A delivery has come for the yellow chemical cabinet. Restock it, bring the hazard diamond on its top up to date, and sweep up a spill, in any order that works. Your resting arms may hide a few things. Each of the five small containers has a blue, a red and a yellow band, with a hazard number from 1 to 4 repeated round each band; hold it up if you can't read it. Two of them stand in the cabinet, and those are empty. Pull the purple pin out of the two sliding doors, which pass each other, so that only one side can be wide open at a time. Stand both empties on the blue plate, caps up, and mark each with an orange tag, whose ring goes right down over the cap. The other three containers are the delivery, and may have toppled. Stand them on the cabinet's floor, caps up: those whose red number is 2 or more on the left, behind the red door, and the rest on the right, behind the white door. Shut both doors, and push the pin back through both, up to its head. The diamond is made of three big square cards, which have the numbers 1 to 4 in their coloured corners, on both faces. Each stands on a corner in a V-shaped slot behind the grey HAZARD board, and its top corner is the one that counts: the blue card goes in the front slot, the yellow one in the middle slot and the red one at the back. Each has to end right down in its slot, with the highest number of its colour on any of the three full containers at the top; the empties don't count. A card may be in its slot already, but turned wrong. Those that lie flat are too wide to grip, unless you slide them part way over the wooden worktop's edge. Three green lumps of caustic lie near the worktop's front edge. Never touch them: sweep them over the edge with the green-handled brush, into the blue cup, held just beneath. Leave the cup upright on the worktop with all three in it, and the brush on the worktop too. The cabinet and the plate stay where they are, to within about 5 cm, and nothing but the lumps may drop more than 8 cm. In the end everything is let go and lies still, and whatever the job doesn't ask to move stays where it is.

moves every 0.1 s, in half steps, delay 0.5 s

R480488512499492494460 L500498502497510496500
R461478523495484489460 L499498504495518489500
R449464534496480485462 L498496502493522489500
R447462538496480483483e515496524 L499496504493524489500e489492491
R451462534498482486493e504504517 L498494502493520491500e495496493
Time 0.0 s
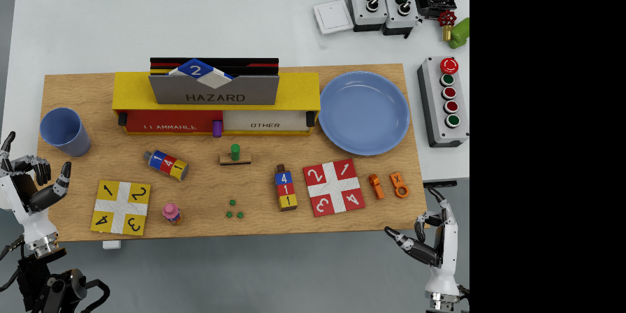C571 R576708295432458560568491572084e608685192 L418687315547437562415488551094e417704202

R448468530495484489500 L496496501493518489500
R445464535496482485500 L499496504494522487500
R445460537498480484500 L499496504493522489500
R445458537498482486500e501510540 L498496504493522491500
R445460537498484486500e494516544 L497496506493522489500
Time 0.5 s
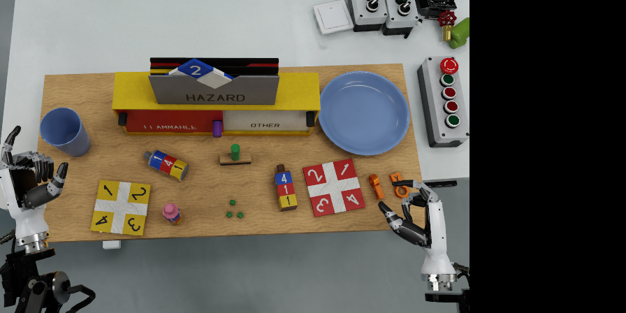C571 R563701302418470550555488583034e613684199 L418686316551435556426500567094e413701201

R443462535498484488500 L495496505493520489500
R443460537498484486500 L497496506495520489500
R445456539498484484500 L497496506495522489500
R445456537498484484500 L497496506493522491500
R445454539498484484500 L497494506493522491500
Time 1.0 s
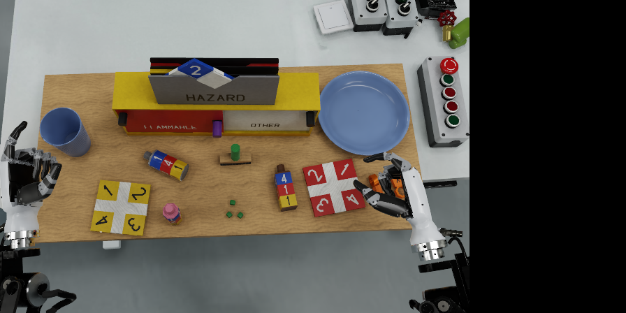C571 R551695310410483539542486590034e615684209 L418685317554433550440511579094e409698202

R444454541498484484500 L497494506493522489500
R446454541500486484500 L497496506493520489500
R444454541500486486500 L497498506493520489500
R442454541498484486500 L499498506493522489500
R444456541498484484500 L499496506493522491500
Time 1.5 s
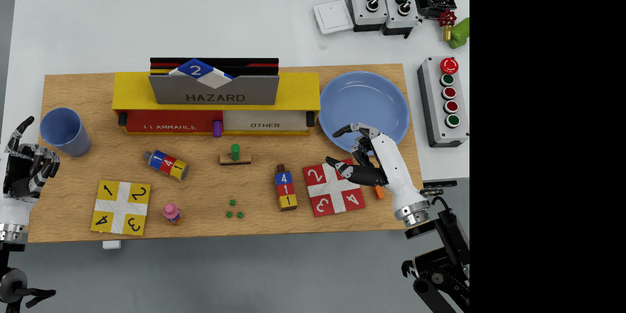C571 R536687320403500526525487596034e614683228 L418684318556429542461522589094e403694206

R444454541500486484500 L499496506493522491500
R442456541498486484500 L497496506493522489500
R441458539498484484500e460444579 L497496506495520489500
R439458538498484484500e456438575 L499496506497512496500
R440454543500486484500 L499498504
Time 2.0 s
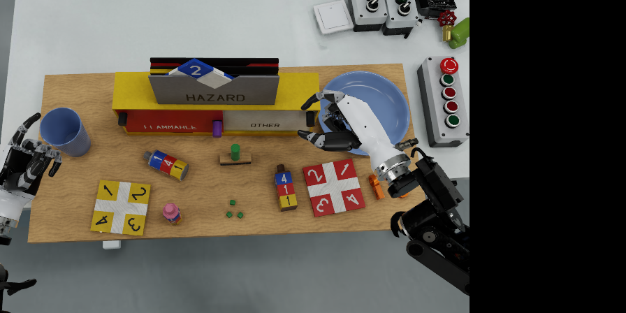C571 R525680329402515514512488599034e609678246 L418684319556426537479530593094e400691210

R437458538500486486500
R431466533498488486500
R430470529496488483500e431432550
R432470524498488486500e434430542
R457466519503492492500
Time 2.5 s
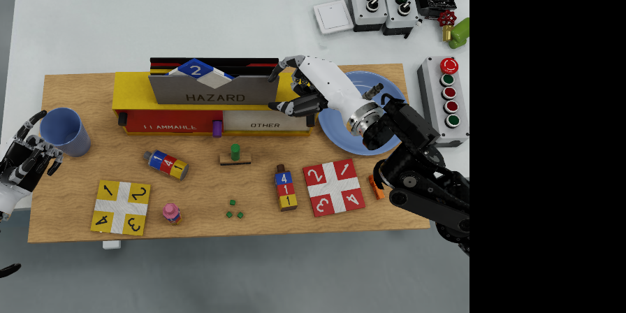C571 R510672339405532499497492600034e596665265 L418683319556424532494535594094e398689216

R462478511501494494500
R465490508497496492500
R463486505497496492500
R469488504499496494500e466462510
R475490503499496496500e475464507
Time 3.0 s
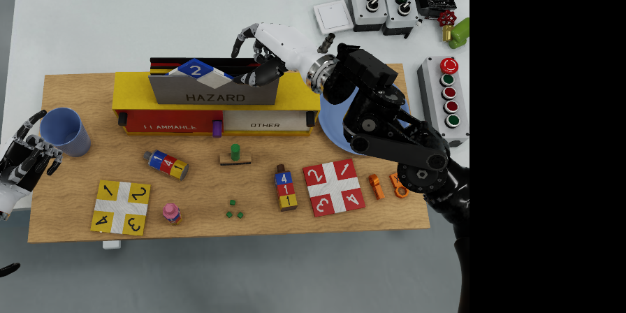C571 R497667346410542491488496599034e582653275 L418683320556424532494535594094e398689216

R481484506501498496500
R483490504
R484494502501498496500
R486496502
R484494502498498498500
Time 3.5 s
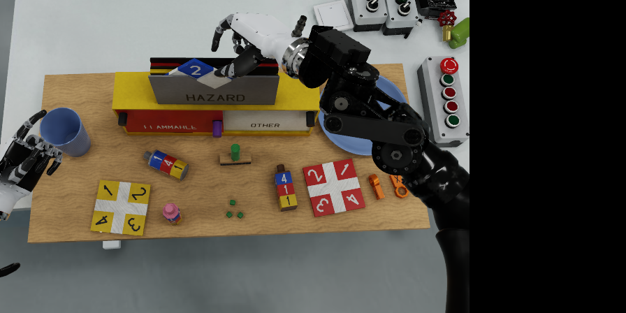C571 R490666347413547487485499599034e575647277 L418683320556424532494535594094e398689216

R488498500e486474500
R492498499e494478499
R499488504
R501494504
hold
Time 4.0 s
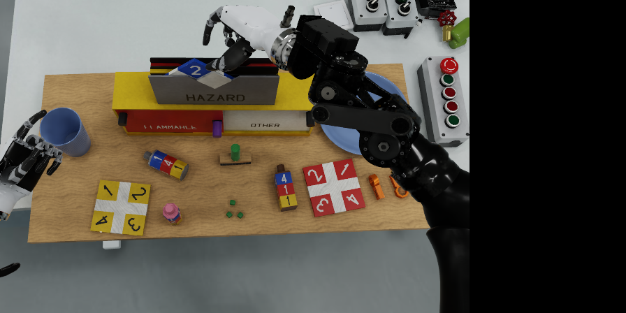C571 R487665348414549486484500599034e571644278 L418683320556424532494535594094e398689216

hold
hold
R492510499
R486518498
R484524496
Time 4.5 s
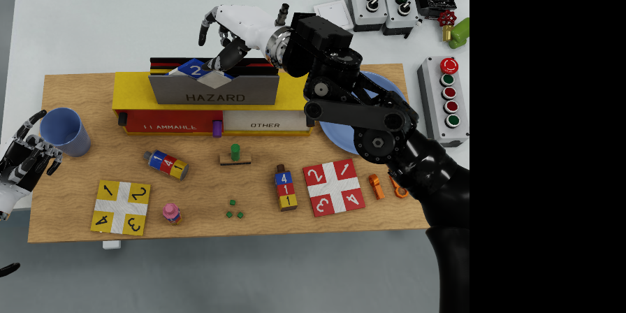C571 R486665348414550485483501599034e569641278 L418683320556424532494535594094e398689216

R488522496
R492516497
R492514497e498490500
R492516497e498488500
R494502501
R494506501
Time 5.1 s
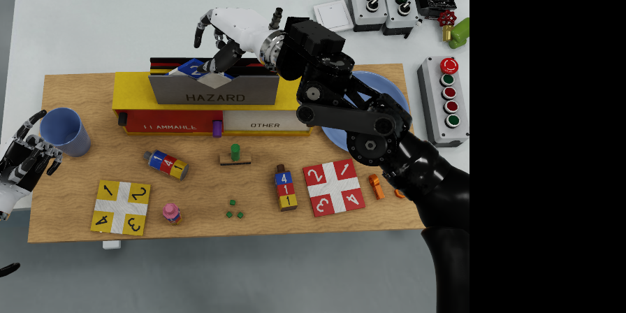C571 R484667348414550486484500599034e568642278 L418683320556424532494535594094e398689216

R492510499
R494508497
R498506498
R500506500
R500506500
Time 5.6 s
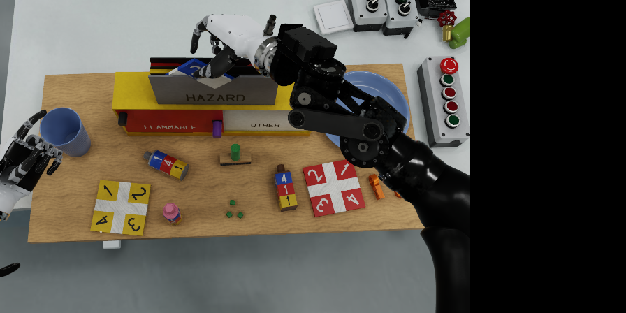C571 R482670348414550486484500599034e568641278 L418683320556424532494535594094e398689216

R500504498
R500504498
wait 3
R500500500500500498467
R500500500500500498467
R500500500500500500493
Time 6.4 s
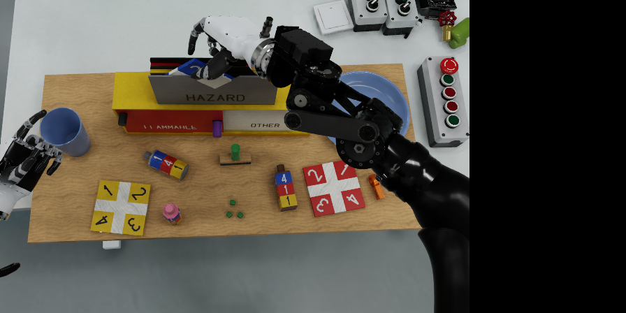C571 R481671347414550485484500599034e567642278 L418683320556424532494535594094e398689216

hold
hold
hold
hold
hold
R500486500
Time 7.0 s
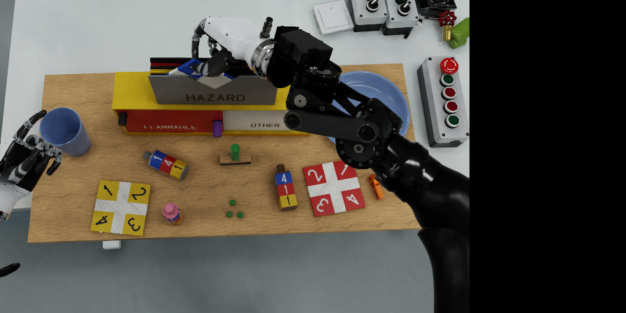C571 R481671347415550486484501599005e567641278 L418683320556424532494535594094e398689216

R500470502
R499460504
R499458504
R500452502
R500444502
R498430500e487448492
R498418500e481442488
R498402502
R498406502
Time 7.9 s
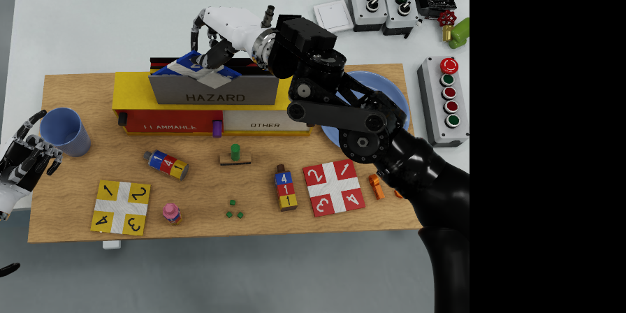C571 R482663348415550485484501599004e565637277 L418683320556424532494535594094e398689216

R496444499
R494476499
R496498498
hold
hold
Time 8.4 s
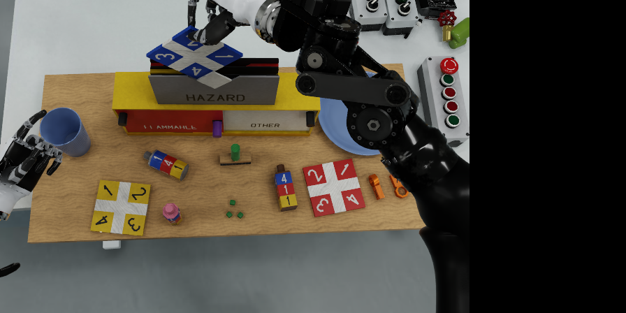C571 R482643348415550486484501599004e561627275 L418683320556424532494535594094e398689216

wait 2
R505498495497502508500 L526510501498500498460
R507496489496504518500 L552520503495500495460
R515508490493504521500 L570526501491502493464
R519516490491506523500 L570526501491502493484
R519518492491506521500 L564522500493502493493
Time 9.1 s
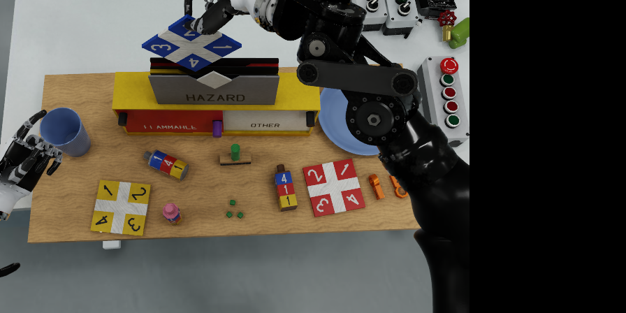C571 R481642348415550485484501599004e561625275 L418683320556424532494535594094e399689215

R519522492491506521500e553514499 L564522500493502493500
R517524492491506523500e553514497 L568524501493502493500
R517516494495506522500 L564522500493502493500
R515520492493506521500 L564522500491502493500
R516528488491506523500 L568524503491502493500
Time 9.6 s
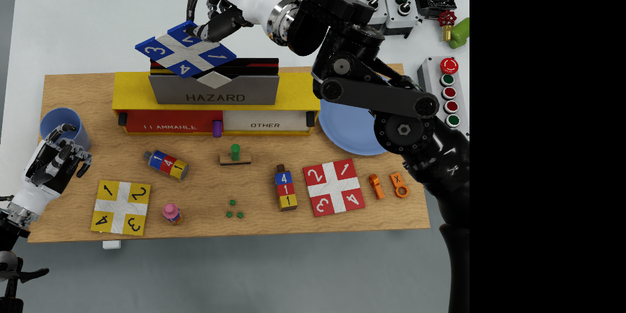C571 R483642344406533486487503599004e571630276 L432688321553424537496541591035e402693214

R516528488491506521500 L564522500493502493500
R516530486491506521500e535524492 L564518502493502493500
R514528484491506523500e536522490 L568518503493502493500
R514526486491506519500 L566516502493502493500
R514530482489510523500 L538506503
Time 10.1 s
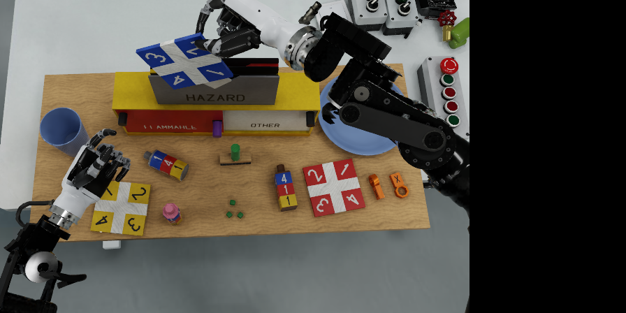C571 R486646341401510490491507599004e583636275 L450696321549424542500549587035e409699214

R515536476486512530500 L512498502
R517546474484510532500
R519552476484512530500
R517554480486512530500
R515556480486510530500
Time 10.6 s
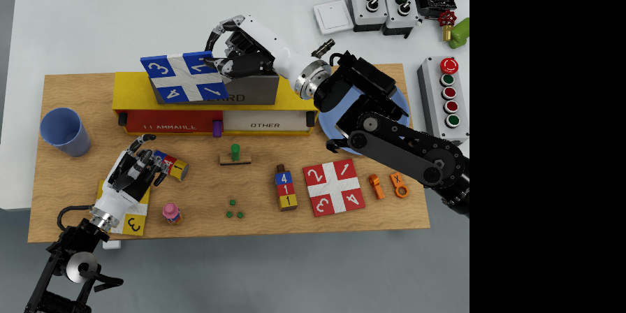C571 R488651337401488497496513599004e590646273 L463700322547425546503554584035e415703215

R512562483484510532500
R512566485484510532500
R512572487484510532500
R511574489485510534500
R511574493486510530500e476590451
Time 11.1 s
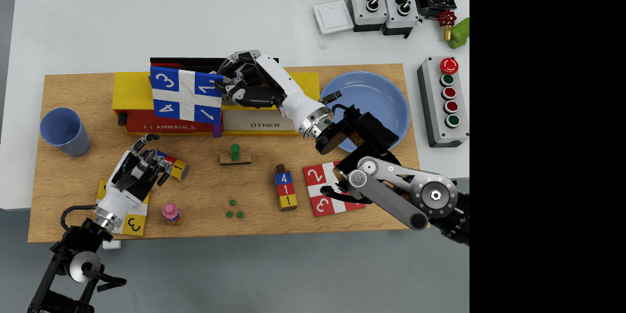C571 R492660332407463509501521598004e595660268 L463699322547424546503554584035e416703215

R509568491487508526500e476576453
R505558491489506521500
R503536494493504511500
R503524494495502509500
R503522494496502512500
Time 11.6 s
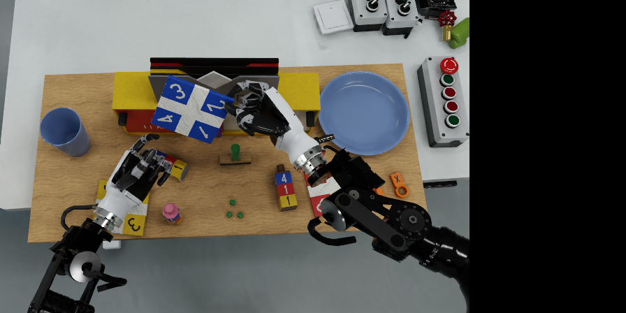C571 R496674331423440521502531595004e593678261 L463699322547424546503553584035e416703215

R503526492494504511500
R503522494495504509500
R503518494497502508500
R502516496497502506500
R502514496497502506500
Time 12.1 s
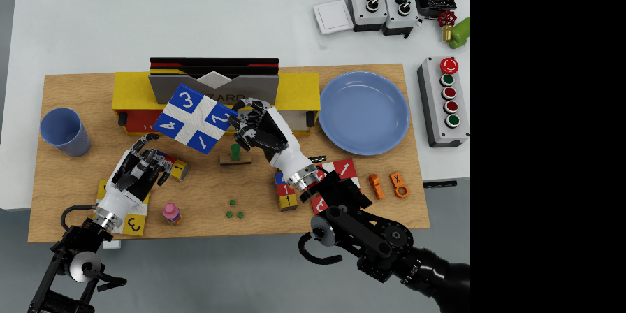C571 R497682329432432527500536593004e590688254 L463699322546424546503553584035e416703215

R502514496497502506500
R501514496497502506500
R501508496
R500504498
hold
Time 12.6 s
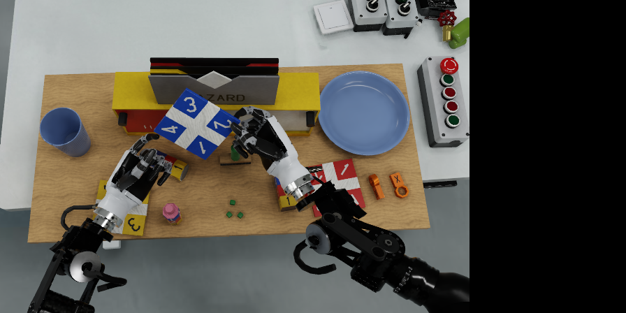C571 R498686328437428530500538592004e588691251 L463699322546424546503553584035e416703215

hold
L513482512502500498500
L525464523
L529460522504502499500
L524468517
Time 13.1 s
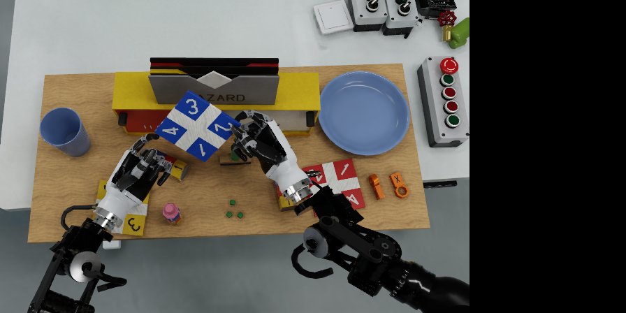C571 R498688328439427531500539592004e587693250 L463699322546424546503553585035e416703216

L513486508
L506494501
hold
hold
hold
hold
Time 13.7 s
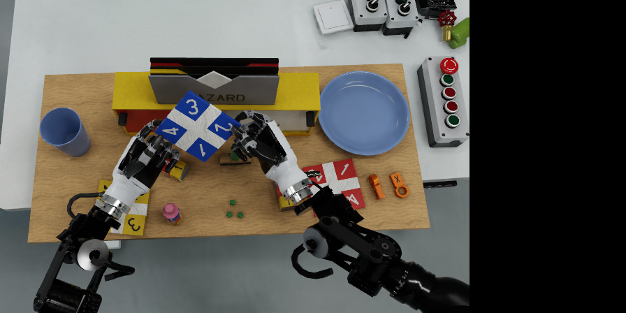C571 R498688328439427531500539592004e587693250 L467692327546423544504551586035e418703219

L500502500500500498468
L500500500500500498468
L500500500500500500494
hold
hold
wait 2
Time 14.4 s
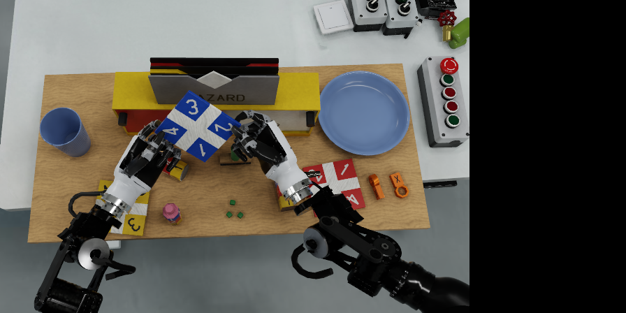C571 R498688328439427531500540592004e587693250 L468692326546423544504551586005e418704220

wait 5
R500500500500500500522
R500500500500500500522
R500500500500500500513
R500500500500500500505
hold
hold
hold
R516518484
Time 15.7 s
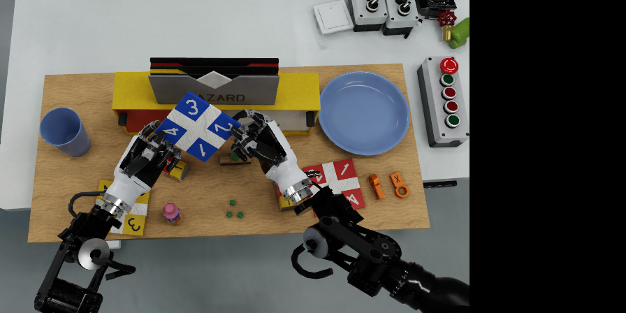C571 R498688328439427531500539592016e587693249 L468692326546423544504551586005e418704220

R532534470
R551544466498498498500
R558540469499496496500
R545528480499498494500
R552514487499498494500 L502492502501502506500
R564500488501496494500 L503484504504502513500
R580502492499496492500 L501476506506504515500
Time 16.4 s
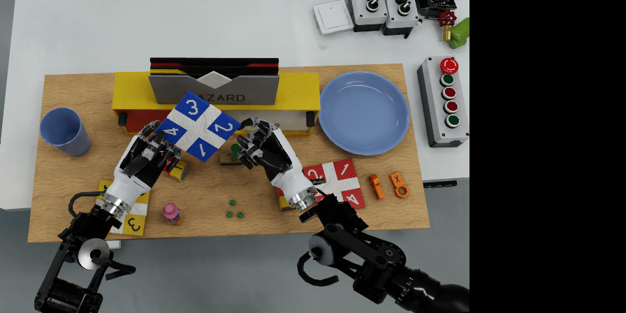C571 R505693322439427530499539592016e593693245 L468692326546423544504551586005e418703220

R579502494499496492500 L503474506506506519500
R579500494499496492500e550466470 L503468506507506523500
R580500492499496492500e547466468 L503464506509506523500
R547506492 L501476504506504515500
R549504494499498496500 L501478504506504515500
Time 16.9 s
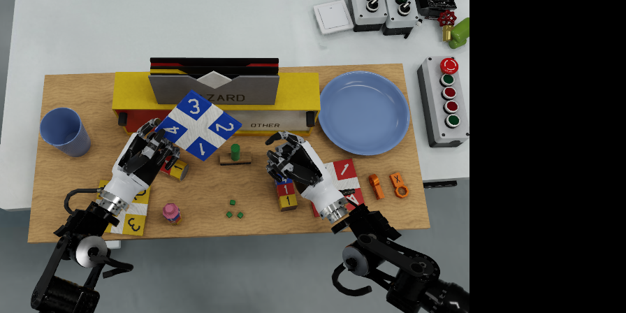C571 R519695319435430528497539592016e604688239 L468689327553426541502550587005e415701222

R560498492501496496500 L503474506505506521500
R579500494501496492500 L503464508507508523500
R551504498499498494500 L501476504506504515500
R551502498499500494500 L501476506506504515500
R561498494501496494500 L503474506506506519500
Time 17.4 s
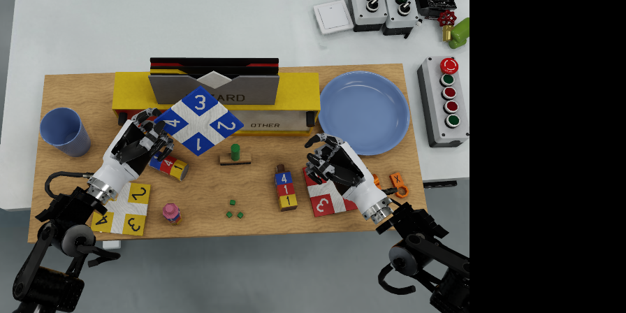C571 R532694317432432526495540592016e614681234 L469684328566434536498546589005e411698226

R579498494501496492500 L503462510509506523500
R551502498 L503476506506504515500
R549502496499500494500 L503476506506504515500
R561496494499496496500 L507474507505506521500
R579498496499498492500 L505462511507508523500
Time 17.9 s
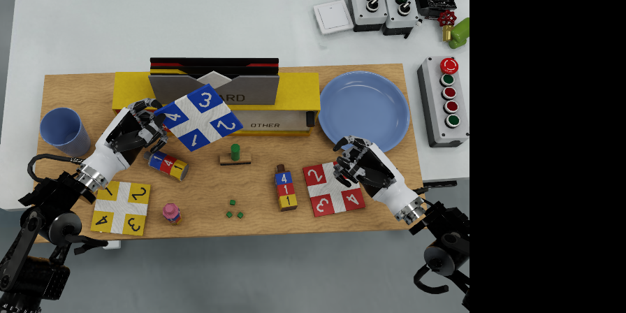C571 R549693315428435522493539592016e620673230 L470677330579446528495541591005e406692231

R551500498e508490487 L503476506504504515500
R549500496501498494500e506494487 L501478510506504515500
R560504490499496496500 L505476511505506521500e483454526
R577500494499498494500 L504464513509506523500e480442532
R549498498 L501476508506502515500
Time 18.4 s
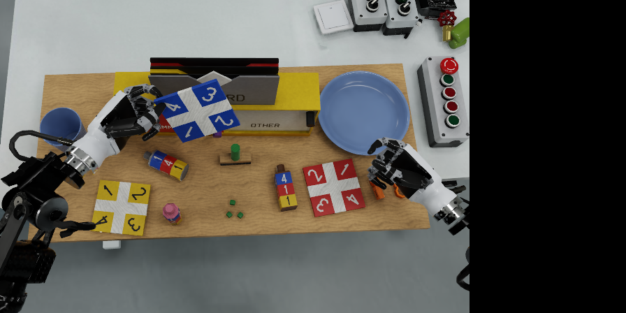C571 R563692314424438521493540591016e624667228 L471671332588458522494536593005e403685237

R518500500 L501472510506506519500
L504464515506508531500
L503446521512510536500e495420542
L506446519514510536500e497414538
L501448520514510536500
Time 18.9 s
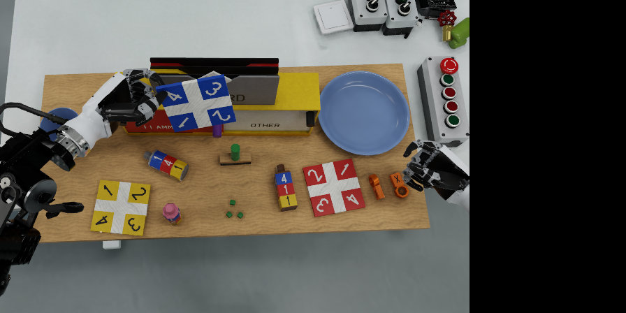C571 R576692313422441519492541591016e625664226 L472666333594470517493530595005e400675243

Re497510496 L503446521512510536500
Re497512494 L507446523512510534500
R498508498 L513444522514510534500e528418534
L517446524512510534500e534412531
L515446524512508532500
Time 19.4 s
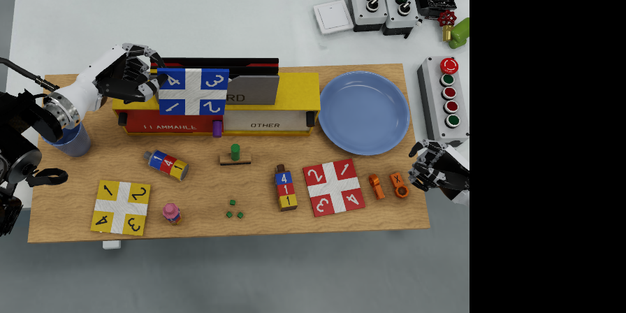C571 R576692313422441519492540591016e625664226 L473657337600500507494521597005e401660251

L514460518509506521500
L516472514508504517500
L516480516506502517500e529450510
L516480514506504517500e529448506
L511482511506502515500
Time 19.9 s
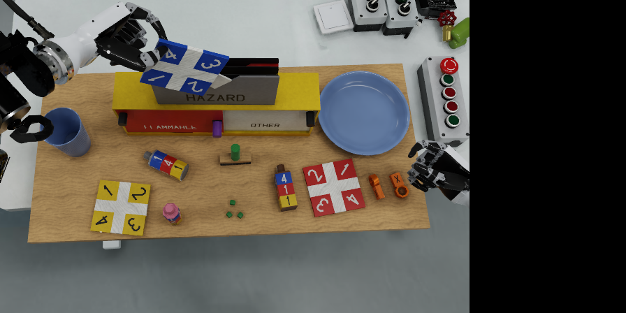C571 R576692313422441519491540591016e625665225 L475646343595530500497511599005e408643259

L509484509505502511500
L509496505502502512500
L509504505504502515500e516470498
L509506505506502517500e515466496
L505504507508500517500
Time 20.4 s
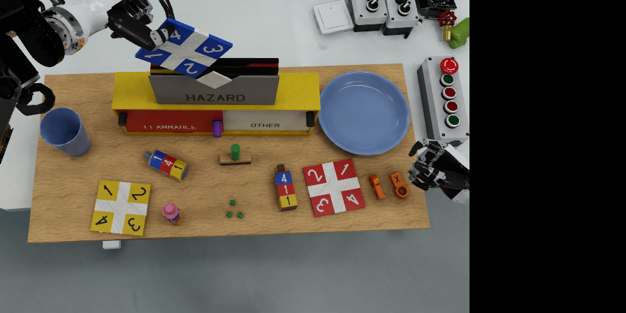C571 R576692313422441519492540591016e625665225 L478641347590544499498505600005e415633262

L507500505504500513500
L508500501
Le502488496
Le499490496
L498496502
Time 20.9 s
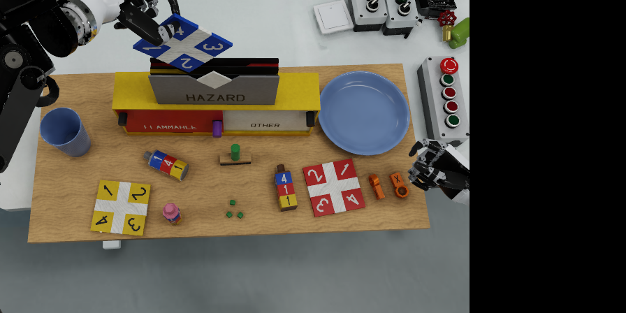C571 R576692313422441519492540591016e625665225 L480642348583556500499501600005e419627262

hold
hold
hold
hold
hold
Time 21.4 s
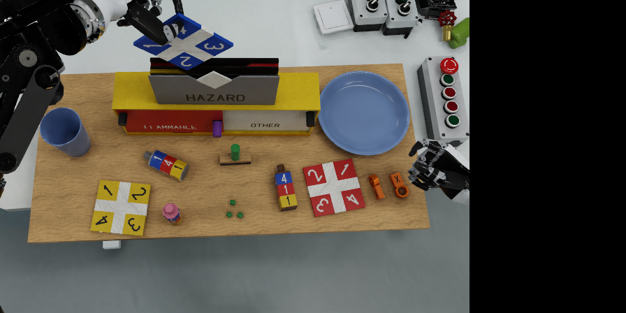C571 R576692313422441519492540591016e625665225 L480642348582558500499501600005e421625262

hold
L502506498500500498500
L502510498
L502520498
L500522500
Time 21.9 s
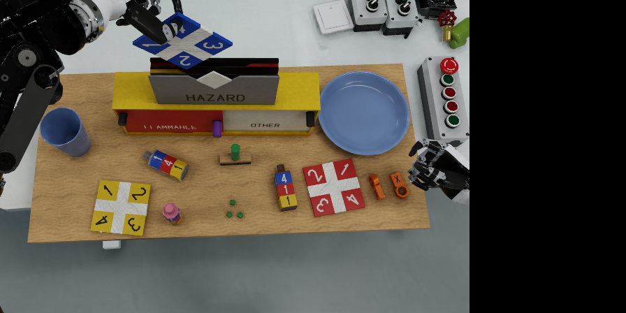C571 R576692313422441519492540591016e625665225 L480642348582558500499501600005e420625262

L499520496e493488491
L499514492e492482487
L499508490
L502508488
L503516492
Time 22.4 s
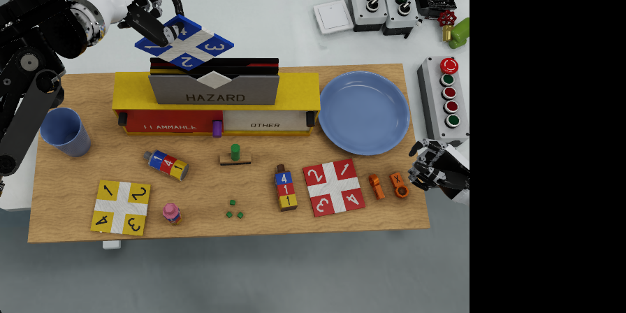C571 R576692313422441519492540591016e625665225 L480645348582557500499500600005e419626262

L504524497
L510534501e504496501
L511536506e508494503
L510538503
L510544501
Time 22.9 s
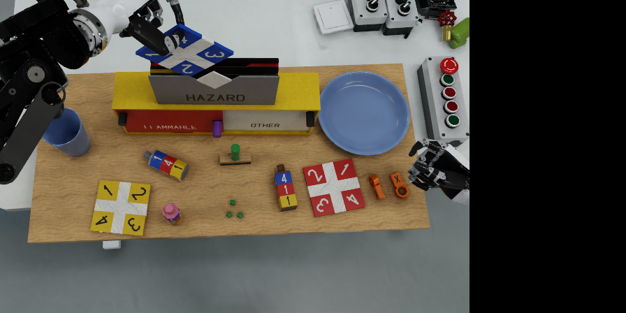C571 R576692313422441519492540591017e625665225 L480647346583557501499500600005e417624260

L506552499
L504552499
L504546499
L502540498
L502534498
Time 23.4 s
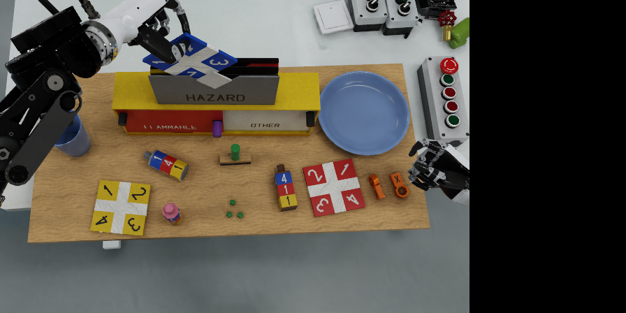C571 R576692313422441519492540591017e625665225 L483657347582557501499500600005e417626260

L502522498
L502518498
L504516499
L502520498
L502518498
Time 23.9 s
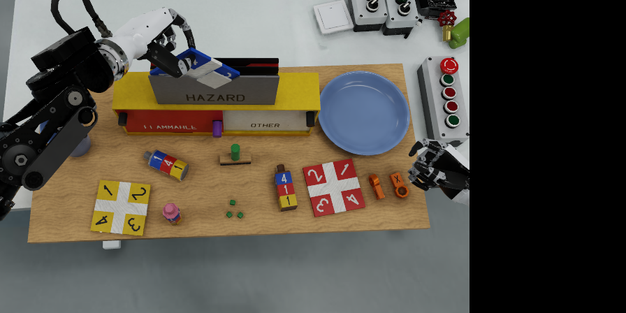C571 R576692313422441519492540591017e625665225 L483665347582557501499500600005e416629261

L502520498
L504518499
L504514499
L502512498
L502510498
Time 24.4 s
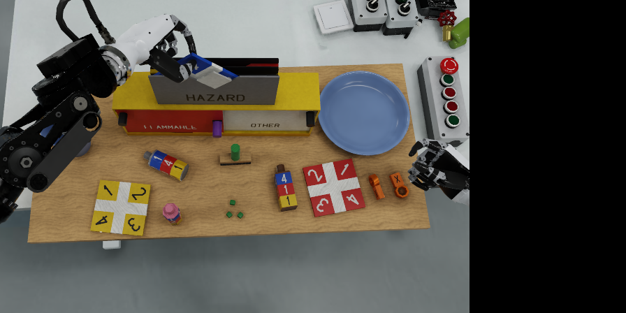C571 R576692313422441519492540591017e625665225 L483669347582557501499500600005e416630262

L502508498
L502508498
L502508498
L500506498
L500504498
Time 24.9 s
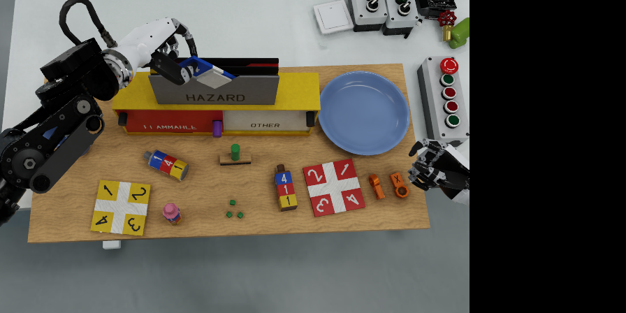C571 R576692313422441519492540591017e625665225 L484670347583556501499500600005e416631262

hold
hold
hold
L500500500498500498540
L500500500498500498540
L500498502500500500540
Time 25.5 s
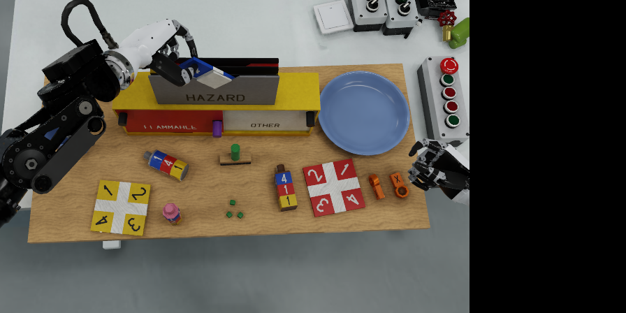C571 R576692313422441519492540591017e625665225 L484671347582557501499500600005e416631262

L500496502502500500523
L500496500500500500513
L500498500500500498505
hold
hold
hold
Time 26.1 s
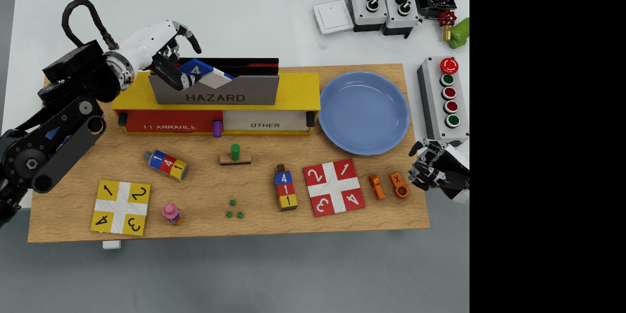C571 R576692313422441519492540591017e625665225 L484672347582557500499501600050e416632262

L476484501
L454468500
L444476481498500504500
L449496457495502507500
L465506459493502507500
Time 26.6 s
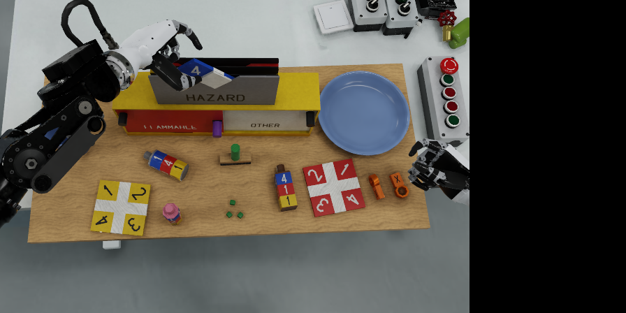C571 R576692313422441519492540591017e625665225 L484671347583556500499501600052e414631261

L473520460495500505500
L478536453495502505500
L475548446493502507500
L484532468
L483536474496500503500
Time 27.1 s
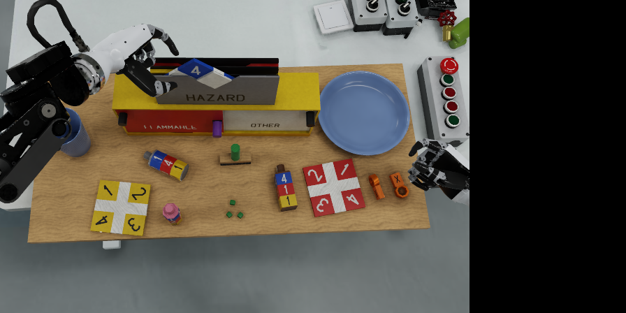C571 R576692313422441519492540591017e625665225 L472669341580559497500504600052e408629256

L478550469496500503500
L471562462493500505500
L483538476
L482540482496500503500
L477554479495502505500
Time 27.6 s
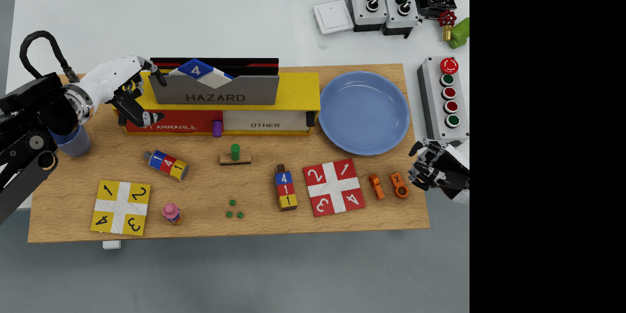C571 R576692313422441519492540591017e625665225 L468677332578563494501508600053e402630250

L469570474493502507500
L482542484
L482544486496500503500
L478554483495500505500
L471570478493500507500
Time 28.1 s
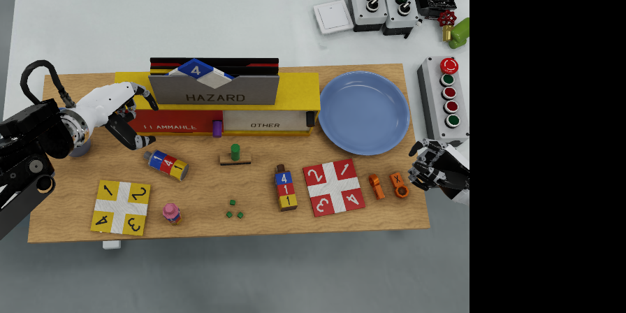C571 R576692313422441519492540591017e625665225 L462689325575566491501512599053e398632247

L482544486
L482544486496500503500
L476554483495500505500
L469570476493498507500
L480544485
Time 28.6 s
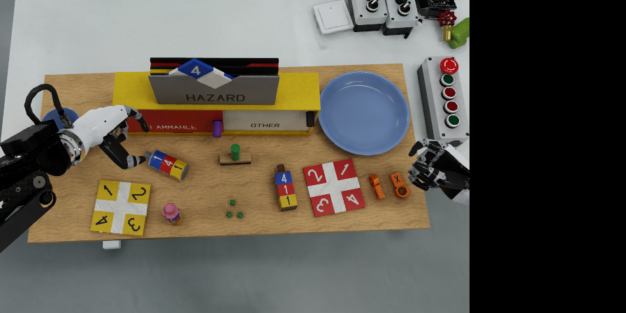C571 R576692313422441519492540591017e625665225 L456703321571569488501516599053e396636246

L482544486496500503500
L478554485495502505500
L473564478493500507500
L484544486
L489538491498500504500
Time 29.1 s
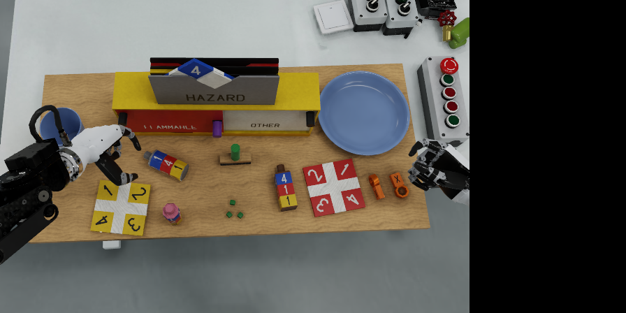C571 R576692313422441519492540591017e625665225 L451715317568572486500519598053e395639246

L491536493498500504500
L491536491496500503500
L493528493
L495524495498500504500
L497520496
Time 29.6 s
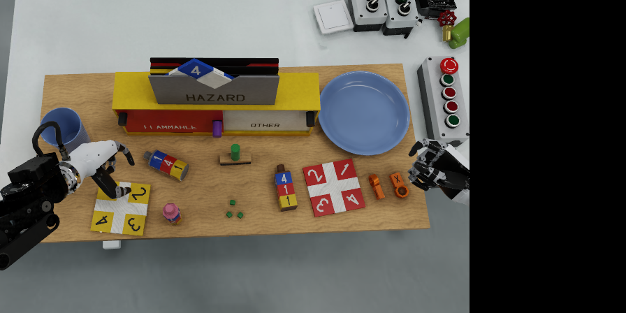C571 R576692313422441519492540591017e625665225 L446726314565574484500521598053e395642246

L499516496
L497516496
L496516498498502502500
L496516498
L498512498e498512500
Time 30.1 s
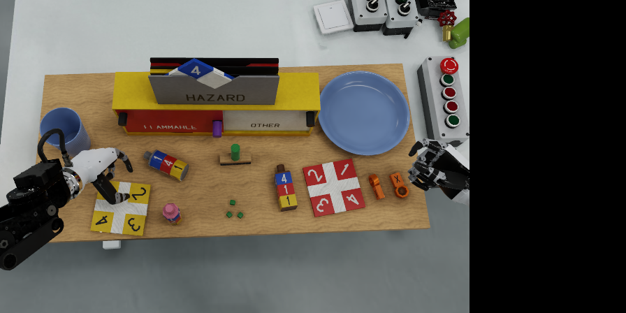C571 R576692313422441519492540591017e625665225 L445732313563575482499524597053e396645248

L499508496
hold
hold
hold
hold
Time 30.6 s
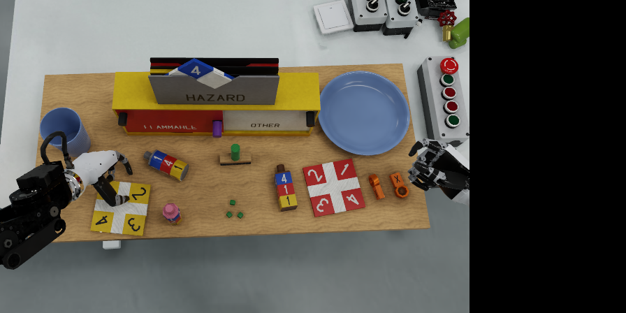C571 R576692313422441519492540591017e625665225 L444735312563576481500524597053e397646248

L500508500
L502516498
L502516496
L503512494
L501510494
L501508492
L502506488
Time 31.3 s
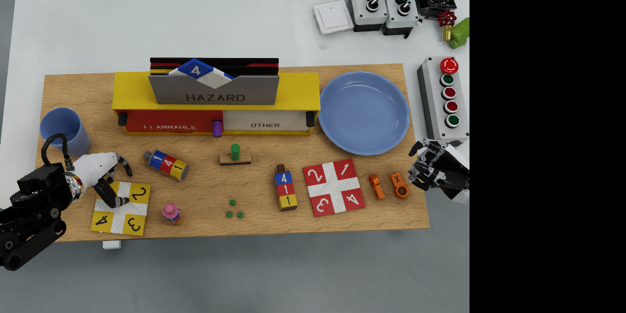C571 R576692313422441519492540591017e625665225 L444737312563576481499524597053e396647248

L502504486
L498502469
L498502453
L499502447
L498502455
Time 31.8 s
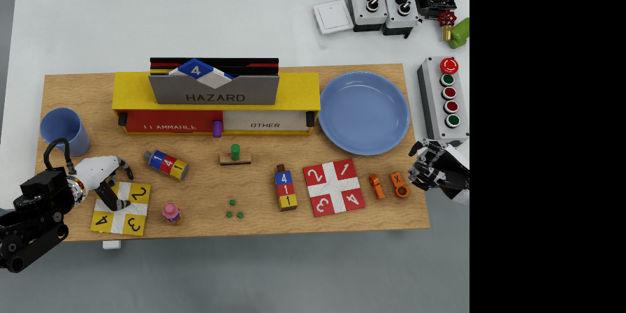C571 R576692313422441519492540591017e625665225 L444739310563576481500524597053e396648247

L496502465
L495502473
L497502477
L498502484
L501488496
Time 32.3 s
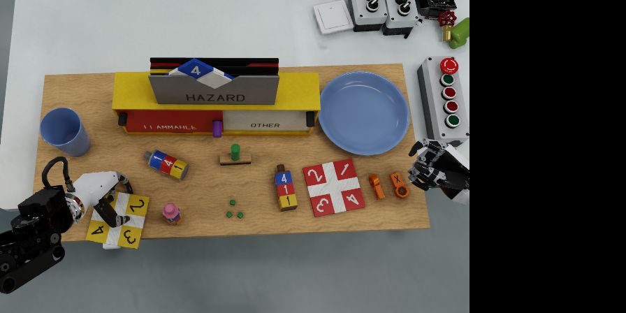C571 R576692313422441519492540591017e625665225 L444739300563576481500524597053e393647243

L501476506
L503478508
L501490506
hold
hold
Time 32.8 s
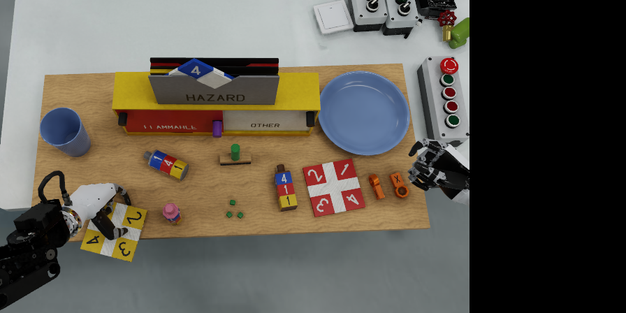C571 R576692313422441519492540591017e625665225 L443739296562576481499525597053e391646240

hold
L501484506496494498478
L503468510493490493478
L502470502490482487489
L499482490486476482500
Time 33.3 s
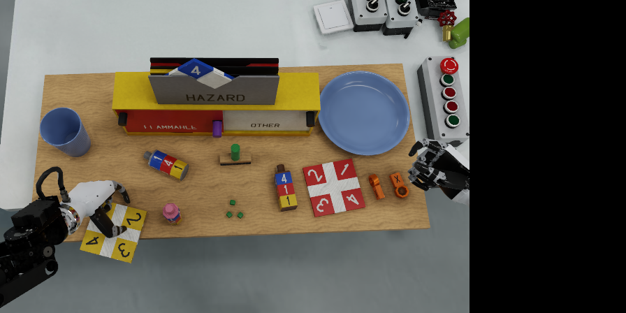C571 R576692313422441519492540591017e625665225 L443736297562576481500525597053e391644240

L497492473482474482500
L497494463480472479500
L494496455480472479500
L492498453482472482500
L493498449482472480500
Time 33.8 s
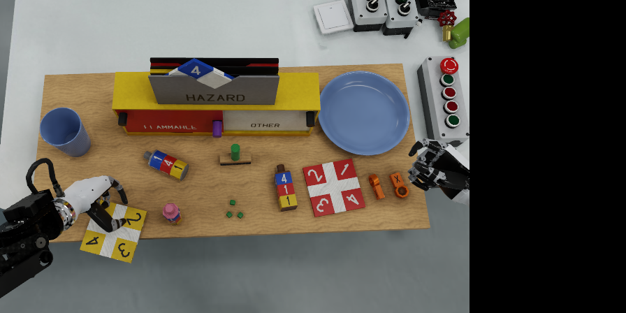C571 R576692313422441519492540591017e625665225 L444731298571568484490533594035e390643237

L493498447482472480500
L491498446482472480500
L493498449480474479500
L492500451480472479500
L494500453480472479500
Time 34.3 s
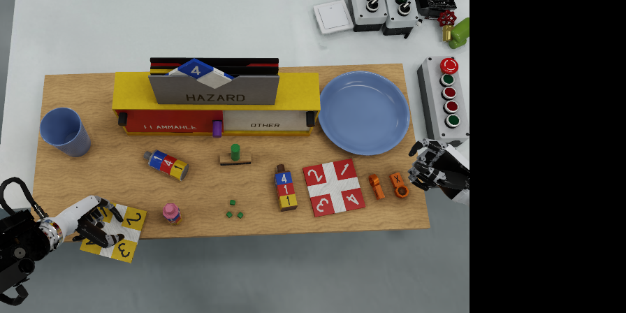C571 R576692313422441519492540591017e625665225 L443729287586551494476551583035e387641229

L495502457480472481500
L497502461482474480500
L498504467482474480500
L496508469480472479500
L499510476480474479500
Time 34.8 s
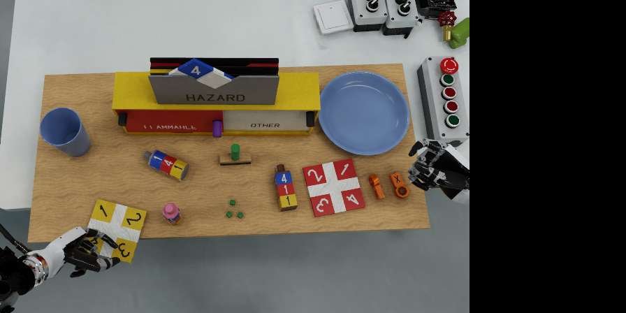C571 R576692313422441519492540591017e625665225 L441728274594533511468570564035e384639219

L501514480480474479500
L502518488482474480500
L504522488481474477500
L505526495481474477500
L504528497480474479500
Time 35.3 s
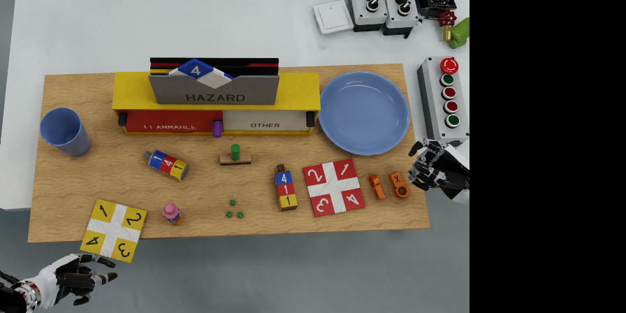C571 R576692313422441519492540591017e625665225 L441729268594519528469584545035e384638216

L506528501480476479500
L506530503481476477500
L504520501490486487500
L504518499489488491500e500522502
L503518504487484488500e500524502
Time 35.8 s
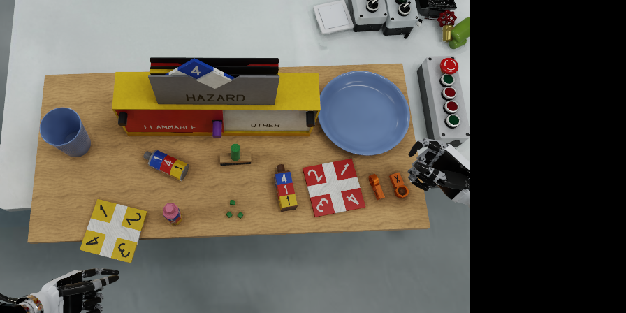C571 R576692313422441519492540591017e625665225 L442734267586506551480595522035e384642219

L504520501488486486500
L504514499493492491500
L502512500493492493500
L501512504491488491500
L504514502491488489500
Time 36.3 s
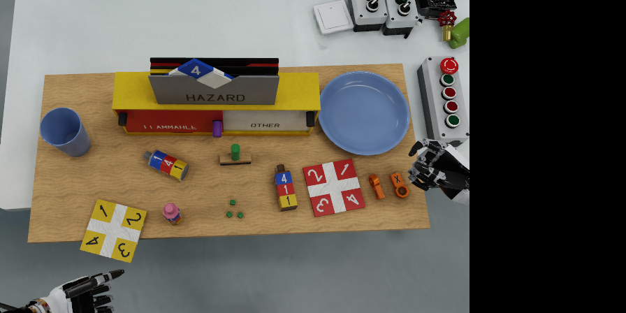C571 R576692313422441519492540591017e625665225 L443738269578502563489599510035e384647222

L506514503491488489500
L504512501493494493500
L502506498
hold
hold
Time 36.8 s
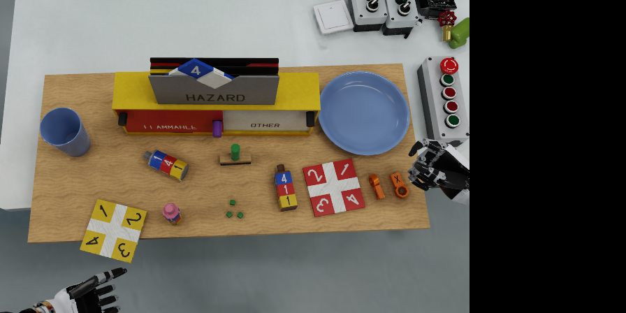C571 R576692313422441519492540591017e625665225 L443741270571500570497600503035e385650224

hold
L507500509
L510500519
L509500523
L507500521
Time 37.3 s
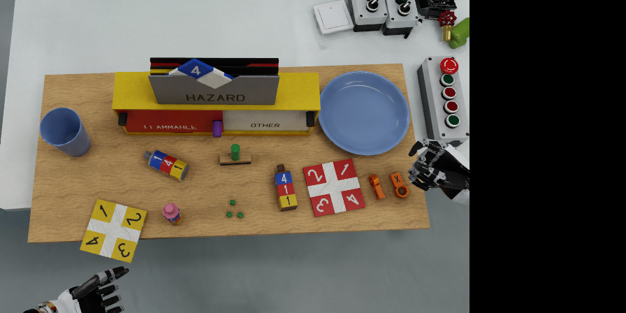C571 R576692313422441519492540591017e625665225 L443742270569500572500600500035e385652225

L504500513
L505500511
L504500513
L506500515
L504500515
L505500511
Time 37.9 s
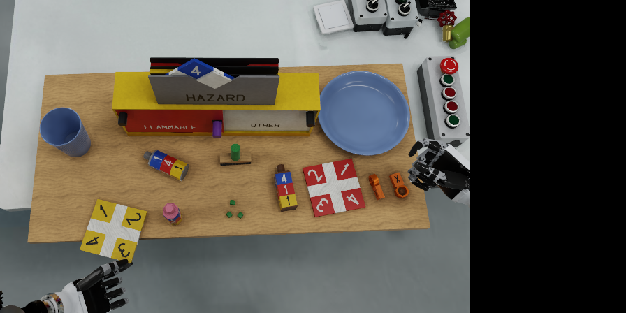C571 R576692313422441519492540591017e625665225 L445742275569500572501600500035e386653227

L501500504
L502500502
hold
hold
L500500500500500500468
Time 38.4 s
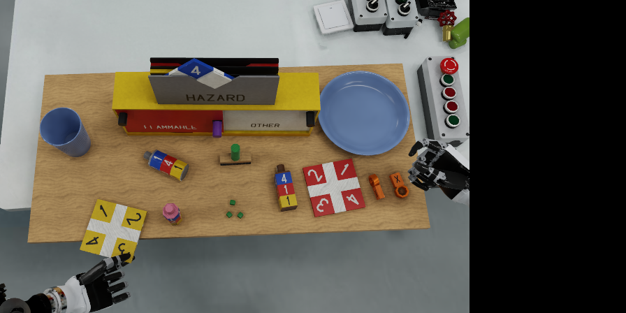C571 R576692313422441519492540591017e625665225 L446742277569500572501600500035e386654228

L500500500500500500468
L500500500500500500493
hold
hold
hold
hold
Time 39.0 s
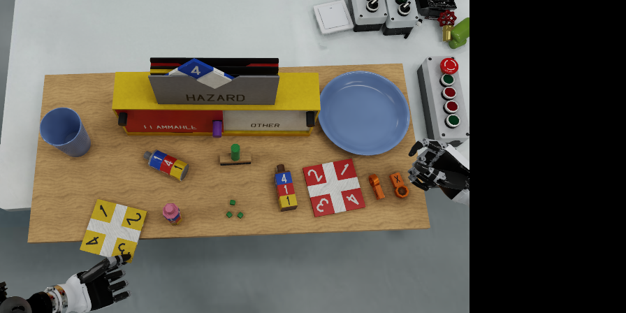C571 R576692313422441519492540591017e625665225 L446742277569500572501600500005e386654228

hold
L500482500
L500464500
L500450502
L498448502
L498468502
L498488502
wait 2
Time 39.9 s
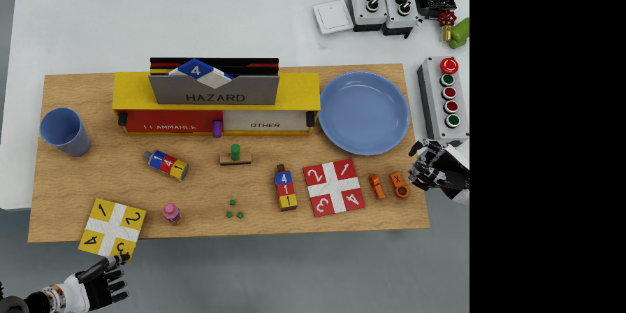C571 R576692313422441519492540591017e625665225 L446737277569500572501600499005e385651226

R471498502496498498513 L521476507510498499500
R441496504493498495513 L540456515518498498500
R451492502494498497508 L533464510512500498500
R453490504495498495500 L531466512512498498500
R440494508493498493500 L538456517518498498500
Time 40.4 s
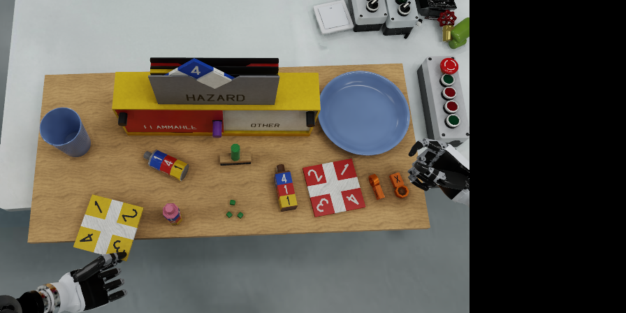C571 R576692313422441519492540591017e625665225 L446733277569500572501600500005e385647224

R427486507493496495500 L552446517523500497500
R453488504 L533466508514500498500
R451488504496498498500 L535468509512500498500
R439494506493498493500 L542458516518498498500
R423486504493496495500 L556446517521500495500
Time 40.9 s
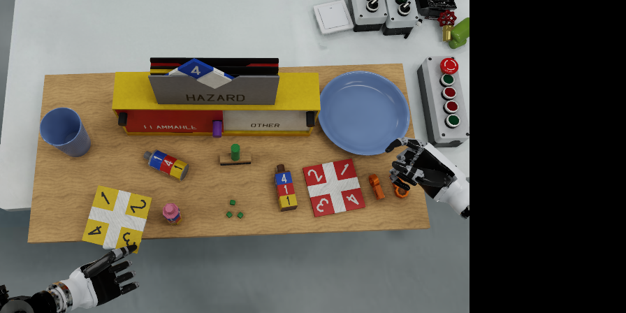C571 R563692314419446523493547588026e625664226 L455723281567489573501599514005e385647224

R451488504 L537468509513500496500
R449488504496498498500 L539470511514500498500
R438494508491498495500 L548464518518498498500
R423484506493496495500 L560454518521500497500
R449484506 L539470511512502498500
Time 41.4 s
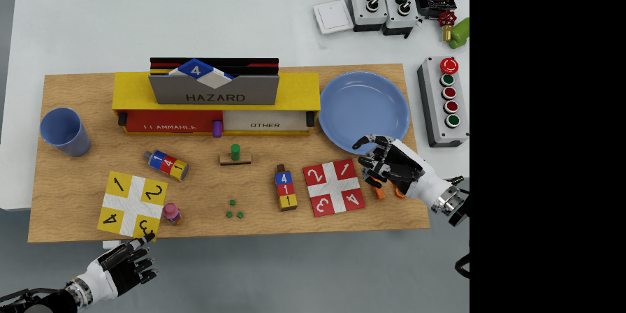C571 R549691316416452526495554584026e624664230 L465713285566476571503596529005e385648226

R447484503496496498500 L543476514514500498500e512538520
R437492506493498495500 L553476525520496499500e522558531
R421484506492496497500 L565474525521496497500
R447484503 L542484516512498498500
R447482503496498498500 L542492521514498498500
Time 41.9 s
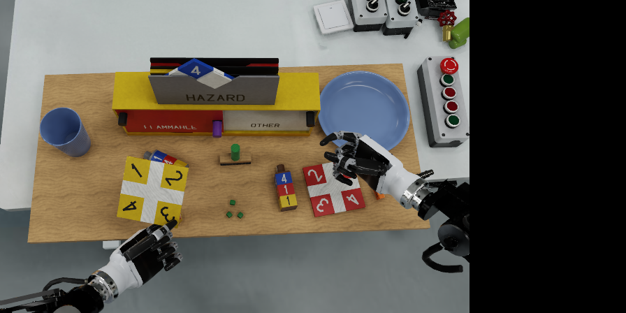C571 R535689317414457527496559581026e621667236 L475704289565466568504591542005e388654233

R437490506493498495500 L550498537520496501500e540574519
R425484504494496497500 L560496536522498499500e547584514
R447484505 L537504523512496498500
R475488503 L530506520510496499500
R494496501 L527506524512498500500
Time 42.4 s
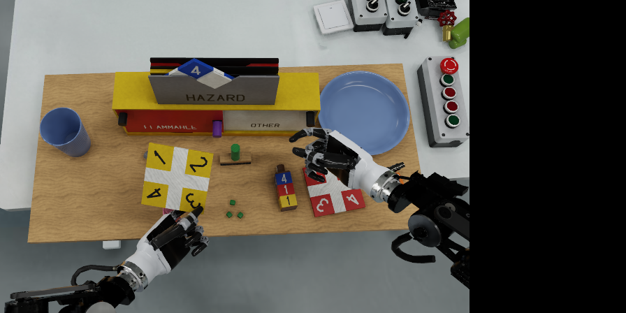C571 R523689319412463531500565576027e616670244 L486699296562455564502583556005e394666240

L527504522510498499500e529548492
L522504519508498499500e524548483
L514510514504496499500
L513508512504498499500
L513502510506500499500
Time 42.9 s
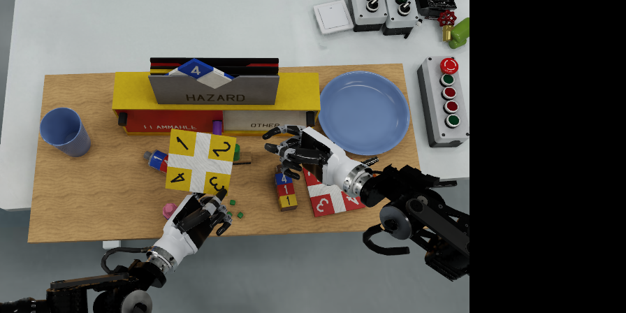C571 R512687319411465530499567574027e610672251 L497699304561445557501573568005e403679243

Re501488506 L511500507e514528482
Re503488506 L509500507504500501500e515532478
R503494504 L505508507502496498500
L507506507
L506502503
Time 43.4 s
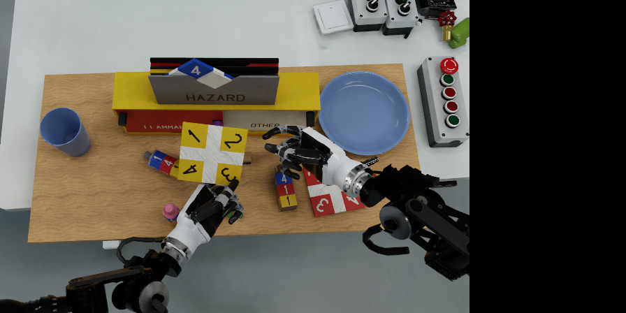C571 R512688319411465530499567574027e610671251 L501700307560442555500569572005e408686242

Le505508495
hold
hold
hold
hold
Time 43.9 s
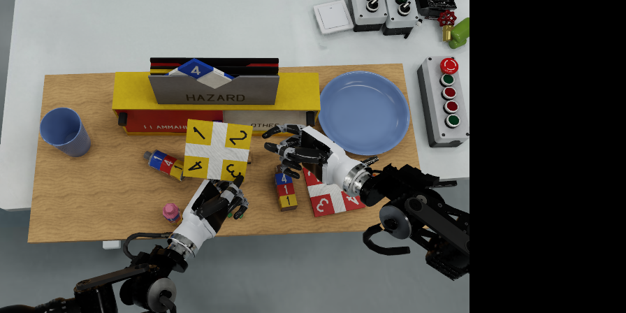C571 R512687320411465530499567574027e611670251 L502700308559441555500568574005e410690240

R485494506
R472490511
R465486508500498500500
R471488506
R479490503
R484494502
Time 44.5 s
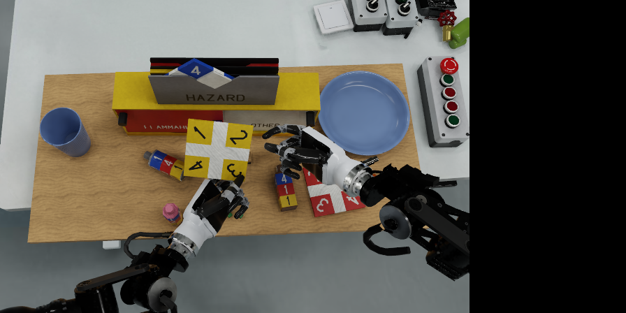C571 R512687320411466531500567574027e610670252 L502700308559441554500568574005e411690240

R486496502
R485496504
R486496502
R486494502500498502500e492490513
R486494502e494488513
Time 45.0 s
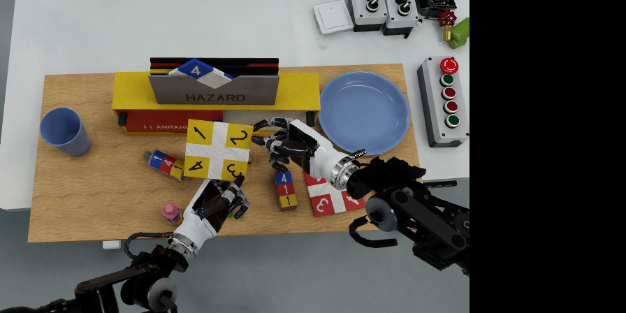C571 R506685322411466530499567574027e606670256 L502700308559441554500568574005e411691240

R494492503
R498496502
hold
hold
hold
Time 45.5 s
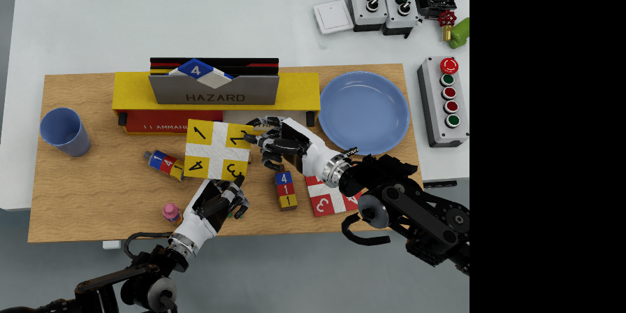C571 R503684323411465530498567574027e604670258 L502700308559441554500568574005e411691240

hold
hold
R498500498500500500470
R498500498500500500470
R498500500500500500491
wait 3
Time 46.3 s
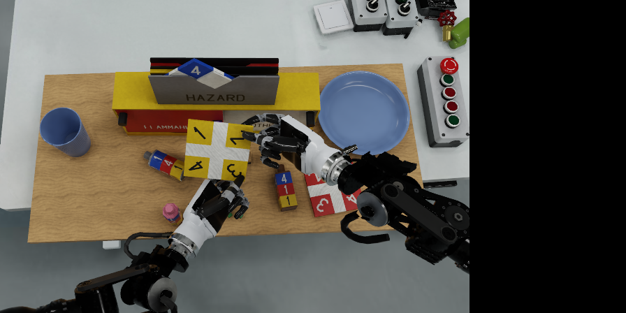C571 R503684323411465530498567574011e604669259 L502700308559441554500568574005e411691240

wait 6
L502500500502500500522
L502500500502500500522
L500500500500500500513
L498500500500500500505
L500500500
hold
hold
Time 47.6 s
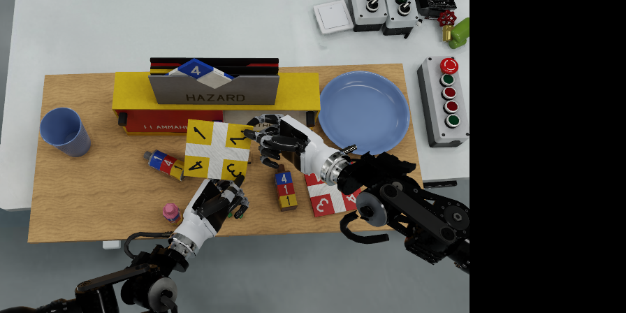C571 R502684323411465530498567574004e604669259 L503700308559440554500567574016e411691239

L494520483
L488538466
L476542455494500499500
L468530450490500497500e474514434
R499488504503498494500 L457496460491498495500e465502431
R499478510507494489500 L447472471487496492500
R498472516512494487500 L448456479491498493500
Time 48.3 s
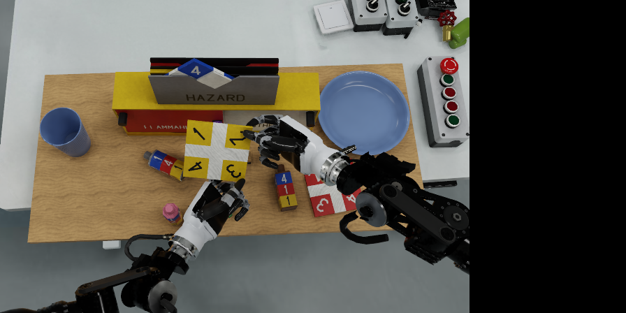C571 R503684323411465530498567574004e604668259 L501704304559440554500567574018e408691235

R499468520514494486500 L443460485493500495500
R499460522516494484500 L437464492493500495500
R499458524516494482500e495438524 L436466494495498495500e457454456
R497458522516492482500e493432523 L436472500495498495500e461452457
R499444526520492482500 L431480503493498495500
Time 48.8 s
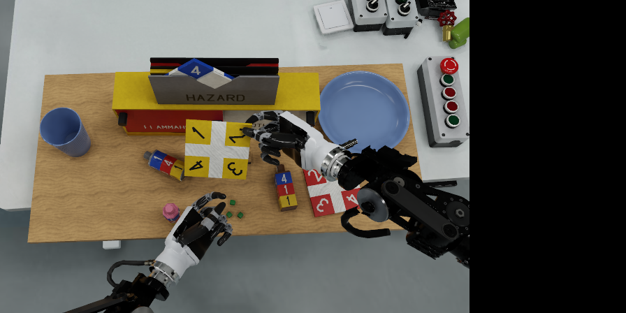C571 R502681324408469526500564576004e603665261 L492701296556442559503572569018e401689225

R499448524518494482500 L431480507494500497500
R497456524516494482500 L432480507496500498500
R497454524516492482500 L430480511497498496500
R495454524516492484500e483434510 L430482511494498497500
R495456524516492482500e481430508 L430482511494500497500
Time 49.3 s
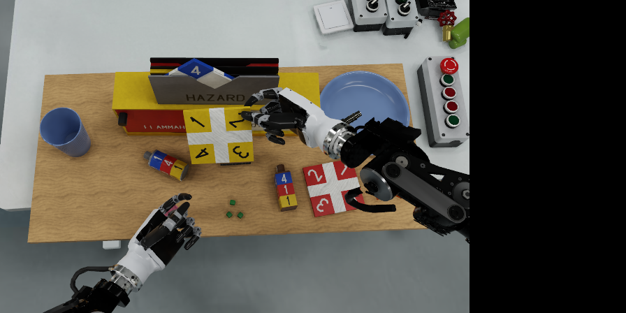C571 R502671329403483515504552585004e601652266 L474692295552442563508577564018e390674216

R497440526520494482500 L428480511496500498500
R495446524518494484500 L430482511496498498500
R493458519516492482500 L430482509494498497500
R495458520516492482500e474442501 L430480509494500497500
R493458519516492484500e472438496 L430480511494500497500
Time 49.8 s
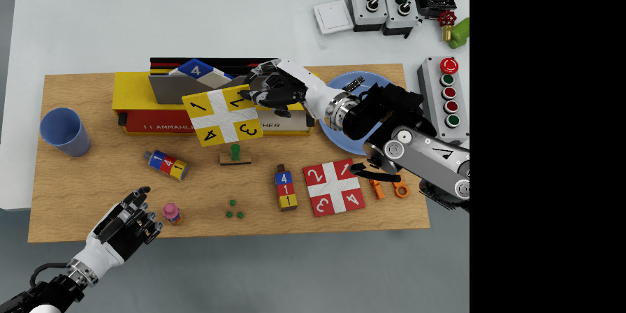C571 R501663334400497507505542591004e598641269 L459687297549442565512579561018e384659212

R491442521518492484500 L430480511494498497500
R491448519518492482500 L432480511496498498500
R494460517516494484500 L438482510496500498500
R494474511509496489500 L457488507
R492476515509496489500e471462494 L481496504
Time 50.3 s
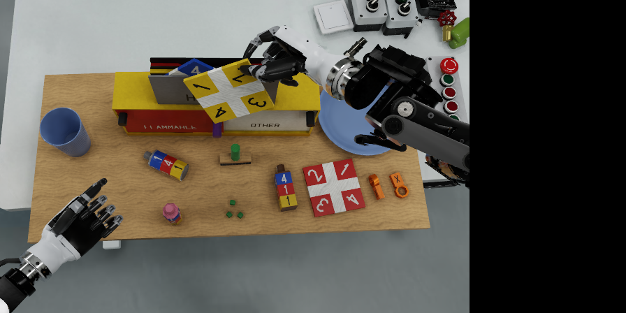C571 R501654339401512501504528596004e592629270 L442682300546443568516581557018e383643209

R491476519510496487500e465458493 L496500501
R486458516513496490500
R486470512511498489500
R491484511507498491500
R493490507505498495500
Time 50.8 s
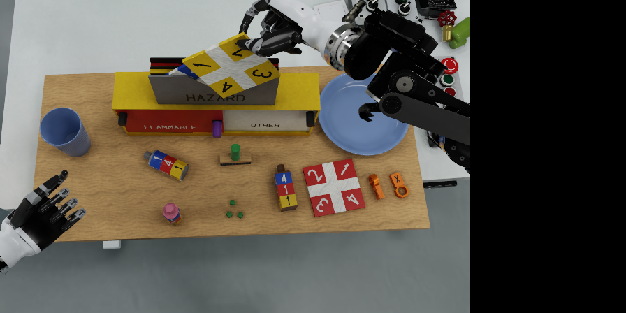C571 R500647343403525498503518598004e586621270 L430678302545444570518582555018e384636209

R495500507507500495500e483482494
R493506507509500491500e481478493
R487496504511498489500
R485498506511500489500
R491504509511500489500
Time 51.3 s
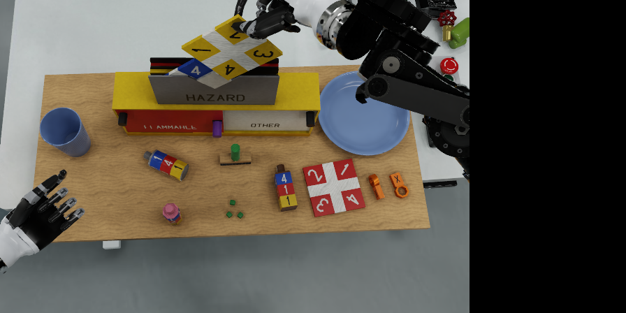C571 R498641347406534498502510600004e579615269 L430678302545444570517582555018e384636209

R493504505507500493500
R496502501
hold
hold
hold
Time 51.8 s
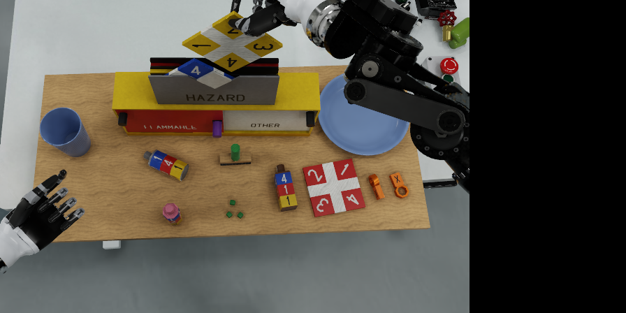C571 R496642348409542501502501600004e576612268 L430678302545444570518582555018e384636209

R500508502
R500518500
R500524498
R502526500
R503520508
R502518512
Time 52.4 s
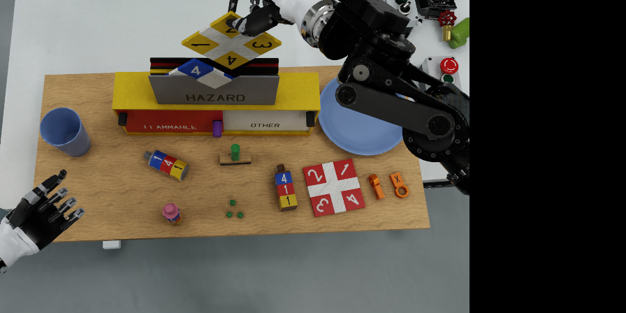C571 R496642349409542502502500600004e575612268 L430678302545444570518582555018e384636209

R502518516
R500518514e488500502
R501520508e492498499
R496514499
R497520496
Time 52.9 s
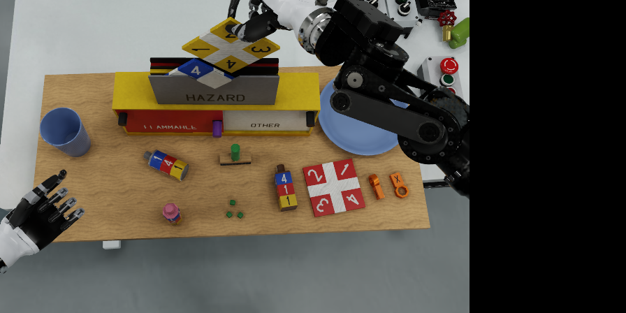C571 R496646350409542502502500600004e575614269 L430678302545444570518582555018e384636209

R501530492
R505540495
R502546496
R502550498
R502550498
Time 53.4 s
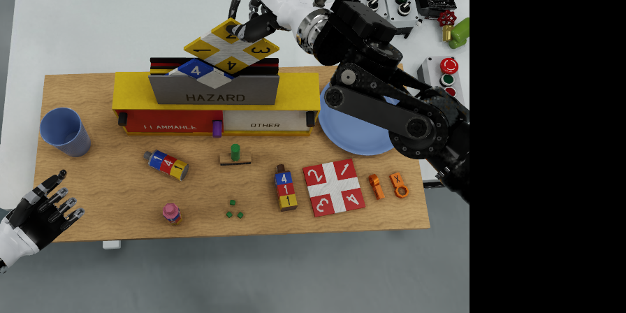C571 R496650351409542502502500600004e574615270 L430678302545444570518582555018e384636209

R500532498
R500530498
R498530498
R500534498
R500520498
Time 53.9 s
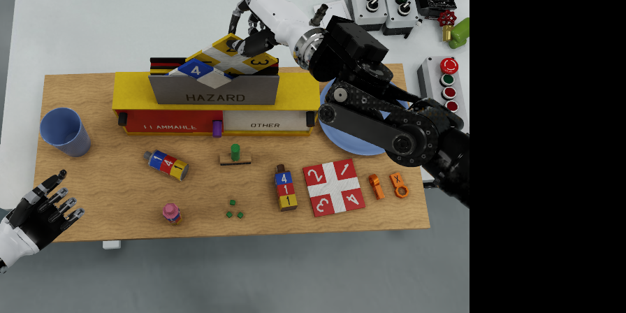C571 R496660350409542502502500600004e575617271 L430678302545444570518582555018e384636209

R500518498
R498518498
R500522498
R500520498
R500518498
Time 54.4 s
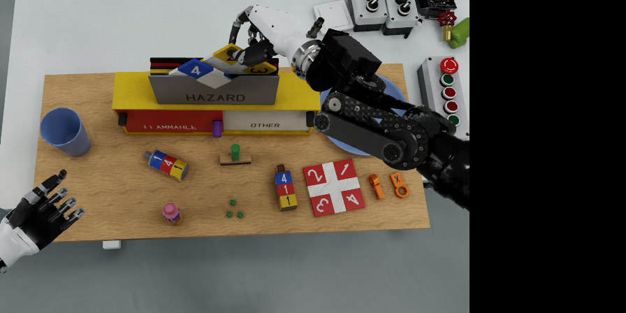C571 R496665350409542502502500600004e576620272 L430678302545444570518582555018e384636209

R498518498
R498516498
R500512498
R500508498
R500506498
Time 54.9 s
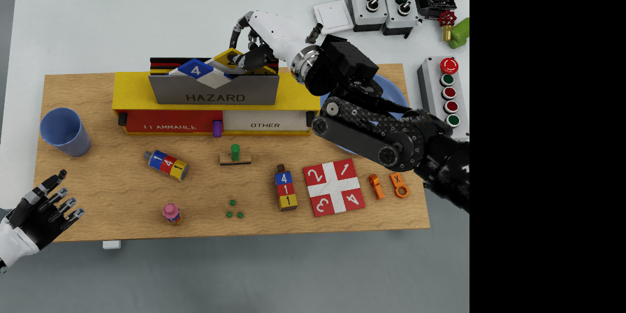C571 R496669350409542502502500600004e576621273 L430678302545444570518582555018e384636209

R500506498
R500506498
R500504498
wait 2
R500502500500500500540 L496500503497498492500
R500502500500500500540 L493502507492496483500
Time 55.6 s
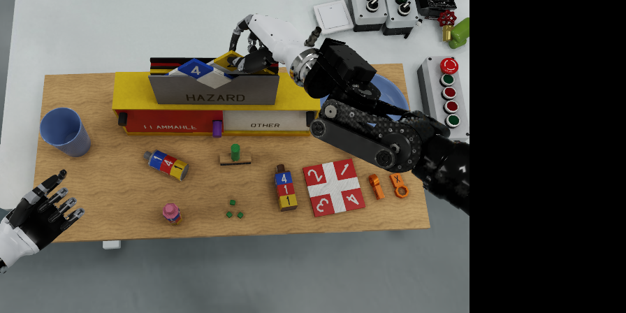C571 R496670350409542502502500600004e576622273 L430678302545444570518582555018e384636209

R524488499500500500540 L489504509489494472500
R550474500502500500524 L487506510488492468500
R564476486501496492514 L486508512488494468500
R563486468500492482505 L486508512488494468500
R537488477502494486500 L491504509492496481500
R528498473503494490500 L493504505494496485500
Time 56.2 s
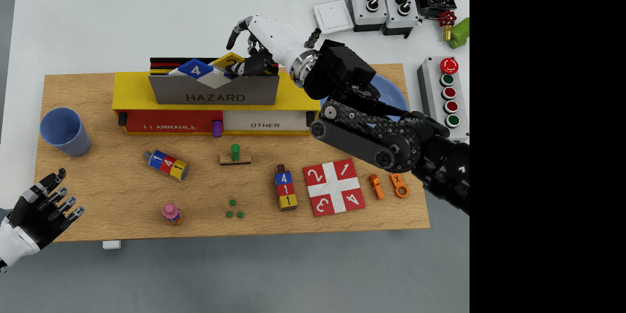C571 R497671349409543501501501600041e578621272 L428678303536443574526582551018e384638209

R530520455500492486500 L491502507493496479500
R535524448500492484500 L491504507491496477500
R534524452502492484500 L491506509491496479500
R532530454500492484500 L491506509491496479500
R532534456500492484500 L491504509491496477500
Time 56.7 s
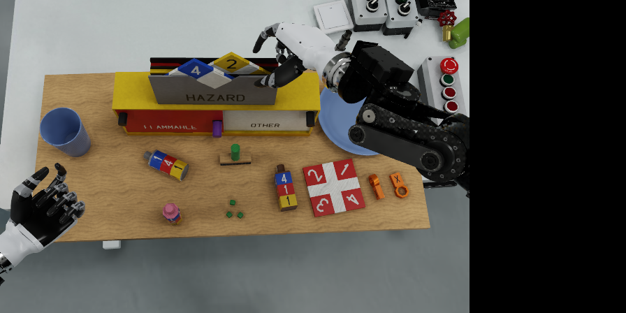C571 R509670343415552495495501600052e586616268 L425680306519443580542578546018e383643209

R533538462500492484500e524504489 L491502509491496477500
R535542466500492484500e521508493 L491504509491494479500
R537550466498492484500 L491504509493494479500
R536554472498492482500 L491504507493496477500
R537554481498490482500 L491504509491496477500
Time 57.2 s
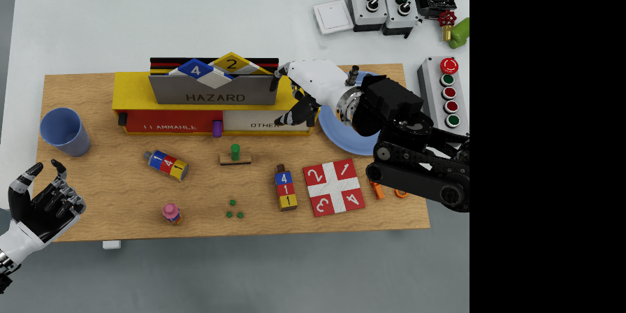C571 R517680329425565488487504599052e592614264 L423681308504448585556572541018e383647210

R537556483498490482500 L491504509491496479500
R536558486498490482500 L491504509491496479500
R535560492498490482500 L489504509491496477500
R535560496496490481500 L491504509493496477500
R536560501498490482500 L491504509493494479500
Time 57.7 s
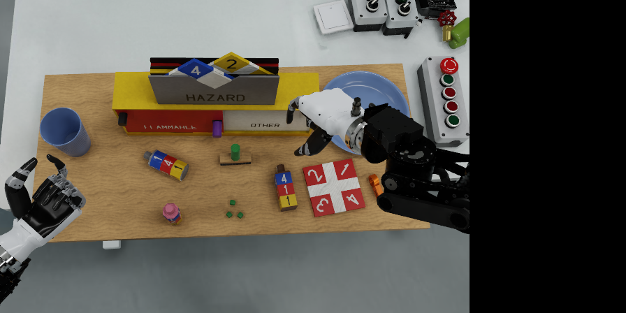C571 R526693321438576481480508598052e595615263 L420682310490456589568562539018e383650210

R538560505498490482500 L491504509491494479500
R537560507498490482500 L493504507491496477500e502518488
R535560509498490482500e491534519 L493502507491496477500e502522488
R533562510498490482500e489538521 L489506507491496477500
R535562511498492484500 L491506507491496479500
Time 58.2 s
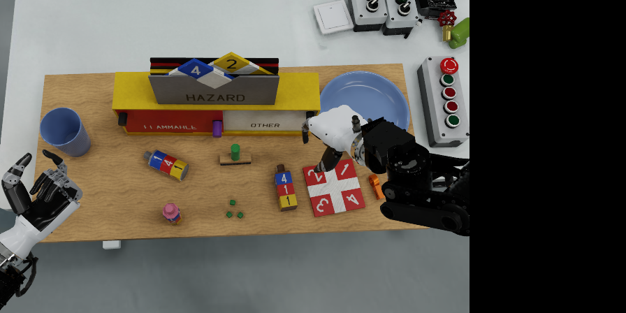C571 R536709319454585475472514595052e594619265 L417683312478466591578550537018e383653210

R521540507497496490500 L496502503496498487500
R511532506499496490500 L498502504495498489500
R511534509500492488500 L495502505494498487500
R511534507500492488500 L495500505496498487500e504520488
R509528507499496490500 L498500504497498490500e504524486
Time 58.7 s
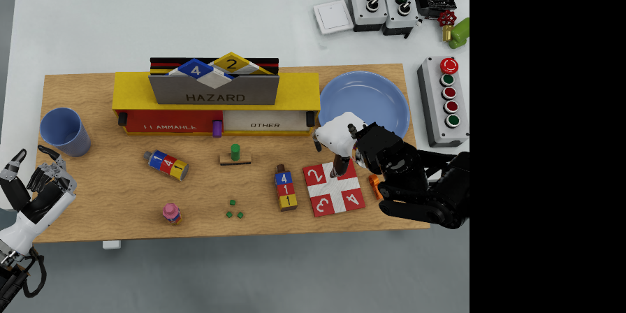C571 R546725321472591469466521592052e591626270 L415684315469479593586536537018e383656208

R505522507499496492500 L496506501497496492500
R505518507501496494500 L496504501497498494500
R503514506501498496500
R503510504501498496500 L500500500499500496500
R501504504 L496502503495498489500e506522489
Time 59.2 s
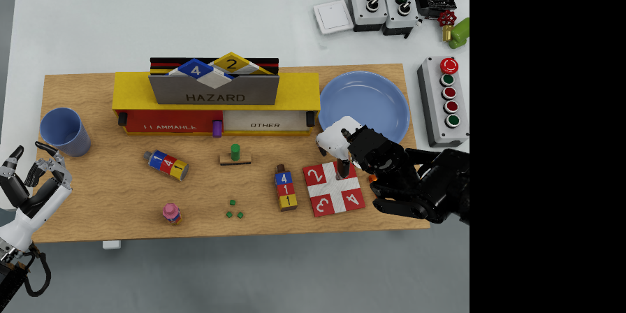C571 R549732322482593467464525590052e587630273 L414684316465486593588529537018e384658207

L493502507492496483500e508530485
R501498504 L491504507492494481500
R501498504 L495502505494496485500
R501498504 L500500502497500492500
R501498504 Le503512494
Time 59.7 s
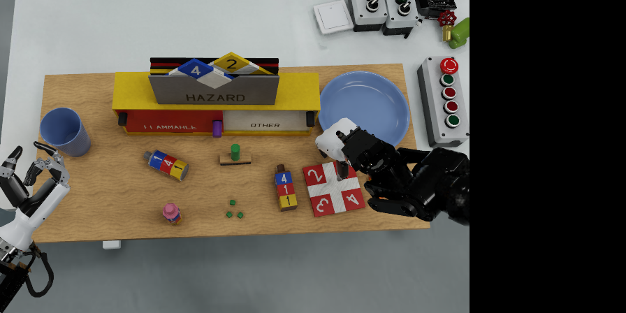C571 R550735322486593466463527589052e585632274 L413684316464490593589525537018e384661206

Le503512494
hold
hold
hold
R498510500
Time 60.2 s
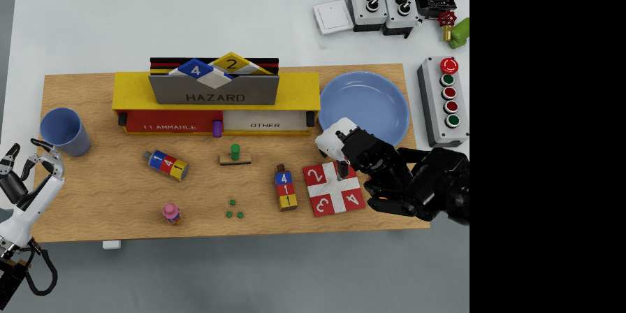C571 R550735323486593467463526589052e585632274 L412684317461498592591517538018e385664205

R496520498
R497520492
R499514492
R499510492
R499508490
R500506486
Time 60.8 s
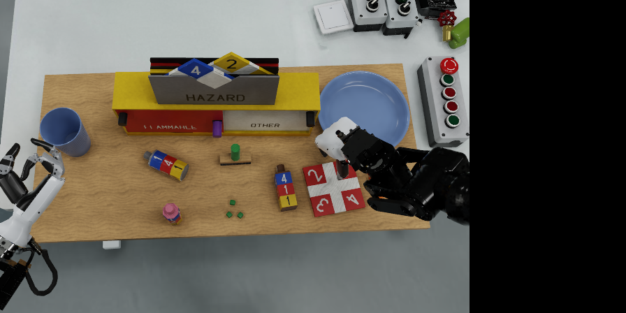C571 R550737323486593467463526589052e585632274 L412685317461498592591517539018e385665204

R500504486
R506502467
R509500449
R510500437
R510500437
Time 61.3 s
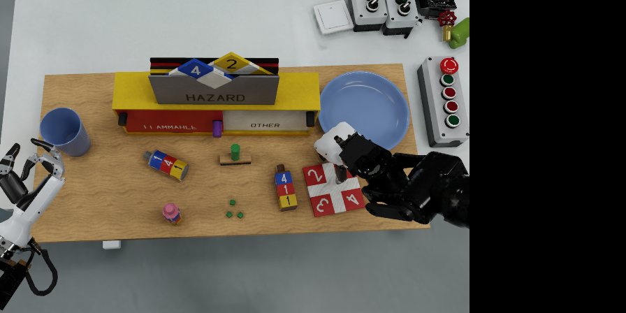C571 R550739321486593467463526589052e585634274 L412685317461498592591517539018e385665204

R507500461
R506500467
R507502463
R507502461
R503500474
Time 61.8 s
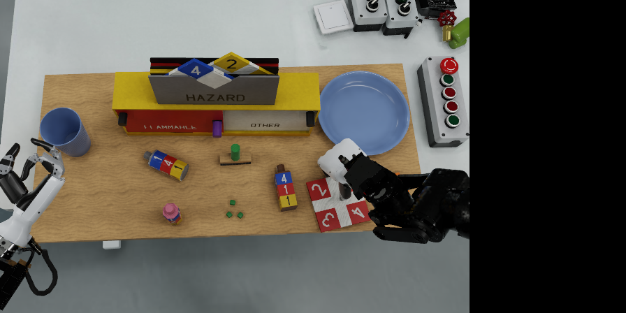C571 R552739310486594468463525589053e588632272 L412685317461498592591517539018e385665204

R505500478
R505502478
R504502482
R501488494
R498474502
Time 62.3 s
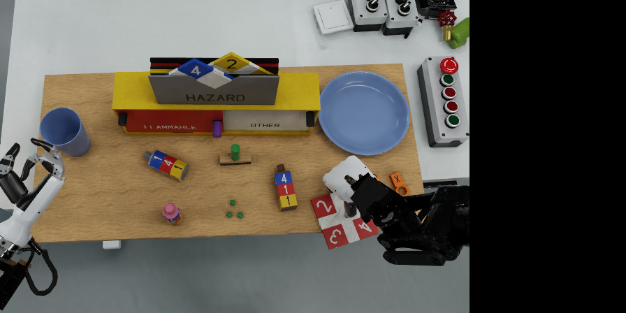C571 R553739303486593467463526589053e591630271 L412685317461498592591517539019e385665204

R495478507
R495490505e492488501
Re492492503
R496496501
R496498501
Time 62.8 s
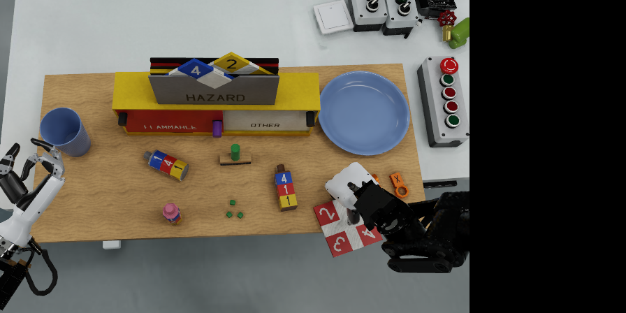C571 R554737301486593466463527589053e592629270 L412685317461498592591517539019e385665204

hold
hold
R498486504499506504477
R497472508497510508477
R499472506496520514489
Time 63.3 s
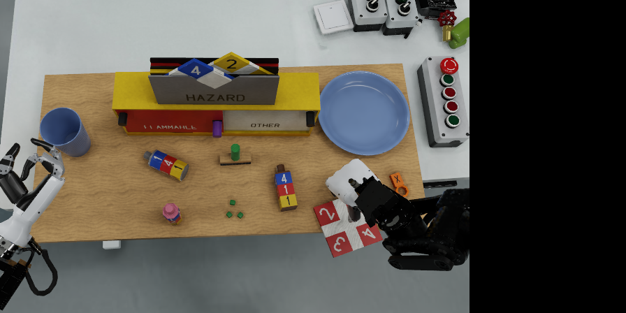C571 R554736302486593467463526589053e592626270 L412685317461498592591517539019e385665204

R504482501493528519500
R509490491491532521500
R512494485491532521500
R513496477491530521500
R515498474491530521500
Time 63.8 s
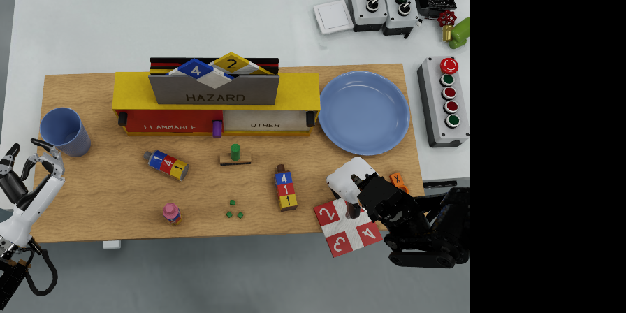C571 R553732302478592466469526591034e594625268 L412685317461498592591517539019e385665204

R516498472489532523500
R516500472489532523500
R518500470489532521500
R518500468489532521500
R518498468489532521500
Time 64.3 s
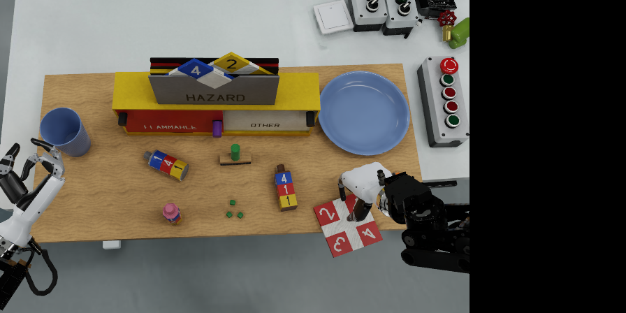C571 R555730298453582469489529595034e603626262 L412685317461498592591517539019e385665204

R518500468489532521500
R516500468491532521500
R518500468491532521500
R518500468489532523500
R518500470489532521500
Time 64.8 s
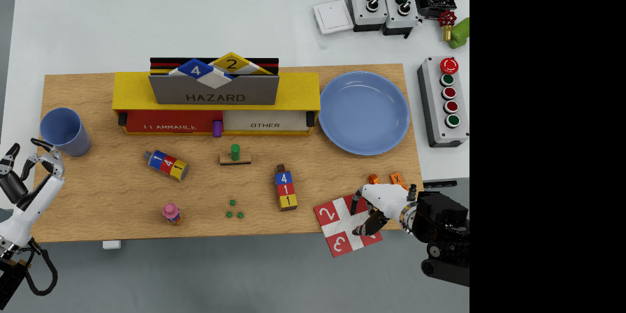C571 R558729291430568478508538592034e612628254 L412685317461498592591517539019e385665204

R518502472489532521500
R515502474489532521500
R517504476489532521500
R515502476489532521500
R517504478490532519500
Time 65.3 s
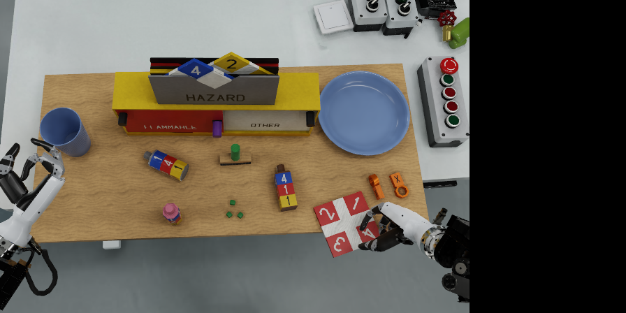C571 R561728284413550497526549583034e620630244 L412685317461498592591517539019e385665204

R515504480490532519500
R514506482489532521500
R512506483489530521500
R514508486489530521500
R514510488489532521500
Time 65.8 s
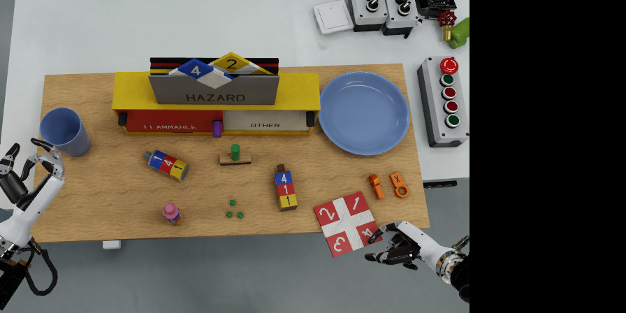C571 R564728279408533519537562569034e624632236 L412685317461498592591517539019e385665204

R514512488490532519500
R511512489490530519500
R509514491489528521500
R509514493489528521500
R507516493489530521500
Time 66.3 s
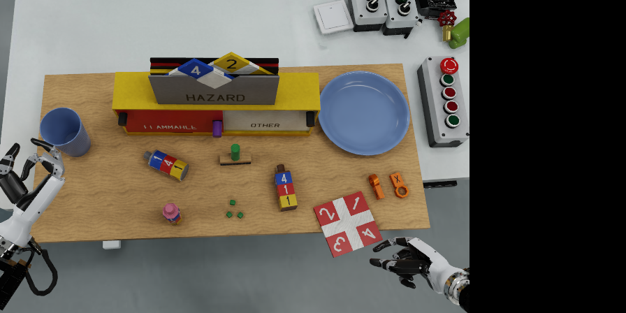C571 R567729276411518543540575552034e625634233 L412685317461498592591517539019e385665204

R507516495489530521500
R507518495489528521500
R506518499489528521500
R504520501489530521500e502532496
R504520501489530521500e503534492
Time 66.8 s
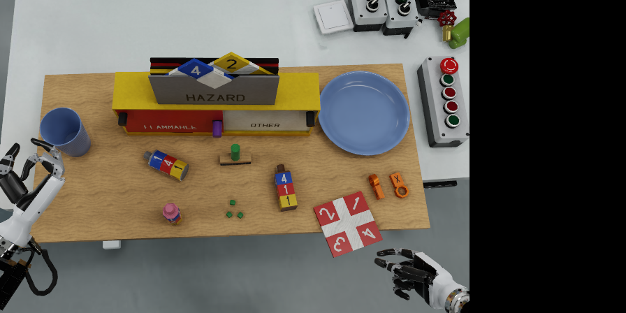C571 R569731276424506565537586535034e626638234 L412685317461498592591517539019e385665204

R510530487485530520500
R507526495487530521500
R504522502489528523500
R504520502489528523500
R502514500494516511500
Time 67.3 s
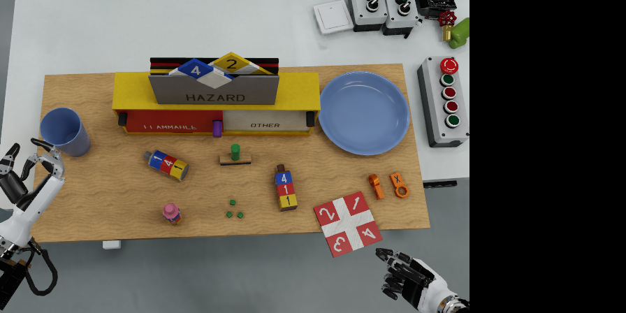C571 R570734278442499581527594521034e626643235 L412685317461498592591517539019e385665204

R500512500495514509500e502520486
R503512504494518513500e504520482
R509524489488520513500
R505520495490520513500
R502512500494518513500
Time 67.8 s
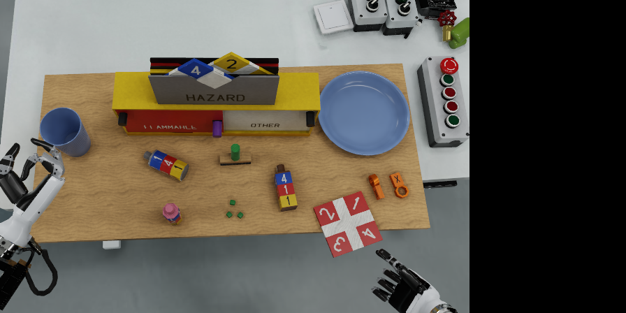C571 R571738280464497593513599508034e626650235 L412685317461498592591517539019e385665204

R502512500494518513500
R502510500495512507500
R500506498e502508488
Re504504486
R506508489
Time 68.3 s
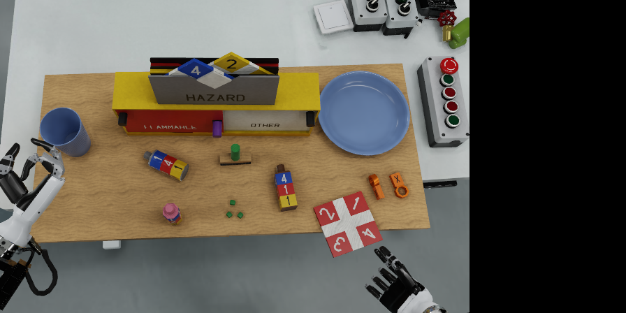C571 R572741281481499598502600501034e626654233 L412685317461498592591517539019e385665204

R505504495
hold
hold
hold
hold
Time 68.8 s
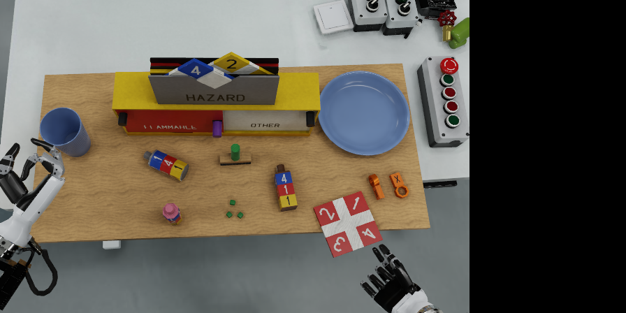C571 R572742280484500599499600499034e626656232 L412685317461498592591517539019e385665204

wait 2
R496502512
R495502520
R493498525
R493498521
R496498516
R496500514
R496500514e501508492
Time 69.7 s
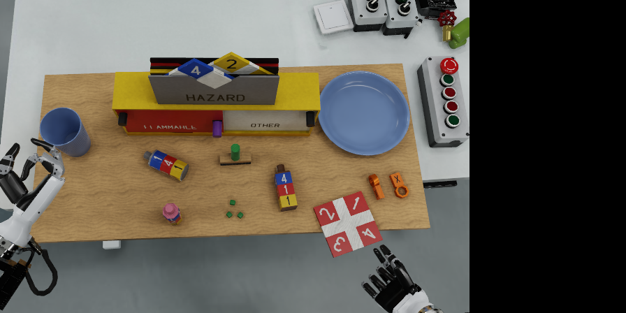C571 R572742282484501599500600499034e626656233 L412685317461498592591517539019e385665204

R494498513e501508492
R500508502
R499504506
R497500506
R498500504
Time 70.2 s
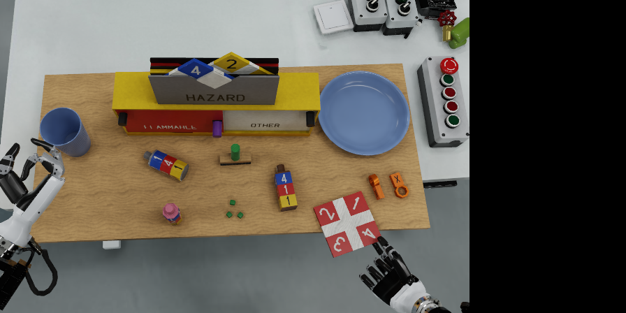C571 R571741287484499599499600500034e625656234 L412685317461498592591517539019e385665204

hold
hold
hold
R500500502502500500467
R500500500502500500467
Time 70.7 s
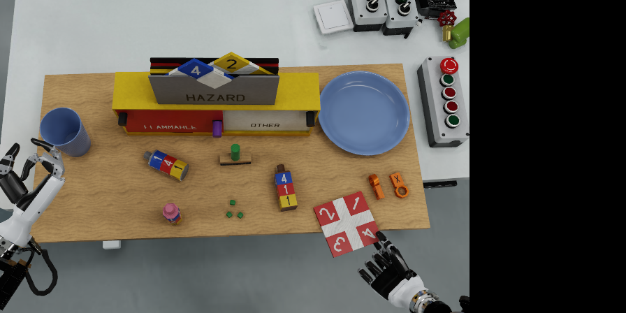C571 R571742288484501599500600499034e625657233 L412685317461498592591517539019e385665204

R500500498500500500494
hold
hold
hold
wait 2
R500482500
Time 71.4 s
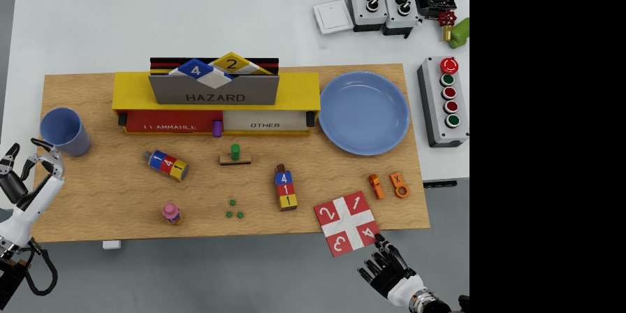C571 R571742288484500599499600500004e626655233 L412685317461498592591517539019e385665204

R500464500
R501452504
R503448506
R503466506
R503486506
R499496504
R498496502
R499498504
R501498504
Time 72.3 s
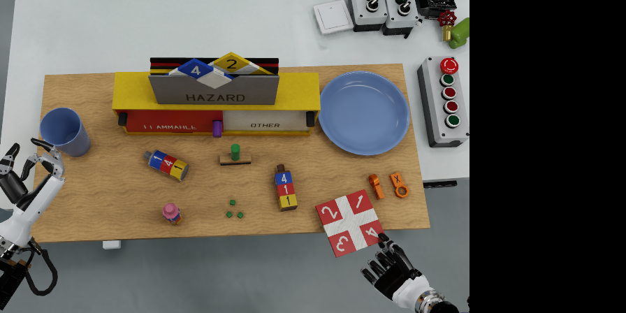C571 R571733288484501599499600499004e627651231 L412685317461498592591517539019e385665204

hold
hold
hold
R489482509506494497500
R478466517513486492500
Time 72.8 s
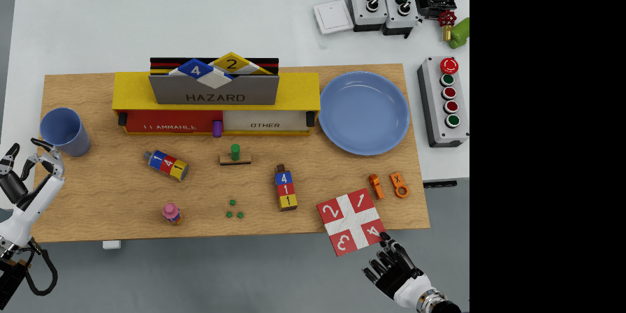C571 R571733288484500599499600500004e627650231 L412685317461498592591517539019e385665204

R464448528520478488500
R459440533524474487500
R457434535526474489500
R459434535524474489500
R457434535524472487500
R457434537524472485500
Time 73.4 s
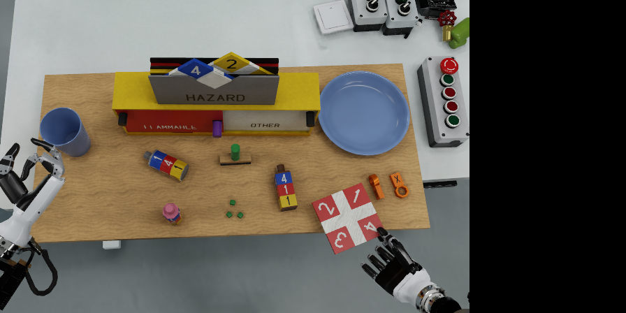C571 R566725292472492596506599510004e627648232 L412685317461498592591517539019e385665204

R457436537524472485500
R457434537524472487500e499492504
R457436537522472485500e497494506
R464446532520474482500
R461440535522472483500
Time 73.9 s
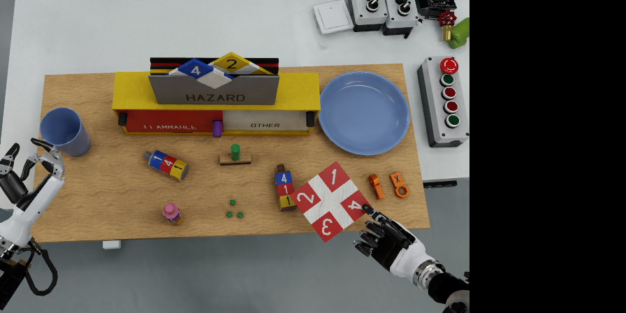C571 R556711299450479584512595530004e626644233 L412685317461498592591517539019e385665204

R457436539522472483500
R457434539520472482500
R457434537520472482500
R457432537523472481500
R457432537521474480500
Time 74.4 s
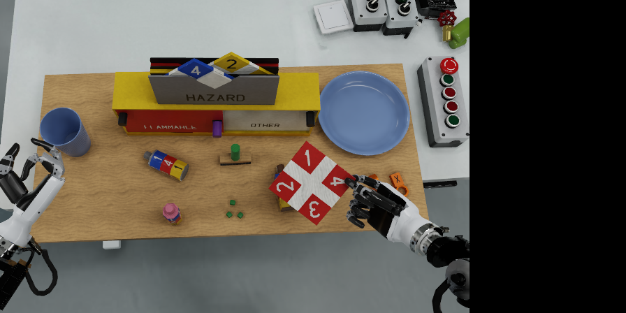C571 R544694309425473561514583553004e625641237 L412685317461498592591517539019e385665204

R457430535521474478500
R455428535523474479500
R455428535523474479500
R453428534521474478500
R453428534521476477500
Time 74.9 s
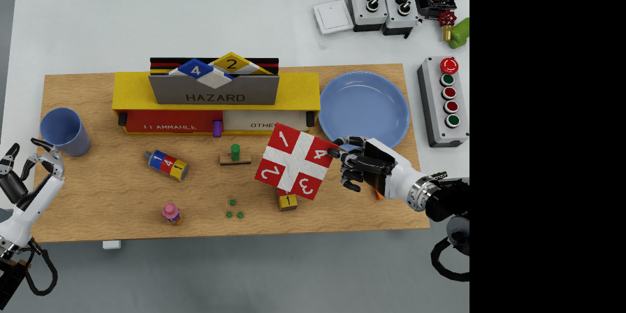C571 R535681317410479539513572568004e622638243 L412685317461498592591517539019e385665204

R451428534523476477500
R447428536523478477500
R445430537523478475500
R441432537523478475500e426442539
R439434538523480475500e419438534
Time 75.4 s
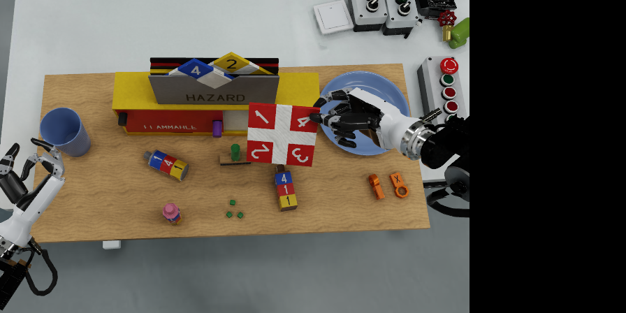C571 R526664326401495516510556582004e614632253 L412685317461498592591517539019e385665204

R430426541529482476500
R426436543527484475500
R430460539523486475500
R433468538523488477500e397464515
R446480527516490482500e417468505
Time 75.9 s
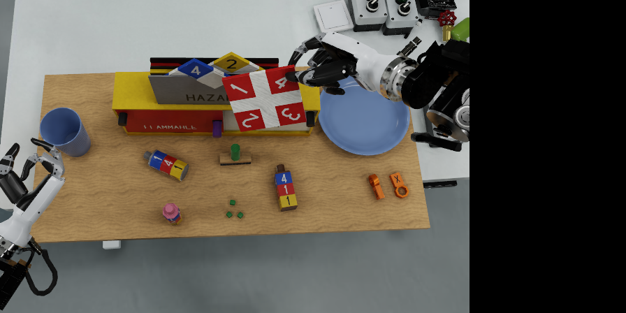C571 R513647337402518498505535594004e596622264 L412685317461498592591517539019e385665204

R445476521516492484500
R451490524516496484500
R455500520514496484500
R466502514510496487500
R473508509507498489500
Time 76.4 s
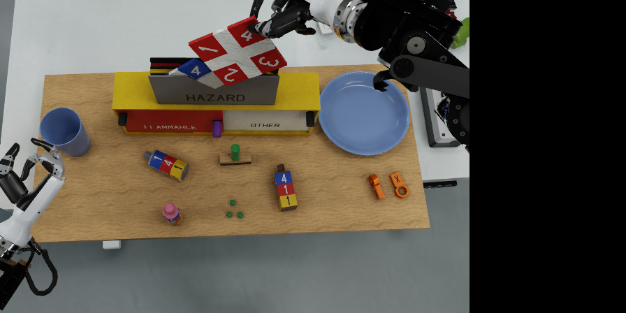C571 R501639346407536494501517598004e577615269 L412685317461498592591517539019e385665204

R479514505506498487500
R483516504506500489500
R486512502505500491500e477492493
R490512501503500492500e479492493
R488508500505498493500
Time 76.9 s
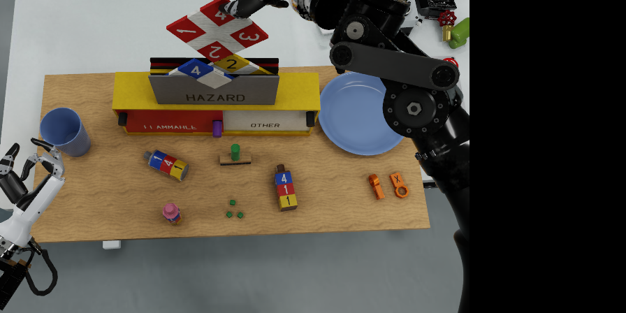C571 R492638352413549497500506600004e562613270 L412685317461498592591517539019e385665204

R490510503505500493500
R491510505503500492500
R494506501
R496506499
R498504500
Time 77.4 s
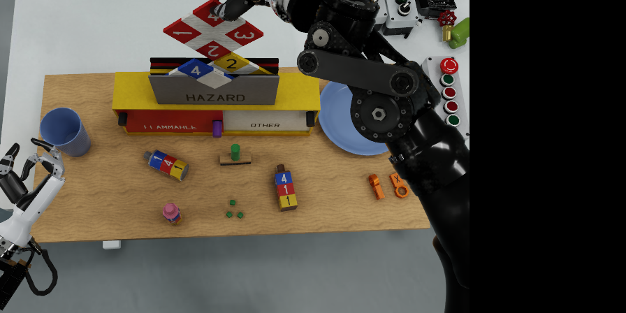C571 R490641353416555499501502600004e557613269 L412685317461498592591517539019e385665204

hold
hold
hold
hold
R502510498
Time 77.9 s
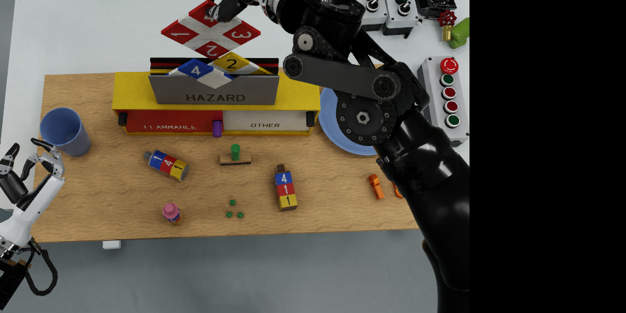C571 R489642353418557500501501600004e555614269 L412685317461498592591517539019e385665204

R504516497
R504518497
R504516501
R503514504
R503512510
R500510512
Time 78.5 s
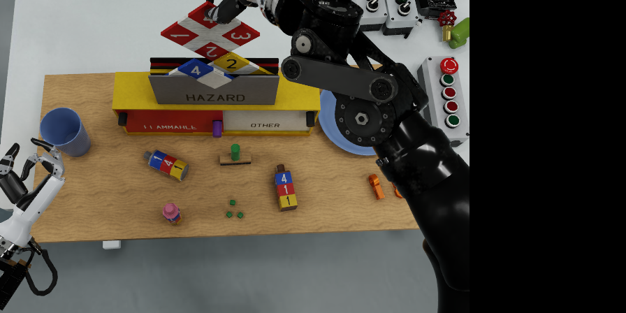C571 R489643352418558500500501600004e555614269 L412685317461498592591517539019e385665204

R499510510
R499514504
R502518500
R502526496
R503528494
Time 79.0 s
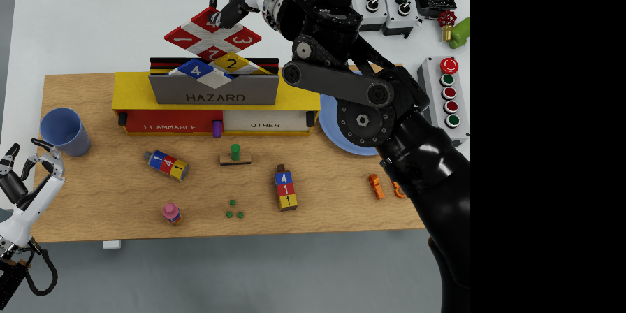C571 R489646354418558500501501600004e557615270 L412685317461498592591517539019e385665204

R503534494
R502538496
R502526498
R500522498
R500524498
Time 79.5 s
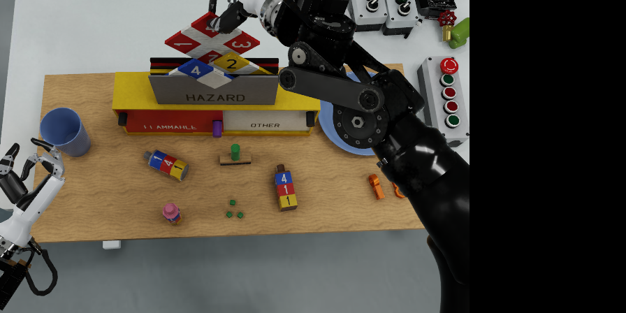C571 R489652354418558500501500600004e558616271 L412685317461498592591517539019e385665204

R502526498
R502516500e498496498
R500512500e498496498
R494506497
R496508498
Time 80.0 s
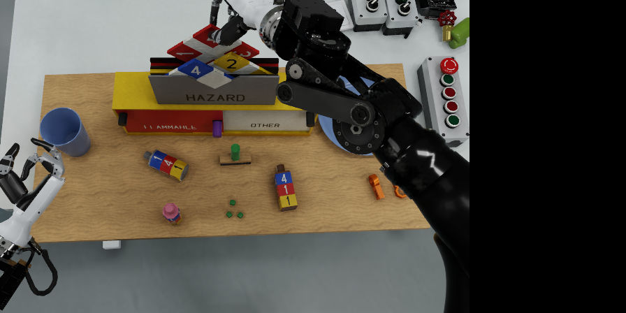C571 R489659353418558500501501600004e560617271 L412685317461498592591517539019e385665204

R500512498
R500514498
R500514498
R500510498
R500506498
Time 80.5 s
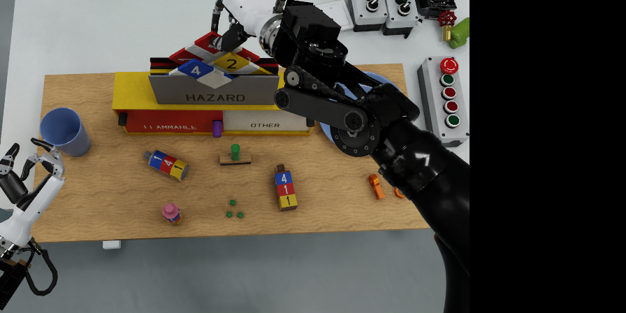C571 R489662353418558500501501600004e560617272 L412685317461498592591517539020e385665204

hold
hold
hold
R500502500500498500527 L528512506495502495524
R500502500500498500527 L555524509489504491524
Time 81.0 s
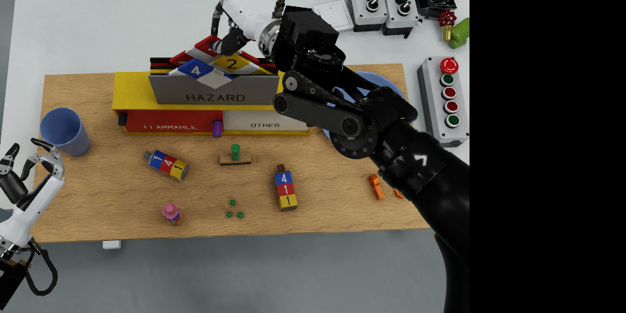C571 R489664353418558500501501600004e560618272 L412685317461498592591517539020e386666204

R500500500500500500515 L545512508493504491514
R518486502 L543510510493504491500e514538504
R532476502 L557520511489504489500e519548509
R540466503 L571522511488506484500
R524476501 L543510508493504491500
R533482496499502508500 L543510510493504493500
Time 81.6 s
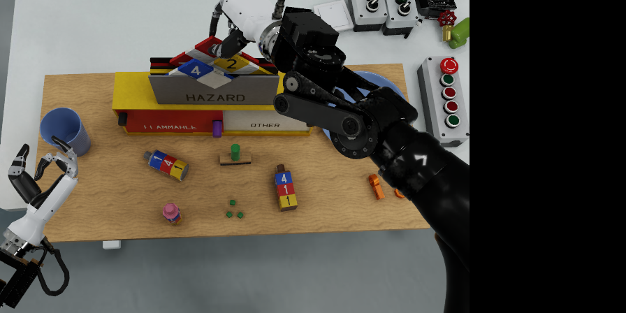C571 R489664353418558499500501600020e561617272 L418688318463505593592515536040e387670206

R546488490496502516500 L557520511489506489500
R561482494495504522500 L571522513488506486500e532552520
R541488497496504514500 L545510508493504491500e525540509
R545500492494504513500 L545508508493504489500
R555508479494502517500 L555518511489504489500
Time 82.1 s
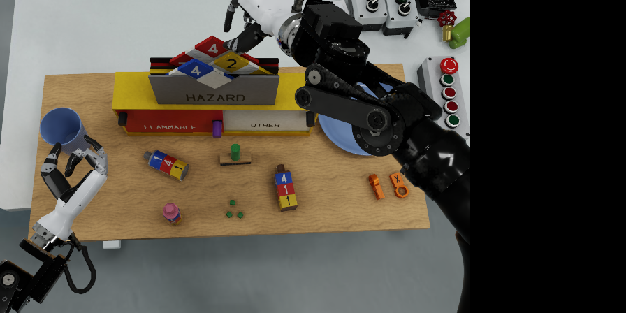C571 R496661352417556499500502600020e567615270 L430694321466517593594511532040e391678208

R577510480493506521500 L567522513487506488500
R554506489494506513500 L543512510493504493500
R552508487494504513500 L541512509493504491500e535536513
R557508479494502517500 L555522511487504488500e544544516
R577512478493506519500 L567524513486504486500
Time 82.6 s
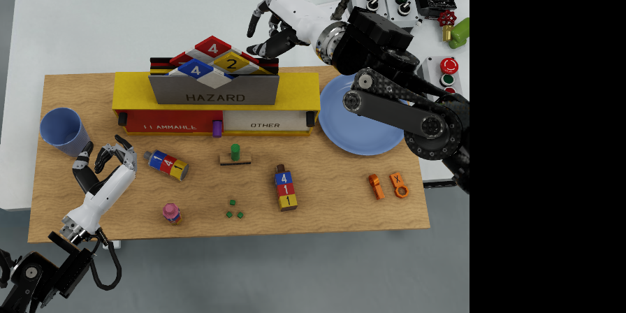C571 R509660348409542498501508600020e583614267 L446700323473531591596504527040e397687213

R554508487496504514500 L543512510493502491500
R552508487494504513500 L543512510493504491500
R559510479494504517500 L555520513489504489500
R574512477491506519500e561530462 L567524513487506488500e557536524
R552510487494504513500e542524473 L543514510491504493500e547530510
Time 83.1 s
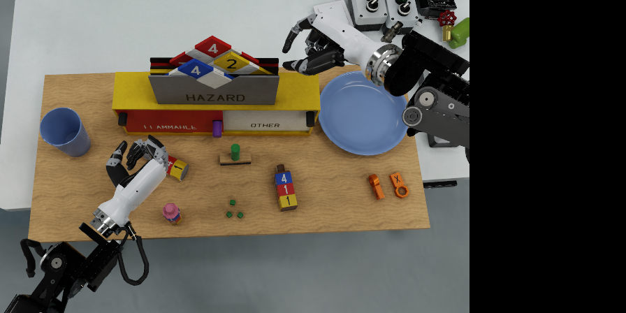C571 R522662343405530498502513599020e596617262 L457705326479541589597499524040e405695218

R556514487494504513500 L543514510491502491500
R561514478494502517500 L553520513489504489500
R576514475491506519500 L567524513486506486500
R550510484494506513500 L543514510491504491500e543516514
R550508484494504513500 L545514510493502493500e545516512
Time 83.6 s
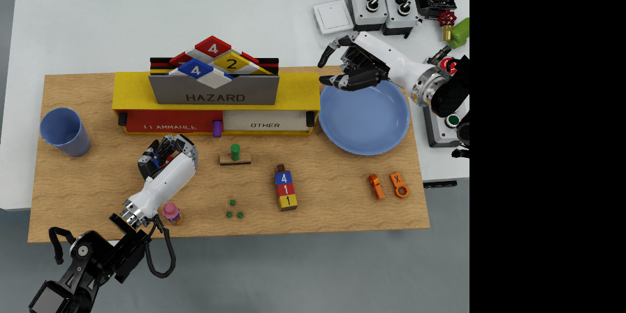C571 R536664338401516500503518598020e609621254 L470710328486551585598493521040e415701223

R557510477494502517500 L553524513489502489500
R577516478491506519500 L567528513485506488500
R552510489494506511500 L543516510491504493500
R552510489494506511500 L518502504
R559508479494504517500
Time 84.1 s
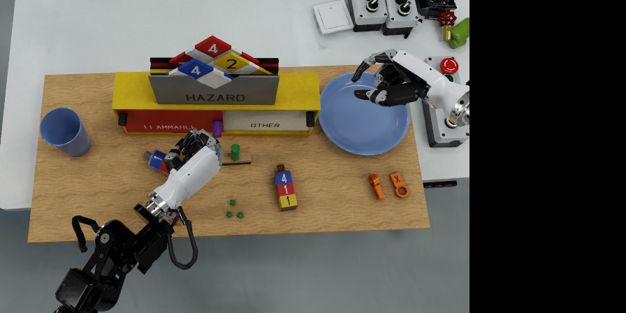C571 R549666333400502501501524597020e616625247 L483716331493560580597486519040e424704228

R573516479494506517500
R552512487496504512500
R542510487495504509500
R538508487495502509500
R540508489497504510500
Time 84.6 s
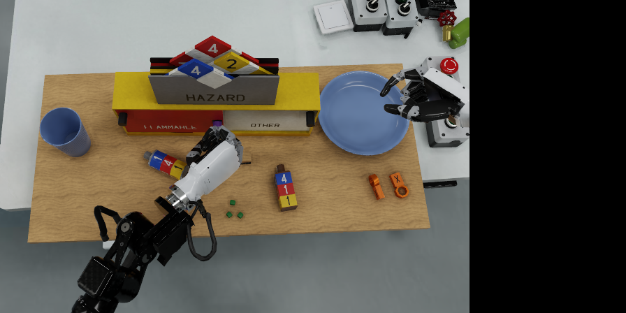C571 R563669327401487504500530595020e621627242 L490719332497564577597483518040e430705231

R531506492497502508500
R525506493497502506500
R521504497e505512493
R517504496498502504500
R521512493496502503500
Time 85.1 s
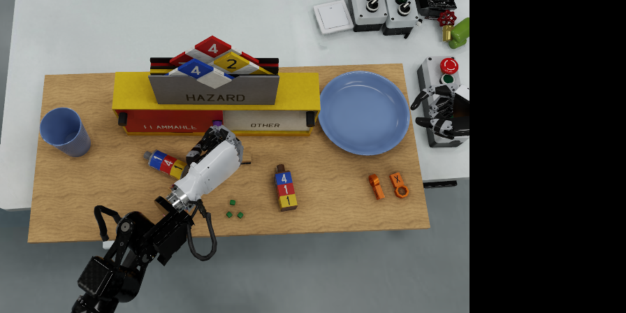C571 R572671324402479506499533594020e623629239 L490719332497564577597483517040e430705231

R517508494
R515502496500502502500
R515502496499502504500
R510502499
R506502501
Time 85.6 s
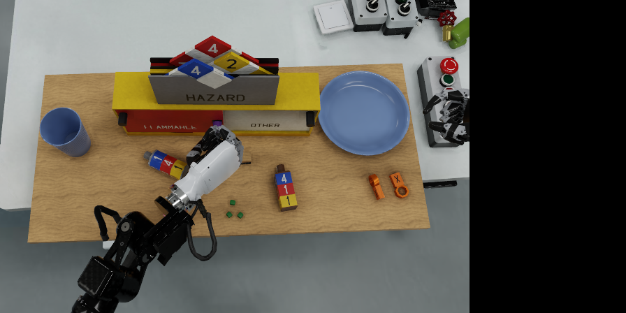C571 R576672323403475508498535594020e623631237 L490719332497564577597483517040e430705231

hold
hold
hold
L501508510
L502514516
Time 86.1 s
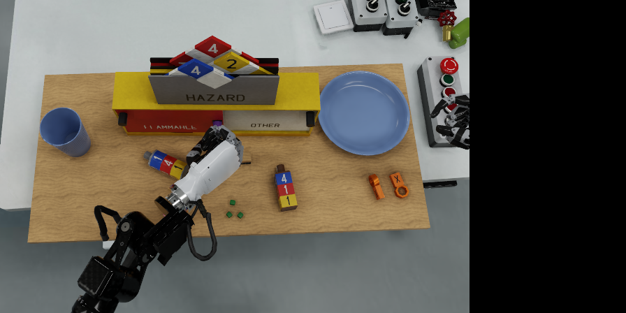C571 R578672322404473509499535594020e624632237 L490719332497564577597483517040e430705231

L502516518
L500512514
L501508510
L501506508
L501506510
L501508510
L501508510
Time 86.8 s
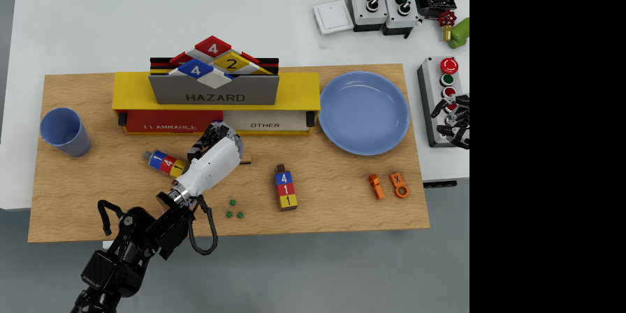C571 R578672322404473509499535594020e624632237 L490721335497564577597483518040e431705233

L501506506
L499502504
hold
hold
hold
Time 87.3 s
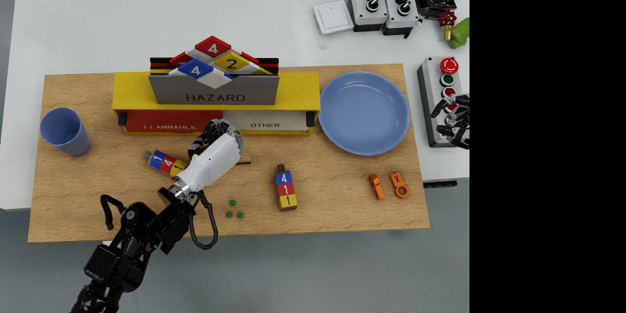C571 R578672322404473509499535594020e624632237 L490723338497564577597483518040e432704235

L500500500500500500464
L500500500500500500464
L500500500500500500487
L500500500500500500495
L500500500500500500495
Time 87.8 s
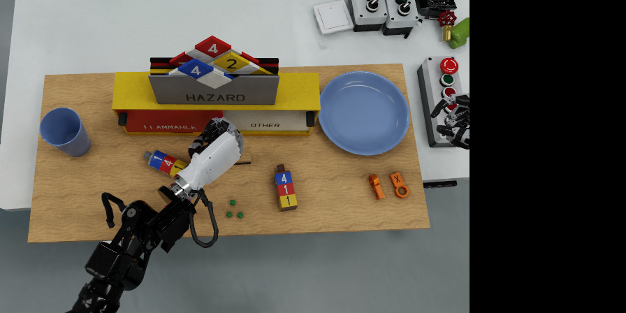C571 R578672322404473509499535594020e624632237 L490724338497564577597483518032e432704235

L500500500500500500495
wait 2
L500500482
L500500468
L498500466
L498502471
L499502476
L499504480
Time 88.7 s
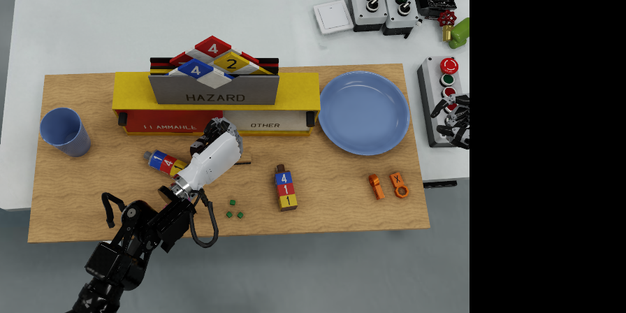C571 R578672322404473509499535594020e624632237 L491724336497564577597483518017e432704234

L498504482
L496504483
L496504485
L496506485
L498504488
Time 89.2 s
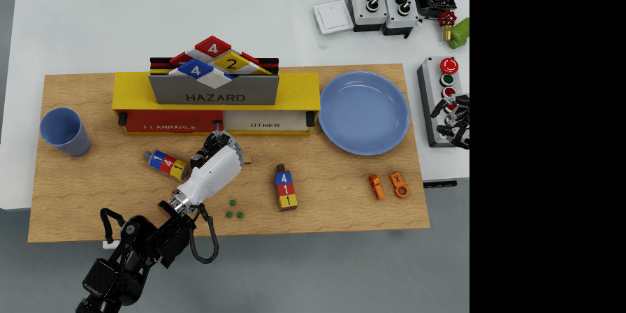C571 R578672322404473509499535594020e624632237 L491723330498563577597482517017e430706229

L499504492
L499504496
L498504498
L498504498
L498504498
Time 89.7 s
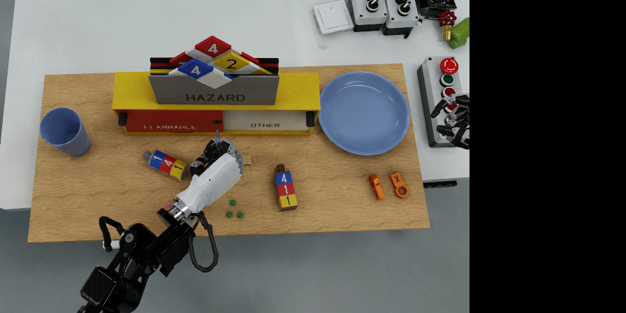C571 R578672322404473509499535594020e624632237 L491723327498564577597482517017e430706226

L498504500
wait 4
R498508498497504508500 L496512471
R497516496494508515500 L493522443498498502490
R495520493494506513500 L494524449
R495520493494508513500 L496518449496498499490
R495520493494510517500 L497512441
R493526491491510521500 L499516429496498498490
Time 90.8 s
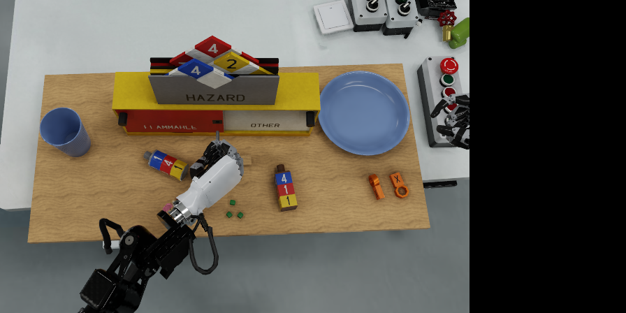C571 R579672322405471510499535594020e624632237 L491723325498563577597482517017e429707223

R495518493494506513500 L498510451
R493520493494506513500 L490510456496500498490e478492467
R495518495494510517500 L478512455496498498490e472488464
R493526491492508517500e505526495 L478516455
R495518493494506513500e507524491 L484510466
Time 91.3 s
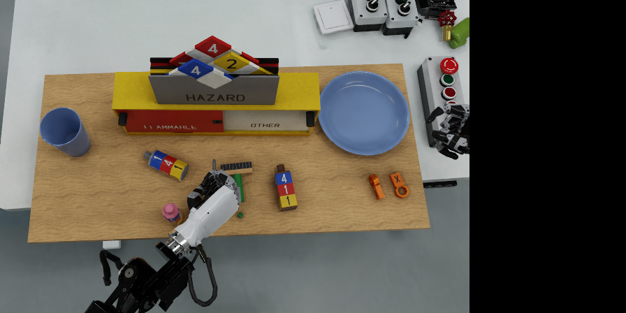C571 R578677321412457520501541591020e624635237 L489731309495567574597485520017e425707211

R500538488488510515500 L488512480498500498490
R495532489490510519500 L491514491
R491524491493508519500 L491514495
R495518493494506511500 L492508497500498500490
R495516495495506509500e505520491 L498506500
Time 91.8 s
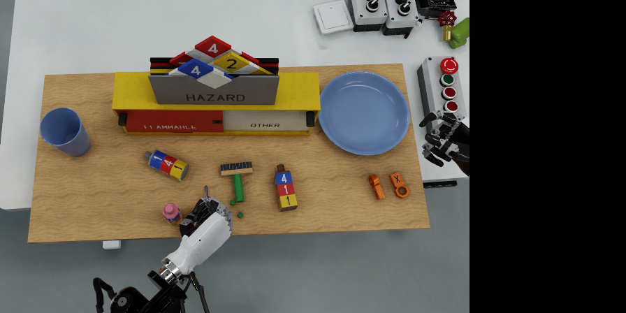C571 R576680320419447526501544590020e625638238 L484735300494569572596485522017e421706203

R497512496496506512500e506524489 L502504502
R500528488491506511500 L504504502
R497522492493506511500 L504502502
R495512495496506512500 L506502503
R494512497497504510500 L506502503
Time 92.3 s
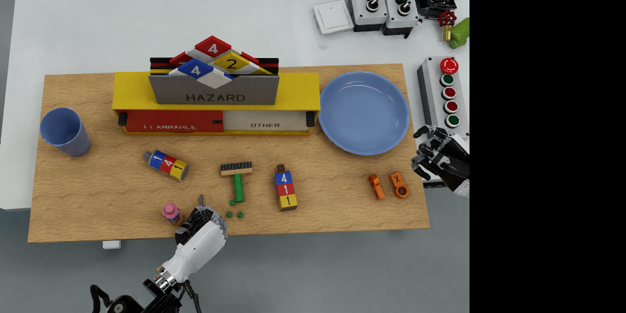C571 R575684319430438535501548588020e625643238 L482739298493570571596486523017e420705200

R496508498497502506500e504516488 L504502501
Re504512488
R505514495
R500504498
hold
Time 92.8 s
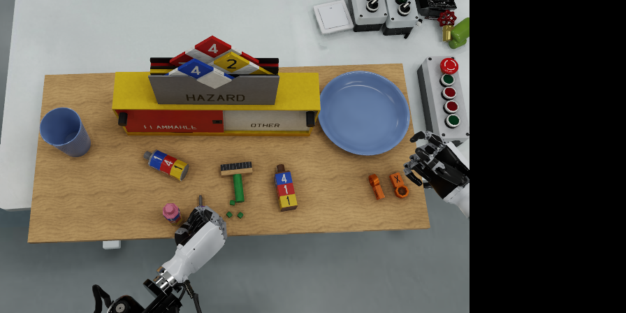C571 R575688318437434540501552586020e625646237 L482741298494569572596485523017e420705200

hold
hold
hold
R487506504493504507540 L502500500500500498523
R475512507488506513540 L502500500500500498523
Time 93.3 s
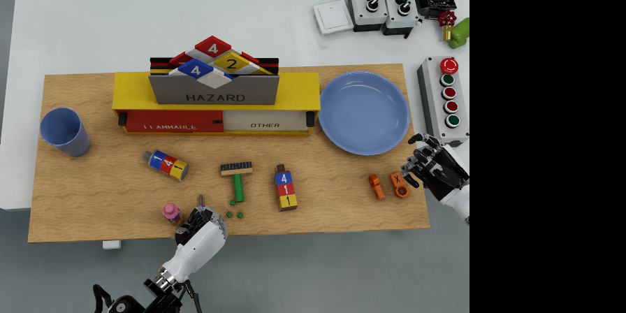C571 R575688318438434541501552585020e625648236 L482741298494569572596485523017e421705200

R459518507481508520528 L500472488500500500514
R452522510477510525512 L497444477
R449522507477510525507e496538499 L499424478504504501500
R451520508479508523500e494542497 L498422484508508501500
R470532496482506516500 L497438492508508501500
R472522498486506514500 L486440498512504504500
R471514506486508516500 L477430503515500508500e487490488
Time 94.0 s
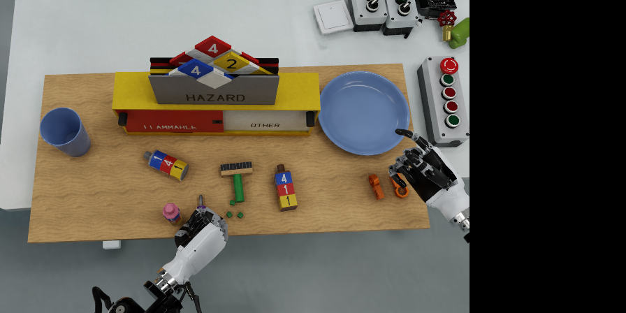C571 R569691320450432554500562578063e625651237 L482737296494570571596486523029e419704199

R463514505484506518500 L473424503517500508500e488488486
R473510503491504511500e495526495 L484448502512500504500
R473508503491504511500e495532493 L471460506513496506500
R474526499484506514500 L452454510519492509500
R464522499484506516500 L440448512523490509500
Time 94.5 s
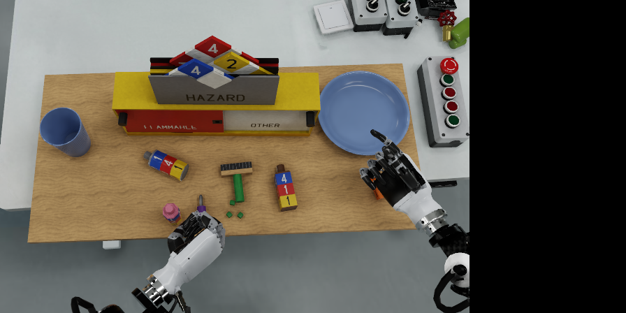C571 R560696322467435568494574567063e623659238 L479719293494564577598489517029e413700196

R476512501491504511500 L461464507515494506500
R473508503490504513500 L461468507515496508500
R471512506486506514500e484538496 L450460512519494509500
R461514503486506516500e480546495 L440456512521490511500
R474522495486504512500 L461468507515494506500
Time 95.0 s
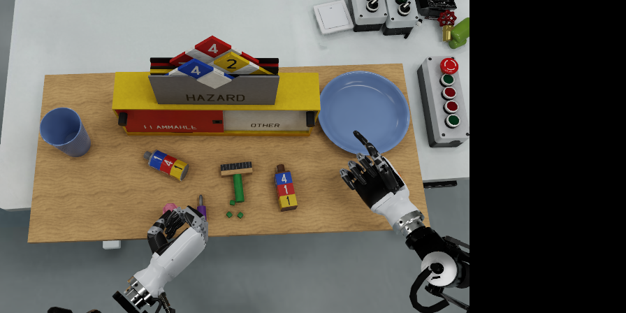C571 R554699324478439576489579560064e621665238 L469709295486553584598493521029e410697193

R478514501488504513500 L461468507515494506500
R479510509488508515500 L450460512519492509500
R472510511486508516500e476540499 L440456512523492511500
R477504507491504511500e483534492 L461470509515494508500
R487512504491502509500 L459474507513494508500e500494488
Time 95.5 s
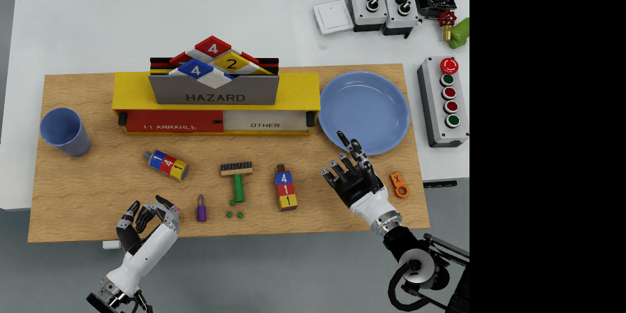C571 R548701325487445583483583553064e618672239 L459703297477541588597497526029e405692190

R494508511491502507500 L448464509519492510500
R498502518493504507500 L438460512521490511500
R498498514497502506500 L461472507513494506500
R497500520e488516498 L461470507515496508500
R498500528e486516502 L448462509519494510500
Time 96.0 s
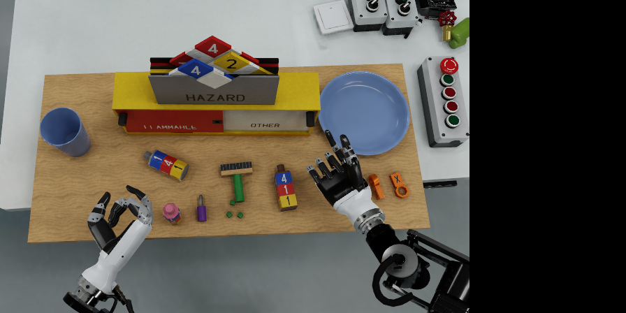C571 R545703328498453588477586545064e614678239 L445694300468524592594501533029e403688187

R498508528 L438458512521492511500
R499504520 L463470507515494508500
R486496512 L488486502508498503500
R471498502 L500492498
R460498501 L502494498
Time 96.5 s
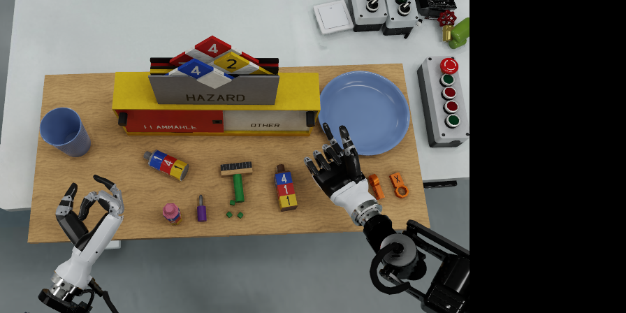C571 R545703333500455589475586543064e612680240 L432686303460508591592503540029e402686186

R456498500e467532506 L502494498
R439498500e453540506 L502492500
R426506496 L504494501
R434506498 L502494500
R432500499 L502494500
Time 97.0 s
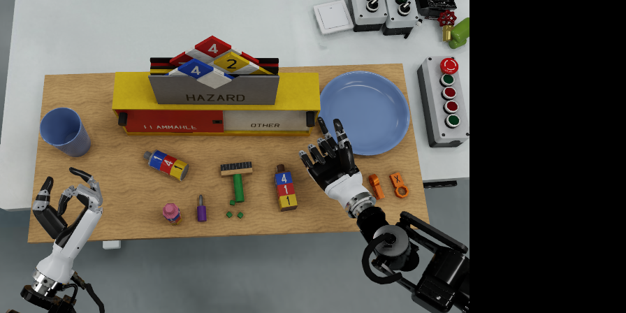C571 R540703335500455589475586544064e607684243 L428684303458503591591504542029e401686186

R427500501e435538506
R428498499e434538499
R428506495
R434506496
R440502496
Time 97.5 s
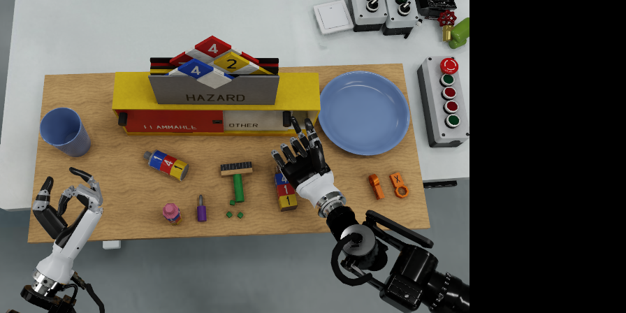C571 R527703335501455589476587544064e597690245 L428684303458503591591503542029e401686186

R454500498
R462500499
R468500500e468510498
R474500499e471510494
R476502497
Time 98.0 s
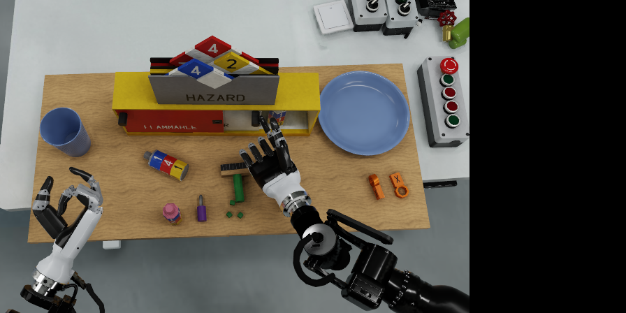C571 R511703335501455589475586544064e584696247 L429684303458502591591503542029e401686186

R484504496
R488504498
R486502500
R484502500
R484500500
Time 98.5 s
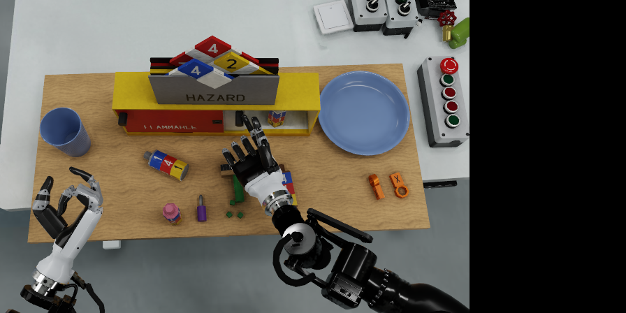C571 R505703335500455589475586544064e578697248 L429684303458502591591503542030e401686186

R486500498
R490500499
R494500499
R496500499
hold
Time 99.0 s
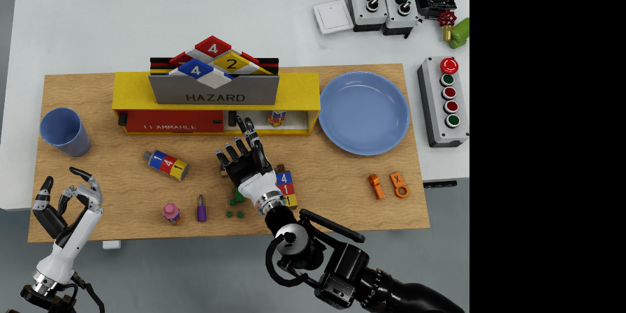C571 R502703335501455589475586544064e575698248 L429684303458502591591503542030e401686186

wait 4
R508500497500500500494
R517500494500500500494
R519502478
R515504464
R509504459495502507500
R509504461492502515500
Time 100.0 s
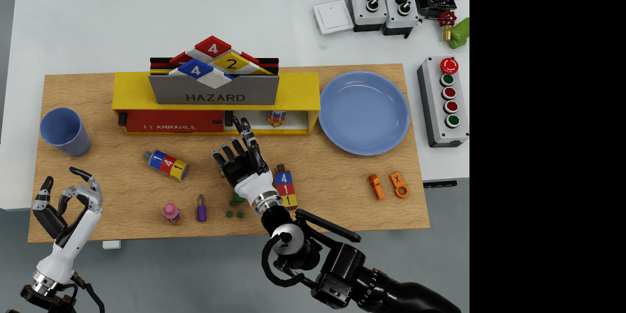C571 R501703335500455589475586544064e575698247 L429684303458502591591503542030e401686186

R513508475489500525500
R521512491486500532500e513514463
R530516504484500532500e514510468
R531522506482500532500
R533518512484500532500
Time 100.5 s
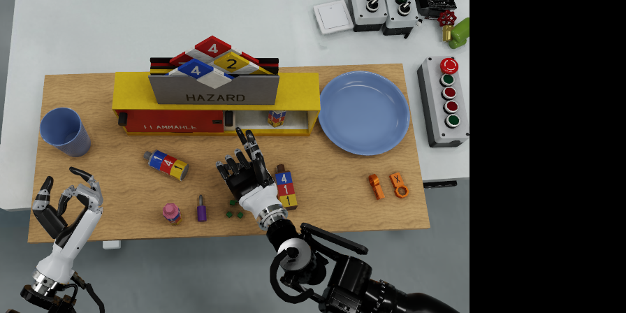C571 R503703327502457590470586542064e578700243 L429684303458502591591503542030e401686186

R532518514486500532500
R532520516486502532500
R530522516486502532500
R528522516486502532500e520492503
R528522518486502532500e519492507
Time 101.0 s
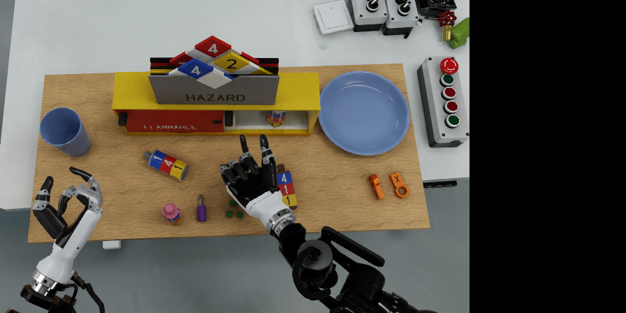C571 R509706328512474596442576528064e581702236 L429684303458502591591503542030e401686186

R529518524490502531500
R525518523490502533500
R522524521488502533500
R520526519488504533500
R520526517488504531500e499498506
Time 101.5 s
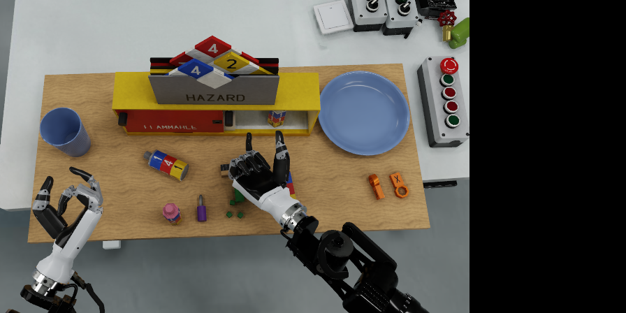C571 R514710331517490598423560520064e584702235 L429684303458502591591503542030e401686186

R517522512490504527500e503496510
R516512514493504519500
R511506509497502510500
R507506507497502508500
R507508509497502510500
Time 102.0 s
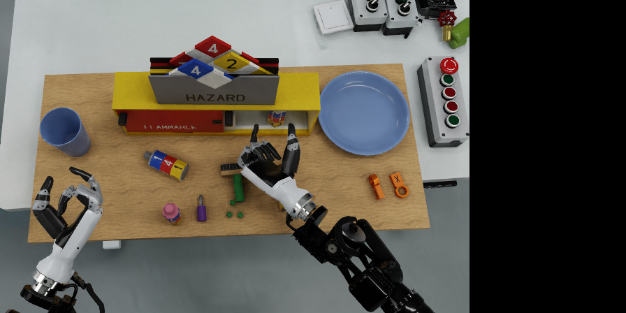C571 R518715336519506598408535516064e583702235 L429684303458502591591503542030e401686186

R509508509496502512500e506494513
R509508509496502512500e508492515
R515504512497502510500
R511504509497502510500
R507502505
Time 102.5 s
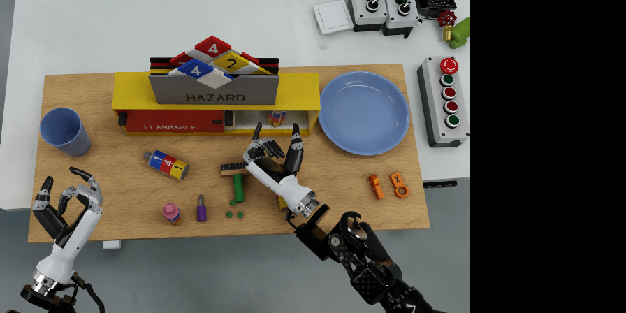C571 R520718338520512597404525516064e583701236 L429684303458502591591503542030e401686186

R504502502
hold
hold
hold
hold
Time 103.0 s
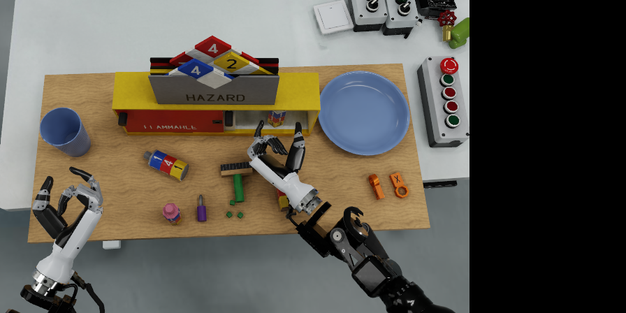C571 R522719340519517597403517516063e583701238 L429684303458502591591503542030e401686186

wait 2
R500502516
R498506530
R496504532
R495502526500502500500
R495500520
R494500515e499488524
R496500514e503486525
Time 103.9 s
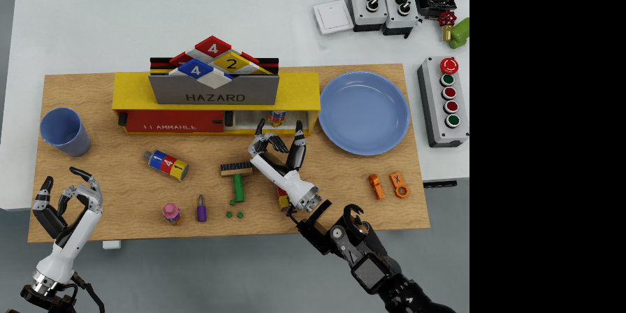C571 R522720343519517597403517517063e582700240 L429684303458502591591503542030e401686186

R504496517
R502498514
R498502512
R496502512
R497500506
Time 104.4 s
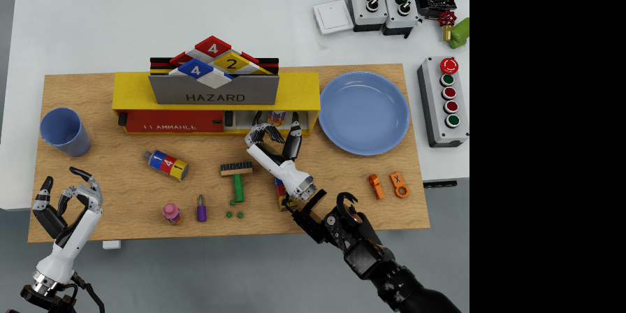C571 R521721347520518596403516517063e579698245 L429684303458502591591503542030e401686186

hold
hold
hold
R498500500500500500460
R500500500500500500460
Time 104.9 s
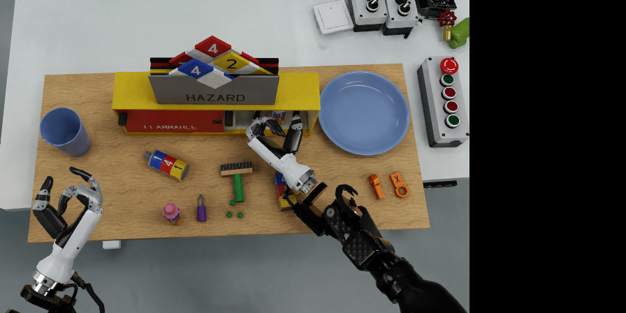C571 R521722350520517596403517518063e578697248 L429684303458502591591503542030e401686186

R500500500500500500483
R500500500500500500492
R500500500500500500492
R500500500500500500492
hold
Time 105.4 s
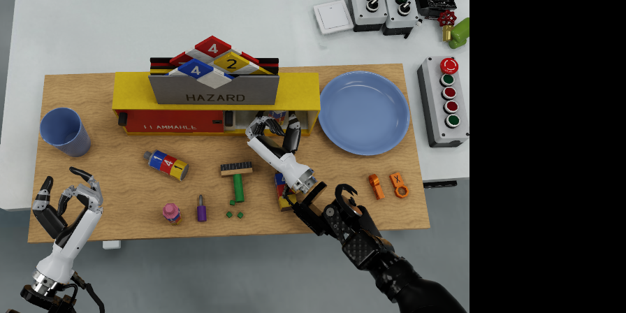C571 R521721350520517596403517518033e578697248 L429684303458502591591503542030e401686186

hold
R501492478
R501484460
R503490464
R506502469
R504504470
R504506470
R503504476e519498494
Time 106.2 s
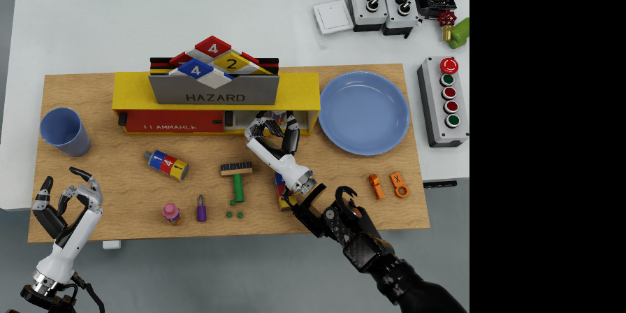C571 R520719347520517596403516517033e580698246 L429684303458502591591503542030e401686186

R502504482e516494498
R506498489
R504498488
R502502486
R502504486
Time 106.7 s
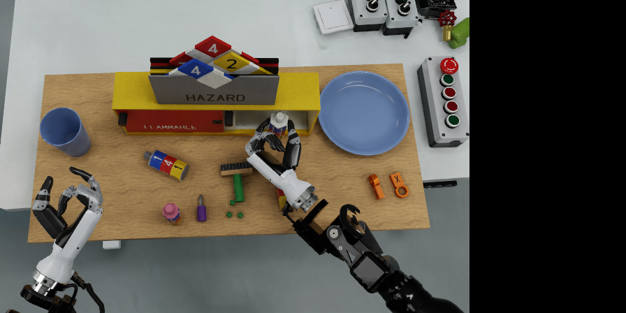C571 R520719340520518596403516517033e584699241 L429684303458502591591503542030e401686186

R502502488
R503504492
R502502496e505496505
Re505496507
R502496502
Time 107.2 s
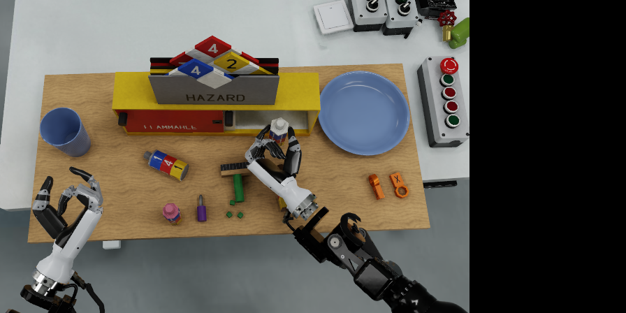C571 R521719337520517596403516517033e587699239 L429684303458502591591503542030e401686186

R502496502
hold
hold
R529494494500504500490
R556488487500508500490
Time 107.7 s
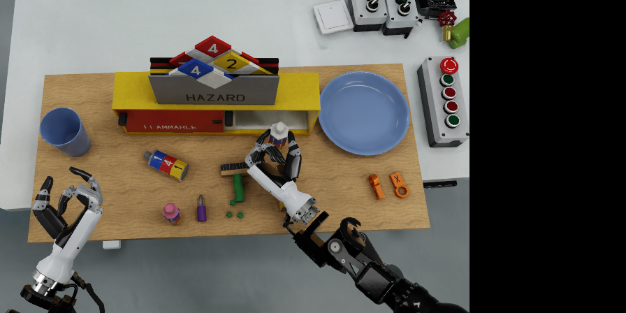C571 R521719336520518596403517517033e588699239 L429684303458502591591503542030e401686186

R552496489498508500490
R552498489498506500490
R564492490498508500490
R576492490498510500490
R549500492498506500490
R548502504498506500490
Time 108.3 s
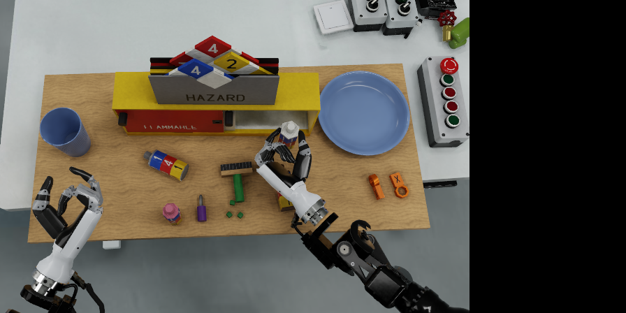C571 R528717335524517596404516521033e593697236 L429684303458502591591503542030e401686186

R558496518498508500490
R572494523498510500490
R545500514e507498491
R544506522498506498490e498502498
R548512532498506502490
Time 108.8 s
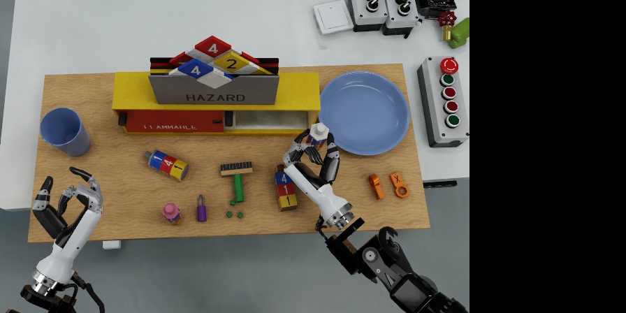C571 R541715334529518594405515527033e600695232 L429684303458502591591503542030e401686186

R559510544500510502490
R537502529500506500490
R534504531500506500490
R545508540500506500490
R556510550500508500490
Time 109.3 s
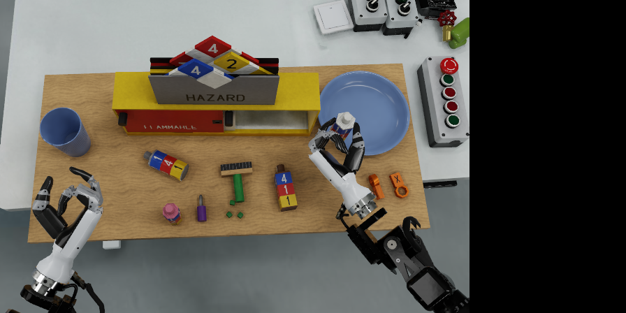C571 R555714340535519592407515533033e602694232 L429684303458502591591503542030e401686186

R534504533
R530508532500506502490
R534514535500508502490
R538514535500508500490
R527510528500506502490
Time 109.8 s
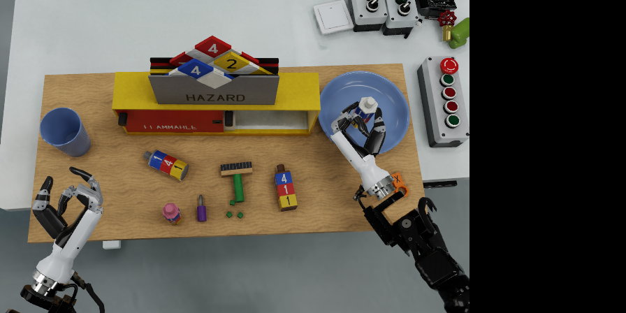C571 R568716350541519589409515539033e600692237 L429684303458502591591503542030e401686186

R514506516
R505512509
R505520505500502500490
R503522504498504500490e477510505
R501516504e479510503
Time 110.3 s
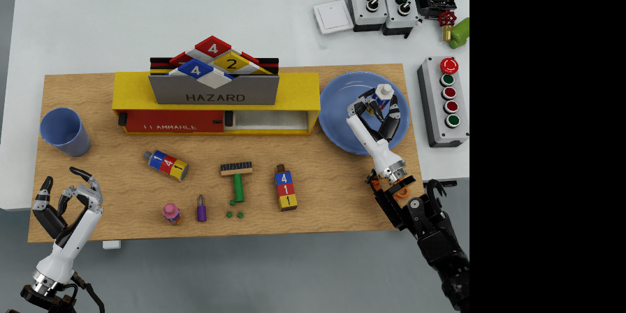C571 R576718358546519587411514544033e597692242 L429684303458502591591503542030e401686186

R498520500
R498520500
R498514502
R498514502
R498512500
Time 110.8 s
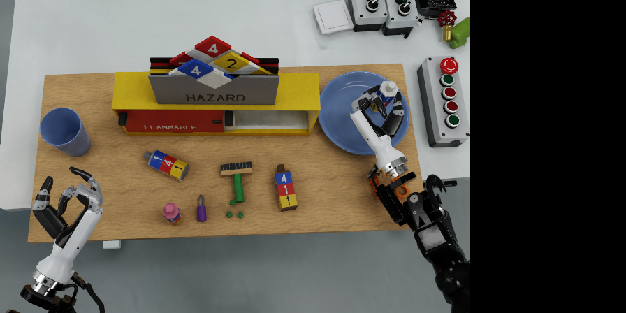C571 R577721359547519586412514545033e594692244 L429684303458502591591503542030e401686186

R498508500
hold
hold
hold
R498502500500502500534 L526514499496504499527
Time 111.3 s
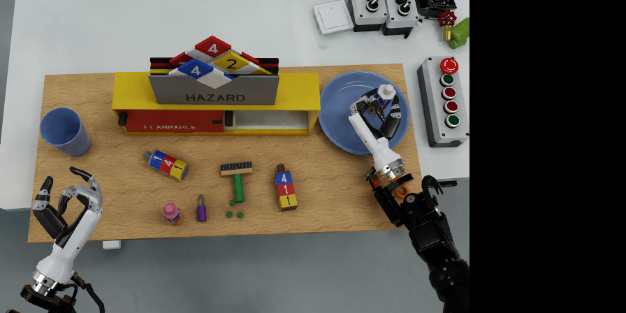C571 R577725359547520586412514545033e592693245 L429684303458502591591503542030e401686186

R500500500500502500534 L554526501490506499527
R498502500500500500520 L540516499494504497515
R492490487500500500505 L542512499497504496500
R483480474 L554524501492506497500
R482474465 L566528501490508497500
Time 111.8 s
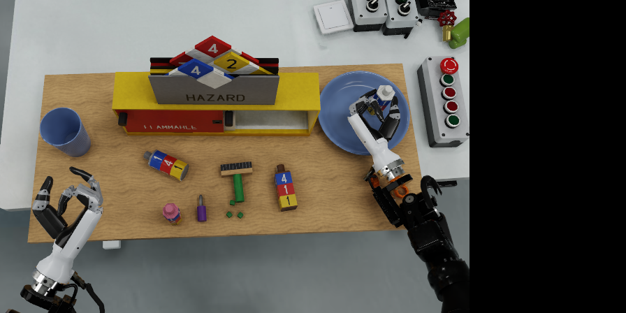C571 R577725359548520586412514546038e592693245 L430685303459503591591504541042e401686186

R488480464501498496500 L566526502493508495500
R490480468503496492500 L568526503493508495500
R492482471501496490500 L566528502492508497500
R498482469504492484500 L566530502490506497500e536534515
R506480469505488480500 L566530502491506495500e541534513
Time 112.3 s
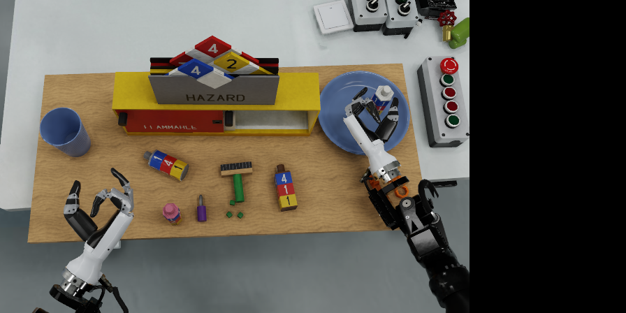C571 R573720355547519586412514545055e595694241 L446692303465512593594505535054e405692190

R514482470505488478500 L566528501491508495500
R516478470505488478500 L566530501490508497500
R516478468505488478500 L568530503490508497500
R518478468507488477500e534478472 L566528502491506495500
R516480468507486477500e532478474 L566528502493506495500
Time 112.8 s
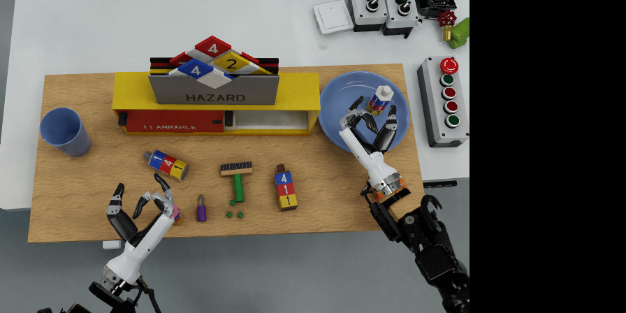C571 R571714347542510590411523539055e603692234 L462699304471520594596505528054e412699194

R516482468505486478500 L568530501490508497500
R516480470505488478500 L566530502490508497500
R516478470505488478500 L566528502492508497500
R514478468505488478500 L568530503490508497500
R516478468505488478500 L568528501490506497500
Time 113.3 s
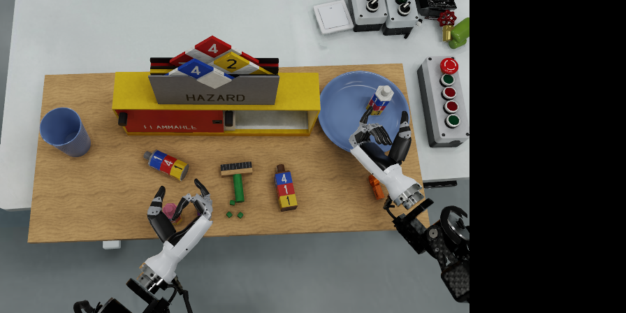C571 R573709341533499595412537531055e611686229 L478706304478528594597504522054e420704199

R514476470507488479500 L568528501490506497500
R514476470507486477500 L568530501490508497500e519506541
R514476470507486477500 L566528502490508497500e512504548
R516476470505488476500 L566528502492510497500
R514478470505488478500 L568528501492508497500
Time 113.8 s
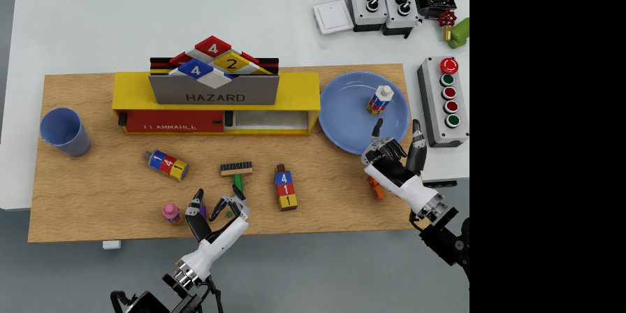C571 R576703333520489597417551523055e618678224 L494714304485536592599504515054e428708205

R512480471507488481500 L564526500492508497500
R510488481504494486500 L542516499494504497500e507498539
R505494493501498494500 L534514498496504498500e497494540
L532514500498504500500
L530514500496504499500
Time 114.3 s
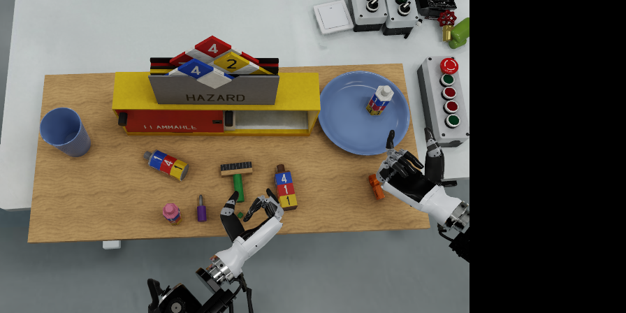C571 R578697326505481598426565516055e624668221 L511722304492544589600502508054e434710213

L527510497e505496527
L521508497498502500500e496494530
L516506500
L512506502498502500500
L514506500
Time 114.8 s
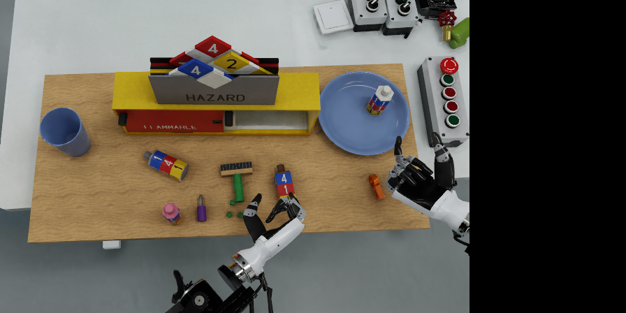C571 R580695324501480598429569515055e626664220 L520726304496548588600501504054e438710220

L512506498e497492526
L512504498e494490531
L510504501500502502500
L506502501
Re503490504
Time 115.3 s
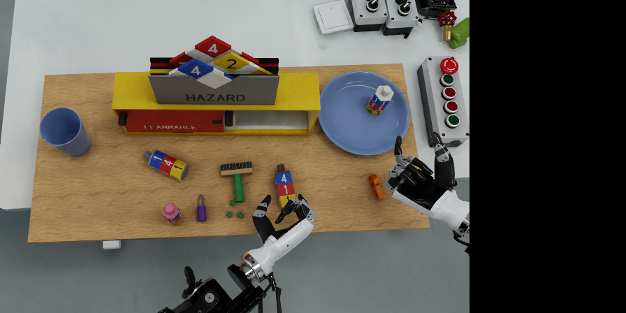C571 R580695324501479598429569515055e626663220 L525728304498550587600500503054e439709225

Re503490504
R502494502
hold
R498504498
hold
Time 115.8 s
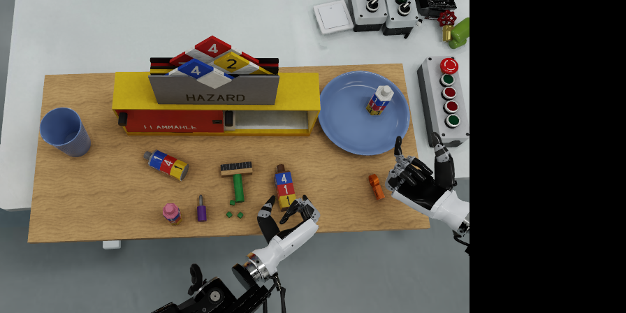C571 R580696323501480598429569515055e626663220 L526729304498550586600500502054e439708228

hold
hold
hold
L499518504
L499530506
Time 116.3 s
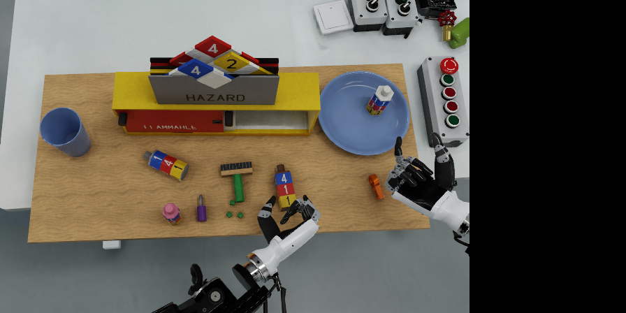C571 R580695323501480598429569515055e626662220 L526728304498550586600500502054e439708228

L499532506
L502526502
L500518502e496494518
L500514502e493492521
L497512506
L498516504
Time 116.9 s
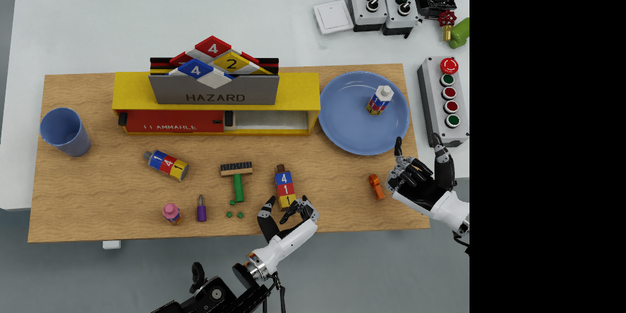C571 R580695323501479598429569515055e626662220 L526733305498550586600500502054e440708228

L498514504
L500512502e498494514
L500508502e496494518
L498504504
L496502503
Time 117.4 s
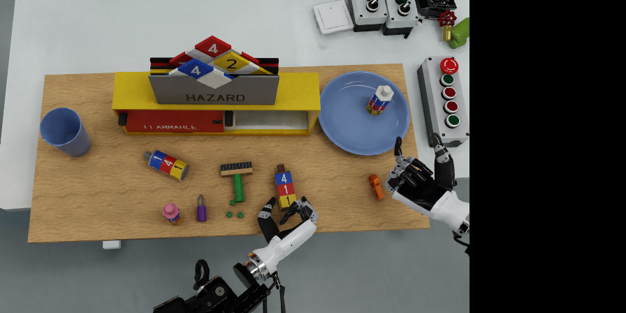C571 R580695323501479598429569515055e626662220 L526737305498550586600500502054e440707231

hold
hold
hold
hold
L500500500500500500461
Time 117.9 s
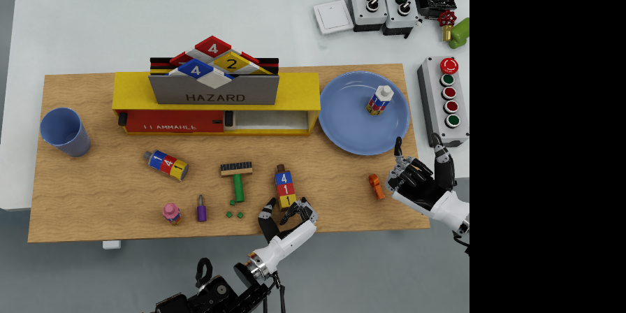C571 R580695323501479598429569515055e626662220 L527739305498551586600500502054e440706232

L500500500500500500461
L500500500500500500483
L500500500500500500493
L500500500500500500493
L500500500500500500492
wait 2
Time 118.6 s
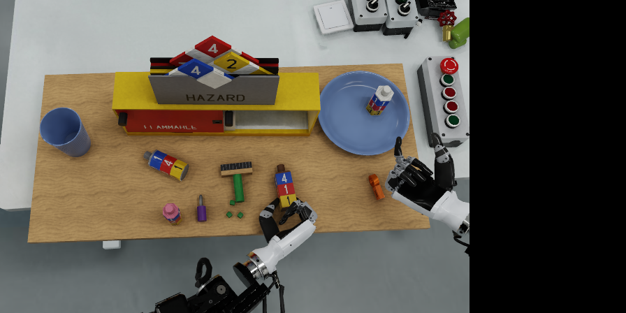C571 R580695323501479598429569515055e626662220 L527739305498551586600500502031e440706233

L500482500
L500464500
L502450500
L500448502
L500466502
L500486502
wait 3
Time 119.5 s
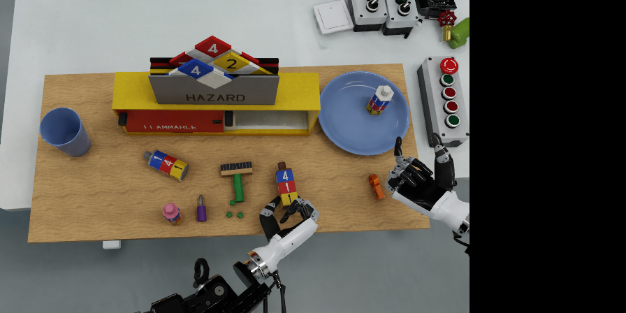C571 R580695323501479598429569515055e626662220 L526730305498551586600500502031e438706234

R486504498507498495500 L492494501507506505490
R472506496513494490500 L484494500515510510490
R456510494522490487500 L478490501524514515490
R448510493526490483500 L478486501528518520490
R446514493526490483500 L477482505530518520490
R444510493526490483500 L477478507530518520490
R446512495526490483500 L479478507528518520490
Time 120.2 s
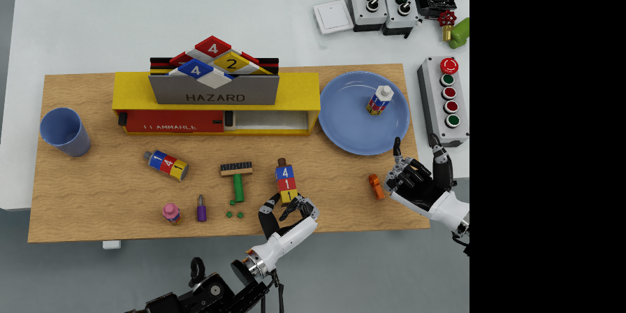C571 R577696323498475597432572517055e626664221 L525729305499546589600504499031e434704235

R446512495526490483500 L479478507528518520490
R446512495526490483500 L477476507530518520490
R444510495529490482500 L477478507530518520490
R444510495529490482500 L477478507529518522490
R446510495526490483500 L477478507529518522490
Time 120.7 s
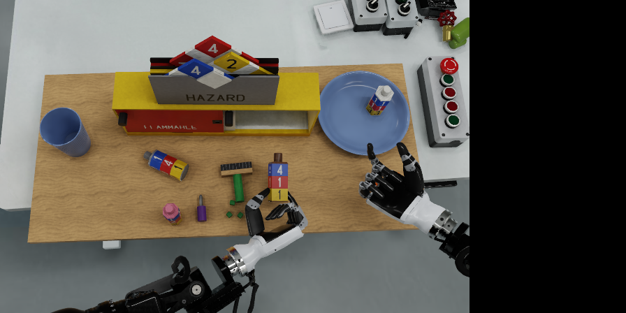C571 R563699320482454587443577529055e622672224 L519724307508523597597523487031e425699240

R446512495526490483500 L477478507528518520490
R444512495526490483500 L475478507528518520490
R444512495527490481500 L475478507530518520490
R444510495527490481500 L475478507530518520490
R446510495526490483500 L475480509527516522490
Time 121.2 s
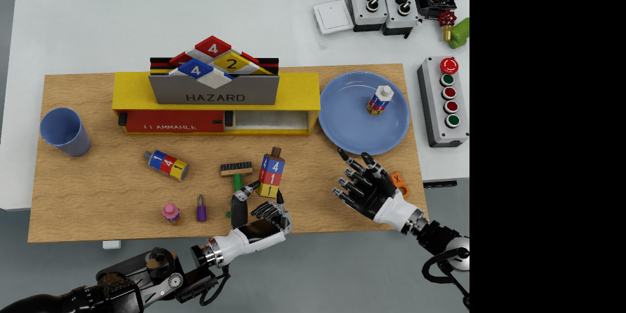C571 R550703318464439571454577543055e617679228 L514718308522500598588544481031e417691245

R444510495526488483500 L474482511527516522490
R448510495524490483500 L485488506517510512490
R456506496522492487500 L494498503505502505490e497500496
R466506498515494490500 Le501508494
R480504501509496495500
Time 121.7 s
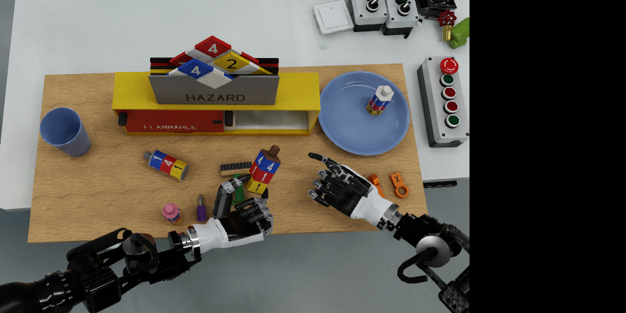C571 R536706316446432550463572558055e612684233 L508713309539481590575564481031e410683248

R484504502507498495500
R484506498509498493500
R482504498509498493500
R486504500507498495500
R488504500504498497500
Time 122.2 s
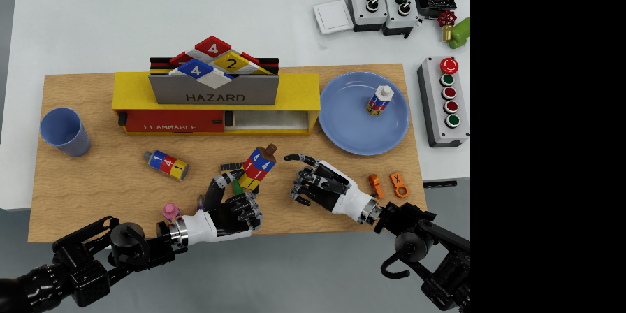C571 R526708315435432534466566567055e607687237 L506711310544476587570569484031e408680248

R488504500504498497500
R488504498507498495500
R490504501507498495500
R494504501
hold
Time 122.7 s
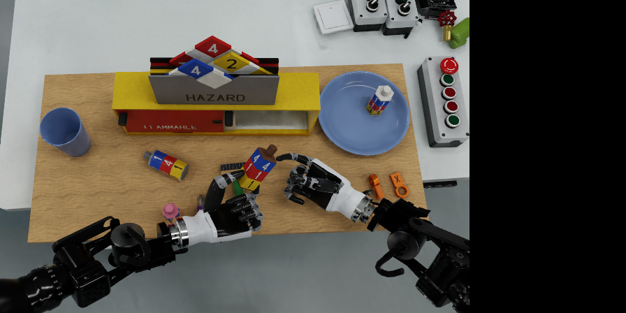C571 R522709314431433528468563571056e606688239 L506711310544476587570569483031e408680248

hold
hold
hold
R481486510502498500500
R459470517
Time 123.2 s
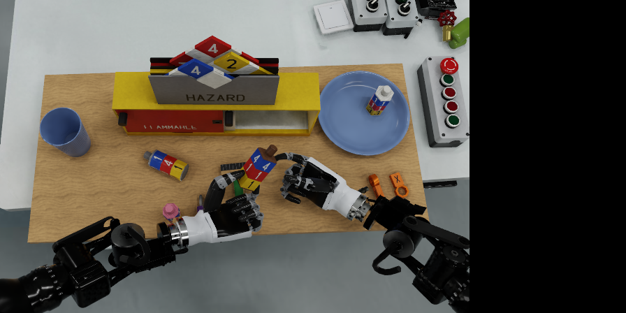C571 R520709314429434525468561572056e604688240 L506711310544476587570569483031e408680248

R456464516504496502500
R462468511506496503500
R481482508
R494494501
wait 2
R500500500500500500460
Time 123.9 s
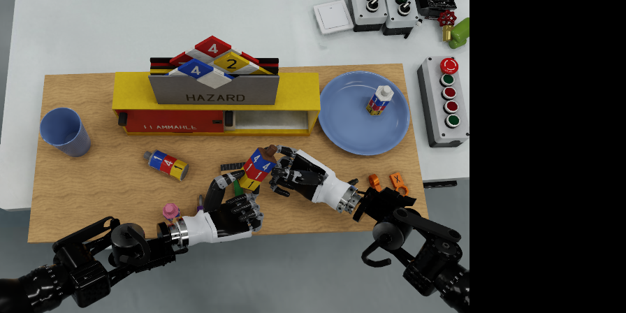C571 R513704317429433522466559573056e602688243 L506711310544476587570569483031e408680248

R500500500500500500460
R500500500500500500481
R500500500500500500492
R500500500500500500492
R500500500500500500492
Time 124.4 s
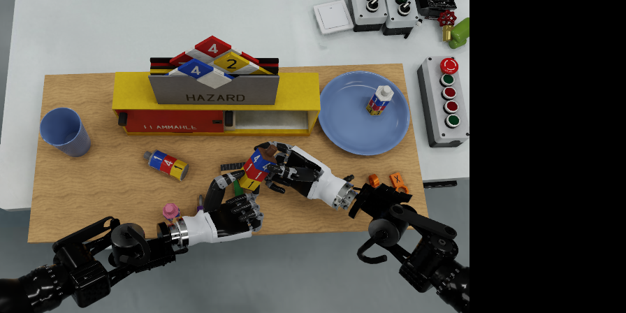C571 R512703317429433521466559574035e601688244 L506711310544476587570569483031e408680248

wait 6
L500500500500500500529
L500500500500500500529
L500500500500500500518
L500500500500500500505
hold
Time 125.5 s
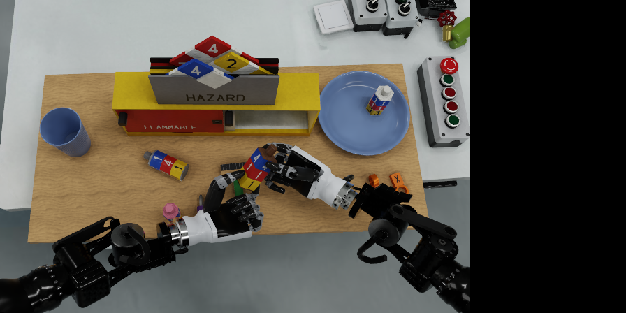C571 R512703317429433521466559574031e601688244 L506711310544476587570569483033e408680248

hold
hold
L503490476
L506480450
L490474440501496504500
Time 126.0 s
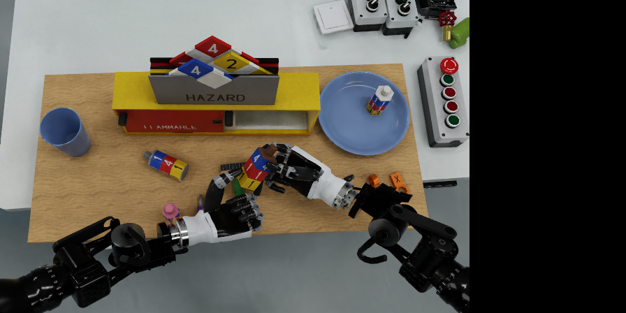C571 R512703317429433521466559574031e601688244 L506711310544476587570569483050e407679248

L471472444503492510500
R498504504502504496490 L447476471502492512500
R497508510505508491490 L432482495502494512500
R495508509506508489490 L424484510504492513500
R495504505503504492490 L455488508503494506500e475480475
R495504507505508491490 L454490510503496506500e477482473
R494510513508512485490 L438490510503494508500
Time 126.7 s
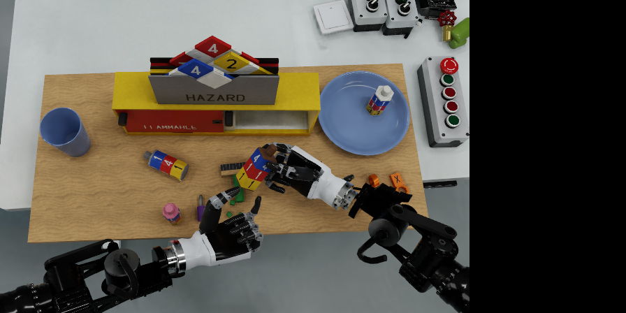C571 R512704318428434522468559574031e601688244 L502704298542477588568573487050e401676243

R492510515510512483490 L423488516502492512500
R493506507506508489490 L455494508501496506500
R493502509507508489490 L454492512503496506500
R492508513508510485490 L440488514503494508500
R492508517510512483490 L423488520502490512500
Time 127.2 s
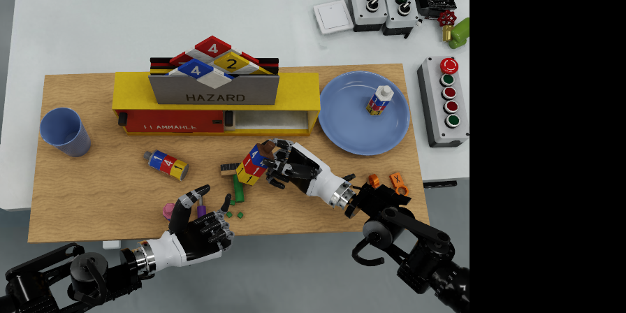C571 R511706321423441525481558580031e601688244 L487701301539477589562578493050e393668236

R491502509507508491490 L452492514503494508500
R491502509505508491490 L452492514503494506500
R492510513508512485490 L439490518503494508500
R490510515510512481490 L422488524504492513500
R491502509507506489490 L452492514503494508500
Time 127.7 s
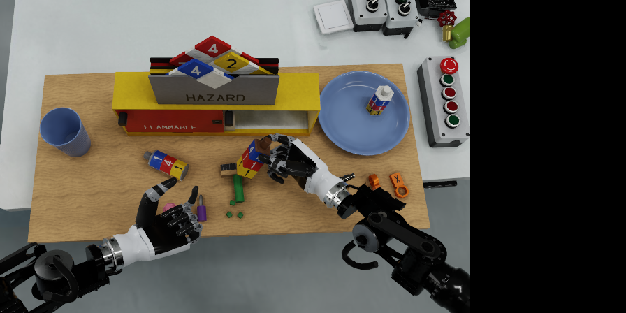C571 R510710324418450529497553585031e599689245 L473699303537479591557582497050e388659230

R491500511507508491490 L452492516503494506500
R492508515508512485490 L441490521503494508500
R488510515508512483490 L424488528505490511500
R491502509507506491490 L454492516503494506500
R491504511507508489490 L453492518503494506500
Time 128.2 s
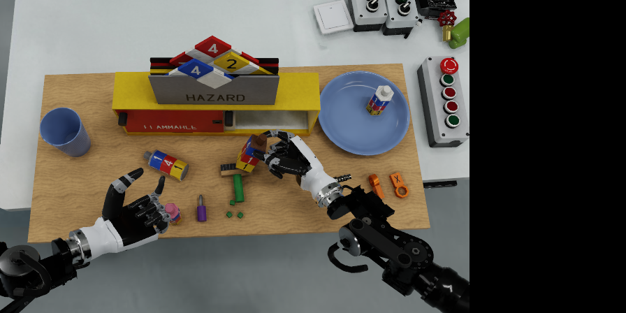C571 R509712327416458533511548587030e597690246 L460697307534479592551586501050e385652225

R494512515508512483490 L441490523503494508500
R490510517510514483490e466518500 L424490528504492513500
R493504511505508491490e473520490 L453494518503494508500
R489514507503508490490 L453492518503494506500
R493518511506512485490 L441490523503494508500
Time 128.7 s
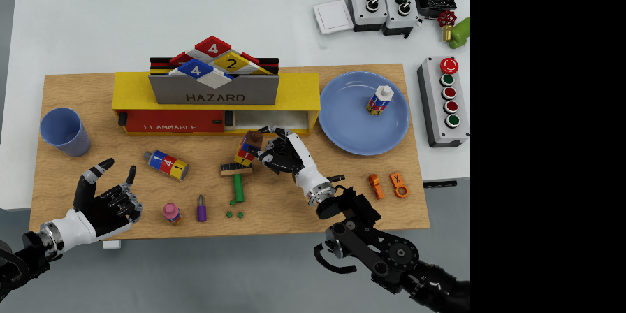C571 R508715330414466539525539588031e593691248 L449695311532478592547588505050e384648222

R490512517508514483490 L424488528502492512500
R493502511507508491490e473514492 L453492518503494506500e499504494
R492502513508508487490 L481496508e499508496
R496512518507514479490 L496506498
R495508538504510488490 L498504500
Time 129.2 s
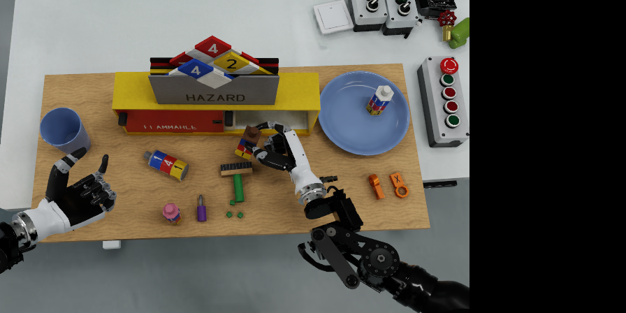C571 R506718333415475546539529587030e586694248 L434693316529478593539591509050e384646220

R490508545e455506506
R497500542e466500510
R492498531
R496500530
R498496530
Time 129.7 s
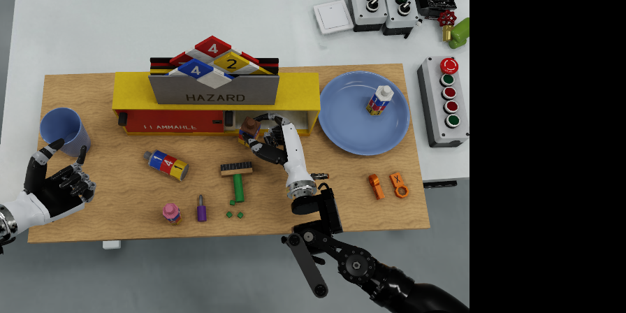C571 R506719339417483553550517585030e578697248 L429692318527478594537592511050e384646219

R497496526
R497496522
R496496516
R496496512
R497502506
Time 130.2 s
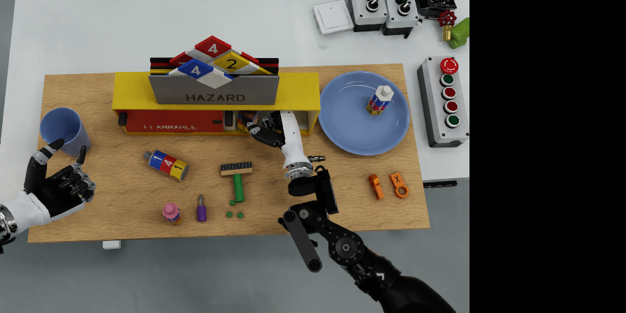C571 R506719348417483553550517585030e571697250 L429692318527478594537592511050e384646219

R500508502
R500510500
R500510500
R500508500
R500504500
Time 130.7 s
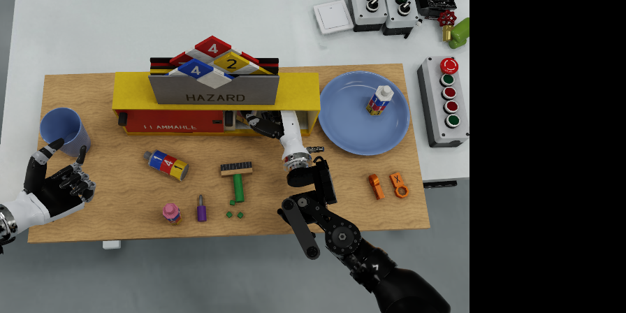C571 R505719352417483553550517585030e569695252 L428692319527478594536592511050e384646219

hold
hold
R500502500500502500530 L528504506504504502518
R500502500500502500530 L557508509510508503518
R500502500500500500517 L554504507508508501510
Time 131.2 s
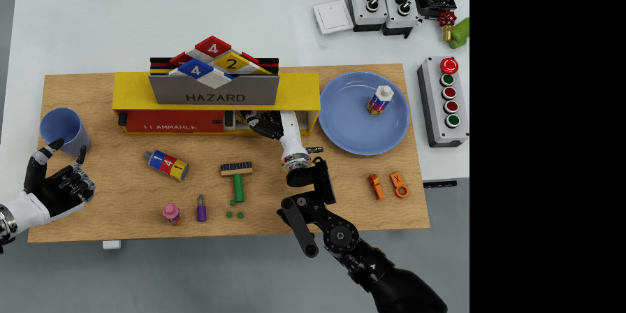C571 R505720352417483552550517585030e568695252 L428692319527478594536592511050e384647219

R506500497 L554504507508506501500
R511498493 L563508510510508503500
R513498492 L580508508512512502500
R511498495 L552504507508506499500
R511498495 L552504505508506499500
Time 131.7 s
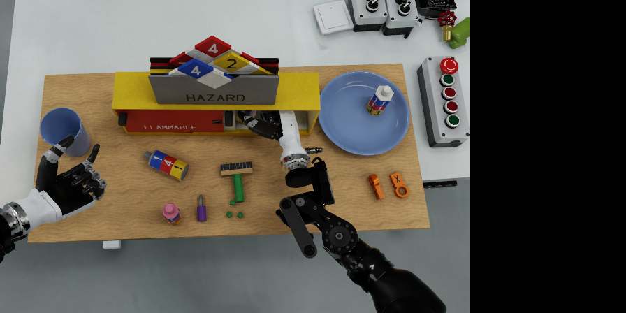C571 R505720352417483553550517585048e568696252 L436693320530475592535593514065e384650222

R511498493 L563506508510508503500
R513498492 L579508510512510502500
R511500493 L552504507508506501500
R509500493 L550506506506506501500
R509500491 L561506510510508503500
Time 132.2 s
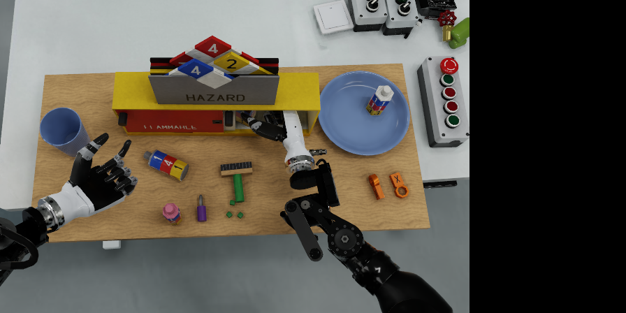C571 R507720350417483553550517585048e571696251 L448696323535468588533592520065e386656228

R509498489 L577508512512510502500e530546534
R507500491 L549504508508506501500e522534519
R508500485 L548510504506506501500
R509500477 L560516508510506503500
R510502471 L576516506512508502500
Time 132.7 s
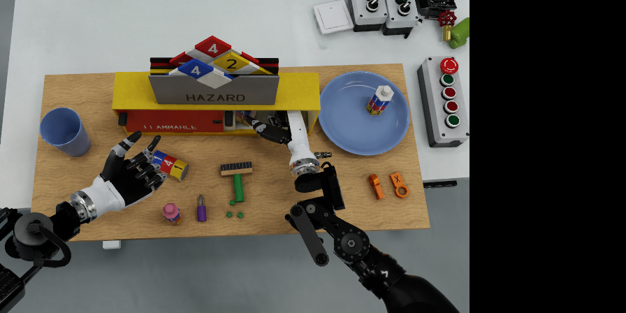C571 R510719348417483553550517585048e574697249 L466698325543461581532591527065e391664236

R509504481 L548508502508506499500
R511504475 L534514515510508499500
R513500465 L533524528516508502500
R526498455500498498500e530516453 L525518540510506501500
R541494451501496496500e539514445 L512506548
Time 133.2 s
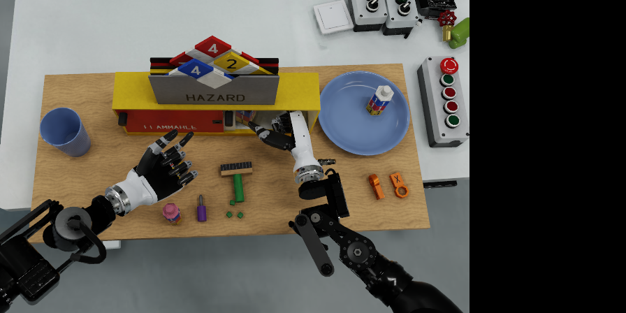C571 R511719344417483553550517585048e578698246 L479701327548456576531589532065e398671242

R554494455499500496500 L502496534
R563486464 L503494510
R566478472502502496500 L502496500
R568480476503504494500e535500448 L502496500
R569480479501506494500e526502443 L502496500
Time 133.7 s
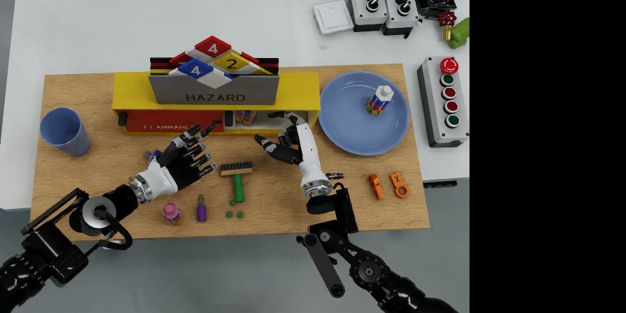C571 R515717335416483551549515586048e584700239 L485705335552451570532587537065e405676248

R562486476498504498500 L502496500
R563482478502504496500
R569478481503506494500
R567478480502506496500e524490455
R567480480502506496500e521490450
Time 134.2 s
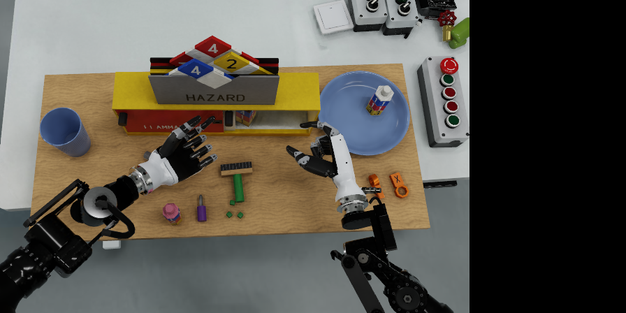C571 R531711329417485553552512585048e595699228 L485704336551450570532587538065e407677250

R562486474501506496500
R562482476501506496500
R564480476502504496500
R564482476503504494500
R560486475501504494500
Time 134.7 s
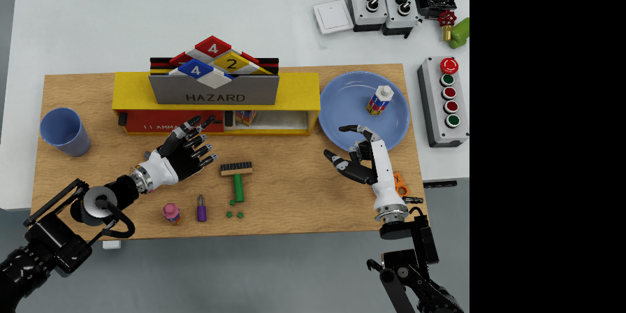C571 R548705325419486557556509582049e603695218 L485704336551450570533587538065e407676250

R537492483e510486471
R528494485500502498500e505490474
R528492487
R530492490500502498500
R523496491
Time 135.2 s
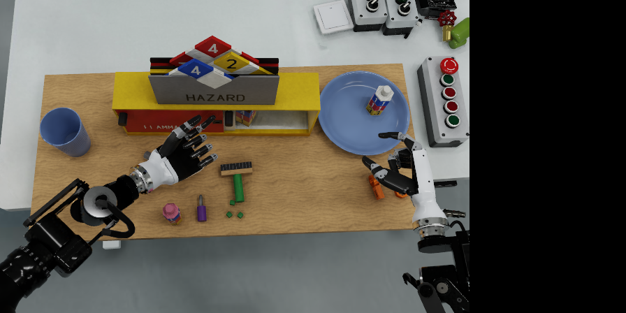C571 R564699320421486560560505580049e609690208 L485704336551450570533587538065e407676250

R517496492500502498500
R515496494
R513494494
R511496495
R509498495
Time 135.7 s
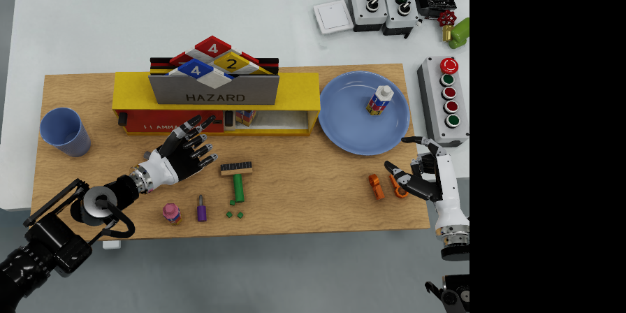C571 R571697317422487561561504579049e612686203 L485704336551450570533587538065e407676250

R511496495500502498500
R511498495
R506498499
hold
hold
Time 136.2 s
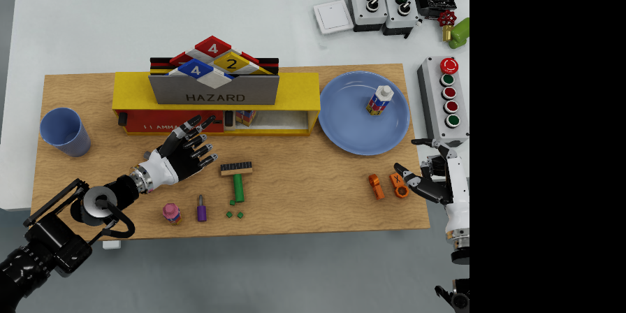C571 R574695316422487562562503578049e613684201 L485704336551450570533587538065e407676250

hold
L512500500
L524500499
L533500498
L534502498
L551502498
L567502499
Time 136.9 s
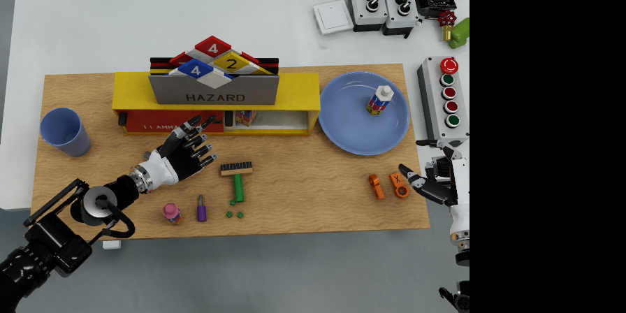C571 R576695315423488562563503578049e614683201 L486704336551450570533587538065e408677250

L575502498
L575502498
L557502497
L557502497
L564504500
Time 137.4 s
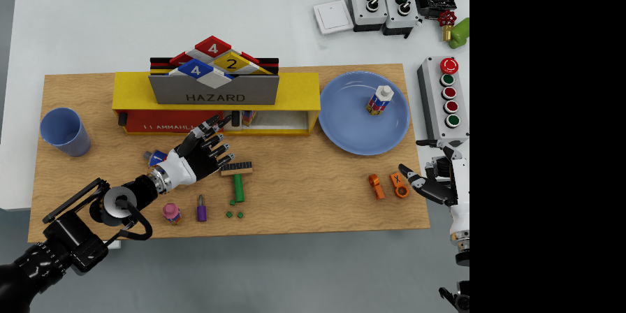C571 R576695315423488562563503578049e614683201 L497704336551450570533586538065e413679253

L557504499e543518508
L548504500e540516503
L542504499
L540504499
L530504500
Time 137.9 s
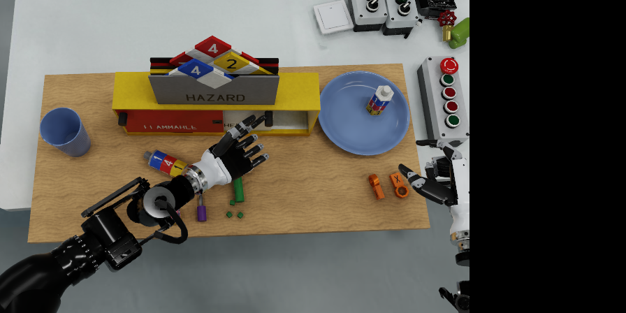C571 R576695315423488562563503578049e614683201 L513703336551450570533586538065e423682257

L524504499
L520504501
L518504500
L514504500
L512504500
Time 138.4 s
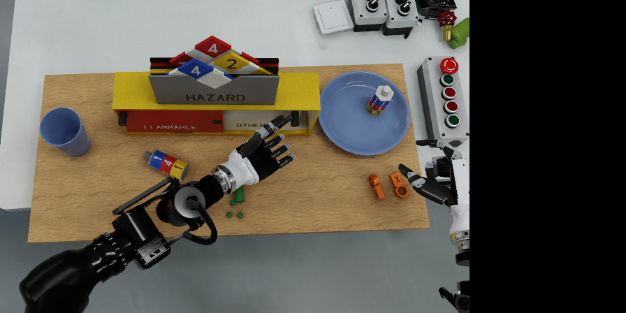C571 R576695315423488562563503578049e614683201 L525703336551450570533586538065e433684259

L512504500
L512504500
L512504500
L508504501
L502504500e501492506
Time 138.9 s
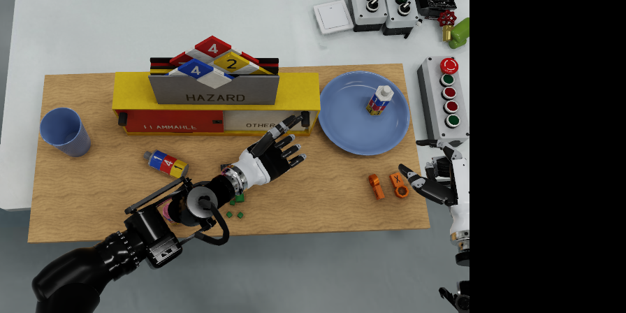C571 R576695315423488562563503578049e614683201 L529703336551450570533586538065e437684260

L502504498
L500504498
L500506498
L500506498
L500504498
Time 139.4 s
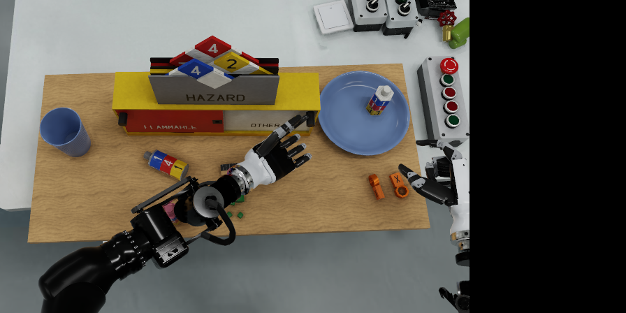C571 R576695315423488562563503578049e614683201 L530703336551450570533586538065e438684260

L500504498
L500506498
L500506498
L500504498
L500504498
L500506498
R500498502507496493500 L493506495
R499498504512492483500 L483504492
R499500508513488475500 L481506475
R499496510516486472500 L485506464
R498494512518484472500 L470506454498492502500
R499496510518484472500 L450502453496486501500
R501498508512492481500 L462504469496490501500
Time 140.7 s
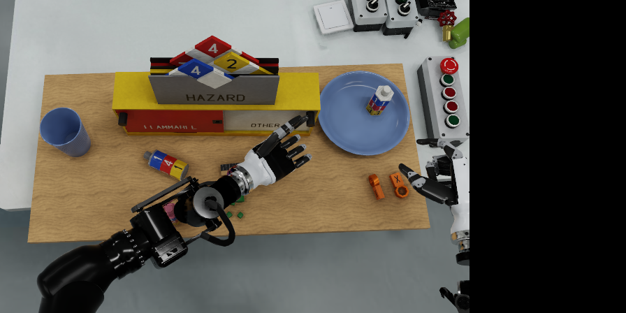C571 R576695316421490560561496579049e614683201 L530703335551450569534586538065e436684260

R501498506510494485500 L453502490496492499500
R499498506510492483500 L435500504496490499500
R499498508512490481500 L418502508496486501500
R499498506507494489500 L449502504498492502500
R499498506507494489500 L449500504498492502500
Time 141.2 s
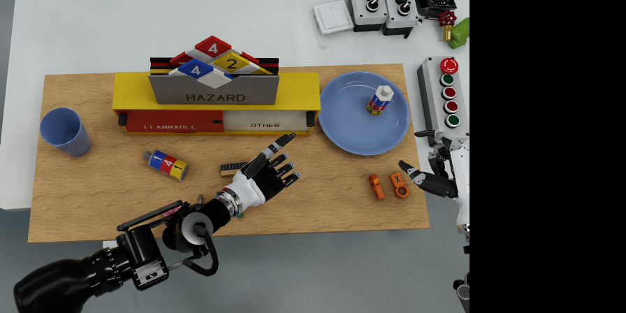C571 R575694318413502549547470583049e617681205 L522703325547451574531587538065e426686255

R499498506510492483500 L435498506498490502500
R501496506513490479500 L420500510498488502500
R501496504508494487500 L449502506498492502500
R501498506507494489500 L449500504498492500500
R499498506510492483500 L435498504496490499500
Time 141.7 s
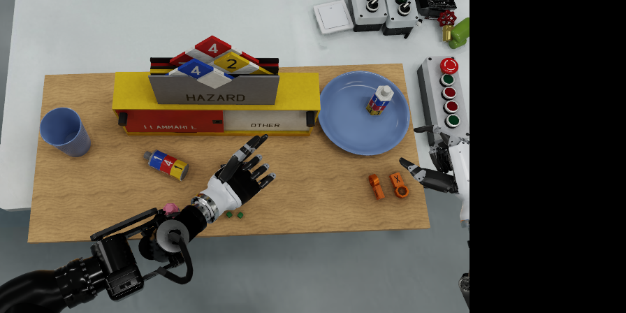C571 R575693319411508544538459583049e618680207 L509702325542453578528588538065e418685251

R499496508513490479500 L419498506496488501500
R499496506507494489500 L449500504498492502500e475500475
R501496506507494489500 L449502504498492502500e479502473
R499496506512492483500 L437502502496490499500
R501496508513490479500 L421502504496488501500
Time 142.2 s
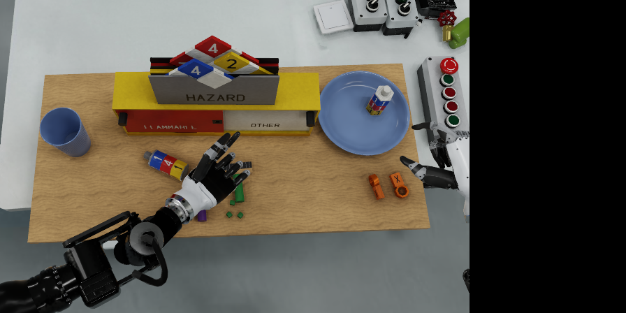C571 R575693320410518539525447581049e619679210 L494701327535455582525589538065e409683247

R499498506507494489500 L449502502498492502500
R501496506507494489500 L449502502500492502500
R499498506510492483500 L435502502498490500500
R501494508513492479500 L419504502496488501500
R499496506510494487500 L450504500498492502500
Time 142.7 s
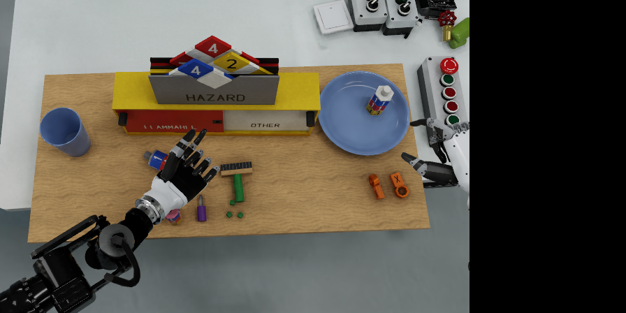C571 R575692322410527534510437577049e620678213 L478701328528457586522590538065e401680239

R499496506509494489500 L450504498500492502500
R499498506510492483500 L436506496498490502500
R499496508512490481500 L420508496496488501500
R501496506507494489500 L450506498498492502500e487494474
R501496504 L450508498498492502500e489496474
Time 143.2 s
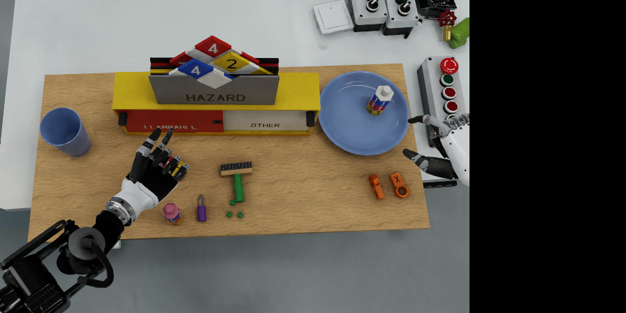C571 R575691323412535532498431572049e620677216 L465701328522458588519591538065e395676234

L438510496498490500500
L420512496498486502500
L448510497498492502500
L458508513496490501500
L456506531496486501500
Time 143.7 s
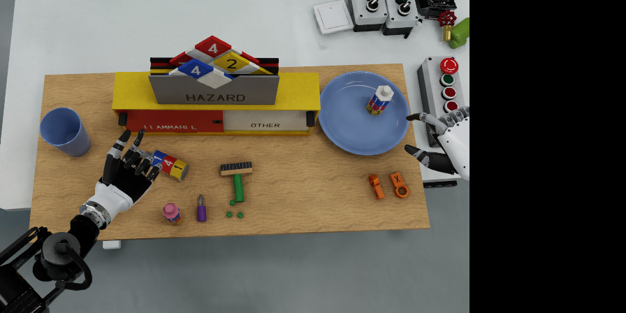C571 R575691324414542530487427567049e620676219 L450702327515459590517591538066e391673228

L468502544498488502500
L489500551
L512498532
L525498511
L536502501
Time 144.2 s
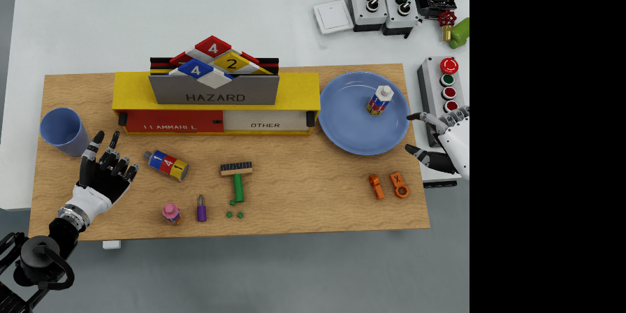C571 R575691324414542530487427567049e620676219 L438704331507462592512592537066e390672226

L542502499
L557502499
L571502497
L563502498e528534514
L565502498e532536514
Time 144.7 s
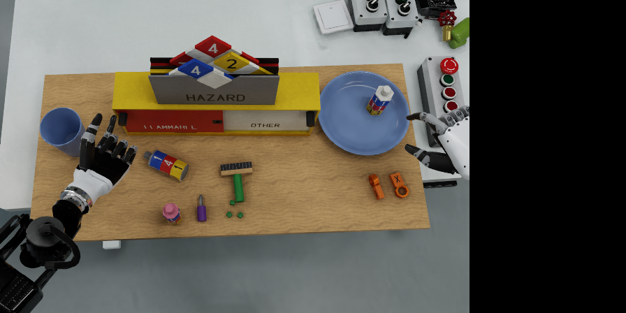C571 R575691324414542530487427567049e620676219 L441703336505462592512592537066e393675231

L567502499
L567502497
L567502497
L563502498
L557502497
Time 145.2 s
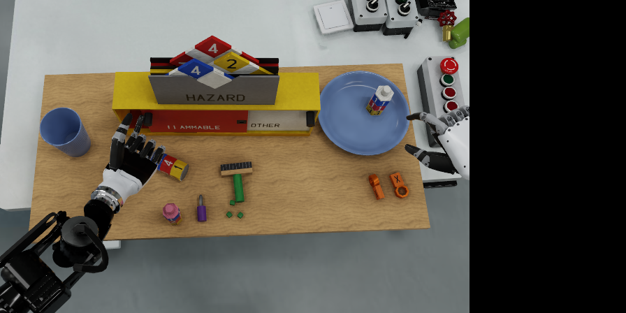C571 R575691324414542530487427567049e620676219 L455703336505462592511592537066e400681236

L538502499
L530502500e526520503
L526502499e524520501
L522504499
L518504498
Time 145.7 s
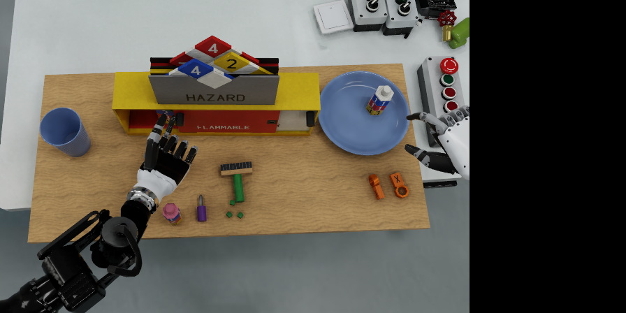C571 R575691324414542530487427567049e620676219 L471703336505462592512592537066e409688240

L510506499
L508506499
L510504499
L512504500
L512504500
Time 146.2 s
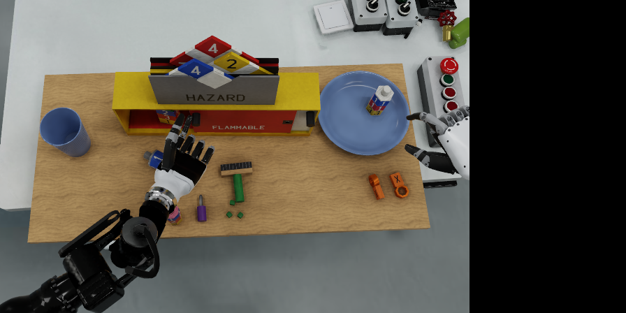C571 R575691324414542530487427567049e620676219 L477703336505462592512592537066e413691242

L512504500
L506504499e509510495
L502504500e505508493
L500504500
L500504500
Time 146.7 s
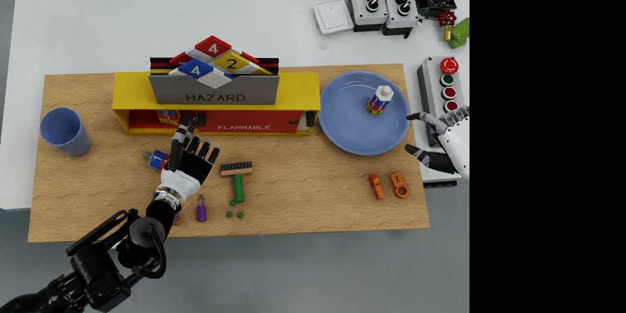C571 R575691324414542530487427567049e620676219 L480703336505462592512592537066e416692243

L500504498
L500504498
L500504500
hold
hold
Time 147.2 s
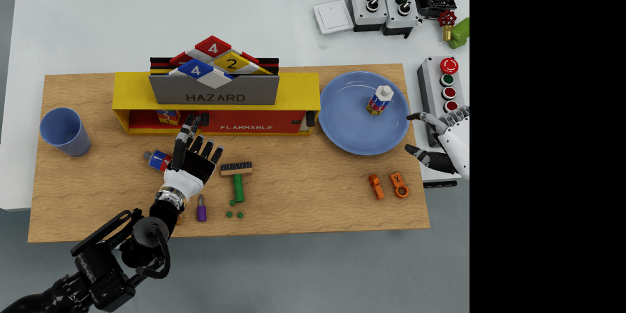C571 R575691324414542530487427567049e620676219 L480703336505462592512592537066e416693242

L490502497
L481502493
L481500475
L487496462
L493496461497500492500
L492498465492500485500
L488498486487498476500e496514471
L486504502484496470500e501512480
L482510516484494466500
L479516523486494466500
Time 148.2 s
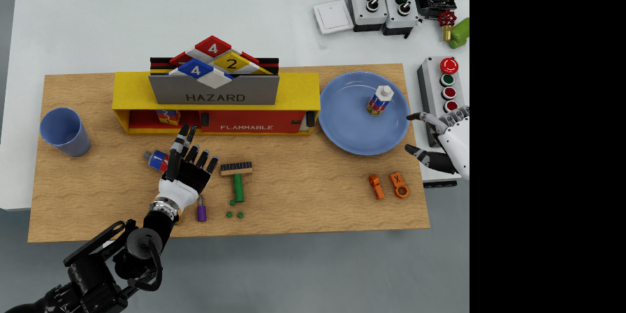C571 R575691324414542530487427567049e620676219 L479704329505464593514593535066e414694238

L476520527486496468500
L477522525484496468500
L475520523484494468500
L477520519486494466500
L480520518486496466500
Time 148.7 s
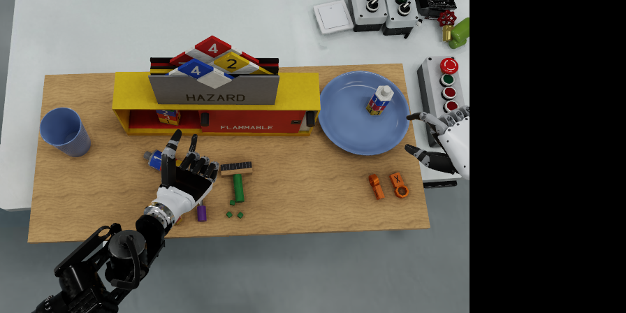C571 R575691324414542530487427567049e620676219 L476706329496477597539589523066e413696233

L480522516486496468500
L480520514486494468500
L482520514484496468500
L484518514484496468500e497494506
L484516516484496468500e497494510
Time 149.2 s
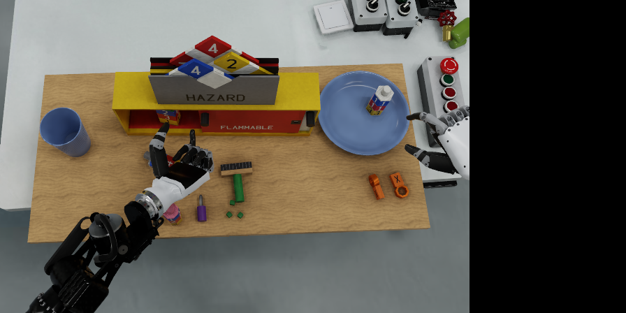C571 R575691324414542530487427567049e620676219 L471713334489496599567574511066e413697232

L483514520486496468500
L481516522486496468500
L485514520486496470500
L488512519489496476500
L492508515492496481500
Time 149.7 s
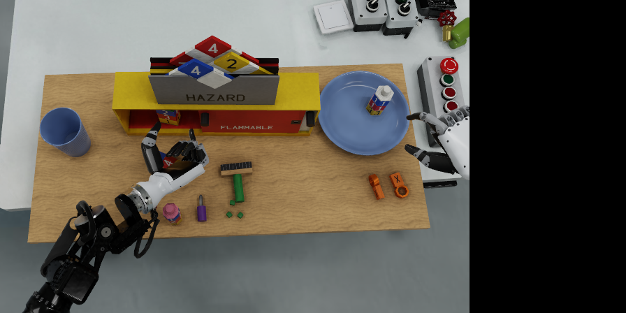C571 R575691324414542530487427567049e620676219 L469717337488513598585553503066e414697232

L495504509495498489500e490486513
L495504509495498489500e486484516
L488506513495498489500
L488508513494498487500
L493508511494498487500
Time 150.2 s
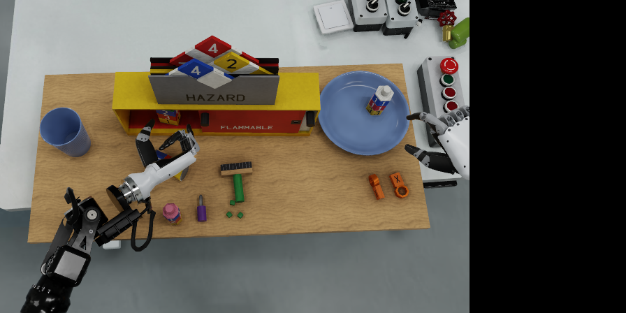C571 R575691324414542530487427567049e620676219 L466721341491527596595531501066e416697234

L495502509495498491500
L495498505e493490509
L495496505e491490507
L493498505
L496498503
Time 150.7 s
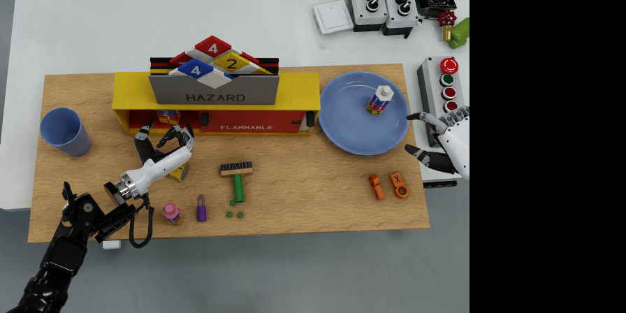C571 R575691324414542530487427567049e620676219 L465723342494533594598519500066e415695237

L496498503
L496498501
hold
hold
hold
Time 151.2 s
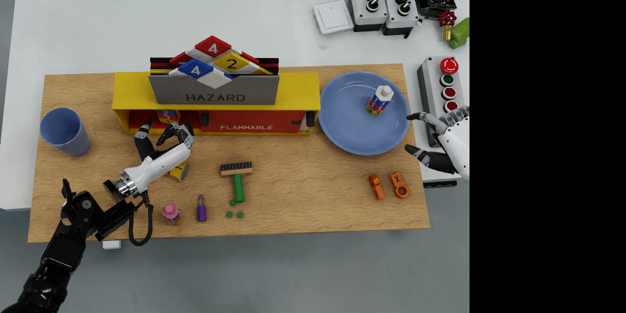C571 R575691324414542530487427567049e620676219 L465724343494534594598517500066e415695238

hold
L500512512500504500500
L499522520500506500500
L499522522500506500500
L502516518500506498500
L500512512e506482529
L501512510500504500500e503482525
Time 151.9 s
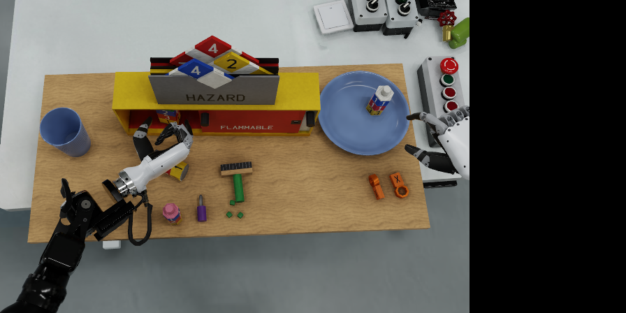C571 R575691324414542530487427567049e620676219 L464725344495534594598518499066e416694240

L499510510
L499510510500504502500
L505510509
L501510510
L503506506500502500500
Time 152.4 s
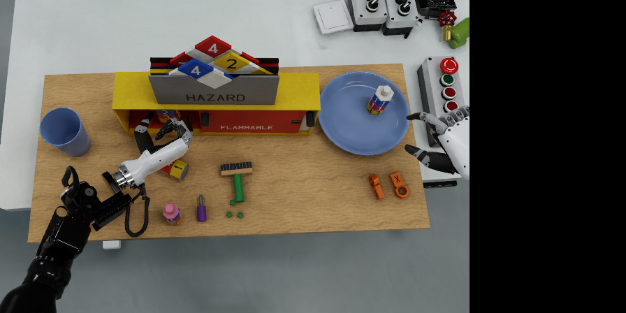C571 R575691324414542530487427567050e620676219 L464728348499534594598517495066e419691246

L504504502
L504502501
L504502499
hold
hold
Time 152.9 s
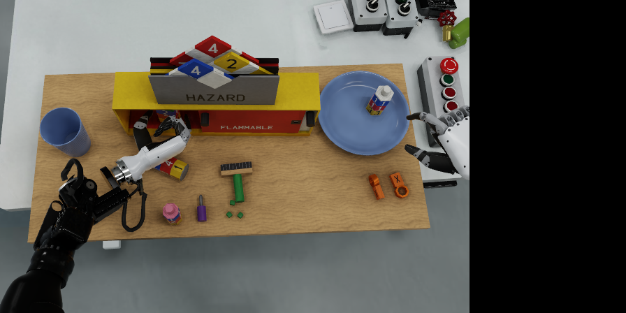C571 R575691324414542530487427567050e620676219 L464730350500533594598518493066e421689250

hold
hold
hold
hold
L500500500500500500460
L500500500500500500460
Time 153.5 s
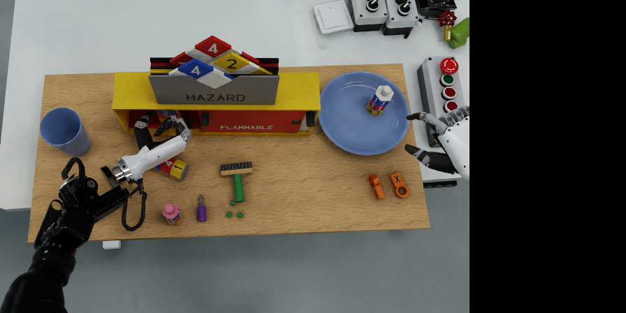C571 R575691324414542530487427567050e620676219 L464730350501533594598518493066e422689250

L500500500500500500481
L500500500500500500490
L500500500500500500490
L500500500500500500490
hold
hold
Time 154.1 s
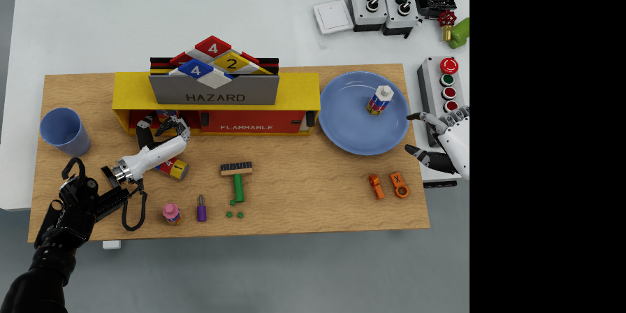C571 R575691324414542530487427567050e620676219 L464730350501533594598518493041e421689250

L499492478
L499484460
L494486465
L494494471
L496498471
L495500473
L497500479e477490489
L496498483e479486493
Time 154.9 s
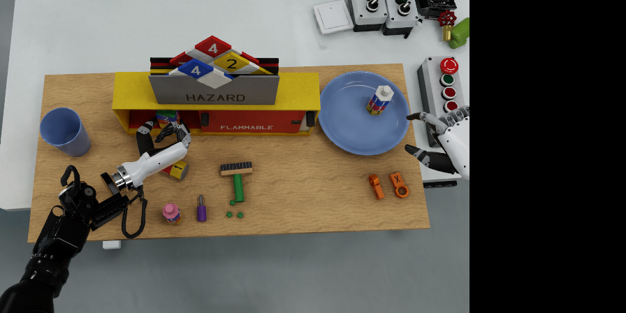C571 R575691324414542530487427567050e620676219 L465728344501534594598518492041e416691244

L496498485
L496498487
L498502486
L498500486
L497498492
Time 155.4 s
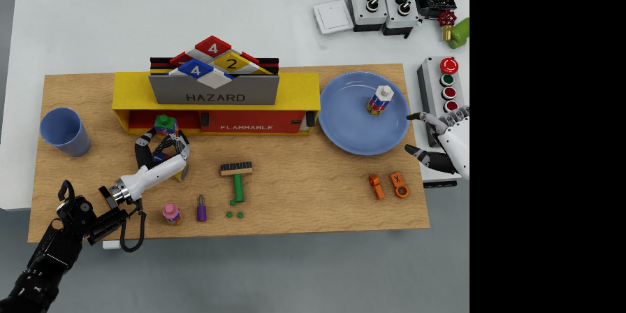C571 R575691324414542530487427567050e620676219 L465729339501534594598518493041e411691240

L496498498
L496498501
L496498501
L496498501
L496498501
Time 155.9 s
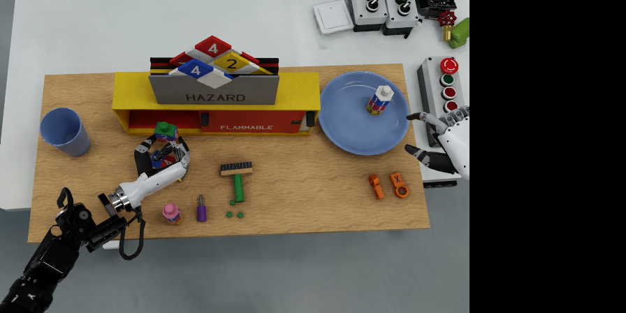C571 R575691324414542530487427567050e620676219 L465729336501534594598518492041e409690238

hold
hold
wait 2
R471504492499496490514 L517484494502506502490
R442508484498492482514 L534466490505512507490
R453502486500492488509 L529472492505510505490
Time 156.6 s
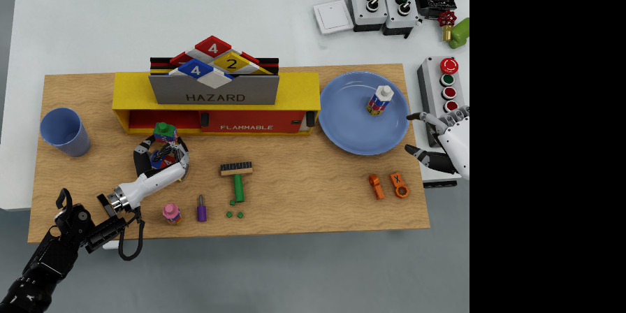C571 R575691324414542530487427567050e621676219 L464728336501534594598518493041e408690237

R455500486500494488500 L531470492505510505490
R442508484498494482500 L538466487505512509490
R426504480499490480500 L546454486507514509490
R455498488502494488500 L529472492505508507490e490480513
R455498488502494488500 L532478486507510507490e492480513
R442506484498492482500 L541476479509514509490
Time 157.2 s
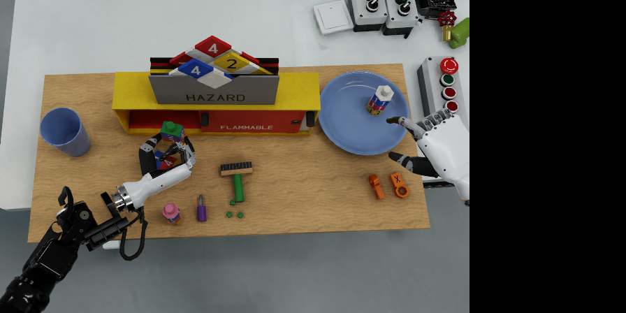C571 R565693322419552526476430567060e621675220 L469723334506531595597522487041e407689238

R426502480499490480500 L552470474509518509490
R453496490502494488500 L532482484507510507490
R453496490501494490500 L533492480507510507490
R441504486498492482500 L542500471509514509490
R424500480501490480500 L551498464511518509490
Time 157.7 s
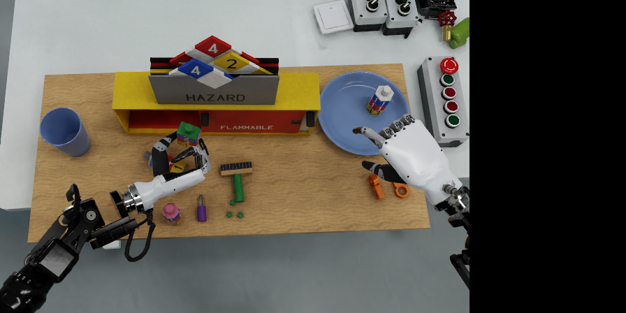C571 R551695317427565519461436566060e621674222 L479715330513526596593529479041e405685240

R451492490503494490500 L533496476507510505490
R449492489501492490500e491492539 L534502474507510505490
R439504486498492482500e485490557 L543510467511514507490
R433490487502492482500 L549514462511516507490
R450488494503494490500 L534508474507510505490
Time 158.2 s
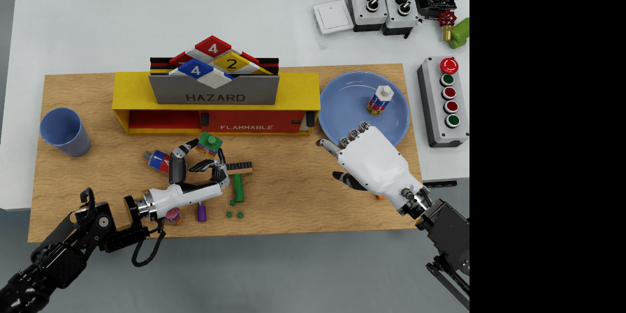C571 R537698313438577514447445564060e619675229 L489713324523520595588538471041e406685241

R457492492501494492500 L529506478506508503490
R461500491499494490500e482488542 L527508479505508505490
R459496491501494492500e484482544 L525508479503510504490e505498509
R470490498503496492500 L520506484504508502490
R474492497503496494500 L515502490506506503490
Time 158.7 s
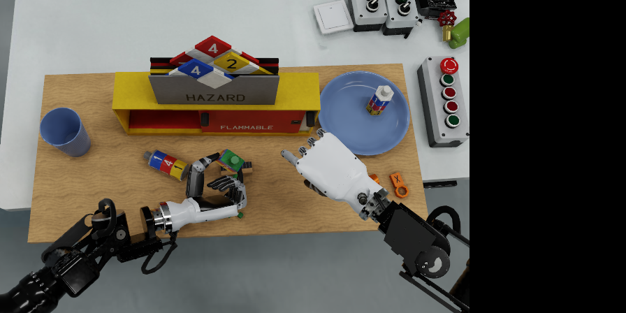C571 R523698310448585510436454562060e615675241 L498715317531513594582546466041e408686242

R476496495 L513504492
R480498495500498498500e493486521 L513502494502504502490
R484500496498498498500e495480524 L513502492
R488490502502498496500 L511502491502504502490
R488496500 L511504491
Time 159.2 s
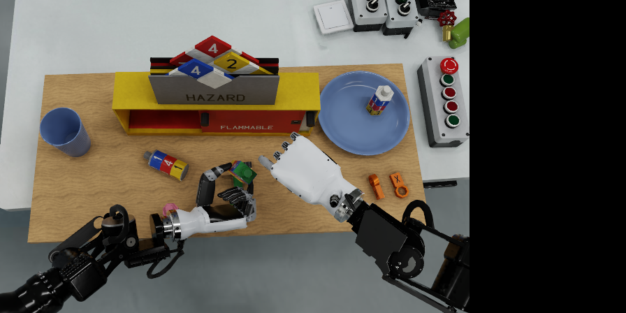C571 R516699308454588508431458560060e611673248 L502716313536511593579549464041e408686243

R486500496500498498500 L511502493504504502490
R492500497 L509500495
R496500499e499490508 L504500499
Re501490506
R499496504
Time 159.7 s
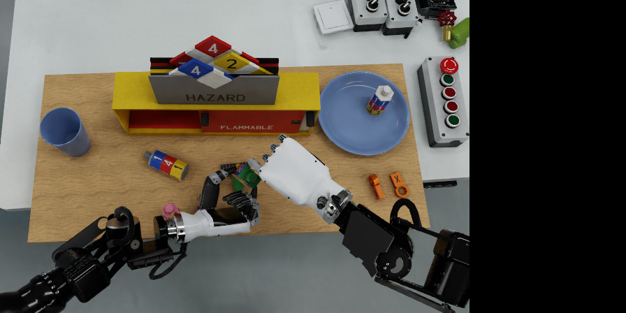C571 R513699307456589508429460559060e609671252 L504717312538510592578551462041e409686243

hold
hold
hold
hold
R492516501500498498500
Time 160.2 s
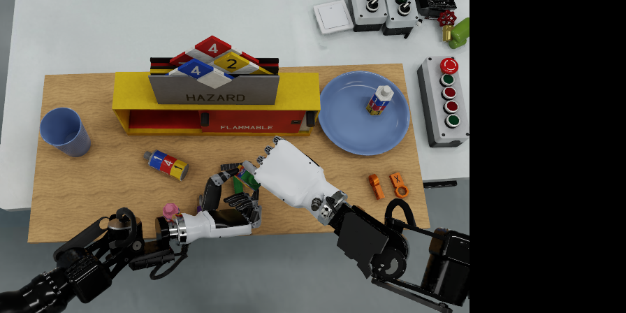C571 R511699307457590507429461558060e608671254 L505717311539509592577552462041e409686243

R485528504
R481528504
R484522502500500498500
R490516501e492488515
R492512501e496482518
R495502509
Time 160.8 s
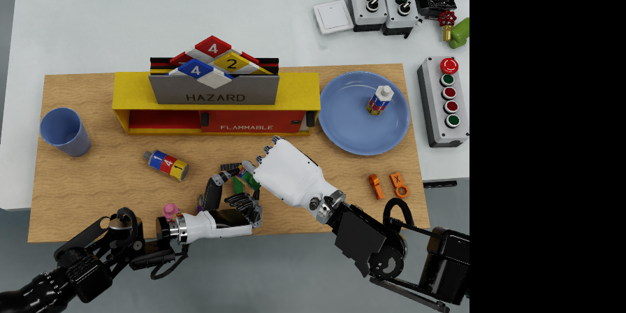C571 R510702308458590508428461558060e607671255 L505717311539509592577552462041e410686243

R495506505
R492510501
R492510501500498498500e494490511
R492510501e494486513
R497498506
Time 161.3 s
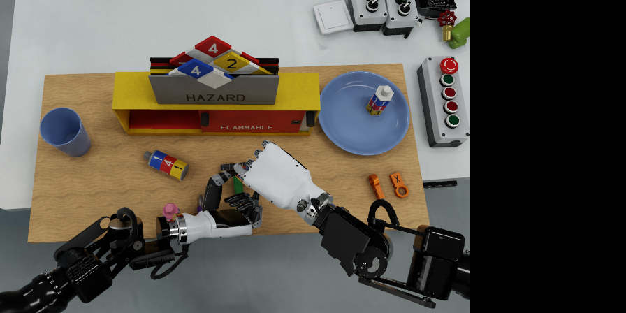C571 R508707308459591507428462558060e605671257 L505717311539509592577552462041e410686243

hold
hold
hold
hold
R500500500500500500462
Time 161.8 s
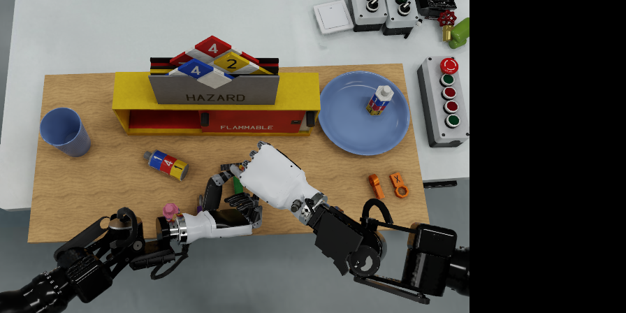C571 R506709308459591507427463557060e603670259 L505717311539509592577552462041e410686243

R500500500500500500462
R500500500500500500483
R500498500500500500493
R500498500500500500493
R500500500500500500493
hold
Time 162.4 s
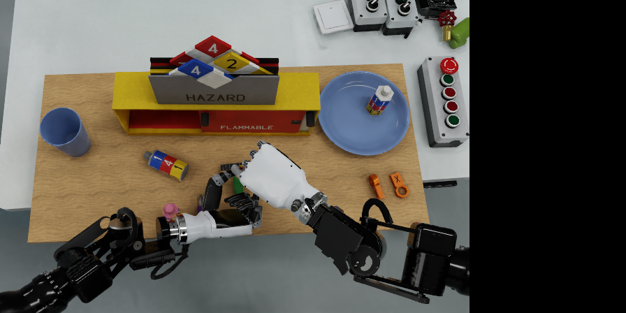C571 R506709308459591507427463557038e603670259 L505717311539509592577552462041e410686243

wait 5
L500500498500500500530
L500500498500500500530
L500500500500500500517
hold
hold
hold
hold
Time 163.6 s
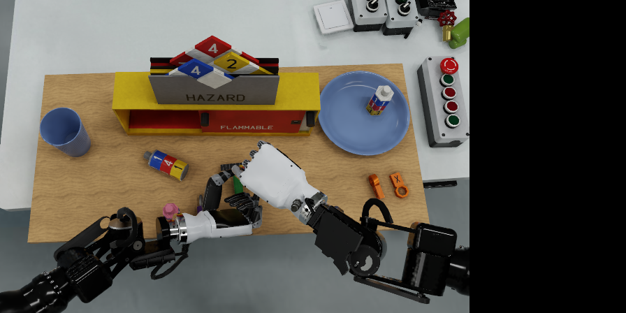C571 R506709308459591507427463557038e603670259 L505717311539509592577552462059e409686243

L485508478
L469514458
L452514449503498504500
L444506452509496511500
R517500510498502500490 L440488468510496515500
R536500519494506499490 L438470482510496515500
R547502524494508497490e525468495 L438460494512496514500
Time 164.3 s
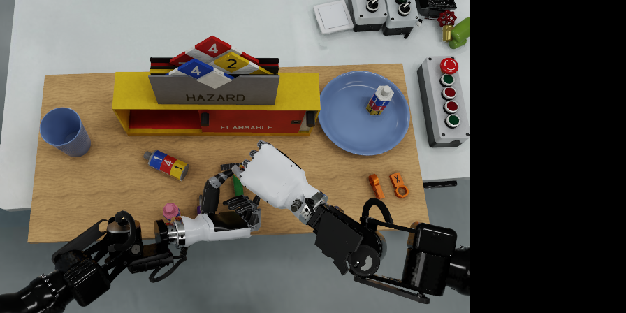C571 R506709308459591507427463557038e604670259 L502718307539509592577552462060e406685241

R557502528493508495490e527464493 L438460498512496514500
R566496539493510495490 L437458502512496514500e464456465
R569498541491510495490 L437458504512496514500e468456466
R570500537491510495490 L437464506512496514500
R570496539493510495490 L434466508512496514500
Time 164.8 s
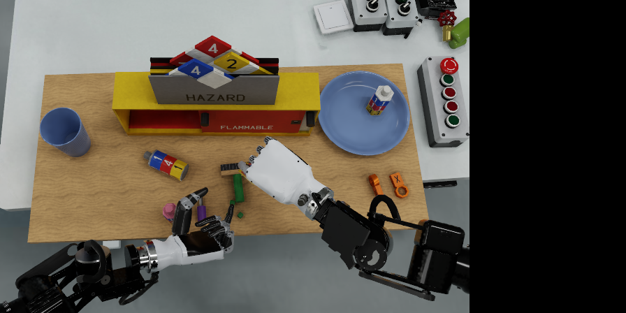C571 R513709311460592504428466561038e607666257 L487713300535504593571564471060e394677231

R568498535491510495490 L436466510512496514500
R570498535490510497490 L434470514512496514500
R572498537491510495490 L433472520514496516500
R570498537493510495490 L431476521514494516500
R563498540493510495490 L432478526514494514500
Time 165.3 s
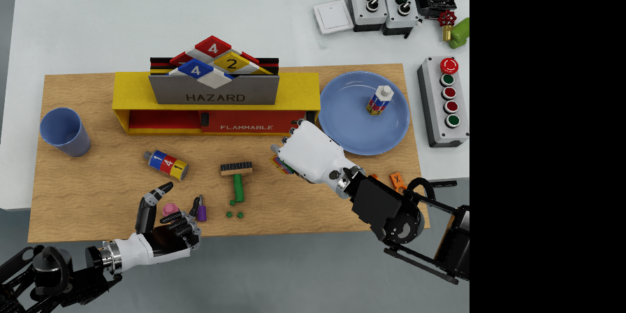C571 R527710318463593499432474568038e612660255 L473704301532498595564574479060e388666224

R561504544490510497490 L430484529514496514500
R559504546490510497490 L432486530512496516500
R550510553491510495490 L431484531512494516500
R541516558489508494490 L433482534514496514500
R535516557490508497490 L433484534514496514500
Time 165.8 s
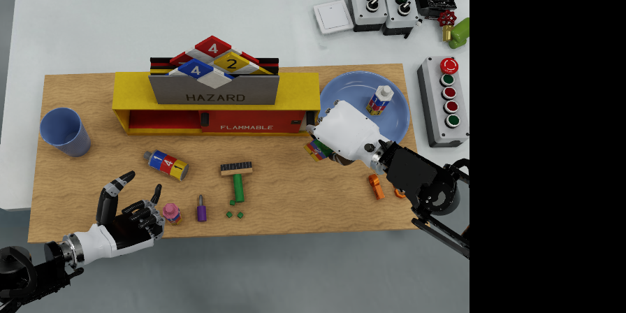C571 R543710327467594493436483575038e615655254 L457698305530491595555583491060e384655219

R526516552492508497490 L435484534512494514500
R517520542492506497490 L442484531513496512500
R508518533494504497490 L450486526511496509500
R505514527496504499490 L461490521509496507500
R502508518 L474490513505498505500
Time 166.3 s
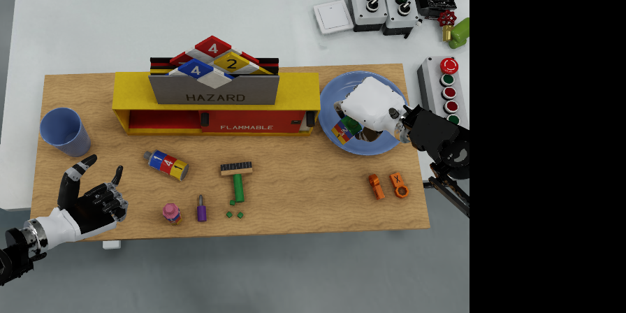C571 R557714340470594487442493581038e611655258 L440695313529484594544590502060e383651217

R500512512496502499490 L487494506
R499516506 L496496503
R498516504496502498490 L498496502
R498514504 L500496502
R500512502
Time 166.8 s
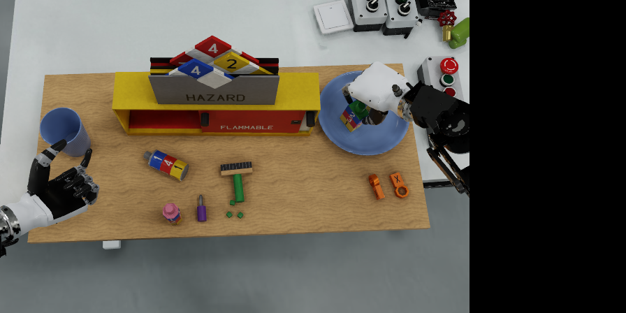C571 R561718347471594483446498584038e604656264 L429693318527479594537592510060e383650217

R498510502
R498512500
R498516498
R500512498
R500508498
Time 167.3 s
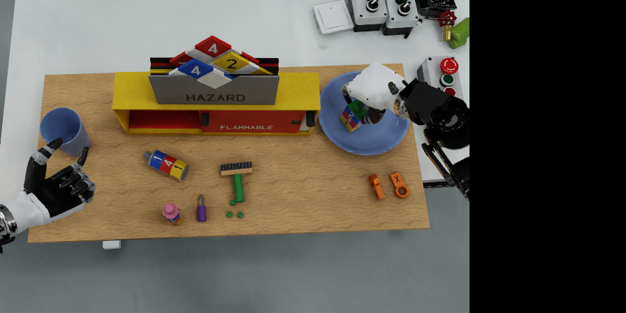C571 R561722349472594482447501585038e602658265 L429692319527479594536593510060e383650218

hold
hold
hold
hold
hold
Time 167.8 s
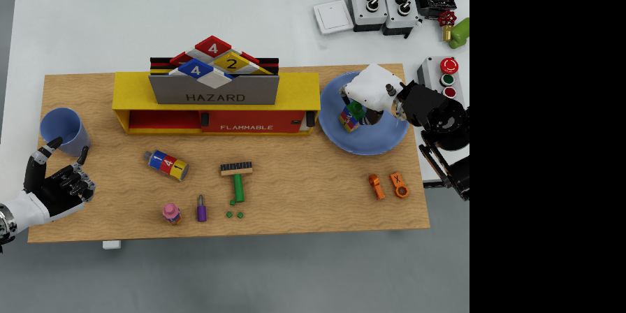C571 R561724349472594482447501585038e601658266 L429692319527479594536593510060e383650218

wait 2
R500500500500500500522 L504506497507504507495
R500500500500500500522 L509510491514506514495
R507476505500500500512 L518520486520510519500
R515450510500500500505 L522524483523512523500
R520434515501502504500 L522526483525512523500
R520434517505502509500 L525524481523512521500
R522440499508504519500 L525526481523512521500
R522442483510506530500 L522524483525512523500
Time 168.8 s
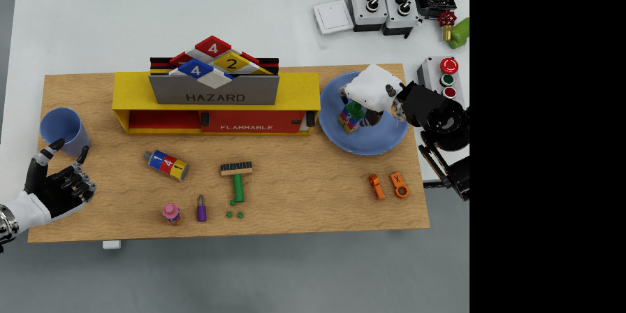C571 R561722348472594481447502585049e602657265 L430694317535471589526594521060e383651217

R531452462508508531500 L522526483523512523500
R534458452506508529500 L525524481523512521500
R533460448508508529500 L525524481523512521500
R533460448508508529500 L525524481523512521500
R533464448506508529500 L522524483525512521500
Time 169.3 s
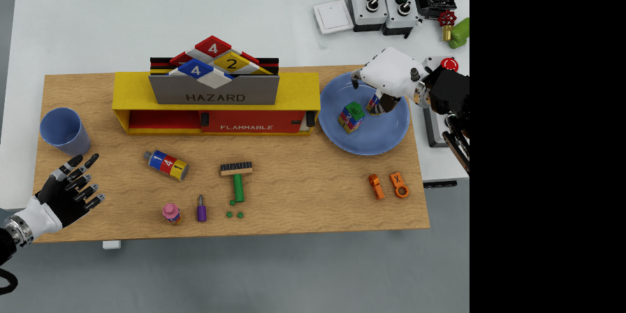C571 R563707349458590486449489585049e608653261 L435698314550462577509591539060e384653217

R531462450506508529500 L522524483525512521500
R529462449506506529500 L520524484523512523500
R529462449506506531500 L520524482523512523500
R526462451506506531500 L520524484525510523500
R525464451506506529500 L520526482523510523500
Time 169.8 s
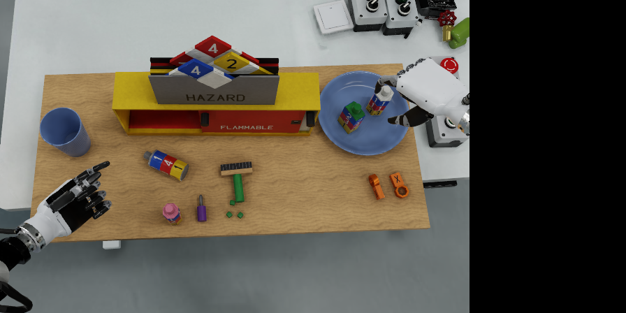C571 R568694338433574497461468586049e621652245 L440703310567458561496580560060e384657218

R516484468504504515500 L520524482523512521500
R510504485 L520524484523512521500
R502502496 L520526484525512523500
L520524484525512523500
L520524484523510523500
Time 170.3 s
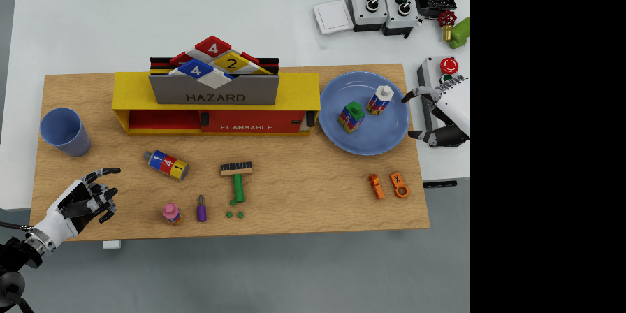C571 R573681327414550506477451584049e627648232 L445709306582462543487561578060e385662219

L522524483523510523500
L522524483525512523500
L520524482525512523500
L518522484522510521500e507524493
L516518488518508516500e507524491
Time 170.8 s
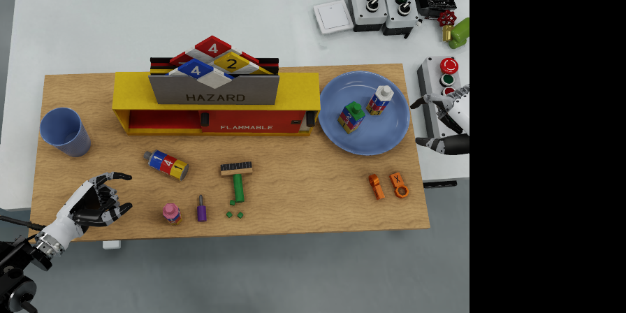C571 R575682325413549506478451584049e628647229 L450714303593474526485538591060e386666219

L511516491515506512500
L509510493507504507500
L507508495505504507500
L509508493507504507500
L511508493509504507500
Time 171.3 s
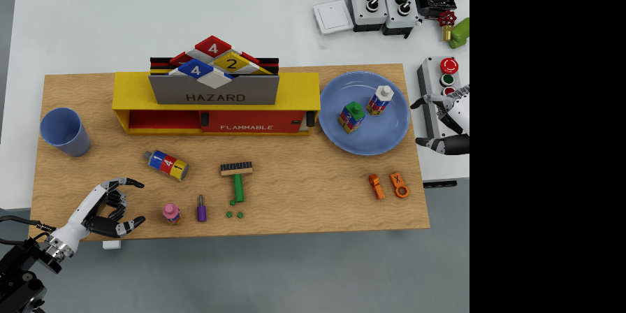C571 R575682325413550506478451584049e628646229 L455719299599489513489514598060e388670220

L511510491509506509500
L509510491509506509500e506516489
L507506495507502505500e506516487
L502506496
L501504496
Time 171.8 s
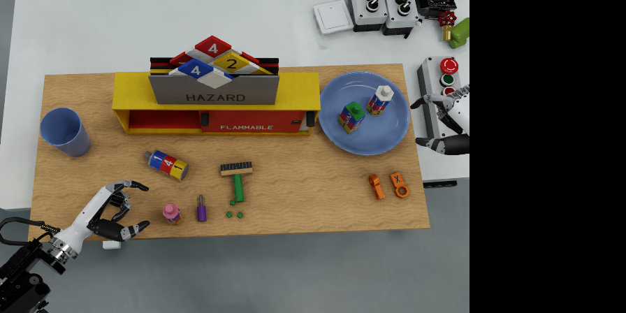C571 R575682325413550506478451584049e628646229 L457721298600496508492505600060e389672219

hold
hold
hold
hold
L516508500
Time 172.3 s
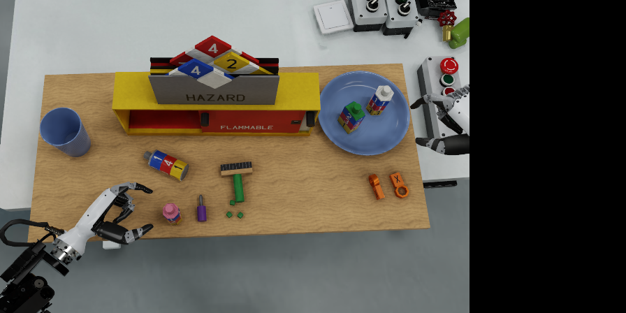C571 R575682325413550506478451584049e628646229 L458722297600500506494500600060e389675218

L530514500
L532514500
L526508501500502500500
L520506503
L516504502
L512506502
L512506502e509516495
L514506502e509518493
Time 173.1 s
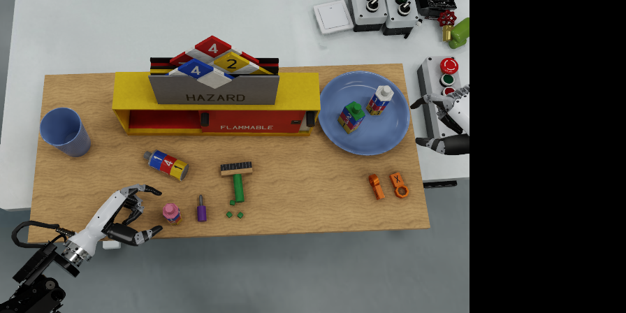C571 R575682325413550506478451584049e628646229 L463724296600500506494501600060e391678219

L512506502
L510504499
L504502501
hold
hold
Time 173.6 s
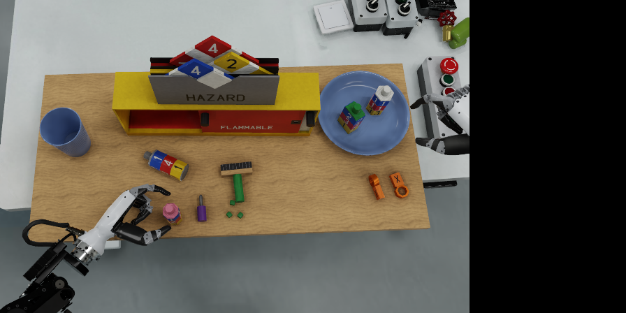C571 R575682325413550506478451584050e628646229 L467726297600500505495500600060e393680219

hold
L502500500500502500460
L502500500500502500460
L500500500500500500484
L500498500500500500493
L500498500500500500493
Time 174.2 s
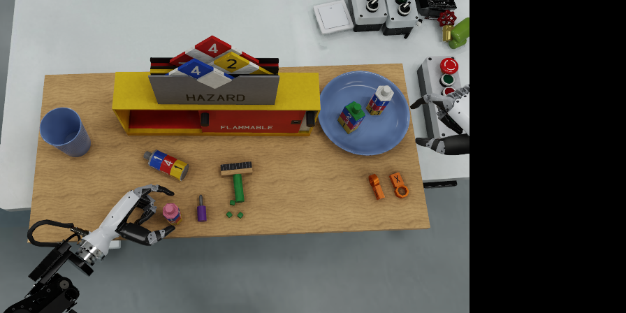C571 R575682325413550506478451584050e628646229 L468726297600500505495500600060e393682219

L500500500500500500493
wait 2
L500482500
L500464500
L498450502
L498448502
L500468502
L500488502
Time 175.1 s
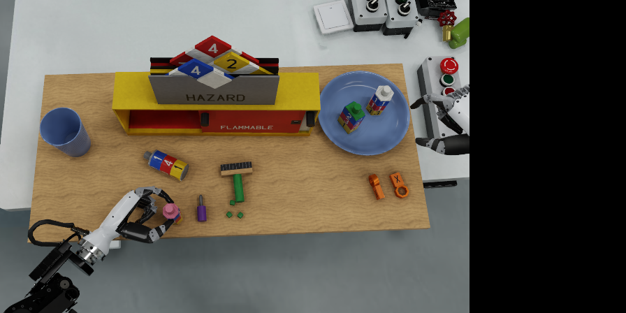C571 R575682325413550506478451584050e628646229 L468726297600500505495501600029e393681219

hold
hold
hold
L503492527500488500490
L508484549500478500490
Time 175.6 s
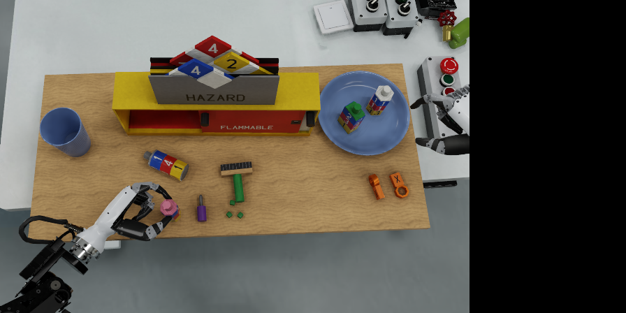C571 R575682325413550506478451584050e628646229 L468717297600500505495501600029e391677219

L516478561500472498490
L518478565500470498490
L518482551501478496490
L519486553502478498490
L516494565500472500490
L518496551500478498490
L518508551500478498490e552550517
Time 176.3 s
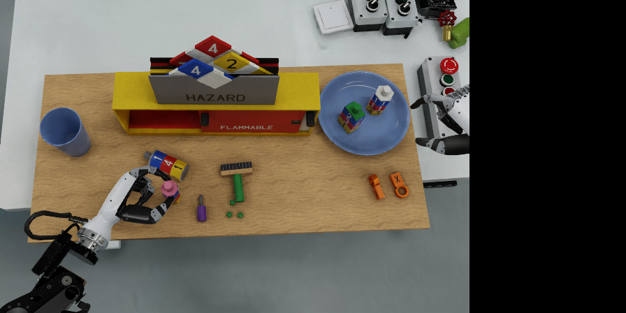C571 R575682325413550506478451584050e628646229 L469715309597501525475502597029e394680222

L516522561500472500490e570560519
L514520550499476496490
L514522550499476496490
L508524562500468500490
L513516538500482500490e568538507
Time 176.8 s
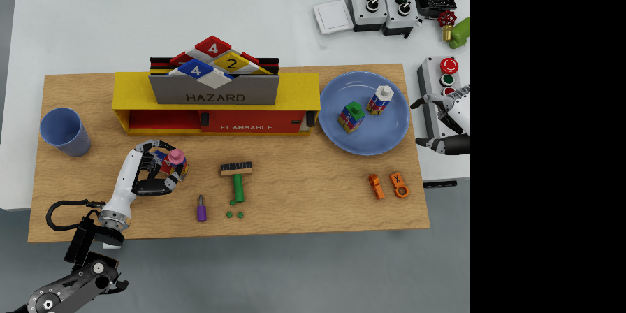C571 R575682325413550506478451584050e628646229 L472714324588501548452500588029e405690230

L511504538e552526503
L498508548
L501502542
L503498537
L504500533e533506512
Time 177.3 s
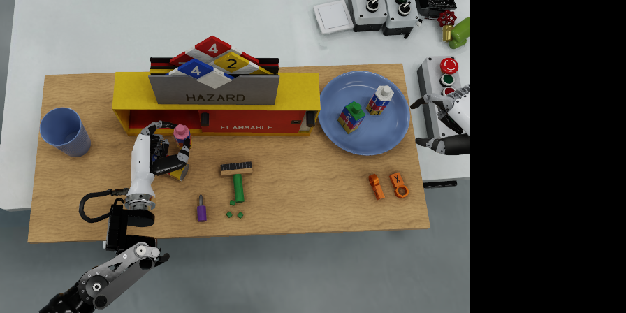C571 R575682325413550506478451584050e628646229 L474718337577500563437501577029e418698235

L502498531e531506510
L503502523
L502502518
L504500515
L503500510
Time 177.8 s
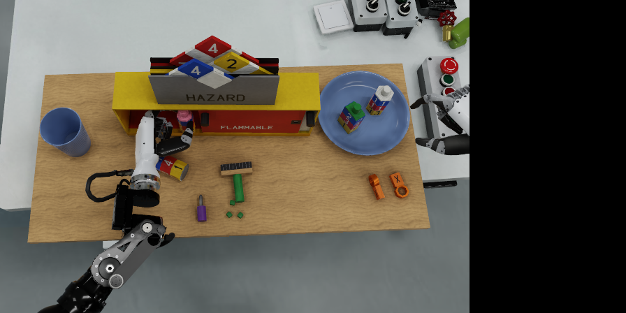C571 R575682325413550506478451584050e628646229 L474719347577501564436501577029e426700238

L503506504
L502512502
L502516500
L502512498
L502506498
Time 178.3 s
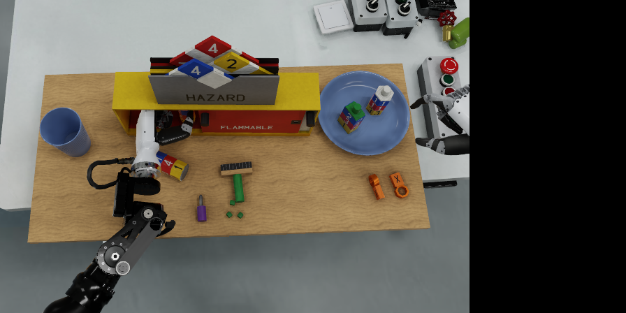C571 R575682325413550506478451584050e628646229 L474719350577500564436501577029e429700240

L502504498
L502504498
L502504498
hold
hold
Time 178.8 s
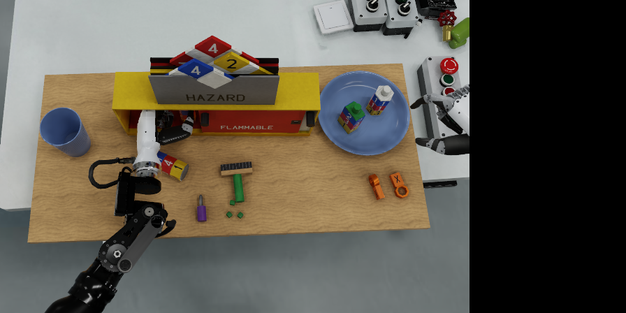C571 R575682325413550506478451584050e628646229 L474721351577500564436501577029e430700241

hold
hold
L500500500500498500537
L500500500500498500537
L500500500500500500522
L500500500500500500506
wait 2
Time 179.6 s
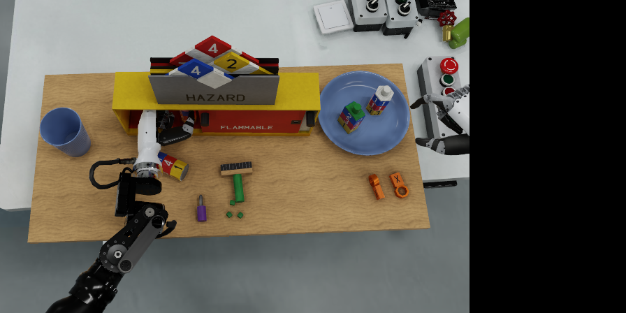C571 R575682325413550506478451584050e628646229 L474721351577500564436501577036e430701241

hold
L490498497
L481496493
L475494493
L477494493
L477494493
L477494491
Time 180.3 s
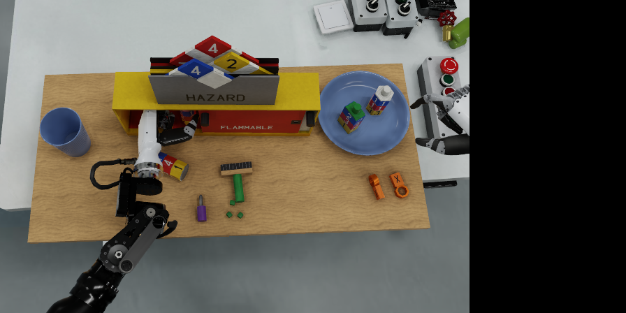C571 R575682325413550506478451584050e628646229 L473721350577500564436502577056e429701240

L478496485
L479496477
L476500467
L475500460e482512455
L476502465500502502500e485510458
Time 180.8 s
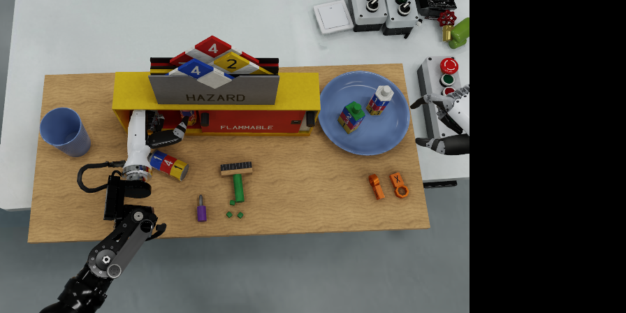C571 R575682325413550506478451584050e628646229 L468720348576500564436501576056e425701237

L480502471499504504500
L487502478498510514500
L492502485499516524500
L498506484500520530500
L500506482500522532500
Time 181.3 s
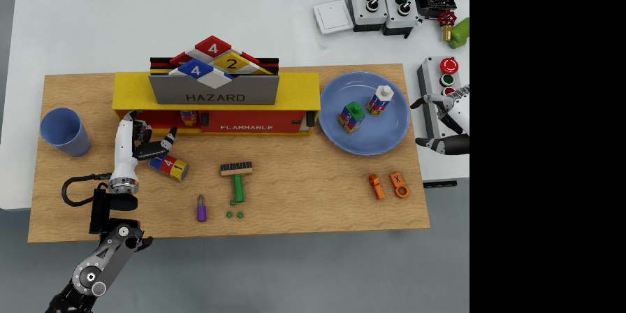C571 R575682325413550506478451584050e628646229 L463719341577500564436501577056e420701231

L504508482498524532500
L506508485500524532500
L508508485500524530500
L508508485498524530500
L507506489500522532500
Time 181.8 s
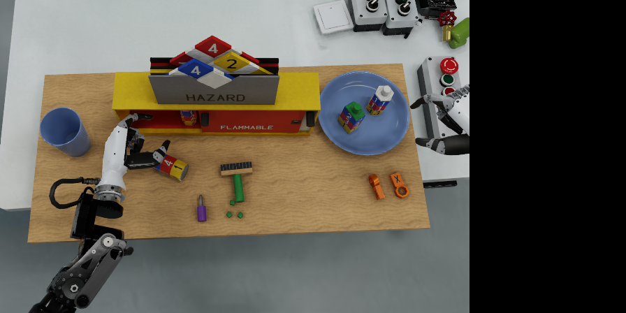C571 R575682325413550506478451584050e628646229 L461721336583518553448491585056e412698228

L507504491500522532500
L509502491500524532500
L507500493500524532500
L507500493500524532500
L507498493500524530500
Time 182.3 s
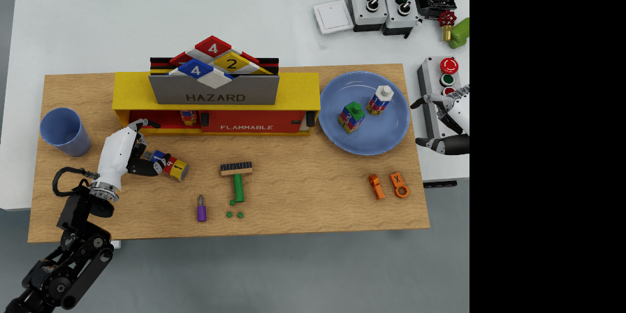C571 R575682325413550506478451584050e628646229 L463725331583545533474480594056e405690231

L507498493500522530500
L507500493500522532500
L509500491498524532500
L507500491498524530500
L507500491500524530500
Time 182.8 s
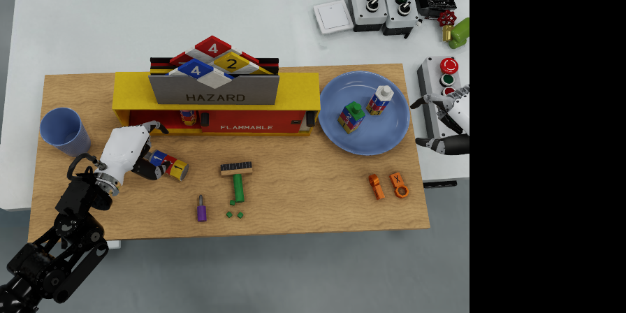C571 R575682325413550506478451584050e628646229 L464726329574565517498477597056e402684236

L507504489500524532500
L509504489500524532500
L509504489500524530500
L511500493500516516500
L509500493500512514500
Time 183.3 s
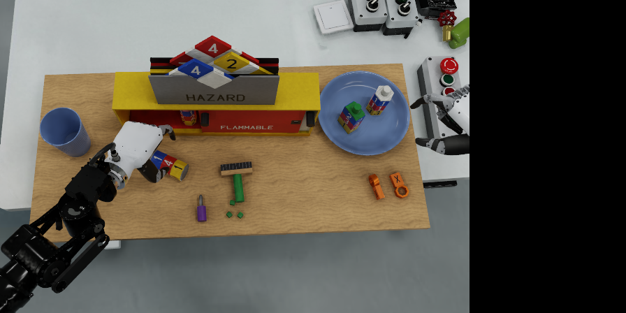C571 R575682325413550506478451584050e628646229 L466728326552585501526483595056e402678243

L507504491499514520500
L509504491499516520500
L511502491499518520500
L509504491499518522500
L507502493500516518500
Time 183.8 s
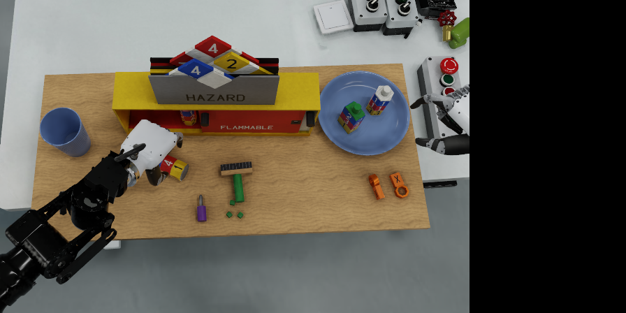C571 R575682325413550506478451584050e628646229 L467729324535594494542490590056e403674248

L504500497501508510500
hold
hold
hold
hold
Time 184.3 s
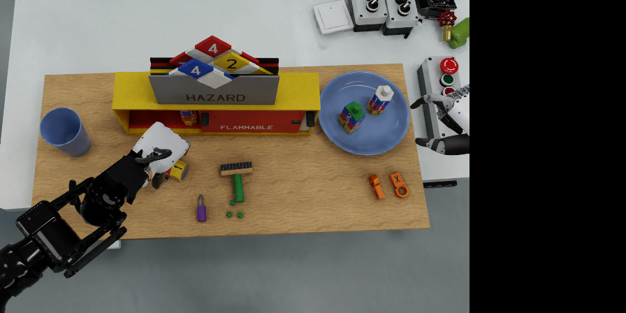C571 R575682325413550506478451584050e628646229 L469730321516598489555500583056e405671251

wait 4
L491512507500500500505
L485522510500500500505
L482526512
L485524508
L489518505
L492514503
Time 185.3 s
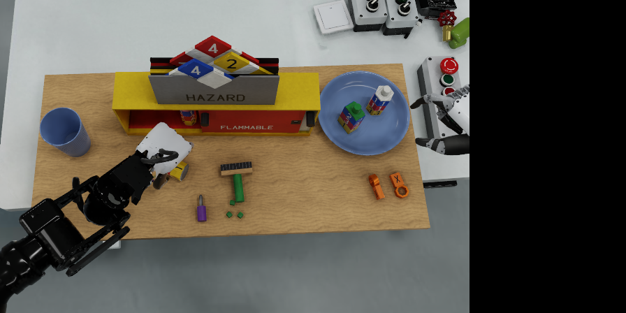C571 R575682325413550506478451584050e628646229 L468731322514599490557500582057e406671252

L494512503
L491514505
L491514505
L492514503
L494510503
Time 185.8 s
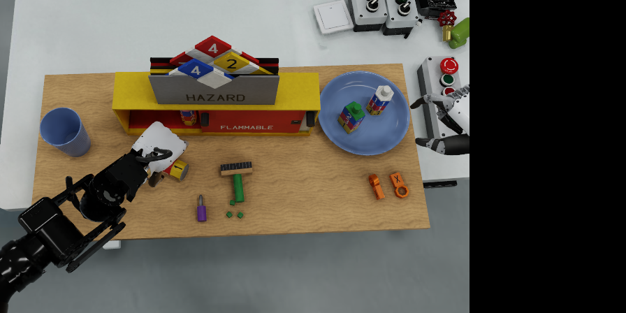C571 R575682325413550506478451584050e628646229 L465736324514599490556500583058e406671252

L496506501
hold
hold
hold
L498502500500500500461
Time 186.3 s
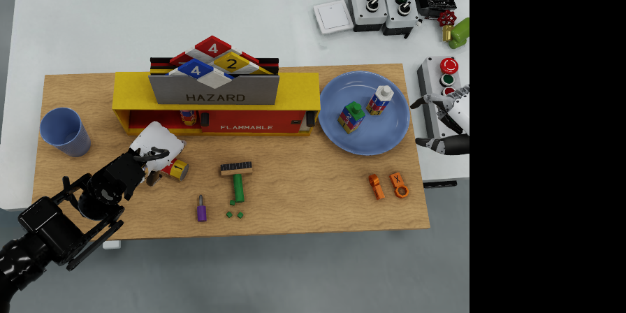C571 R575682325413550506478451584050e628646229 L464738325514599490556501583058e406672252

L498502500500500500461
L498500500500500500483
L500500500500500500491
L500500500500500500492
L498500500500500500492
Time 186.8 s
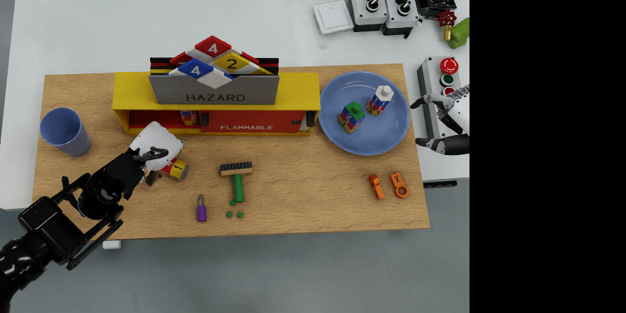C571 R575682325413550506478451584050e628646229 L464738325514598490556501583039e406672252

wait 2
L500482500
L500464500
L501448504
L501444504
L501464504
L501484504
hold
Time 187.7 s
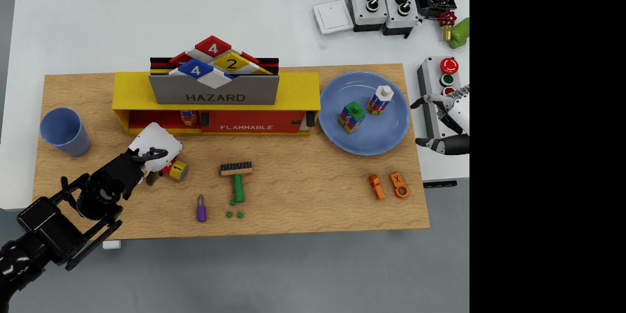C571 R575682325413550506478451584050e628646229 L463735324514598489556501583036e406670252

hold
hold
hold
hold
hold
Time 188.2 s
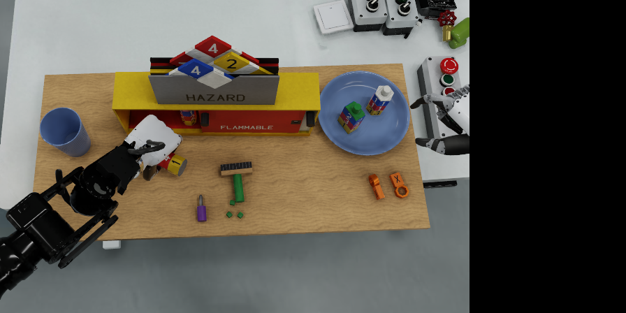C571 R575682325413550506478451584050e628646229 L464729325514598490556501583036e404668252

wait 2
L501498496495496493490
L501498492490492487490
L497498490485490478490
L495498489481486473490
L493494493481484473490
L495494491480486471490
L495496493480486471490
L495496495479484473490
L496496498480484471490
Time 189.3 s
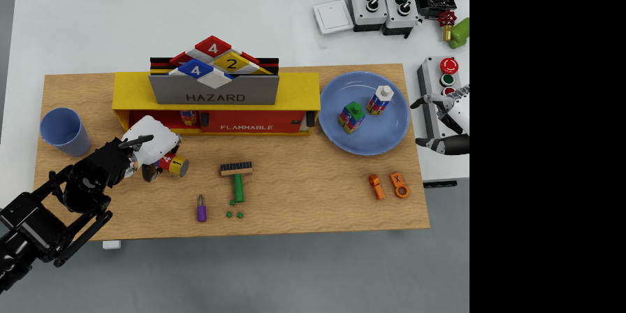C571 R575682325413550506478451584050e628646229 L464727323530594482551501586036e403668251

L494496497480484471490
L494498499480484471490
L496496499480486471490
L498496502480486471490
L500496502482484471490
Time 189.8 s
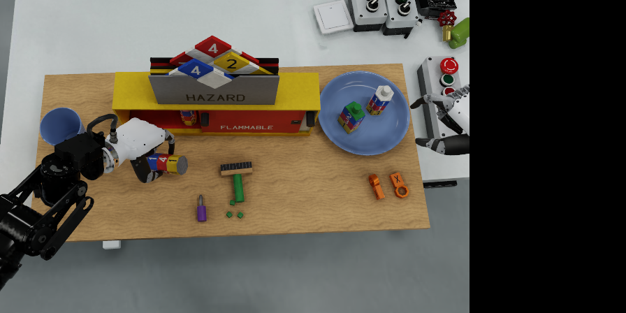C571 R575682325413550506478451584050e628646229 L464725321556578471540505592036e402670248

L500498502480484471490
L500500502480486471490
L501498504480486471490
L501498504480484471490
L499498504480484469490
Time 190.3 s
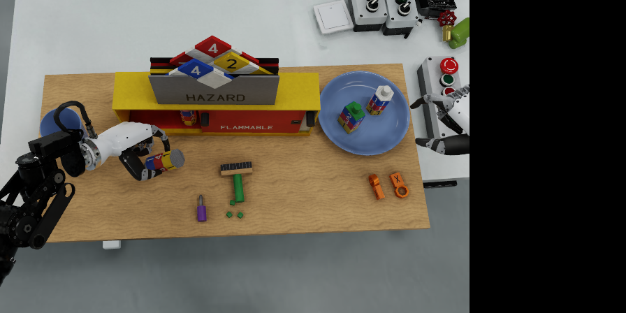C571 R575682325413550506478451584051e628646229 L464722322579552469528513595036e402673247

L498500502480486471490
L500500502480486471490
L501498504480486471490
L499500504480484471490
L499498504480484471490
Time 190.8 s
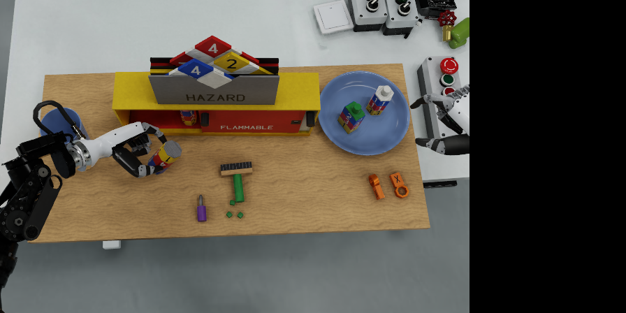C571 R575682325413550506478451584051e628646229 L464721323592527473521523595036e404677247

L498500502480486471490e506508499
L500500502480486469490e506506501
L498502502479486473490
L500500502477488473490
L498498500478488471490
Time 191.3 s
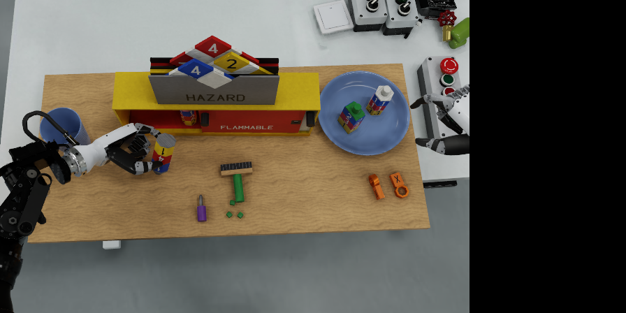C571 R575682325413550506478451584051e628646229 L464719324599497484516534592036e407681246

L498498502480486471490
L498500500480486471490
L498498500478486471490
L498498500478486471490
L498496500480488471490
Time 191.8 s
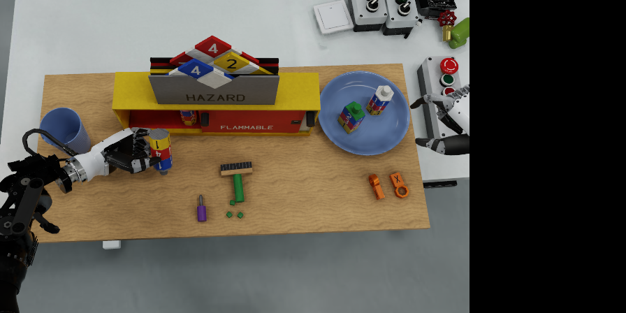C571 R575682325413550506478451584051e628646229 L463716325594466501517548586036e408684244

L500496498478488471490
L500496500478488471490
L498496498478488471490
L496496498477488473490
L499496496479490473490
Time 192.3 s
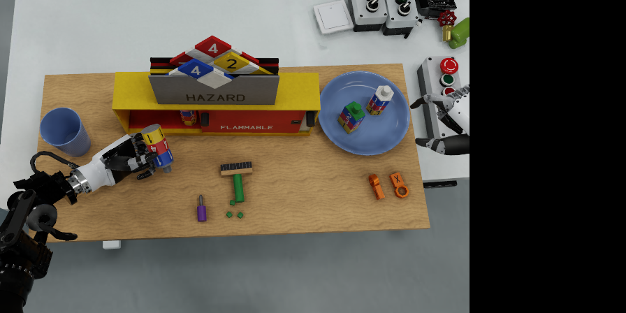C571 R575682325413550506478451584051e628646229 L462714326581445520521559578036e409688240

L496496499480488471490
L496498499478488471490
L498498498478490471490
L496498498478490471490
L498500500478488471490
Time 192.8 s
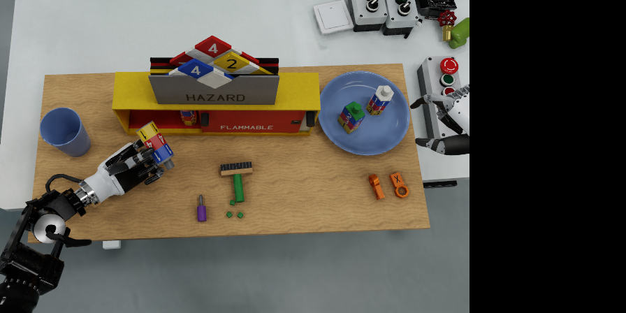C571 R575682325413550506478451584051e628646229 L461711326563433538528566570036e409692235

L498502500478488471490
L498502500478490469490e498506486
L496504501480490469490e500504488
L496506501480490471490
L496508503478490471490
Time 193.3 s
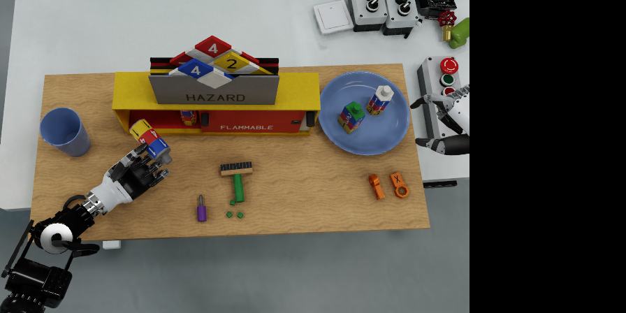C571 R575682325413550506478451584051e628646229 L459710327540428558539570560036e409694230

L498508504478490471490
L496512503480488469490
L496514503480488469490
L497518506480490469490
L497518506480490469490
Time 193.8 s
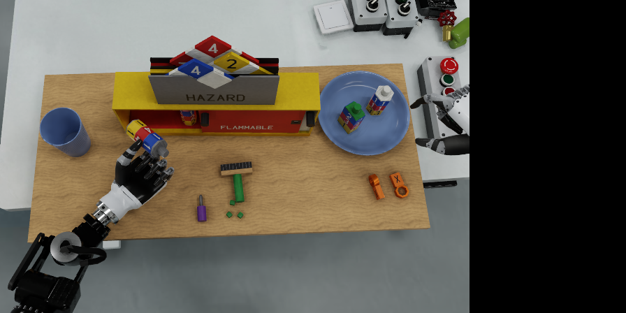C571 R575682325413550506478451584051e628646229 L457709328514434574553568551036e410697226

L499520506482490469490
L499518506485492474490
L499516504486494480490
L498516504488494484490
L498514504490494485490
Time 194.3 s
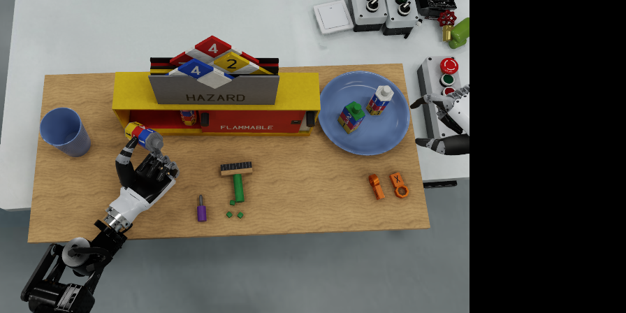C571 R575682325413550506478451584051e628646229 L456712330489448585566560546036e413700223

L499516504490494483490
L499518504490494483490
L500514500493496491490
L500508498
L502504498
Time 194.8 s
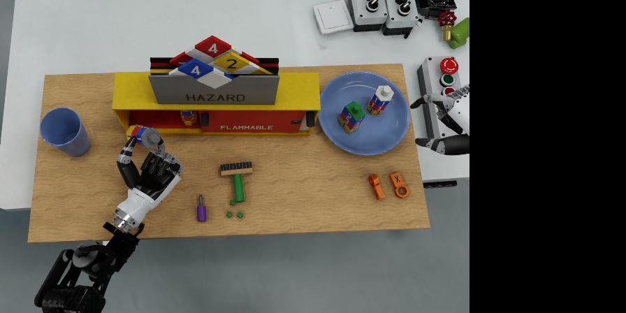C571 R575682325413550506478451584051e628646229 L455715332475460588573552544036e417703221

hold
hold
L500508500495498491490
L500510502492496485490
L499514504487492476490
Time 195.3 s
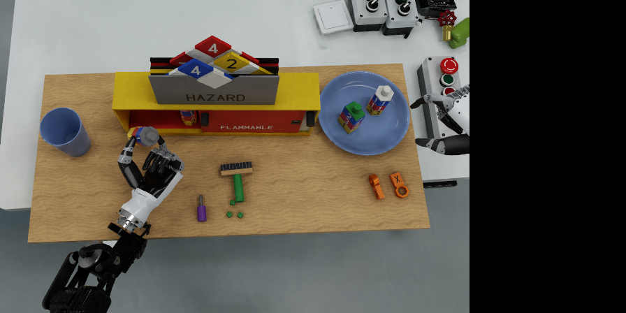C571 R575682325413550506478451584051e628646229 L454717333470466589576548544036e419704221

L499516506485490472490
L499516506485490472490
L499516506483490472490
L499514504484490470490
L499514504486492470490
L499516506485492472490
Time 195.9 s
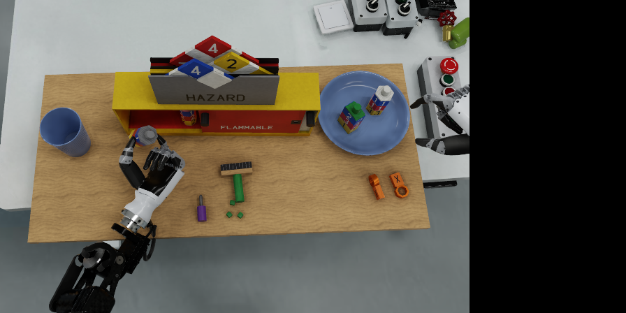C571 R575682325413550506478451584051e628646229 L454720333461479590580540544036e422705220

L499516506483490472490
L502508514487492474490
L503502523489494478490e501496524
L501500542493496489490e496488546
L502496551
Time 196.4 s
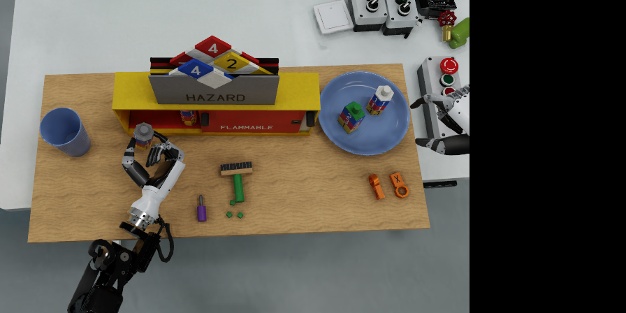C571 R575682325413550506478451584051e628646229 L453725335450506587585523547036e427707220

L499496540
L504496535
L502498533
L502496529
L501498522e494486529
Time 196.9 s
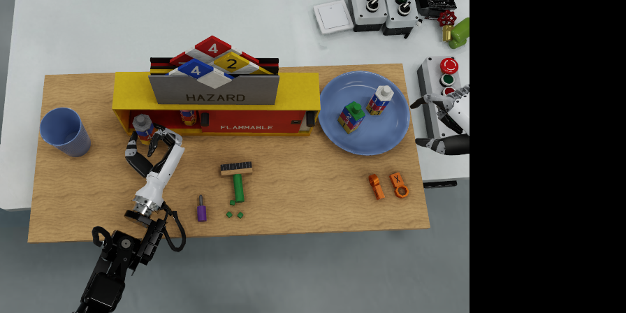C571 R575682325413550506478451584051e628646229 L453726343448518584585516549036e429706226

L502500518e490486527
L498498518
L499502510
L499508504
L502514500
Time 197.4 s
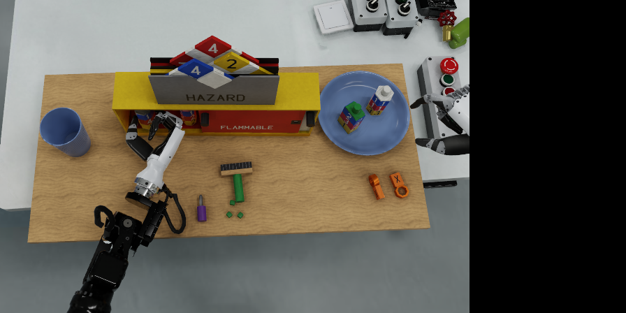C571 R575682325413550506478451584051e628646229 L453726350449518584586516549036e431704233

L502510500
L502504500
Le493494505
Le493494505
hold
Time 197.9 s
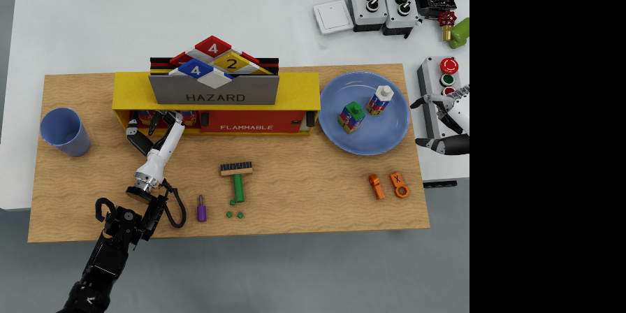C571 R575682325413550506478451584051e628646229 L453727351448518584585516550036e430703236

hold
hold
L500502500500500500540
L500502500500500500540
L500500500500500500523
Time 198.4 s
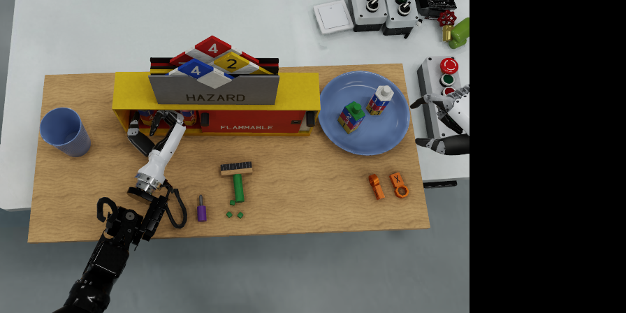C571 R575682325413550506478451584051e628646229 L453727351449517584586516549036e430702237

L500498500502500500505
hold
hold
hold
L509494477
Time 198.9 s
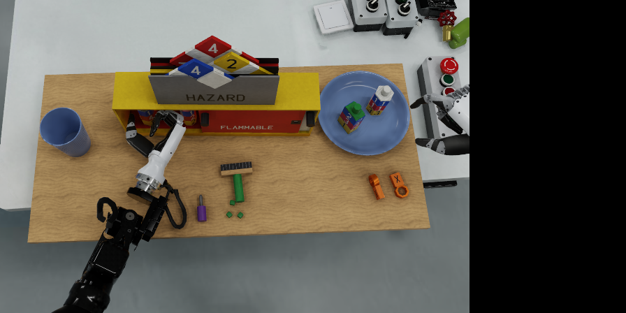C571 R575682325413550506478451584051e628646229 L453728351448518584586516549064e430702237

L516488454
L522488436500502502500
L523488434501502506500
L537484444503502510500
L550480456504502513500
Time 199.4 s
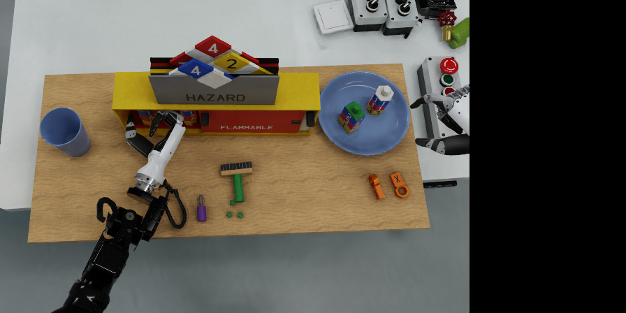C571 R575682325413550506478451584051e628646229 L454726349448517584585516549065e429703234

L553476466505504511500
L555476467505504511500e499500496
L555474463504504513500e498500498
L555476465504504513500
L560464471506504513500
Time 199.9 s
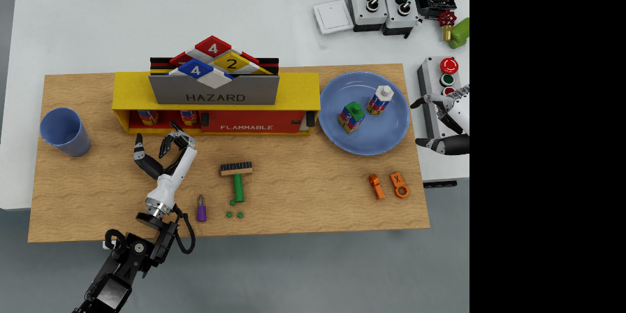C571 R575682325413550506478451584051e628646229 L462722336448511585585521549065e426706225

L574454475508504517500
L557458497508504513500
L532472516505502507500
L515484522505500507500e503488539
L510490513e496488532
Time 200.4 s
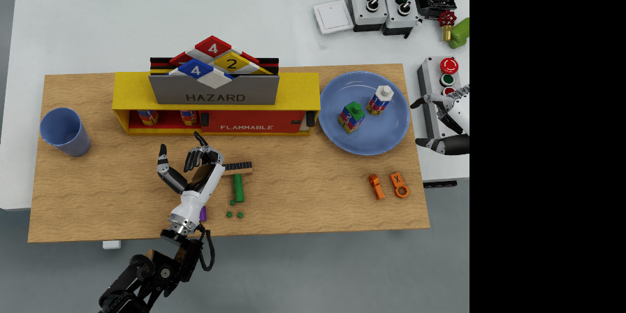C571 R575682325413550506478451584051e628646229 L475716328450501586583530548065e427706225

L502496512
L498500516
L500500516
L502500514
L502500514e497490522
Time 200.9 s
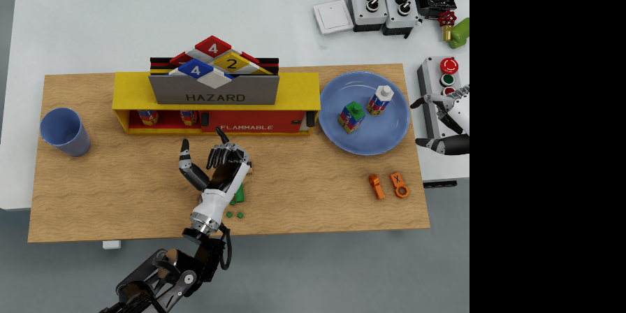C571 R575682325413550506478451584051e628646229 L484709330451493587581534548065e431705231

L500500514e495486526
L500496512
L499498506
hold
hold
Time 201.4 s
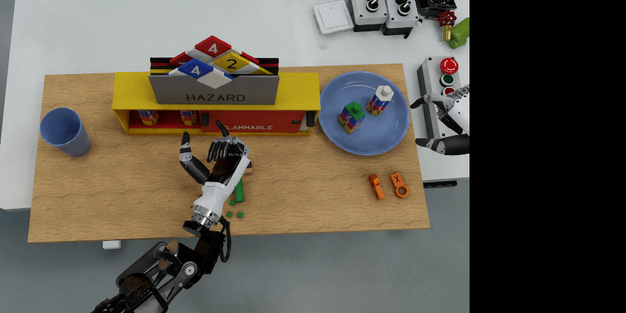C571 R575682325413550506478451584051e628646229 L484709334451493587581534548065e431704234

hold
L488500500
L476500501
L466500500
L466502500
L448502499
L432502499
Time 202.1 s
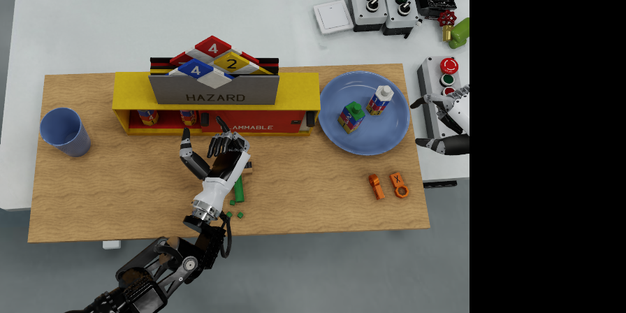C571 R575682325413550506478451584051e628646229 L483709335451493587581534548065e429702236

L421502500
L421502500
L439502500
L439502500
L434500499
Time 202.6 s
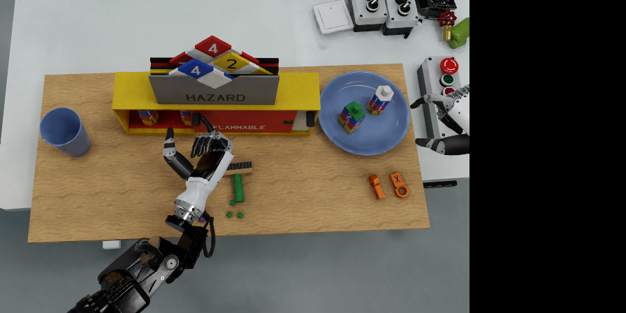C571 R575682325413550506478451584051e628646229 L472709335452493587581534548065e422701233

L439500500
L448500499
L454502498
L454502500
L464504499
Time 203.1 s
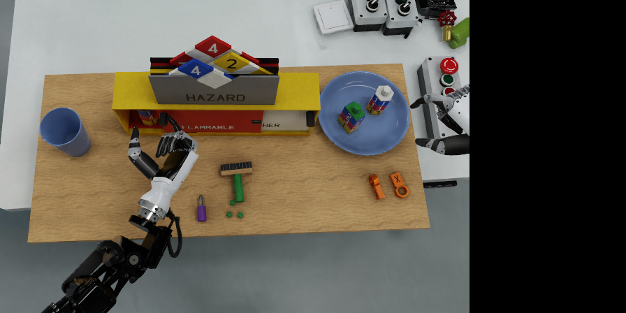C571 R575682325413550506478451584051e628646229 L456709335452493587581534548065e412697229

L470504500e494500485
L474504499e498502488
L476504499
L482504500
L484504500
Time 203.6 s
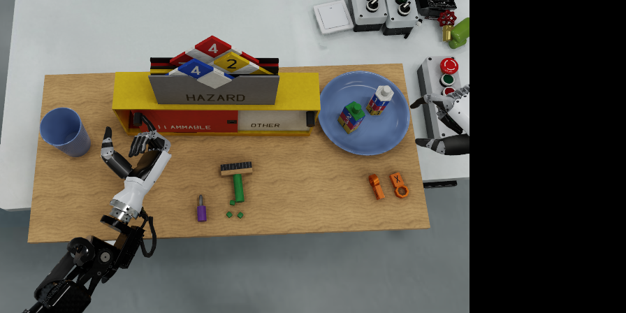C571 R575682325413550506478451584051e628646229 L445708335452492587581534548065e406694225

L484504500
L482504500
L482504500
L486504498
L490504499
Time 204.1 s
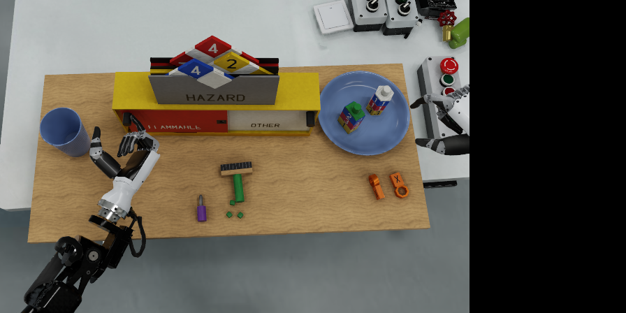C571 R575682325413550506478451584051e628646229 L442708335452492587581534548065e405694224

L492504499
L492504499
L492504499
L492504501
L492504501
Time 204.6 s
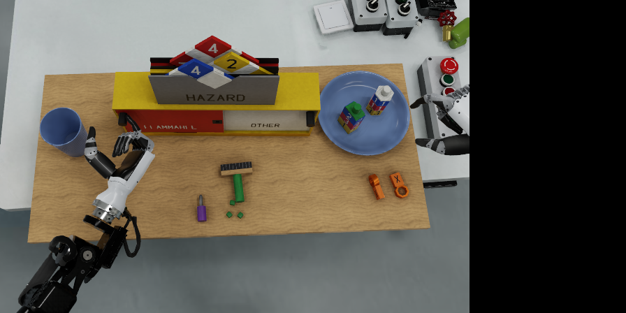C571 R575682325413550506478451584051e628646229 L440708335452492588581534547066e404693223

L492504499
L494504499
L494504501
L494504501
L494504501
L494504501
L502504496
L513504494
L513504475
L513504459
L512502457503506506500
L513498465508510513500
L513498475513514522500
L514500482517516528500
L516504488518516531500
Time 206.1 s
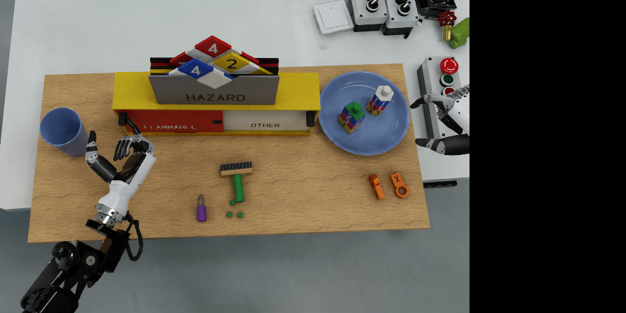C571 R575682325413550506478451584051e628646229 L440709331450493586580534549067e404693221

L519502490518518529500
L523500493517518528500
L523500495517518528500
L527502497518518529500e504502513
L526502499518518529500e508504513
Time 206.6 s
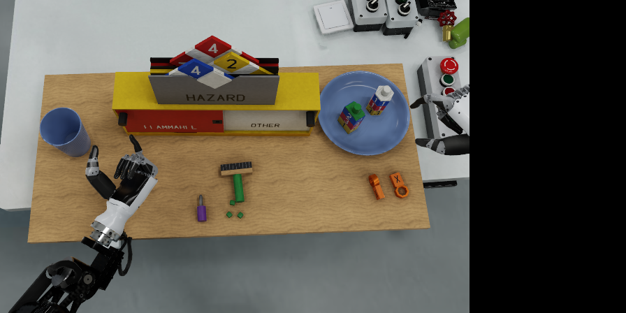C571 R575682325413550506478451584051e628646229 L443709325466471589576546545067e401691218

L528502500518516529500
L528500502518516529500
L532502500517518528500
L532502500517518528500
L530502500518518529500
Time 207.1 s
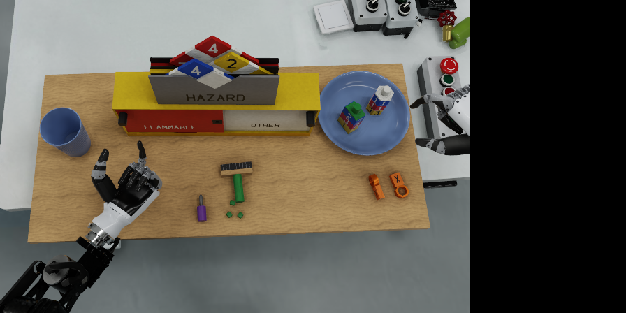C571 R575682325413550506478451584051e628646229 L447711323487453587569559542067e400690221

L530502500518518529500
L530502500517518528500
L530502500516518530500
L528502500516518530500
L526502501516518530500
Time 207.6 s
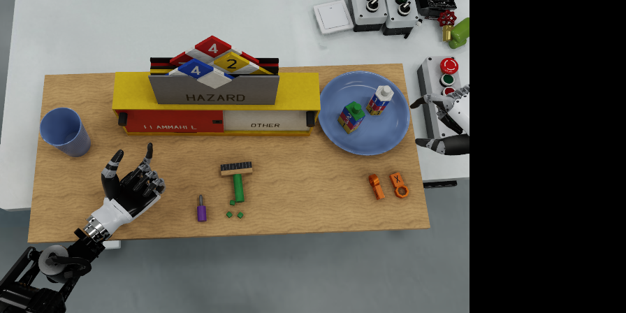C571 R575682325413550506478451584051e628646229 L453712323513439578558569544067e401689226

L526504501516518530500
L524504501516516530500
L524504501518516531500
L524504499518516531500
L522504501516516530500
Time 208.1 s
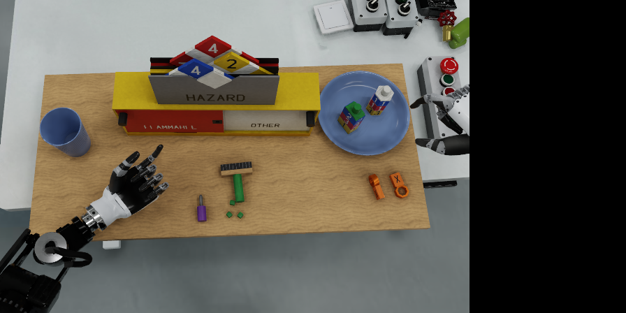C571 R575682325413550506478451584051e628646229 L459713323541436565544576547067e401687231

L522506501516516530500
L522506501516516530500
L522506501516516530500
L520506501518516531500
L522506501518516531500
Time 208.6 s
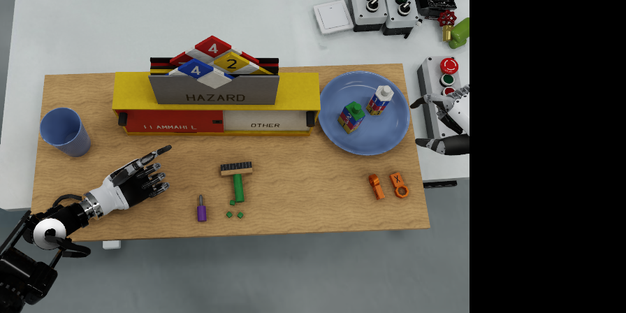C571 R575682325413550506478451584051e628646229 L464716323568444547528579555067e402683237

L522508501516514532500
L522506501516514532500
L522504499518516531500
L522506499518516531500
L524506499518514531500
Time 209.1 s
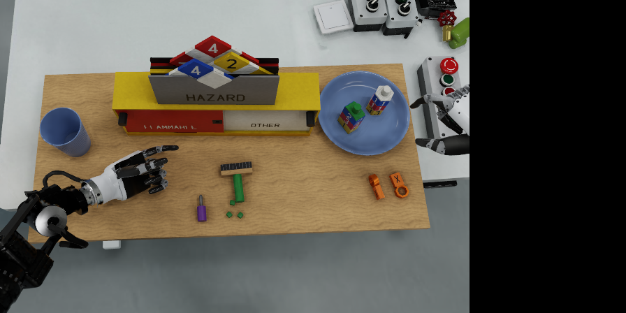C571 R575682325413550506478451584051e628646229 L468718323585458531515576563067e402679241

L524506499518514531500
L524506499518514531500
L524506499518514531500
L524506499520514529500
L525508497520514529500
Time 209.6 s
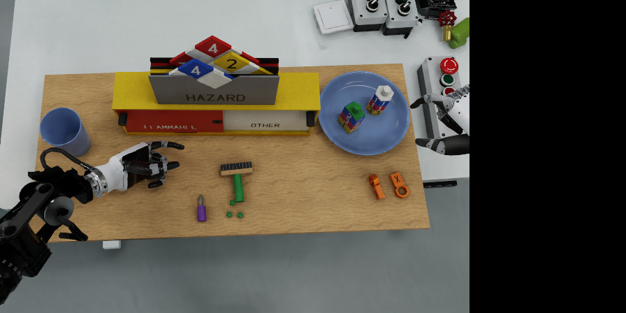C571 R575682325413550506478451584051e628646229 L472721323598483514501567574067e402675245

L527508497518514531500
L531508496518516531500
L531506498520516529500
L529508498520514529500
L529508496518514531500
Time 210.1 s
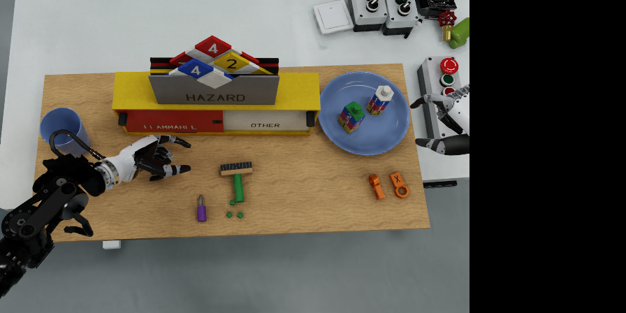C571 R575682325413550506478451584051e628646229 L476724324600506504494554584067e403672248

L529508496518516531500
L529506498520516529500
L529506498520514529500
L529506496520514529500
L529506496520516529500
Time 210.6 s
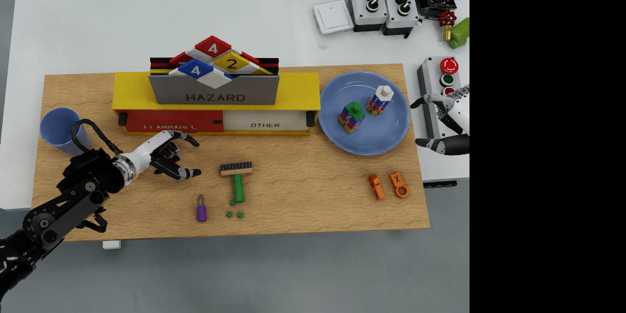C571 R575682325413550506478451584051e628646229 L481727324593536495492535593067e406669253

L521502495512510518500
L519502496510508515500
L516506498512510518500
L523504497512512518500
L519504496514510518500
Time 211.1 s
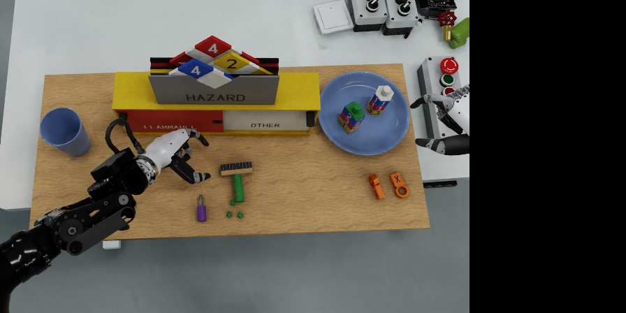C571 R575682325413550506478451584051e628646229 L485729324581558493496517598067e409666257

L519502496514510518500e525476523
L521504497512510520500e527472524
L516498500510508513500
L512498498505504505500
L504500497
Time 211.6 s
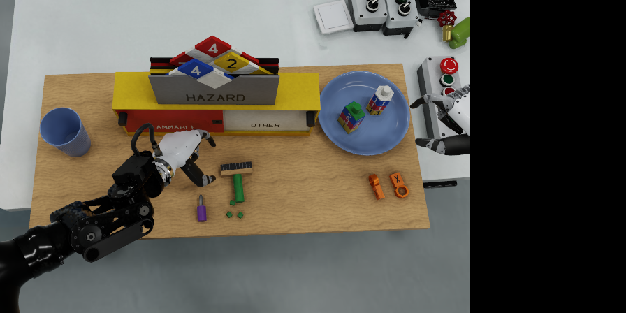C571 R575682325413550506478451584052e628646229 L488731323570571495501506600067e414664261

L504498499
L504498499
L504498499
L504500499
hold
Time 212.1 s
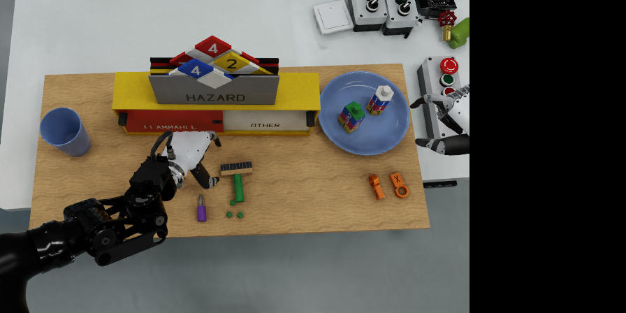C571 R575682325413550506478451584052e628646229 L490731323564577496504501600067e417662263

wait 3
L500500500500500500481
L500500500500500500481
L500500500500500500491
hold
hold
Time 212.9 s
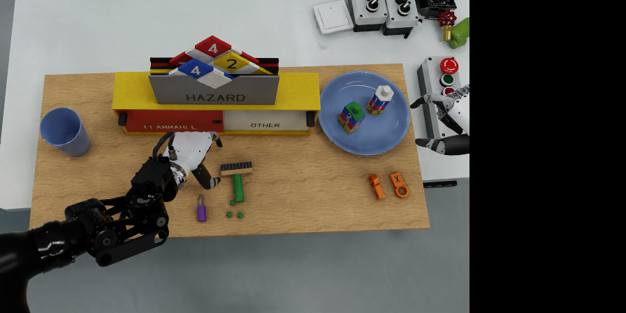C571 R575682325413550506478451584052e628646229 L491731323564577496505501600064e417662263

hold
L506514499
L510526497500502498500
L511528493
L507524495
L506520497e515498508
L506520497e515494508
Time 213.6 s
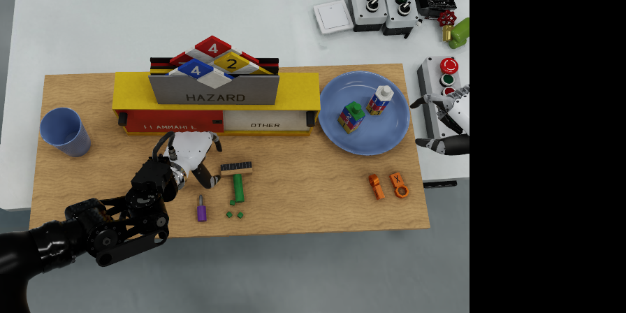C571 R575682325413550506478451584052e628646229 L491732323564577496505500600051e418663264

L506514501
L506512499
L502510498
L502512496
L504512499
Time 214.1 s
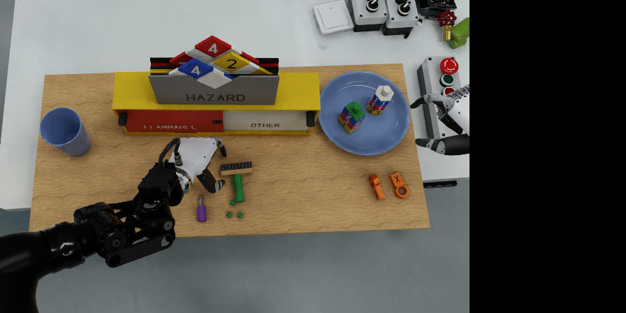C571 R575682325413550506478451584052e628646229 L493737322565576496506501600051e420664264

L504510499e509494505
L502506498e507490507
hold
hold
hold
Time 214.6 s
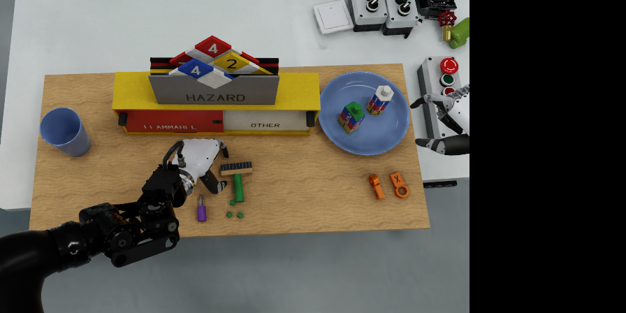C571 R575682325413550506478451584052e628646229 L494740322565576496506501600051e422665265

hold
L500500500500502500461
L500500500500502500461
L498500500500500500486
L498500502500500500491
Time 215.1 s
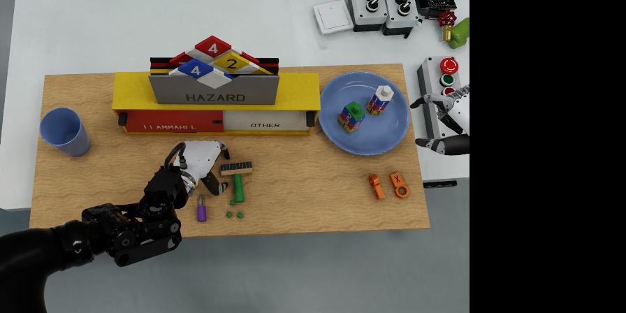C571 R575682325413550506478451584052e628646229 L494741322564576496506501600051e423664266

L498500502500500500491
L498500500500500500491
hold
hold
L500482500
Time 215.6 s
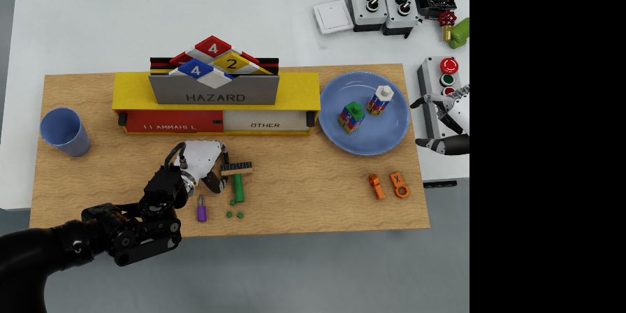C571 R575682325413550506478451584052e628646229 L495740322565576495507501600024e423664266

L500464500
L502450502
L502448502
L502466502
L502486502e503482504
Le505488505
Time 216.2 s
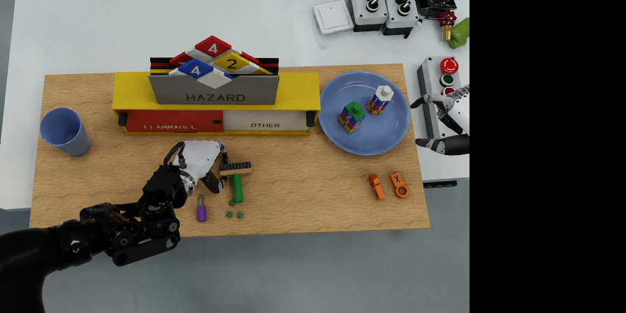C571 R575682325413550506478451584052e628646229 L494736322564576495506501600024e422662266

L502498500
L504498499
L504498499
hold
hold
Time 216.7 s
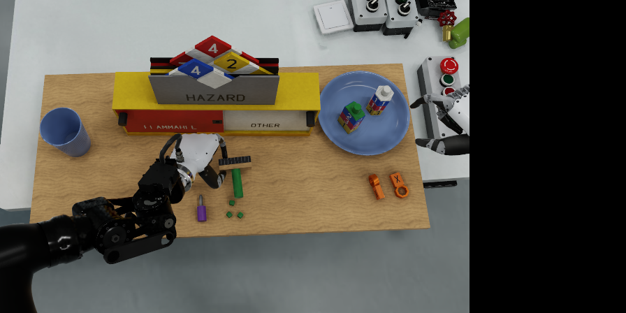C571 R575682325413550506478451584052e628646229 L494731322564576495506501600024e421657266

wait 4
R470508498500494500491 L500496498493498493490
R442516495502488498491 L498490498488498486490
R423516490504484499500 L494486501484496484490
R424514492506484501500 L490486503484494484490
R426512493506484501500 L492486501486494484490
R426514495506484501500 L492488501484494484490e487492494
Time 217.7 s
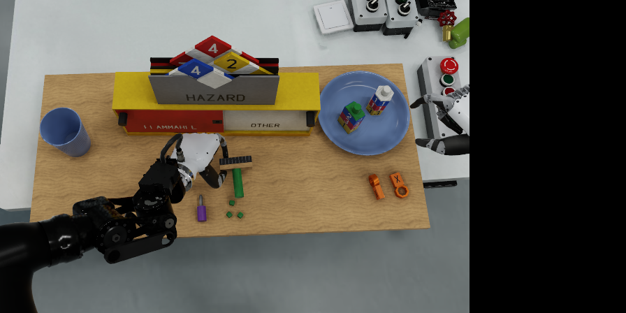C571 R574683325414550506477451584052e627648230 L495731322566575493507503600024e420657266

R422512494506484499500 L492488501482496484490e489492494
R424512492504484499500 L492486503486496486490
R424510492504484501500 L492484503486494484490
R424514492504484501500 L494488499484496482490
R426514493506484501500 L492488503484496484490
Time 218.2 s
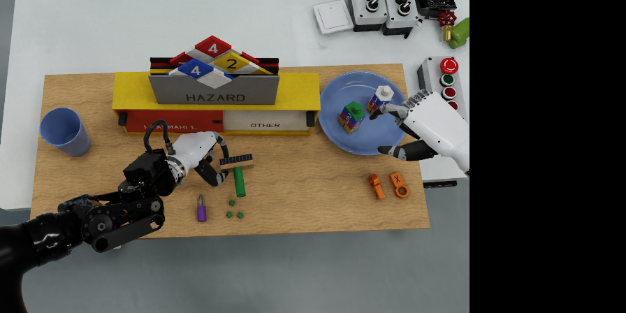C571 R556688322415552496465449578048e625654235 L495727320577562486505517598024e417657264

R426512495506486499500 L492488501484494484490
R424512494504486499500 L492486501484494484490
R424512492504484501500 L492490501484496484490
R426514495504484501500 L492488503484494484490
R424514494506484499500 L492488501484494484490
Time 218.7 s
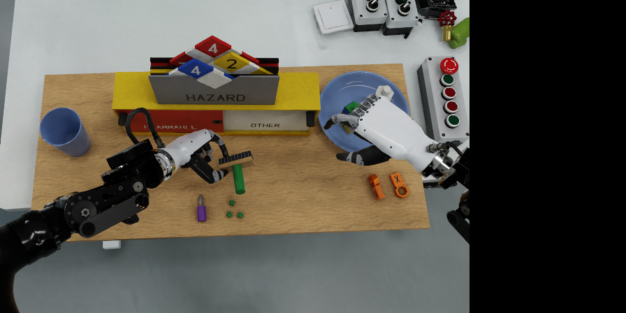C571 R538692320417554486454447571048e620661243 L495723320586547480506530595024e414656263

R426512493506484499500 L492488499484496484490
R454504496502490500500 L494494501491496491490
R462502497502492500500 L494496503493496493490
R460506497504492499500 L496494501491498491490
R456508494502492500500 L494494501491498491490
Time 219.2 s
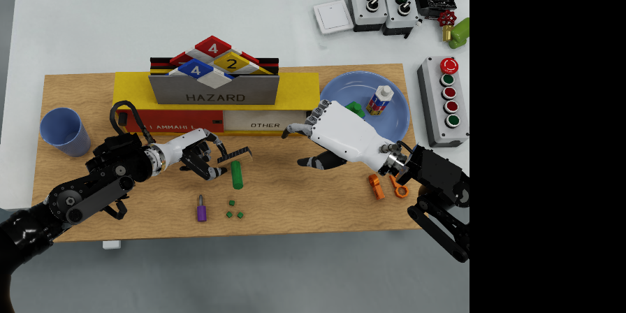C571 R521697319421557478444445562048e613667251 L494719319593530477508543590024e412658262

R464504497502492500500 L494496501493496493490
R472504498502494500500 L496496499495498493490
R476500499502496500500 L494498501495498495490
R482502498 L494498501497498496490
R486502500502496500500 L494500501
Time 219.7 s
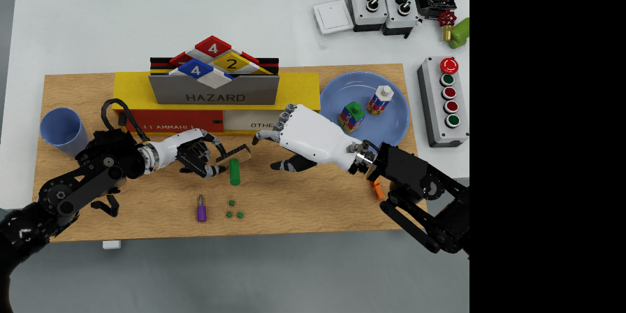C571 R509700317423558473439445556048e606670256 L494717319595519477511550586024e412659261

R492502501 L496496501493498493490
R496498501 L496490499487496488490
L494490499486496486490
L494494499487496488490
L494500503495496495490
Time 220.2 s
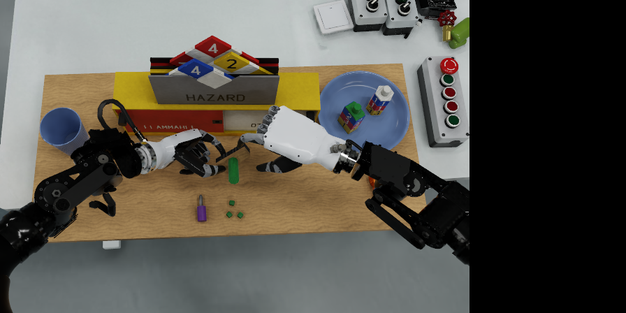C571 R505701317424558471437444553048e603672258 L494716319596515477512552585024e411660261

hold
hold
hold
hold
R486508496
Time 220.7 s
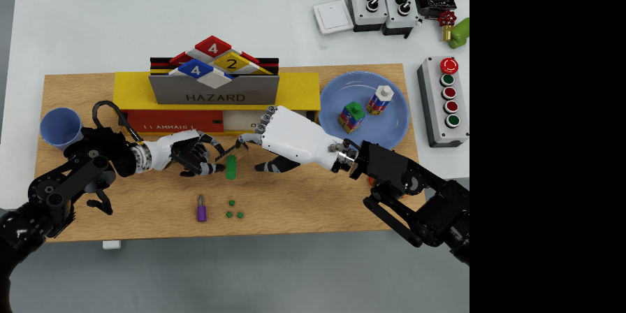C571 R505701317424558471436444553048e602672259 L494714318598504479515559580024e411661260

R475516493
R473516490
R479514493
R484512496
R486510496
R491510495500502498500
R491510495
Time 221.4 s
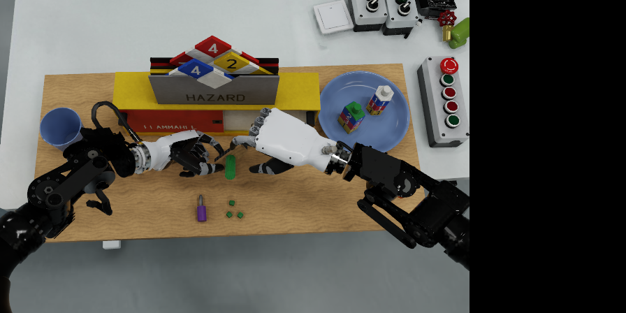C571 R501702316424559471436443552048e600673260 L493714318598504479515559580024e411661260

R489508494
R489508494
R492508497
R496506498
R498504498
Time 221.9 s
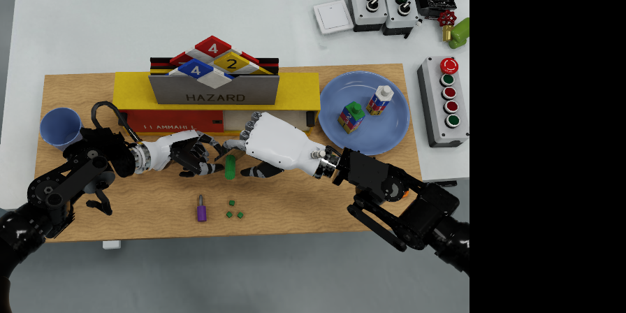C571 R498705315425559472436444553048e598674260 L493714318598504479515559580024e411661260

hold
hold
hold
R500502498498500500462
R500502498498500500462
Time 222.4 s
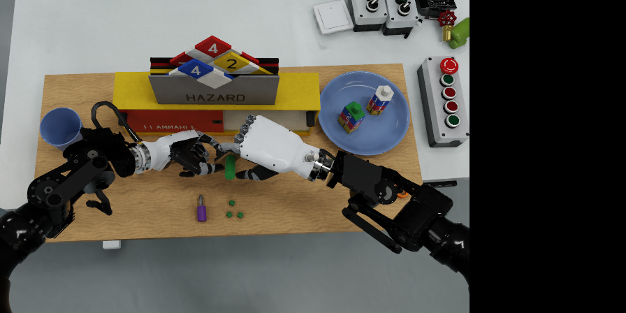C571 R496706315425559472436444553048e597675260 L493714318598504479515559580024e411661260

R500500500500500500488
hold
hold
hold
hold
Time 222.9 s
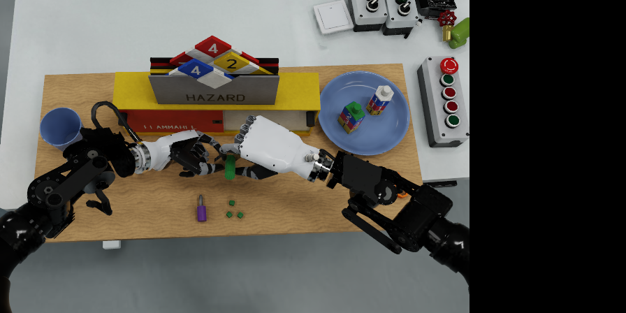C571 R496706315425559472436444553016e597675260 L493714318598504479515559580024e411661260

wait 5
L500500500500500500522
L500500500500500500522
L500500500500500500513
L500500500500500500505
hold
hold
hold
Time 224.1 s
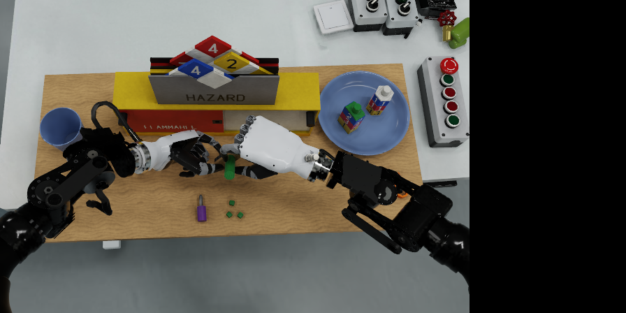C571 R496706315425559472436444553016e597675260 L493714318598504479515559580033e411661260

L471498504
L444496511
L441500517495496493500
L458500511492494485500
L471500506489490476500
L473500505486486470500
L473500503484484470500
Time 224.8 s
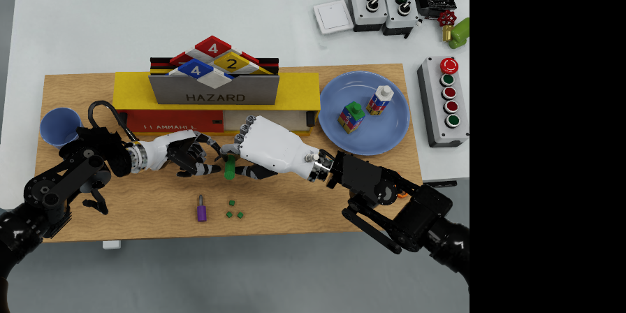C571 R496706315425559472436444553016e597675260 L488714319598504479515559580035e410661259

L473500503484484470500
L473496503484484468500
L473498503484484468500
L476498501484486468500
L474496501484486468500
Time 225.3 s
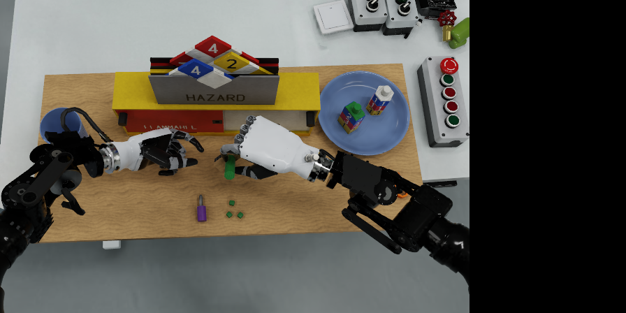C571 R496706315425559472436444553016e597675260 L480713321597481489521563575035e407666256

L474496501484484470500
L474496501484484470500
L474496499484486470500
L472496500484484470500e498534471
L474496499482484469500e496534469
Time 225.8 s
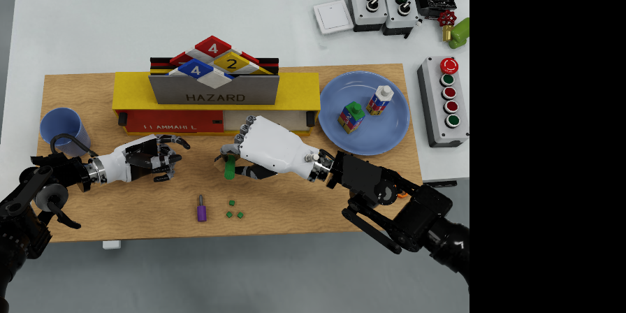C571 R496706315425559472436444553016e597675260 L473710322588453507530565570035e406673252

L474496499482484467500
L476498499482486469500
L476496499482486469500
L476496499482486469500
L474496499482486471500
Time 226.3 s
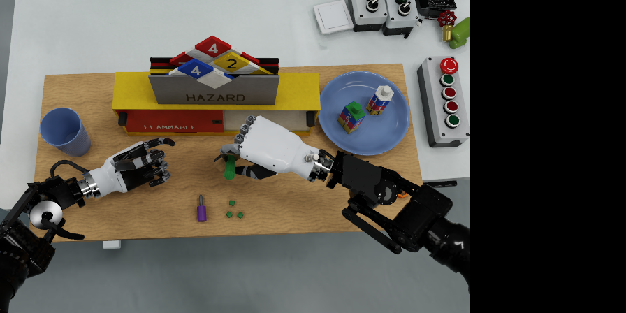C571 R496706315425559472436444553016e597675260 L466708323569433527538565565035e405679246

L474496499482486471500e492520465
L474496499480486469500e495522463
L472498500480486469500
L474500499480488469500
L472498500480486469500
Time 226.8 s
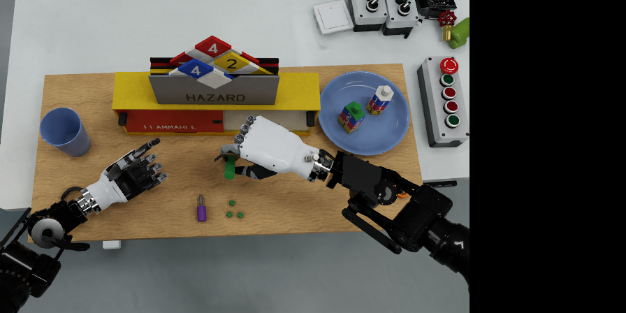C571 R496706315425559472436444553016e597675260 L458706324541423548548564560035e404684239

L474498499480488471500
L474498501480488471500
L474498501480490469500
L474500499480490469500
L474500499480490469500
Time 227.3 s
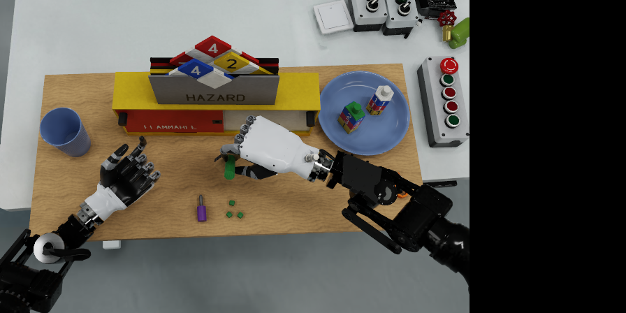C571 R496706315425559472436444553016e597675260 L451705325515425564557560556035e402687233

L474500501480490469500
L473500503480492469500
L471500502480492469500
L472500500480492469500
L474500501480492469500
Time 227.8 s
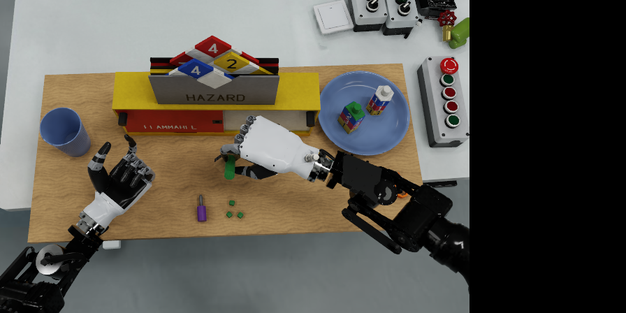C571 R496706315425559472436444553016e597675260 L443705325488438578567553552035e400687227

L474500501480494469500
L474500501482494467500
L472502500482494467500e497504475
L473502503482496467500e499504476
L471502502482494465500
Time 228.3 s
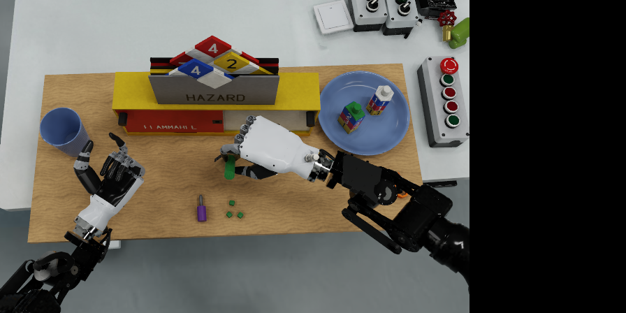C571 R496706315425559472436444553016e597675260 L435705327467460586576542549035e398686222

L472502500484494466500
L471502502484494468500
L471502502484496466500
L471500502486496466500
L471502502486494466500
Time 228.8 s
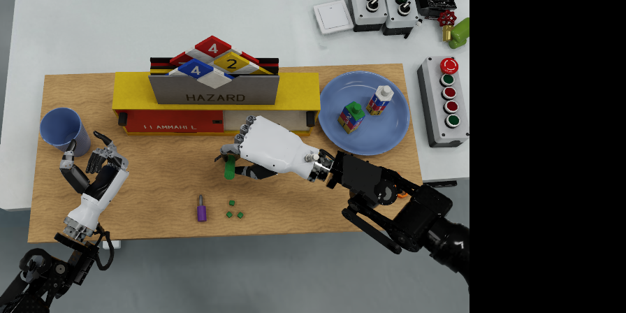C571 R496706315425559472436444553016e597675260 L427706327453490588585524548036e396686218

L471502502486494466500e507510481
L471502502486494466500e511516479
L469506502487494462500
L471506502489494462500
L467506502488494466500e516522486
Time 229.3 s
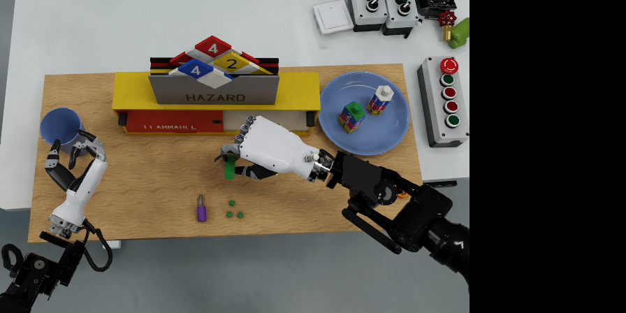C571 R496706315425559472436444553016e597675260 L420707328450515585587506550036e395685215

L467506502488494468500e522528485
L472506500490494470500
L478506501493496477500
L482506500494496481500
L486506500494496483500e545540498
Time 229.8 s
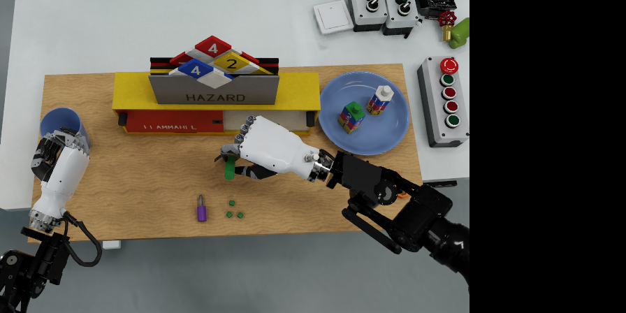C571 R496706315425559472436444553016e597675260 L411708329456542579582483555036e398689211

L488504500496496485500e544536504
L488504500496496485500
L490502503496498485500
L492500503498498488500
L496498503501498492500
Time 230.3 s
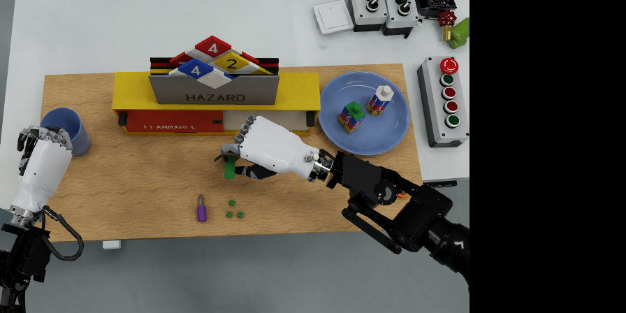C571 R496706315425559472436444553016e597675260 L406709329462555574576473559036e406696210

hold
hold
hold
hold
hold
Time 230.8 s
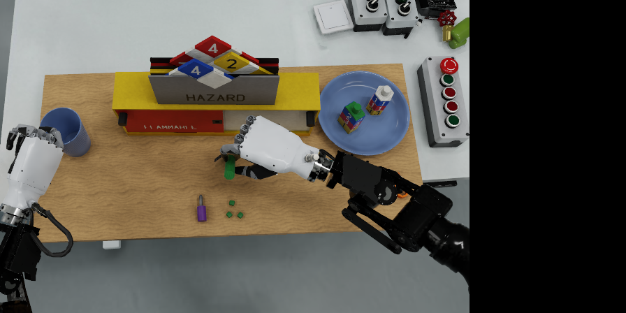C571 R496706315425559472436444553016e597675260 L403710329465560572573468561036e412701211

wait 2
L506516503500500500492
L509528505500500500492
L514534504e537520511
L510526503e543522512
L508518503
L506514503498498500500
L504512502
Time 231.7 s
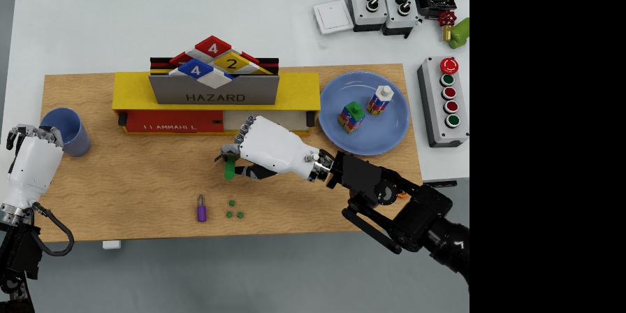C571 R496706315425559472436444553016e597675260 L404712330465559573572468561034e414702212

L506514503
L506514503e519508507
L508514503e519508507
L504510502
L502504500
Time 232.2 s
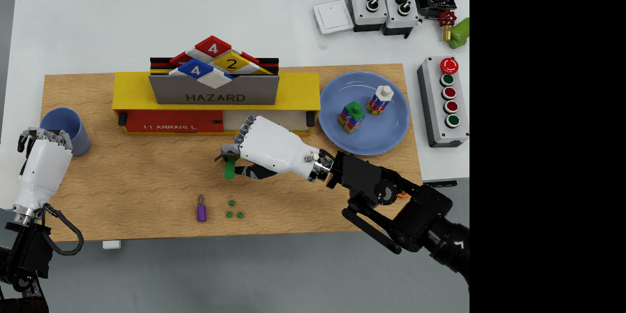C571 R496706315425559472436444553016e597675260 L406717331465560572572468562033e420705213

hold
hold
hold
L500500500500500500470
L500500500500500500470
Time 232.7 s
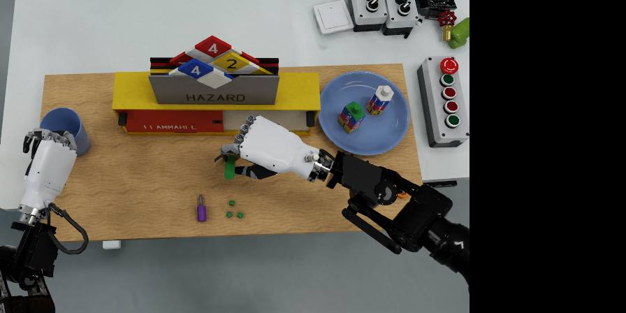C571 R496706315425559472436444553016e597675260 L407719331465560572572468562033e422706214

L500500500500500500495
hold
hold
hold
hold
hold
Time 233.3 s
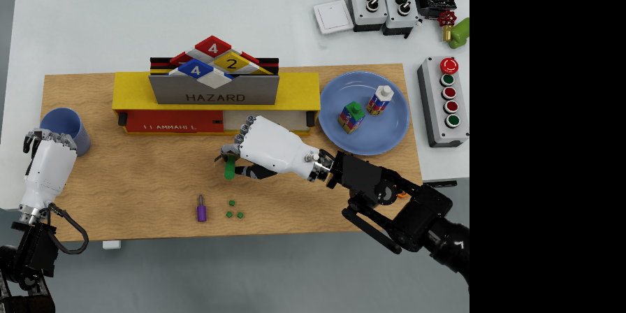C571 R496706315425559472436444553016e597675260 L407719331465560572572468562000e422706214

L500484500
L500466500
L498450500
L496448499
L496468499e507502505
L496488499e511504506
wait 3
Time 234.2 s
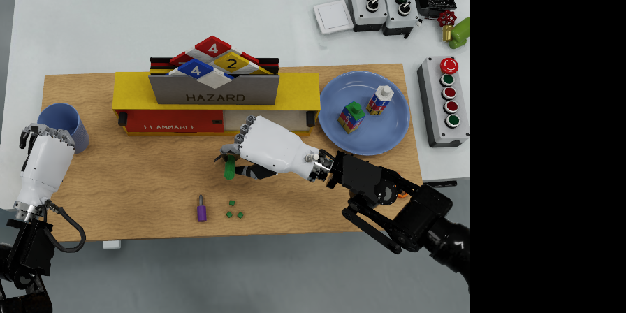C571 R496706315425559472436444553016e597675260 L407711331466561572572468562000e422706214

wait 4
R500508500492506503490 L523502481500504502500
R502514498483512506490 L545504461500508502500
R501518496481514508490 L555512451500512502500
R501518496481514508490 L555514449498512502500
R501518494479514507490 L555512449498512502500
R501518494479514507490 L555510449498512502500
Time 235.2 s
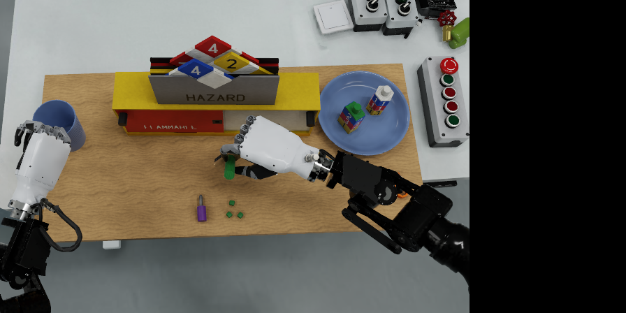C571 R496706315424558472438444555016e597676260 L408709330465559573573468561000e423707213

R501518496481514508490 L555512451498512502500
R499518496481514508490 L555512451498512502500e491486444
R499518494479514507490 L555508449498512500500e481480443
R499516494479514507490 L553508446496514501500
R501516496481514508490 L551506446496514501500
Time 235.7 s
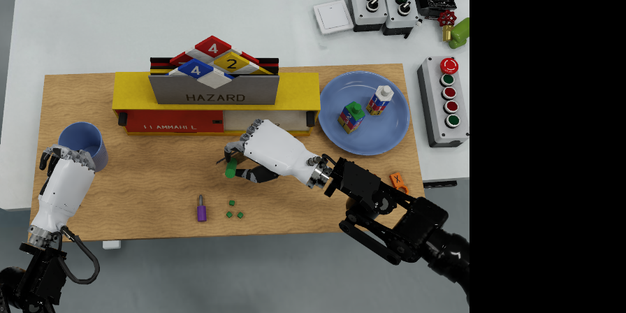C571 R497710315416547474451453573016e597680256 L423711317473559576580470552000e426707200

R499518494481514508490 L551504446496514499500
R499518494481514508490 L551502446496514499500e482472451
R499516496481514508490 L551502446496514499500e476468455
R501516496481514508490 L550504444494516499500
R499516496479514507490 L550504444494516499500
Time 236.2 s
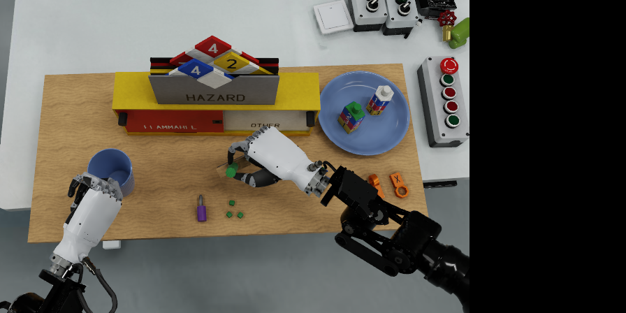C571 R497714315410537478464464586016e597684253 L437711304481560578586472543000e425703188

R499516496479514507490 L552502444496516499500
R499516494481514508490 L551506446496516499500e480466465
R499516494481514508490 L553510448494516497500e471464472
R499516496481514508490 L553516448494518499500
R499516496481514508490 L554524457496518499500
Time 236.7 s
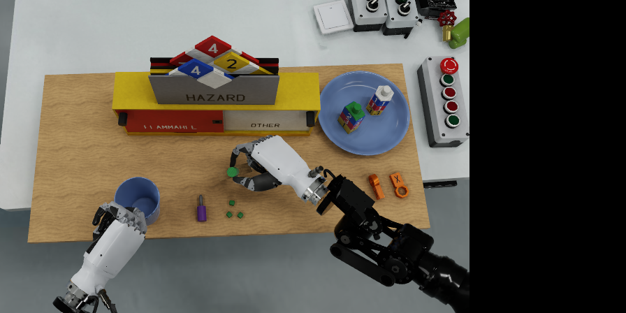C571 R498718315405528485478478595016e596688250 L450711291492562578591472532000e422697178

R499516496481514508490 L555534463496520499500
R499514496481514508490 L553540466496518499500e470490510
R499508496489508505490 L547548478498516500500e463496523
R497502496 L544558484500518500500
L544560490500518500500
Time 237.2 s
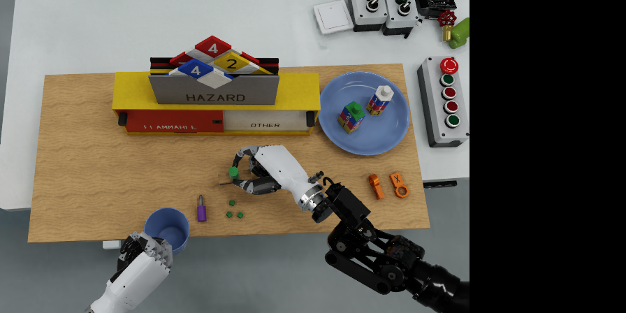C571 R498722315402521493491492599016e595691247 L463713280503564577594472519000e420692173

L541562493500516498500e487520541
L539562497500514498500e482520548
L535568496502516502500
L535566496502516500500
L535566496502514498500
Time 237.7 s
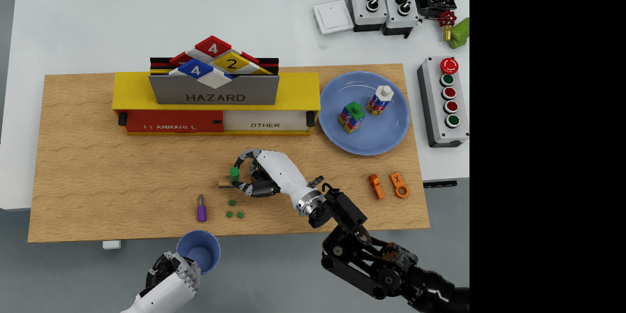C571 R498724314402517497497500600016e593692246 L475725275515564575596472504000e417693177

L533564496502512498500e497520556
L532560500504510497500e494520562
L526554505506510499500
L521540507504506499500
L512518518
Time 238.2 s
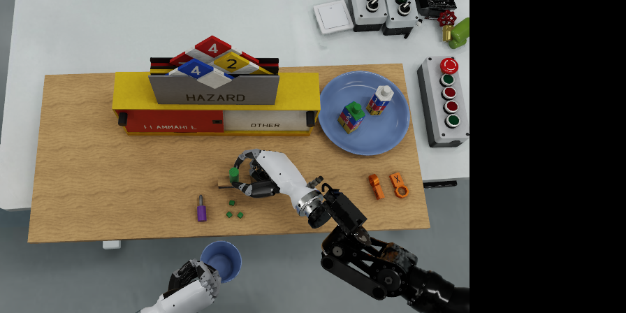C571 R498724314402517497497500600016e593692246 L486743273527562574595471489000e417700188

L503506525e489500541
L499502526e480498542
L496504512
L496502512
L496504512
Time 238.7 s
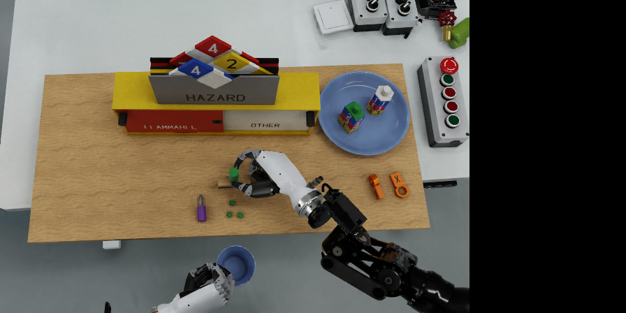C571 R498724314402517497497500600016e593693245 L491752275532559574594470483000e418704198

L498504514e491496525
L498502512e488496527
L496502512
L494504511
L497504510
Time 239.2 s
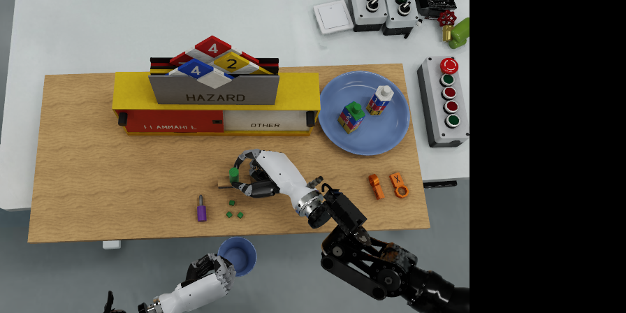C571 R498724314402517497497500600016e593693245 L491752279532558574594470483000e417704204

L498504504
hold
hold
hold
hold
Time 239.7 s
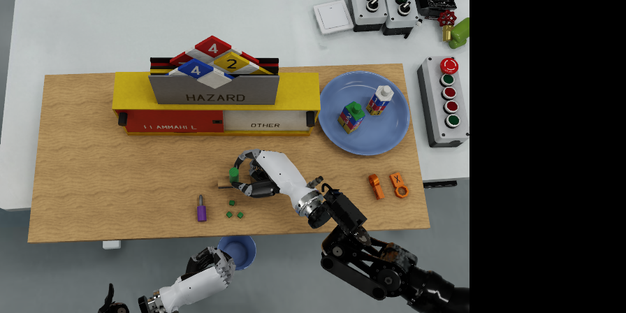C571 R498724314402517497497500600016e593693245 L491752282532558574594470483000e416703208

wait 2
R501512496500502500490
R499526492498504500490
R499530492
R499524496
R500522500
R502524500
R503516494
R502506488
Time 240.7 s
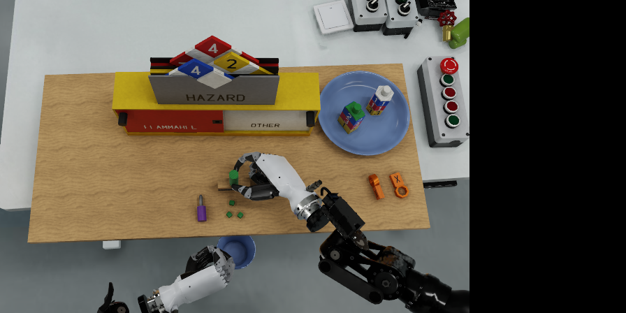C571 R498727313401517499499501600016e592694244 L491752283532559574594470483000e416703208

R501502480
R503502476
R504502468
R505502462
R503504458
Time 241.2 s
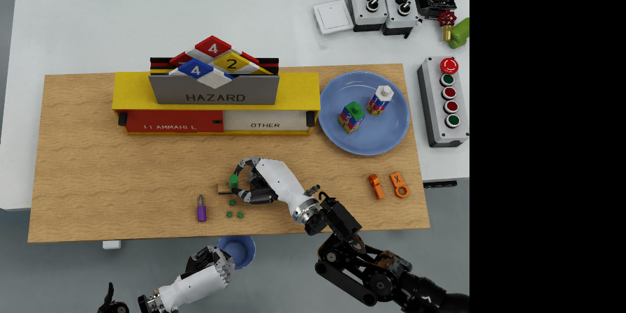C571 R498731311401517499499501600016e592695242 L491752283532559574594470483000e416703208

R505504460
R505502460
R505502462
R503504474
R505504480
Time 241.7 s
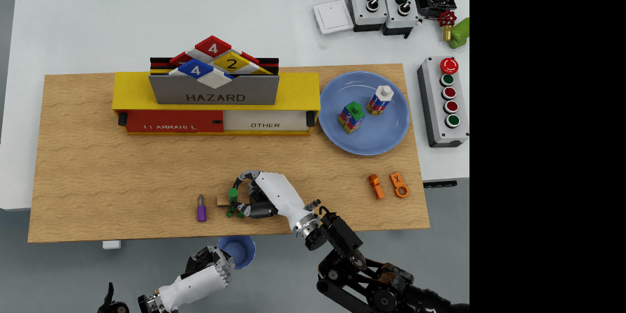C571 R498731304401517499499500600016e594696239 L491752283532559574594470483000e416703208

R505502480
R504502484
R504502488
R502502486
R502502486
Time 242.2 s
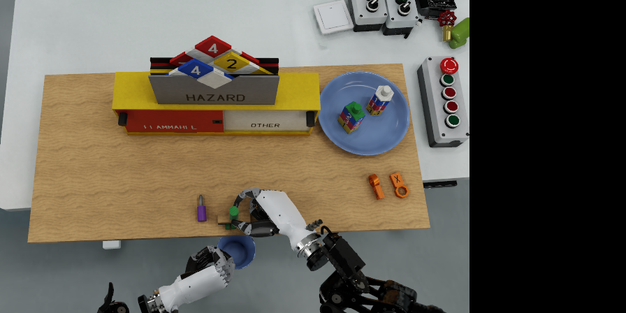C571 R498731296401517499499500600016e597696234 L491752283532559574594470483000e416703208

R502502488
R504502488
R504502486
R504502488
R503502494e500504486
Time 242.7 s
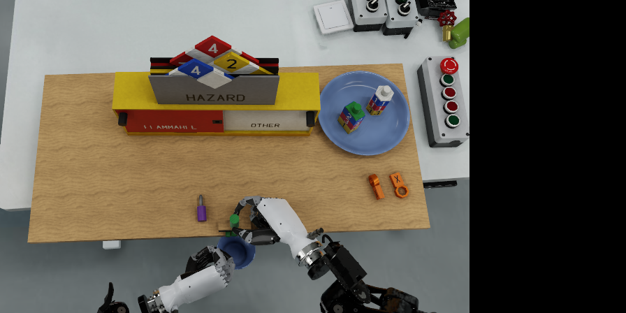C571 R498731292401517499499501600016e598696232 L491752283532559574594470483000e416703208

Re497504490
R498502498
hold
hold
hold
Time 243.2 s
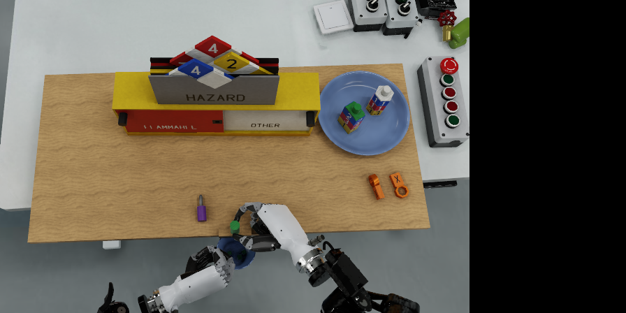C571 R499731290402517499499500600016e598697231 L491752283532559574594470483000e416703208

hold
R499476508 L502500470
R500452516 L502500440
R500456514 L503502448
R526476519502494500490 L501500480
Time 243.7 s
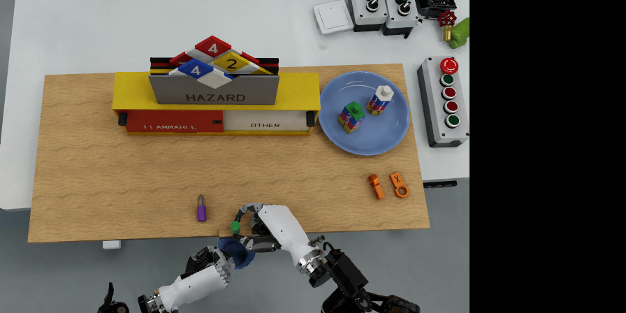C571 R499731289401517499499501600016e598696230 L491752283532559574594470483000e416703207

R553484529502492500490
R554488531504494499490
R557500526501494496490
R565506529501494496490 Le493496511
R576508534502494496490 Le493496511
R575510532501494496490
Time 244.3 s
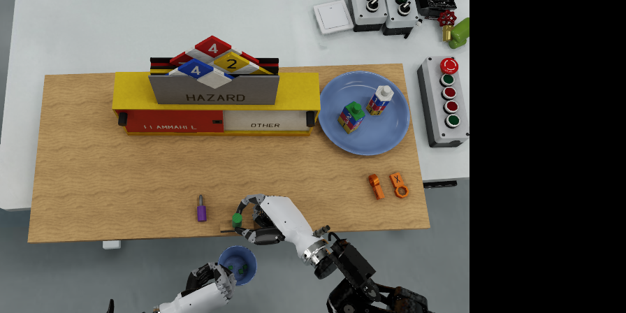C571 R503723294401515496496501600016e602693232 L491752274532559574594470483000e414702203

R577510532501494496490
R575508532500494498490
R571510531500496498490
R561510528502496496490
R550508523502496496490
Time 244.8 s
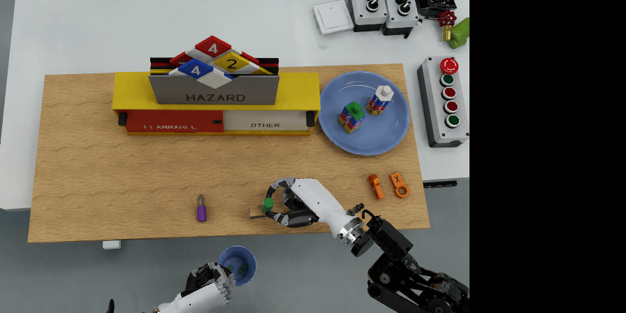C571 R519723301402516488488501599016e611684233 L491752274532559574594470483000e414702204

R540504519500496498490
R525502513
R515510510
R509516505
R506518503500498500490
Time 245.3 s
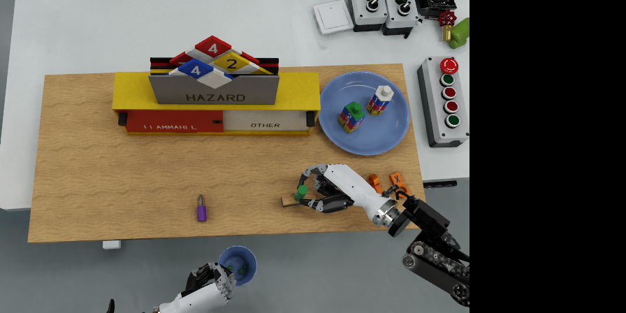C571 R533725306403516484484500599016e615680234 L491752274532559574594470483000e413702204

R504514502
R502512502
R500512502
R500512502
R500512502
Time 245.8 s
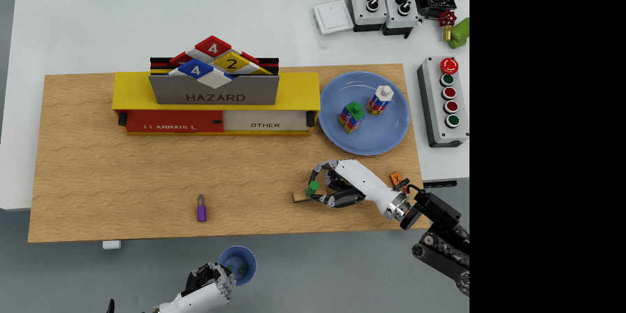C571 R537728308403517482482501598016e615679235 L491752274532559574594470483000e413702204

R500510502
R500504502
Le495498509
Le495498509
hold
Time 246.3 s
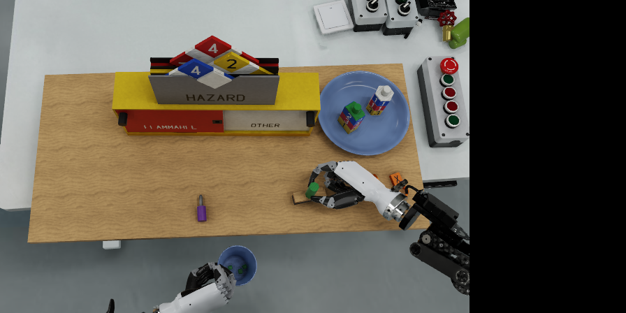C571 R537731308403517482482501598016e614681235 L491752274532559574594470483000e413702204

hold
hold
hold
hold
hold
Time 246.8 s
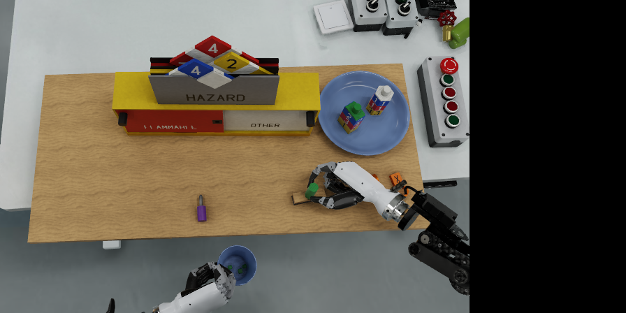C571 R537731308403516482482501598016e613681235 L491752275532559574594470483000e412701205

hold
R500500500500500500526 L482476498500494498500
R500500500500500500526 L467452494498490498500
R516490502500500500516 L461442491496490499500
R530480504 L465438491496490501500
R537474507 L467436492498488502500
R522486503 L481462493498492500500e486480468
R526482503501500496500 L480464495498492500500e490480468
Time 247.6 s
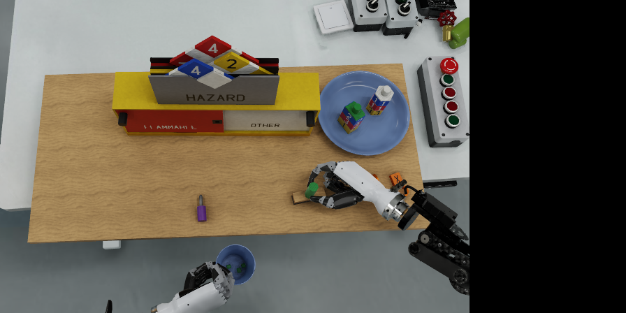C571 R537731308403517482482500598029e614680235 L488747274530559575594469487000e410699203

R534474502503500494500 L472448498498486500500
R546468506503502492500 L466434500498484500500
R528482502 L480464497498492500500
R544468488504504486500 L467456508498486502500
R564446476507506477500 L443434517496476501500
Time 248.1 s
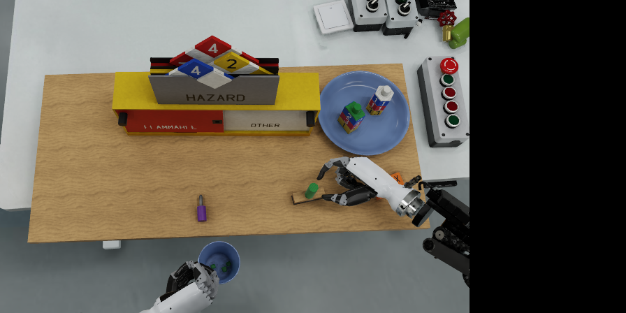C571 R544726310403518482482500598030e617676234 L480732274522560577595469497000e402690194

R576444475507508475500 L438438524500474500500e490466464
R566458474505506478500 L442466527500478502500e504486470
R560462475505506480500 L441476533500478500500
R560460475505506478500 L443482537502478500500
R560462475505504478500 L442490541502480502500
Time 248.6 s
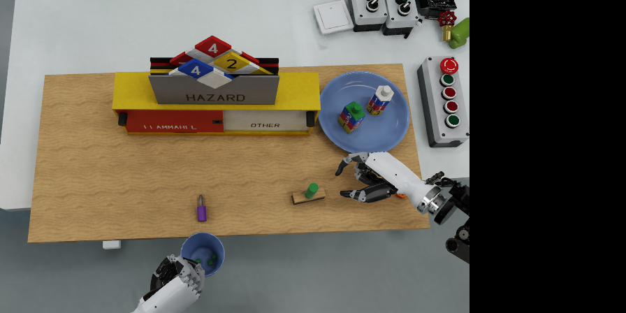C571 R554717309405527486485497599030e622667230 L471719276511562578594469511000e398684189

R559462477505504478500 L440494543502480502500
R536478485502504486500 L464496526502488502500e522520485
R537476483502504486500 L464498528502488500500e529528482
R545466480504504486500 L451500536500482498500
R557460479505504480500 L440500545502480500500
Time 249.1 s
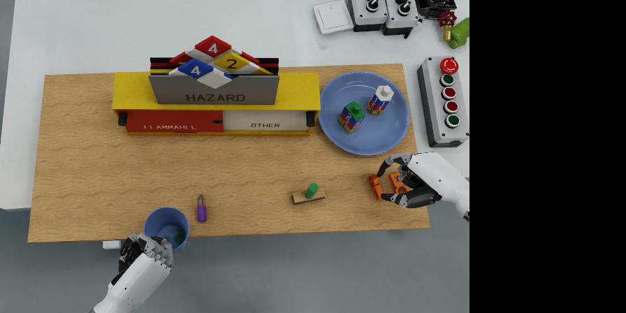C571 R570704304411545494490493599031e628644221 L455712286494561579590469531000e398681185

R536480485500504486500 L464498528502488502500e525526497
R513494492499502492500 L469504524502486502500e537536491
R501502494 L466510526502484498500
R501502496 L464512528502484498500
R501504496 L471508524502486500500
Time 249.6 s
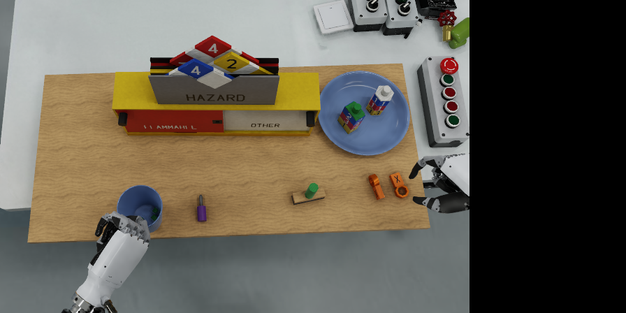C571 R580696300417556499493490599031e627628218 L444711294484560578586469541000e402686184

R498502498 L482502514500492500500e535528494
L491510505500494500500e546530488
L494518501500492500500
L496522501500492500500
L498514502
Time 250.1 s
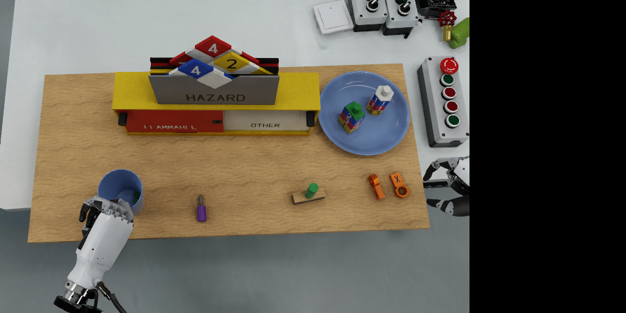C571 R581695300418557500493490599031e625622217 L437713300475559577581469550000e407691184

L498512502e527514495
L498512500e531516494
L498516500
L498516498
L498514500
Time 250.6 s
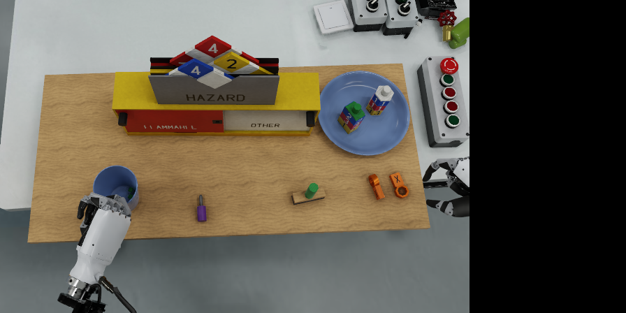C571 R581695300418557500493491599031e625622217 L436716301471558576578469554000e414696183

L500508500
L500506500e514506498
L500506498e515506496
L500506498
L498506498
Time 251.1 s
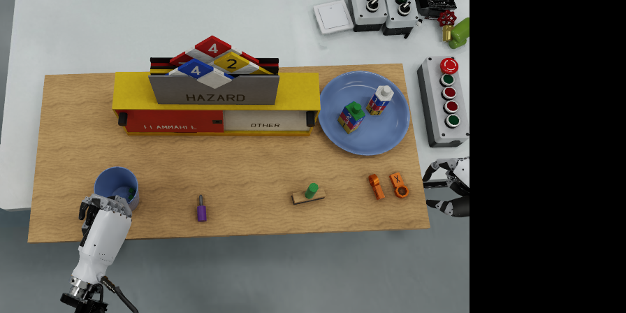C571 R581695300418557500493491599031e625622217 L436718301471558576578468554000e418698183

L498506498
L498506498
L500506498
L500504500
L500504500
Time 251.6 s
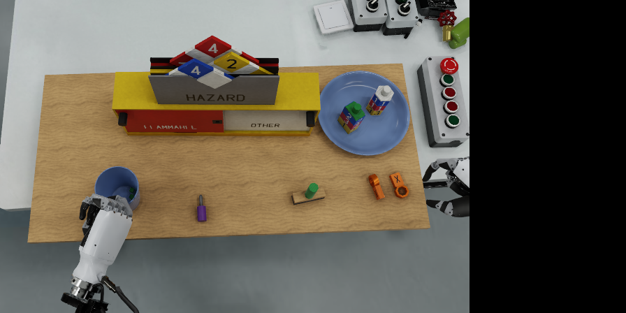C571 R581695300418557500493491599031e625622217 L436718301471558576578468554000e419699182

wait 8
L500502500498500500540
L500502500498500500540
L500496500502500498531
L502496500502500500511
L502496500500500500506
L502496500
L500496502
hold
L493472495
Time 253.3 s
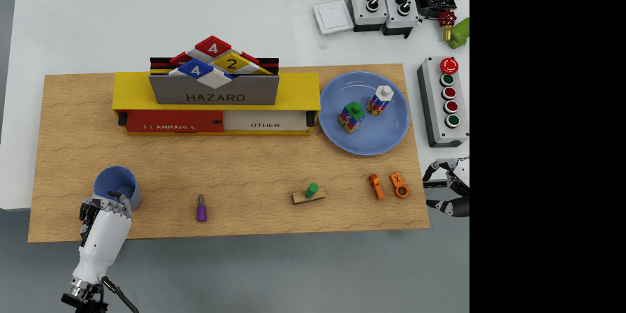C571 R581695300418557500493491599031e625622217 L436720301470558576578469554040e419699182

L487446488
L490438483501506504500
L496442481501512508500e490482483
L528474483500516512500e508496487
L556502485502518512500
L567518484500520512500
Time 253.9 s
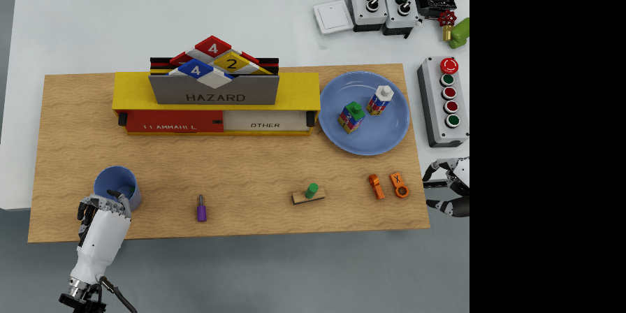C571 R581695300418557500493491599031e625622217 L435714300471559576578468554040e419698181

L564520488501518510500
L566524490501518510500
L568526491499518510500
L541516495499510506500e516512504
L540522501501510506500e517516510
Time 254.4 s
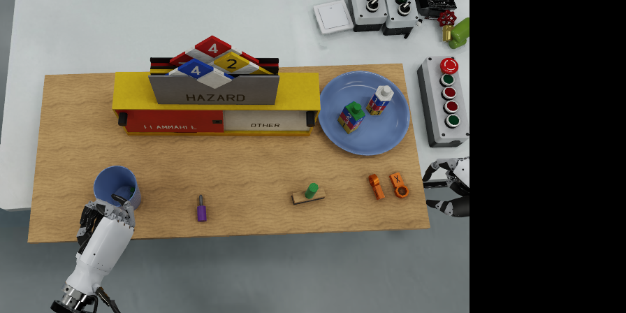C571 R581695300418557500493491599031e625622217 L443709296476555580587477542040e418696179

L550534504501514510500
L562540504501518510500
L560540508501518510500
L560544508501518510500
L553540509501516508500
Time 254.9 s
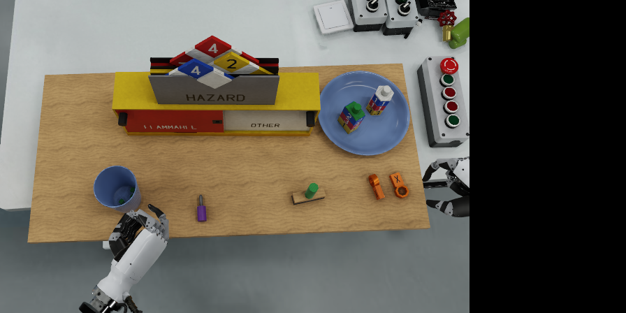C571 R581695300418557500493491599031e625622217 L456714294482553583594484531040e420698181

L535526507499512506500
L529520506499510504500
L530522504501508506500
L528520504501508506500e491504525
L522516505499506504500e487502525
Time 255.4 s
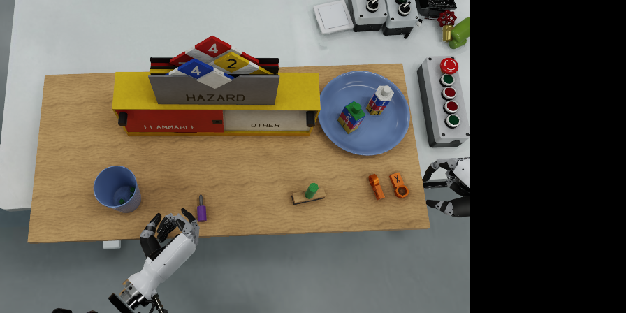C571 R581695300418557500493491599031e625622217 L471725295490551585598493516040e422702187

L516514504499506504500
L514512502
L512510502502504502500
L512508502500504502500
L512508502500504502500
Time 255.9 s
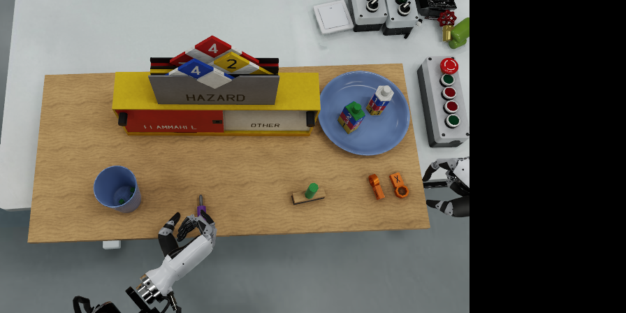C571 R581695300418557500493491599031e625622217 L478730296494551586600497509040e422704192

L512508502500504502500
L510508501e492500513
L506504501e491498509
hold
hold
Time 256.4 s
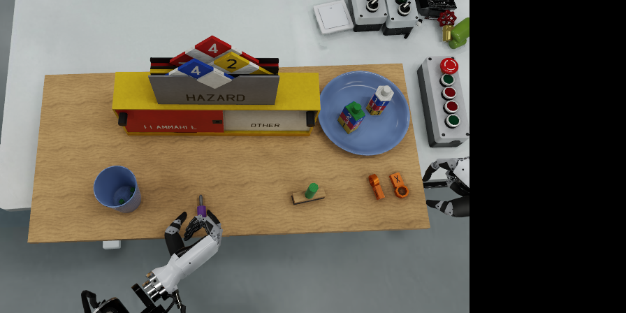C571 R581695300418557500493491599031e625622217 L481733297496550586600499505040e422705195

hold
L500514502
L499522504500498500500
L501524504
L503518504
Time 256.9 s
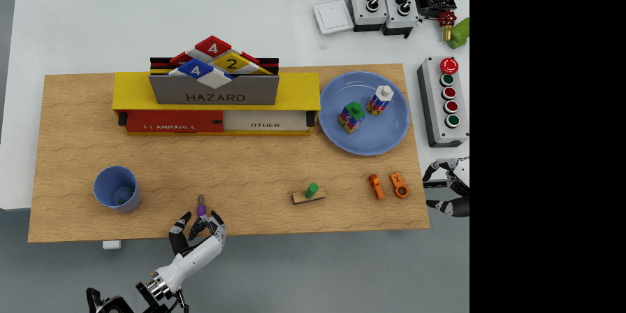C571 R581695300418557500493491599031e625622217 L482734297496550586600499505040e422705197

L501514504500498500500
L502512502
L502512502
L502512502500498500500
L504512502
L504508501e495500509
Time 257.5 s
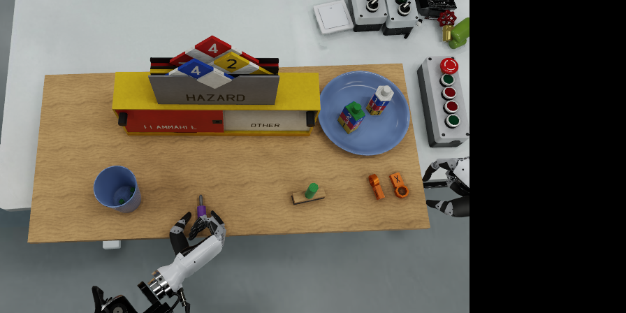C571 R581695300418557500493491599031e625622217 L482738298495550586600500506040e422705197

Le491498509
hold
hold
hold
hold
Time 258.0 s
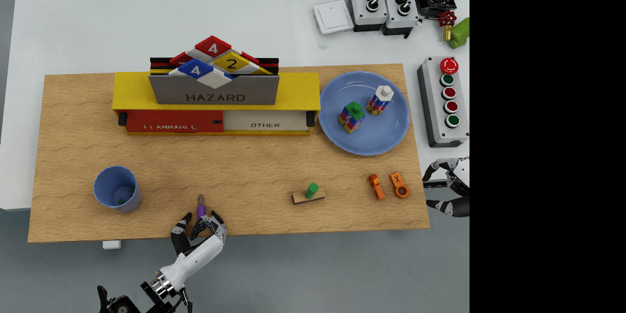C571 R581695300418557500493491599031e625622217 L482741298494550586600499507040e423706198

L500500500500500500464
L500500500500500500464
L500500500500500500487
hold
hold
hold
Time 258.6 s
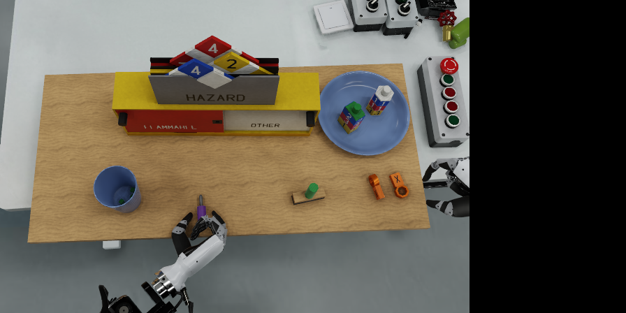C571 R581695300418557500493491599031e625622217 L482741298494550586600500507023e422706199

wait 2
L500482500
L500464500
L500450500
L498450500
L498468500
L498490500
hold
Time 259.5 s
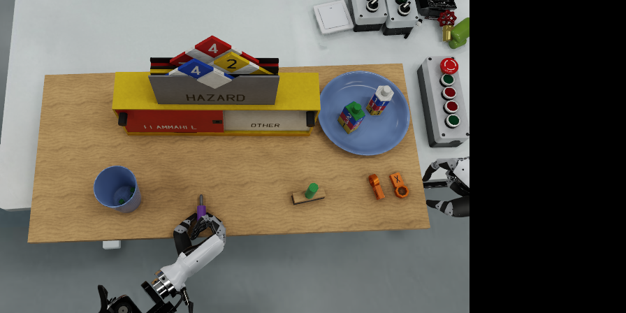C571 R581695300418557500493491599031e625622217 L482738298494550586600500507016e422705199

hold
hold
L502496514499500510490
L506492529500500518490
L514478546503502525490
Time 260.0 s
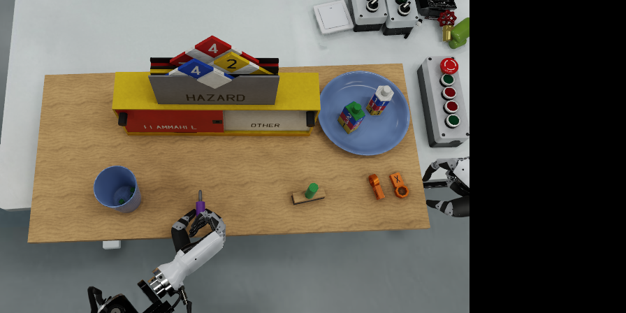C571 R581695300418557500493491599031e625622217 L482731298494550586600499507016e421705199

L519476553502504531490
L523472559502504531490
L523472559502504531490
L521474559502504533490
L521474557502504533490e510486594
L515480536502502516490e496484566
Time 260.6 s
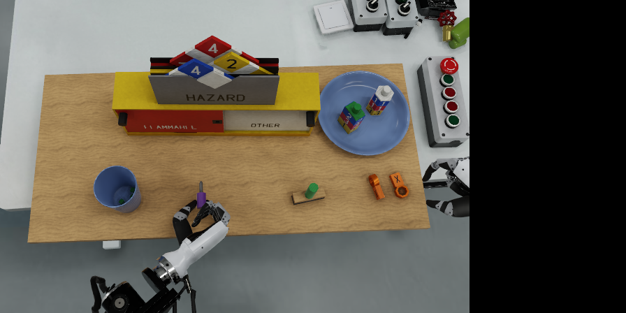C571 R581695300418557500493491599031e625622217 L483731306485550585598519506016e423706207

L512484532502502516490
L510490534499502520490
L514484534502502518490
L511488522502502512490e490474549
L510492517501502510490e484470548
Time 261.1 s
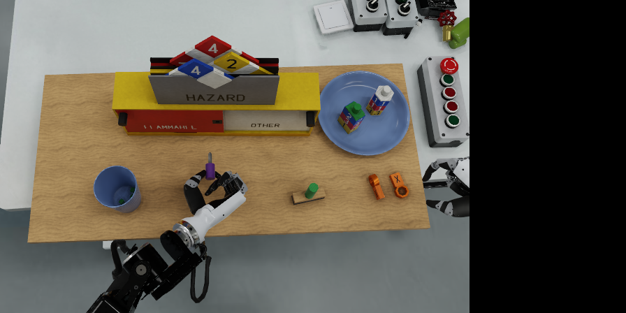C571 R581695300418557500493491599031e625622217 L488726318476545586591542504016e426706225

L501492522500502512490
L501494520501502510490
L504496515501502510490
L506498513501502508490e491472537
L502496514501502508490e489468539
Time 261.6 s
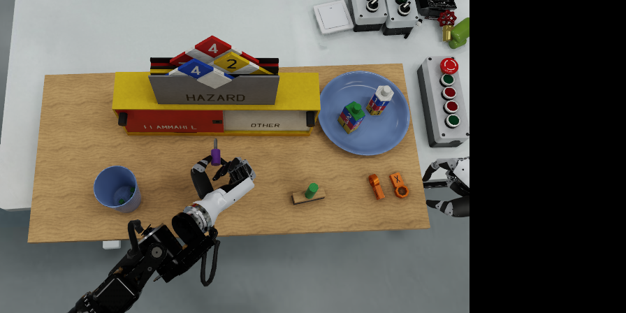C571 R581695300418557500493491599031e625622217 L489724325470542586584554503016e427701237

L500494516501500510490
L500494512501500508490
L501496506
Le495490507
Le495492505
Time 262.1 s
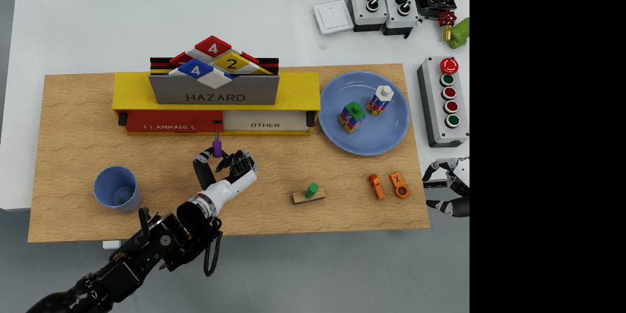C571 R581695300418557500493491599031e625622217 L490724328468539586580560502016e426696244

hold
hold
hold
hold
L501500504
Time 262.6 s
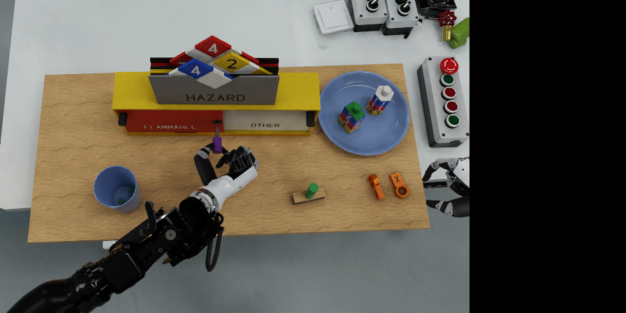C571 R581695300418557500493491599031e625622217 L490723330467538586578563502016e425693248

L501500506
L501498508
L503498508e491474523
L502498512e490468527
L496496518
L498498516
L500500512
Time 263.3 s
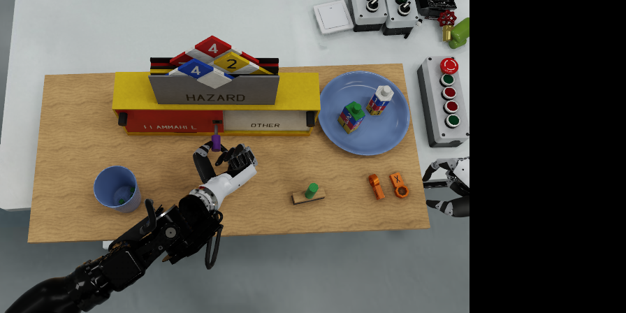C571 R581695300418557500493491599031e625622217 L490724331467538586577564502016e425691250

L501500508e496476518
L499498504e494478515
L498498504
hold
hold
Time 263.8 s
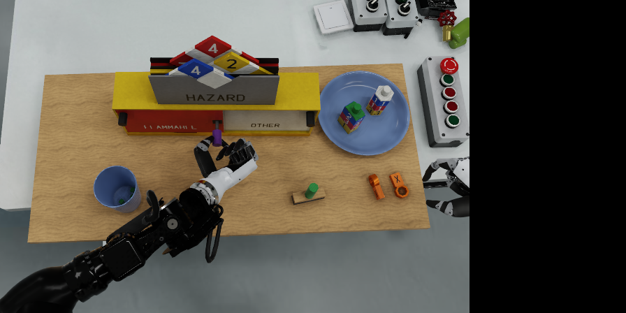C571 R581695300418557500493491599031e625622217 L490723334467538586577563502016e424687253

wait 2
L499500506
L501500510
L499500508
L501500508e500482514
L500498512e500478516
L498498512
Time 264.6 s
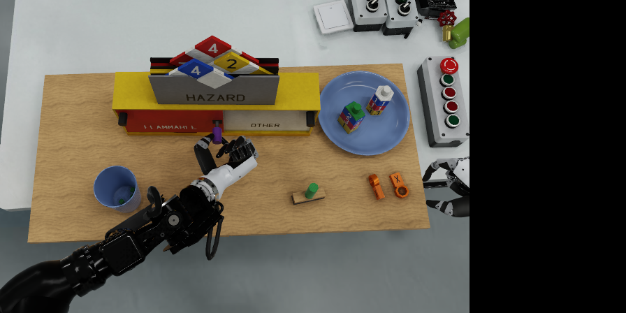C571 R581695300418557500493491599031e625622217 L490723335467538586577563502016e424684255

L499498510
L501500510
L499500508
hold
hold
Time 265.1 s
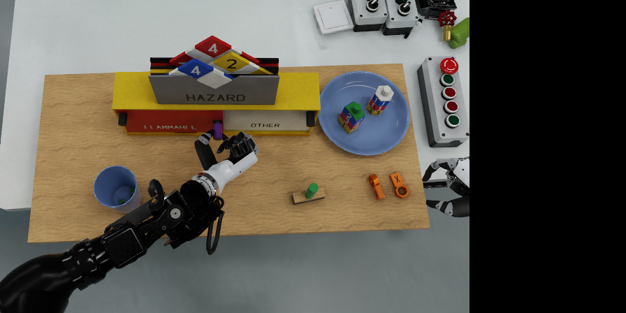C571 R581695300418557500493491599031e625622217 L490723337467538586577563502016e424682257

hold
R505526511498494498540 L500498502500498500525
R507552521497490496540 L500498502500498500525
R508566529496490499527 L506490483500500500517
R504564533496488499511 L515484462500502500505
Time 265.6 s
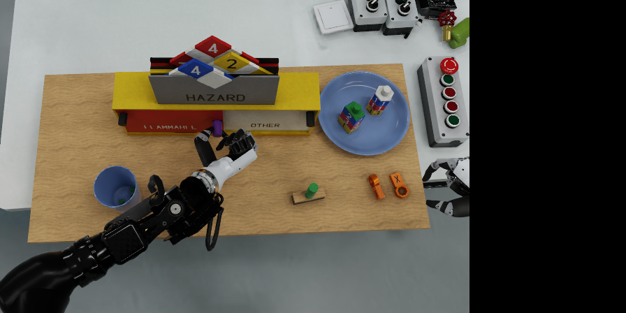C571 R581695300418557500493491599032e626625218 L490723338467538586577563502016e424682258

R502554533498490500506 L518484458
R500552534500490500500 L491486461504498497500
R502558534498488498500 L464482463509498495500e448486481
R500554532498488498500 L454484466507498495500e442478480
R498548534498488500500 L445482477506498497500
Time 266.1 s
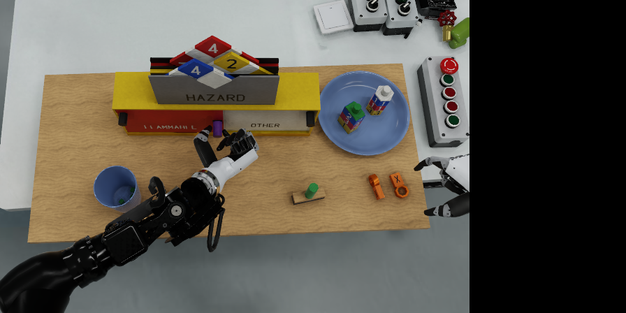C571 R584708303422561490484496599073e628639220 L491721336467538586578563502031e423681257

R502552534498488498500 L436480484506498499500
R501552536498490498500 L425484486504496501500
R497530526500494500500 L453490492
R492506515 L455490490502498500500
R495498505 L445482487504498501500
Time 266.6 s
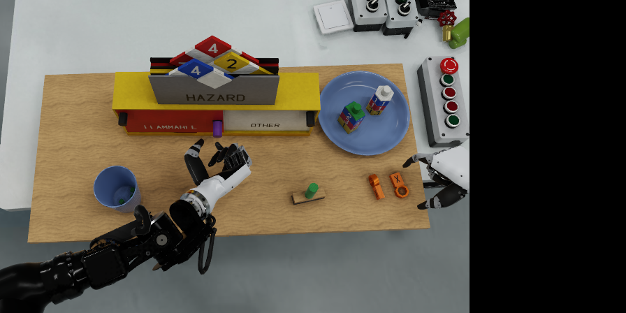C571 R586725310426564479472500596074e626657229 L482715328467533588580560508031e413679253

L427478487504494501500
L453488490
L455488488502498502500
L445482485504498501500
L429478485504496501500
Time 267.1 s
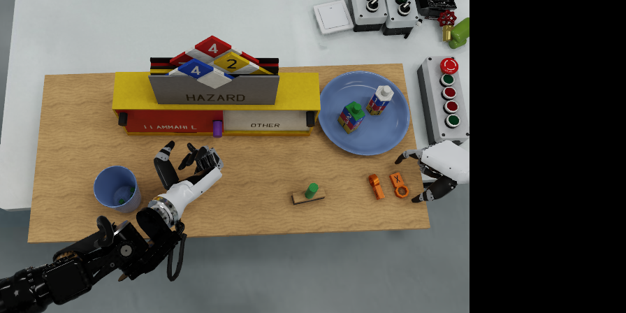C571 R586731314427564476469501595074e623664235 L468710326464530589580559512032e402674245

L453490488
L453490490502496502500
L443486487504496502500
L429482485504496502500
L453490488e483486461
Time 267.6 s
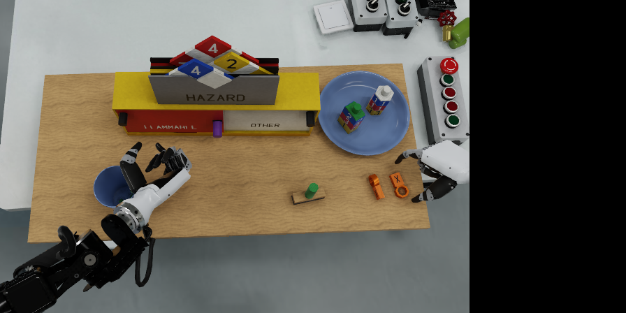C571 R586731314427564476469501595074e623664235 L455706323462527589579559516032e394668237

L453492490502498502500e485488460
L442494484504496501500
L426490482504496502500
Re501490504 L451496488
Re501490504 L449494489501496504500
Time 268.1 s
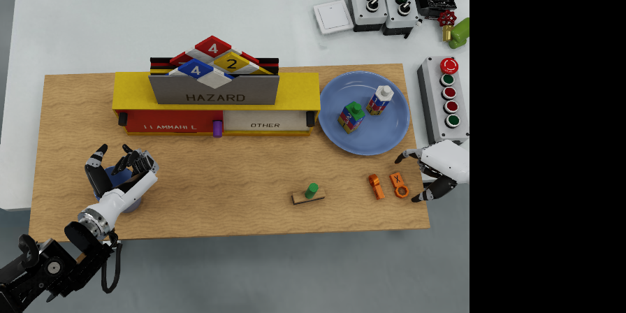C571 R586731314427564476469501595074e623664235 L442701322460523588578559520032e387660228

R505492505 L441492486504496502500
L429492487504494502500
R501504496 L449498489
R501504496 L459498491
L463496491502498502500e499486480
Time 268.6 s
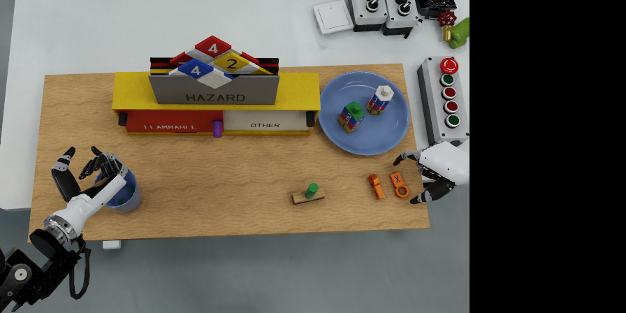C571 R586731314427564475469501595074e623663235 L430698319458520589578559523032e384653219

L463496491e499488480
L469504488
L475502491
L480500495500498502500
L484500496
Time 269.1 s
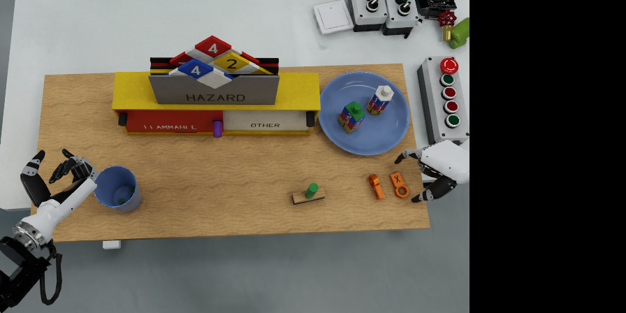C571 R586731314427564476469501595074e623663236 L416695317456516588576559528032e383646214

L486502496
L486502496500498500500
L487502494
L487502494
L490504497
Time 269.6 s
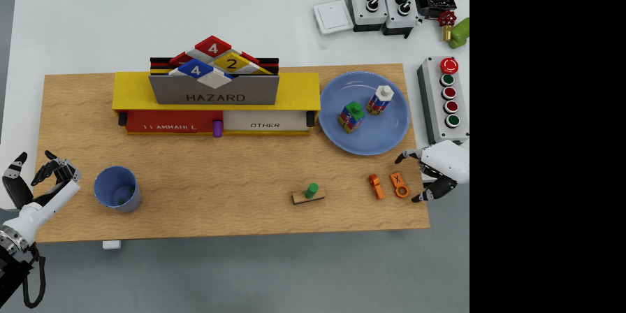C571 R586731314427564476469501595074e623662236 L411695316455515588575559528032e383643211

L496506498
L498506498
L501504496
L501504496
hold
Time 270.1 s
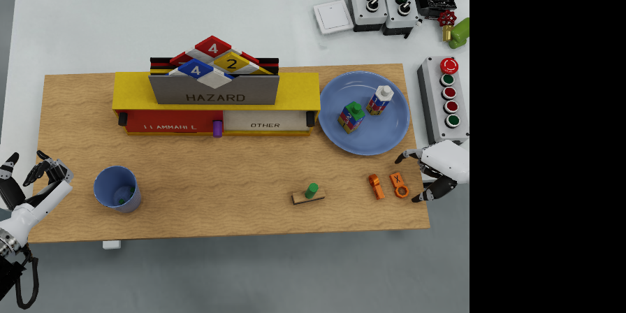C571 R586731314427564476469501595074e623662236 L409694315454514588575559529032e383642211

hold
hold
hold
hold
hold
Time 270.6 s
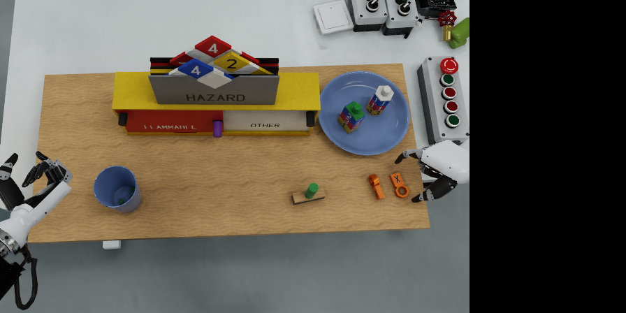C571 R586731314427564476469501595074e623663236 L408695315454515588575559529032e383641210

R498516502
R498528502
R494526499
R494522501
R496522499
R496518499
R496514499
R496514499
R496512501
R496512501
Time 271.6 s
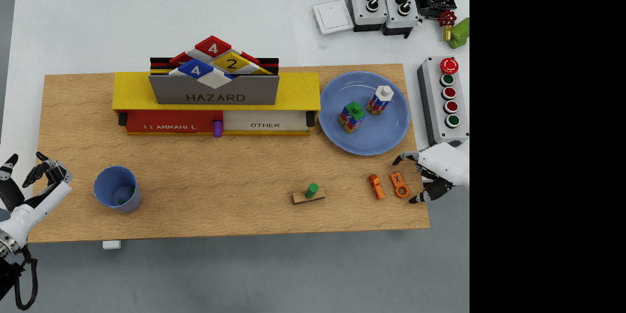C571 R586736314428565476469501595074e621666237 L408695315454515588575559529032e383641210

R496512501
R496510499
R496504499
hold
hold
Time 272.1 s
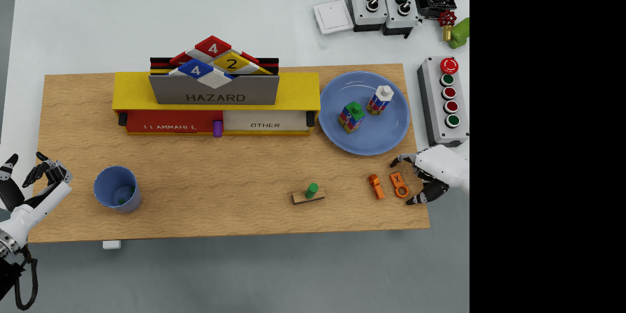C571 R586739314427565476469501595074e620668238 L408695315454515588575559529032e383641210

hold
R498502500500500500461
R498502500500500500461
R498500498500500500483
R498500498500500500493
R502500498500500500493
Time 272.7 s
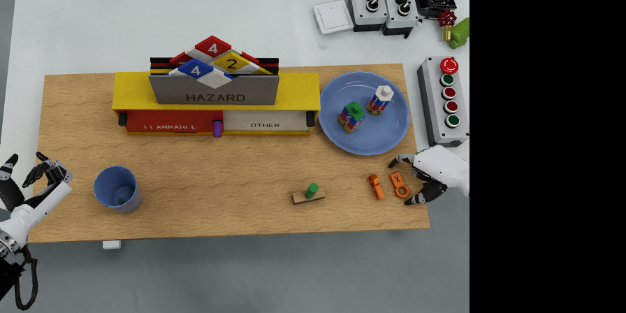C571 R586740314427564476469501595067e619669238 L408695315454515588575559529032e383641210

R502500500500500500493
hold
hold
R500482500
R500464500
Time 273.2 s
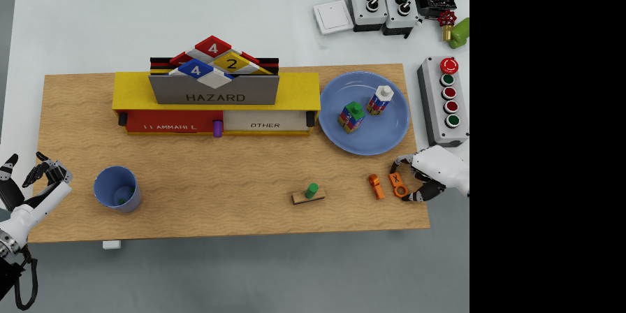C571 R585740314427564476469500595051e620668238 L408695315454515588575559529032e383641210

R502454500
R504452499
R504470499
R504490501
hold
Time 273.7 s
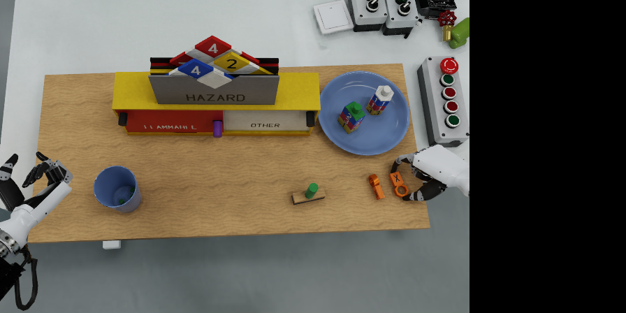C571 R585737315427564476469500595051e620667238 L408695315454515588575559529032e383641210

hold
hold
R485484522502510500490
R470470545504520501490
R474476531504514501490
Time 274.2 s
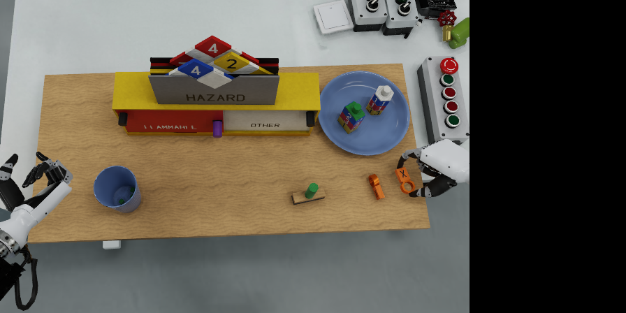C571 R586731315427565477470500596051e623663236 L408695315454515588575559529032e383641210

R474478531504514501490
R470470545504520499490
R459462551504522501490
R472476531504512501490
R472476531504512501490
R468470544504520501490
R455460553508522501490
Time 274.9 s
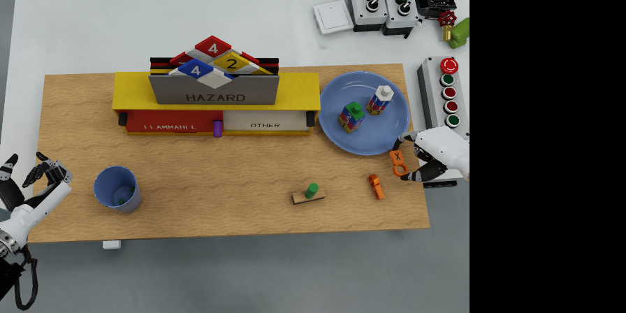C571 R581725325425566491486498599051e622663237 L408695315454515588575559529032e383641210

R453464552506522501490
R453468548506518503490
R456472543506514503490
R463476534504512501490
R473482521504508502490
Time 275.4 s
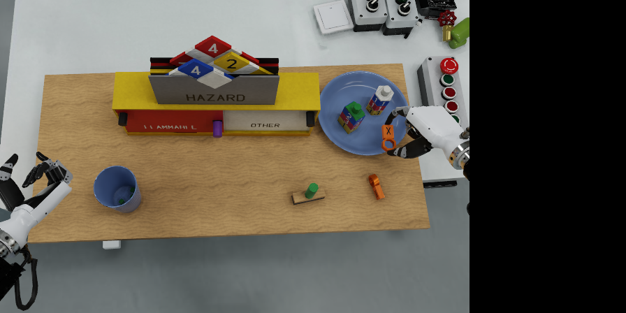C571 R574718336426567507504494600051e619665241 L408695315454515588575559529032e383641210

R476492517504508502490
R482500518502512500490
R478500517502510500490
R480500514504508501490
R485502510502506500490
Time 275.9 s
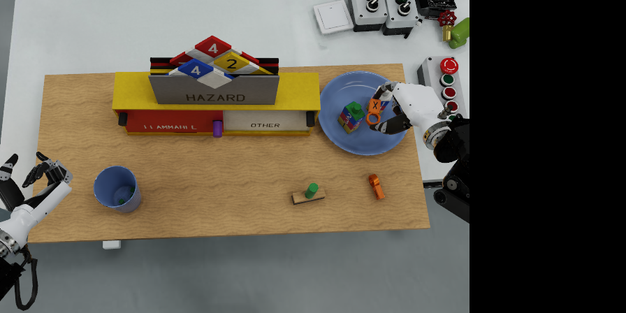C571 R566712345427566520518491598051e614669248 L408695315454515588575559529032e383641210

R487502508502506502490
R489500511502506500490
R489502509502506500490
R489500509
R493500505
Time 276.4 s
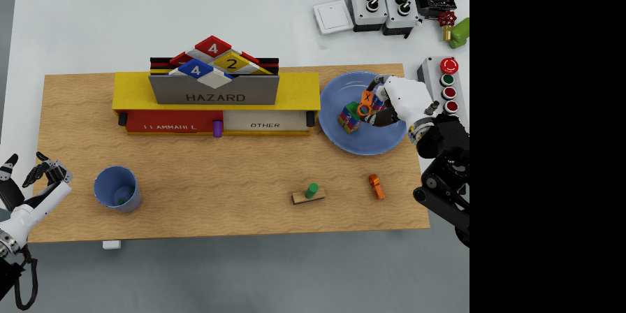C571 R563713349430566528527489596051e610672251 L408695315454515588575559529032e383641210

hold
hold
hold
R500504502
R502506502498500498490
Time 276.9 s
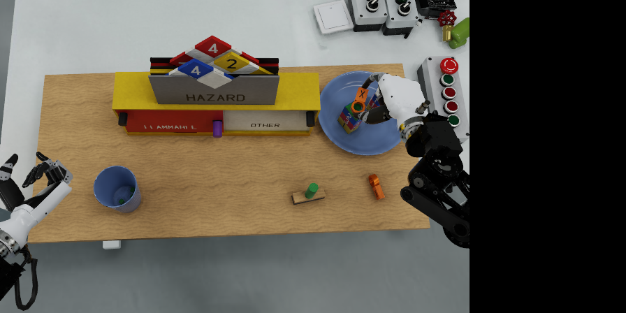C571 R561713350431565531531488594051e608673252 L408695315454515588575559529032e383641210

R503508504
R503506506
R503508506
R503508506
R501510504494500503490
R500512502487500508490
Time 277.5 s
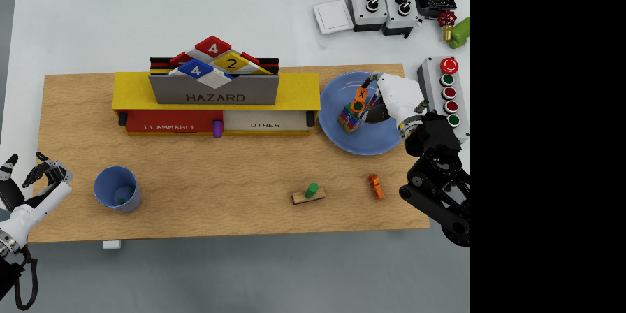C571 R562714351431566530530488594051e607673253 L408695315454515588575559529032e383641210

R500508502489500507490
R500506502491500505490
R496508499491500505490
R498510500493500505490
R498508500496500503490
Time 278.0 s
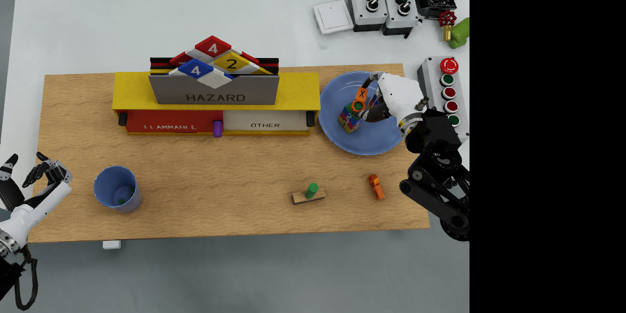C571 R562717352429566527531494595051e606673254 L408695315454515588575559529032e383641210

hold
hold
hold
hold
R500500500500500500523
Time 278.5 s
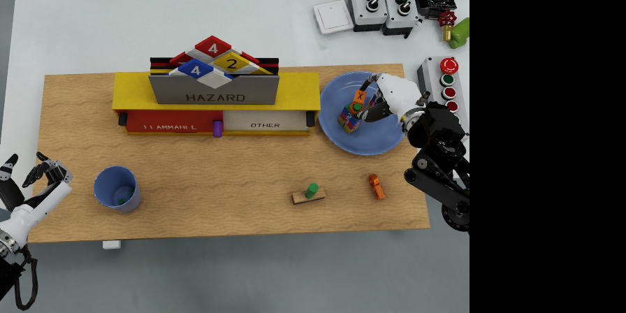C571 R562719352427565523531501595051e605673255 L408695315454515588575559529032e383641210

R500500500500500500523
R500500500500500500512
hold
hold
hold
hold
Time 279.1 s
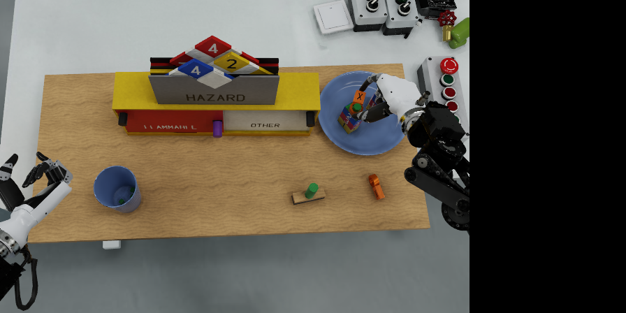C571 R562719352427565523531501595061e605673255 L408695315454515588575559529032e383641210

R507478493
R516456484
R527444477504500501500
R532448470506502503500
R534490454507506505500
R534526442509510505500
R530544439506508503500
R526546439504510502500
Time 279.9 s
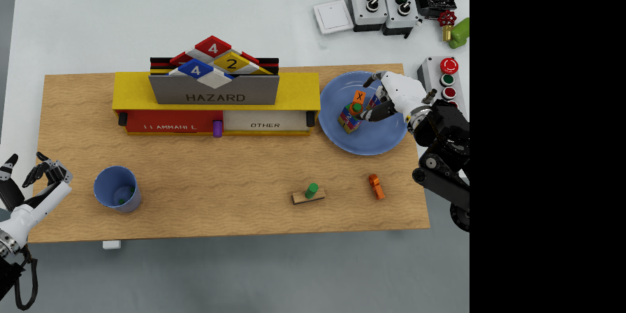C571 R564711350426563523531501595062e609672252 L408695315454515588575559529032e383641210

R522546436506512503500e525500445
R518548438504512502500e521498450
R520540438504516501500
R517540434506518501500
R511542433504516502500
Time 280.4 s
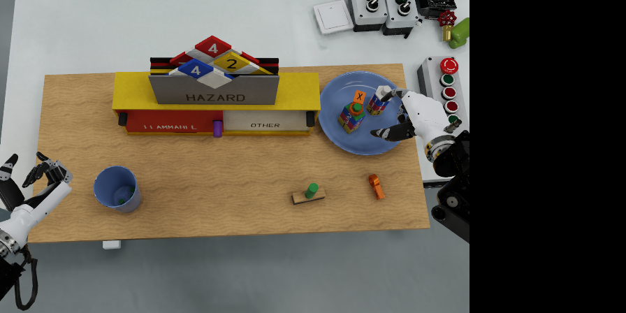C571 R570712339425557534537494593062e617672240 L408695315454515588575559529032e383641210

R511542431504518502500
R508536435504520501500
R504538436502518502500e410624365
R499560433493516509500e424584398
R493548445493514509500
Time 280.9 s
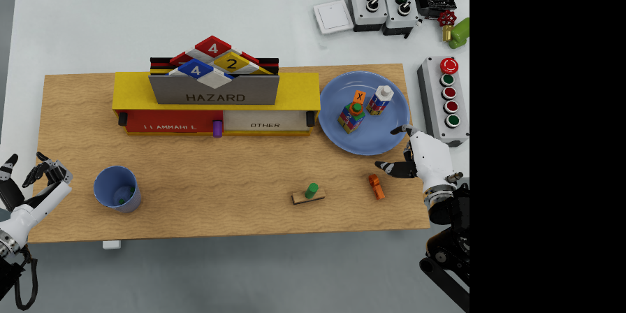C571 R575722323431553550552487585062e617678224 L408695315454515588575559529032e383641210

R498520466500512502500
R500516470502510502500
R497516473500508502500
R499512478500506500500e458520462
R498510482502506502500e456520464
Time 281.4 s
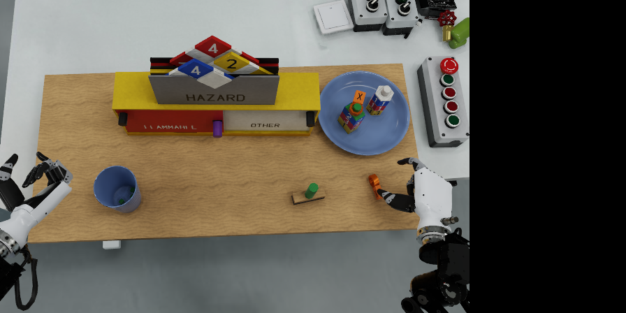C571 R576727313438551559561485578062e608691207 L408695315454515588575559529032e383641210

R494512481499506504500
R498508484
R500506486502504500500e461512473
R500506488e451514470
R494512487498504504500
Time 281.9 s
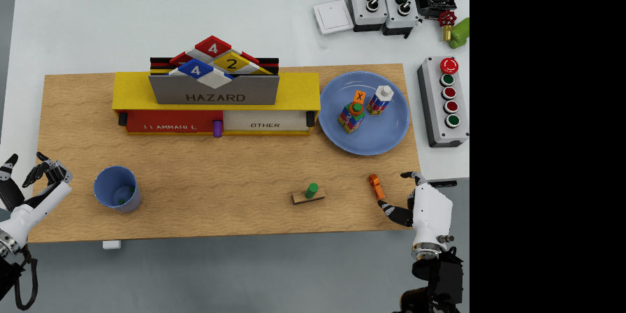C571 R577730307442550565567483573062e599696198 L408695315454515588575559529033e383641210

R497506494
R498502498
hold
hold
R498500498500500500473
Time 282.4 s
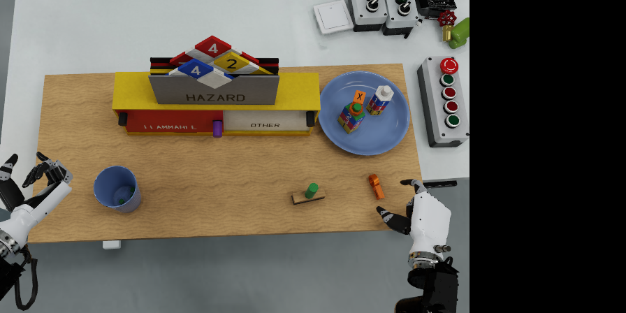C571 R577731305444549567569483571062e592698194 L408695315454515588575559529033e383641210

R498500498500500500473
R500500500500500500487
hold
hold
hold
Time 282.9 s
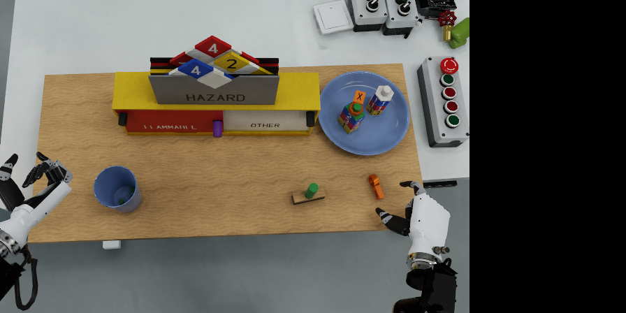C571 R577731305444549567569483570054e591698193 L408695315454515588575559529033e383641210

hold
R495512507
R490524515
R488520515
R490514513
R492514513
R493514511
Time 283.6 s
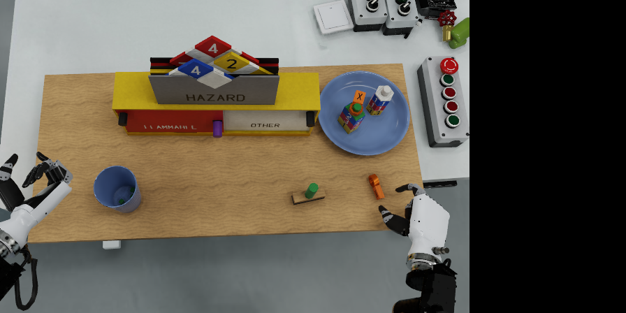C571 R577732305445550567569483570039e591699194 L408695315454515588575559529033e383641210

R493510509
R493508509
R495506507
R495506507
R495508507
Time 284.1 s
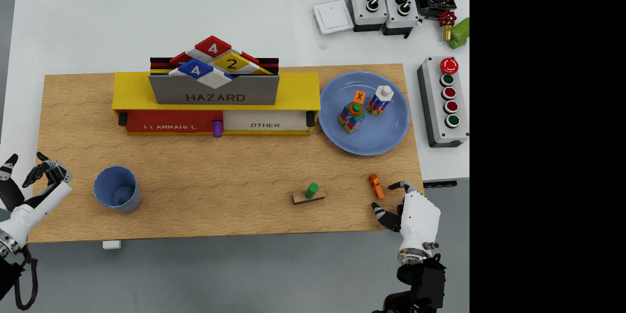C571 R575737308444550567569483570039e589700196 L408695315454515588575559529033e383641210

R495506505
R498502504
hold
hold
hold
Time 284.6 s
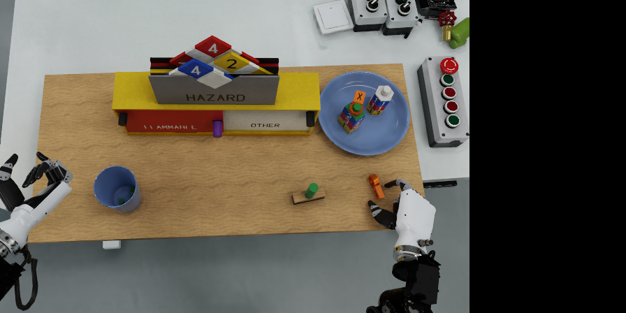C571 R574739309444550567569483570039e588701198 L408695315454515588575559529033e383641210

R500500502500498500462
R500500502500498500462
R500500500500500500490
R500500500500500500493
R500500500500500500493
R500500500500500500493
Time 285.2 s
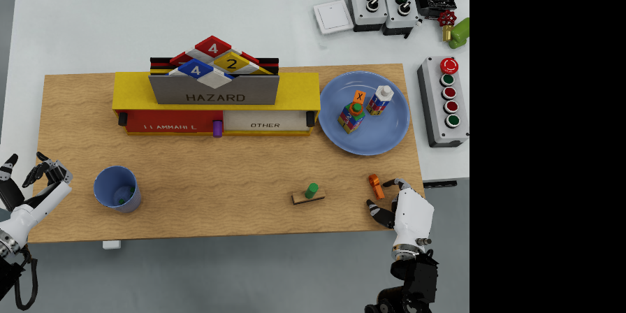C571 R573739310444549566569483571012e588702199 L408695315454515588575559529033e383641210

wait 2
R500482500
R500466500
R500452500
R500450498
R502468498
R502490500
hold
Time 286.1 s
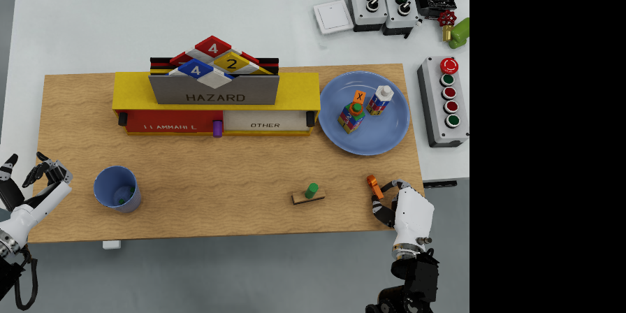C571 R573736310444550566569483571011e588701199 L408695315454515588575559529033e383641210

hold
R500500498497494494493
R500500498496486485493
R500494502495478477493
R499494504493474473493e523492511
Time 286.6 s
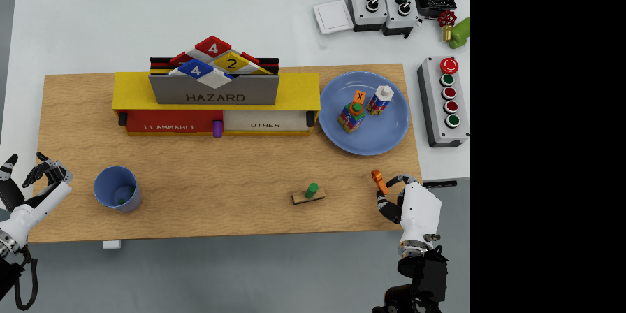C571 R573730310444549567569483571011e590701199 L408695315454515588575559529033e383641210

R501492506493472473493e521492513
R498494504491472475493
R499492504491472473493
R499490504491472473493
R501490504491472473493
R501490506491472473493
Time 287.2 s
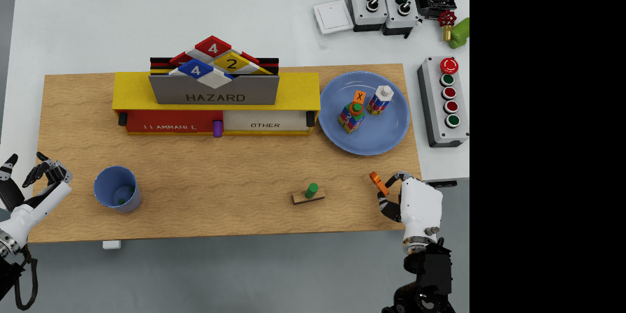C571 R573730310443564552550477583011e596698201 L408695315454515588575559529033e383641210

R501490506492474471493
R499490506492474471493
R499488506490474470493
R501488508490474470493
R501486510492476471493
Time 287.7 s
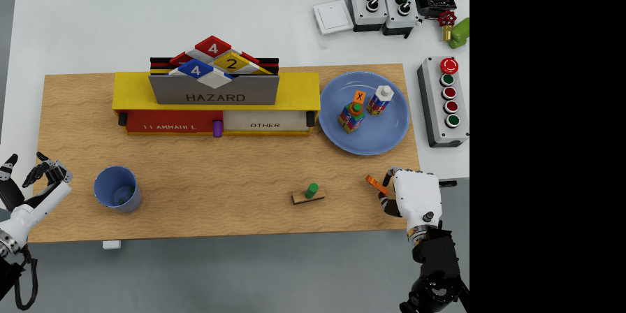C571 R573730310452582529520478595011e605693209 L408695315454515588575559529033e383641210

R501488508492476471493
R501490508490478470493e527460558
R503490508490478470493e526454564
R508482515492478467493
R504484515492478467493
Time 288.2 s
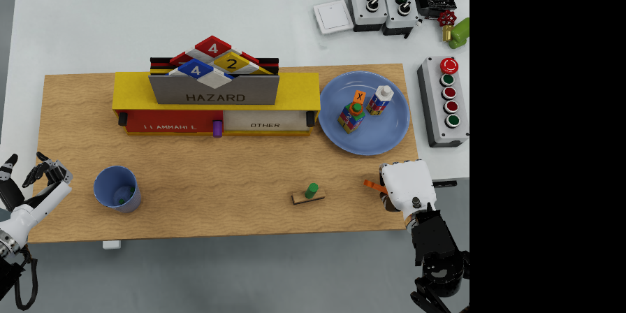C571 R572729310468594512496486599011e612688218 L408695315454515588575559529033e383641210

R500486514494480469493
R498488512492480471493e504454563
R497490510492480469493e501450567
R507476523498480467493
R500480518496480469493
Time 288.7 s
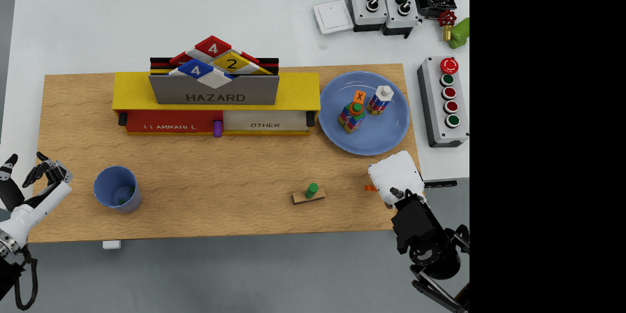C571 R572729310497600495472504596011e615678233 L408695315454515588575559529033e383641210

R496488514494480467493
R492490513494480469493
R495478524498480469493
R495478526502480472493
R489482523501482474493
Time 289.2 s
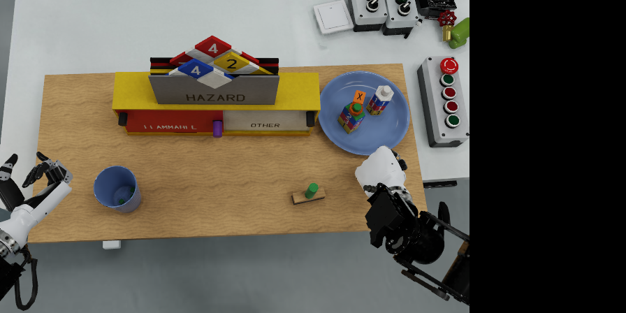C571 R573729309524596488460521589011e614670246 L408695315454515588575559529033e383641210

R490492515500488482493
R488490519503490490493
R495502507501496496493
R498510502
R498512502
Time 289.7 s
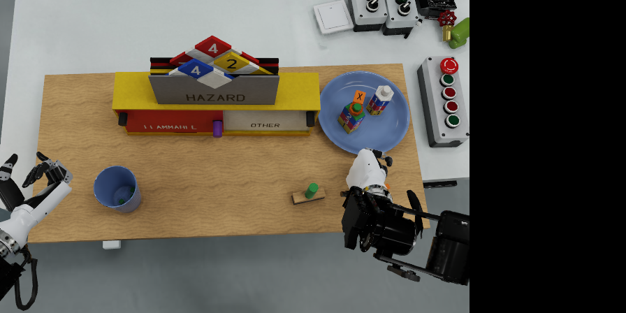C571 R573731309552585486454541579011e608658260 L408695315454515588575559529033e383641210

R498514500e491490509
R498514498e491488509
R495500507
R498500504
hold
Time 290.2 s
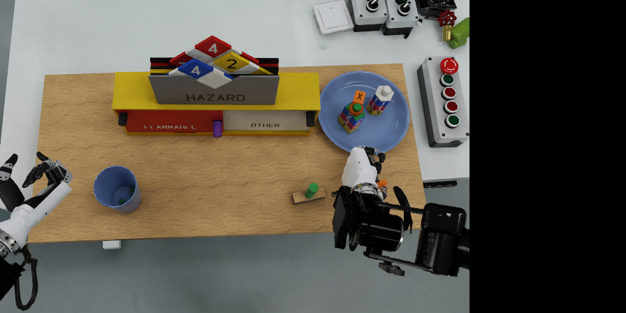C571 R572731312555583489453542578011e604655264 L408695315454515588575559529033e383641210

hold
hold
R498500500500498500531
R498500500500498500531
R498500500502500500520
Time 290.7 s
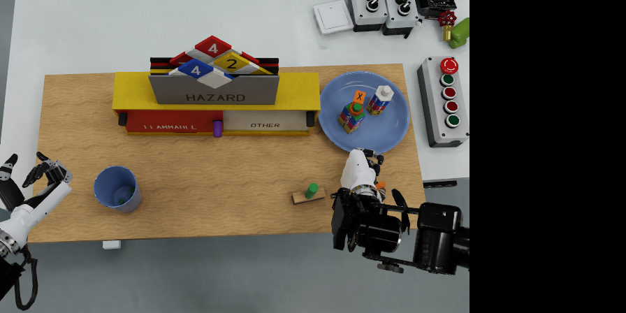C571 R572733311555582489453542578012e603654265 L408695315454515588575559529033e383641210

R498500500500500500506
hold
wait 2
R499470506
R496442512
R494436515503502508500
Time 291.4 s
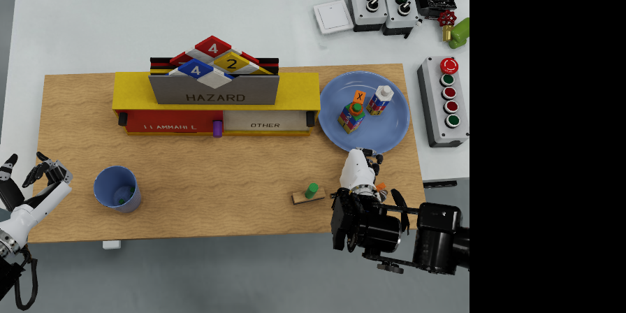C571 R572733311555583489452542577032e603653265 L408695315454515588575559529033e383641210

R496448514502504514500
R505472507501510526500e527452479
R508488503502512534500e536458468
R513490506504514535500
R516498502501514536500
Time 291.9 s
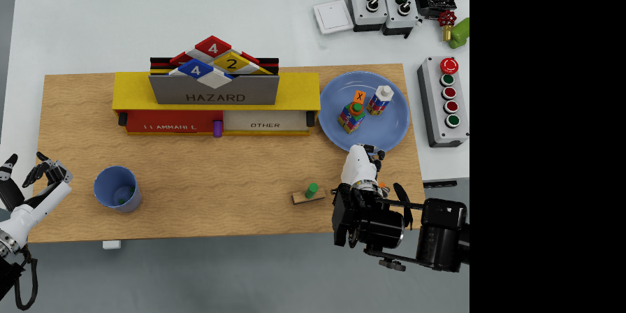C571 R571725313554584489452541578032e605649264 L408695315454515588575559529033e383641210

R521506497499514536500
R523506495500516534500
R521506495500516534500
R521506495499514536500
R521508495497514536500
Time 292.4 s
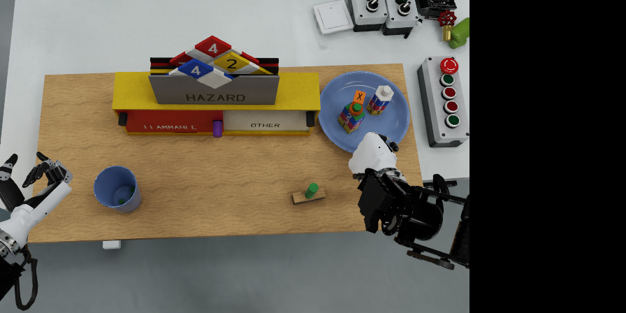C571 R570721314526596486449526582032e612642257 L408695315454515588575559529033e383641210

R523508497497516536500
R521508497500516534500
R521508495500514534500
R517506494497508520500
R514504498498504504500
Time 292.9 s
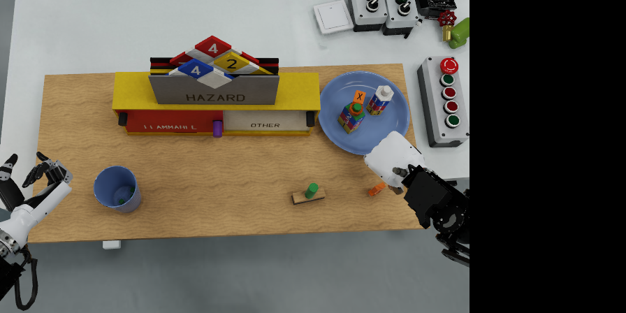C571 R572722313491598485452509587032e620641247 L408695315454515588575559529033e383641210

hold
hold
hold
hold
R494516497500498500500
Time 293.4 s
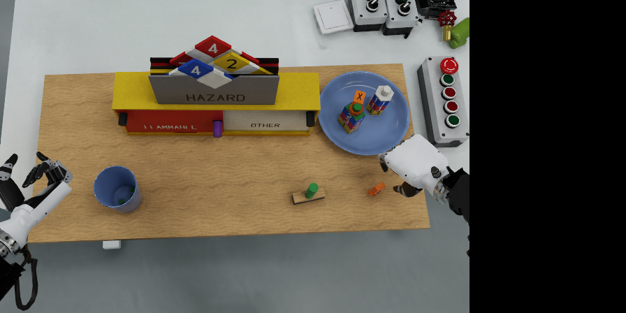C571 R575723312469594486459500591032e624641240 L408695315454515588575559529033e383641210

R489530494500496500500
R487534492500494502500
R489528494
R493520495
R493516495498498500500
R494514497
R494514497500496500500
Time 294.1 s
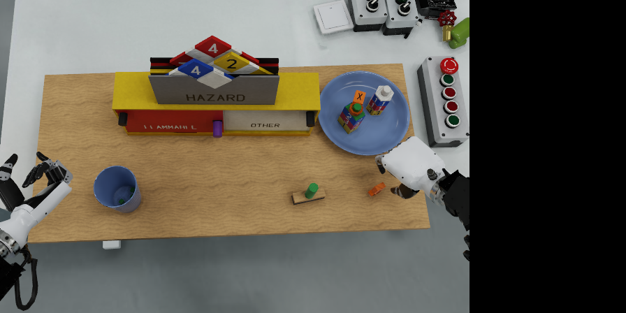C571 R574727312469594486457499590032e623643242 L408695315454515588575559529033e383641210

R495514495
R495514495
R494514497
R496510498
R498504498
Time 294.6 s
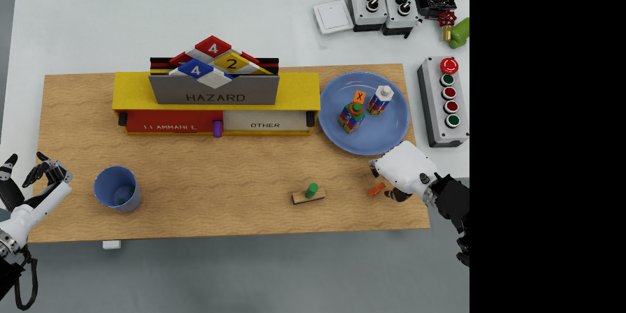C571 R572730312469594485455500589032e622645243 L408695315454515588575559529033e383641210

hold
hold
R500502498500498500465
R500502498500498500465
R500502500500500500489
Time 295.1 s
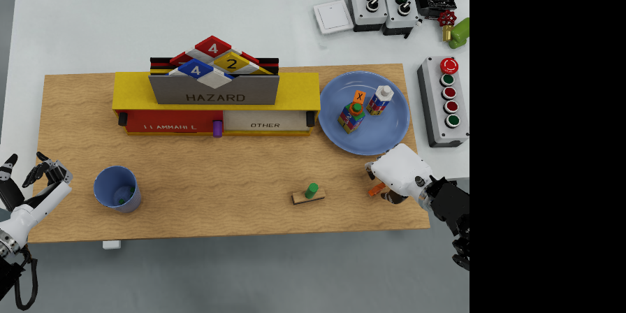C571 R572732311469594485455500589032e622646244 L408695315454515588575559529033e383641210

hold
hold
hold
hold
hold
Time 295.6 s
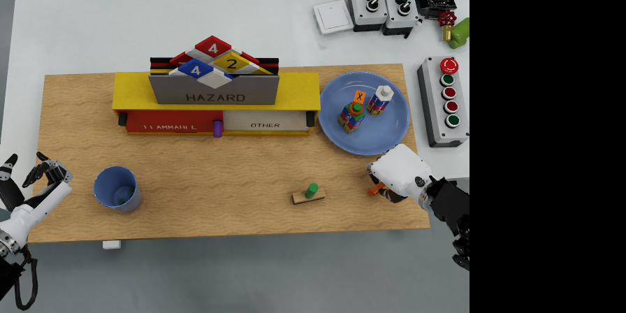C571 R572733311469594485454500589009e622645244 L408695315454515588575559529033e383641210

R500482498
R500464498
R499448504
R501444506
R499462504
R499482504
R500494502
R500494502
R499494504
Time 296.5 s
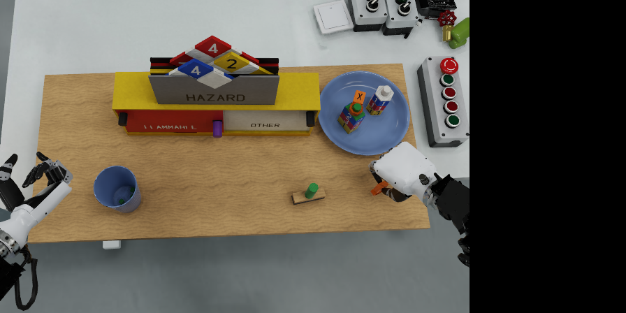C571 R572726310469594483454501589009e623643242 L408695315454515588575559529033e383641210

R498494504
hold
hold
hold
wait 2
R501498504497506506495
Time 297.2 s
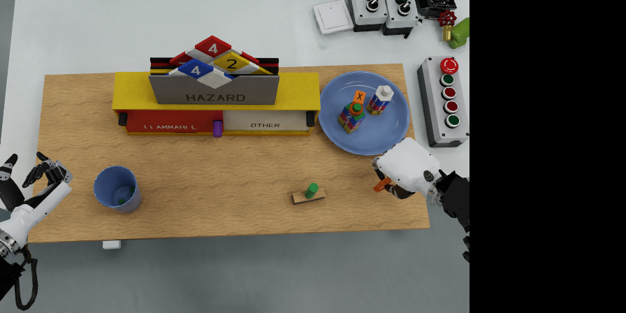C571 R572723311469594484454500589009e623641241 L408695315454515588575559529033e383641210

R503498510494512513495
R508498517491520519495
R508498519489524525495
R508498519489526525495
R508500519489526525495
R506500519491526525495
R508500519491526525495
R508502519489526525495
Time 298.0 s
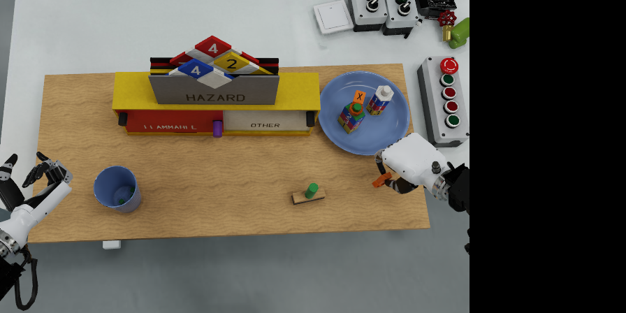C571 R572721315452586484468500595009e623642241 L408695315454515588575559529033e383641210

R508502519489526525495
R506500519489524525495
R506500519489526525495
R508500519489526525495
R508502517489526523495
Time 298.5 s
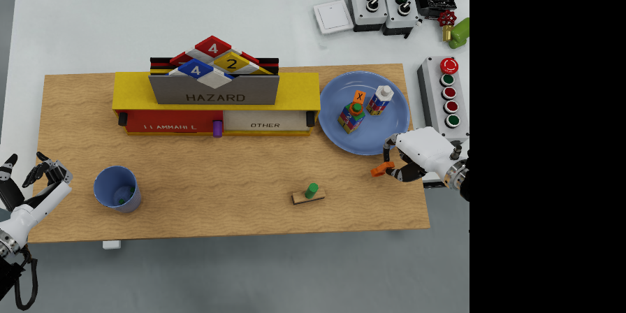C571 R573720320432573490489503599009e623644241 L408695315454515588575559529033e383641210

R508502517487526523495
R506502519487526525495
R506502519489526525495
R506502517489526523495
R508502517487526523495
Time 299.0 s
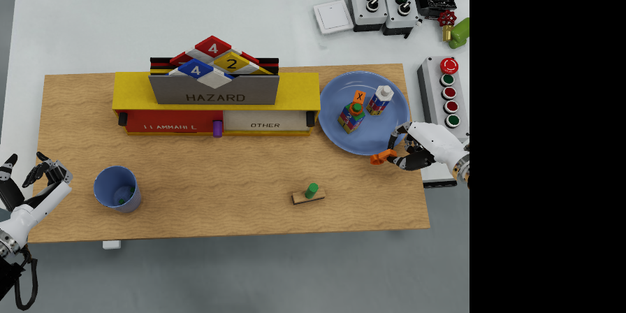C571 R574718325416554502511512599009e623647242 L408695315454515588575559529033e383641210

R508502519487526525495
R506502517487526525495
R506502517487526525495
R508502519489526523495
R508504517489526523495
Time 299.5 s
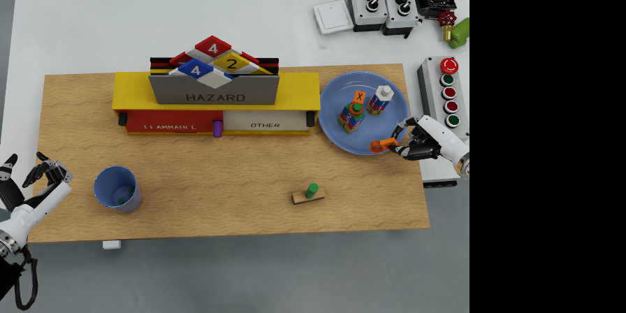C571 R575716331408533520530529591009e622650243 L408695315454515588575559529033e383641210

R506504517487526525495
R506504517487526525495
R506502517487526525495
R506504515487526523495
R506504517487526523495
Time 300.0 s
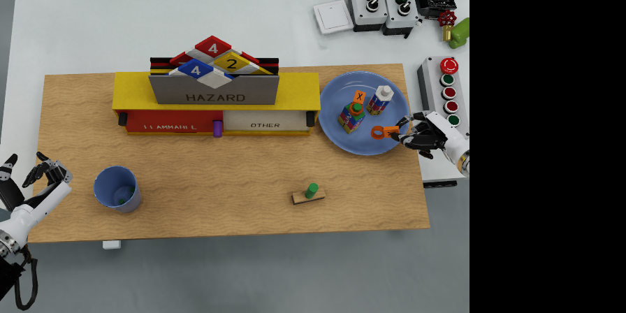C571 R576715336409517538541544580009e622652244 L408695315454515588575559529033e383641210

R504504517487524525495
R506502517487524525495
R506504517487526525495
R506504517487526525495e494524501
R504504515487526525495
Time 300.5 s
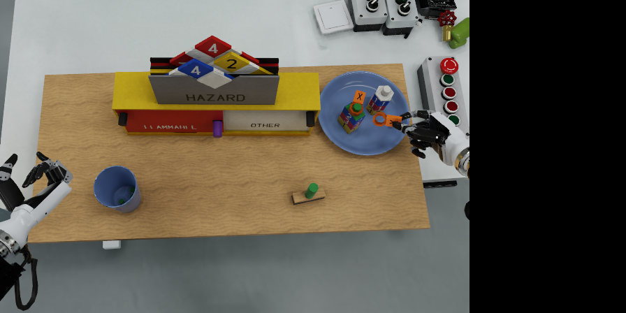C571 R577713341418502557546562563009e621655244 L408695315454515588575559529033e383641210

R504510513485526526495
R502508512485524526495
R504504517487524525495
R504506517487524525495
R502506514485524526495
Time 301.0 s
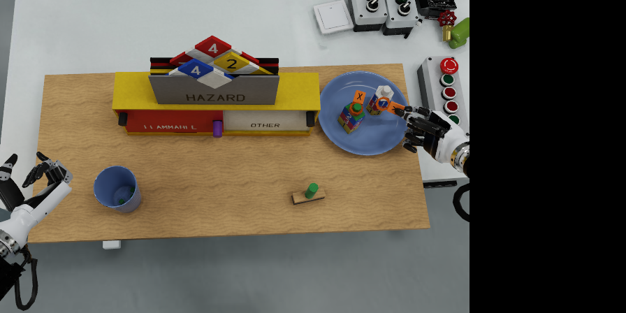C571 R579712346434491575542578546009e619659245 L408695315454515588575559529033e383641210

R502508512485524524495
R501508506492514513495
R499512504490512515495
R503512506487520523495
R501510506490514515495
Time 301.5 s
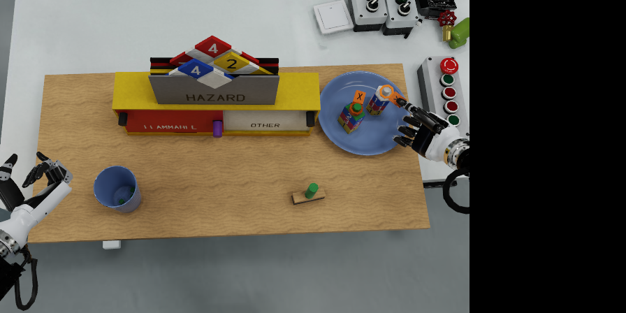C571 R580711351457488590528593526009e617663247 L408695315454515588575559529034e383641210

R500516500490510513495e495498505
R502518500488514517495
R505508505490514515495
R502506502495508507495
R500506500
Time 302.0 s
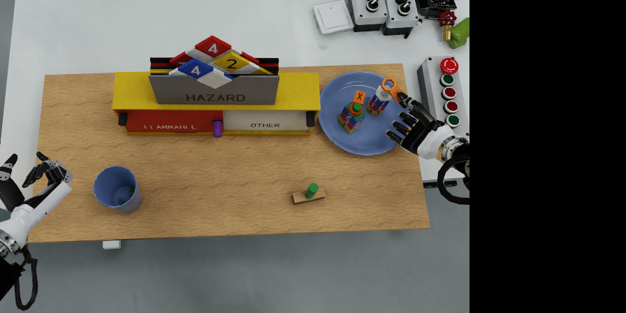C571 R579712353470489595517597516009e616665248 L408695315454515588575559529034e383641210

R500506498
R500506498
R500506498
R500506498
R502504498
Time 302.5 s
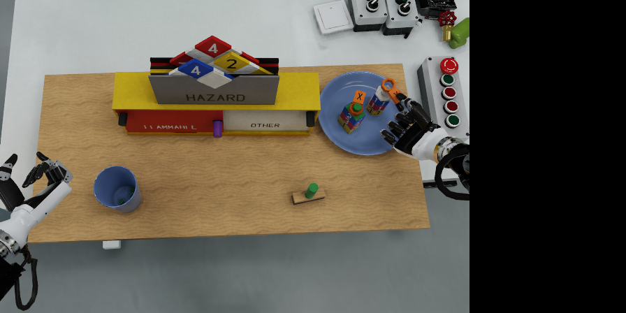C571 R580714353478493597509599509009e615665249 L408695315454515588575559529034e383641210

hold
hold
hold
R502508498496500499495
R502514496492498499495
R502510502
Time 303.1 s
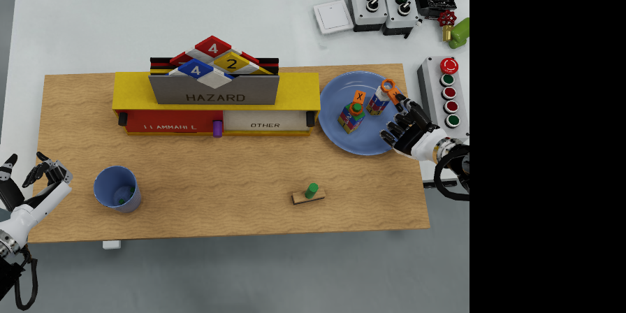C571 R580714353478493597509599509009e615666249 L408695315454515588575559529034e383641210

R503502508
R501502508
R501504508
R497506506493500505495e494484517
R496506503485500510495e491476523
R501494510489500509495
R499498508493500505495
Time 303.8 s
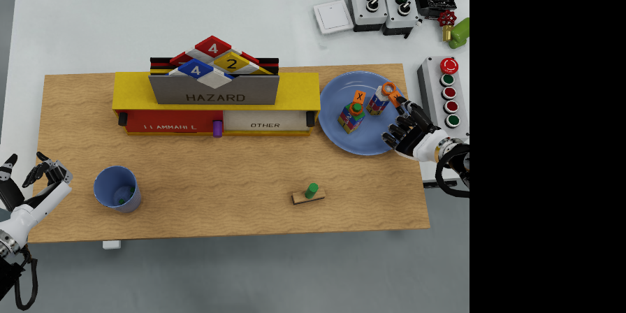C571 R581718353478497598509599505009e614665251 L408695315454515588575559529034e383641210

R494506501493500505495
R496502501
Re499490506
R498496502e499490504
R500496502
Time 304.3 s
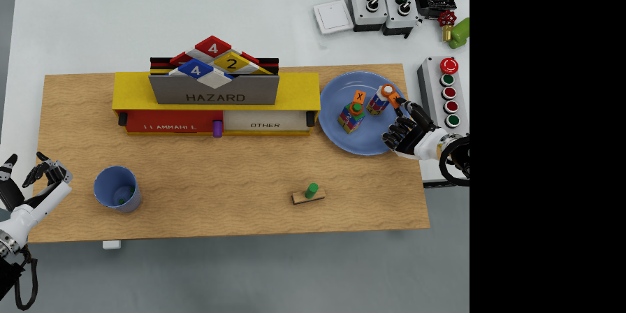C571 R581720353478505597504600495009e612663254 L408695315454515588575559529034e383641210

hold
hold
hold
hold
hold
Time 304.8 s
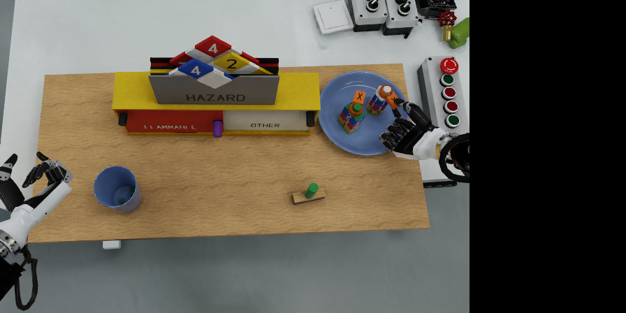C571 R581721353478507597502600494009e612662255 L408695315454515588575559529034e383641210

hold
R500498502500500500525
R500498500500500500525
R500500500500500500516
R500500500500500500505
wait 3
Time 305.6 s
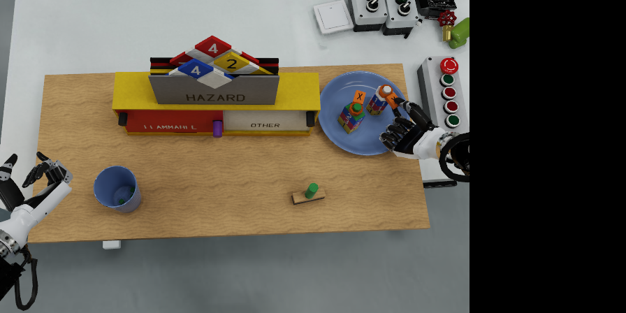C571 R581720353478507597502600494021e612662255 L408695315454515588575559529034e383641210

R505494476
R510486455
R520484438502500498500
R524482437506500497500
R530464437515500496500
R536444442523498495500e544448427
R540434441527498493500e538438426
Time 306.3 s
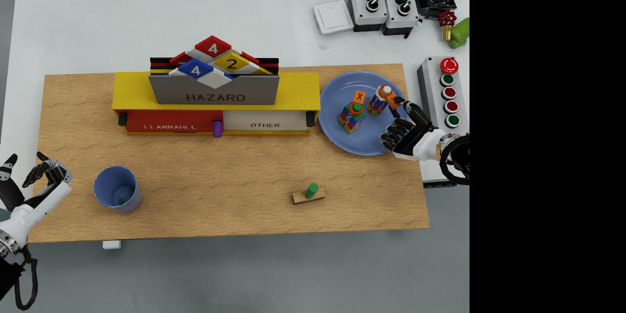C571 R580718350478506597501600494024e615660251 L408695315454515588575559529034e383641210

R542428443529500494500
R540428443527500493500
R540432443525498493500
R527460465515500494500
R516494486
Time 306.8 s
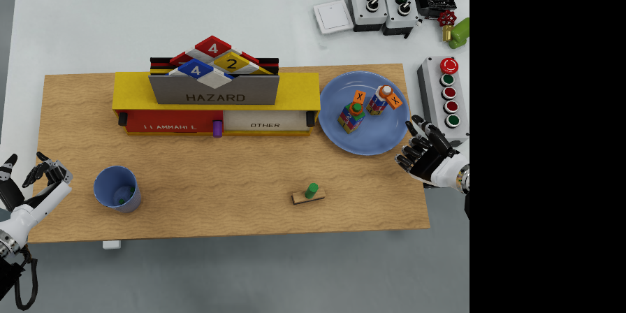C571 R586706336476489596503599512024e625651236 L408695315454515588575559529034e383641210

R502504496
hold
hold
hold
hold
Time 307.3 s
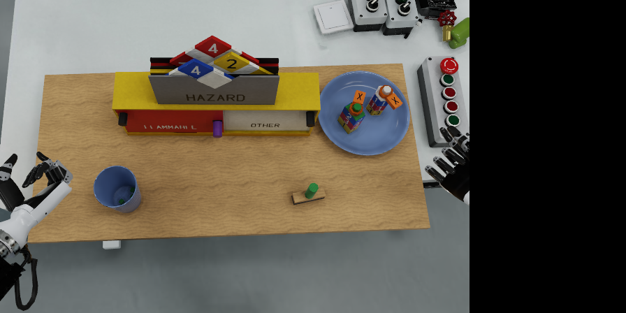C571 R592692327475473593507595529024e628639224 L408695315454515588575559529034e383641210

hold
hold
hold
hold
hold
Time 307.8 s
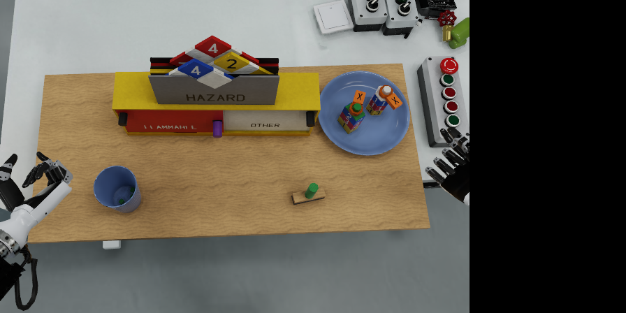C571 R592693326475473593507595529024e628639224 L408695315454515588575559529034e383641210

hold
hold
hold
hold
hold
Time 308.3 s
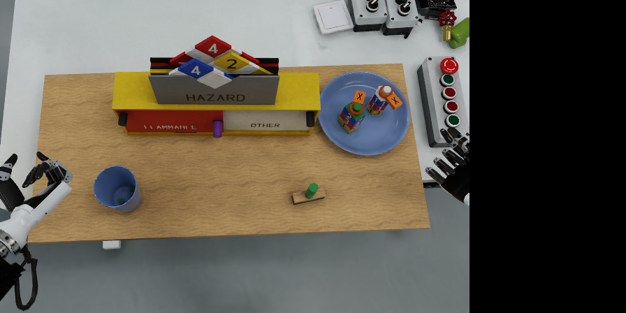C571 R592693326475473593507595529024e628639224 L408695315454515588575559529034e383641210

hold
hold
hold
hold
hold
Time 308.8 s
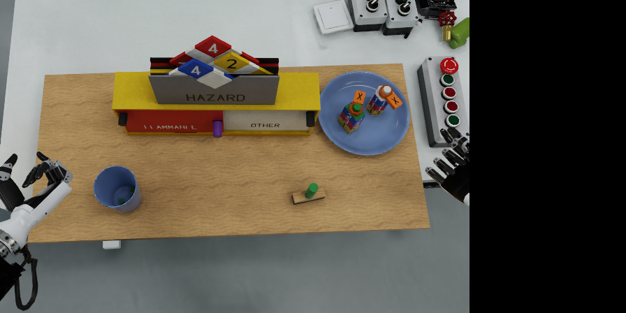C571 R592693326475473593507595529024e628639224 L408695315454515588575559529034e383641210

done
